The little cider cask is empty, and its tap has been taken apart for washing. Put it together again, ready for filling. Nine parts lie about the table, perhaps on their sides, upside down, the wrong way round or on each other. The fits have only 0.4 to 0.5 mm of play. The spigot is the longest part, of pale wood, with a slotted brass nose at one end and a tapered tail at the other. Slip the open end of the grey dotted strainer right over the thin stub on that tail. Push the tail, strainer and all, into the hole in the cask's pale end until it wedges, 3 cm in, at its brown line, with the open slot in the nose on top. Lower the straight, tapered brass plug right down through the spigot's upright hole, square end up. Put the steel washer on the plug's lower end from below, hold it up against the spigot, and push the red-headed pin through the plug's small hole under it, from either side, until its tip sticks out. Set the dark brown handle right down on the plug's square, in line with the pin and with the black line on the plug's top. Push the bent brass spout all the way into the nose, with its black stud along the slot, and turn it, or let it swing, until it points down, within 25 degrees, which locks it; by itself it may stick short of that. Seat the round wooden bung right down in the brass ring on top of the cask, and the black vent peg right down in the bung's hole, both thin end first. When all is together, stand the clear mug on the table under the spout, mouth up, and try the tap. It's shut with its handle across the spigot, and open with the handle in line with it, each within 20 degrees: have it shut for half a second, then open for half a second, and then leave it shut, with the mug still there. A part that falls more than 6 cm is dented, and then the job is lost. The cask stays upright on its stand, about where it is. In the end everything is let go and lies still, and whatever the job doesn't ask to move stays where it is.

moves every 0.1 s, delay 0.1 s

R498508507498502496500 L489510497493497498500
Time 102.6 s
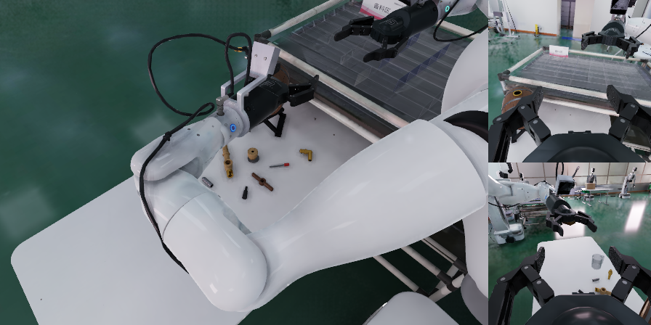C551 R556605418412511453453502588096e679602431 L532611412561513578579492439096e497595286

R497516515496504492500 L477520493486494496500
R495525525494506488500 L461532489479489494500
R493529530493508486500 L452539486474486493500
R493531532492509486500 L448543485473483493500
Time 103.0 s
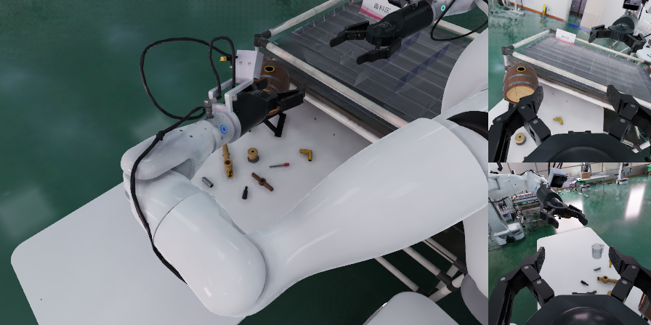C551 R554614426411521458462517591096e679600432 L520623408554530579584468455096e495589283

R493532532492509486500e498486509 L448541485475482493500
R493532531492510486500e498486509 L450542484476481493500
R493529533493510486500 L449541484477480493500
R493531532493511487500 L449541484478479494500
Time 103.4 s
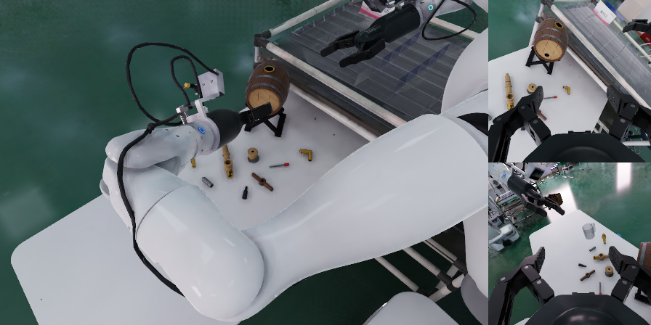C551 R552627439412534467479535591096e677596435 L500641402537552577585448494096e493582281

R492531532493511487500 L450540484479478494500
R493530529493511488500 L451538485481477496500
R492527529494511489500 L454537485482477496500
R494522522495508492500 L464528488487482498500
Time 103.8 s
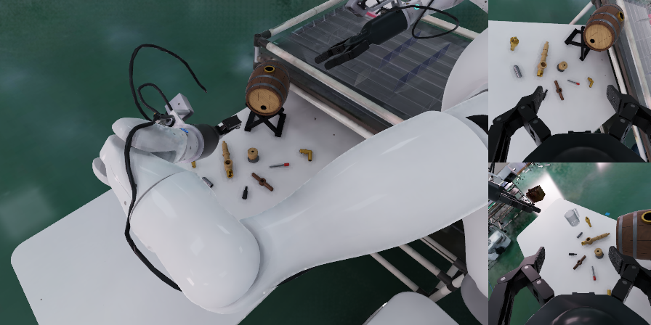C551 R549640451415547477502547588096e674595438 L480658395519571568574445538096e492579282

R495516516497506494500 L473521492491487499500
R497508508498503497500 L489510499496495499500
R499502502 L497503502
L502499503
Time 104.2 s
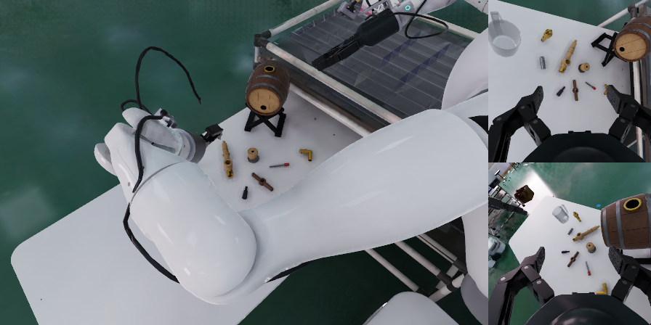C551 R548644455416550480509549587096e672594439 L473663393512576564569448550096e491578283

L502500502
L502500502
L502500501
hold
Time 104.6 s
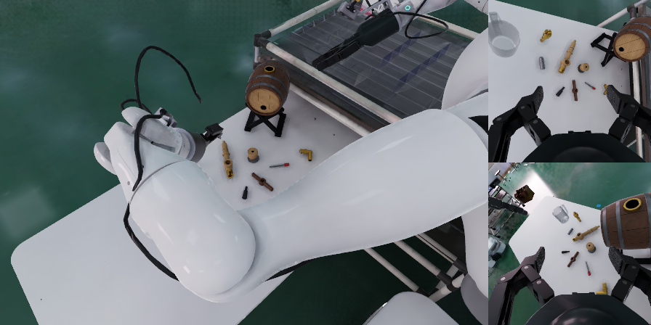C551 R548644455416550480509549587096e672594439 L473663393512576564569447550096e491578284

hold
L501508514504501504460
L501516527508502508460
L512529535512505510467
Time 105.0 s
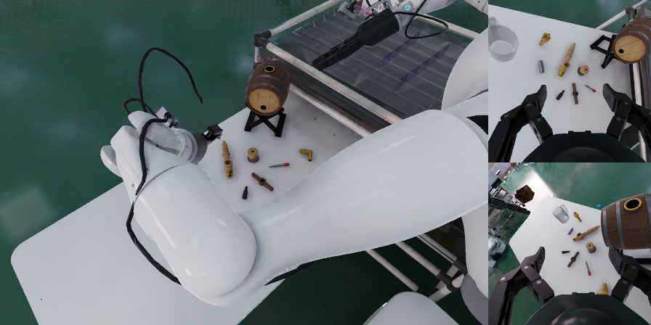C551 R548644455416550480509549587096e672594439 L473666398509573567573449546066e493582283

L521537539516507511487
L530544537516506512500
L530544536517504514500
L531542535514502516500
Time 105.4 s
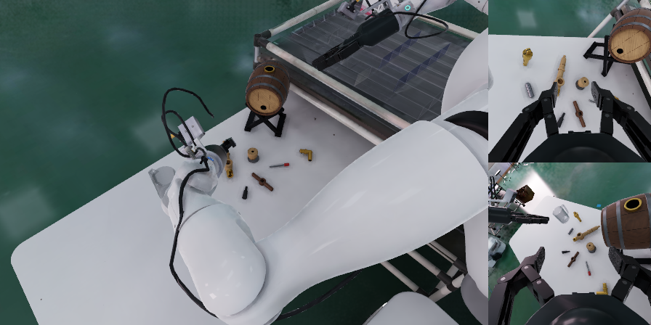C551 R548644455416550480509549587096e672594439 L484682414504557582587458525054e502599282

L530545533512497516500
L531543534507496520500
L531546533502494519500
L528538533497496519500
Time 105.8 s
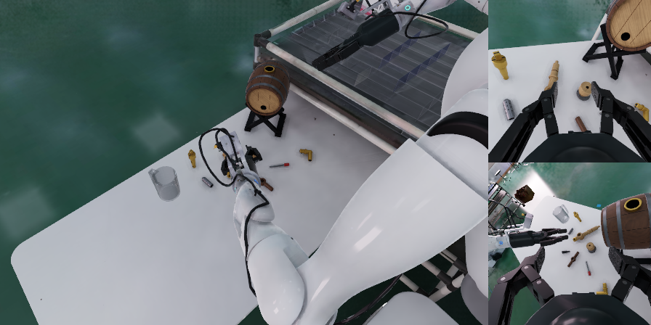C551 R548644455416550480509549587096e672594439 L496700427487548587595480525054e518621288

L527539531494496517500e507519552
L516534522494496512500
L517526517497499508500
L504511508499499504500
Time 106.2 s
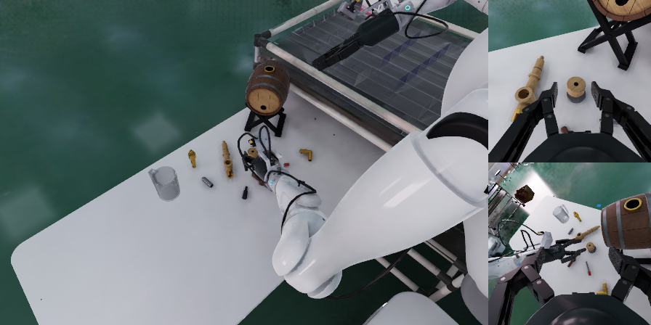C551 R548644455416550480509549587096e672594439 L505713437476550583596500528054e524629302

L500503502
L497500499
hold
hold
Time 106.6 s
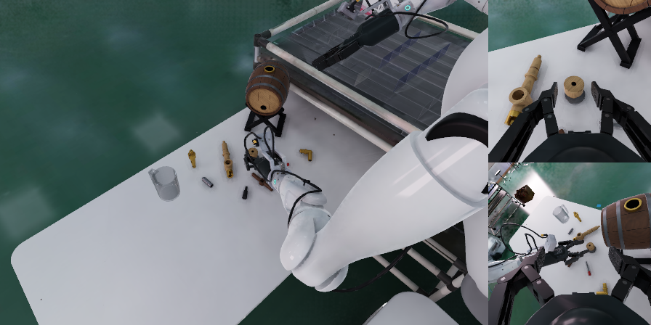C551 R548644455416550480509549587096e672594439 L505714438475550583596501528054e528631305

L498507504500499501493
L496515509501498501493
L498517511501499501495
L499514509
L499509507
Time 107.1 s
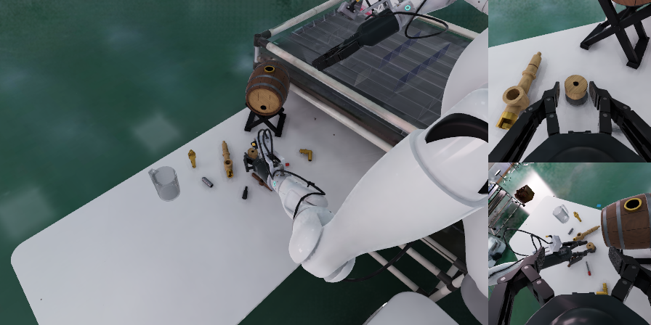C551 R548644455416550480509549587096e672594439 L504720441473548583595501531047e531633310

L499506504
L500503502
hold
hold
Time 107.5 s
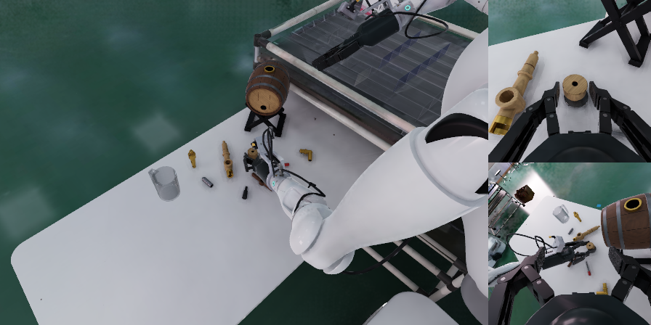C551 R548644455416550480509549587096e672594439 L504721442473549583595501530047e532633313

hold
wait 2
L500500500500499500460
L500500500500499500460
L500500500500500499464
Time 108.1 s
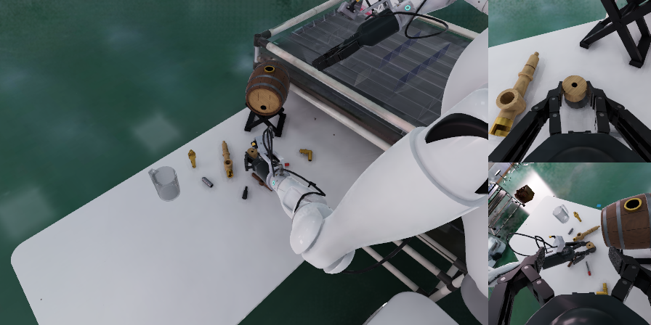C551 R548644455416550480509549587096e672594439 L504721442472548583595502531037e532633313

L500501499500500500464
L500501499499500500464
L498500498
hold
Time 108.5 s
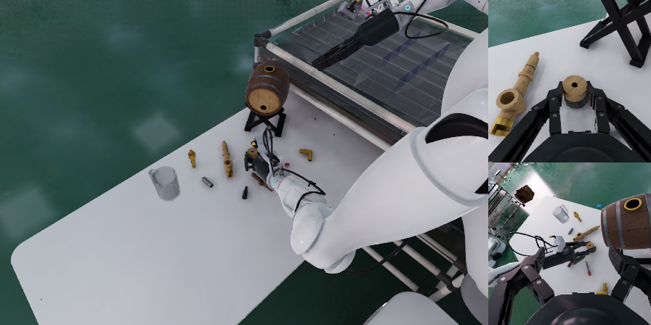C551 R548644455416550480509549587096e672594439 L504721443473549583595501531037e532633313

L499501499
L498501499
L499501499
hold
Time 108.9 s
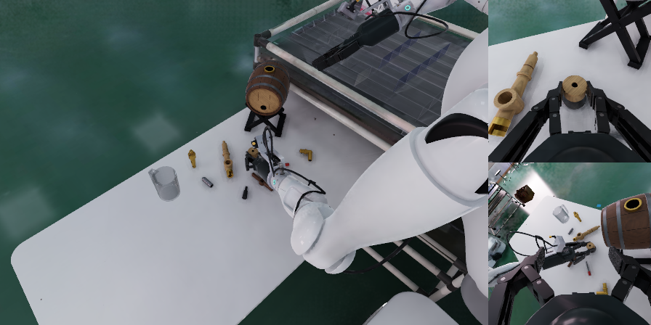C551 R548644455416550480509549587096e672594439 L504721443473549583595501531037e533633313

hold
hold
hold
R502501503499502501500 L502483497501501501490
R504503505498503501500 L505467494502502501490
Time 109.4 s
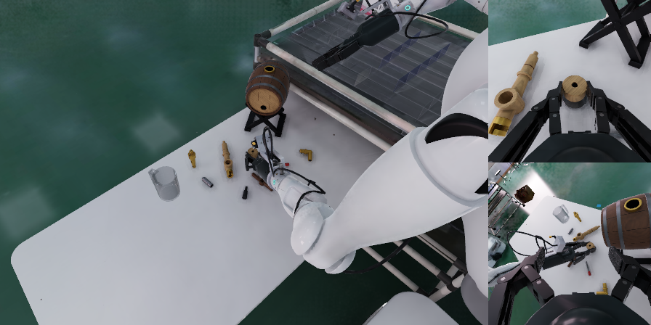C551 R548644455416550480508550586096e672594439 L505719442473549583596504529037e531632310

R508505510496505501500 L511449500505504499490
R509504513495506502500 L516440506507507500490
R510505514495506503500 L520434511513510501490
R510506513495506503500 L521434512517512502490
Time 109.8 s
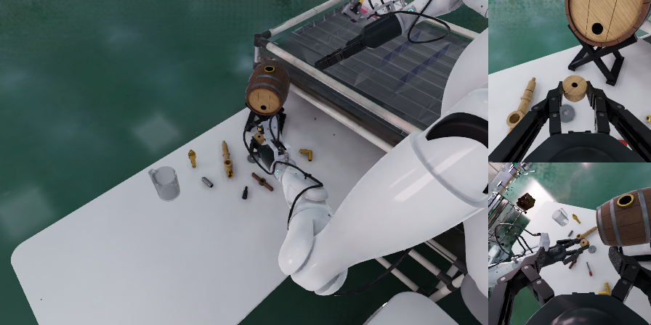C551 R551646459413546482513555583096e674596437 L511695445481538590598499521037e524628302

R510506512494505502500 L523435514515517503490
R510506511494505502500 L526429519514521503490e447464507
R509504511495505503500 L522427531508524501490e430446526
R509505510495505503500 L520429540502526500490e423425547
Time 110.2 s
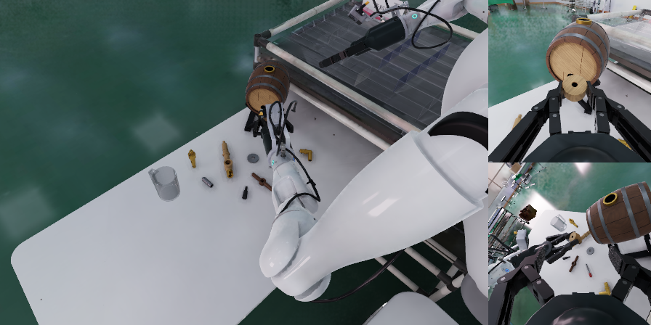C551 R555648463410542486516561577096e676598435 L520673452502524597600494500037e511616305

R510506510494505502500 L508445552489520502490e437420562
R509505510494505503500 L499463560479514504490e453401584
R508505510494505503500 L495473563481501507490
R508505509494504503500 L499485563484493509490e525509567
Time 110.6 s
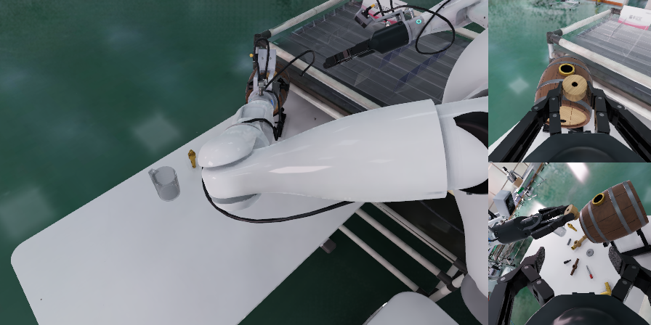C551 R559650468408538489519568571096e676601434 L522654474519540590598494482037e495594327

R506503507496503502500 L490501551488491511490e529519555
R504501505497503502500 L484499544494492509490e524508546
R502499503 L496502521498498504490
R501502501 L505504504
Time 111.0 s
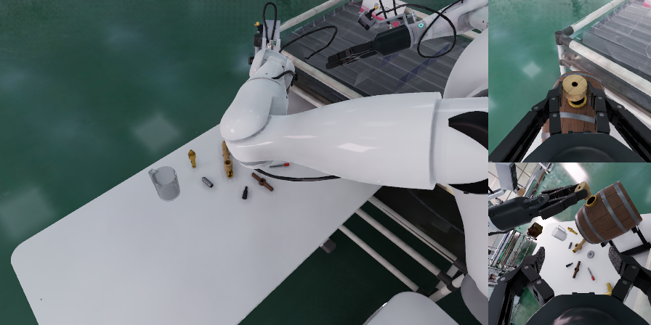C551 R561651470407535491520571567096e675602433 L518656488507551586599503490037e501595342

L505500502
L505498503
L505498502
L505498502
L505498502
L504499502
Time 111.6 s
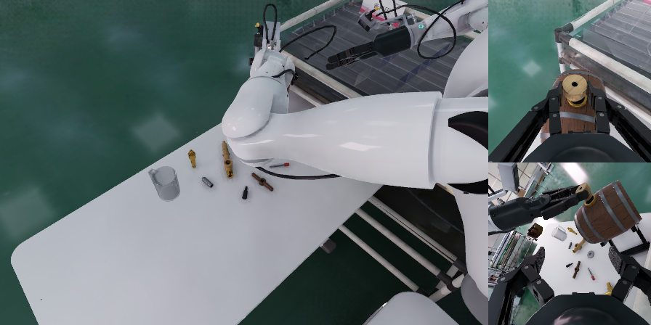C551 R561651470407535491520572567096e675602433 L519656488507552585599502490037e501595343

L502499501
hold
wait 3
L500502498501500500490
L500504496502500499490
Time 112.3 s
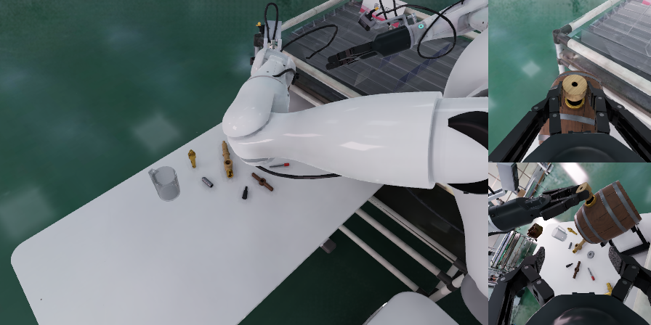C551 R561651470407535491520572567096e675602433 L520656488508551586599503490037e502595343

L499505496
L493504496
L493502497
L493503497
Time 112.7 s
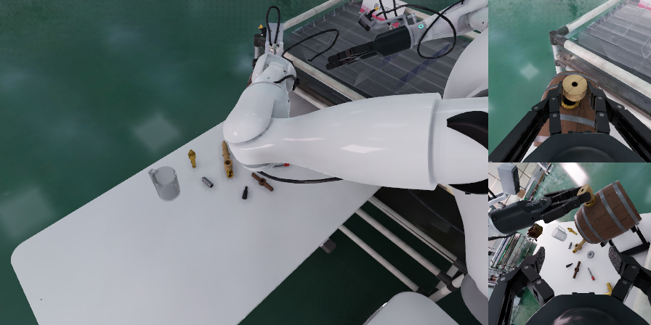C551 R561651470407535491520572567096e675602433 L521657488509549587599502489037e502597342

L494503497
L494503497
L494503498
L493503498
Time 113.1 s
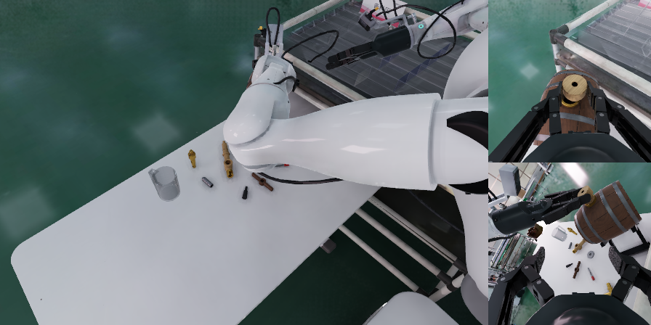C551 R561651470407535491520572567096e675602433 L521658487509549586599502489037e502597342

L495503498
L496503497
L496503497
L495503498
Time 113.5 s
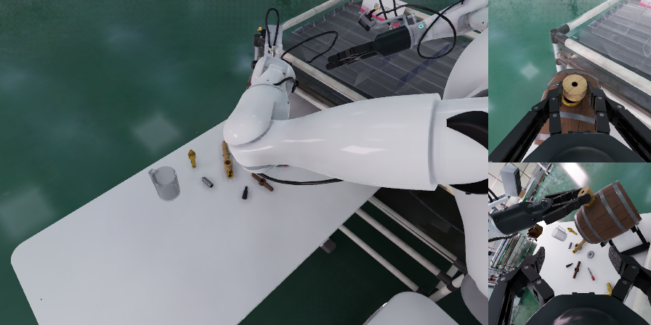C551 R561651470407535491520572567096e675602433 L521658487509549587599502489037e502598341

L496504498
L496505498
L497507498
L497509498
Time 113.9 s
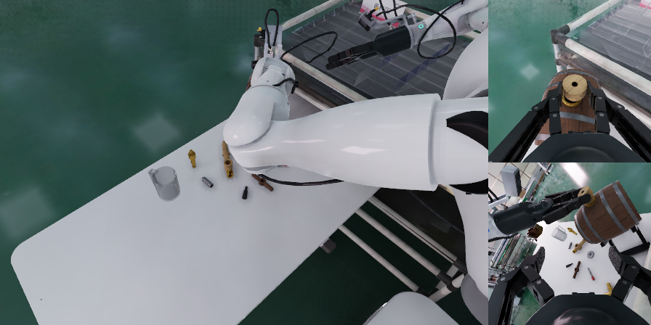C551 R561651470407535491520572567096e675602433 L521658488509549587599501489037e502598341

L497510498
L500500500500500500490
L500500500
hold
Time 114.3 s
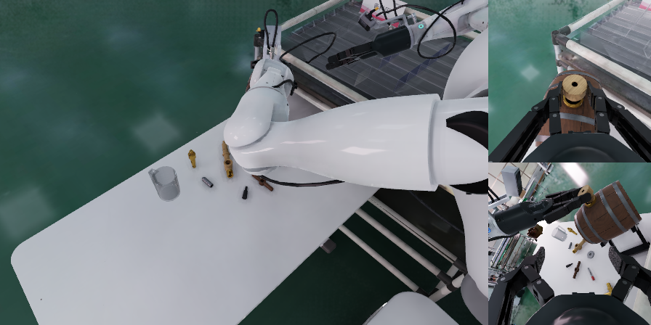C551 R561651470407535491520572567096e675602433 L520658488509548587599502489037e502598341

L500502499
L500502499
L500501499
L499500498
L498499497498500501490
L497499496
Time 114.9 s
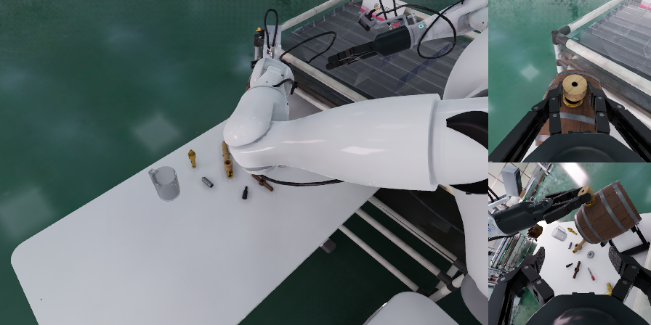C551 R561651470407535491520572567096e675602433 L520658487509549587599502489037e502598341

L497499497
L498500498
hold
L498499500
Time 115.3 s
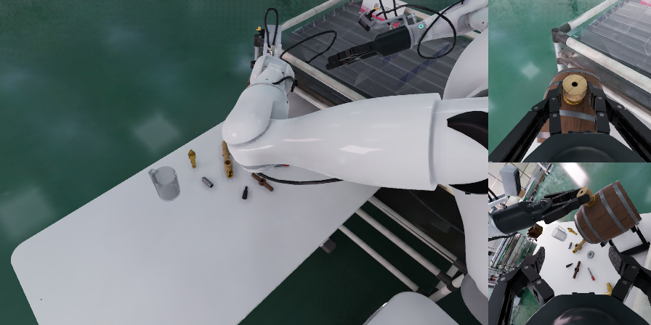C551 R561651470407535491520572567096e675602433 L520658487508550586599502489037e501597341

L498499500
hold
L498499500
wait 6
L500501500
L500501501498500500490
L500502500
L501501501
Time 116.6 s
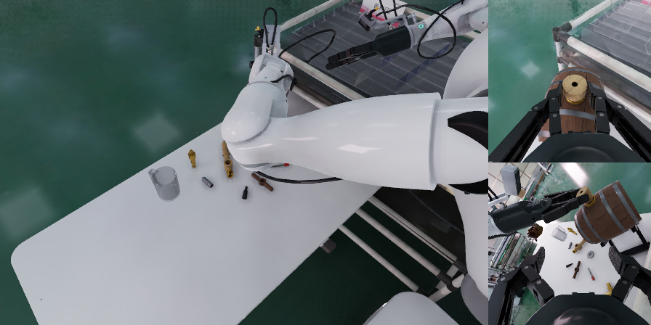C551 R561651470407535491520572567096e675602433 L518657487508551586599502490037e501596342

L504503500
L504503500
L504503500
L504502500
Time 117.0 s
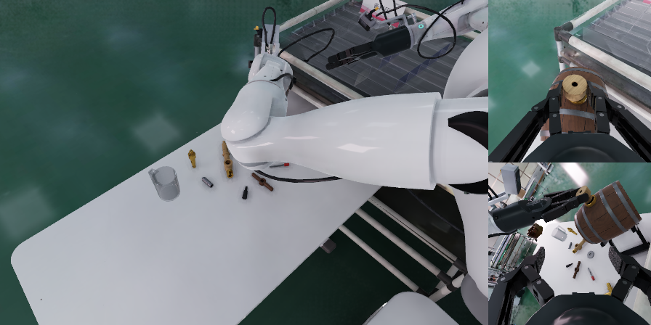C551 R561651470407535491520572567096e675602433 L518658487508551586599502490037e501596342

L504503500
L504504500
L504505500
L503506500
L503508500
L503510499
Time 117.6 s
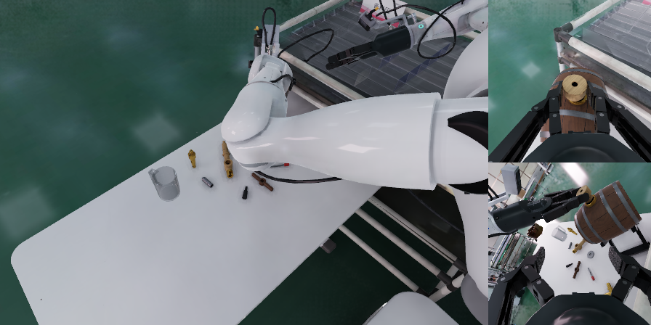C551 R561651470407535491520572567096e675602433 L518658487508550586599502490037e501596342

L500500500500500500490
L500500500
hold
L501502500
L501502500
L502501499
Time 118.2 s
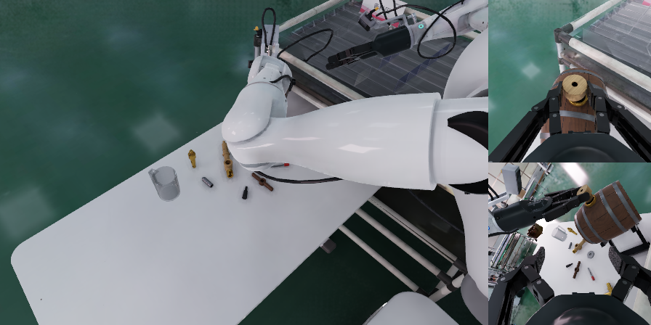C551 R561651470407535491520572567096e675602433 L518658487508550586599502490037e501596342

L503500499
L504499499
L506498499
L506499499
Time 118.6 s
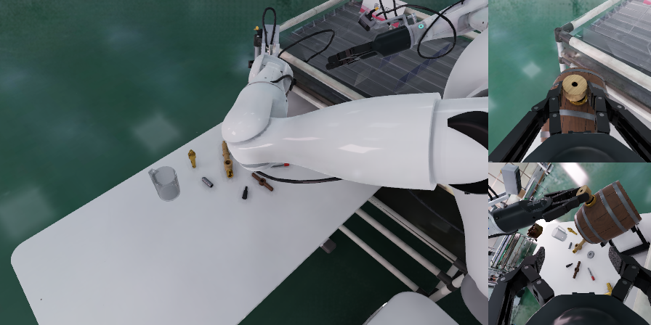C551 R561651470407535491520572567096e675602433 L519658487507551586599503490037e501596342

L504499500
L502498501
L502498501
L502499501
L502499501
L502499501
L502499501
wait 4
L501499500
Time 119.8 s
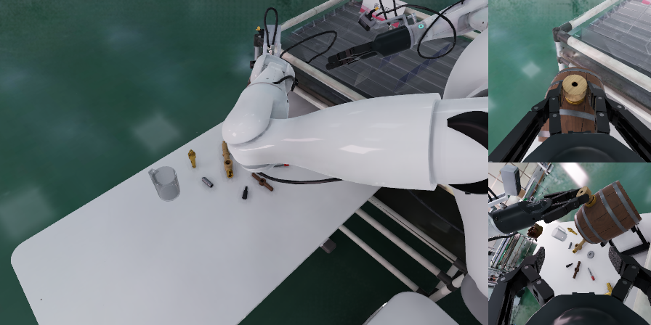C551 R561651470407535491520572567096e675602433 L519658487508551586599502490037e501597342

L501499501
L502500501499500500490
hold
hold
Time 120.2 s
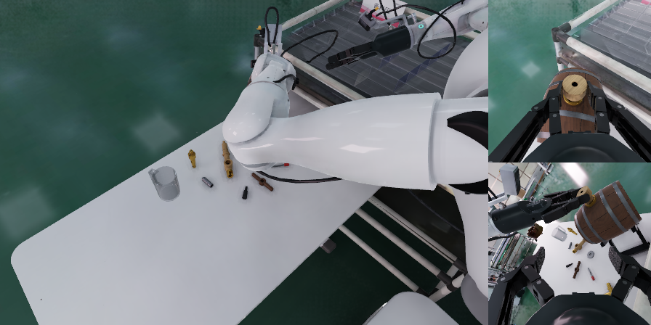C551 R561651470407535491520572567096e675602433 L520657487508551586599502490037e502597342

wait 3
L499501499
L498501499
L497500500501500500490
L497500500
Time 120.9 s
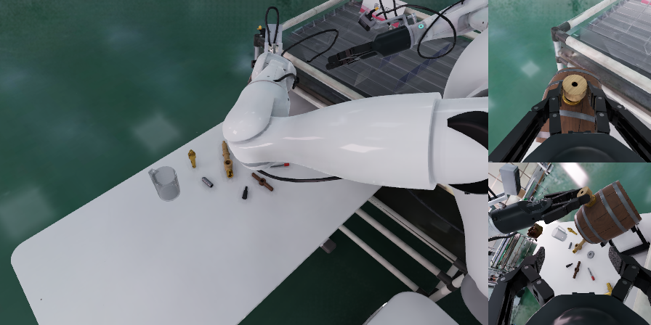C551 R561651470407535491520572567096e675602433 L520658487508551586599502489037e502596342

L497500499
L496501498
L496500499
L496500499
L497500499
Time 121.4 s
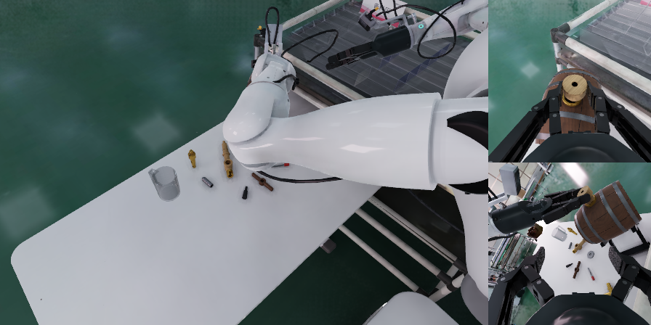C551 R561651470407535491520572567096e675602433 L520658487508550586599502489037e502597342

L498500499
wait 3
L499501500
hold
L499501500
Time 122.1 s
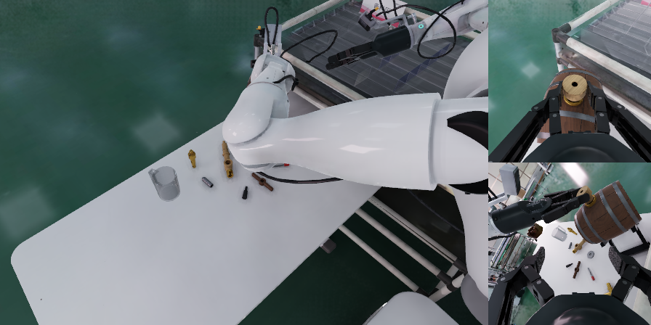C551 R561651470407535491520572567096e675602433 L520657487508550586599502489037e501597342

L499503499
L499502499
L499502500
L499502500
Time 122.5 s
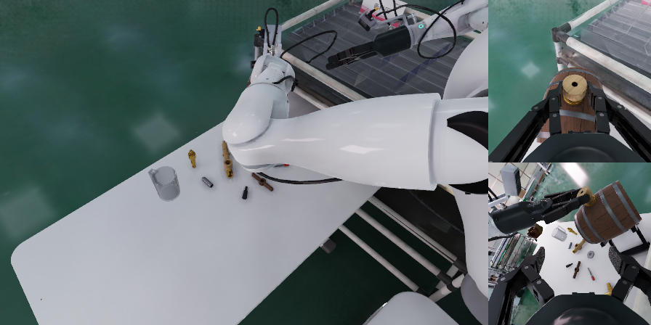C551 R561651470407535491520572567096e675602433 L520658487508550586599502489037e501597342

L500502499
L500502499
L500503499
L500504500
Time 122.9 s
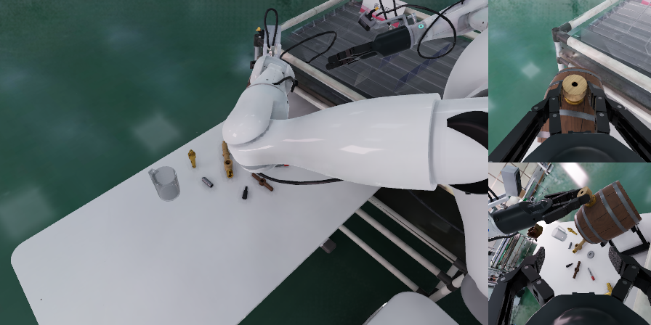C551 R561651470407535491520572567096e675602433 L520658487508550586599502490037e502597341

L500505500
L500507499
L501509499
L501510499
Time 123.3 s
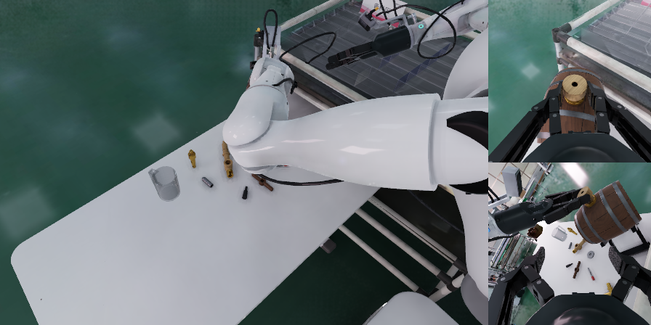C551 R561651470407535491520572567096e675602433 L520659487508549587599502490037e502598341

L500500500500500500490
L500500500
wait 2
L500503500
L499506499499500500490
L500507500
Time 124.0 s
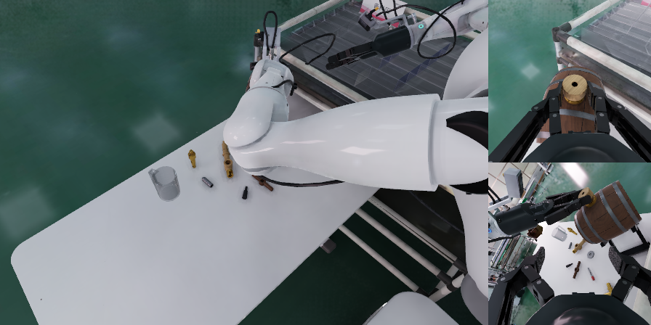C551 R561651470407535491520572567096e675602433 L520660487508549587599502489037e502598341

L500508500
L500508500
L500506500
L500505500
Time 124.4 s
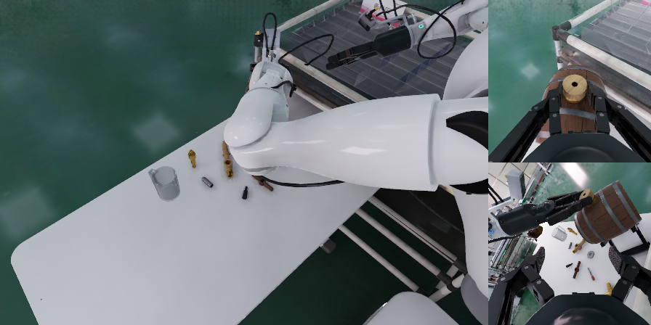C551 R561651470407535491520572567096e675602433 L520661487508549587599501490037e502598341

L500504500
L500504500
L500503500
hold
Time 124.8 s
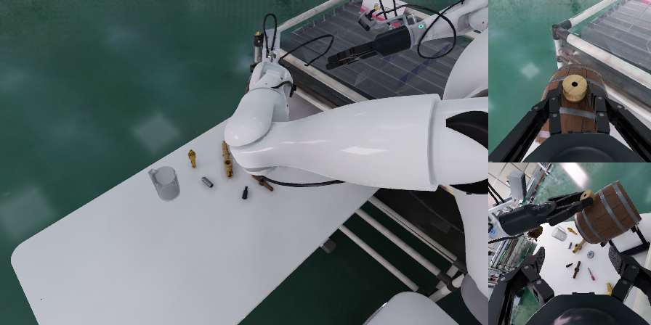C551 R561651470407535491520572567096e675602433 L520661487508550586599502490037e502598341

L500500500
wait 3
L500501500500500500514
L500501500500500500514
L500498495500500500512
L503493491
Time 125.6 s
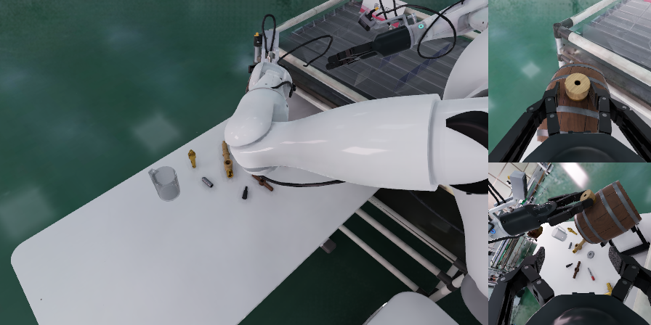C551 R561651470407535491520572567096e675602433 L519662486508550586599502490049e502599340

L499487483
L494485476
L490494470496500497500
L485505466492499494500
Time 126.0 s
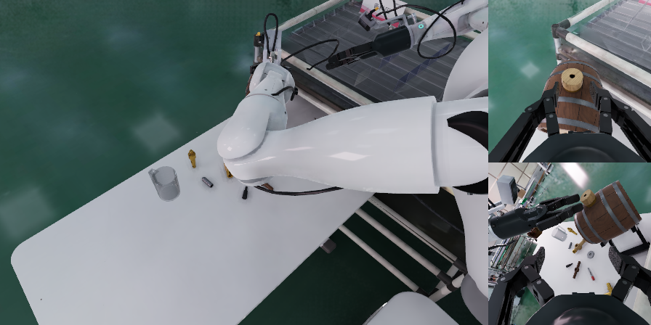C551 R561651470407535491520572567096e675602433 L519659478510552585599500489049e498596334

L476514456488496491500
L474519448485495489500
L470527448483490491500
L468531452484487492500e495493489
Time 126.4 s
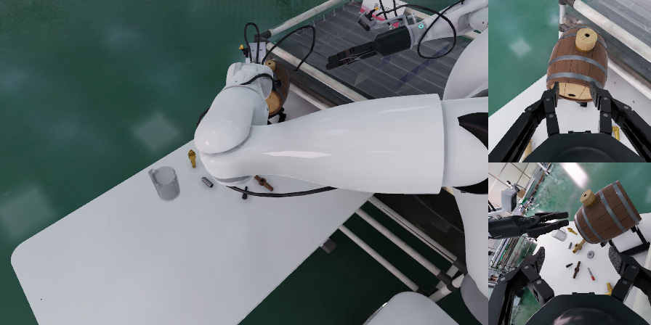C551 R561651470407535491520572567096e675602433 L508667459510567574599485499049e492587328

L469536455485487496500e499501492
L467538456485484497500
L467539459487484500500
L469540461488484500500
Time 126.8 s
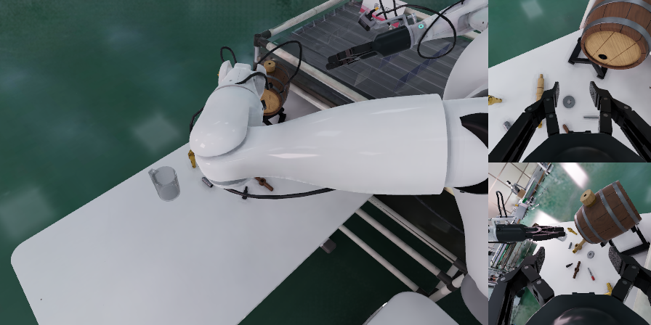C551 R561651470407535491520572567096e675602433 L495683440499581559596483524049e491587326

L471542462490484502500
L472543464491483503500
L475543465492485503500
L474541466493485503500
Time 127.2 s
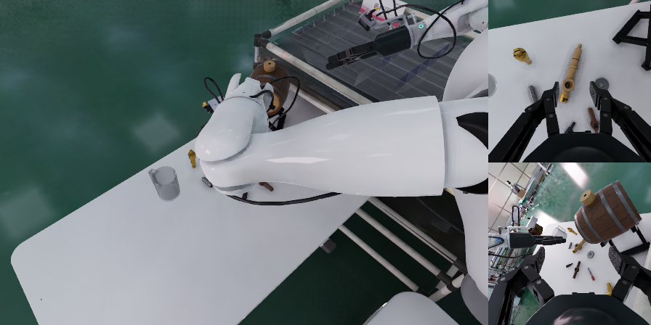C551 R561651470407535491520572567096e675602433 L481701424483588545587491549049e493592326

L473541466492485502500e512522505
L476540468492487500500e513520510
L483530478494490499500
L488522484495492499500
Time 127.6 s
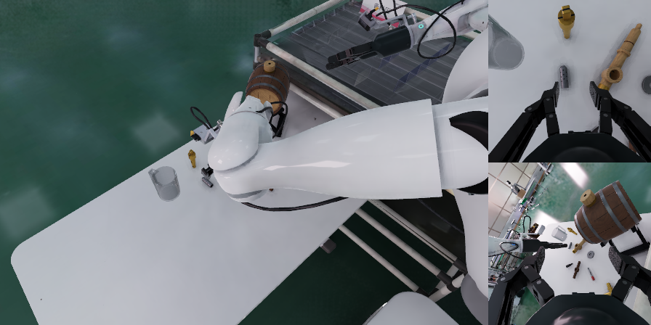C551 R561651470407535491520572567096e675602433 L469716409473592530575500566049e497598329

L499510497498496499500
L503503502
L505500505
L505500505
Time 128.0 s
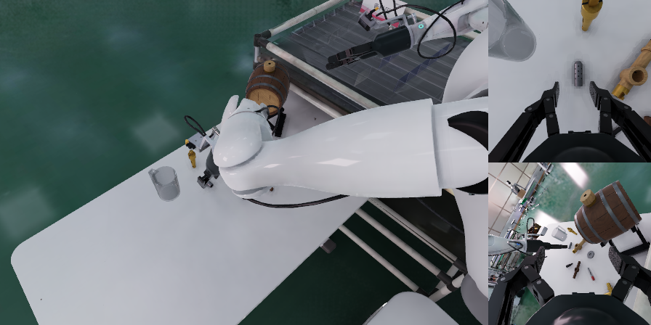C551 R561651470407535491520572567096e675602433 L467719407473592527572501569049e498599331

L505500505
L504500504
L503500503
L502500503
L502500502
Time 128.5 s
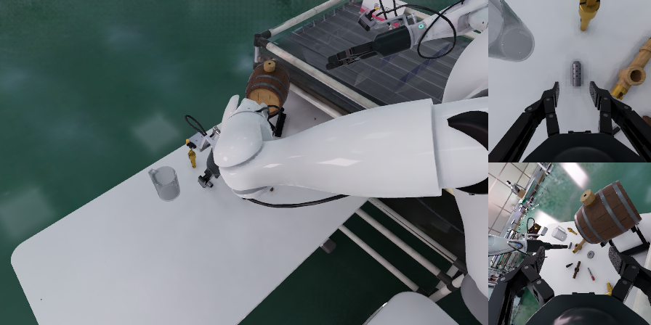C551 R561651470407535491520572567096e675602433 L468719408473592527573501569049e498599331

hold
hold
hold
L501503501501500500477
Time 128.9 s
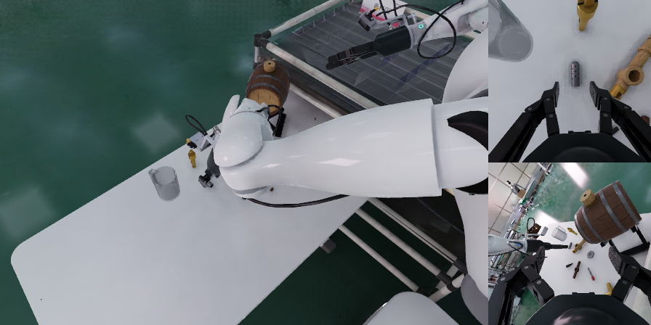C551 R561651470407535491520572567096e675602433 L468719408473592528573501569049e499600331

L501505503501500500477
L500504502500500500483
L499504503
L499506503
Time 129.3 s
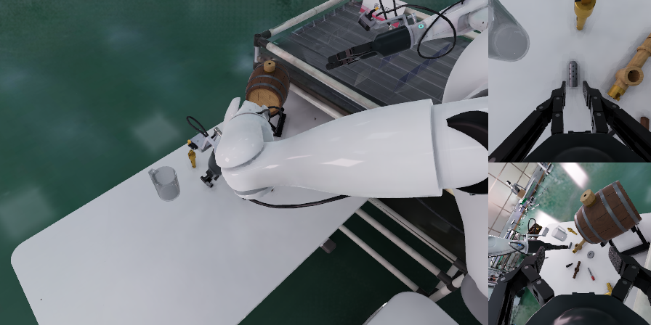C551 R561651470407535491520572567096e675602433 L469721409473592528573500569026e499601332

L500506503
L500506501
L499506502
L499506501
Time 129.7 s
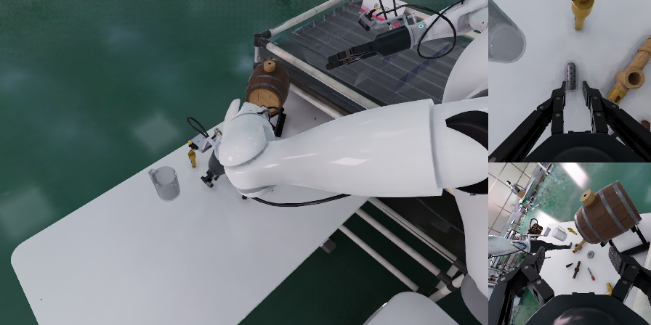C551 R561651470407535491520572567096e675602433 L469723410473592528573500569026e500602333

L499506501
L499507500
L499506500
L499505500
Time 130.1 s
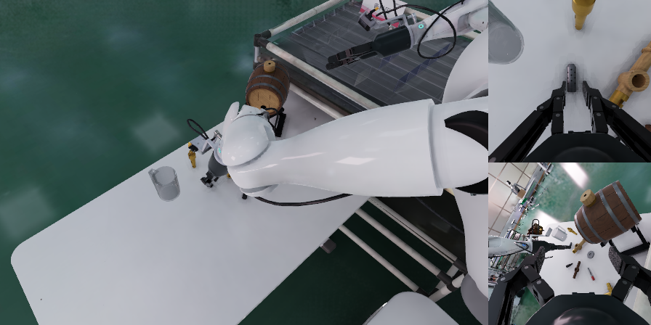C551 R561651470407535491520572567096e675602433 L468725410473592528573500569026e501603334

L499505501
L499505500
L500503500
hold
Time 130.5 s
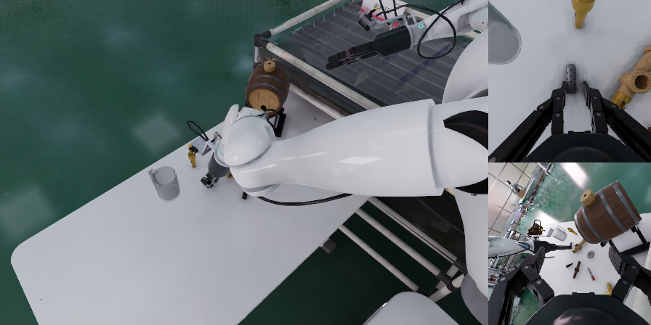C551 R561651470407535491520572567096e675602433 L468727411473592528573500569026e502603335

hold
hold
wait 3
L500500500500499500474
L500500500500499500474
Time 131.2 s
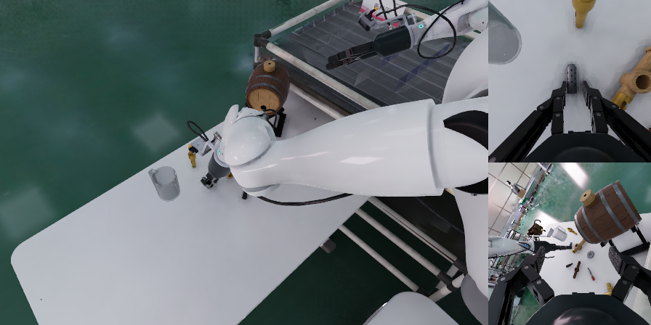C551 R561651470407535491520572567096e675602433 L468727411473592528572500569016e502604335

L500500500500500500484
L499500499500500501485
L499500499500500501485
hold
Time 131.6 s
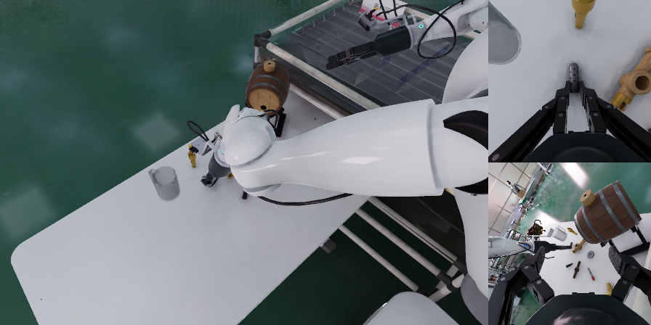C551 R561651470407535491520572567096e675602433 L468727411473592528572500569016e503604335

hold
hold
hold
R495505489500497499460 L504485498501505500490
R490511478499495497460 L508471498502510500490
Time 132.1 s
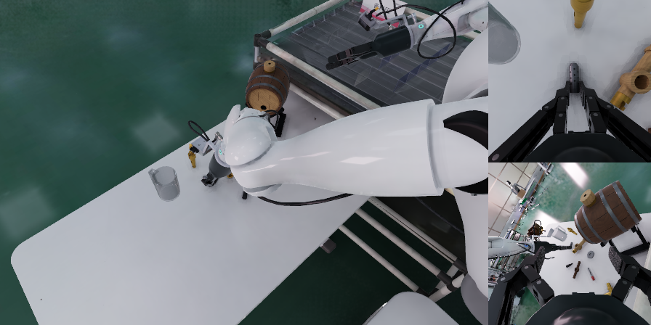C551 R561652469407535490520571567087e674603433 L471725411474592530575499566016e500602331

R483518463499492496460 L519465497505525500490
R480522458499490496464 L532468497507538501490
R478526453498489496476 L539472496511540500490
R477523453498490496487 L538473498513539499490
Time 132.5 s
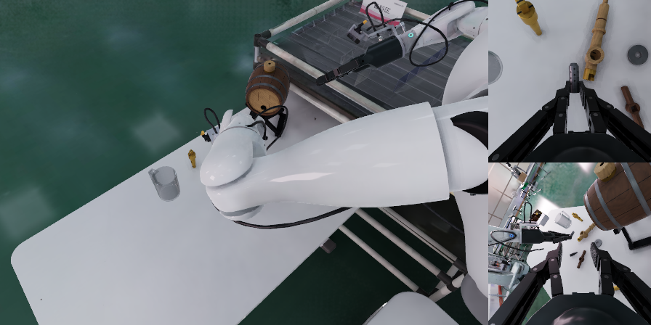C551 R553661453411540477515572568035e670605433 L484713412492588546597497522016e493596316

R477522453499490496500 L538471500517538503490
R478523455499490496500 L542467502522541507490e507505446
R477523454499489496500 L547461502529544513490e518519437
R476522454499489497500 L553454502534547519490e528531434
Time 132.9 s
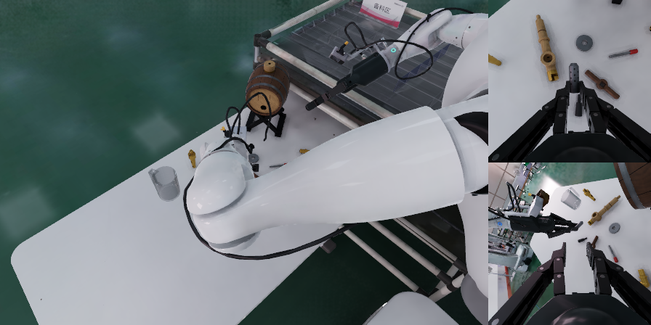C551 R545670434418545464510572568033e662609434 L499707412512581558598498482016e493594303

R477521456498490497500 L556446505540549526490e536536432
R479521456498490497500 L560440505545551532490e543540435
R480515467499493498500 L554441503545547533490e544539443
R481511478499496499500 L547442502544541532490e543536451
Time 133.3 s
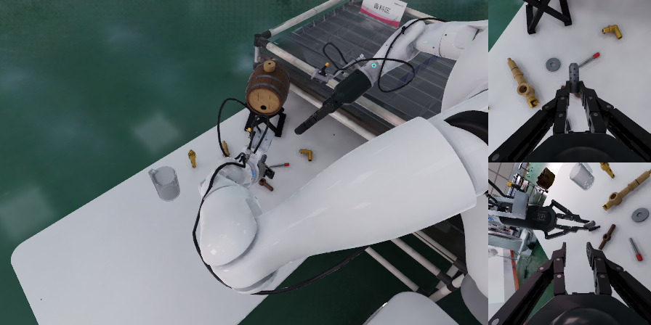C551 R536678418425547453504574567033e651612434 L515700413526568568585517451016e498601292

R489506492 L531450502537531527490e535528461
R496502497 L519459503529521521490e527520470
L511469504521512514490e519513480
L504482502511505506490e510507490
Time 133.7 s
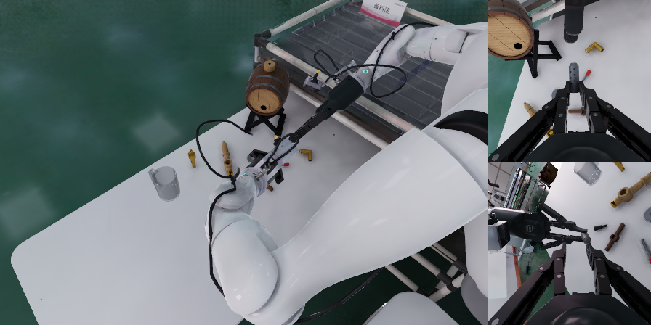C551 R533679416426547452504574567033e646613433 L523690413532555577565547440016e505607284

L500495502
L499499503
L500499502
L500499502
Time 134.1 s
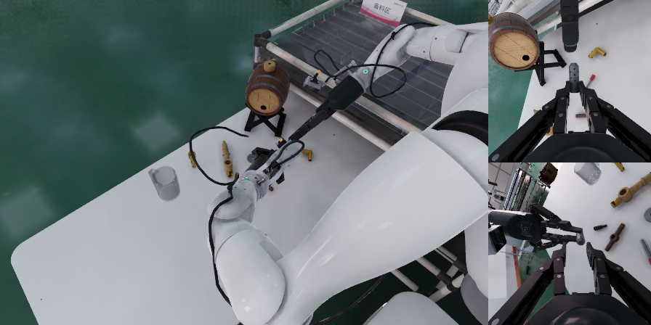C551 R533679416426547452504574567033e646613433 L523687413532551580562552441016e507608282

L500499502
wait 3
R498504500501501500500
R496508500
R493511496501501499500
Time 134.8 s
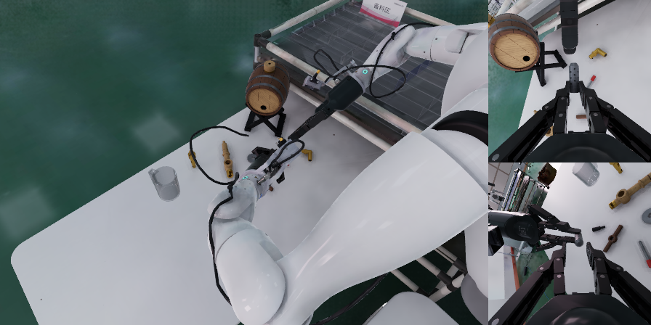C551 R533681417425547454504573568033e646613433 L524687413532551580562552442016e507608282

R490510493
R489507491
R489507491
R491505493
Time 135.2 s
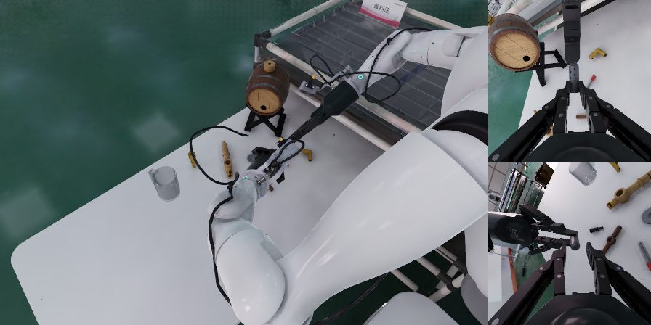C551 R529684415425548455505572569033e644615432 L524687413532551580562552442016e507608282

R494503494
R498502497
R499501498
R500501498
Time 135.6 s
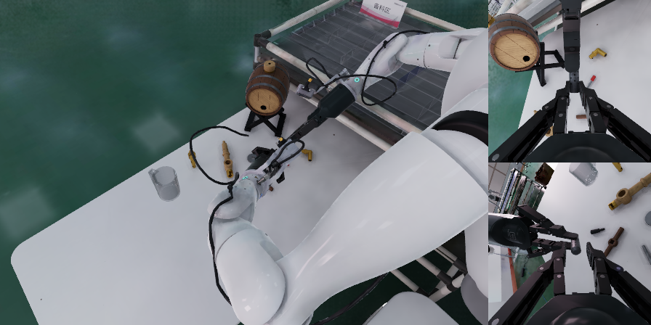C551 R527685414425548455505573569033e643615431 L524687413532551580562552442016e507608282

R500500497
R500500498
hold
hold
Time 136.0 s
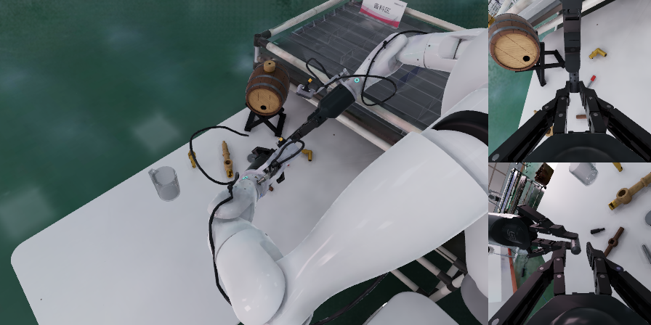C551 R527685414425548455505573569033e643615431 L523687413532551580562552442016e507608282

R500500498500500500467
R500500499500500500467
R500500500500500500478
R500500500500500500485
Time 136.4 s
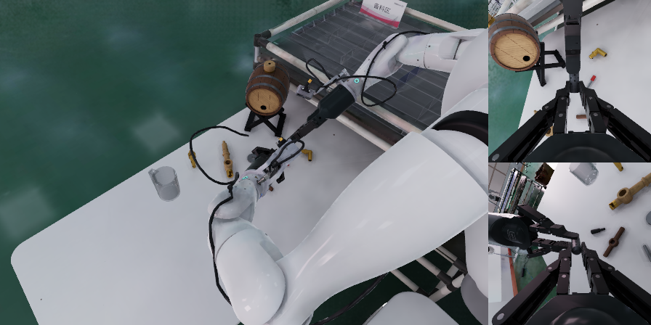C551 R527685414425548454505573568016e643616431 L524687413532551580562552442016e507608282

R500500500500500500485
R500500500500500500485
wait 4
L500500500500500500531
L500500500500500500531
L498497496500500500526
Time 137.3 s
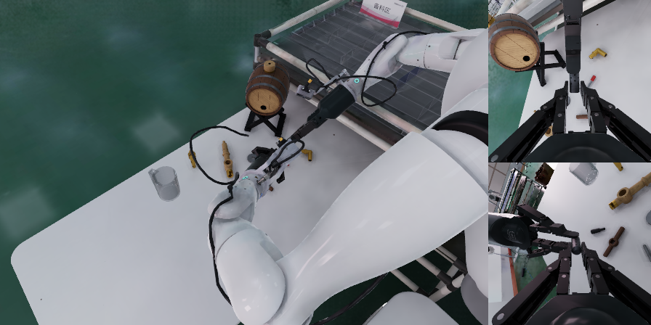C551 R527685414425548454505573569016e643616431 L524687413532551580562552442038e507608281

L497494491500500500508
L493490482
L490488475
L480502487496493496500
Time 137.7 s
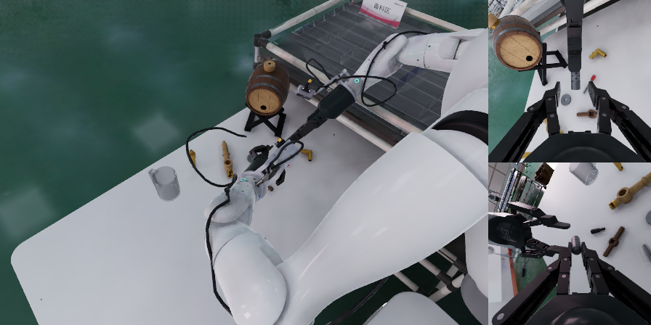C551 R527685414425548454505573569016e643616431 L521683408532550580563552442045e507607279

L473518502493485491500
L461533514492477487500
L455540520491472484500
L453543521492470483500
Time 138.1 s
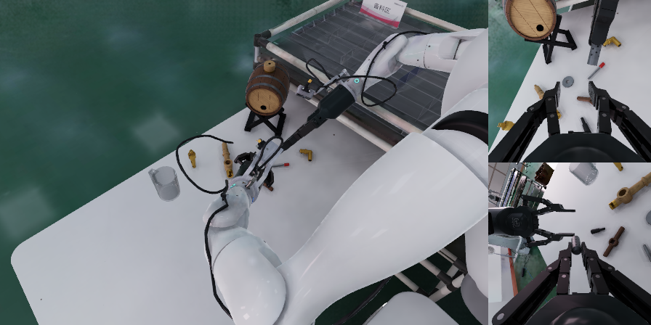C551 R527685414425548454505573569016e643616431 L508692411520554582583536456045e507607280

L452541522494470484500
L458542524496470484500
L462539527498471485500
L478531526499478488500
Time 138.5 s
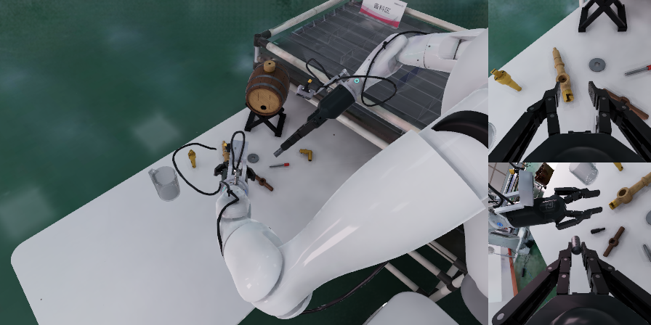C551 R527685414425548454505573569016e643616431 L486711421495559580600508500045e509615292

L490522525500484491500
L499511515501492495500
L502504505
L501502499
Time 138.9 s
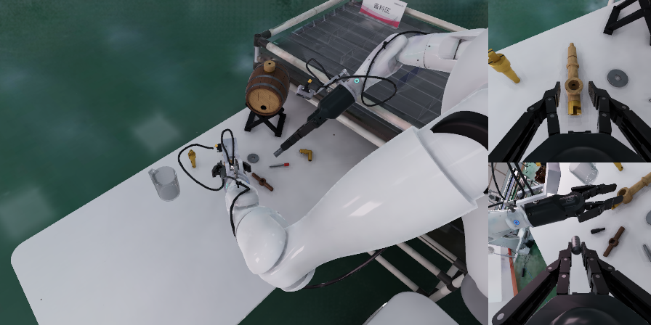C551 R527685414425548454505573569016e643616431 L483717428488559579599501515045e512620301

L502501499
L502501500
L502501500
L502501500
L502501500
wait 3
L499509503499500499495
L498517507499500498495
L499516510
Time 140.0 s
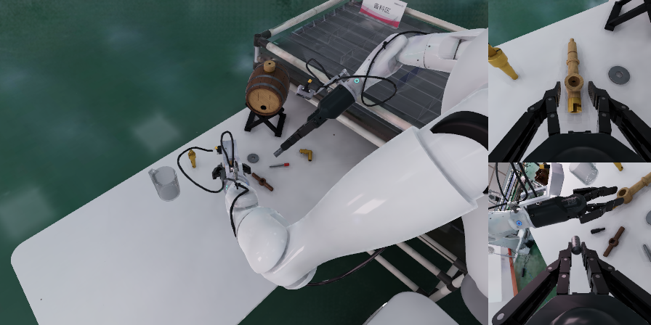C551 R527685414425548454505573569016e643616431 L483721428489561579599500514042e514622304

L500512510
L500508507
L499504505
L499501503
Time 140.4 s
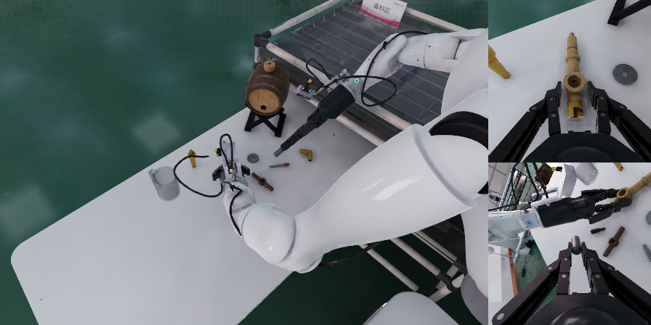C551 R527685414425548454505573569016e643616431 L483725430489561579599499514041e517625309

L499499502
L498498501
L498499501
L499499501
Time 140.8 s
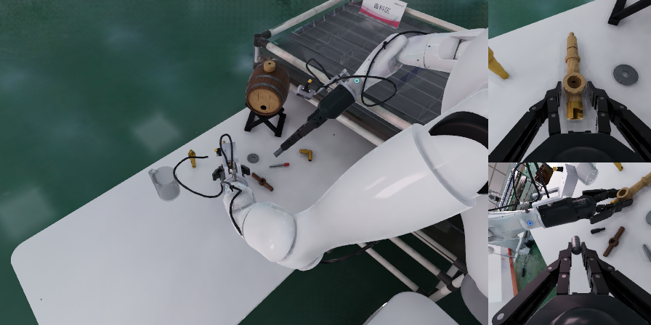C551 R527685414425548454505573569016e643616431 L483725431489561579599499514041e518625310

L499499501
L499499501
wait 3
L500500500500500500460
L500500500500500500460
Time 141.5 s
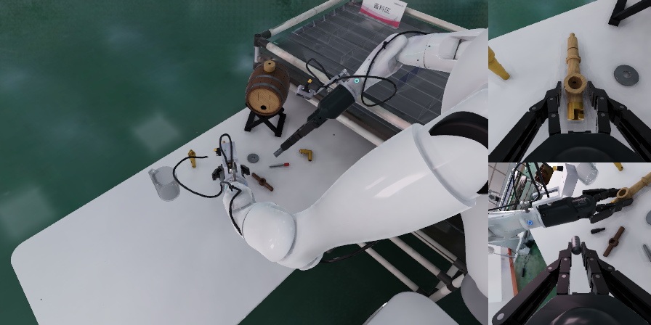C551 R527685414425548454505573569016e643616431 L483725431489561579599499515031e518625310

L500500500500500500470
L500500500500500500470
L500500500500500500470
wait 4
R507493500502498503490 L503484495501503501490
R514485500505496507490 L506468490501506502490
R522477501507495510490 L513457477502517508490
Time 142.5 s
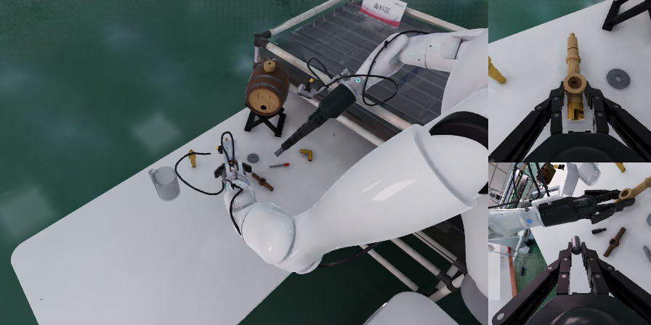C551 R529682413424546454499570571016e646615431 L487718431493559581599497510031e515622305

R527472501509494511490 L520453467503526512490
R530470502510494512490 L530450464505529511490
R530471502510494513490 L532449465507529511490
R531472502509495512490 L533449466509528510490
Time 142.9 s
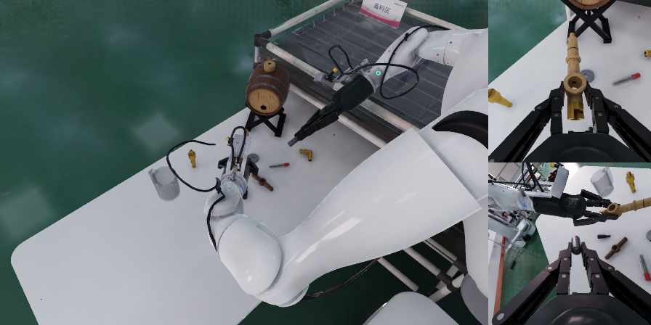C551 R540670413421539453481557580016e658614430 L499698420516553583595516472031e507613292

R530470501509495512490 L534449467510527510490
R530470501510495513490 L532450466512526510490
R529470501510496513490 L532448467514526510490
R528472500509496512490 L530450468515524509490
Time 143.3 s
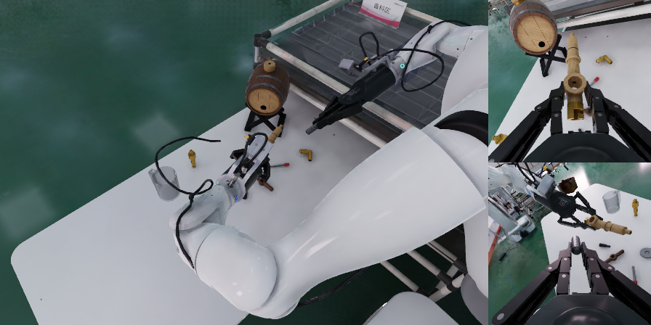C551 R551658413418531452465540585016e669612428 L516677407542542580573536443031e503607288

R527473500509496511490 L529451470516523509490
R514482497506498508490 L522463476512517507490
R502491495504499505490 L516472482509512504490
R498497495e505497500 L506487488504506502490
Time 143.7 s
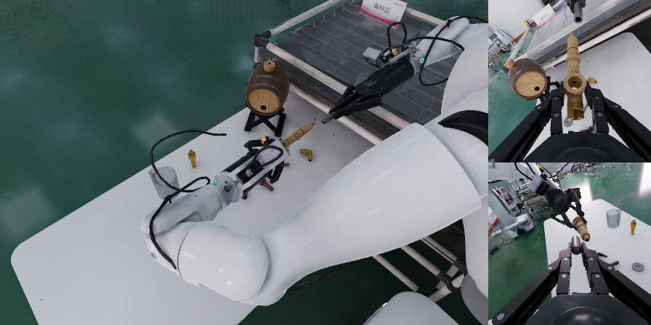C551 R558650412417526451458528586016e675610427 L526661398559532574552555435031e501605291

R498498500e504495502 L500496495
L499501498
R500500502 L499501498
hold
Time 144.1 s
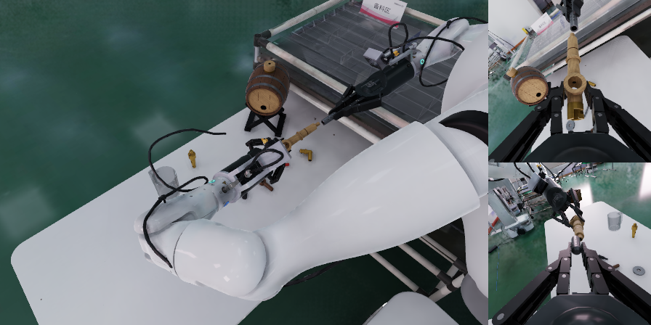C551 R557650411416525451457527586016e676610427 L526660397559532574551556435031e500604292

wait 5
R498502501
R496504502
R496503501
R497502499
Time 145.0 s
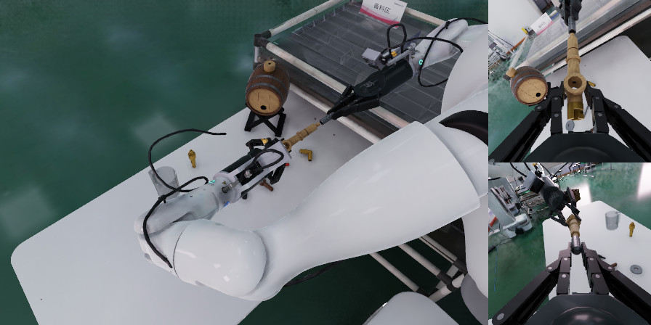C551 R556651413416525452458527587016e675610427 L527660397560532574551555435031e500604292

R498501498
R498501498
hold
hold
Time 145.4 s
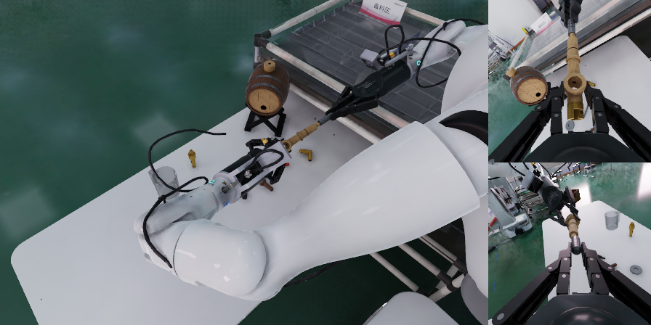C551 R555652413416525452458527587016e674611427 L526660397559532574551555435031e500604292

R500499498
R500499498
hold
hold
hold
R500499498
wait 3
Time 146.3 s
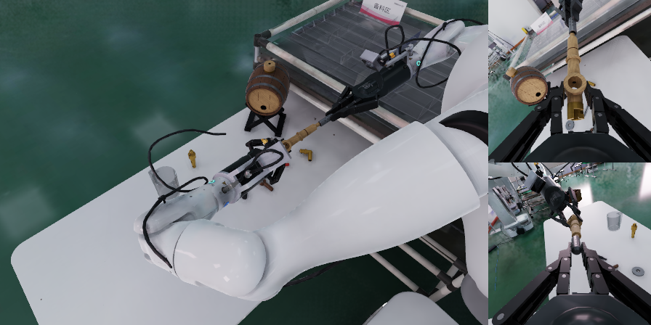C551 R555651412417525451457526586016e673611427 L526660397559532574551555435031e500604292

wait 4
R499500501
hold
R498500500
R498501500
hold
R499500499
R499500499
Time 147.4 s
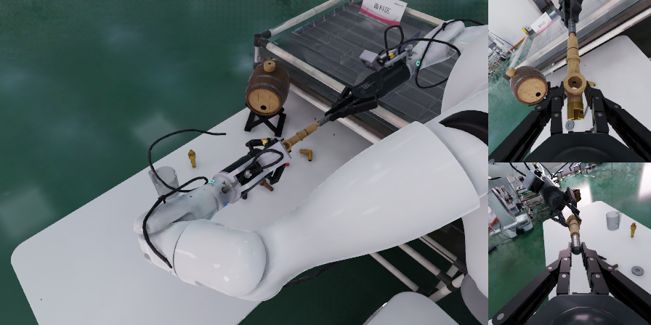C551 R555652412416525451458527587016e673611427 L526660397559532574551555435031e500604292

R499501499
R499501499e500495504
R498501499e500495504
R498500500
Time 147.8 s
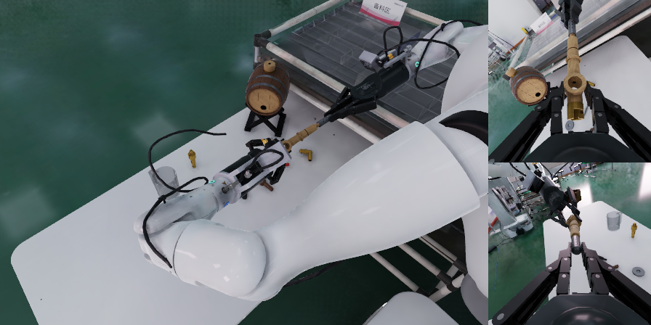C551 R555652412416525451457527586016e673610428 L527660397560532574551555434031e500604292

R497501499
R496501498
R495502497
R494502497
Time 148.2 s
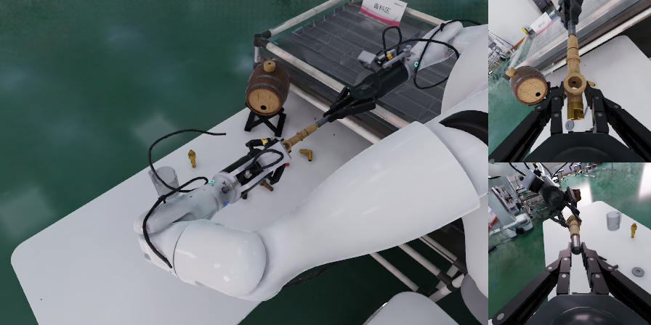C551 R553652411416525451458526587016e673610428 L526660397559532574551555435031e500604292

R495502497
R496501497
R496501497
R497501498
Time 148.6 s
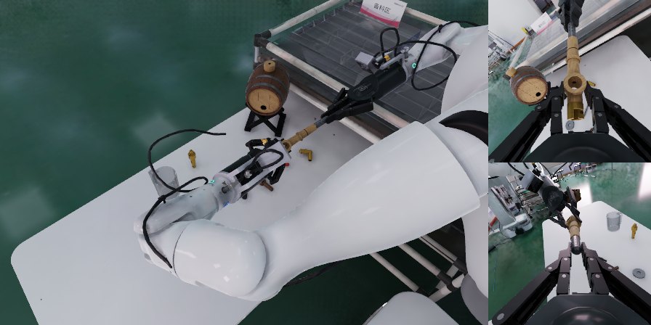C551 R552652411416525451458526587016e673611428 L526660397559532574551555435031e500604292

R498501498
R500500500
hold
hold
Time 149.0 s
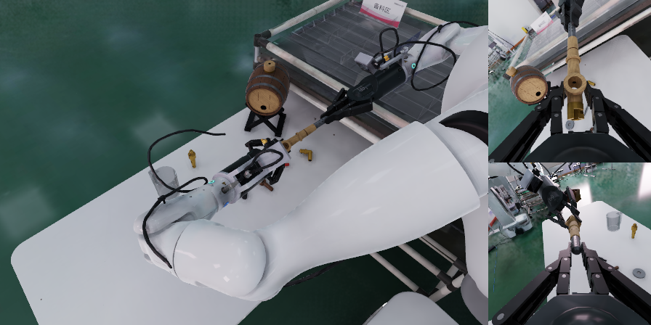C551 R552652411416525451458527587016e673611428 L526660397559532574551555434031e500604291

hold
hold
R499500499
R498501499
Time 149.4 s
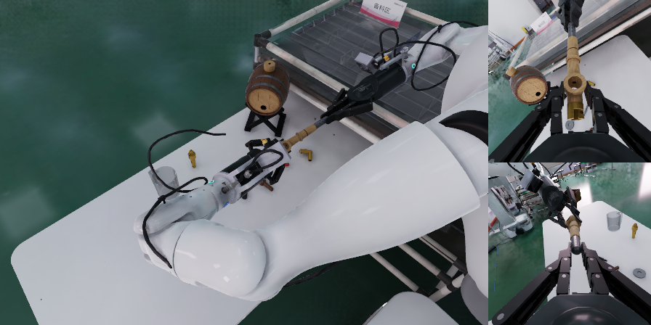C551 R552653411416525451458527587016e673611428 L526660397559532574551555434031e500604291

R498501499
R498500498
R498500498
R498500498
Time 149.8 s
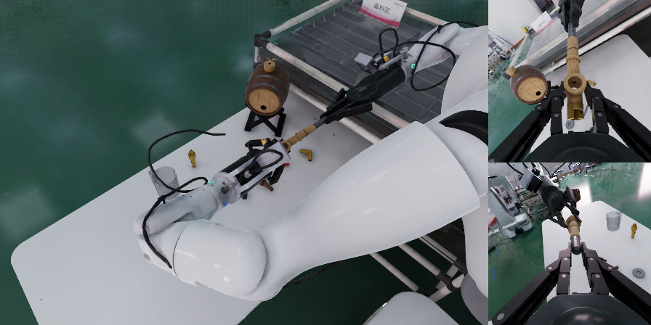C551 R552653411416526452458526587016e673611428 L526661397559532574552555435031e500604291

R499500498 L502499500
R499500498 L502499500
R499500498 L502499500
R499500497 L502499500
R499500497 L502499500
R499500498 L502499500
R499500498500500500514 L502498500
R499500499500500500514 L502498500
R504499502500500500512 L502498500
R510498505
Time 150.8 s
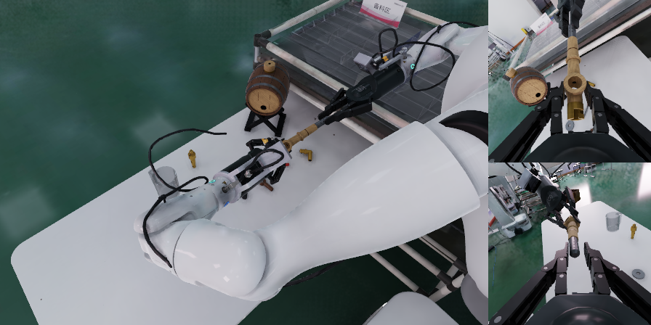C551 R551653411416525452458526587027e673610428 L527660397560532574551556434031e500604291

R518495510
R523493515
R512500515500503500500 L493511510494494498490e499495494
R499507512500506499500 L486521520488489495490e499494492
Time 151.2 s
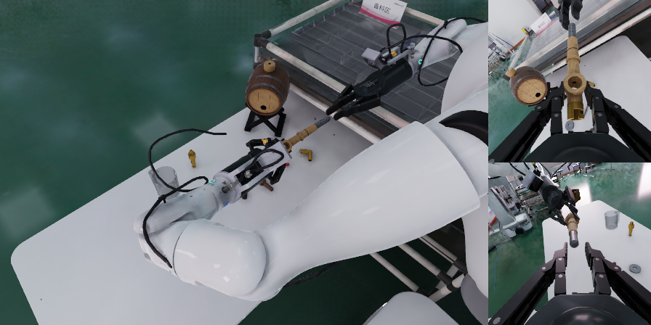C551 R558651416415525453459526587028e675609428 L526661399558533574554552434031e500603291

R491515513499510499500 L476533530482482492490
R489519517499513499500 L471539536479478491490
R488522518499514498500 L470542539480476491490
R488521518499513499500 L470543539481476491490
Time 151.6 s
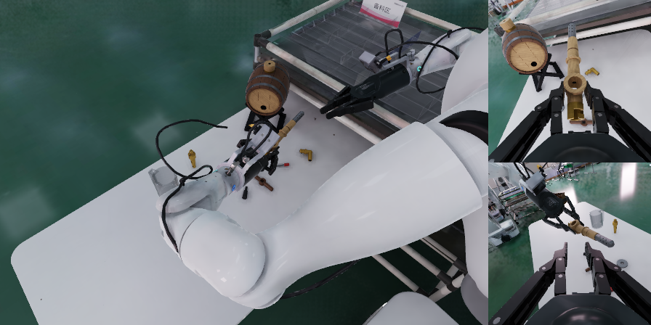C551 R553658422409526467474527593028e680612423 L516677412541548577579523443031e499602291

R488520518499513499500 L471540539483476491490
R487519516499512499500 L477536540486477491490
R490514511499509500500 L486524535491483495490
R493510509499507500500 L495512530495490498490
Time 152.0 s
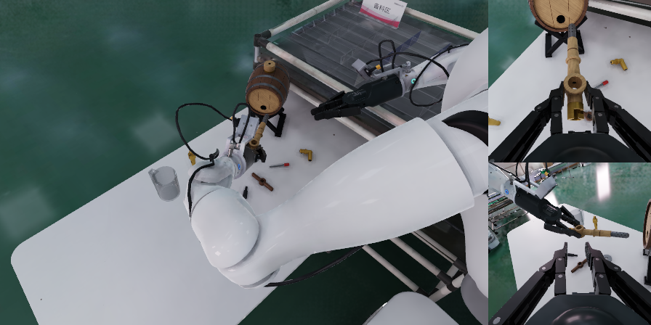C551 R548665429405527482490528595028e683615417 L505693426523561576595501470031e497602298

R496505504499504500500 L501503518499497500490
R499501501 L501500508
L502499503
L502499503
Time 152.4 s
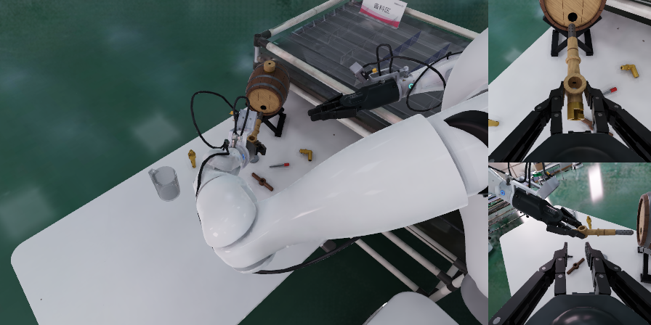C551 R547667429405527485493529595028e683617415 L505694430521562576596501473031e497602302

L502499503
L502499503
L501499502
hold
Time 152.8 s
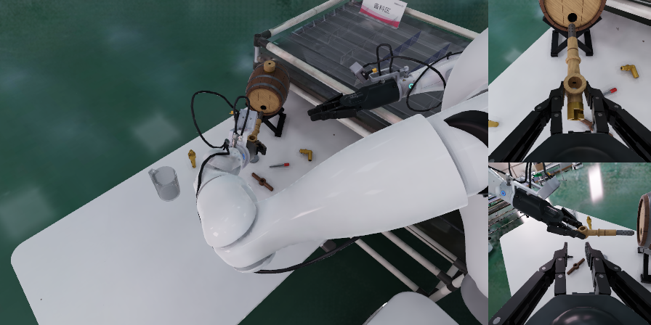C551 R547666429405527485493529595028e683617415 L505693430521562576596501472031e497602302

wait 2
L502499503
L503498505501500499490
L502498505
L501498504500499498490
L502499504
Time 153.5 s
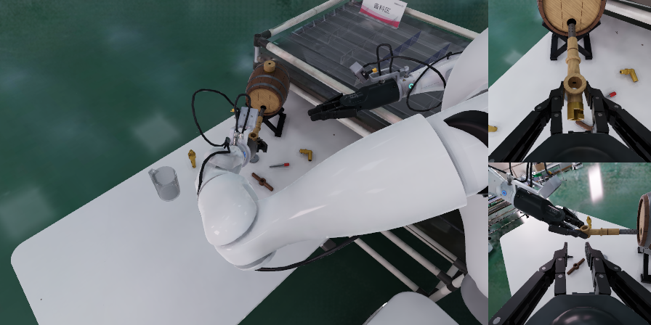C551 R547666429405527485493529595028e683617415 L506693432522561576596500473031e497603303

L502499504
L501500504
L501500505
L501500507
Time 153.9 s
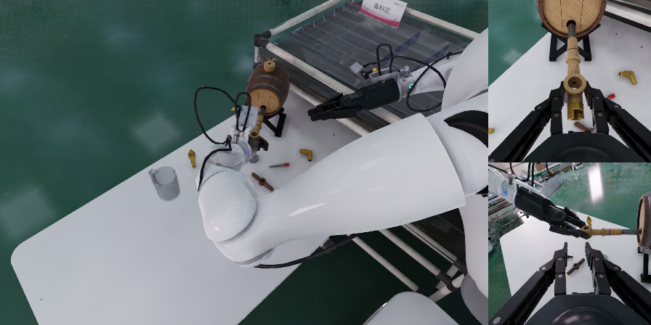C551 R547666429405527485493529595028e683617415 L507692434522561576596499473031e497603305

L499500505
L499500505
L500500506
L500500506
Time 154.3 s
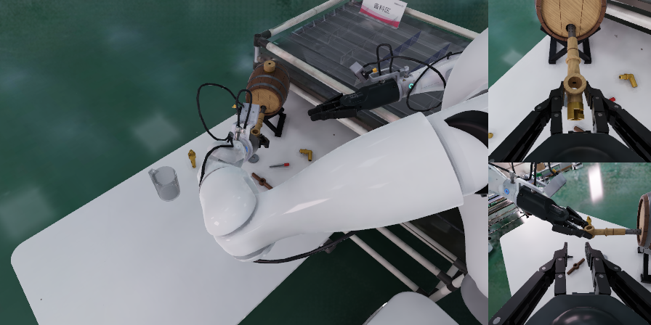C551 R547666429405527485493529595028e683617415 L508692436522561576596499473031e497603307

L500501506
L500501506
L500501505
L500500506
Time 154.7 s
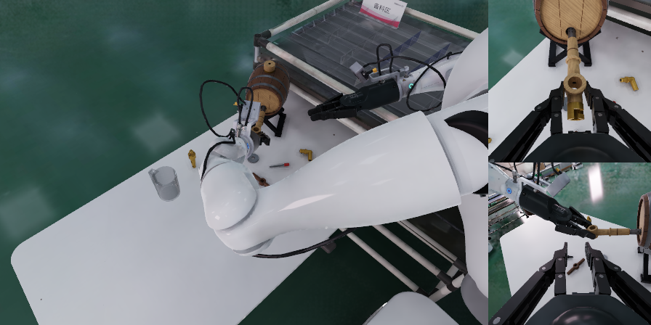C551 R547666429405527485493529595028e683617415 L508692439522561576596499473031e497603309

L500500507
L500500506
L500501505
L500501506
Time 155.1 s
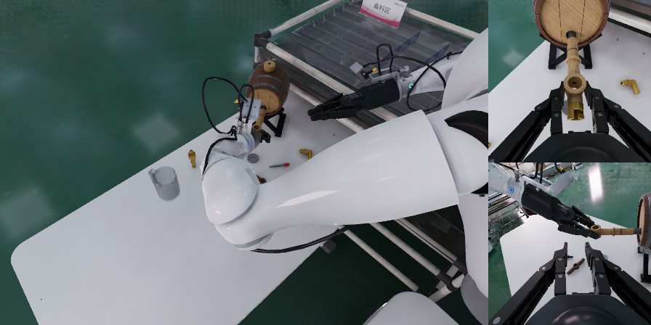C551 R547666429405527485493529595028e683617415 L509692441522561576596499473031e497603311

L500500506
L500500506
L500500506
L500500506
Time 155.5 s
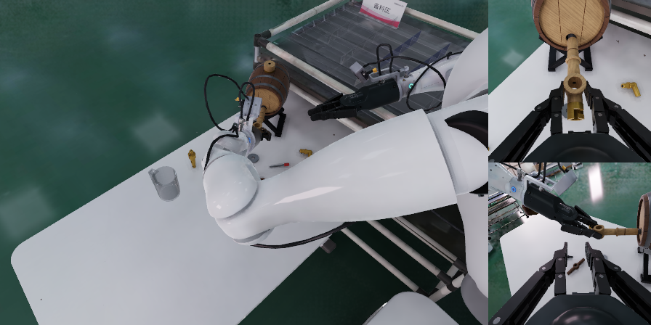C551 R547666429405527485493529595028e683617415 L510692444522561576596499473031e497603313

L500501504
L500501504
L500500503
L499500503
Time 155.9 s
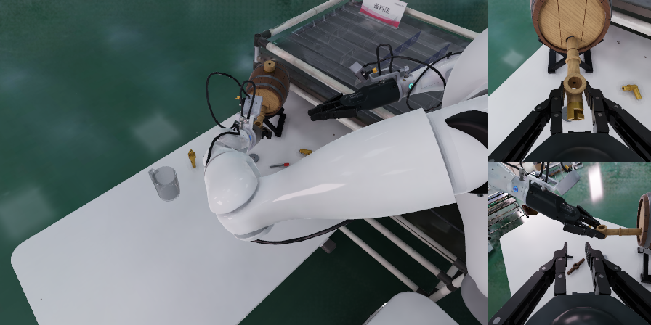C551 R547666429405527485493529595028e683617415 L510692445522561576596499473031e497603315

L500500504
L502499506
L501499505
L501499505
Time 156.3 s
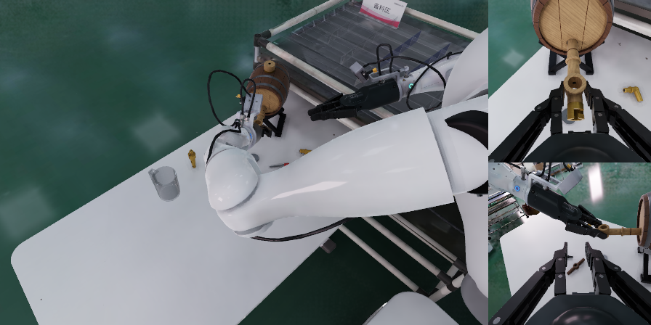C551 R547666429405527485493529595028e683617415 L510692447522561576596499473031e497603316

L501500506
L501500505
L501500505
L501501506
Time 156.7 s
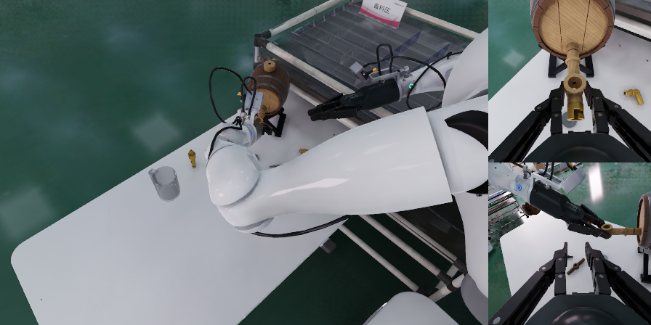C551 R547666429405527485493529595028e683617415 L511692449522561576596499473031e498603318

L501501504
hold
hold
hold
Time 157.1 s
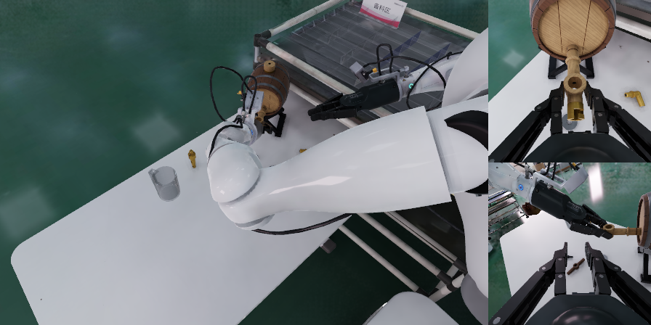C551 R547666429405527485493529595028e683617415 L511692450522561576596499473031e498604319

L501500502501500501490
L501500504501500503490
L501499506501500504490
L500499506501500504490
L501499506
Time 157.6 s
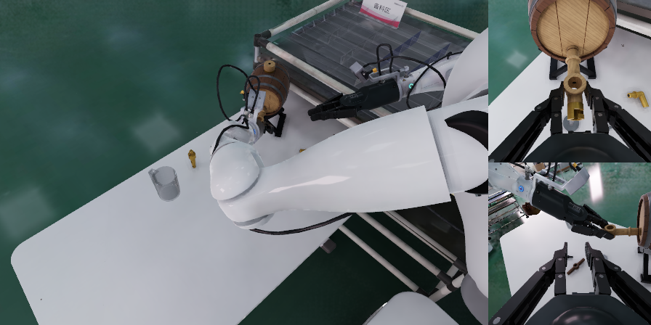C551 R547666429405527485493529595028e683617415 L511693451519561577596504473031e498603320

L501498506501500500490
L502497506500500496490
L503497507499500493490
L500500500500500500490
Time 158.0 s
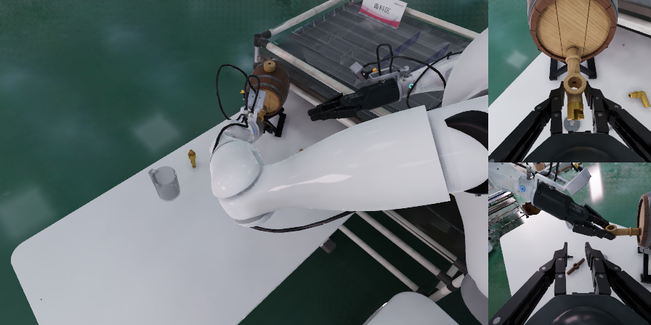C551 R547666429405527485493529595028e683617415 L511693451522562576596500472031e498604321

L500500500500500500490
L499498500
hold
hold
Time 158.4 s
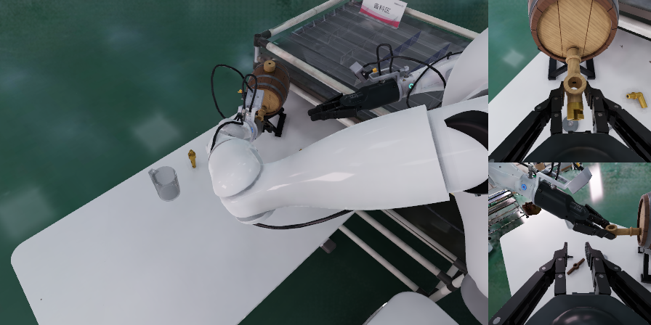C551 R547666429405527485493529595028e683617415 L511693452522561576596500473031e498604322

hold
L500499501501500503490
L501498503501500506490
L501497502500500499490
L500497501498501491490
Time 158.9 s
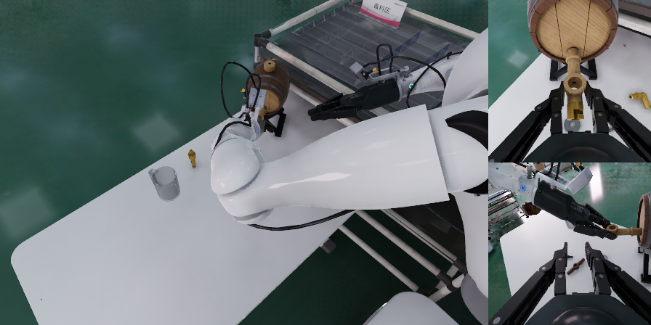C551 R547666429405527485493529595028e683617415 L511693452520562576596504472031e498603322

L501497501499500493490
L501498501501499501490
L500498501501499503490
L499498501
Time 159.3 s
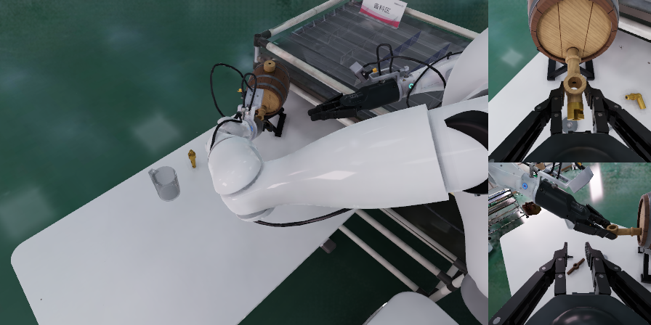C551 R547666429405527485493529595028e683617415 L511693452522562576596500473031e499604323

L500498501
L500498501
L500498501
L500498501
L500498501
L500498501
L499497501501500503490
L498496502502500505490
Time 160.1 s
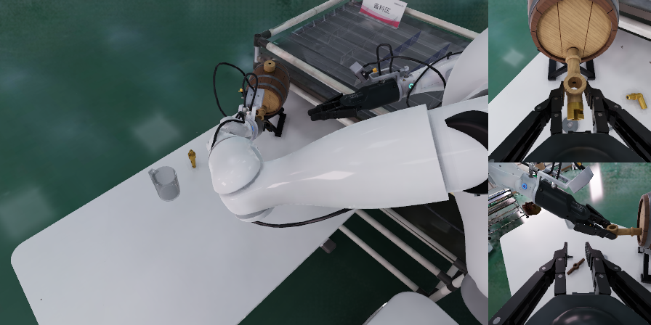C551 R547666429405527485493529595028e683617415 L511693452521562576596501473031e498603323

L499497502501501499490
L500497502499500492490
L500500500500500500490
L500500500500500500490
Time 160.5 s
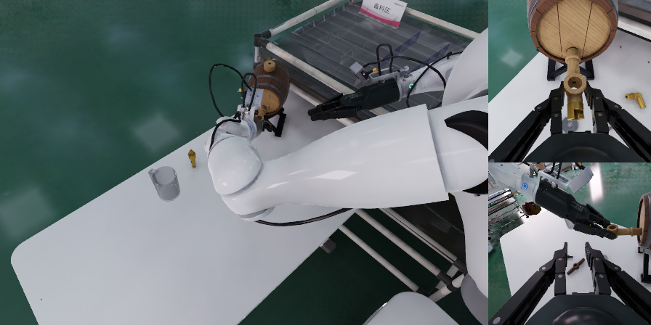C551 R547666429405527485493529595028e683617415 L511693452522562575596500472031e499604323

hold
hold
hold
hold
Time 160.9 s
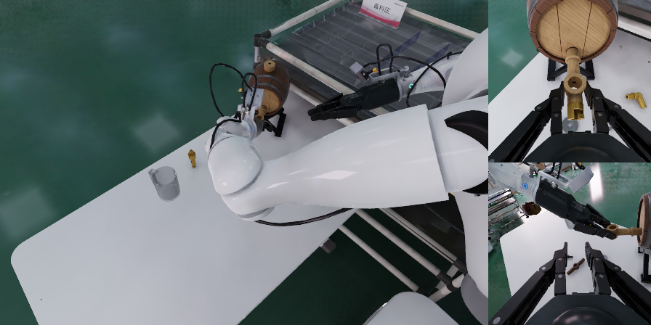C551 R547666429405527485493529595028e683617415 L511693452523562575596499472031e499604323

L499500500500500499514
L499500500500500499514
L500500500500499500512
L501503499
L499501498
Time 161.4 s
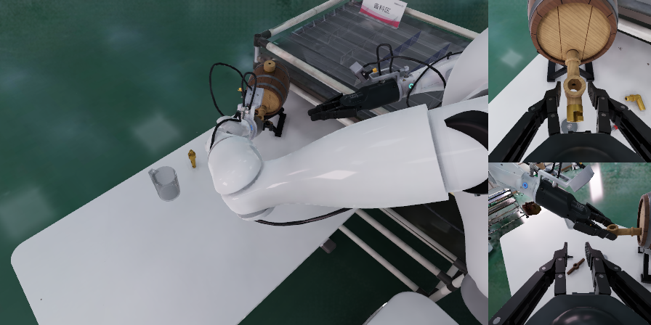C551 R547666429405527485493529595028e683617415 L513692453523561576596499471043e499604323

L495501498
L497501499
L496498495
L496494491
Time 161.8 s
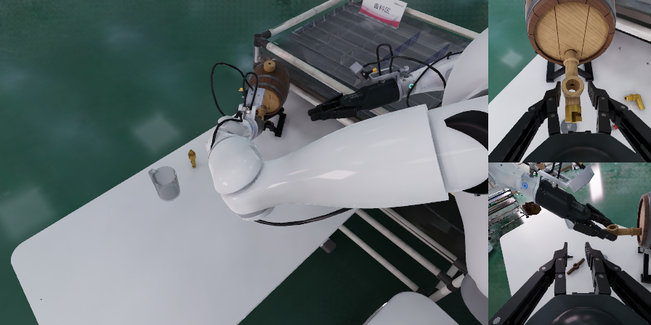C551 R547666429405527485493529595028e683617415 L512692452523561575596499472043e498603322

L494488484
L492483479
L485481487501506510500
L481481498503512519500
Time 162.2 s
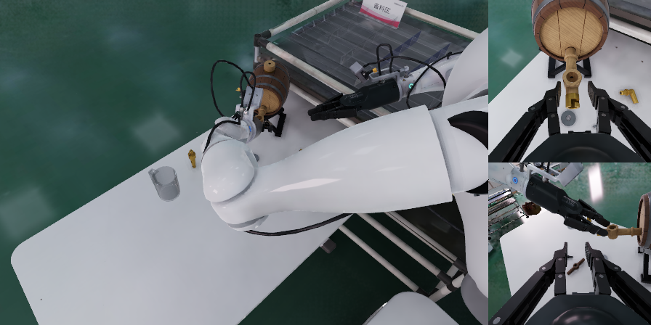C551 R547666429405527485493529595028e683617415 L508687446522562575595504469043e495598317

L475477503504520529500
L469478500504524535500
L461490496503525537500
L459504490502524537500
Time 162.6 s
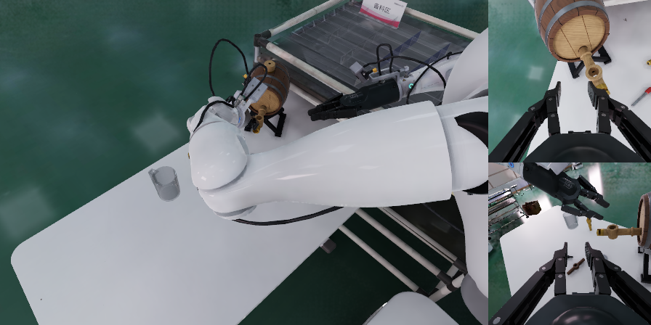C551 R547666429405527485493529595028e683617415 L497678448516566573567547443043e492592317

L460516486500523536500
L463520485499524536500
L464524483496523536500
L467525484494522536500
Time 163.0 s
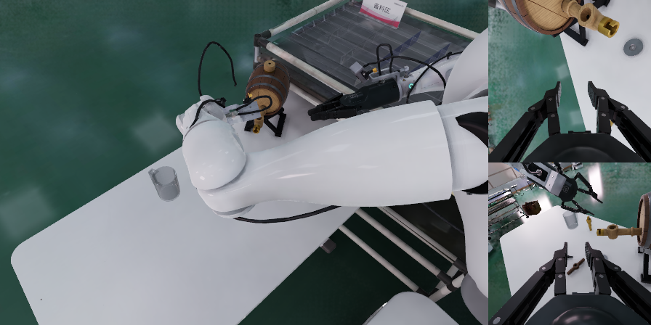C551 R547666429405527485493529595028e683617415 L481686441504573569512568428043e491591318

L469523486492523536500
L471522488491523536500
L475521491488523535500
L478521492486524534500
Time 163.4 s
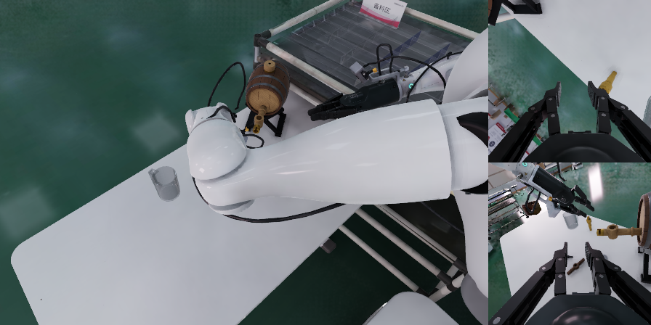C551 R547666429405527485493529595028e683617415 L466696434484579559457549424043e492591321

L478519493484523532500
L480521491483521530500
L486515496486517522500
L491512498489512516500
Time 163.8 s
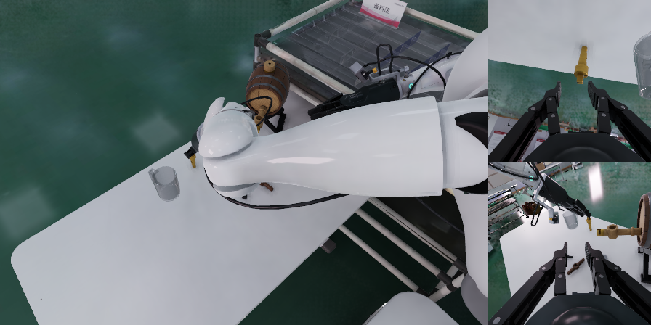C551 R547666429405527485493529595028e683617415 L456704429467581549424508435043e494592328

L496506499494506508500
L504502504498503502500
L505501503
L505500504
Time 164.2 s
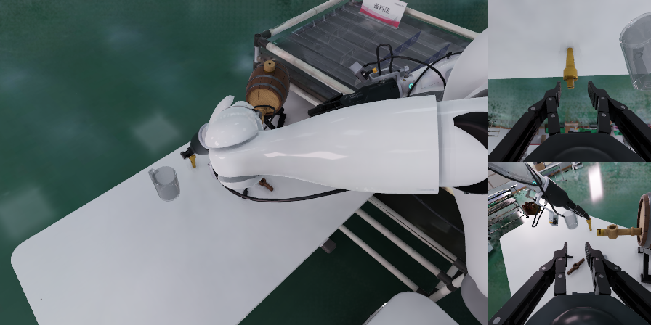C551 R547666429405527485493529595028e683617415 L454705428463581546421499438043e495592331

L506501503
L506501503
L504500503
L503500502
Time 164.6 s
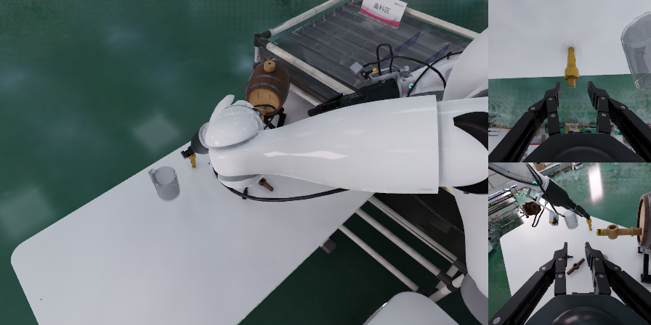C551 R547666429405527485493529595028e683617415 L454706429463581546421499439043e495592331

L502500501
L502500501
hold
hold
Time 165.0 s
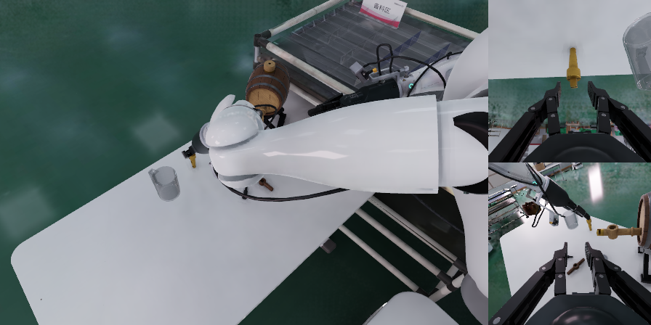C551 R547666429405527485493529595028e683617415 L455706429464581546421499439043e496593332

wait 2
L499504502500494501493
L499507503500489501493
L500511505500491501494
L496513503500493501500
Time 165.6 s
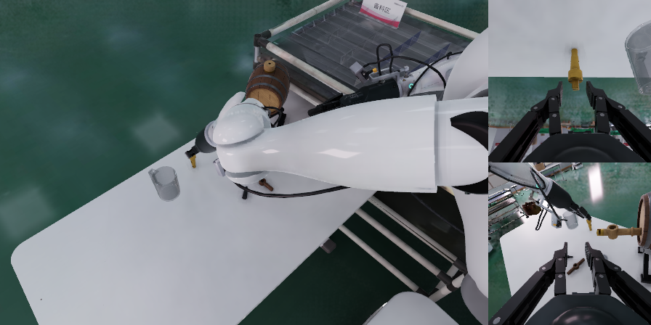C551 R547666429405527485493529595028e683617415 L455708431459581542428499431037e499596336

L495514501499496501500
L496513503
L497509503
L499507502
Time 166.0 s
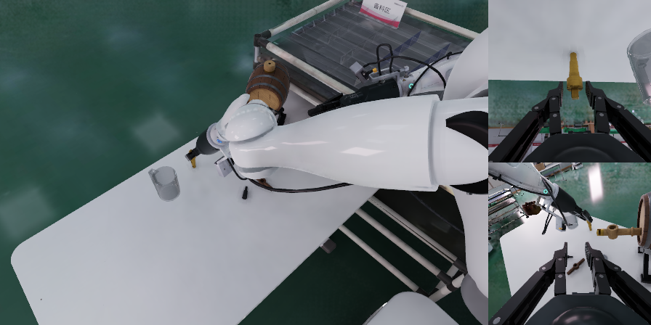C551 R547666429405527485493529595028e683617415 L453713431456580540430498428036e502599341

L500504501
hold
hold
hold
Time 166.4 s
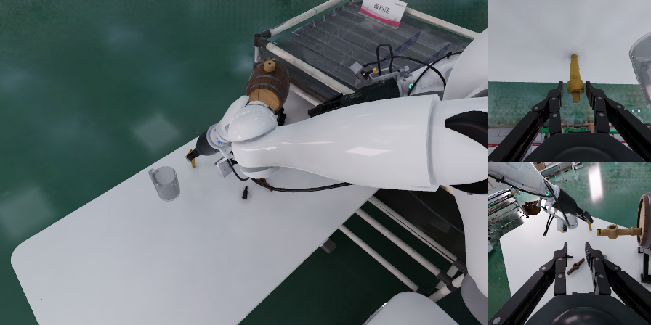C551 R547666429405527485493529595028e683617415 L453713432456580540430498428036e503600341

L500500499500500500464
L500500500500500500464
L499500499500500500475
L499500499500500500475
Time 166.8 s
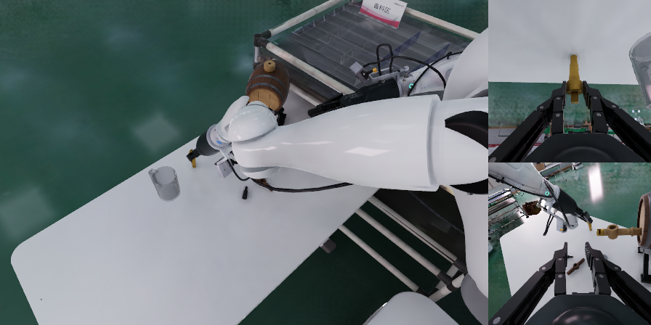C551 R547666429405527485493529595028e683617415 L453713432456581540430498428026e502598340

L500500500500500500475
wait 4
L504485499500503500490
L509469499499506499490
L518454504497516499490
L528450508496524498490
L539450513497528497490
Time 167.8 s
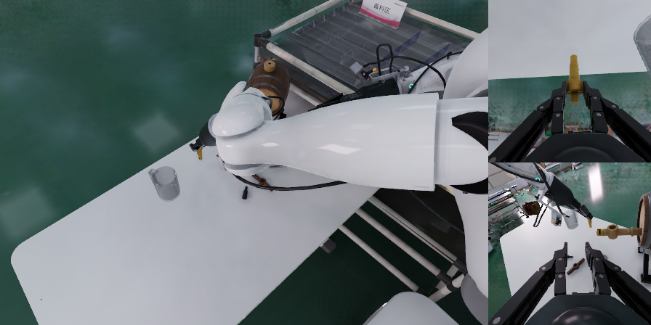C551 R547666429405527485493529595028e683617415 L464699434469583545415497447026e496589336

L541450515498527497490
L545453516500527497490
L547456517501528497490
L550463518503527497490
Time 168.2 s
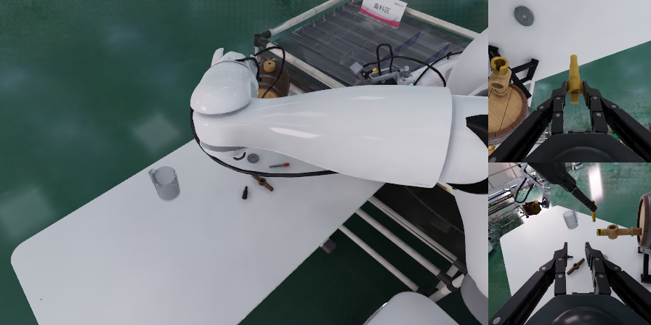C551 R547666429405527485493529595028e683617415 L485681441493585552401498489026e490576333

L552465520504526497490
L553473518505525498490
L554476521506525498490
L543490517505518498490
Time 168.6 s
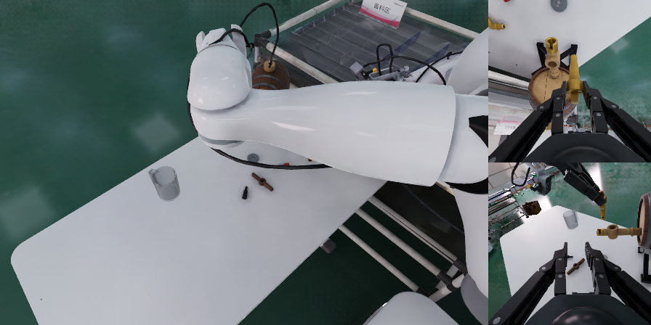C551 R547666429405527485493529595028e683617415 L506669448515581557404498528026e491574335

L527502511503510498490
L512506504501505500490
L505501503
L502498502
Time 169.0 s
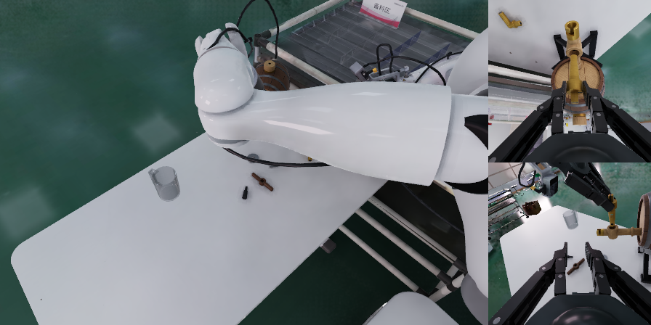C551 R547666429405527485493529595028e683617415 L512671450521580557407499536026e492577338

L502498501
L502498501
L501498501
L500498501
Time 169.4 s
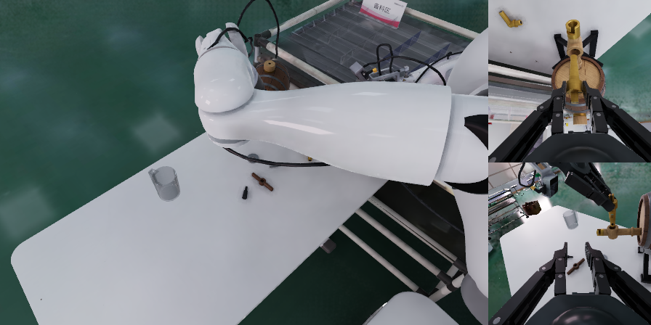C551 R547666429405527485493529595028e683617415 L513670450521579557407499536026e492577338

hold
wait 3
L499503500
L498506500
L499507500
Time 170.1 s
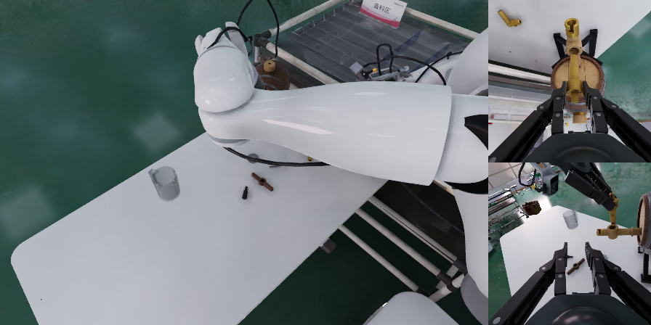C551 R547666429405527485493529595028e683617415 L512671450521580557407499537026e492577338

L500505500499500499490
L500505501
L500506501
L501507500
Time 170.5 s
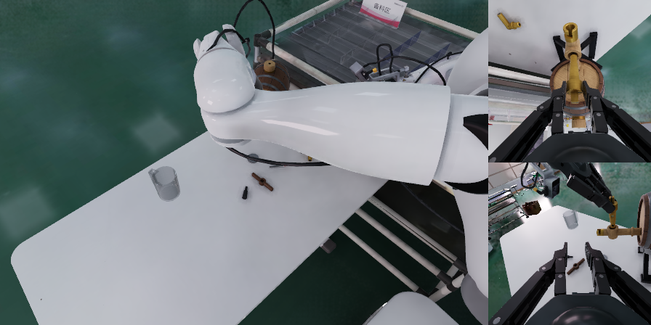C551 R547666429405527485493529595028e683617415 L512673450522580556407500537026e493578339

L501507500
L500507501
L500506501
L499506501
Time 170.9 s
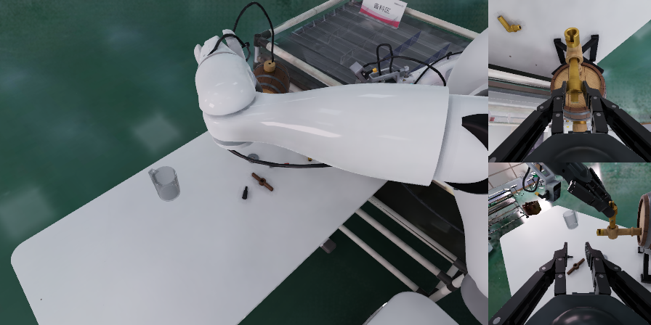C551 R547666429405527485493529595028e683617415 L512676450522580556407500537026e493580339

L500507501
L500506501
L500507501
L499508501
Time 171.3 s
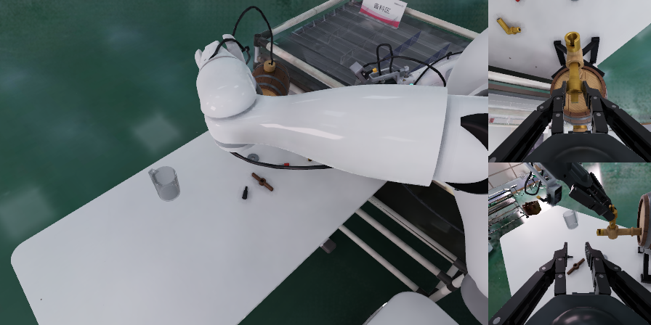C551 R547666429405527485493529595028e683617415 L512678450522580556407500537026e494581339

L500506501
L501506500
L500507501
L500507501
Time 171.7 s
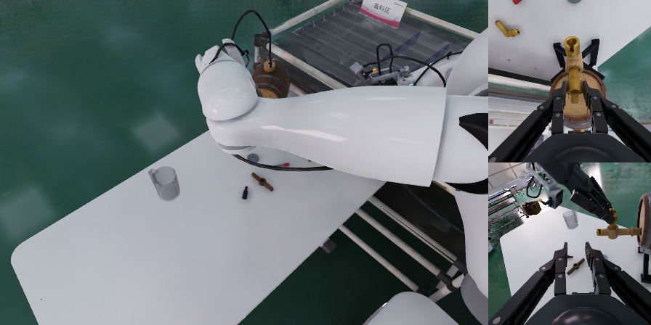C551 R547666429405527485493529595028e683617415 L512681450522580556407500537026e495583340

L500507501
L500507501
L500506501
L500506501
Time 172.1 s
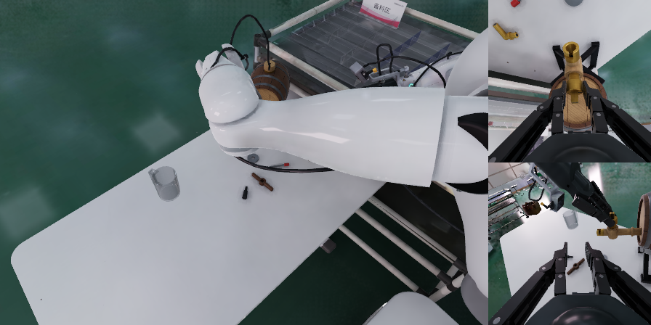C551 R547666429405527485493529595028e683617415 L512683450522580556407500537026e495585340

L500507501
L500506501
L500504501
L500502501
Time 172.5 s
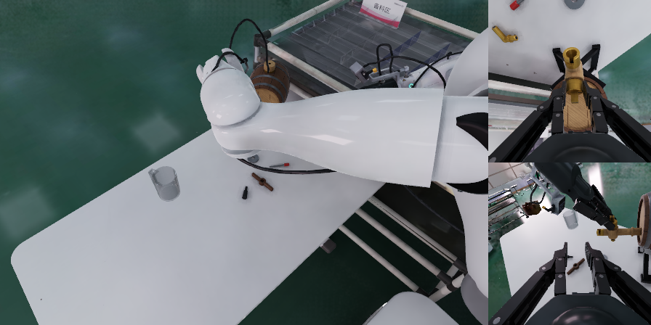C551 R547666429405527485493529595028e683617415 L512686450522580556407500537026e496586340

hold
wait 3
L500500501500500500533
L500499501500500500533
L499496497500500500528
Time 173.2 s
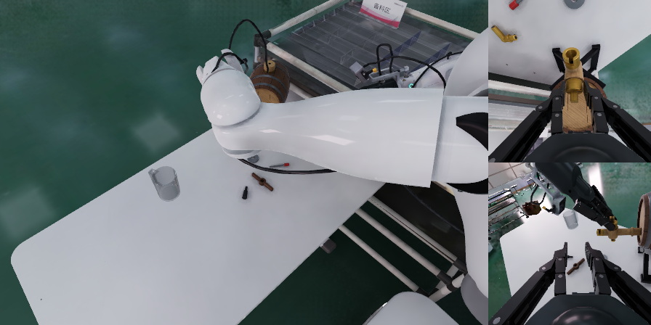C551 R547666429405527485493529595028e683617415 L512685451522580556407500537048e496586340

L497493492500500500510
L492485485
L486480479
R497516501503499496500 L489500482499497501500
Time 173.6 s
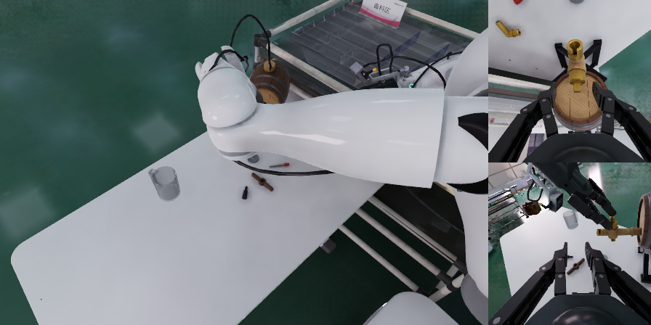C551 R547666429405527485493529595028e682617415 L512679448523579557407500537057e494585337

R494532501506499491500 L491524486498494501500
R491549501510498486500 L495545484498491501500
R489559502513497483500 L493550485499489502500
R488563504514496482500 L493554483499489503500
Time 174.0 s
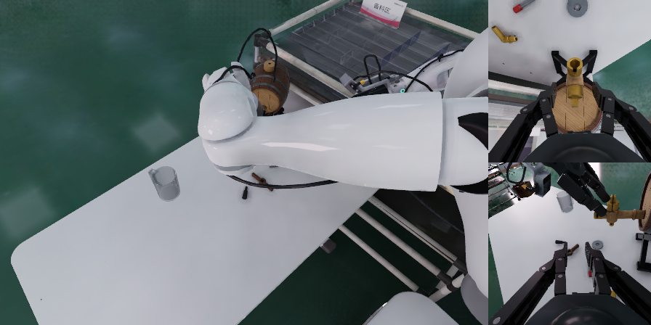C551 R545686430412546487495520598028e678616420 L511692445516580559403500525057e494589332

R486561504514496483500 L492552485499489503500
R486557504513495484500 L494550486500490502500
R485554503512494484500 L498548488500491502500
R487541504510494488500 L501538492500494502500
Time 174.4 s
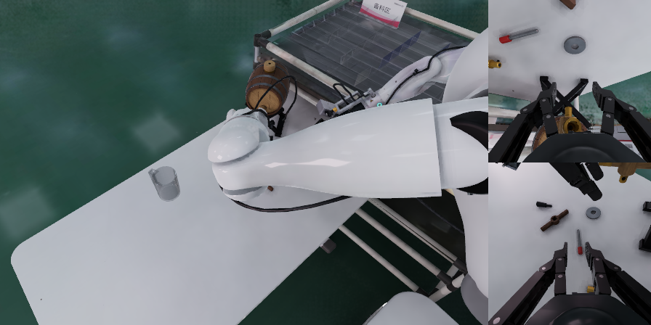C551 R542711430428569491494507600028e666614427 L509712440504580560400499508057e497599328

R487528503509494492500 L499528494500496502500
R493515501504498496500 L498513497
R495504499 L499506497
L498501499
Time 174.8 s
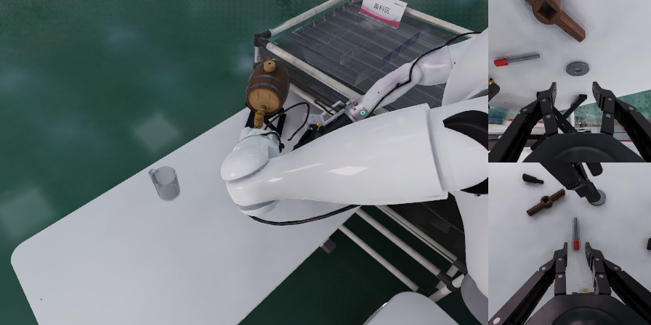C551 R539718431433574493489500599028e656614431 L509719439501580561400498505057e501606327

L498501499
L499501499
L499502498
L499502498
L499501499
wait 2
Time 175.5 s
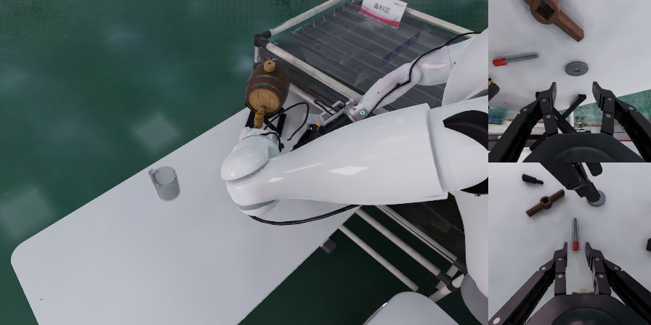C551 R539718431433574493489500599028e656614431 L508719439501580560400498504057e501606327

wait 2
R499503500500500500492
R498505500500500500492
R497504499500500500494
R496504498
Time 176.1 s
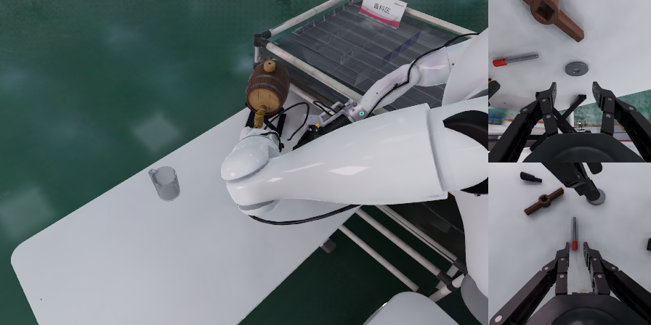C551 R538720431434574493489500599021e655615430 L508719439501580560400498504057e501606327

R496506499
R497505499
R497505498
R497506498
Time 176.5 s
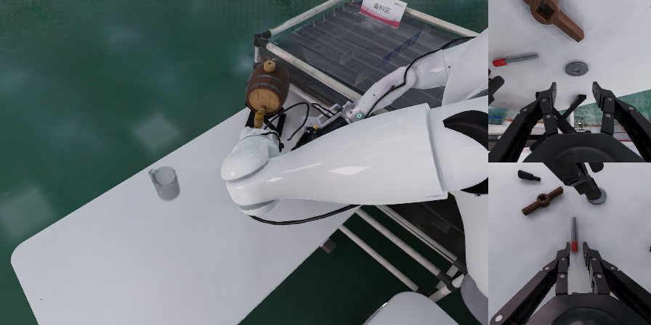C551 R537722431434574493489499599021e653616429 L508719439501580560400498504057e501606327

R497505498
R497505498
R497506498
R498505497
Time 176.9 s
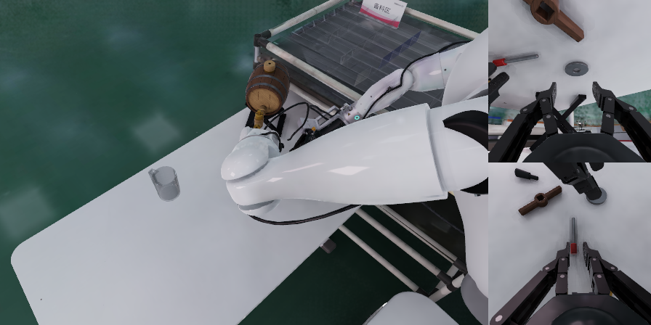C551 R536724432433574494489499599021e651618428 L508719439501580560400498504057e501606327

R498504497
R500505498
R501505498
R502504497
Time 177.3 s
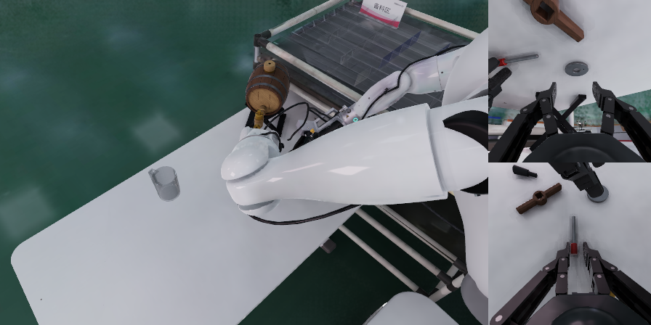C551 R536726431433574494489499599021e650619427 L508719439501580560400498504057e501606327

R502503498
R502503498
R503503499
R504505499
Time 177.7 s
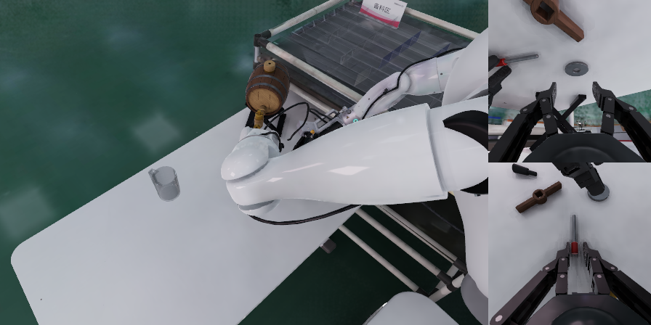C551 R536727431433574494489499599021e650620426 L508719439501580560400498504057e501606327

R504506498
R500500500500500500500
R500500500
R501500500
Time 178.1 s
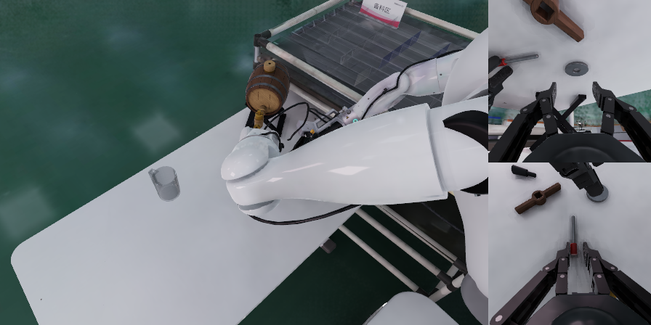C551 R535727432433574494490499599021e650620426 L508719439501580560400498504057e501606327

hold
R501500499500500500479
R501500499500500500479
R501500499500500500487
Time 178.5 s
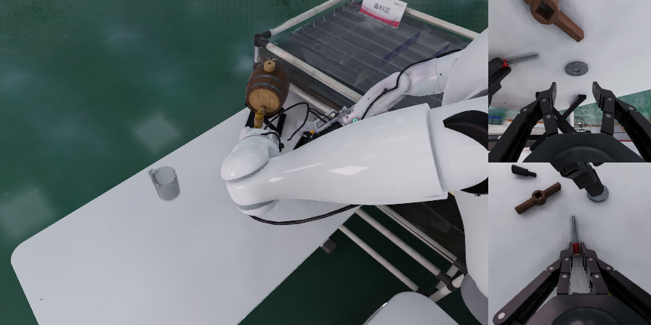C551 R535727432433574494489499599010e650620426 L508719439501580560400498504057e501606327

R501500500500500500490
R500500499500500500490
R500500499500500500490
hold
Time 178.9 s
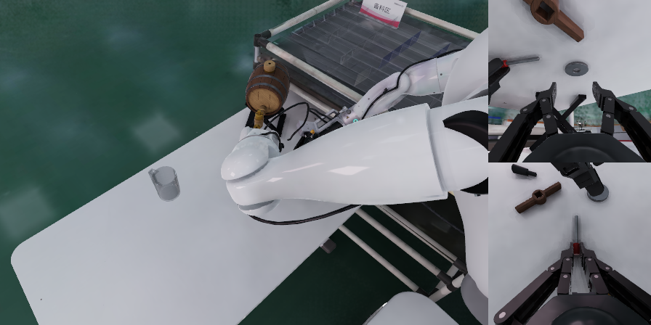C551 R535727431433574494489499599010e650620426 L508719439501580560400498504057e501606327

hold
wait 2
L499503500500500500494
L498506501500500500494
L499505502
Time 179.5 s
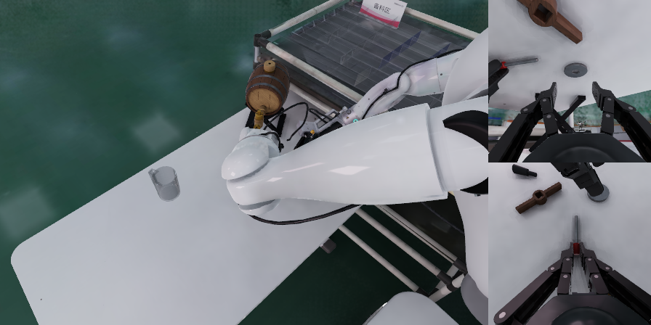C551 R535727431433574494489499599010e650620426 L507720438501580560400497505053e501606328

L500505503
L500505503
L500505502
L500505503
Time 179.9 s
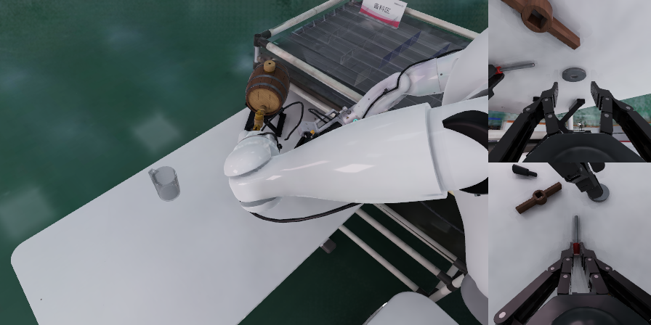C551 R535727431433574494489499599010e650620426 L507722439501580560400497504052e502606329

L500506503
L501505503
L501505504
L501506503
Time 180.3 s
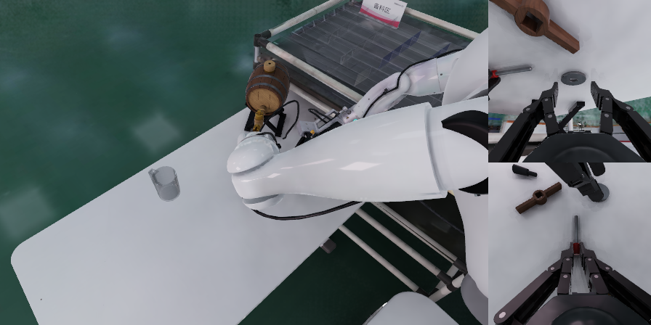C551 R535727431433574494489499599010e650620426 L507725440501580560400497505052e503607331

L501504502
L502504502
L502505501
L502505499
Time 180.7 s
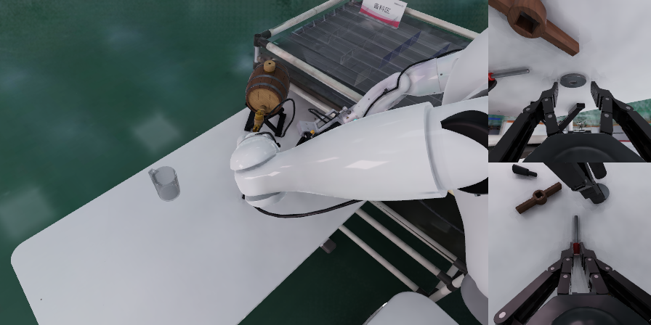C551 R535727431433574494489499599010e650620426 L507727441501580560400497505052e504608332

L501503499
L501503498
L500500500
hold
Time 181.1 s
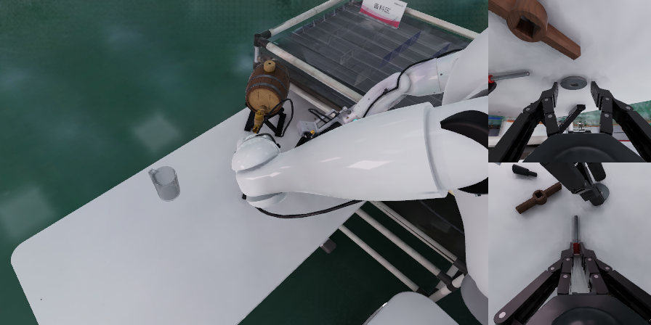C551 R535727431433574494489499599010e650620426 L507727441501580561400498504052e505608332

hold
hold
hold
L500500499500500500460
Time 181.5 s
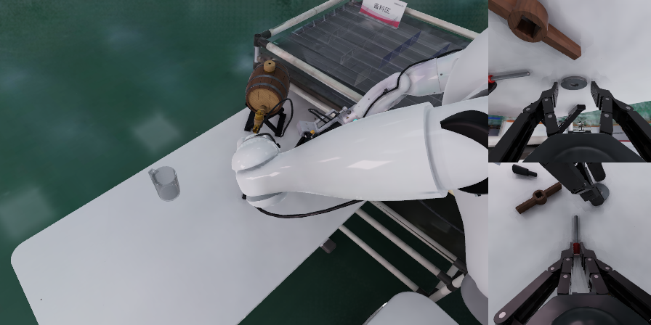C551 R535727431433574494489499599010e650620426 L507727441501580560400498504052e505608332

L500500499500500500460
L500500498500500500460
L499500498500500500460
L500500499500500500460
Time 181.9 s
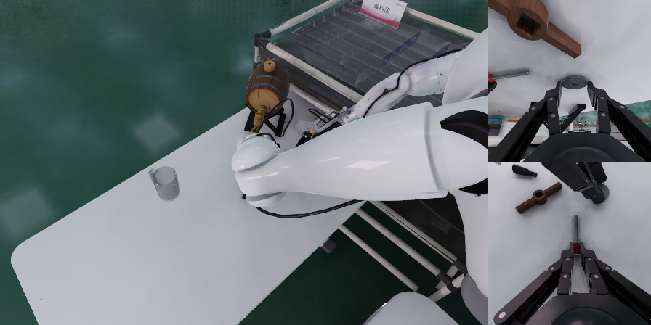C551 R535727431433574494489499599010e650620426 L507727441501579561400498505042e505608332

L498500499
L498500499
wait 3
R503488501499501500490 L499489498
R505476502497502500490 L499478496500501500490
R504463516491510502490 L501468507500509502490
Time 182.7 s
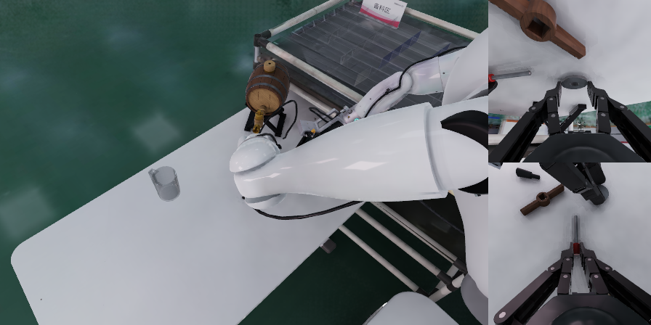C551 R536722430433573492491502600010e652618428 L508724439502580560400498505042e503606332

R503475516492509501490 L501476512500508501490
R503473518489512501490 L505472519501508498490
R500464518483516502490 L510471521500514499490
R499456527482518503490 L514461532501514498490
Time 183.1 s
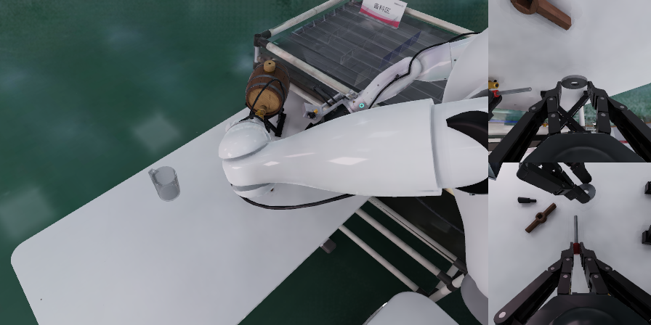C551 R537710436429570492510521597010e658612432 L508714443510581558403495523042e500600334

R501466523485514502490 L516466528502510497490
R501475515489510501490 L514476516501507498490
R500487508494505500490 L507489507500503499490
R500495503 L506494506
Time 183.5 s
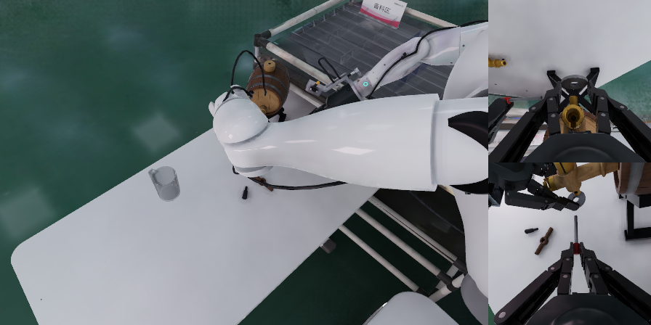C551 R537699443427568492524537590010e661608434 L511704450517580558406497533042e500596340

L506498504
L505498504
L505498504
L505498504
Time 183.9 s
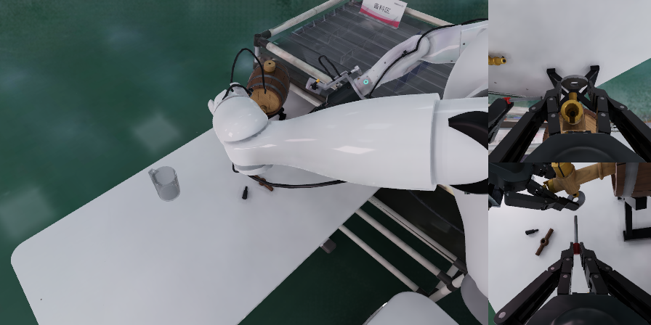C551 R537699443427568492524537590010e661608435 L511704450517580558406497533042e500596340

L504498503
L502499502
L501499501
hold
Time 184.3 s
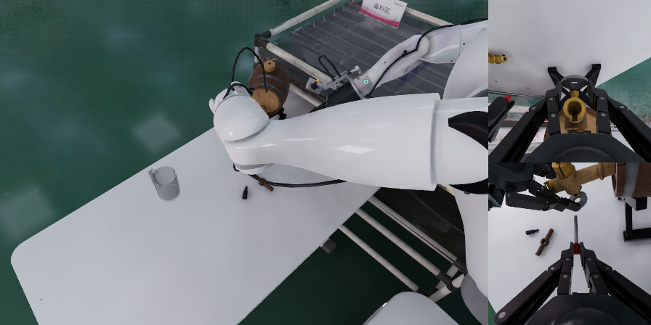C551 R537699443427568492524537590010e661608435 L512703451518580558406497533042e500596340

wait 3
L500497501
L501494502501500499490
L501495502
L499497500
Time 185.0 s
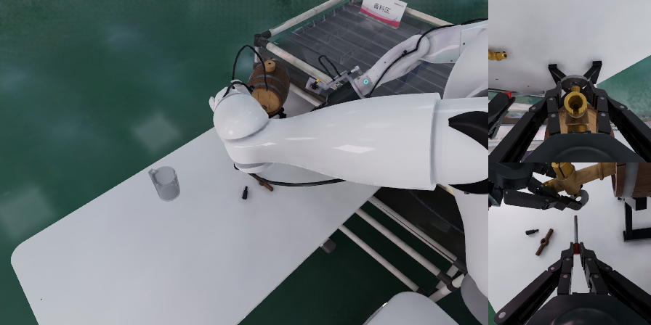C551 R537699443427568492524537590010e661608435 L513701452519579559406497533042e500595341

L498498499
L498498499
L496498498
L496499497
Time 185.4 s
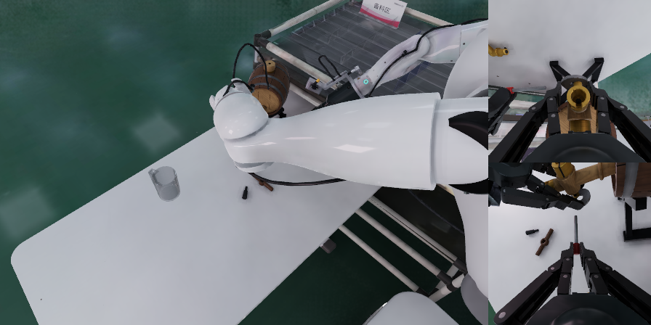C551 R537699443427568492524537590010e661608435 L514701452519579559406498534042e500595341

L495500497
L493499498
L494499498
L494499498
L494499498
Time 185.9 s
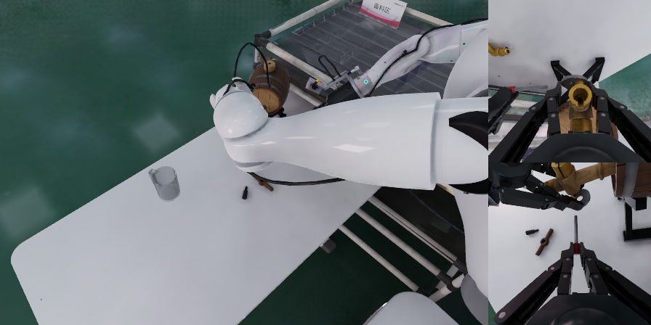C551 R537699443427568492524537590010e661608435 L514700452519579558406498534042e500595341

L494499498
L495498498
L497497499
L498496500
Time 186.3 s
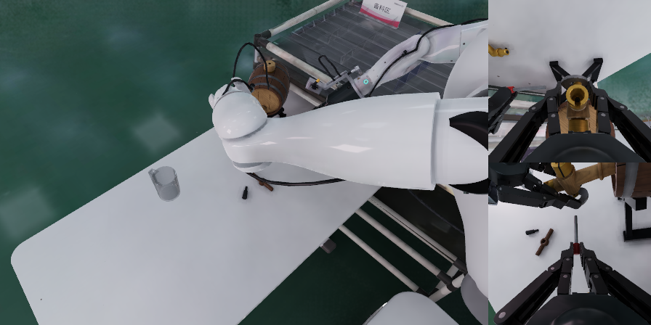C551 R537699443427568492524537590010e661608435 L513700451519579558406498533042e499594340

L499495500
L499494500
L499494500
L499494500
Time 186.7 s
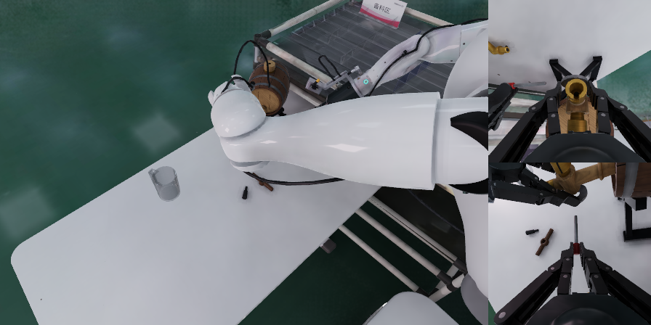C551 R537699443427568492524537590010e661608435 L513698452519579558406498533042e498593340

L499495500
L499495500
L499496500
L499497501
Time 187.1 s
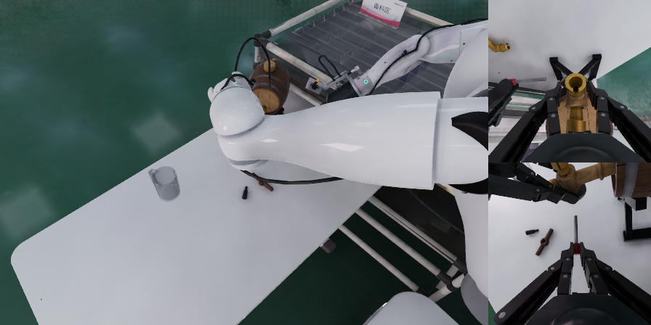C551 R537699443427568492524537590010e661608435 L513696452519579558406498533042e498592339

hold
hold
L500500500
hold
hold
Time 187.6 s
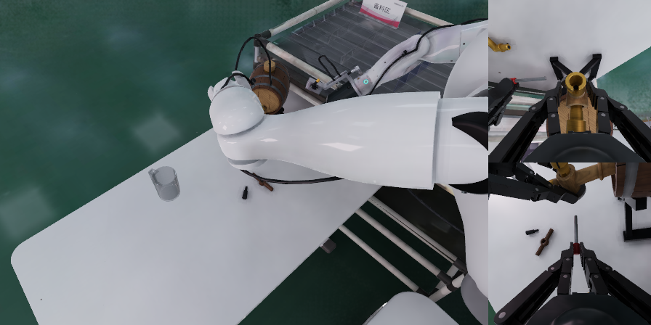C551 R537699443427568492524537590010e661608435 L513696451519579558406498534042e498592339

hold
hold
L499504500
L499507500
L500506501
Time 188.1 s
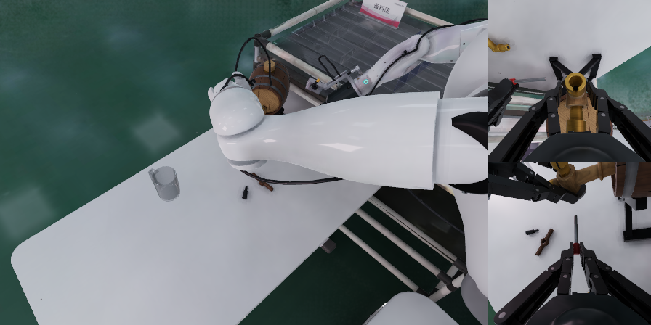C551 R537699443427568492524537590010e661608435 L512697451518579559406497533042e498592339

L502505502
L503507501
L503506501
L503505502
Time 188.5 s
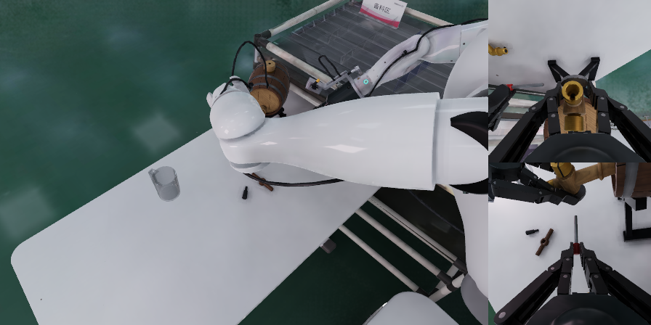C551 R537699443427568492524537590010e661608435 L512699451518579559406497533042e499594339

L503506501500501501490
L502506501
L502505501
L502503501
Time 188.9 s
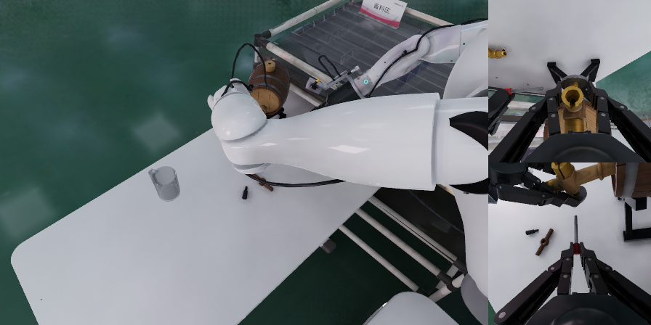C551 R537699443427568492524537590010e661608435 L511701451517579559406496533042e499595340

L505501502
L506501502
L506501502
L506501502
L504501501
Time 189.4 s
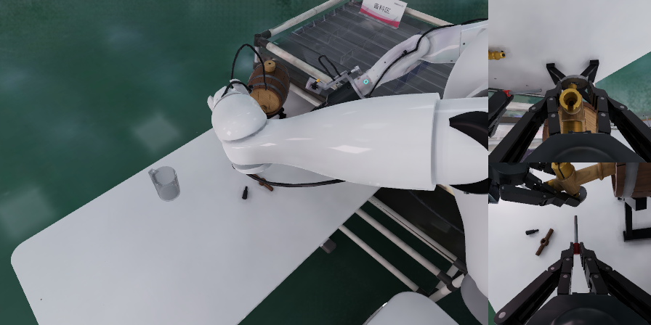C551 R537699443427568492524537590010e661608435 L512701451518579559406496533042e500595340

L502501500
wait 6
L500500499
hold
L499501498
hold
hold
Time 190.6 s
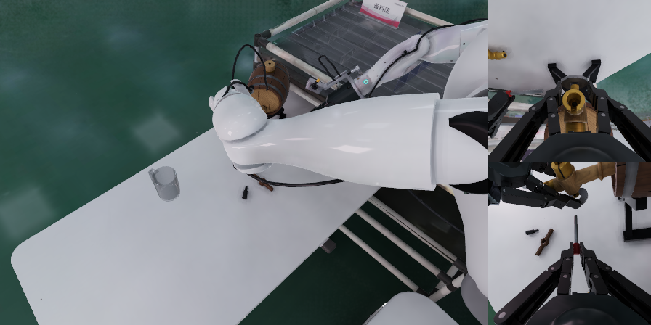C551 R537699443427568492524537590010e661608435 L512702451518579559406497534042e500595340

hold
hold
hold
hold
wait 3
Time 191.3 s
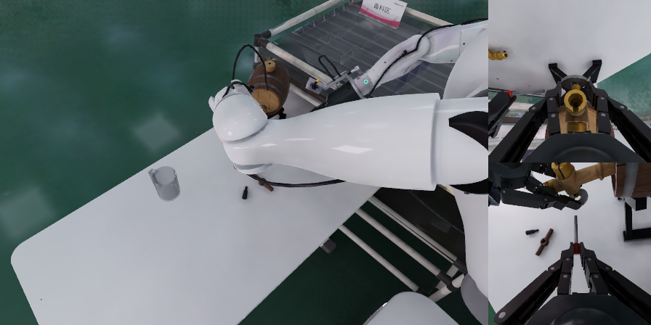C551 R537699443427568492524537590010e661608435 L512701451518579559406497534042e500595340

hold
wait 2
L500499500
L499498500
L499498500
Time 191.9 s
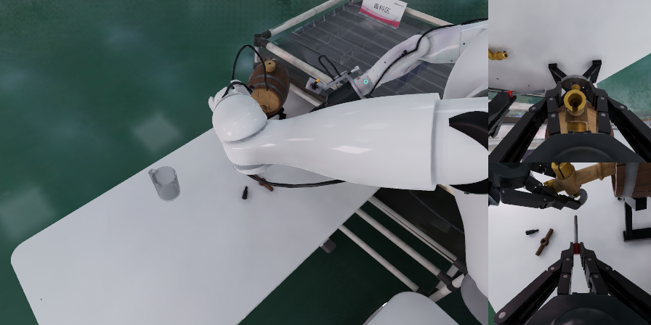C551 R537699443427568492524537590010e661608435 L512701451518579559406497534042e500595340

L499498500
hold
L499499499
hold
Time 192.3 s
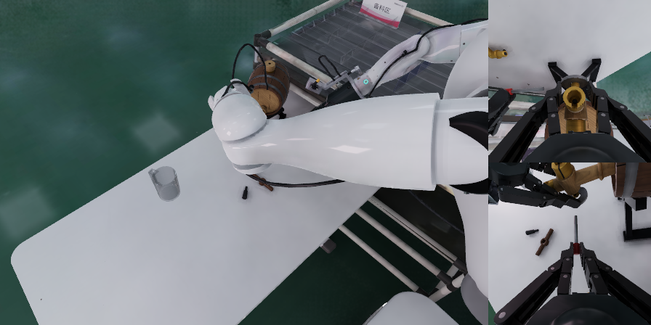C551 R537699443427568492524537590010e661608435 L512700451518579559406497534042e499595340

hold
L500499499
hold
L500498500
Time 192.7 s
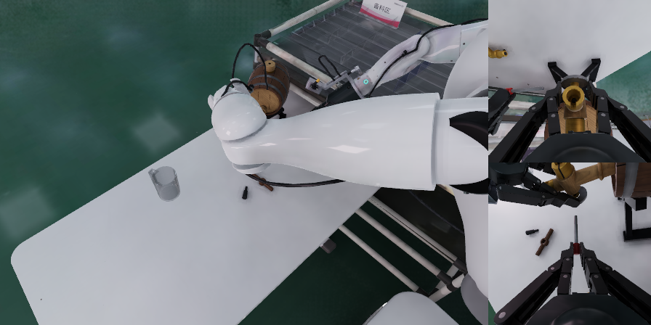C551 R537699443427568492524537590010e661608435 L512700451518579559406497534042e499594340

L501497500
L500496500
L500497500
hold
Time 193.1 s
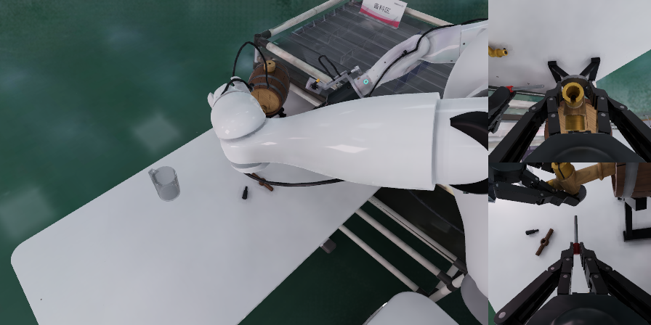C551 R537699443427568492524537590010e661608435 L512699451518579559406497534042e499594339

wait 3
L500502500
L501506500
L501505500
L501505500
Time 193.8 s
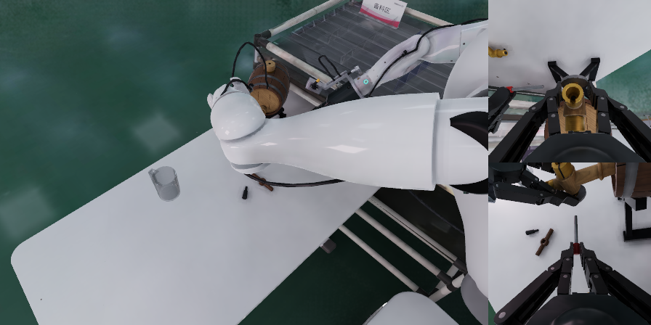C551 R537699443427568492524537590010e661608435 L512700451518579559406497534042e499594339

L502506500501500501490
L502505500
L502503500
L498500500
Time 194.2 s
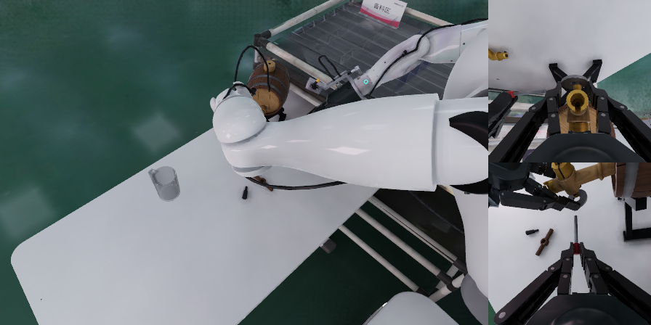C551 R537699443427568492524537590010e661608435 L513701451518579559406496534042e499595339

hold
hold
hold
hold
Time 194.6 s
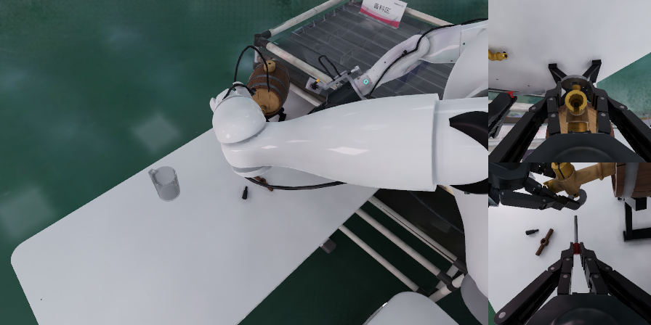C551 R537699443427568492524537590010e661608435 L512701451518579559406496534042e499595339

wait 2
L499500501
L499500501499500499490
hold
L504500502498500499490
L506499503
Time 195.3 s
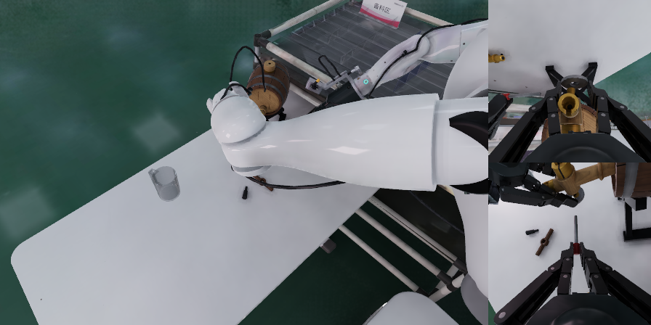C551 R537699443427568492524537590010e661608435 L511701451518579558406497533042e499595339

L502500502
L499502499
hold
hold
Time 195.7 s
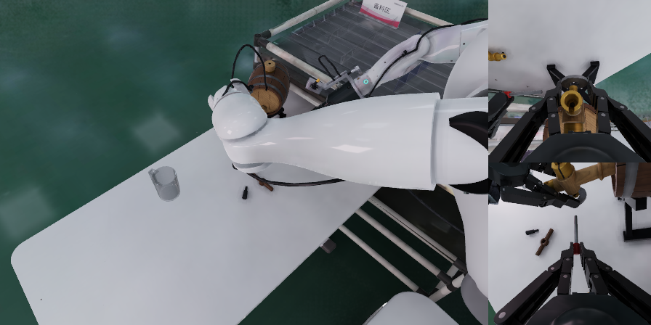C551 R537699443427568492524537590010e661608435 L511701451518580558406497533042e500595340

hold
hold
hold
L501499501
hold
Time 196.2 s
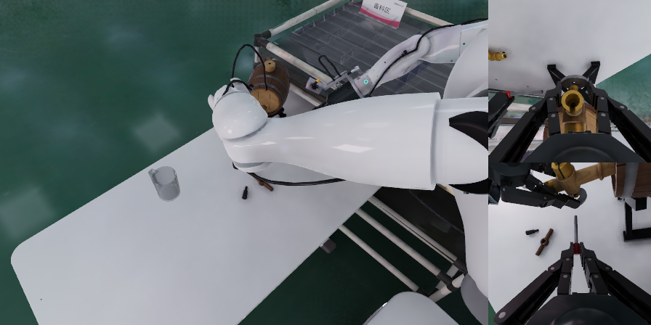C551 R537699443427568492524537590010e661608435 L511701451518580558406497533042e500595341

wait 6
L500499501
L501499501
L501499500
L500499500
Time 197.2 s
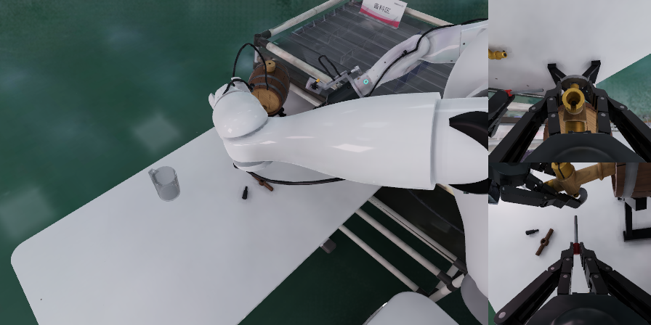C551 R537699443427568492524537590010e661608435 L512701451518580558406497533042e500594341

L498498500
L497498500
L498499499
L497499499
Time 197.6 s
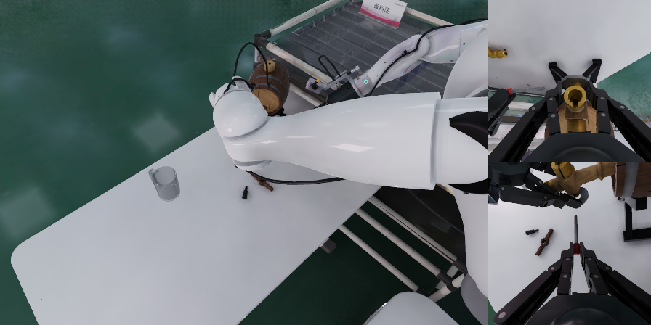C551 R537699443427568492524537590010e661608435 L513701452518580558406497533042e500594341

L497498499
L497498499
L497497499
L497496499
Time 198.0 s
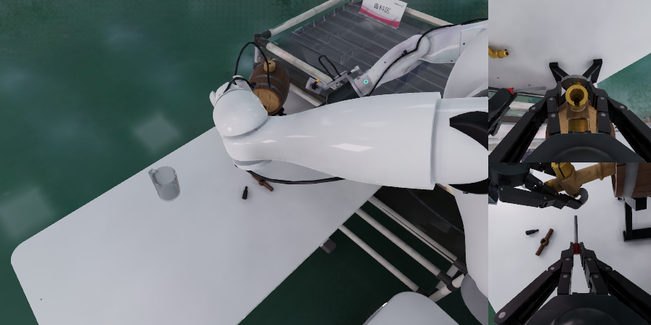C551 R537699443427568492524537590010e661608435 L513700452518580558406497534042e500594341

L495496499
L495496499
L495498499
L495499499
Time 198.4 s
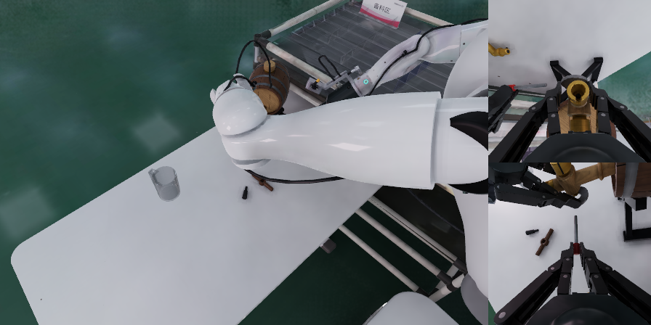C551 R537699443427568492524537590010e661608435 L514699452518580558406497534042e499593341

L495499498
L495499498
L495499498
L496500499
L497500500
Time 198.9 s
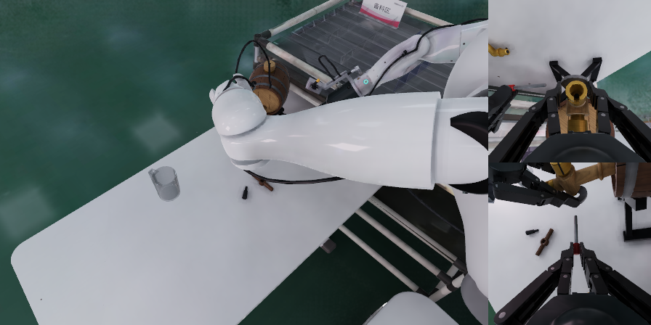C551 R537699443427568492524537590010e661608435 L513699451518580558406497534042e499593340

L498500500
hold
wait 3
L500503500
L500506500
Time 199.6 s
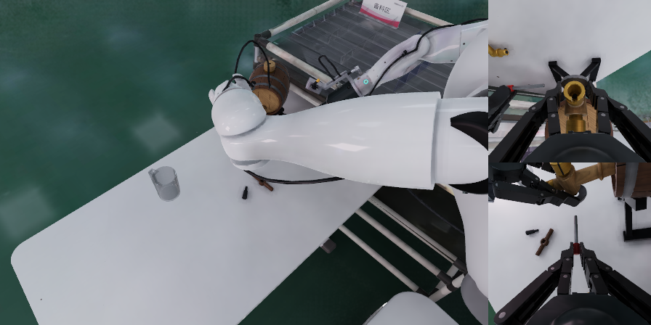C551 R537699443427568492524537590010e661608435 L512699451518580558406497533042e499593340

L500505501
L502505501
L502506501500501501490
L502504501
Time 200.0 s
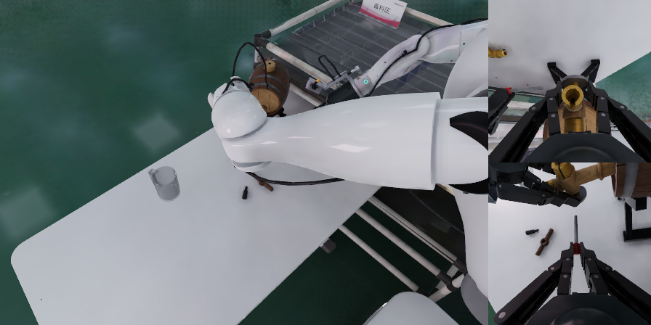C551 R537699443427568492524537590010e661608435 L511701451517580558406497533042e499594340

L504502501
L506501501
L506501501
L506501501
L505501501
L505501501
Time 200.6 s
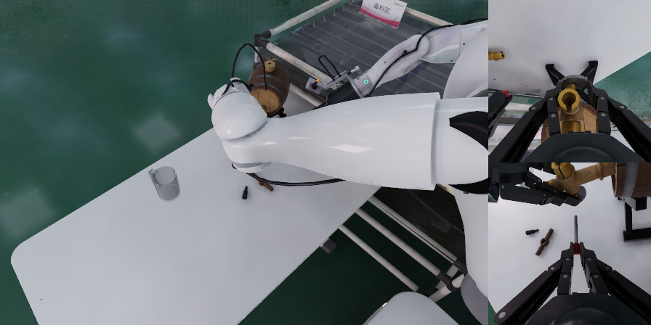C551 R537699443427568492524537590010e661608435 L511701451517580558406496533042e499594340

L504501501
L502501500
hold
hold
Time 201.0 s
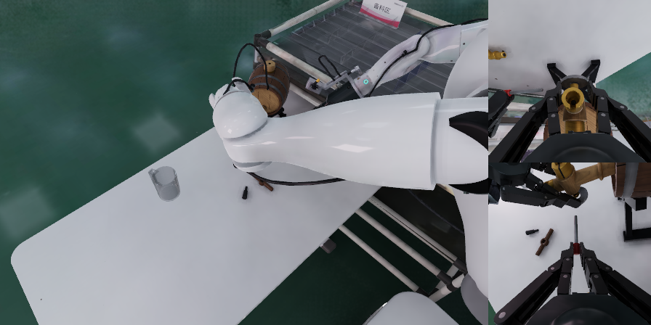C551 R537699443427568492524537590010e661608435 L512701451518579558406496533042e500595341

hold
hold
L500501499
hold
L500501499499500499490
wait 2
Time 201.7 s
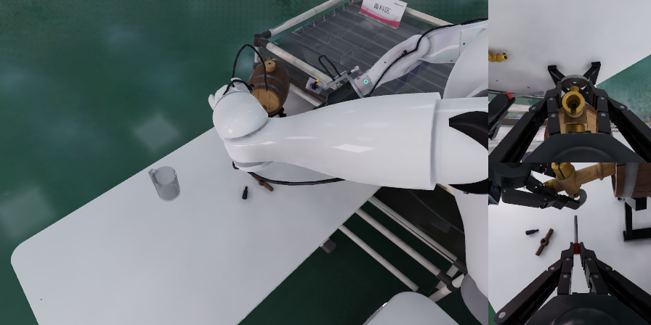C551 R537699443427568492524537590010e661608435 L512702451518580557406497534042e500595341

L501498502
hold
hold
hold
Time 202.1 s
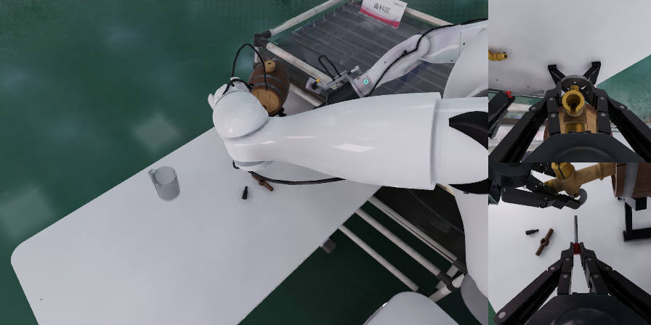C551 R537699443427568492524537590010e661608435 L512702451518580557406497534042e500595341

hold
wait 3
L500499500
L499498500
L499498500
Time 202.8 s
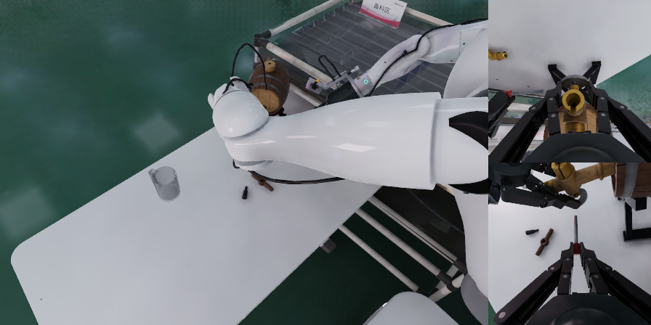C551 R537699443427568492524537590010e661608435 L512701451518580557406497534042e500595341

L500498500
hold
L500499499
hold
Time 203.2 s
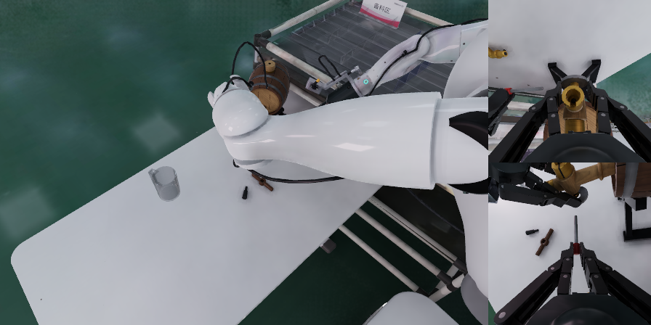C551 R537699443427568492524537590010e661608435 L512701452518580557406498534042e500594342

L498499499
L497499499
L497498499
L498497499
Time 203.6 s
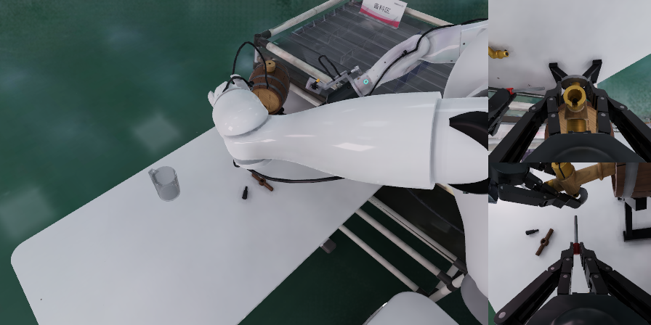C551 R537699443427568492524537590010e661608435 L513700451519580557406498534042e500594342

L498496499
L496496499
L493497499
L494498498
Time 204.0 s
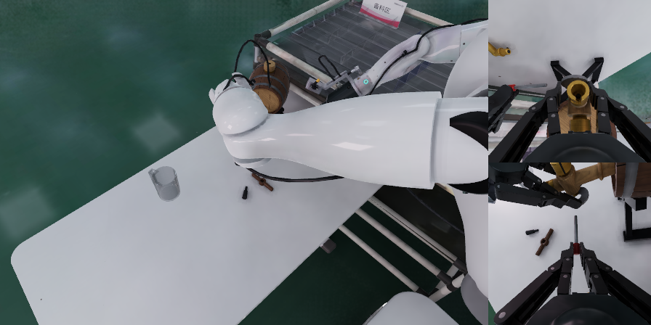C551 R537699443427568492524537590010e661608435 L514699452519580557406498534042e500593342

L494499498
L494499498
L493500498
L493500498
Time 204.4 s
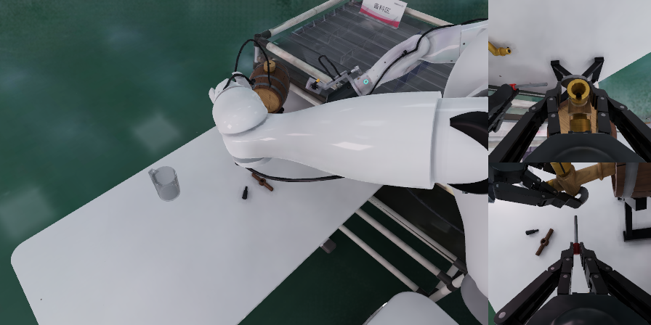C551 R537699443427568492524537590010e661608435 L513699451519580557406498534042e500593342

L495500499
L497499500
hold
hold
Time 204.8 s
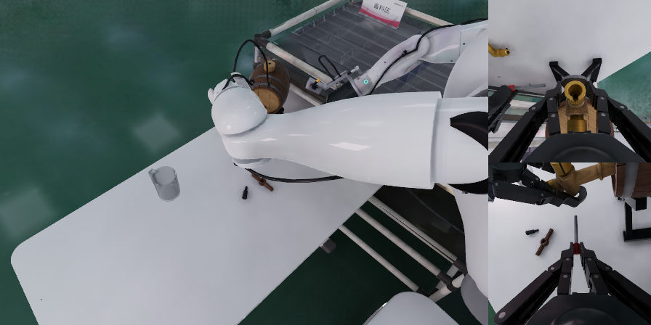C551 R537699443427568492524537590010e661608435 L512699451519580557406498534042e499593341

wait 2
L500503500
L499506500
L500506500
L503505500501500500490
L507504502
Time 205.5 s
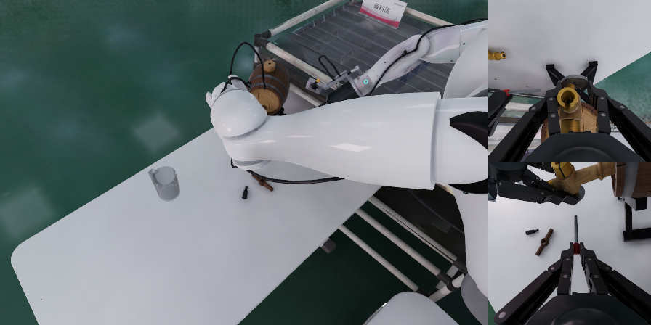C551 R537699443427568492524537590010e661608435 L510701451517580558406497533042e500594341

L505503501
L503503499
L504502499
L504502499
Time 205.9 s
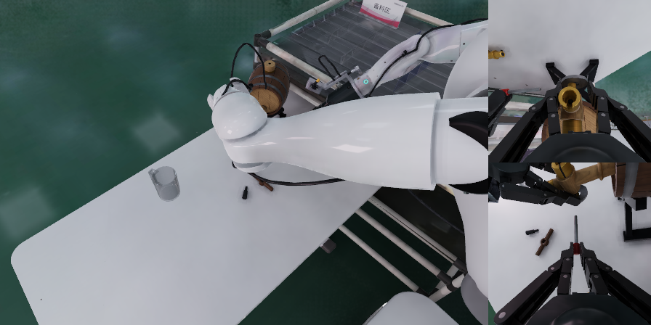C551 R537699443427568492524537590010e661608435 L511701452517579559406496533042e500595340

L503503499
L504503498
L504502499
L504501499
L502501500
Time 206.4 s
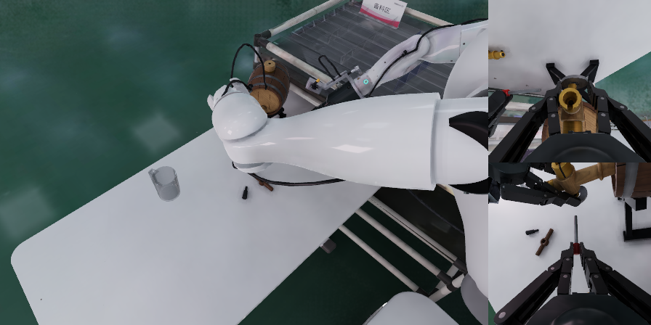C551 R537699443427568492524537590010e661608435 L511701452518579558406497533042e500595340

L502501500
L502501500
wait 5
L501499500
L501499499499500500490
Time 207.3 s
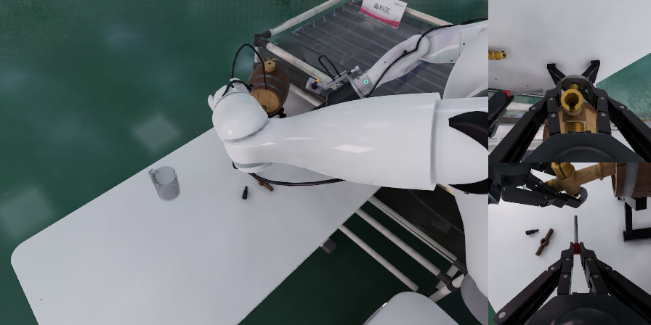C551 R537699443427568492524537590010e661608435 L512701451518579558406497533042e500595341

hold
L500497501
L500498501
L500498501
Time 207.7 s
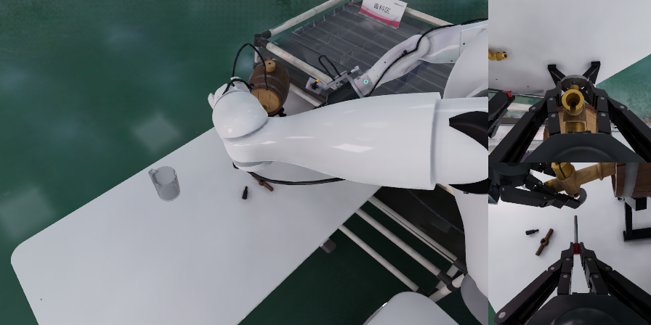C551 R537699443427568492524537590010e661608435 L512701451518580557406497533042e500594341

L501498500
L500498500
L499498500
L497498500
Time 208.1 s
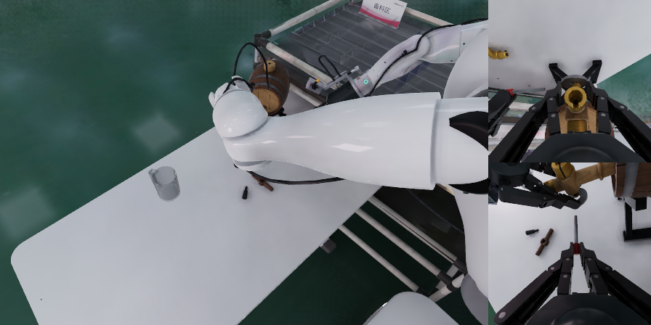C551 R537699443427568492524537590010e661608435 L513701451518580557406497534042e500594341

L498497500
L499496500
L499495500
L498496499
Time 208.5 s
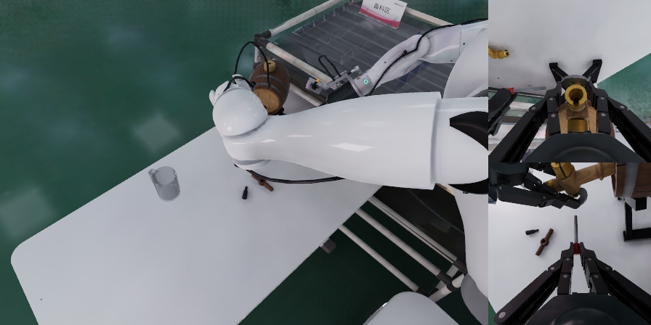C551 R537699443427568492524537590010e661608435 L513700451518580557406497534042e500594341

L496497499
L495498499
L495499499
L496499499
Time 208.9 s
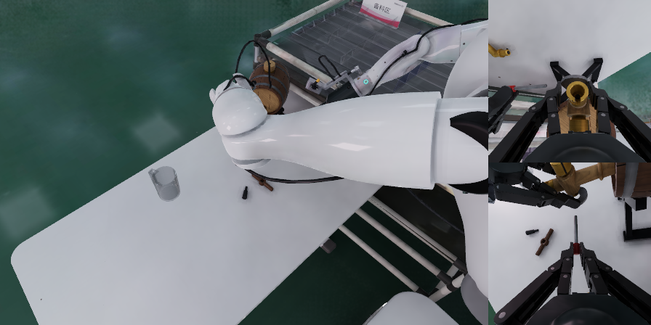C551 R537699443427568492524537590010e661608435 L513699451519580557406497534042e499593341

L496499499
L497499500
L498499501
hold
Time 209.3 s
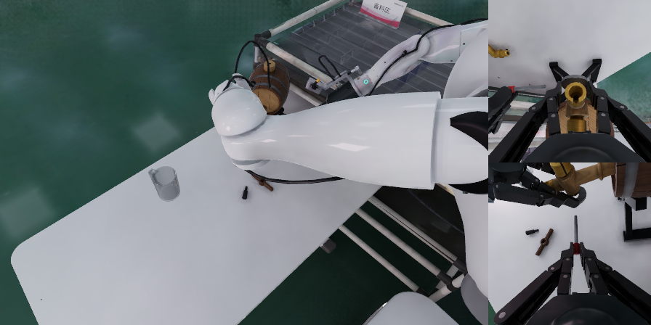C551 R537699443427568492524537590010e661608435 L513699451518580557406497534042e499593341

hold
L499502500
L499505500
L500506500
L502506499
L502506499500500501490
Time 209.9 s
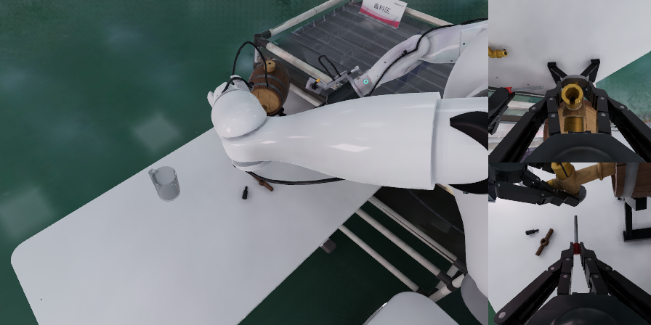C551 R537699443427568492524537590010e661608435 L512700451518580558406497533042e499594340

L502506499
L502504499
L502503499
L503503498
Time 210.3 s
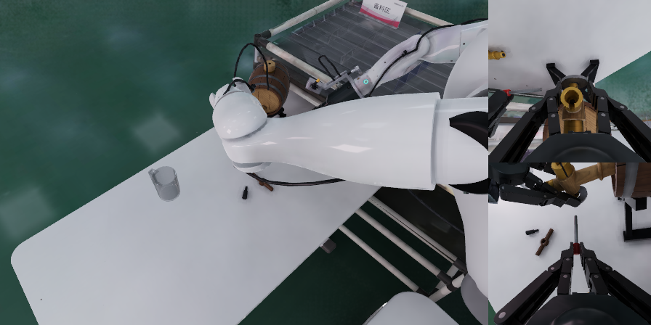C551 R537699443427568492524537590010e661608435 L511701451517580558406496533042e499594340

L504503498
L504502499
L503502499
L502501499
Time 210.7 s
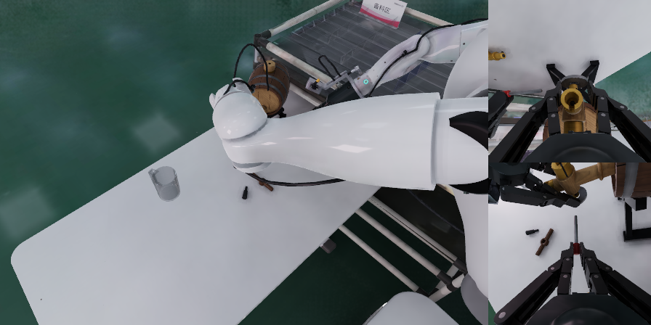C551 R537699443427568492524537590010e661608435 L512701451517580558406496533042e499595340

L502501500
hold
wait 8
L500499500499500499490
L500498500
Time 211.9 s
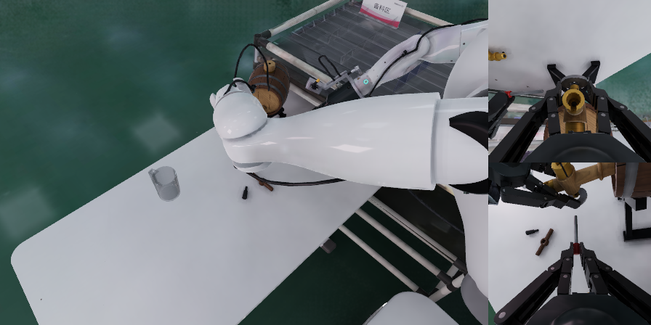C551 R537699443427568492524537590010e661608435 L512702450517580557406497533042e500595341

L500496502
L501497501
L501498501
hold
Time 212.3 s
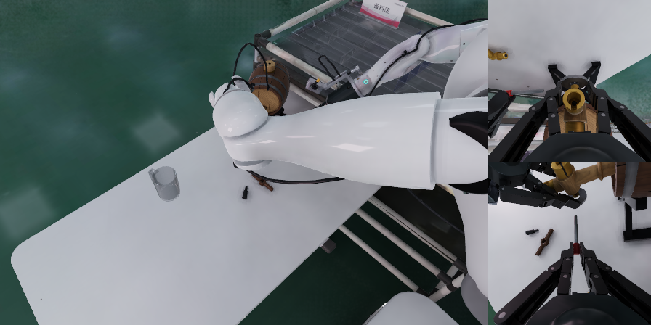C551 R537699443427568492524537590010e661608435 L512701451518580557406497533042e500594341

L498498500
L499498500
L499498500
L499497499
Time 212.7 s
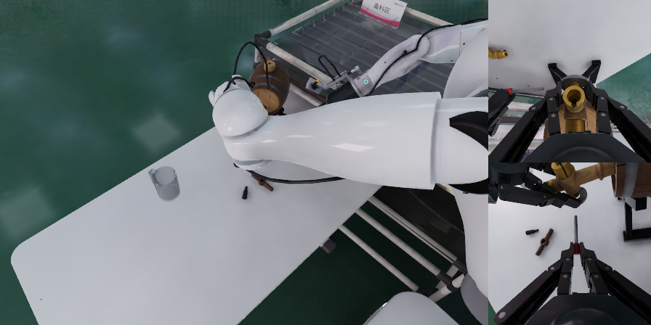C551 R537699443427568492524537590010e661608435 L512700451518580557406497533042e500594341

L499496499
L499496499
L500500500
L500500500
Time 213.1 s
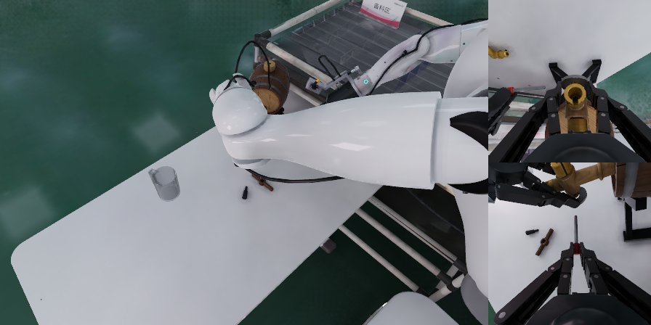C551 R537699443427568492524537590010e661608435 L513700451518580557406497534042e499593341

hold
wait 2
L499502500
L498504500
L497504499
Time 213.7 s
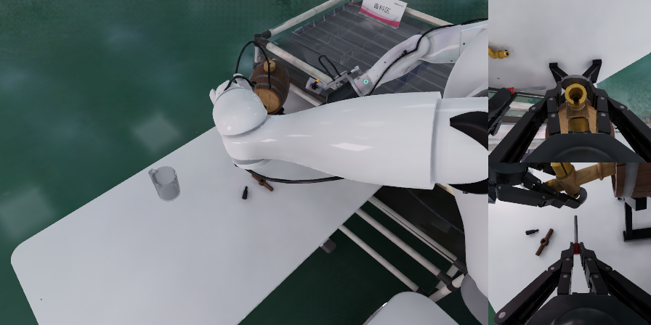C551 R537699443427568492524537590010e661608435 L512701451518580557406497534042e500594341

L498503500
hold
hold
L502500501
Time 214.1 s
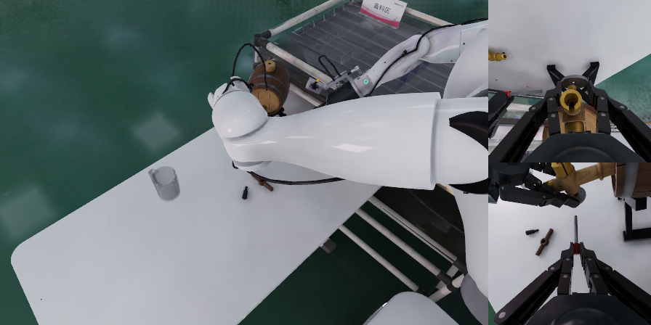C551 R537699443427568492524537590010e661608435 L511701451517580557406497533042e500594341

L502500501
hold
hold
hold
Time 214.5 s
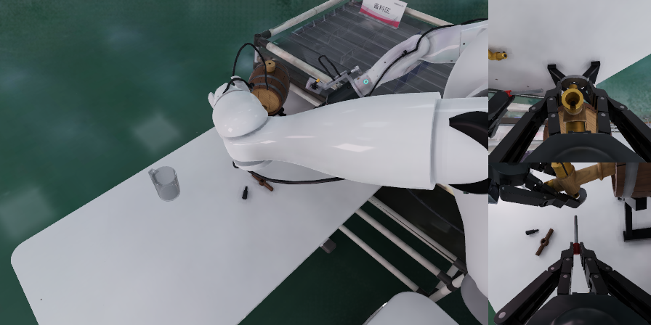C551 R537699443427568492524537590010e661608435 L512701451518580557406497533042e500594341

hold
L501501500
hold
L501500500500500499490
L501500501
hold
L502501500
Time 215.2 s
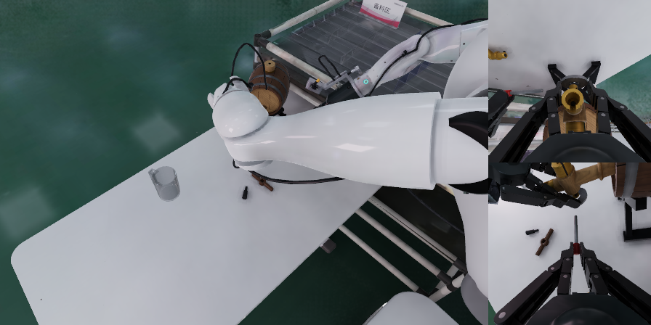C551 R537699443427568492524537590010e661608435 L512701451518580557406498533042e500595341

hold
hold
L501499500
L501498500501500499490
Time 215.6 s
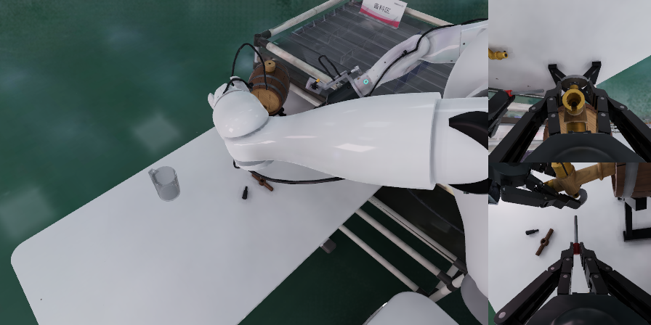C551 R537699443427568492524537590010e661608435 L512701451518580557406498533042e500595341

hold
L498498499
L495499498
L495499498
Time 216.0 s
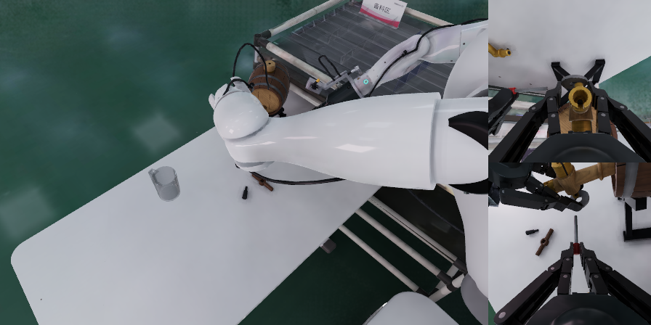C551 R537699443427568492524537590010e661608435 L514701452520579558406499534042e500595341

L494499498
L494498498
L495498498
L498498499
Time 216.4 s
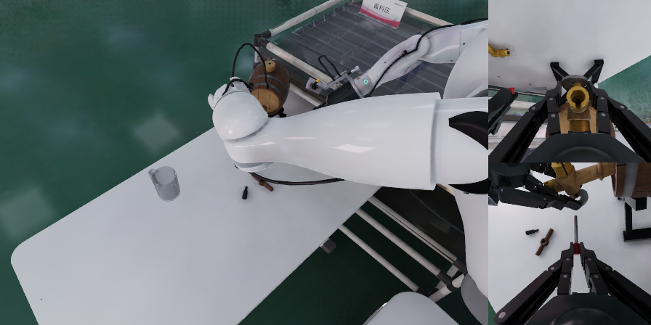C551 R537699443427568492524537590010e661608435 L513701451519579558406499533042e500595341

L498497499
L498496500
L497496500
L498496500
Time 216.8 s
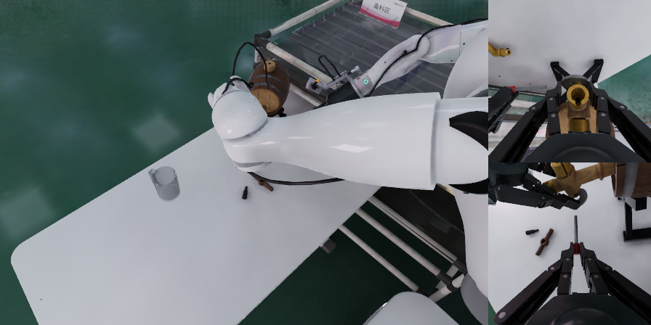C551 R537699443427568492524537590010e661608435 L513700451519579558406499533042e500594340

L498497500
L498498500
L497499500
L498499500
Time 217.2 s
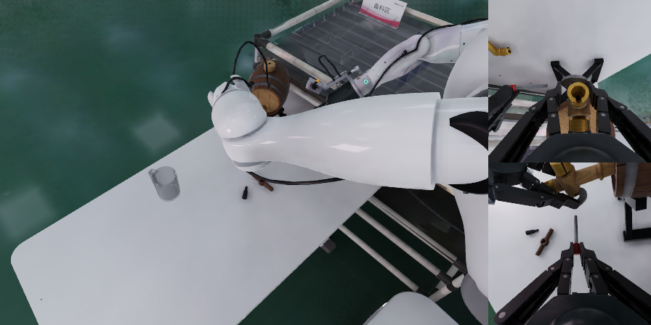C551 R537699443427568492524537590010e661608435 L513699451519579558406499533042e499594340

L498499500
L498499500
hold
hold
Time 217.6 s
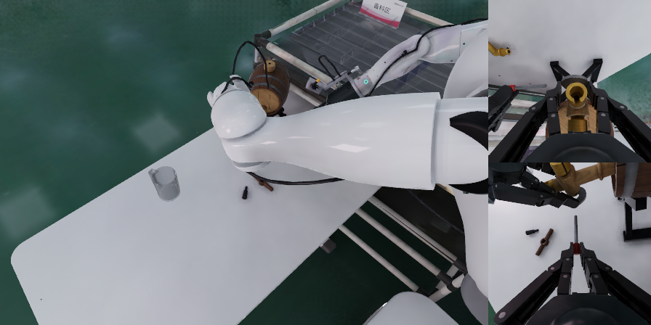C551 R537699443427568492524537590010e661608435 L513699451519579558406499533042e499594340

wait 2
L499500501
hold
L499500501
L500500501
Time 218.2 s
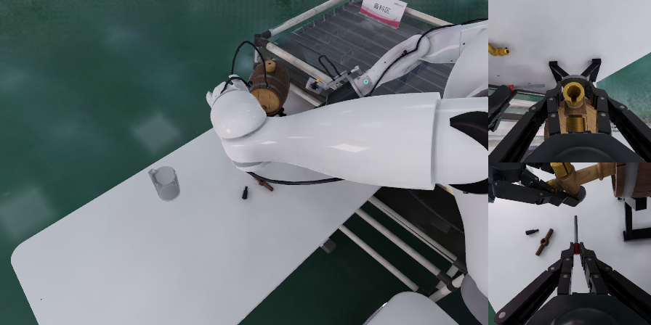C551 R537699443427568492524537590010e661608435 L512699451519579558406499533042e499594340

hold
L500501501
L499501501
L499502501
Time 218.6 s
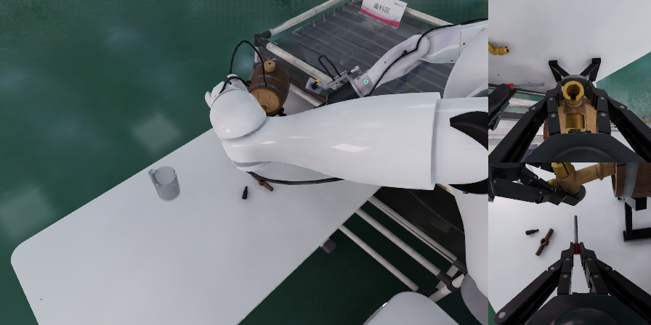C551 R537699443427568492524537590010e661608435 L512699451519579558406499533042e499594340

L499502501
hold
hold
hold
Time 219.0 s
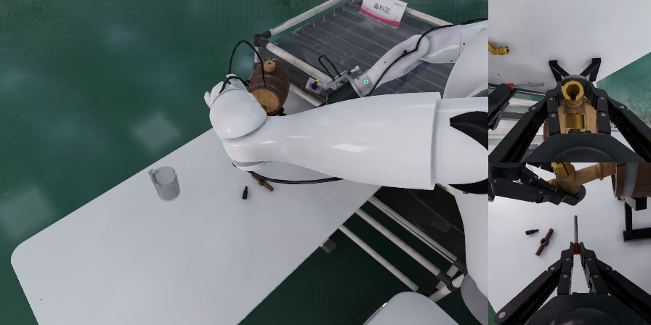C551 R537699443427568492524537590010e661608435 L512699451520579558406499533042e499594341

hold
hold
hold
hold
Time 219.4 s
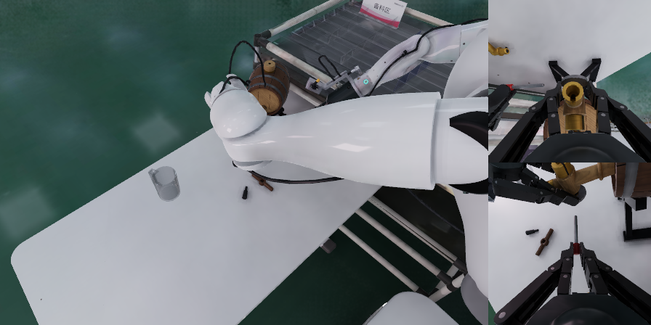C551 R537699443427568492524537590010e661608435 L512699451519579557406499533042e500594341

hold
L500499501
hold
L501497501
L500495501
L501493501
L500492500
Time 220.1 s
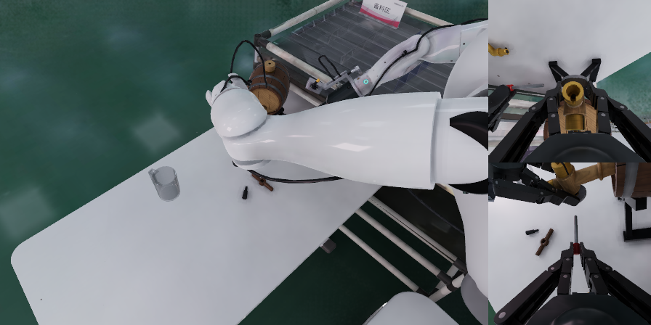C551 R537699443427568492524537590010e661608435 L512699451519580557406499533042e499593341

L500492500
L500493500
L500494500
L500495500
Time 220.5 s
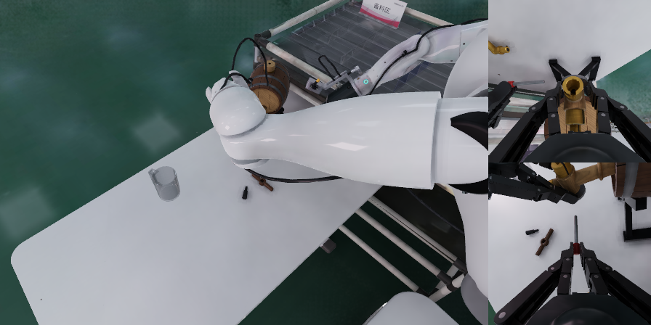C551 R537699443427568492524537590010e661608435 L512697451519580557406498533042e499592341

L500496501
L500496501
L500496500
L500497500
L500498500
hold
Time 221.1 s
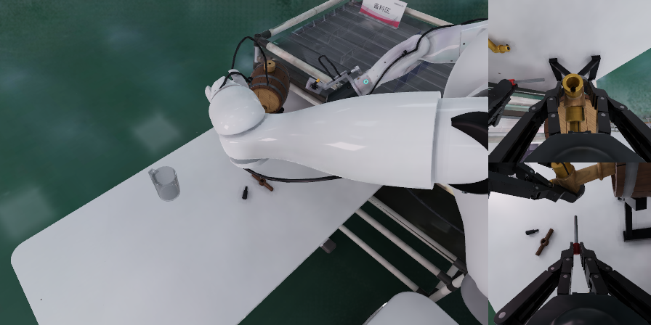C551 R537699443427568492524537590010e662608434 L512696451519580557406499533042e498592340

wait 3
R499499504509496503490
R498499508519492506490
R499500513529488507490
R499501516536486507490
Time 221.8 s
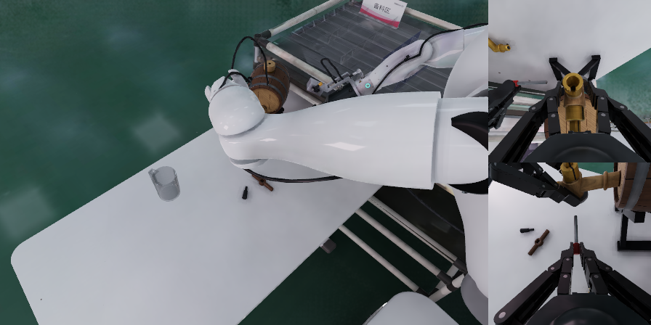C551 R536699446423564499511514598010e665611431 L512696451519580558406499533042e498592340

R498500516538486507490
R499500515539487505490
R498500514539489503490
R496499513540489502490
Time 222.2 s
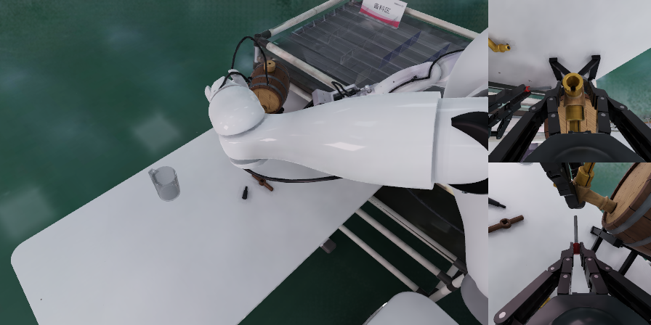C551 R535698454417553518492457590010e669617424 L512696451519580558406499533042e498592340

R496500511538490501490
R496500511537491499490
R490498505527494499490
R485499497514498500490
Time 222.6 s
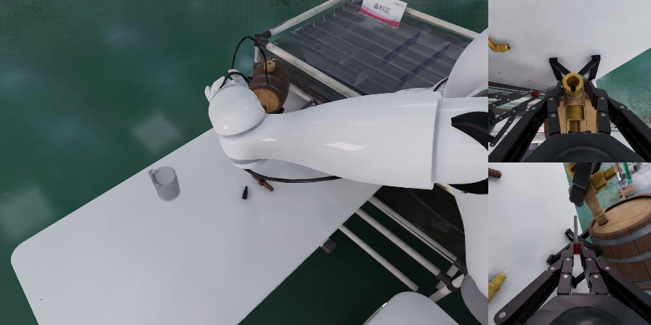C551 R534698458415542532481420556010e668623417 L512696451519580558406499533042e498592340

R489499495506499500490
R496501496
Re500498503
Re499497504
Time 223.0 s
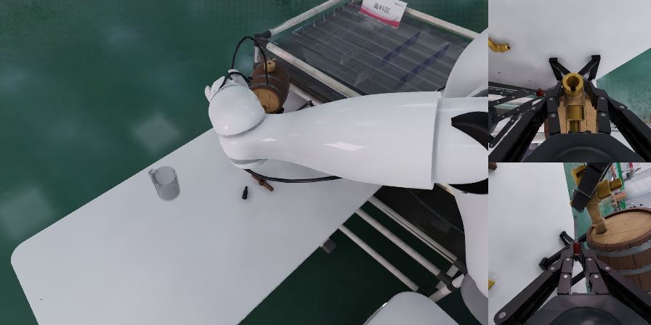C551 R531698456415541533480417552010e666627413 L512696451519580558406499533042e498592340

R500499502
R501498503
hold
hold
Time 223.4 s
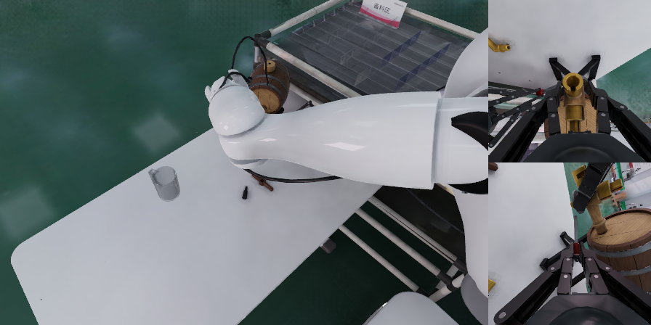C551 R531698457415540533481417552010e666626414 L512696451519580558406499533042e498592340

hold
hold
hold
hold
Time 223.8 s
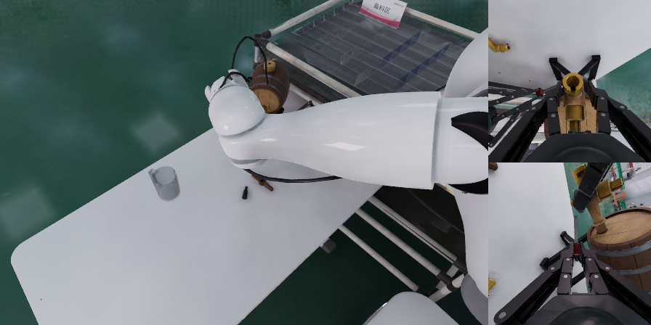C551 R531698457415540533481417552010e666626413 L512696451519580558406499533042e498592340

R498500498499501502490
R496500495499502503490
R495501496
R494501495
R494500498
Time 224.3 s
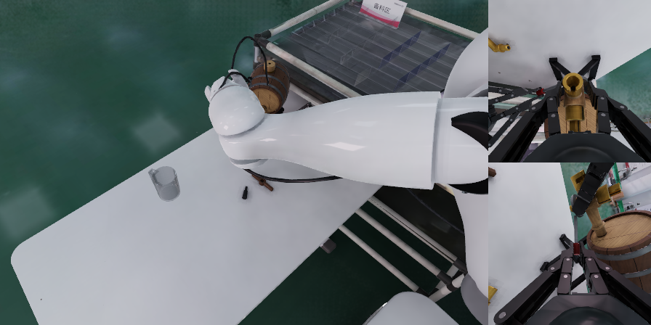C551 R530698456414538534484416552010e665627412 L512696451519580558406499533042e498592340

R494500497
R494499497
R495499498
R497499498
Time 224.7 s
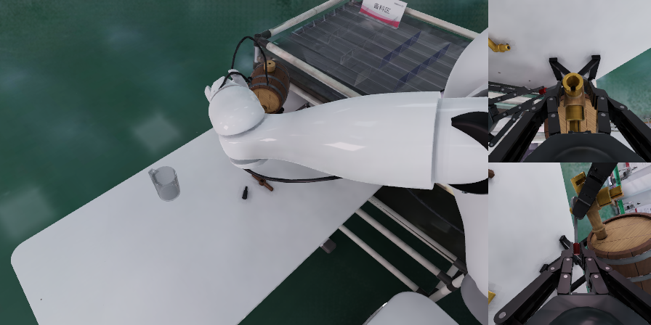C551 R528698455414539534483417553010e664628411 L512696451519579558406499533042e498592340

R498499499
R499500499
hold
R498500499
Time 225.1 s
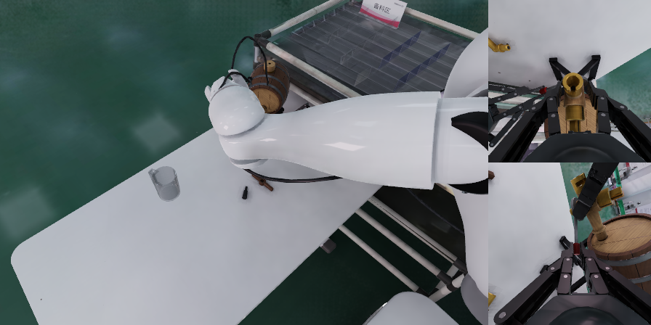C551 R528698455414539534484417553010e664629411 L512696451519579558406499533042e498592340

R498500498
R497500498
R497500499
R497500499
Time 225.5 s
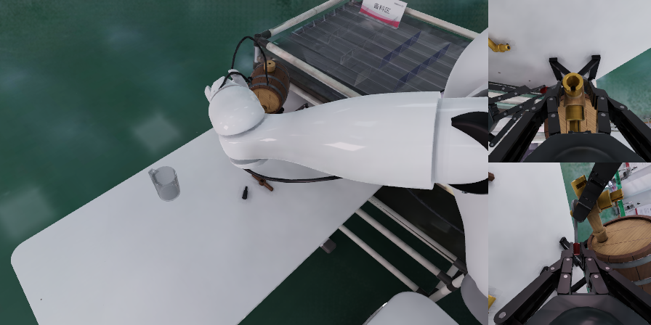C551 R527698454414539534484417553010e663629410 L512696451519579558406499533042e498592340

R498500500
hold
R498500499
R498500499
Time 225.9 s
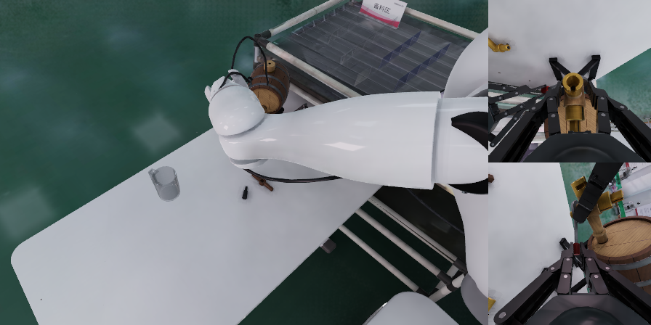C551 R526698455414538534484417553010e663630410 L512696451519579558406499533042e498592340

R498500499
R497500498
R497500498
R496500497
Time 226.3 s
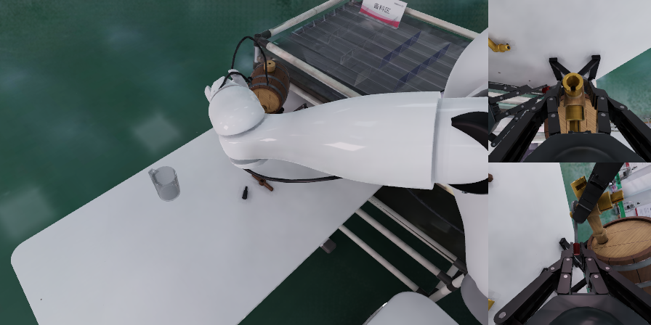C551 R526698454414539534484417553010e662630409 L512696451519579558406499533042e498592340

R495500497
R494499497
R493499497
R493499496
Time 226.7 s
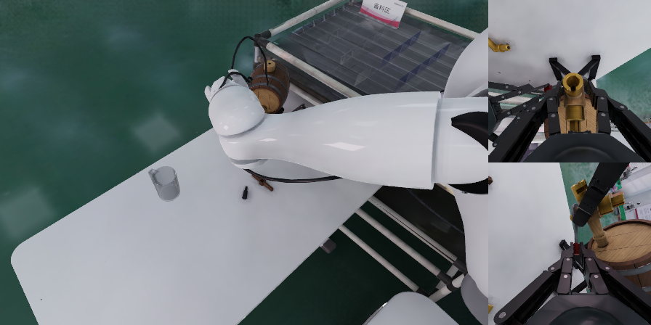C551 R524698454414539534484417553010e661631408 L512696451519579558406499533042e498592340

R492500496
R492500496
R492499496
R494499497
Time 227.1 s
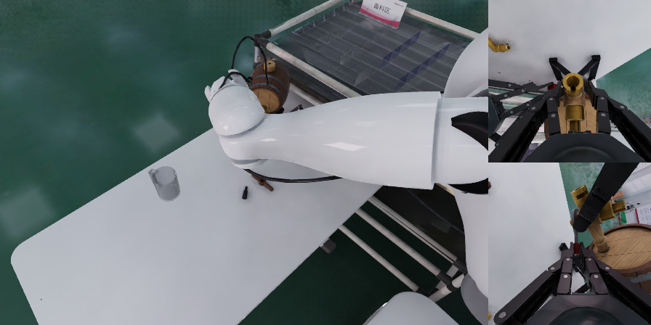C551 R521698453414539534483416552010e659632406 L512696451519579558406499533042e498592340

R495500497
R496500497
R498499498
R499499498
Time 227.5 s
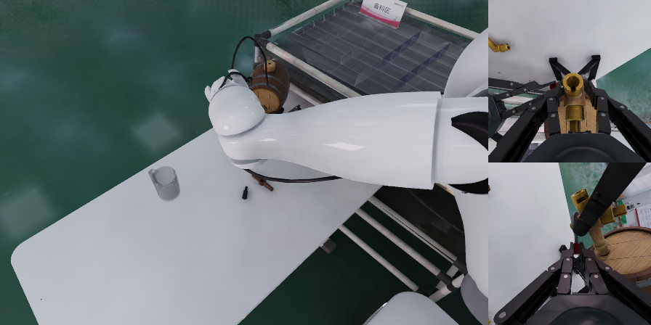C551 R520698453414539534484417553010e658633404 L512696451519579558406499533042e498592340

hold
hold
hold
hold
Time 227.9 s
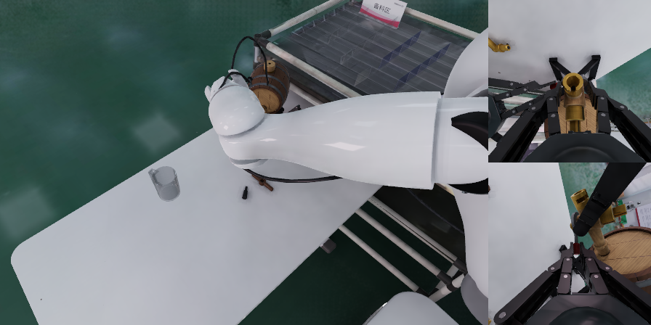C551 R520698453414539534484417553010e658634404 L512696451519579558406499533042e498592340

hold
R499499499500500500514 L500500500500500500514
R500500500499500500509 L500500500500500500510
R505498499499500500507 L499496497500500500509
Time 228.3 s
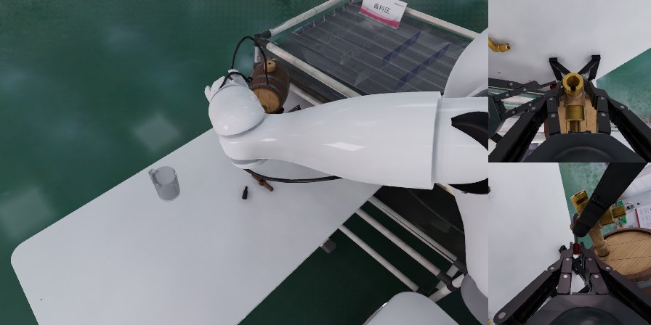C551 R519697452414538534484417553018e659634403 L511695452519579558406498533050e498591339

R512499500 L500494491
R521496496 L497487484
R527494493 L495483479
R521498496 L495499475494493497500
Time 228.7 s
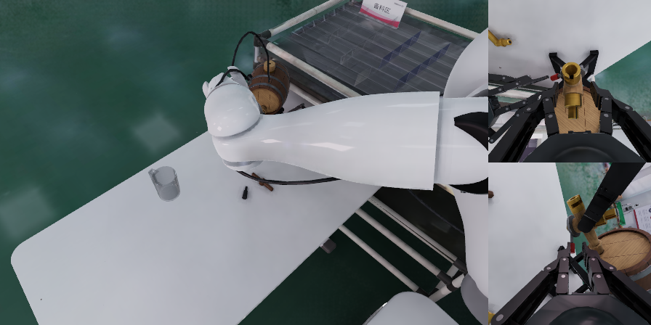C551 R525694450413537534485417553019e663634401 L511689449519579559405499533051e495589337

R510503499 L498518474489485494500
R503503500e503493515 L501533468485477493500
R501502499e503487529 L500537464483470493500
R505502508 L502541461483466494500
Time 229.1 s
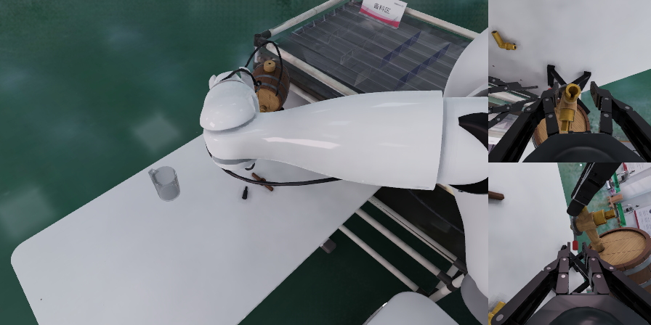C551 R527695447413538532484417554019e666633401 L508698438511586549401513499051e494585336

R505500511 L504544459482463494500
R503500508e501499502 L503545457483461495500
R504498512504501499500e501499502 L502545457484460496500e518517524
R503500507 L503538463487467498500e517518521
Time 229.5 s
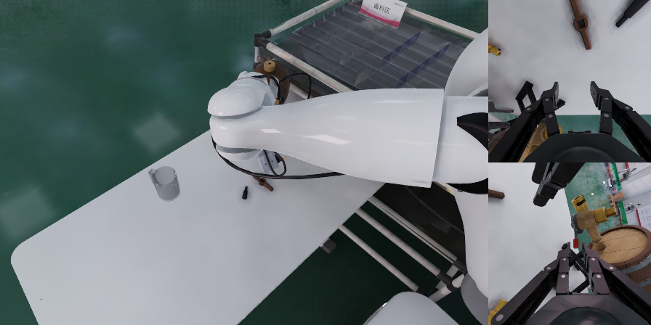C551 R527694448414538533485418555019e667631405 L507712425498594534414516451051e496587341

R502500505 L504529472491476500500e516517517
R502500505 L504515487495491501500
R501499503 L503505495
L503502498
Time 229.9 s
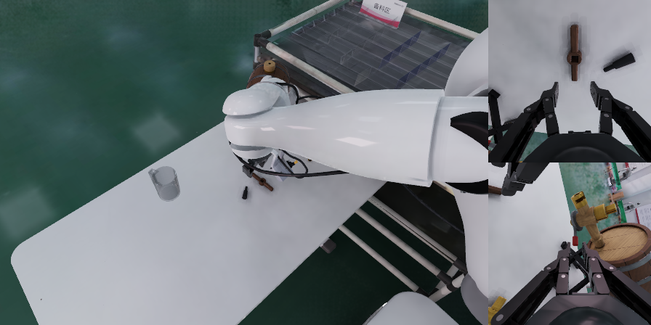C551 R528695449414538534484417553019e667631405 L507719418492596526427512433051e500591345

L503502498
L503502498
L503502498
L502501498
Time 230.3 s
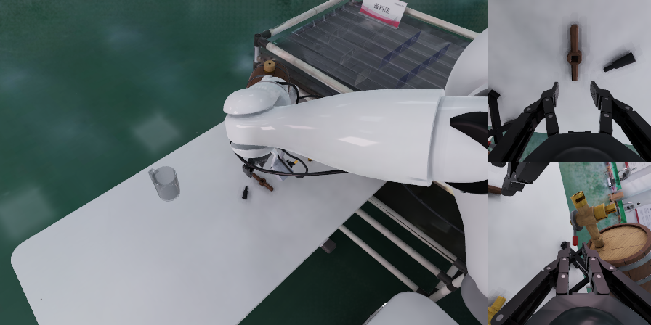C551 R528694449414538534484417553019e667631405 L508719418492596525427511433051e501591345

L501501498
hold
hold
hold
L501508502500499501469
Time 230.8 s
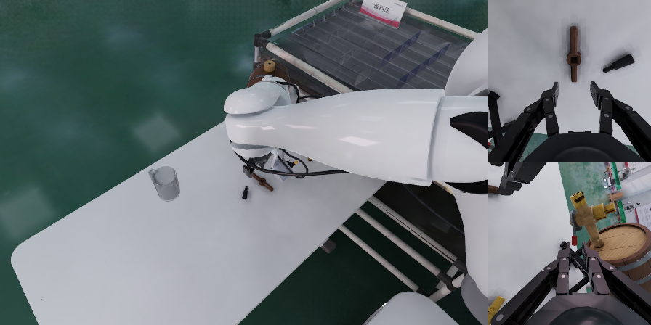C551 R528694449414538534484417553019e667631405 L508719418492597525427511433051e501592346

L501515504500499501469
L501517504501499500478
L499515504501499500495
L499511502
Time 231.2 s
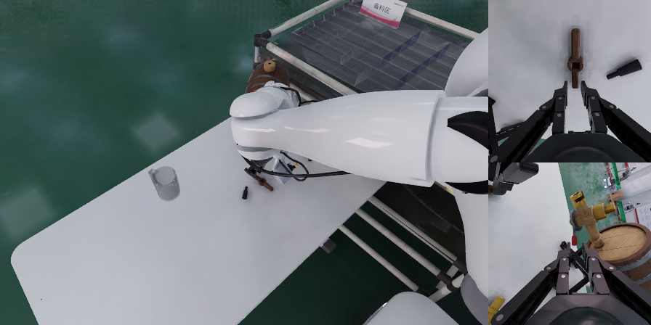C551 R528694449414538534484417553019e667631405 L508725418491596525428511432021e503595347

L500507503
L500503502
hold
hold
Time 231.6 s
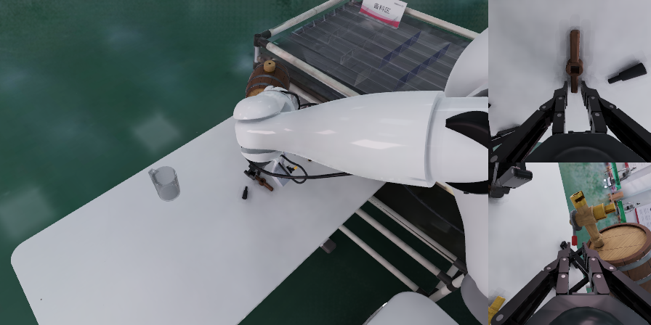C551 R528694449414538534484417553019e667631405 L508727419491596525428510432021e504596347

hold
L500500501500500500479
L500500501500500500479
L500500501500500500488
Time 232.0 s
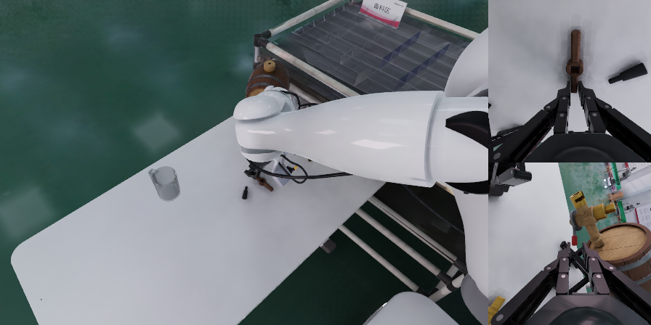C551 R528694449414538534484417553019e667631405 L508727419491596525427511432011e505596347

L499500500500500500490
L500500500500500500490
L500499500500500500490
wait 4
R500492500489501504521 L501486499503499499490
R500483499477502509521 L502472498506499498490
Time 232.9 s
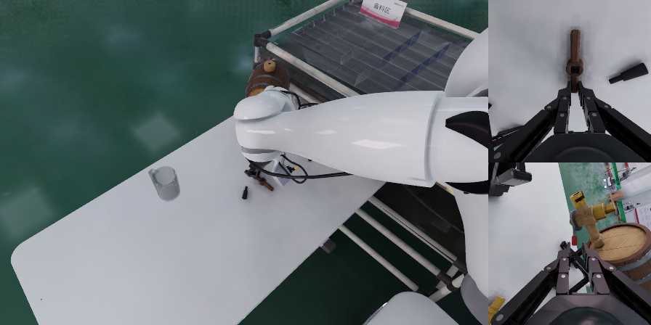C551 R527693449413538532487420558024e668630405 L510725420492596526428513432011e502595343

R505476494465503512515 L501462496510499489490
R509475483456503514500 L504460494514499479490
R513475478454501513500e515489510 L503462496520497478490
R517476480453501511500 L504467497524497480490
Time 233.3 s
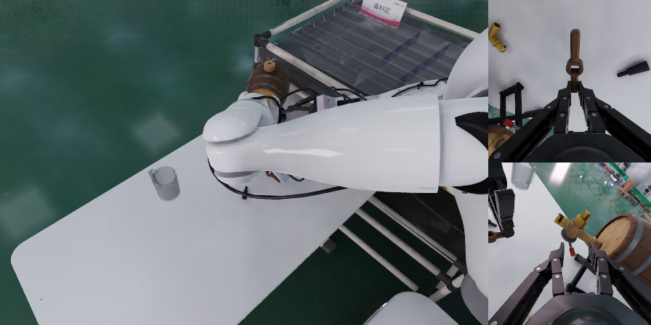C551 R530683445408535515502464593039e672628407 L514709420514588545432541439011e494592325

R518477478453500508500 L505472494526496485490
R517476480453500506500 L502467499531492487490e528542411
R517477478453499504500 L498461496533487490490e547552406
R517477477453498502500 L496455494535483491490e570560410
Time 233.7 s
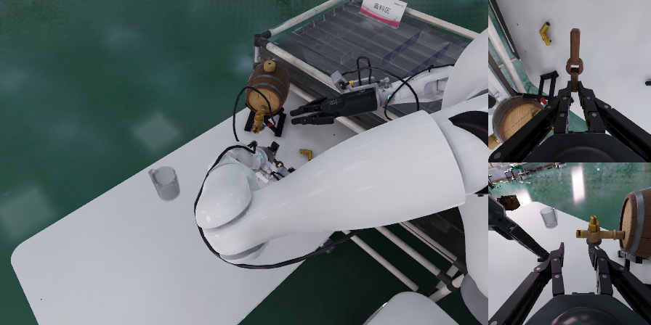C551 R537675435404528493503532595039e675622414 L523699420527567570441569457011e500602298

R518477477453497499500 L496444489535479489490e585557417
R518477478453496497500 L500435487535477486490e598553430
R517477478454494495500 L506431485533480482490e592544454
R516476477454493493500 L507433485529484479490e576533479
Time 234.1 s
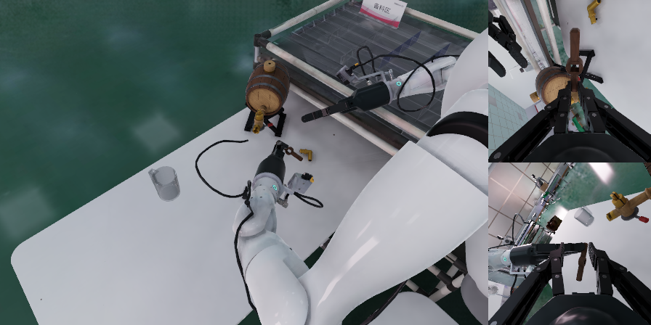C551 R545667426406521472504586551039e670618423 L527677418518528594460590481011e522620279

R514474476457493492500 L511445492525494480490
R513475476459492490500 L516453497525501483490
R502483480471494493500 L510465498520502487490
R490487481482495496500 L510471499516503490490
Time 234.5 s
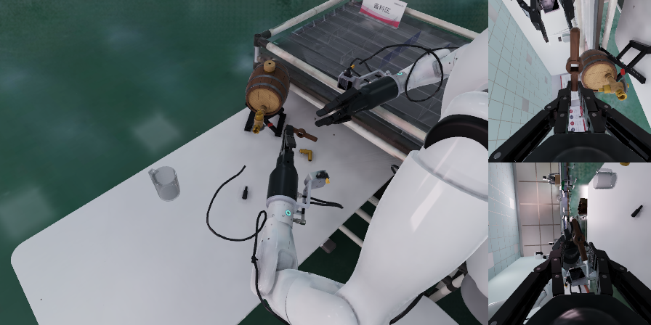C551 R550659418411511455513599499039e658616429 L531658415517492598484598510011e537630283

R491495487491497498500 L505485500508502495490
R496497495 L503495500503500498490
hold
hold
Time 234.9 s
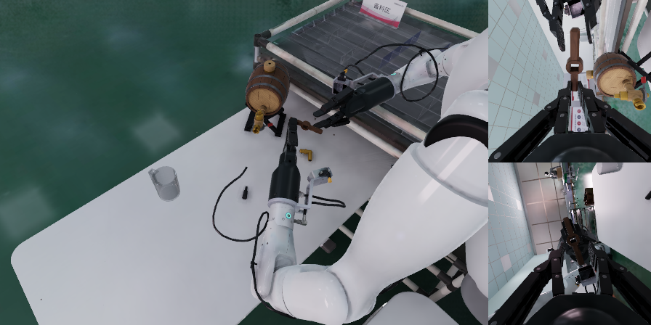C551 R547658415413510452515598491039e652616430 L533654415518484597489598518011e537633291

hold
hold
R492499495499499501500
R484498491498498501500
R482497489
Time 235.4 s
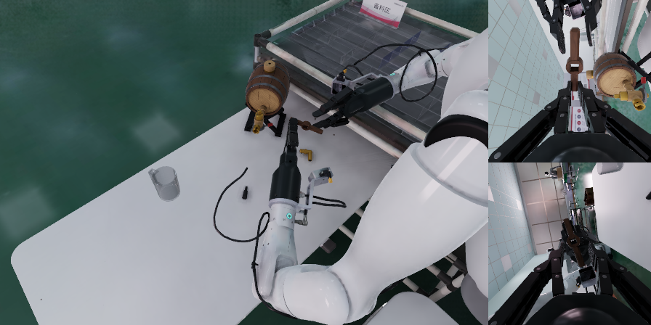C551 R545658414413509451515598491039e651617429 L533654415518484597489598518011e537633291

R484498490
R489501494
R494502497
R497501500
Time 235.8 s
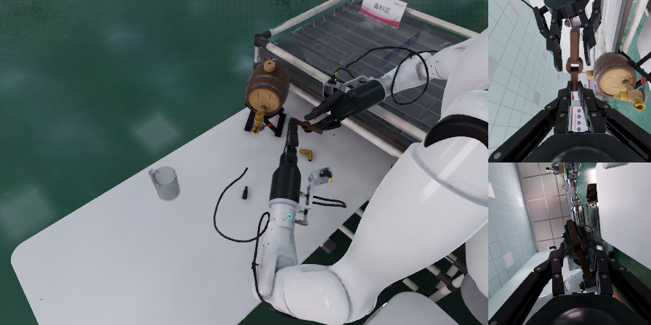C551 R540657411414508450515598490039e649617429 L533654415518484597489598518011e537633291

hold
hold
R500501502
hold
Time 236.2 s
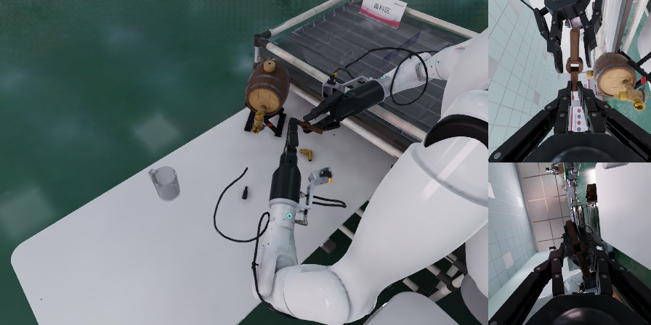C551 R540658411414508450515598490039e649618429 L533654415518484597489598518011e537633291

hold
hold
hold
R500499500500500500460
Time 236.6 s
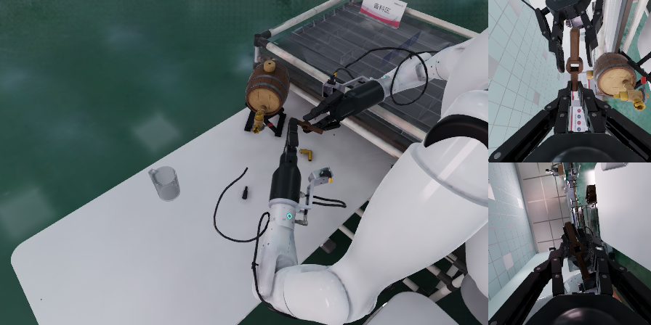C551 R540658411413508451515598490039e649618429 L533654415518484597489598518011e537633291

R500499500500500500460
R500501501500500500472
R500500501500500500477
R500500501500500500477
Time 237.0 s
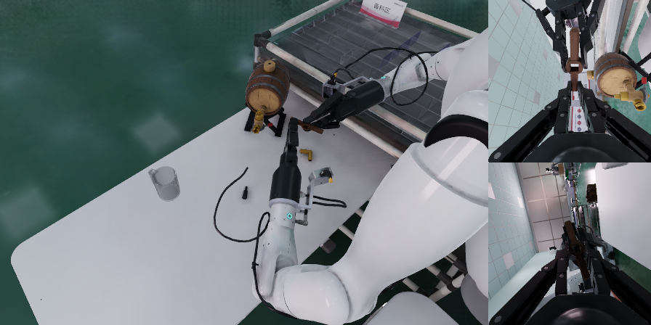C551 R540658410414508450515598490024e649618429 L533654415518484597489598518010e537633291

R500500501500500500477
hold
hold
hold
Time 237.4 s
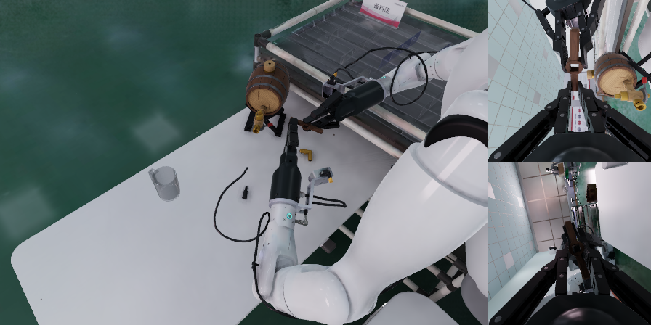C551 R540658410414508450515598490024e648618429 L533654415518484597489598518010e537633291

hold
L500500500500500500514
L500500500500500500514
L499501494500500500512
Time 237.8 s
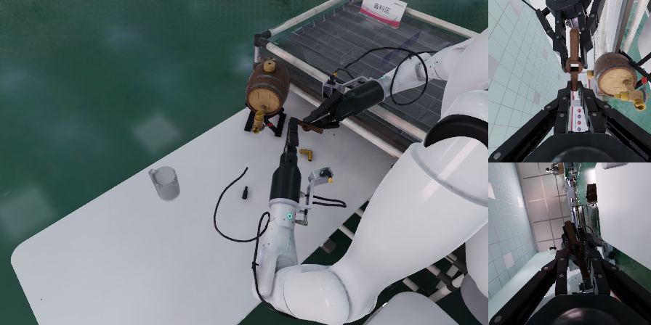C551 R540657411413508450514598490024e648618429 L533654415517484597489598518020e537633291

L498502489
L497502480
L494503473
R494503507510501500490 L491501479
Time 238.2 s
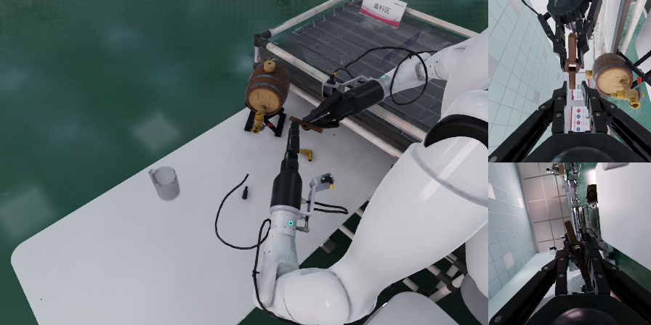C551 R540657411413508450514598490024e651616429 L532656409517484597490598518023e537632290

R488506515520502499490 L490498490499499501500
R482510528532503497490 L488496495498498502500e501494479
R479514535539502496490 L486499494497497502500
R477512538542499496490 L485499493498497502500
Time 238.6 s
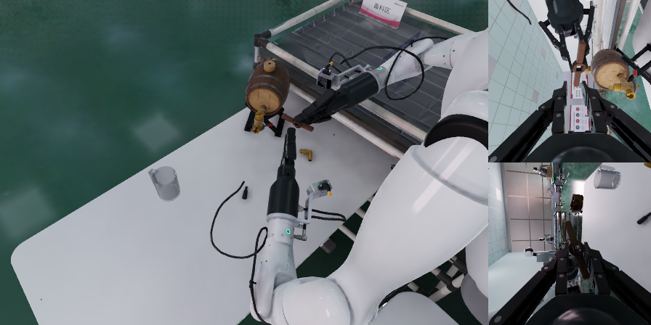C551 R532660418413528459517594529024e659610433 L528655406515487598488598515023e536631286

R477513538542497494490 L485499493498497502500
R475510537541493493490 L485498493497497502500
R474508537541491493490 L485498493497497502500
R472506536540488492490 L486498494497497502500
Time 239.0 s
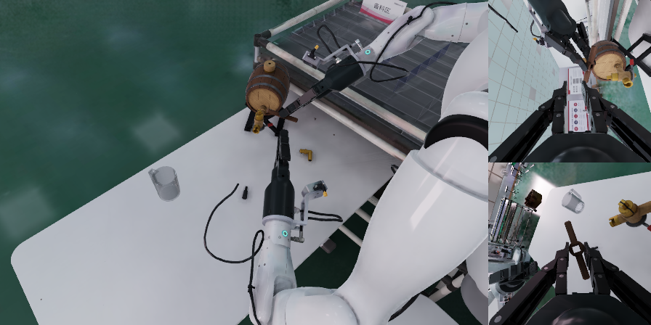C551 R523667433421557477521561576024e655596442 L523655404511490599486598511023e537628279

R471504532539485490490 L486498494498497502500
R470503531536484489490 L486498494498497502500
R470503526534482488490 L487498494498497502500
R480510517524487490490 L489498495498498502500
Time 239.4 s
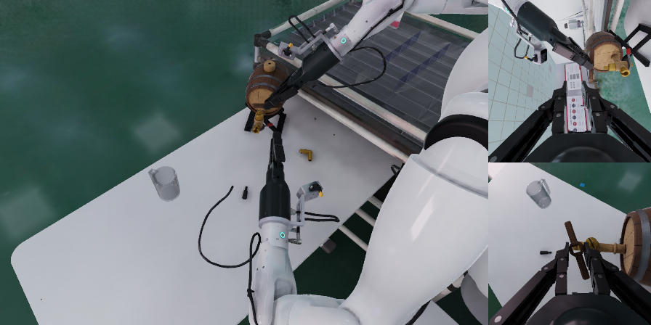C551 R514670447435576496509513599024e637582447 L519655402507493600483598508023e538626274

R486513507515491493490 L492498496e496493491
R497512502506495496490 L495498497
R499504499 L498498498
L499498499
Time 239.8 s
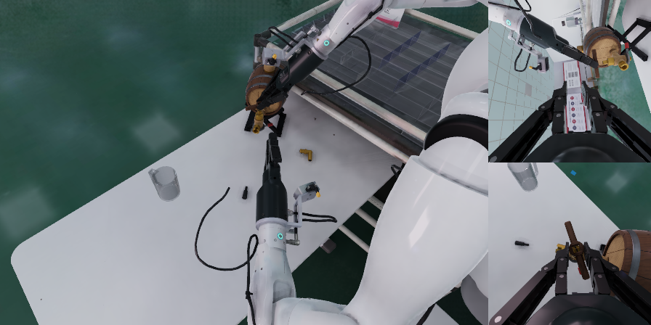C551 R510673449440580500500500600024e626578447 L517655401506494600483598507023e537625272

hold
hold
hold
hold
hold
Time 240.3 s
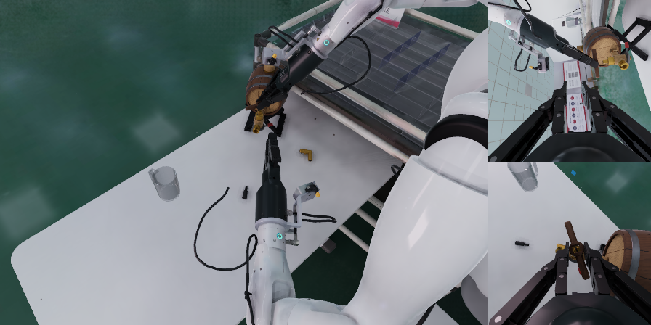C551 R510673449440580500500500600024e626579447 L516655401506494600482598507023e537625272

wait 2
R500502501500500501490
R500504502501499503490
R501506502
R501506501
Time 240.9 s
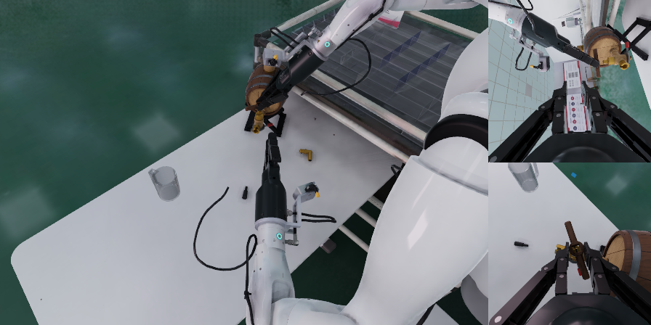C551 R510675449439579500500499600024e627580447 L516654401506494600482598507023e537625272

R500504500
R499504500
R499502500
hold
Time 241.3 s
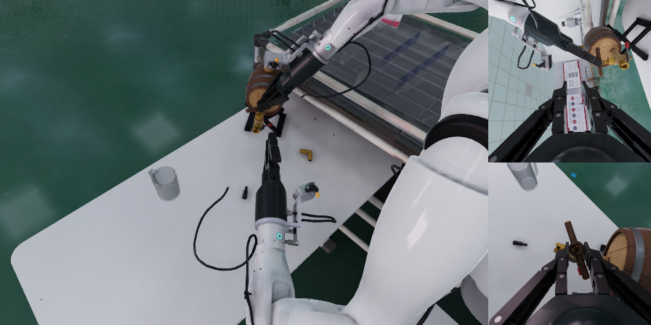C551 R511676449439579500500499600024e628581446 L516654401506494600482598507023e537625272

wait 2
R499501500
R499502499
R500502499
R500502500
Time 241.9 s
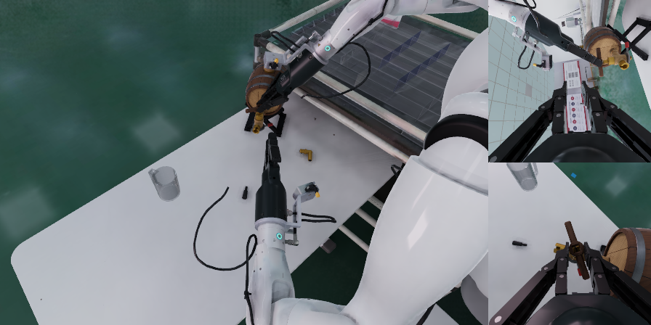C551 R510676449438579500499499600024e628582446 L516654401506494600482598507023e537625272

R500502500
R501502500
R501502500
R501502501
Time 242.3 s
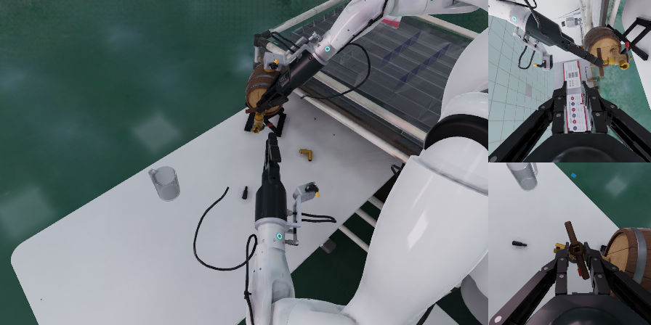C551 R510677449438579500500499600024e628582446 L516654401506494600482598507023e537625272

R501503500
R501503500
R501503500
R500504501
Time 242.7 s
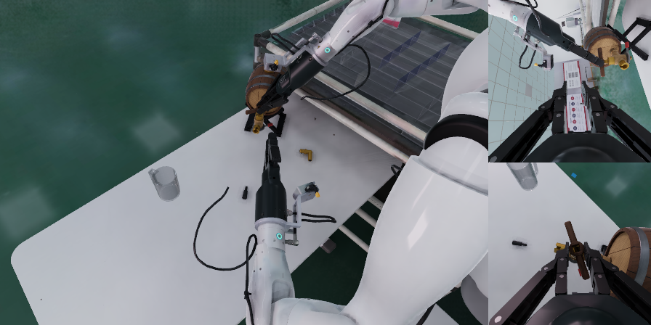C551 R510677449438579500499499600024e628583446 L516654401506494600482598507023e537625272

R501505501
R501505500
R501505500
R501505499
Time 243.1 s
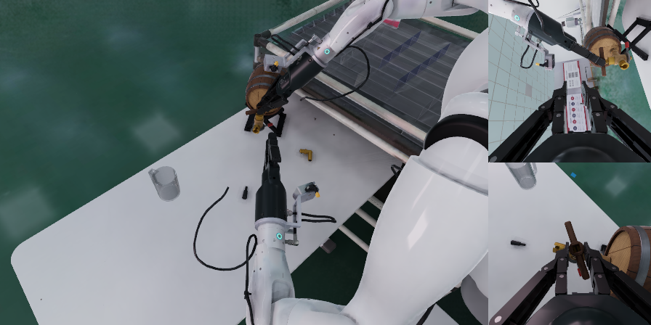C551 R510679449438579500500499600024e628583446 L516654401506494600482598507023e537625272

R501505499
R500505499
R501505500
R500500500
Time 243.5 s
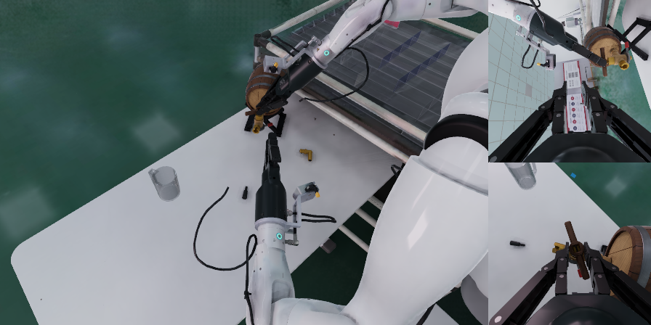C551 R510679449438578501500499600024e628584446 L516654401506494600482598507023e537625272

hold
hold
hold
hold
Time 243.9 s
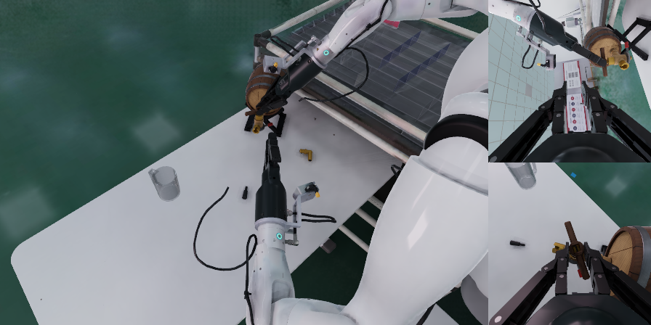C551 R510679449438578500500499600024e628584446 L516654401506494600482598507023e537625272

R501501500
R502502500
R502503500
R502504500
R502505500
R502505499
R500500500
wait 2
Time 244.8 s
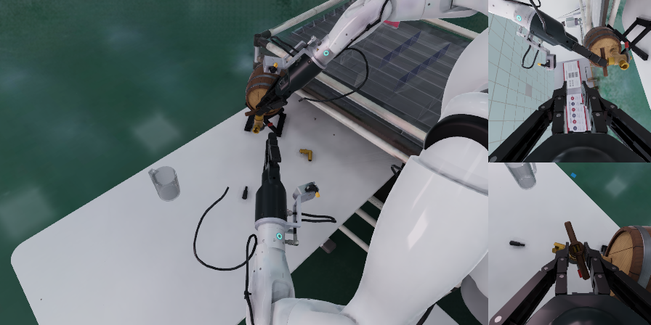C551 R510680449438579500500499600024e628584446 L516654401506494600482598507023e537625272

hold
hold
R500501500500500500514
R500501500500500500514
R504496500500500500512
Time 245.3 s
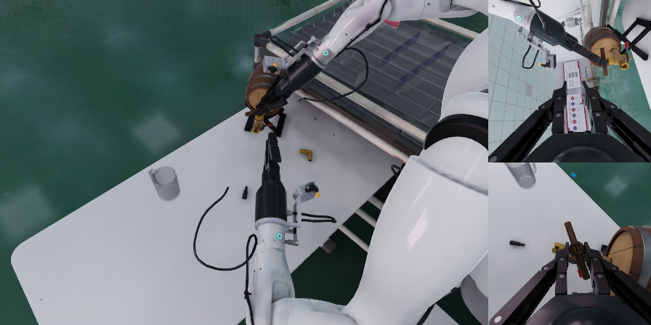C551 R510680449438579500500499600032e628584446 L516654401506494600482598507023e537625272

R507492500
R513484502
R518479504
R529485503499499498500
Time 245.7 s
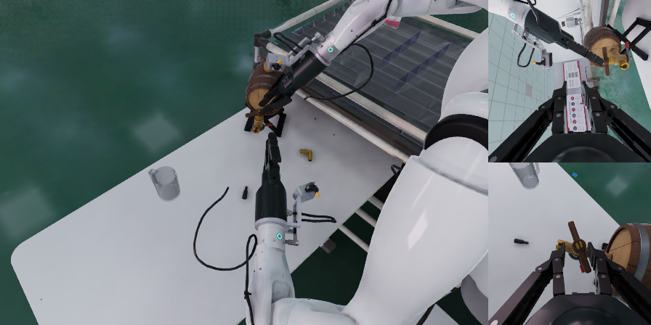C551 R514675448438579500499500600036e632581447 L516654401506494600482598507023e537625272

R537494501497499496500
R547509498495499494500
R553519496494499493500
R549538497495501492500
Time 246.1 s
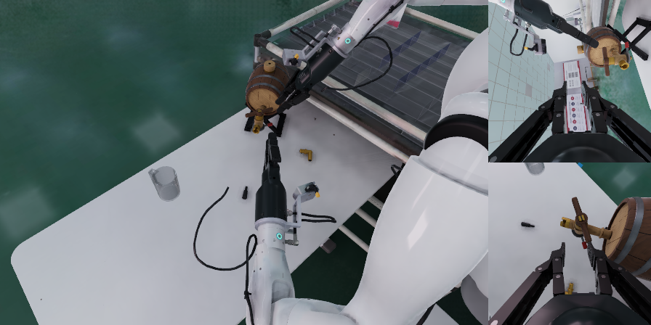C551 R531677447444583494496505600036e641580448 L516654401506494600482598507023e537625272

R541549497497502493500
R533557496500502494500
R530559498502503494500
R526558497501503495500
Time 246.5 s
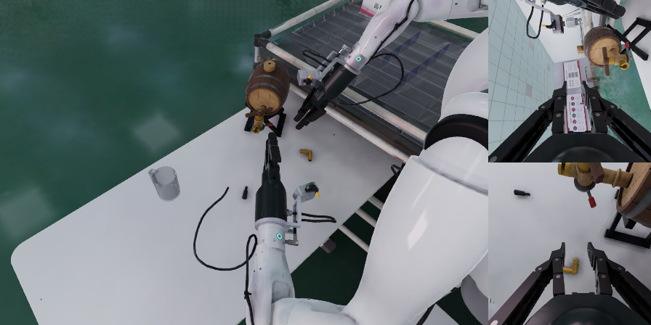C551 R546698446452588495501507600036e646587447 L516654401506494600482598507023e537625272

R523555495500502495500
R518543497500501495500
R513532496500500496500
R504515498
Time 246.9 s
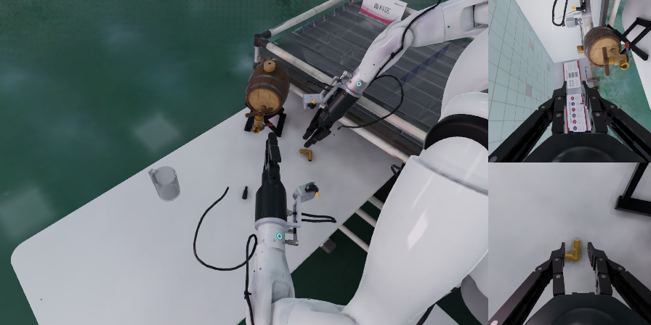C551 R553716445458591495503507600036e645594444 L516654401506494600482598507023e537625272

R502506498
hold
hold
hold
R497503502500504501488
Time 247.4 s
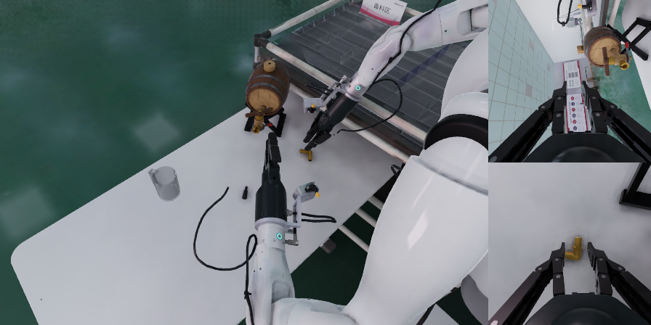C551 R554717444458591495503507600036e645596443 L516654401506494600482598507023e537625272

R495507503500508501488
R495512500500507500491
R494514499500504500500
R494514499
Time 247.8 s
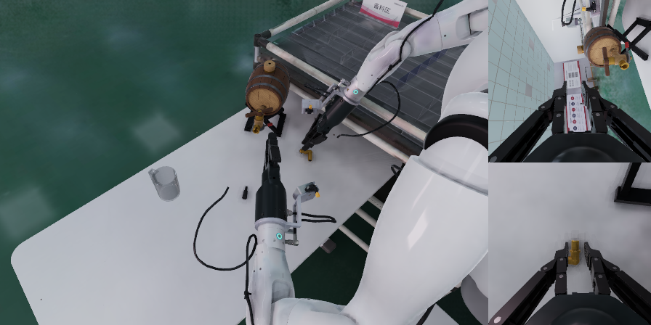C551 R552721446458591499513507599025e643599442 L516654401506494600482598507023e537625272

R495513499
R495509498
R496506498
R497502499
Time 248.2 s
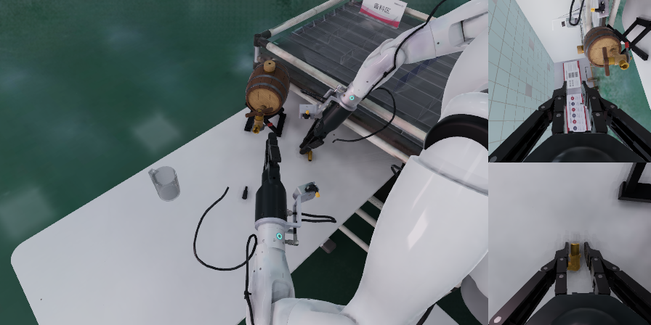C551 R551725446458591499513507599025e641601441 L516654401506494600482598507023e537625272

R498500499
R498499500
hold
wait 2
R499499499500500500475
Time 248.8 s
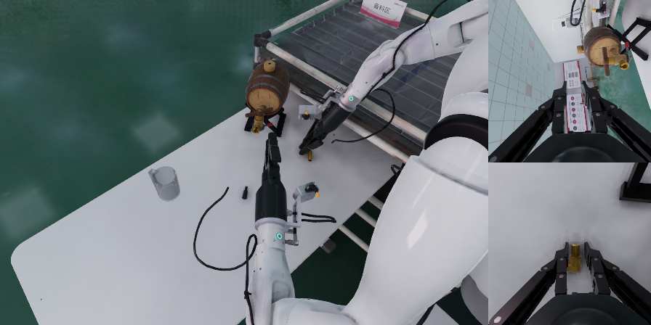C551 R550726445458591499513507599025e641602441 L516654401506494600482598507023e537625272

R500499499500500500475
R500500500500500500485
R500500500500500500487
R500500500500500500487
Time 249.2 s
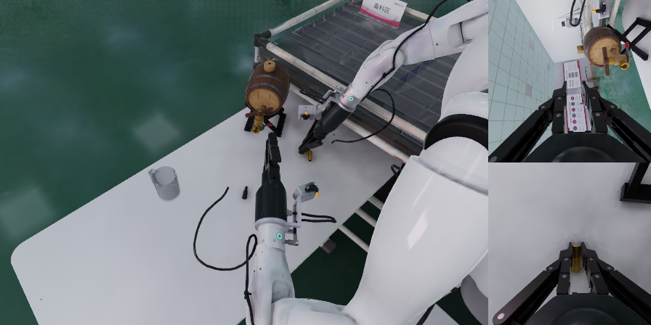C551 R550725445458591499513507599014e641601441 L516654401506494600482598507023e537625272

R500500500500500500487
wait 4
R501491500 L501501501501500488537
R503482500 L502502501502500475537
R497473499496505505490 L504503502504500462526
R492469496491510510490 L507503503506501454508
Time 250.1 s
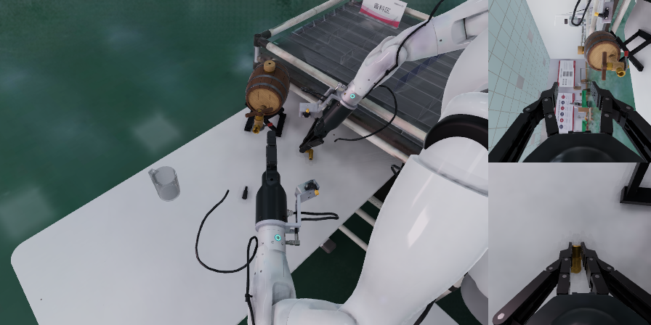C551 R550719444455590498515510598014e645600441 L516655400504491600515599508059e537627276

R488469492487512512490 L507503503507502452500
R487472490486512512490 L506502504506502452500
R484472488484512512490 L507502504505503451500
R483472487484511512490 L507503503504503452500
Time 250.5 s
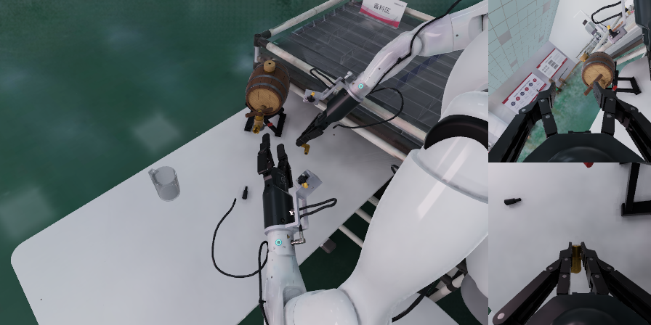C551 R543707439440579490526532591014e655601440 L517657401498483599576564512060e540631283

R484472488483511511490 L507505503504504452500
R485473487483511510490 L507505503505504451500
R484473486482510510490 L507505503506504451500
R484474485481508510490 L507504503506504452500
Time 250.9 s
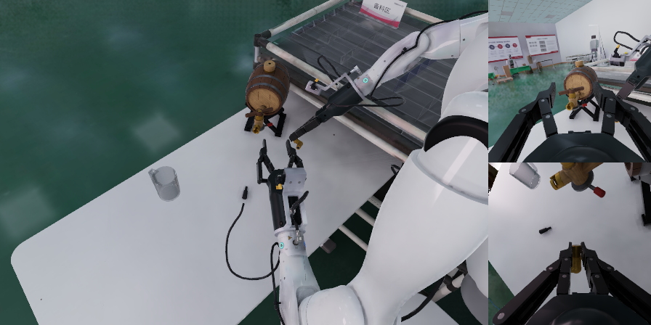C551 R536695434426565483531556577014e660606436 L519659402492481598600498508060e544633284

R484473485480508510490 L508504503506505452500
R482472482480507510490 L507505503506505452500
R482472481480506509490 L507505504507506452500
R482471482480505509490 L507505504508506452500
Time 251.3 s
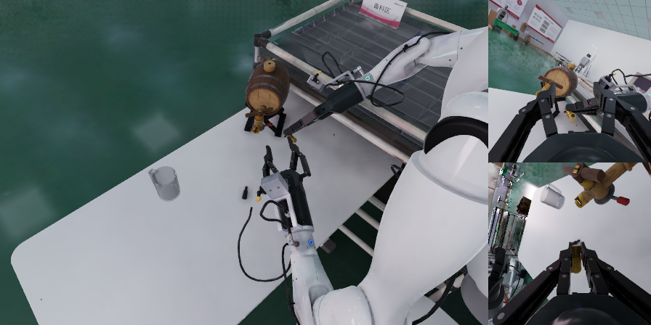C551 R529684429416548476529578555014e661612431 L521661402486481597574432497060e548634284

R481470482480504510490 L507504503509505452500
R481470483479503510490 L507503503509505453500
R481471482480502509490 L506503504508505454500
R481470483481502508490 L505503505508504457500
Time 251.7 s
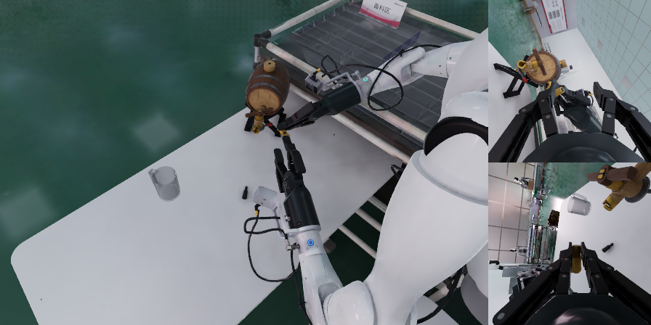C551 R523674424409530470520593530014e655618427 L523663403481481596513402484060e551634285

R485476486485501507490 L503501510505503470500
R489482490488500505490 L500500514503501481500
R494490493494499503490 L500499510501501491500
R496492496 L499502503
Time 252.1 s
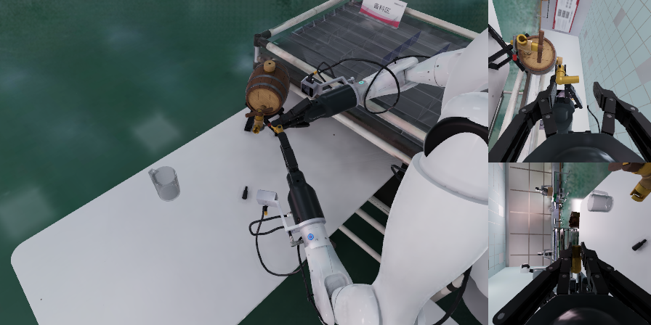C551 R519667420408519466514598514014e650621425 L523663407478483596481404478060e552634284

R498496499
R499497500
R499497500
R499498500
R499498501
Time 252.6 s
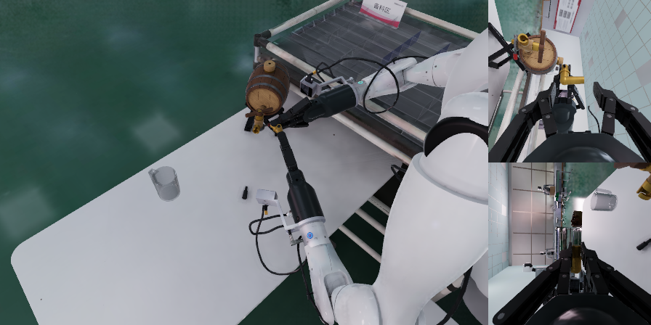C551 R518667420408518466514598514014e649621425 L523663407478483596481404479060e552634283

hold
hold
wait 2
L499499508
L497498516501500500500
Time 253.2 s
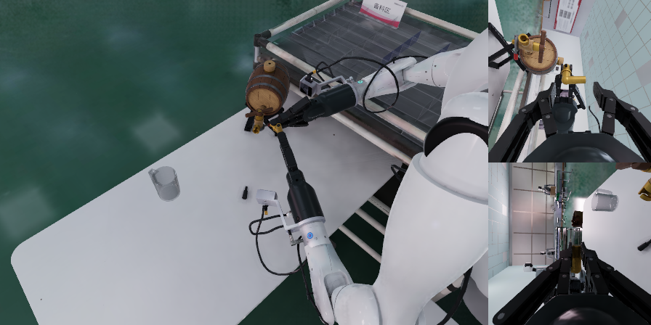C551 R518666420408518466514598514014e649621425 L523663408478484596481404479060e552634284

L496497519e498505514
L498497518
L501498513
L501496510
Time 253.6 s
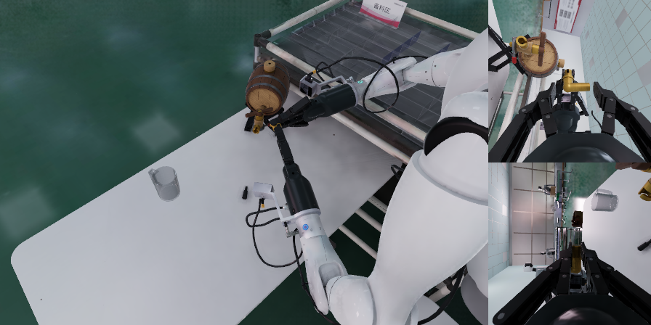C551 R518666420408518466514598514014e649621425 L521663414479483596481404479060e551635286

L501497506
L501497504
L501498502
L501498502
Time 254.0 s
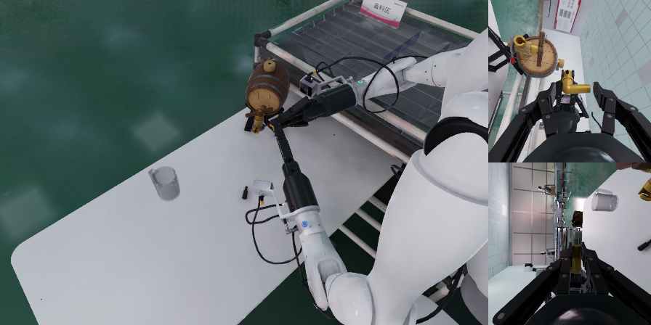C551 R518666420408518466514598514014e649621425 L521663415478483596481404479060e551635287

L502498503
L502498502
hold
hold
hold
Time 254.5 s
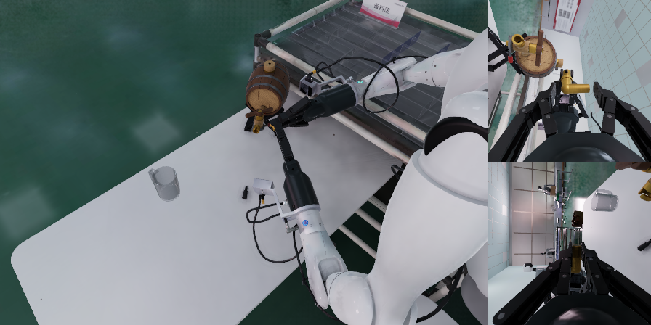C551 R518666420408518466514598514014e649621425 L522662415478483596481404478060e551635287

L500500500500500500460
L500500500500500500460
L500500500500500500460
L500501500500500500460
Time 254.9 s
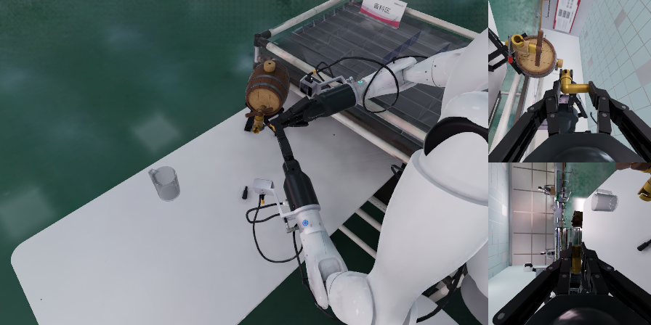C551 R518666420408518466514598514014e649621425 L522662415478483596481404478045e551635287

L500501500500500500460
L500500500500500500460
hold
hold
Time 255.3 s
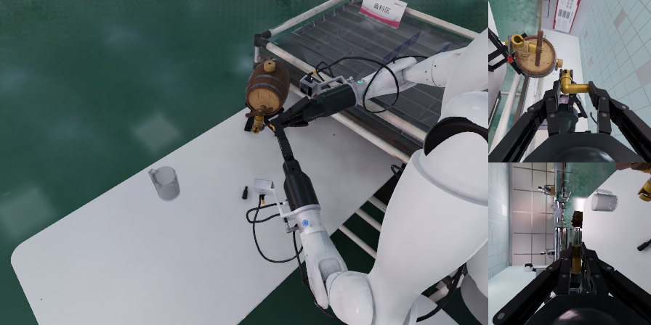C551 R518666420408518466514598514014e649621425 L522662415478482596481404478045e551635287

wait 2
R500500499500500500514
R500500500500500500514
R505499502500500500512
R511500504
R520499508
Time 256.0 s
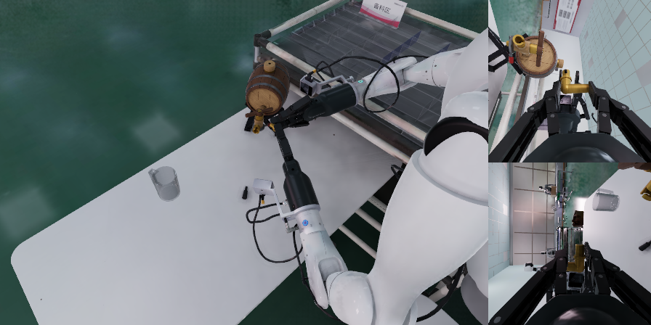C551 R519665420408517466513598514026e650620426 L522662415478483596481404479045e551635287

R527498510
R521498503492502496500 L497505502495501510490
R511499494484503492500 L494511504489502521490
R508502485477504488500 L488519506484504533490
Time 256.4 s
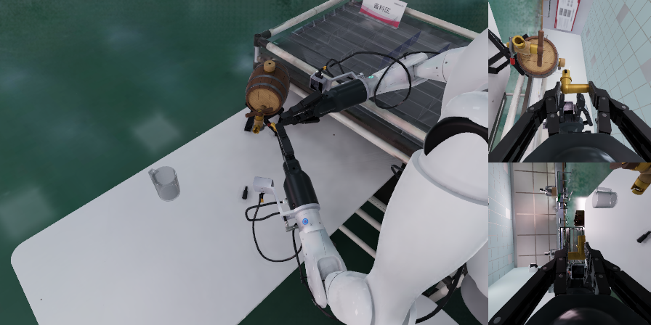C551 R526663420408517465517598502026e658619426 L521664417482486597495401485045e547633285

R510504483472506485500 L485523507481507540490
R510511484471507484500 L484525508481510543490e457482487
R509517487471507484500 L483523507483511543490
R508522489470507484500 L484525507485514543490
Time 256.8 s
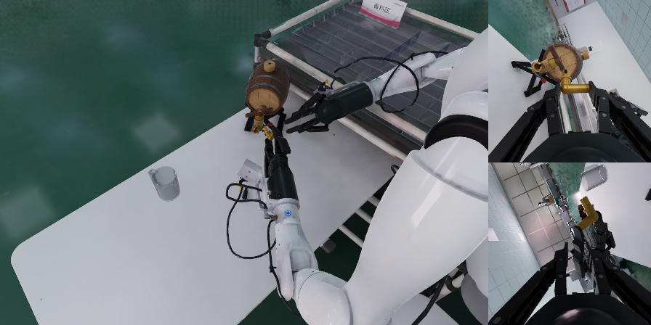C551 R529665413409521465535584459026e665617426 L516674420497505600552415506045e534628281

R506522489470507485500 L485524508486516544490
R505523490470508485500 L483524508488518544490
R504523491471509485500 L484525507489520543490
R504522491472508485500 L483524506492521541490
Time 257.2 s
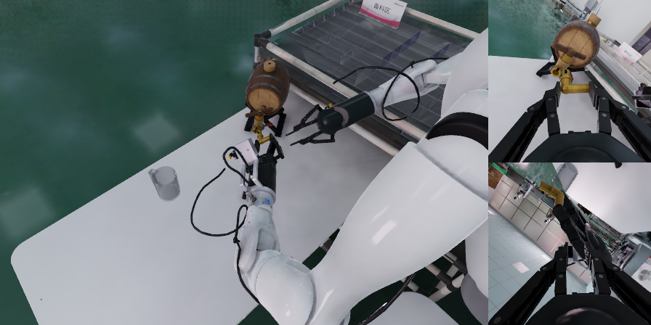C551 R530672408410524465543549424026e666616426 L513683424514524596592461496045e519621286

R505521492473508486500 L482523505493521538490
R503517495480507489500 L489515509496516527490
R502514496485505492500 L494508514498512518490
R502508497492502496500 L499505509499506508490
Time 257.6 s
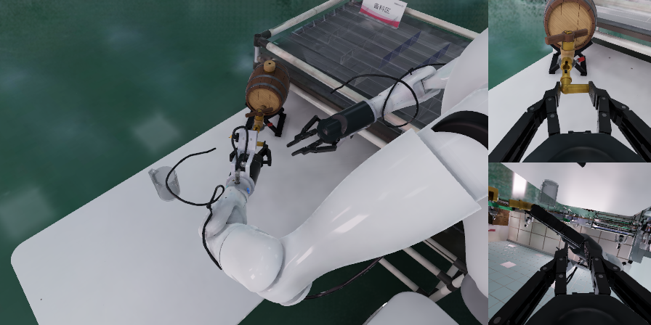C551 R532679405410527465540515410026e665616427 L507691427523538589597501475045e509616295

R501504500 L503499506
L502499502
R501502500
R501503500
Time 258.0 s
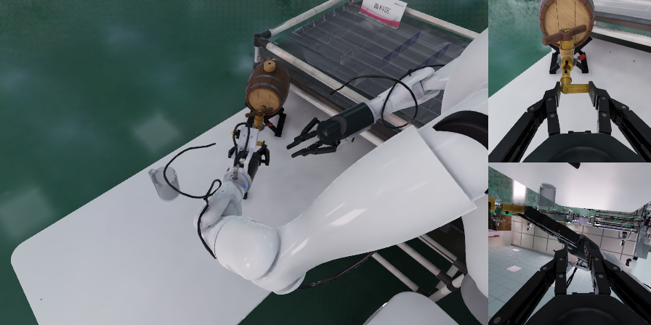C551 R532679405411527465540513409026e665616427 L508691428524539589596502473045e508616298

R501503500
R501502500
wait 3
L500500501498500501490
L500501502495500501490
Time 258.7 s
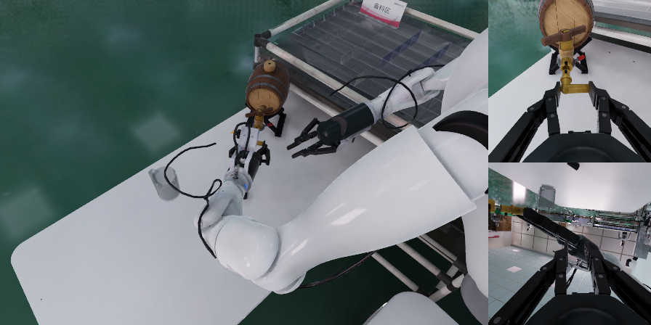C551 R532680405411528465540513409026e665616427 L509691429524539589596502473045e507615298

L498499501497501502490
L493501501
L497502500
L499501501
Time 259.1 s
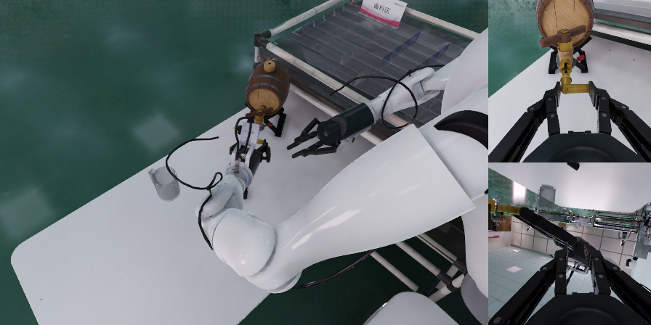C551 R532680405411528465540513409026e665616427 L509690430524542588596503472045e506614298

hold
hold
hold
hold
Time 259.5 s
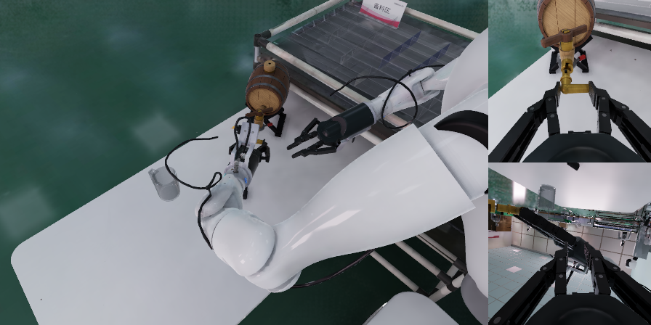C551 R532680405411528465540513409026e665616427 L508691430524542588596503472045e506614299

hold
hold
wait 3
L502499501
L502499501
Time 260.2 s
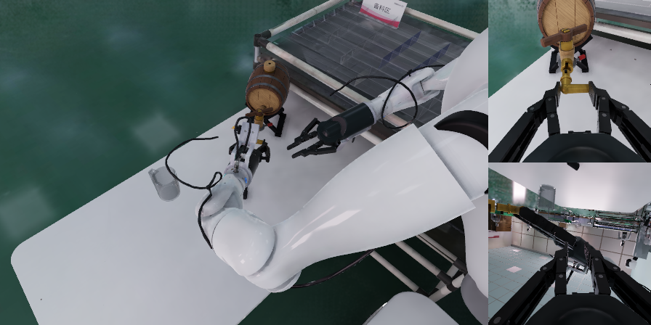C551 R532680405411528465540513409026e665616427 L509691431524542588596503473045e506614299

L502500501
hold
L500501500
L500501501
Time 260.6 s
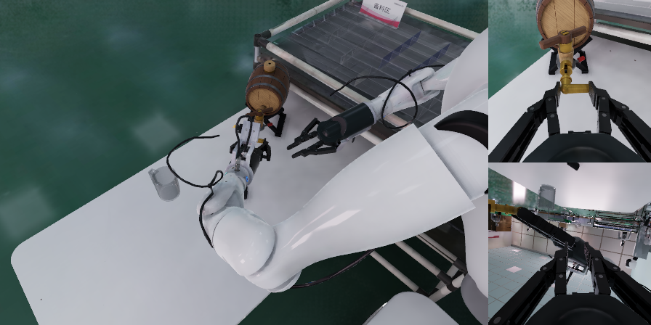C551 R532680405411528465540513409026e665616427 L509691431524542588596503472045e506614299

L500500501
L500500501
L501500501
L501500501
L501499502
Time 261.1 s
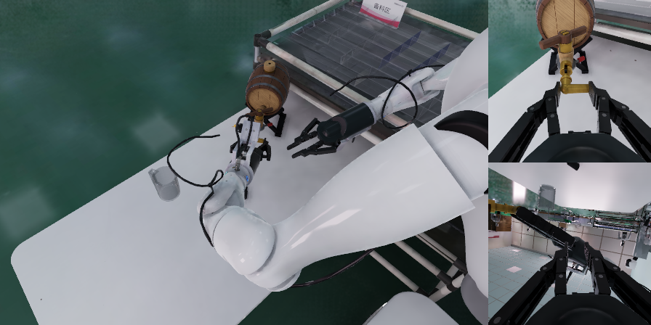C551 R532680405411528465540513409026e665616427 L509691432524542588596503473045e506614299

L501499502
L501500503
L501500503
L501500504
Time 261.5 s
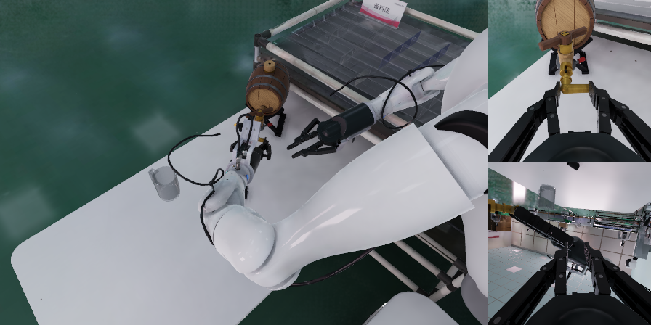C551 R532680405411528465540513409026e665616427 L509691433524542587596503473045e506614300

L501500504
L501500504
L501500504
L501500504
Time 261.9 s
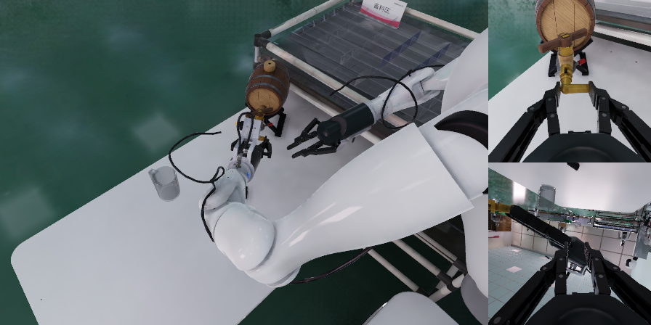C551 R532680405411528465540513409026e665616427 L510691434524542587596503472045e506614301

L501500504
L501500503
L501499503
L501499502
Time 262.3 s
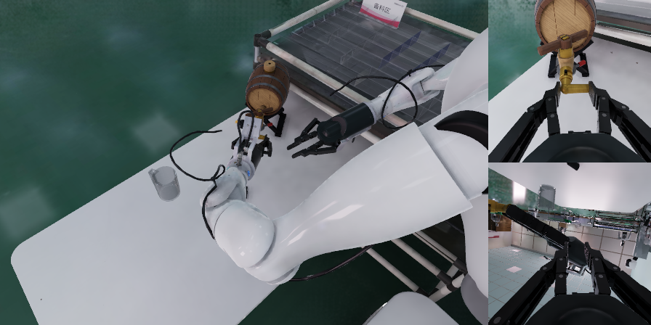C551 R532680405411528465540513409026e665616427 L510691435524542587596503473045e506614302

L500500500
hold
L500500499
hold
L500499500500500500514
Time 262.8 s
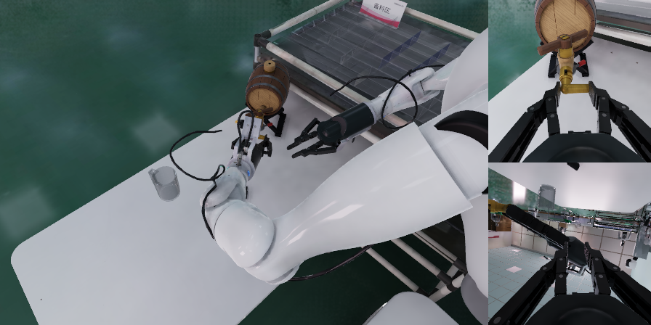C551 R532680405411528465540513409026e665616427 L510691435524542587596503472045e506614302

L500499500500500500514
L499498495500500500512
L496497489
L494496486
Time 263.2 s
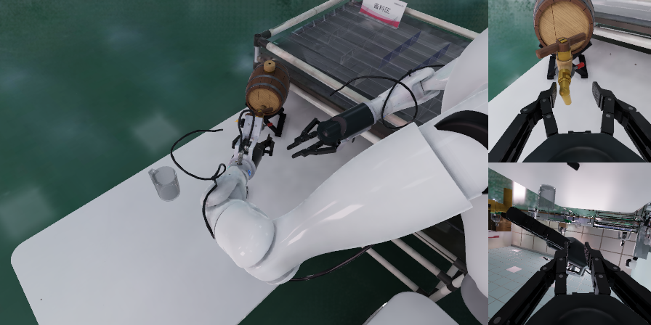C551 R532680405411528465540513409026e665616427 L511689435525541588596502472057e506614301

L491497485
L493497488
L494498489
L494498490
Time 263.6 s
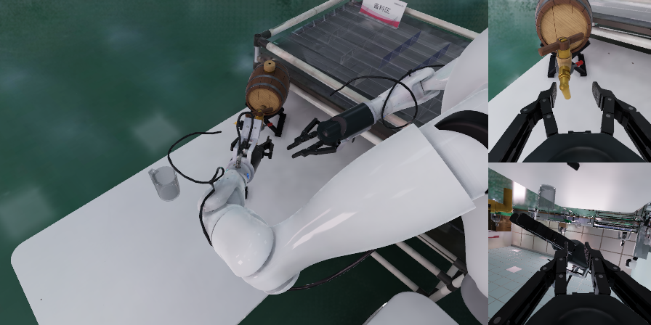C551 R532680405411528465540513409026e665616427 L510687431525541588596503472057e505612297

L494498489
L494498489
L494499492
L495501495
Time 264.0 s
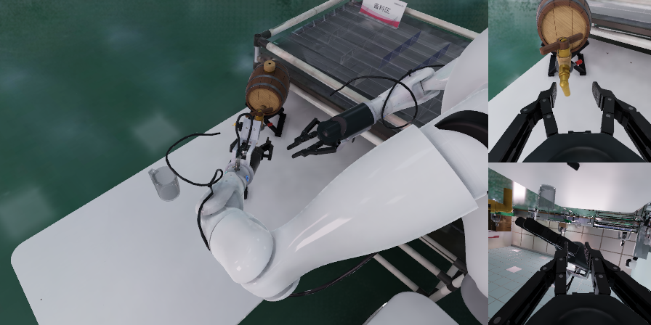C551 R532680405411528465540513409026e665616427 L509686429524542588596503472057e505611295

L496501496
L496501496
L496501496
L496501496
L497501498
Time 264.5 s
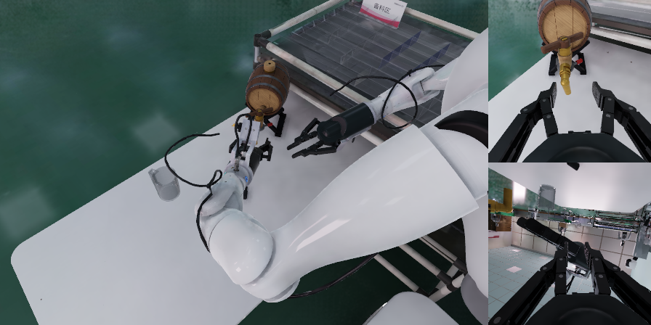C551 R532680405411528465540513409026e665616427 L509686428524542588596503472057e504611294

L498501499
L498501499
hold
hold
hold
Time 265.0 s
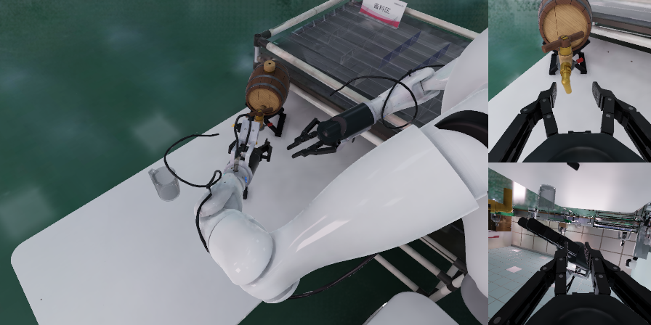C551 R532680405411528465540513409026e665616427 L508686428524542588596503472057e504611294

hold
L499504496499505511474
L498509492498510522474
L496513489497518533482
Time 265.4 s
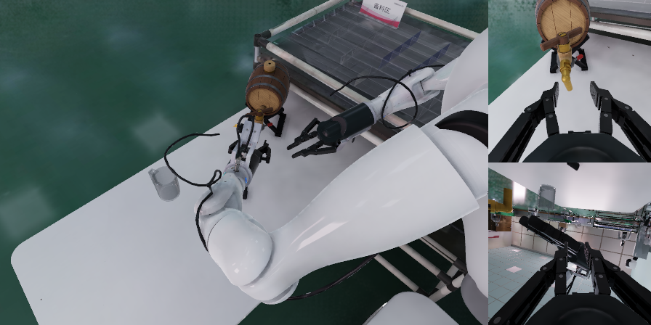C551 R532680405411528465540513409026e665616427 L508688426523547585593516466035e503608293

L495516486496523540500
L493516485496526542500
L495516484496528541500
L494516485495530539500
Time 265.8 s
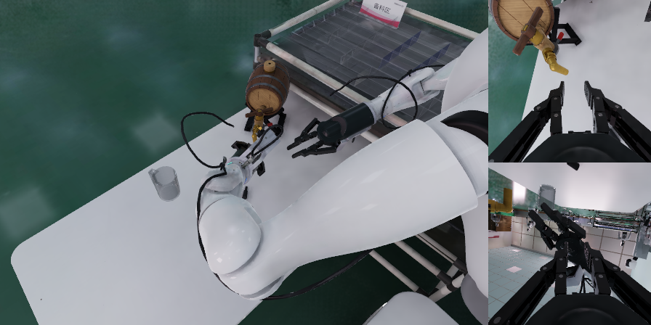C551 R532680405411528465540513409026e665616427 L506696420520564574553557437032e497600294

L494516485495532537500
L494516486495535535500
L495517485494537533500
L499516487493539530500
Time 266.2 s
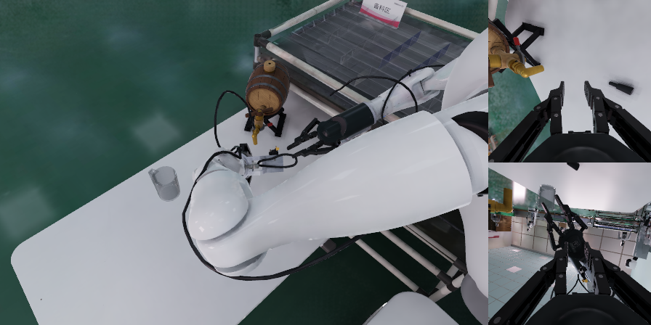C551 R532680405411528465540513409026e665616427 L502703412516579560485561422032e492593301

L503516488493540529500
L501517488493540527500
L502517487492541526500
L501516489491542524500
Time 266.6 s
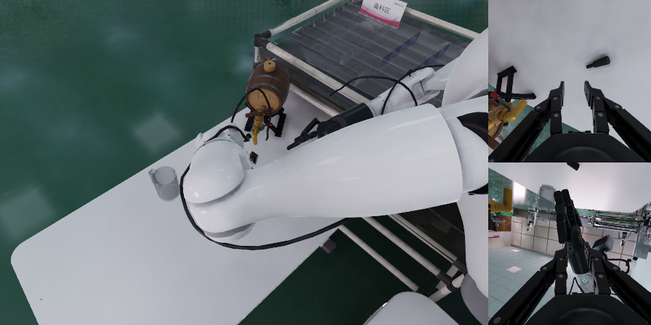C551 R532680405411528465540513409026e665616427 L501710405511590542425535444032e490589311

L501516488491544523500
L501516489491542519500
L500516488490541516500
L501512493491531511500
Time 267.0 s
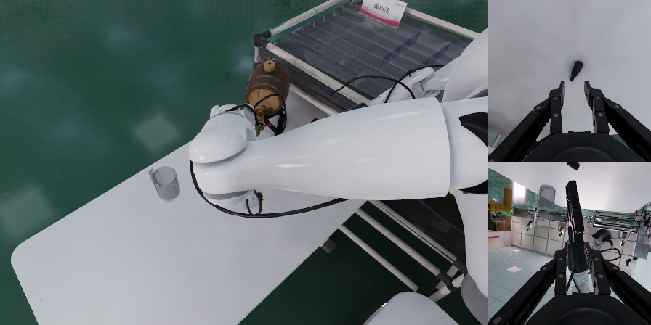C551 R532680405411528465540513409026e665616427 L499717398504597525400505498032e491588323

L503508496493523507500
L504504499497513503500
L504501502499504500500
L504500503
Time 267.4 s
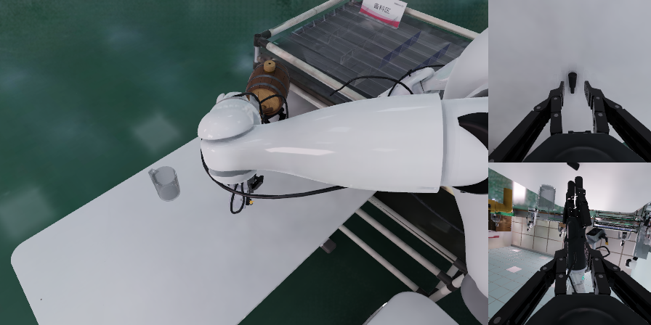C551 R532680405411528465540513409026e665616427 L498719396502598519401499517032e492587330

L505500503
L506500504
L505500504
L504500503
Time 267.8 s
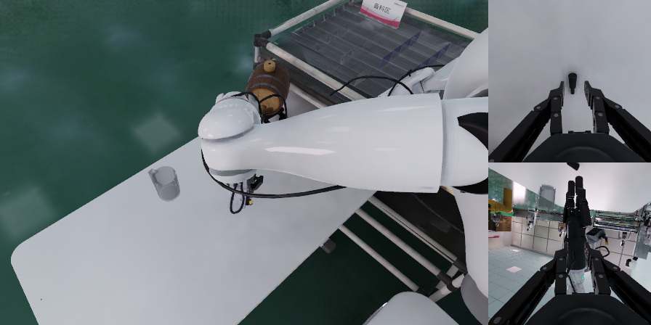C551 R532680405411528465540513409026e665616427 L499719396502598518402499517032e493588330

L502500502
hold
hold
hold
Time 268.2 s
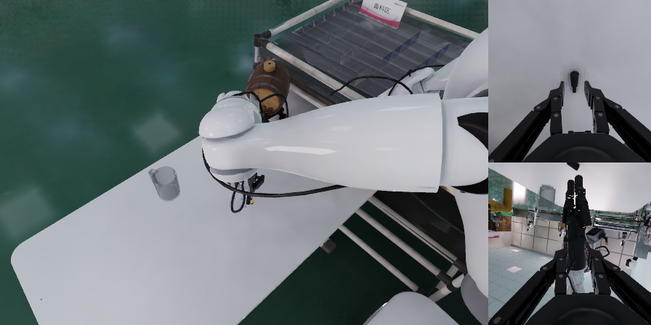C551 R532680405411528465540513409026e665616427 L499719397503598519402499518032e493588331

hold
L500503502500500501493
L501505503500500501493
L501510503500500500495
L500514502
L500514502
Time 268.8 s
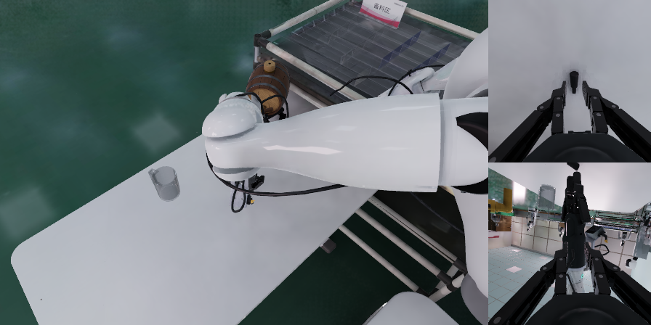C551 R532680405411528465540513409026e665616427 L499723397502598518402499518026e494590333

L501513504
L501510503
L502507502
L501503501
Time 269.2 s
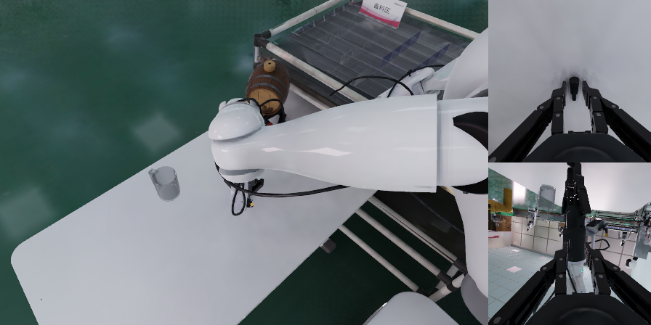C551 R532680405411528465540513409026e665616427 L499727398502598518402499518026e496592334

hold
hold
hold
L500501501501500500474
L500501500500500500474
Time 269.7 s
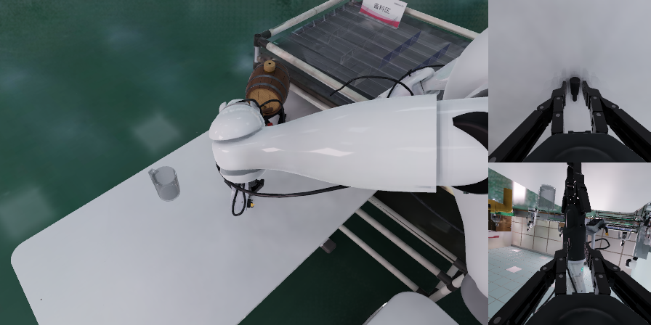C551 R532680405411528465540513409026e665616427 L500727399502598519402499518016e496593334

L499500499500500501485
L499500499500500501486
L499500498500501500486
L499500499500500500486
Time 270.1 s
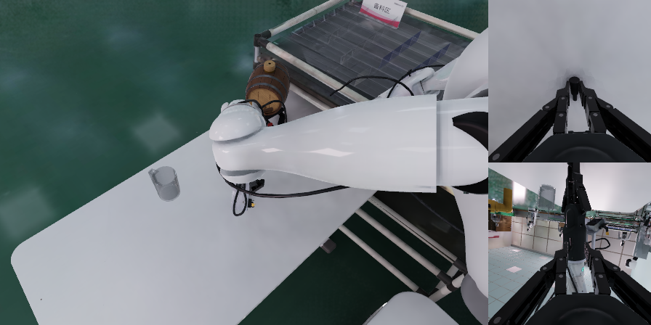C551 R532680405411528465540513409026e665616427 L500727399502598519402499519015e496593334

hold
L498500499
hold
hold
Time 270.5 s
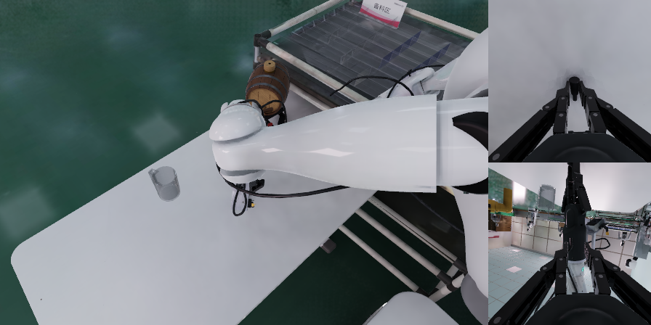C551 R532680405411528465540513409026e665615427 L500727399502598519402498518015e495592332

R501496508505500500500 L499484501502496498490
R502493516510499501500 L500469503503492496490
R503490528515498501500 L502456516509478490490
R503489534518497501500 L507453527513466483490
R503486536520497502500 L506451532514463479490
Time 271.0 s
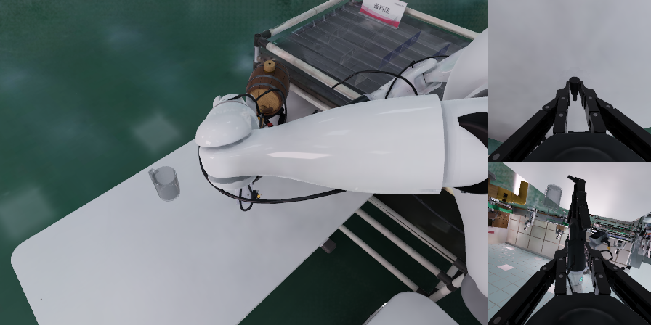C551 R533676413411532467542530414026e667611430 L502712405508595531401512489015e491587324

R504487536520496502500 L506451533513464477490
R504487536519496501500 L508451534511465474490
R503486536519496501500 L508450535510466472490
R504487534519495501500 L508450537508466470490
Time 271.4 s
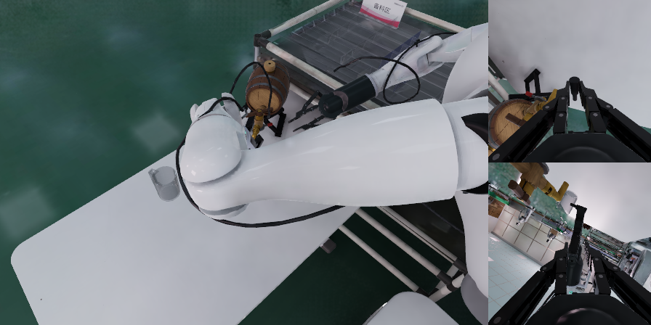C551 R534671427412539472546552428026e669603435 L506691420520583553430549448015e489586313

R504487535519495501500 L507450537507467469490
R503486534519495500500 L508450540506468467490
R503486534519495500500 L508451541505469466490
R503485535519494500500 L510454545504470464490
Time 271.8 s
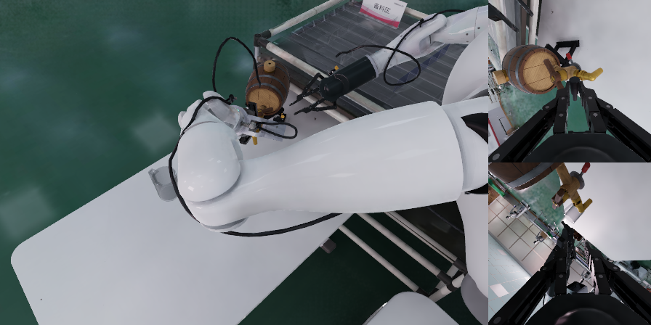C551 R535665440414545477550569448026e668596439 L509671436526567570490573433015e489586310

R504486535519494500500 L511456548503472464490
R504486534519494500500 L515460553503475462490
R504486533518494499500 L517462557503476462490
R503486534518493499500 L518469559503476460490
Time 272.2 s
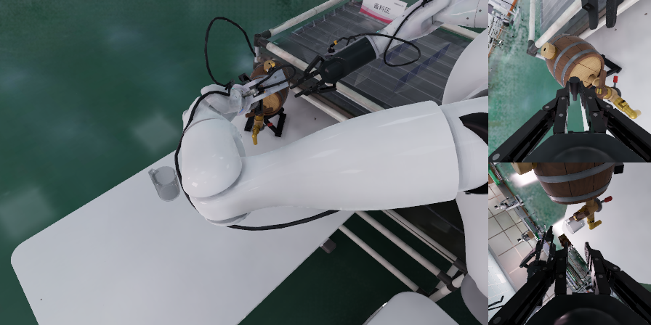C551 R537660454416552482555579472026e667590442 L511654456527550582556562444015e491590315

R503485534518493499500 L520474561503479460490
R502486531517493499500 L519479559503482459490
R501485530516493499500 L518478557504483460490
R500488523512494499500 L515491540503488470490
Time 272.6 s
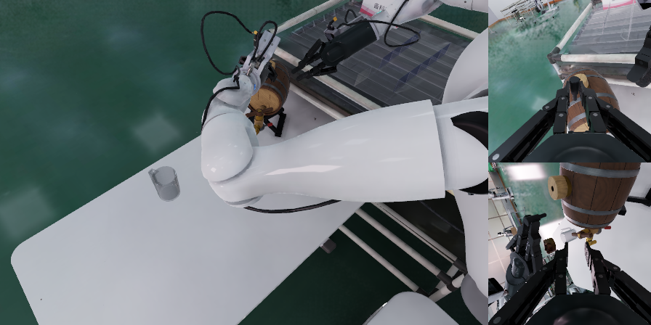C551 R539656468419557487558581498026e664585445 L516645479525532592593520468015e496598326

R499489516509495500500 L513502526502494482490
R499495507505497500500 L507505512501498491490
R499497503 L508500506501500496490
L506498503
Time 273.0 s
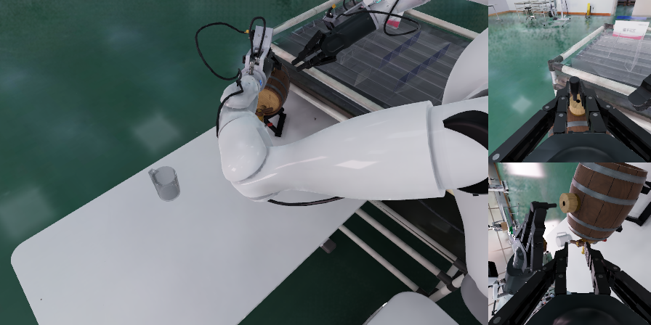C551 R539653472420559488558581507026e661583446 L518645485524526594596506474015e502605332

L506498502
L505498502
L506499502
L505499502
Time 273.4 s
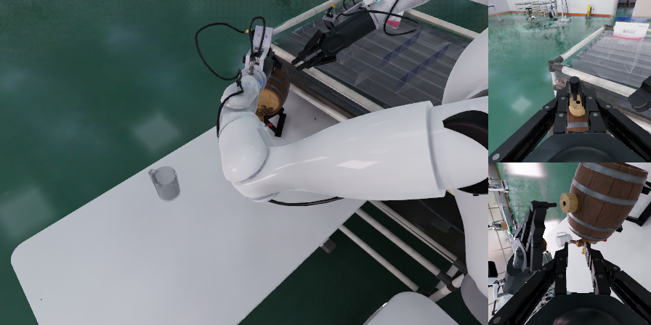C551 R539653472420559488558581507026e661583446 L519645485524526594596505474015e502605332

L503499501
hold
hold
L501502501
L503504502
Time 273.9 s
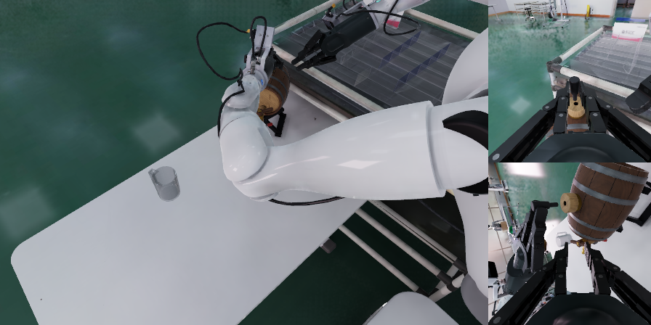C551 R539653472420559488558581507026e661583446 L519645486524526594596505474015e503606332

L502506501
L501507500
L500506500
L501504500
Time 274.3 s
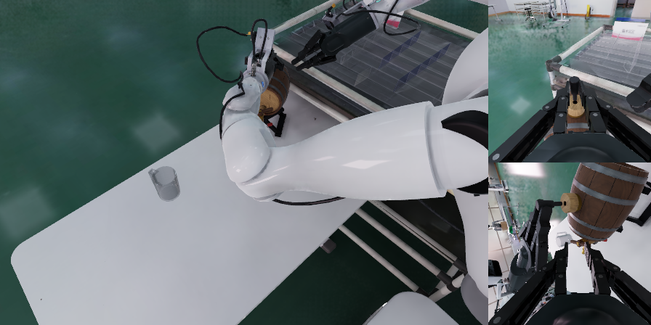C551 R539653472420559488558581507026e661583446 L520648486524526594596505474015e504607333

hold
hold
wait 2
L500501500
L499502500
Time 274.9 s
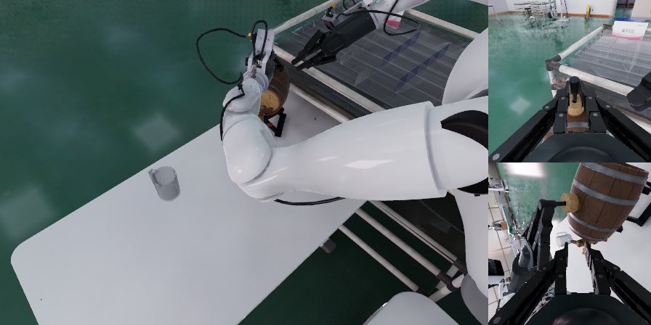C551 R539653472420559488558581507026e661583446 L520648486524526594596505474015e504607333

L499503500
L500503500
L501502499
hold
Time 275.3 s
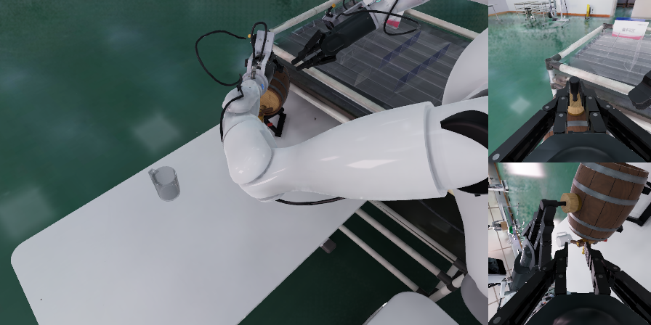C551 R539653472420559488558581507026e661583446 L520649486524526594596505474015e505608333

L500501500
L499501500
L500502499
L500502499
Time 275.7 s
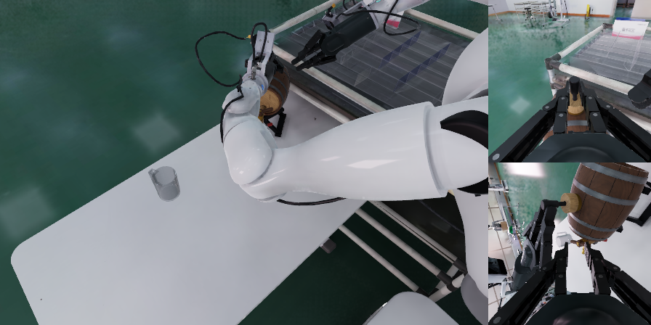C551 R539653472420559488558581507026e661583446 L520649486524526594596505474015e505608333

L500503500
L500504500
L500505500
L500505500
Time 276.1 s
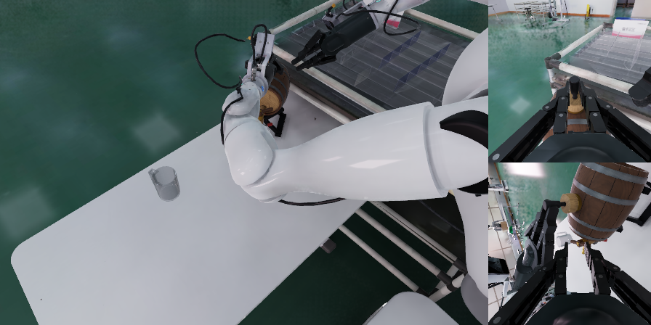C551 R539653472420559488558581507026e661583446 L520651486524525594596505474015e506609333

L500506500
L500506500
L500505500
L500505500
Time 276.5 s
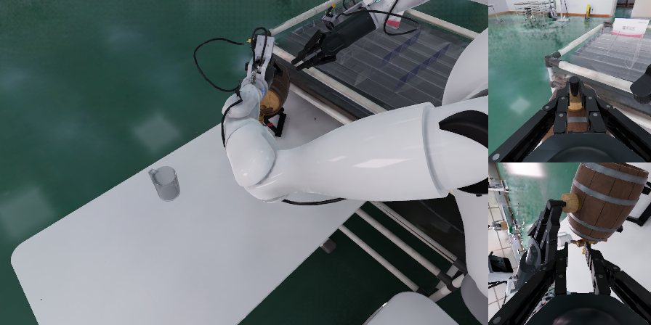C551 R539653472420559488558581507026e661583446 L520652486524525594596505474015e507610334

L500504500
L500504500
L500502499
L500502499
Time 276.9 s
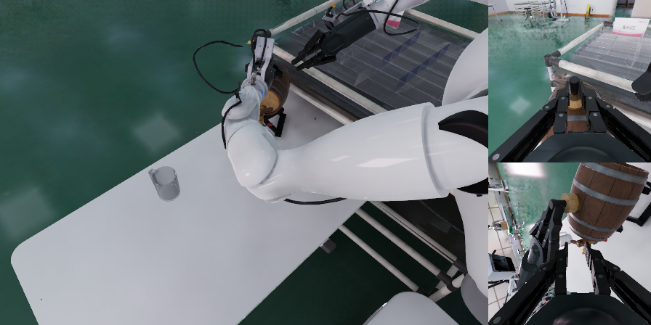C551 R539653472420559488558581507026e661583446 L520653486524525594596505474015e508611334

L499502499
L499502499
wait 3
L500501500500500500540
L500500500500500500540
L499498495500500500540
L498495491500500500540
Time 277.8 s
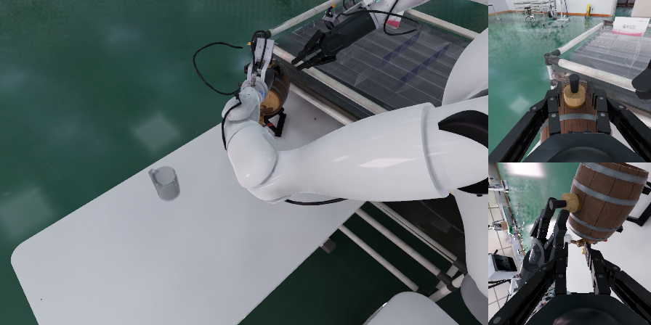C551 R539653472420559488558581507026e661583446 L521653485525525593596504473053e507611332

L491494481500500501540
L486494473500499501530
L478501470497495501514
L470510470493491501500
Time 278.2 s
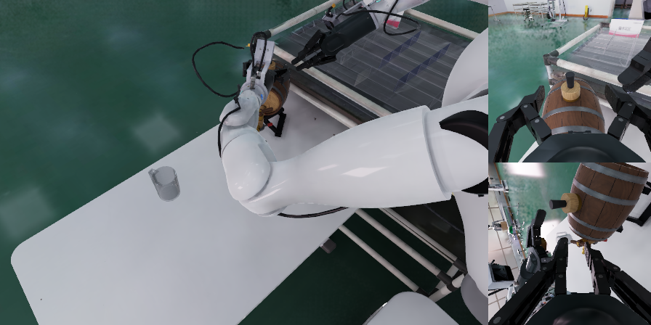C551 R539653472420559488558581507026e661583446 L518652477524526593597503475094e502608324

L458516463491488502500
L450518455491486501500
L445520451492488500500
L447520451493491498500
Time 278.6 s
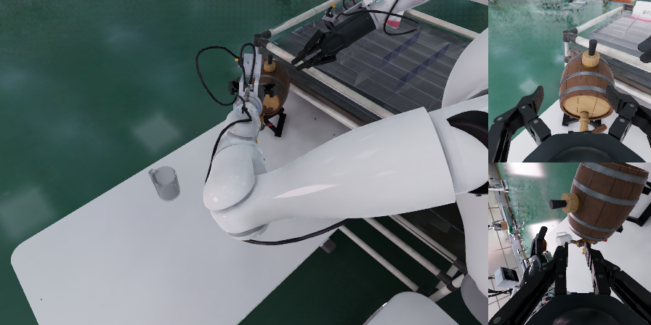C551 R539653472420559488558581507026e661583446 L502660460509538592599501490094e495600310

L448522452495490497500
L451524452495489497500
L451527452496487497500
L451527454497486498500
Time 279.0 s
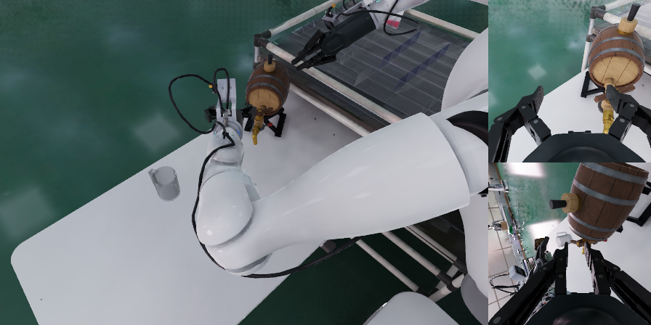C551 R539653472420559488558581507026e661583446 L483670442498544590600496505094e496600297

L453531453498484500500
L452531454498483502500
L454534455498481502500
L457533459498481502500
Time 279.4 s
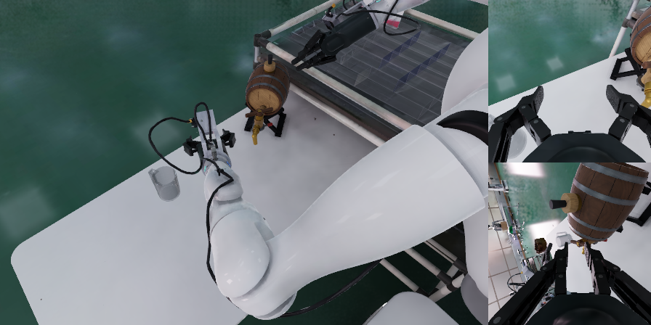C551 R539653472420559488558581507026e661583446 L463683423476547585596499528094e504607287

L462536461496481501500
L460537460494480501500
L461535461497483501500
L465535463500487500500
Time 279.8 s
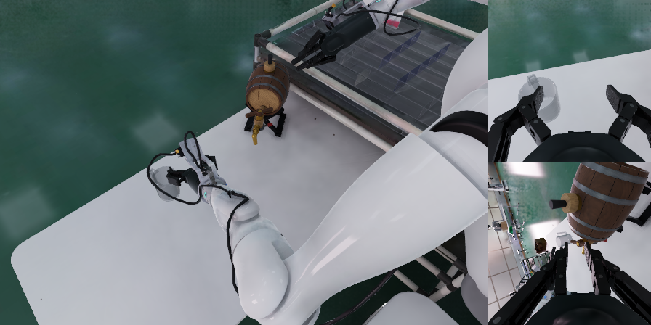C551 R539653472420559488558581507026e661583446 L447697406454550573586503552094e513616284

L473529471501491500500e536530505
L482521481502494499500
L493511493
L499504498
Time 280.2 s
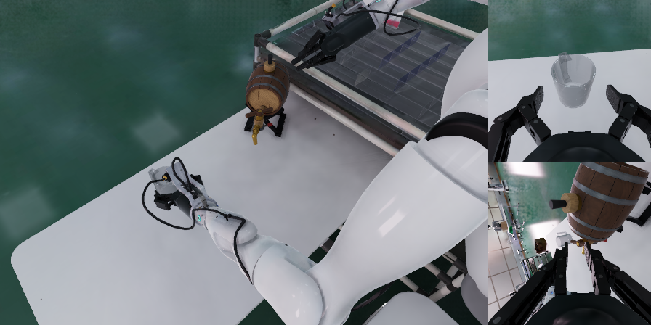C551 R539653472420559488558581507026e661583446 L437707396447550569580502560094e524625286

L502499502
L500498502
hold
L499498501
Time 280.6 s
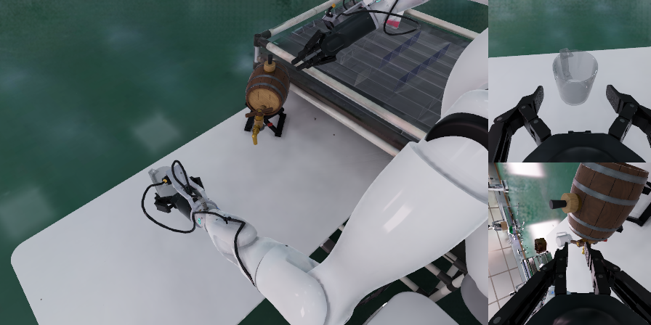C551 R539653472420559488558581507026e661583446 L438707397448550569580501559094e526627288

hold
L497502506
L495505512
L493510517
L492512519
L491512518
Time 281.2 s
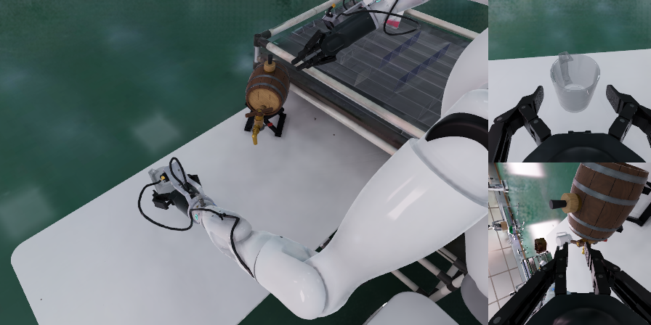C551 R539653472420559488558581507026e661583446 L434710402447550569580502560094e526629296

L491511518
L494508513
L497505510
L500504505
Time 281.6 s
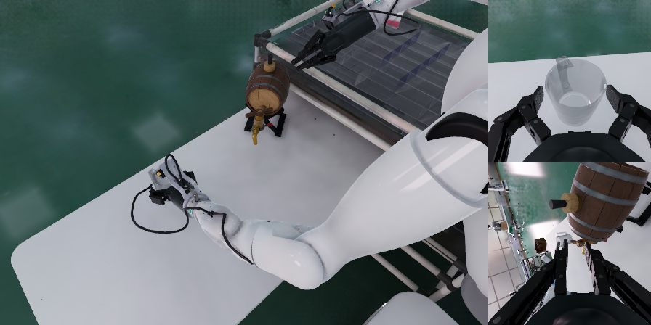C551 R539653472420559488558581507026e661583446 L431713407448550569580502559094e527630306

L501501502
L502501501
hold
hold
L501500501500500500465
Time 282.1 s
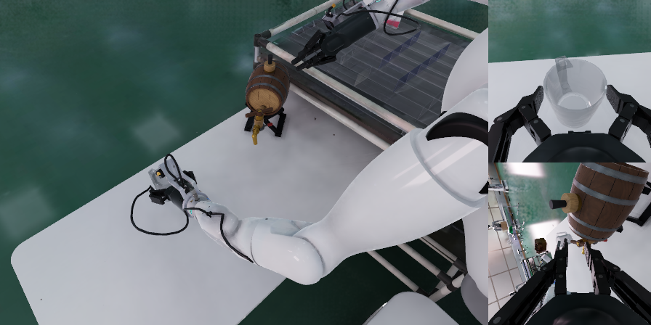C551 R539653472420559488558581507026e661583446 L431713407448549569580502560094e527630308

L501500501500500500465
L501500500500500500474
L501501500500500500486
L500500500500500500486
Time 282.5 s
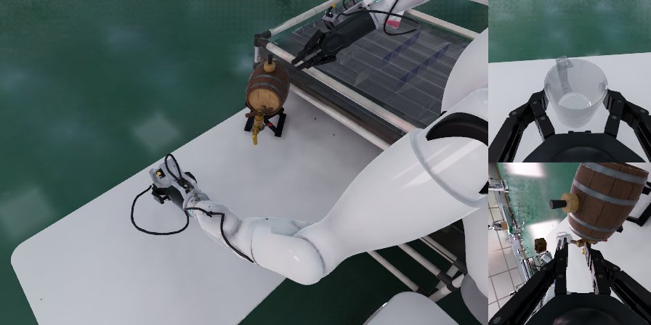C551 R539653472420559488558581507026e661583446 L431713408448549569580502559075e527631307

L500500500500500500486
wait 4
L508490504500502500490
L517479507500504500490
L524484509498508503490
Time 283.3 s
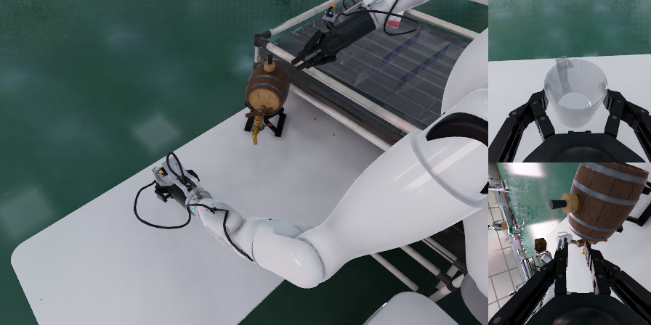C551 R539653472420559488558581507026e661583446 L437710411451550571582498558075e526630304

L524495507498508504490
L531503510499508501490
L522500510500505500490
L524499513500506500490
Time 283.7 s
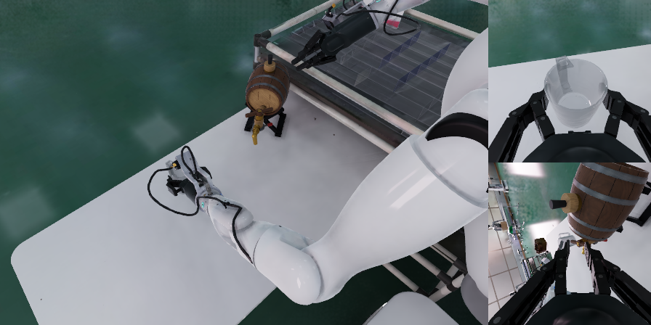C551 R539653472420559488558581507026e661583446 L448710414457550575587502549075e526629298

L526500512500507500490
L532502513500508500490
L522501509500506500490
L524501511501506500490
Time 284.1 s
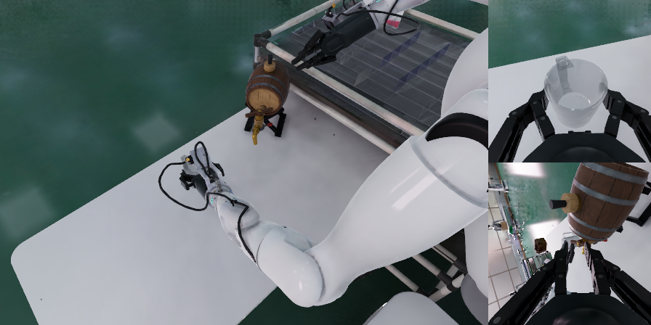C551 R539653472420559488558581507026e661583446 L458711418464550579591502541075e527630297

L530501514501507500490
L537503516500508499490
L525501511500506500490
L523499511500506500490
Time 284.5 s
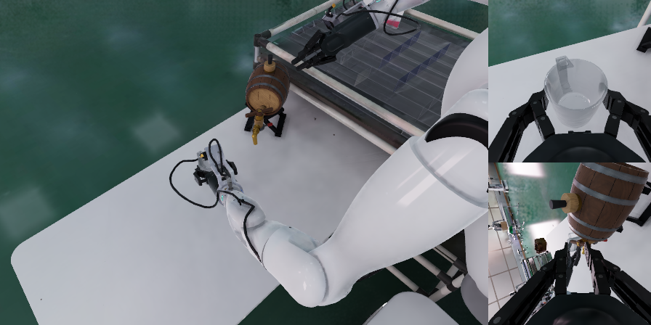C551 R539653472420559488558581507026e661583446 L470711424472550582595502531075e529630297

L527500512500506500490
L535501516500509500490
L521500510501506500490
L525500512501506500490
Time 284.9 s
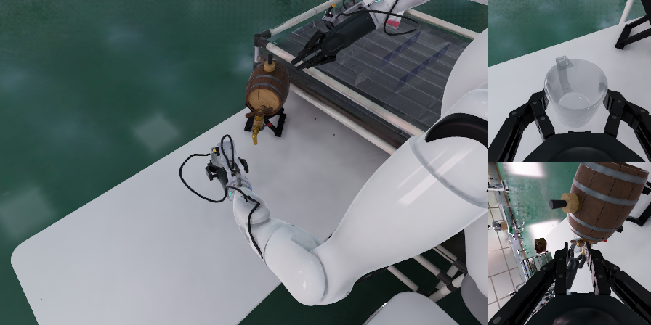C551 R539653472420559488558581507026e661583446 L481712428480550584598502522075e529631298

L529500513500506500490
L532501514500507500490
L528499514501507500490
L524498513501506500490
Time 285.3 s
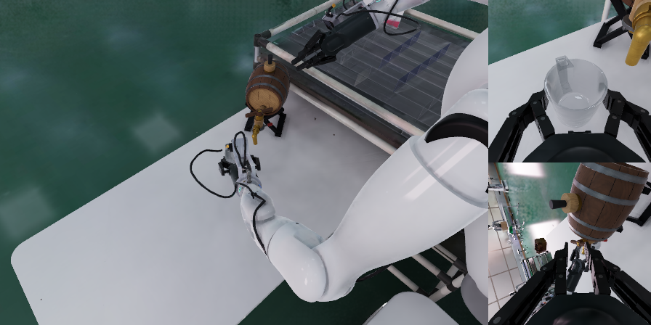C551 R539653472420559488558581507026e661583446 L492713432487550586599503513075e530631299

L522499510500505499490
L518499509500504500490
L513498508500504500490
L511499506
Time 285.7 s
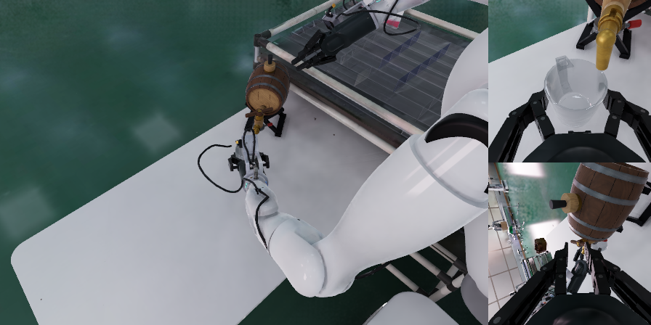C551 R539653472420559488558581507026e661583446 L500713436493550586600502507075e530632301

L510499506501502500490
L508499504501502501490
L508499504e497499501
L508499504500502499490e495498501
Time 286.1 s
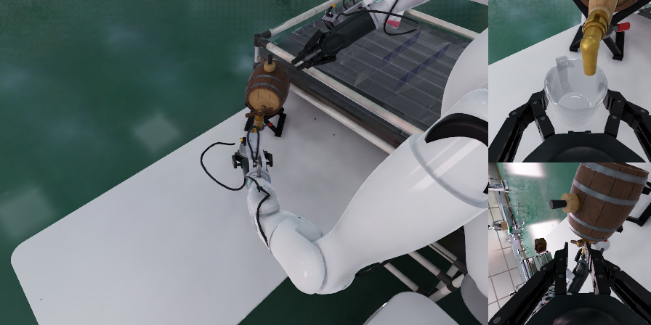C551 R539653472420559488558581507026e661583446 L504713438495549587600502504075e530632302

L503499502
L495501499
L498505499
L500503500
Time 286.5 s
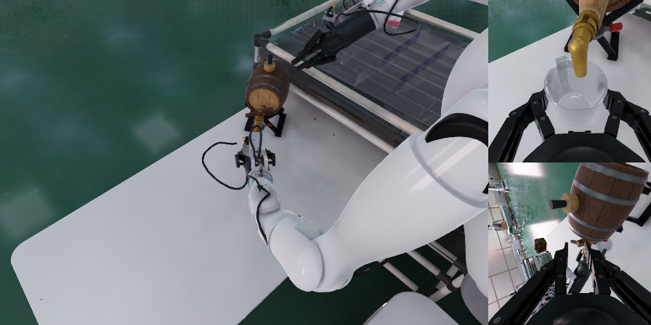C551 R539653472420559488558581507026e661583446 L505713438496550587600502503075e530632303

L501502500
hold
hold
hold
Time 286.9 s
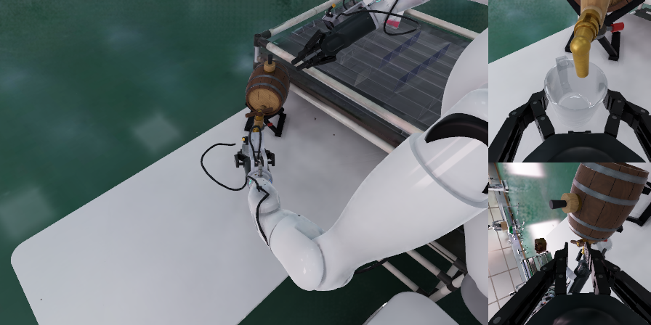C551 R539653472420559488558581507026e661583446 L505713439497549587600502503075e530632303

hold
L500501500500500500515
L499500501500500500515
L500496494500500500512
L500490487
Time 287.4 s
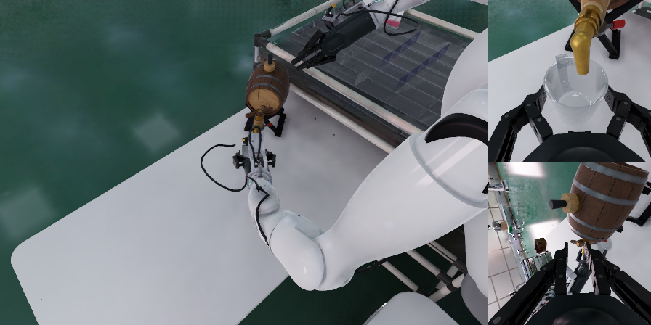C551 R539653472420559488558581507026e661583446 L506713438497549587600501503089e530631300

L497483471
L495479459
L496486472
L495496489
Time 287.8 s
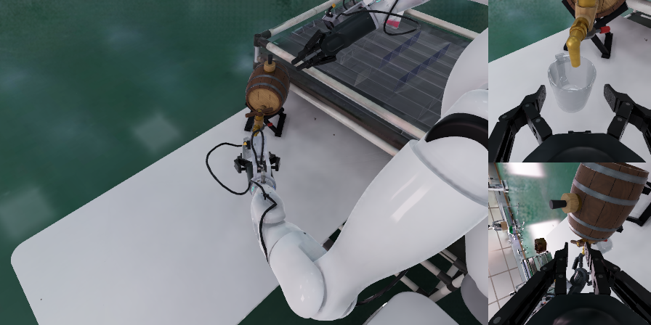C551 R539653472420559488558581507026e661583446 L507707427497550587600501503089e527628290

L496498499
L496498499
L496498499
L496498499
L496498499
L498499500
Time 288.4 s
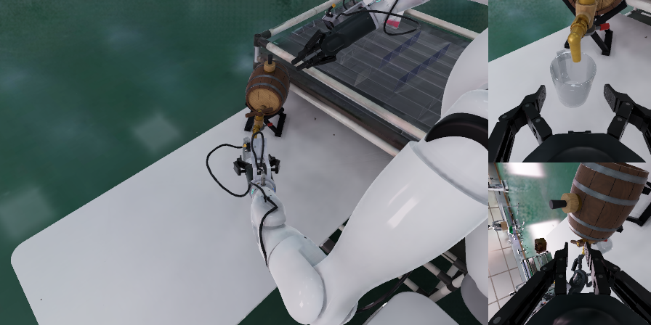C551 R539653472420559488558581507026e661583446 L506707427497550587600501503089e527627288

hold
hold
hold
L495491490497507506460
L490482480494515512460
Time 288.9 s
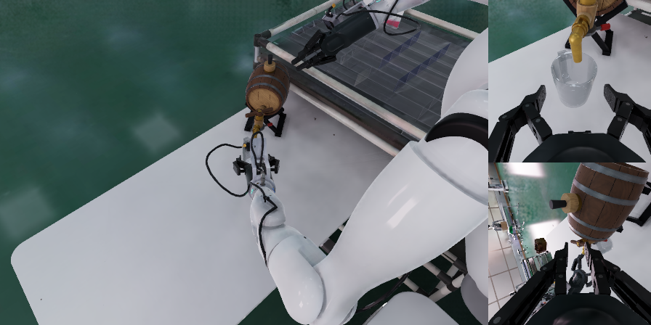C551 R539653472420559488558581507026e661583446 L507706426499551586600503499079e522623287

L480470470492524519460
L481463466492529522460
L487459493491531523471
L495459521491530522484
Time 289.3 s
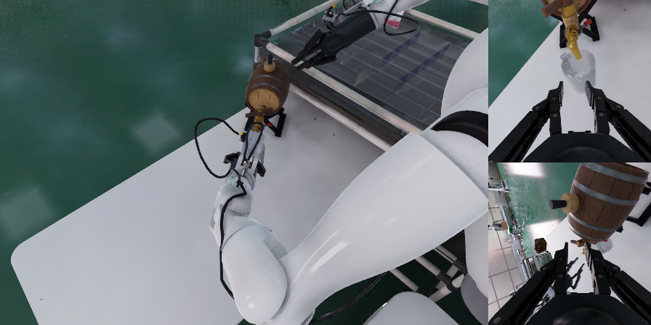C551 R539653472420559488558581507026e661583446 L499692417514562577588529462023e504607289

L502464542490529525500
L506476546487526526500
L513480550487526527500
L511480548488523525500
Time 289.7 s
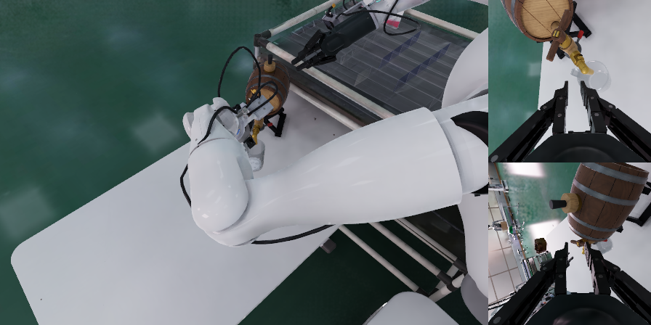C551 R539653472420559488558581507026e661583446 L500679435514578561552546428020e493593315

L509488535489518519500
L509491527491515513500
L506498512495508506500
L507500504
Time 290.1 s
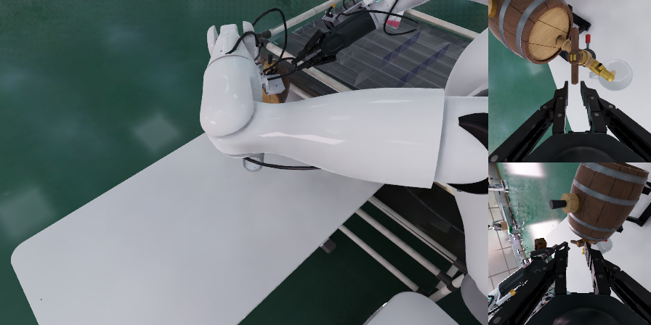C551 R539653472420559488558581507026e661583446 L501674446508587549527546415019e494584338

L505502499
L504502500
L503502500
L504502500
L504502500
L503501501
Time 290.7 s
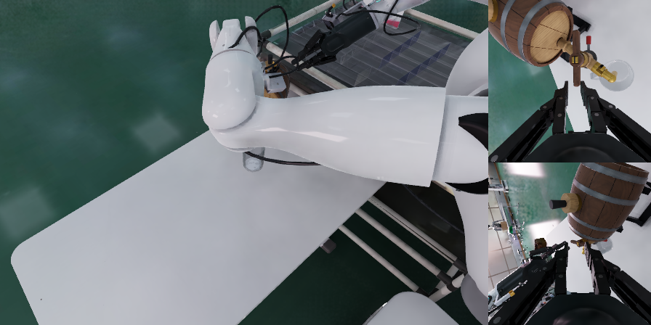C551 R539653472420559488558581507026e661583446 L502675445508587549527545415019e495583340

hold
hold
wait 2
L501508503
L502516505500499499500
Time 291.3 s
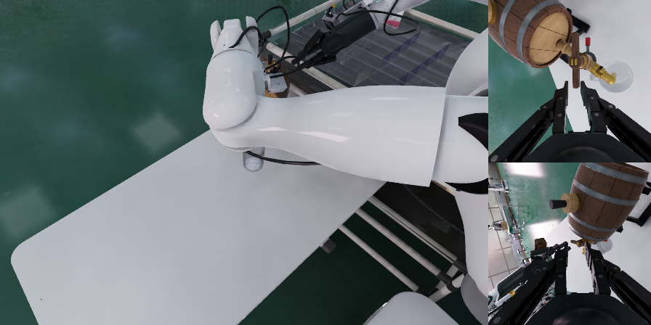C551 R539653472420559488558581507026e661583446 L503676446509587549527545415019e495584341

L503516506
L502512507
L501507507
L500505504
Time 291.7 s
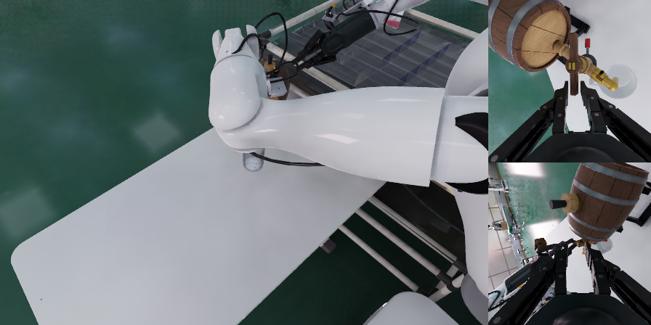C551 R539653472420559488558581507026e661583446 L504682448509587549528544415019e497586342

L499502502
hold
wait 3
L500500502500504502495
L499500503500508504495
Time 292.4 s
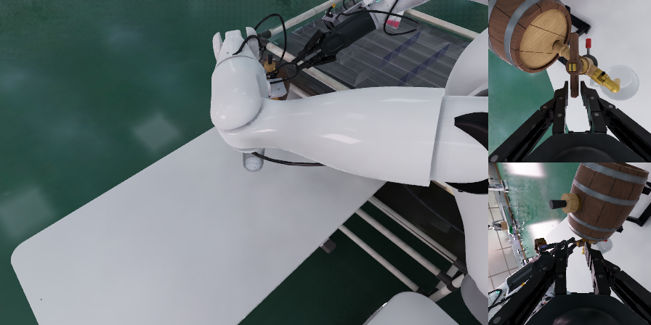C551 R539653472420559488558581507026e661583446 L503682448509587548525545414018e498587343

L500499505501512506500
L500498507502515508500
L501498508502516509500
L501498508502517509500
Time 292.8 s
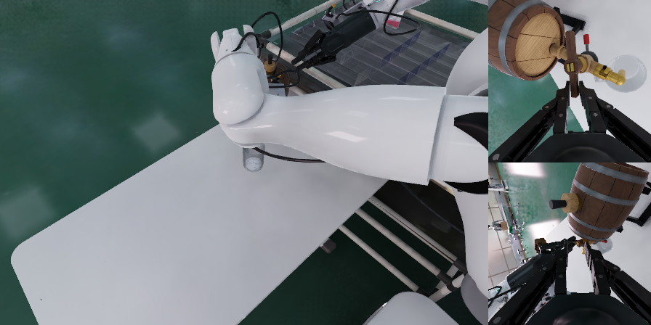C551 R539653472420559488558581507026e661583446 L503683450509587548502548412015e499586346

L502498508502517509500
L502499508502516509500
L503499507501512507500
L503499505501509505500
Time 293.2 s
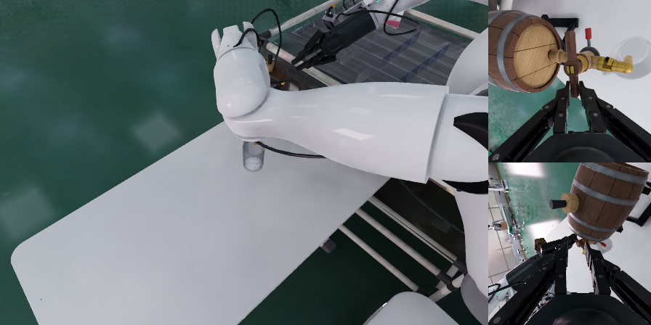C551 R539653472420559488558581507026e661583446 L503683453509587548476548416015e500585348

L502498503501505503500
L501498501
hold
hold
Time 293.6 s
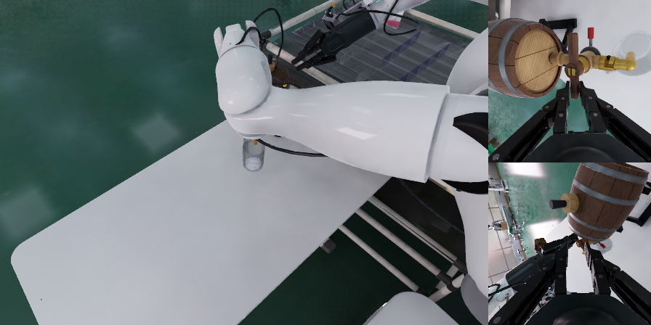C551 R539653472420559488558581507026e661583446 L504682453509587548471548417015e500585349

hold
L498499500
hold
L498499499500496497500
L497499498499492495500
L496500495499486492500
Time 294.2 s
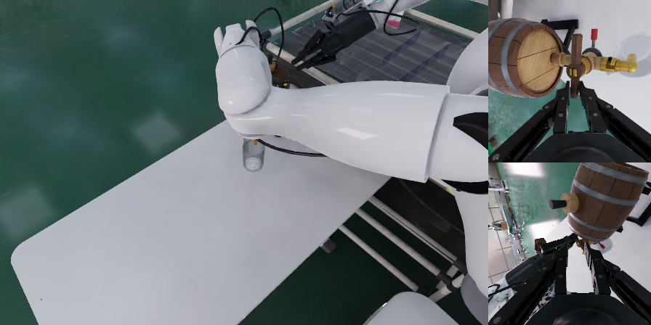C551 R539653472420559488558581507026e661583446 L504682454509587548477549416015e500585348

L496500492498483490500
L496500491498482490500
L497500491498481490500
L498500491498481490500
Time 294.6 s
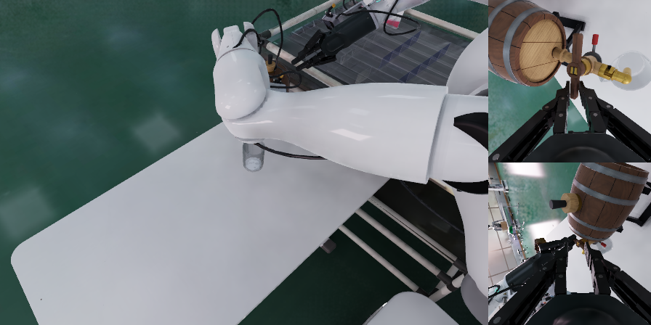C551 R539653472420559488558581507026e661583446 L504682451509587548508548413015e499586346

L498500491498481490500
L499500491498481489500
L500500491498481489500
L500501491498480489500
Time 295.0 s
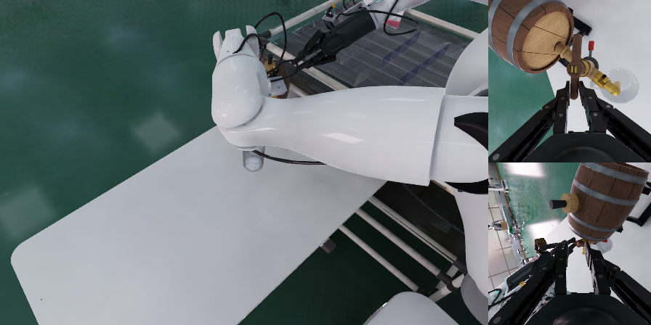C551 R539653472420559488558581507026e661583446 L504682448510587549539542418015e498587343

L501501492498480489500
L501501492498479488500
L502501492497478488500
L502501492497478488500
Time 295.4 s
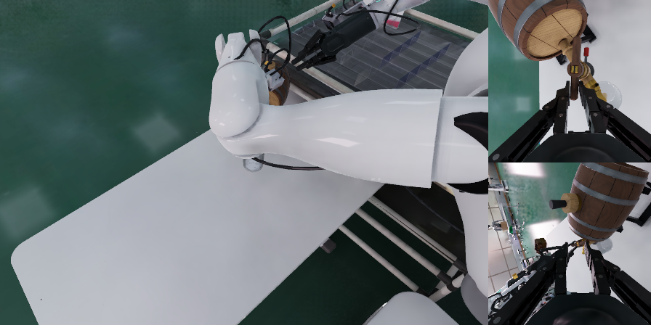C551 R539653472420559488558581507026e661583446 L506682446510586549570529434015e497589341

L503501492497478488500
L503502492497477487500
L504502493497477487500
L502502494498482490500
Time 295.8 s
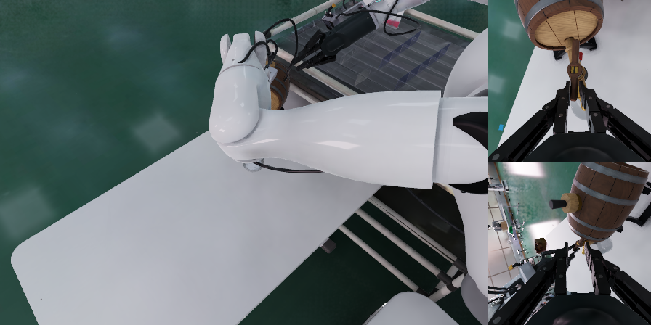C551 R539653472420559488558581507026e661583446 L508682444510586549591512461015e497590339

L501502495498487493500
L499502495499493496500
L499501497
L498501497
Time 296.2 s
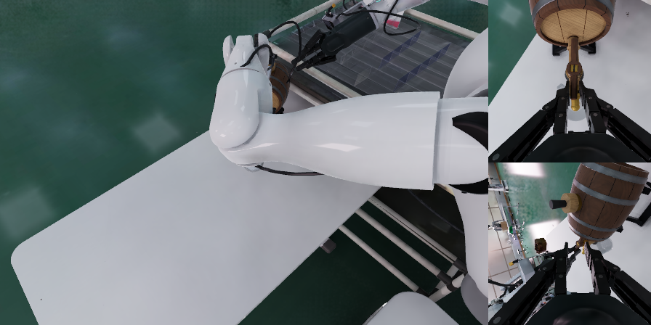C551 R539653472420559488558581507026e661583446 L509682443510586549596505472015e497591339

L497500498
L497500498
L498501498
L498501499
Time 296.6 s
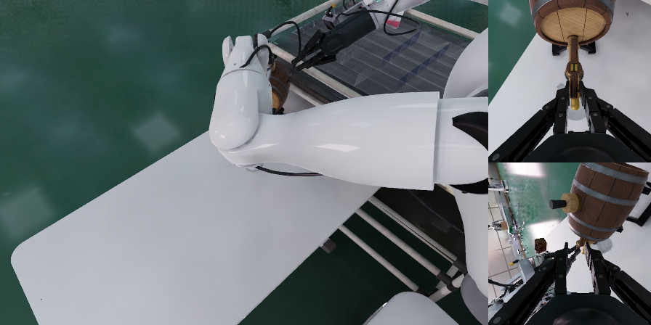C551 R539653472420559488558581507026e661583446 L508682443510586550596505472015e497591338

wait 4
L499500500500504503500
L498500501501509506500
L496500502502517510500
L494499504502522512500
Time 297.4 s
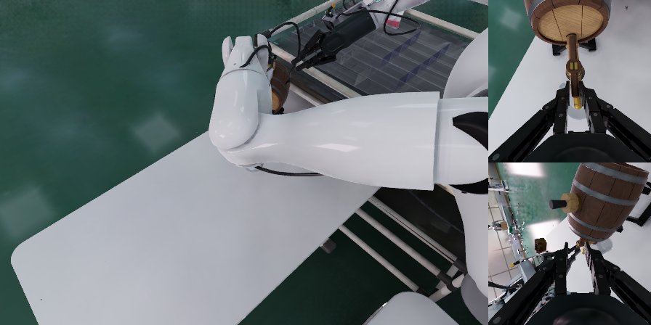C551 R539653472420559488558581507026e661583446 L508682443510586549590514458015e497591338

L493499504502522513500
L495499506502522513500
L498500507502522512500
L499499508502521511500
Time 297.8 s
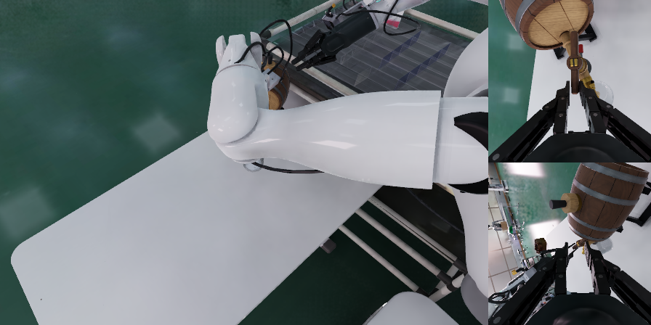C551 R539653472420559488558581507026e661583446 L503682444509587548567530433015e497589340

L502499509502521511500
L502499510503521511500
L503499511503521511500
L503499511502520511500
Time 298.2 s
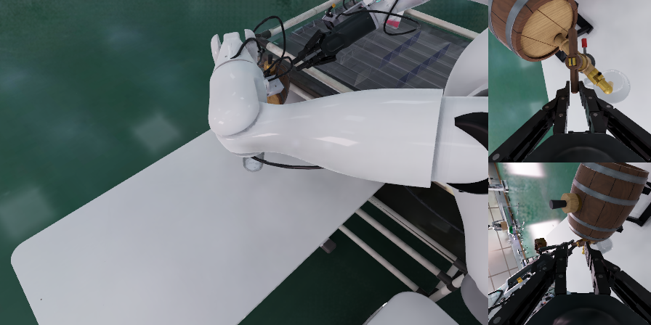C551 R539653472420559488558581507026e661583446 L502682446509587548538542418015e497587342

L504498511502520510500
L505499511502520510500
L505499511502518510500
L506499512502519510500
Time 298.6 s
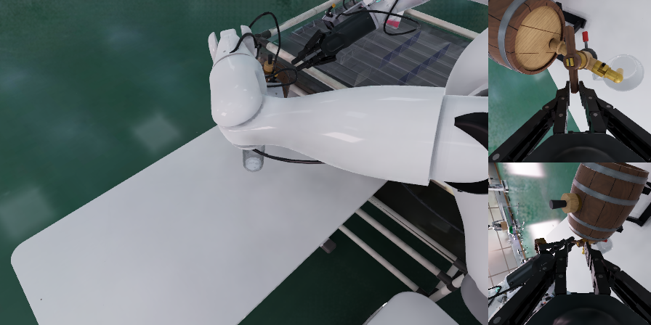C551 R539653472420559488558581507026e661583446 L501682449509587548507548412015e498586345

L507499512502519510500
L508499511502518510500
L508499509502515508500
L508500507501512505500
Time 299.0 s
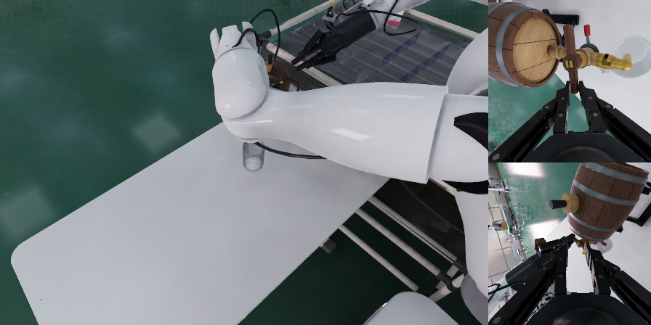C551 R539653472420559488558581507026e661583446 L502682452508587548479549415015e499585347

L508500505500506502500
L507500504
L507500503
L506500503
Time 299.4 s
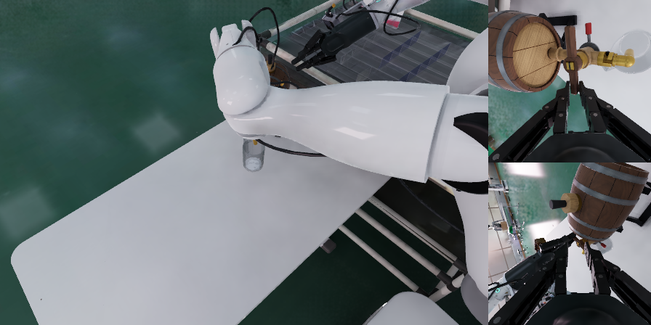C551 R539653472420559488558581507026e661583446 L502682453508587548474548416015e500585348

L506500502
L506500502
L504500502
L503499502
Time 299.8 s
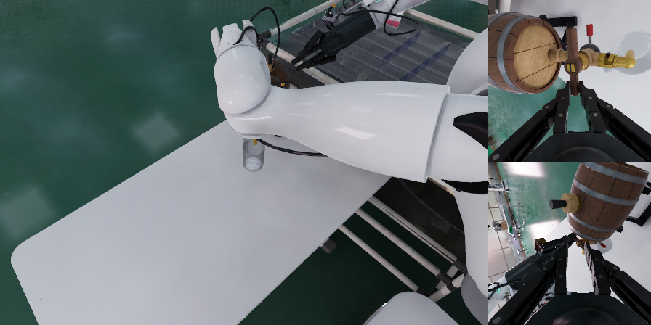C551 R539653472420559488558581507026e661583446 L503682453509587548474548417015e500585349

L502499501
hold
hold
L500492495500500500515
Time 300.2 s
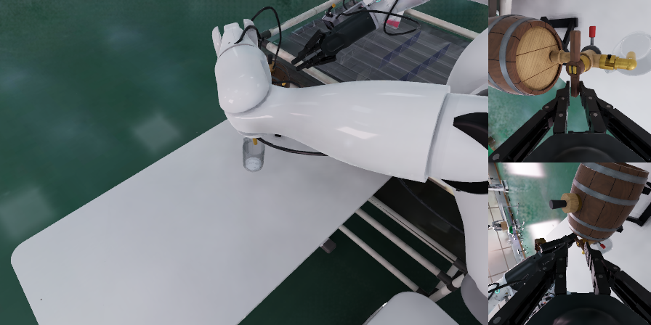C551 R539653472420559488558581507026e661583446 L504682454509587548474548417015e500584348

L499483490500500500515
L493477482500499500511
L489477476
L488476469
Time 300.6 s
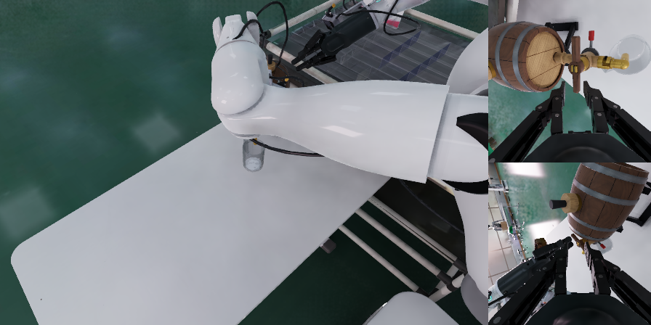C551 R539653472420559488558581507026e661583446 L505674448509587548473548417029e496581344

L487475464
L488485476
L492496490
L496500498
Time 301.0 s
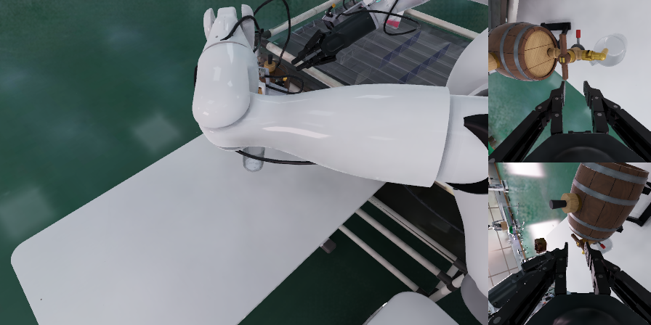C551 R539653472420559488558581507026e661583446 L502668440509587548473548417029e492578336

L496500498
L496500498
L496500498
L497499498
L498499499
hold
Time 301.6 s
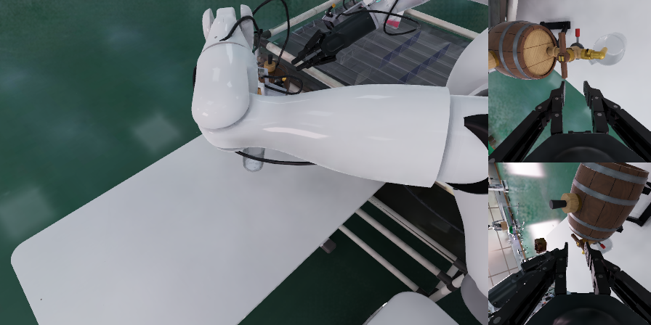C551 R539653472420559488558581507026e661583446 L501668440509587548474548417029e492578336

hold
hold
hold
hold
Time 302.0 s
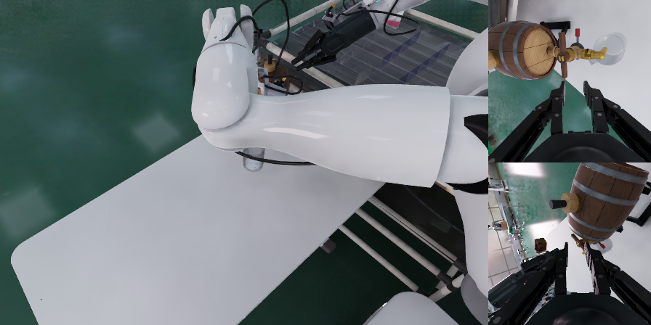C551 R539653472420559488558581507026e661583446 L501668440509587548474548417029e492578336

hold
hold
hold
hold
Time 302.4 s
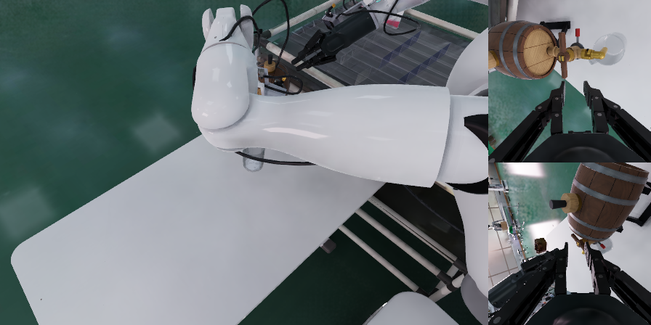C551 R539653472420559488558581507026e661583446 L501668440509587548474548417029e492578336

hold
hold
hold
hold
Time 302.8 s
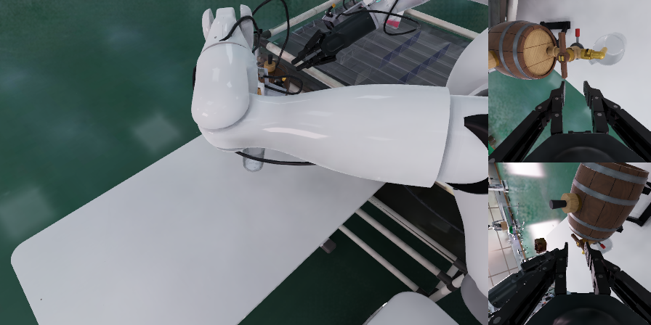C551 R539653472420559488558581507026e661583446 L501668440509587548474548416029e492578336

done
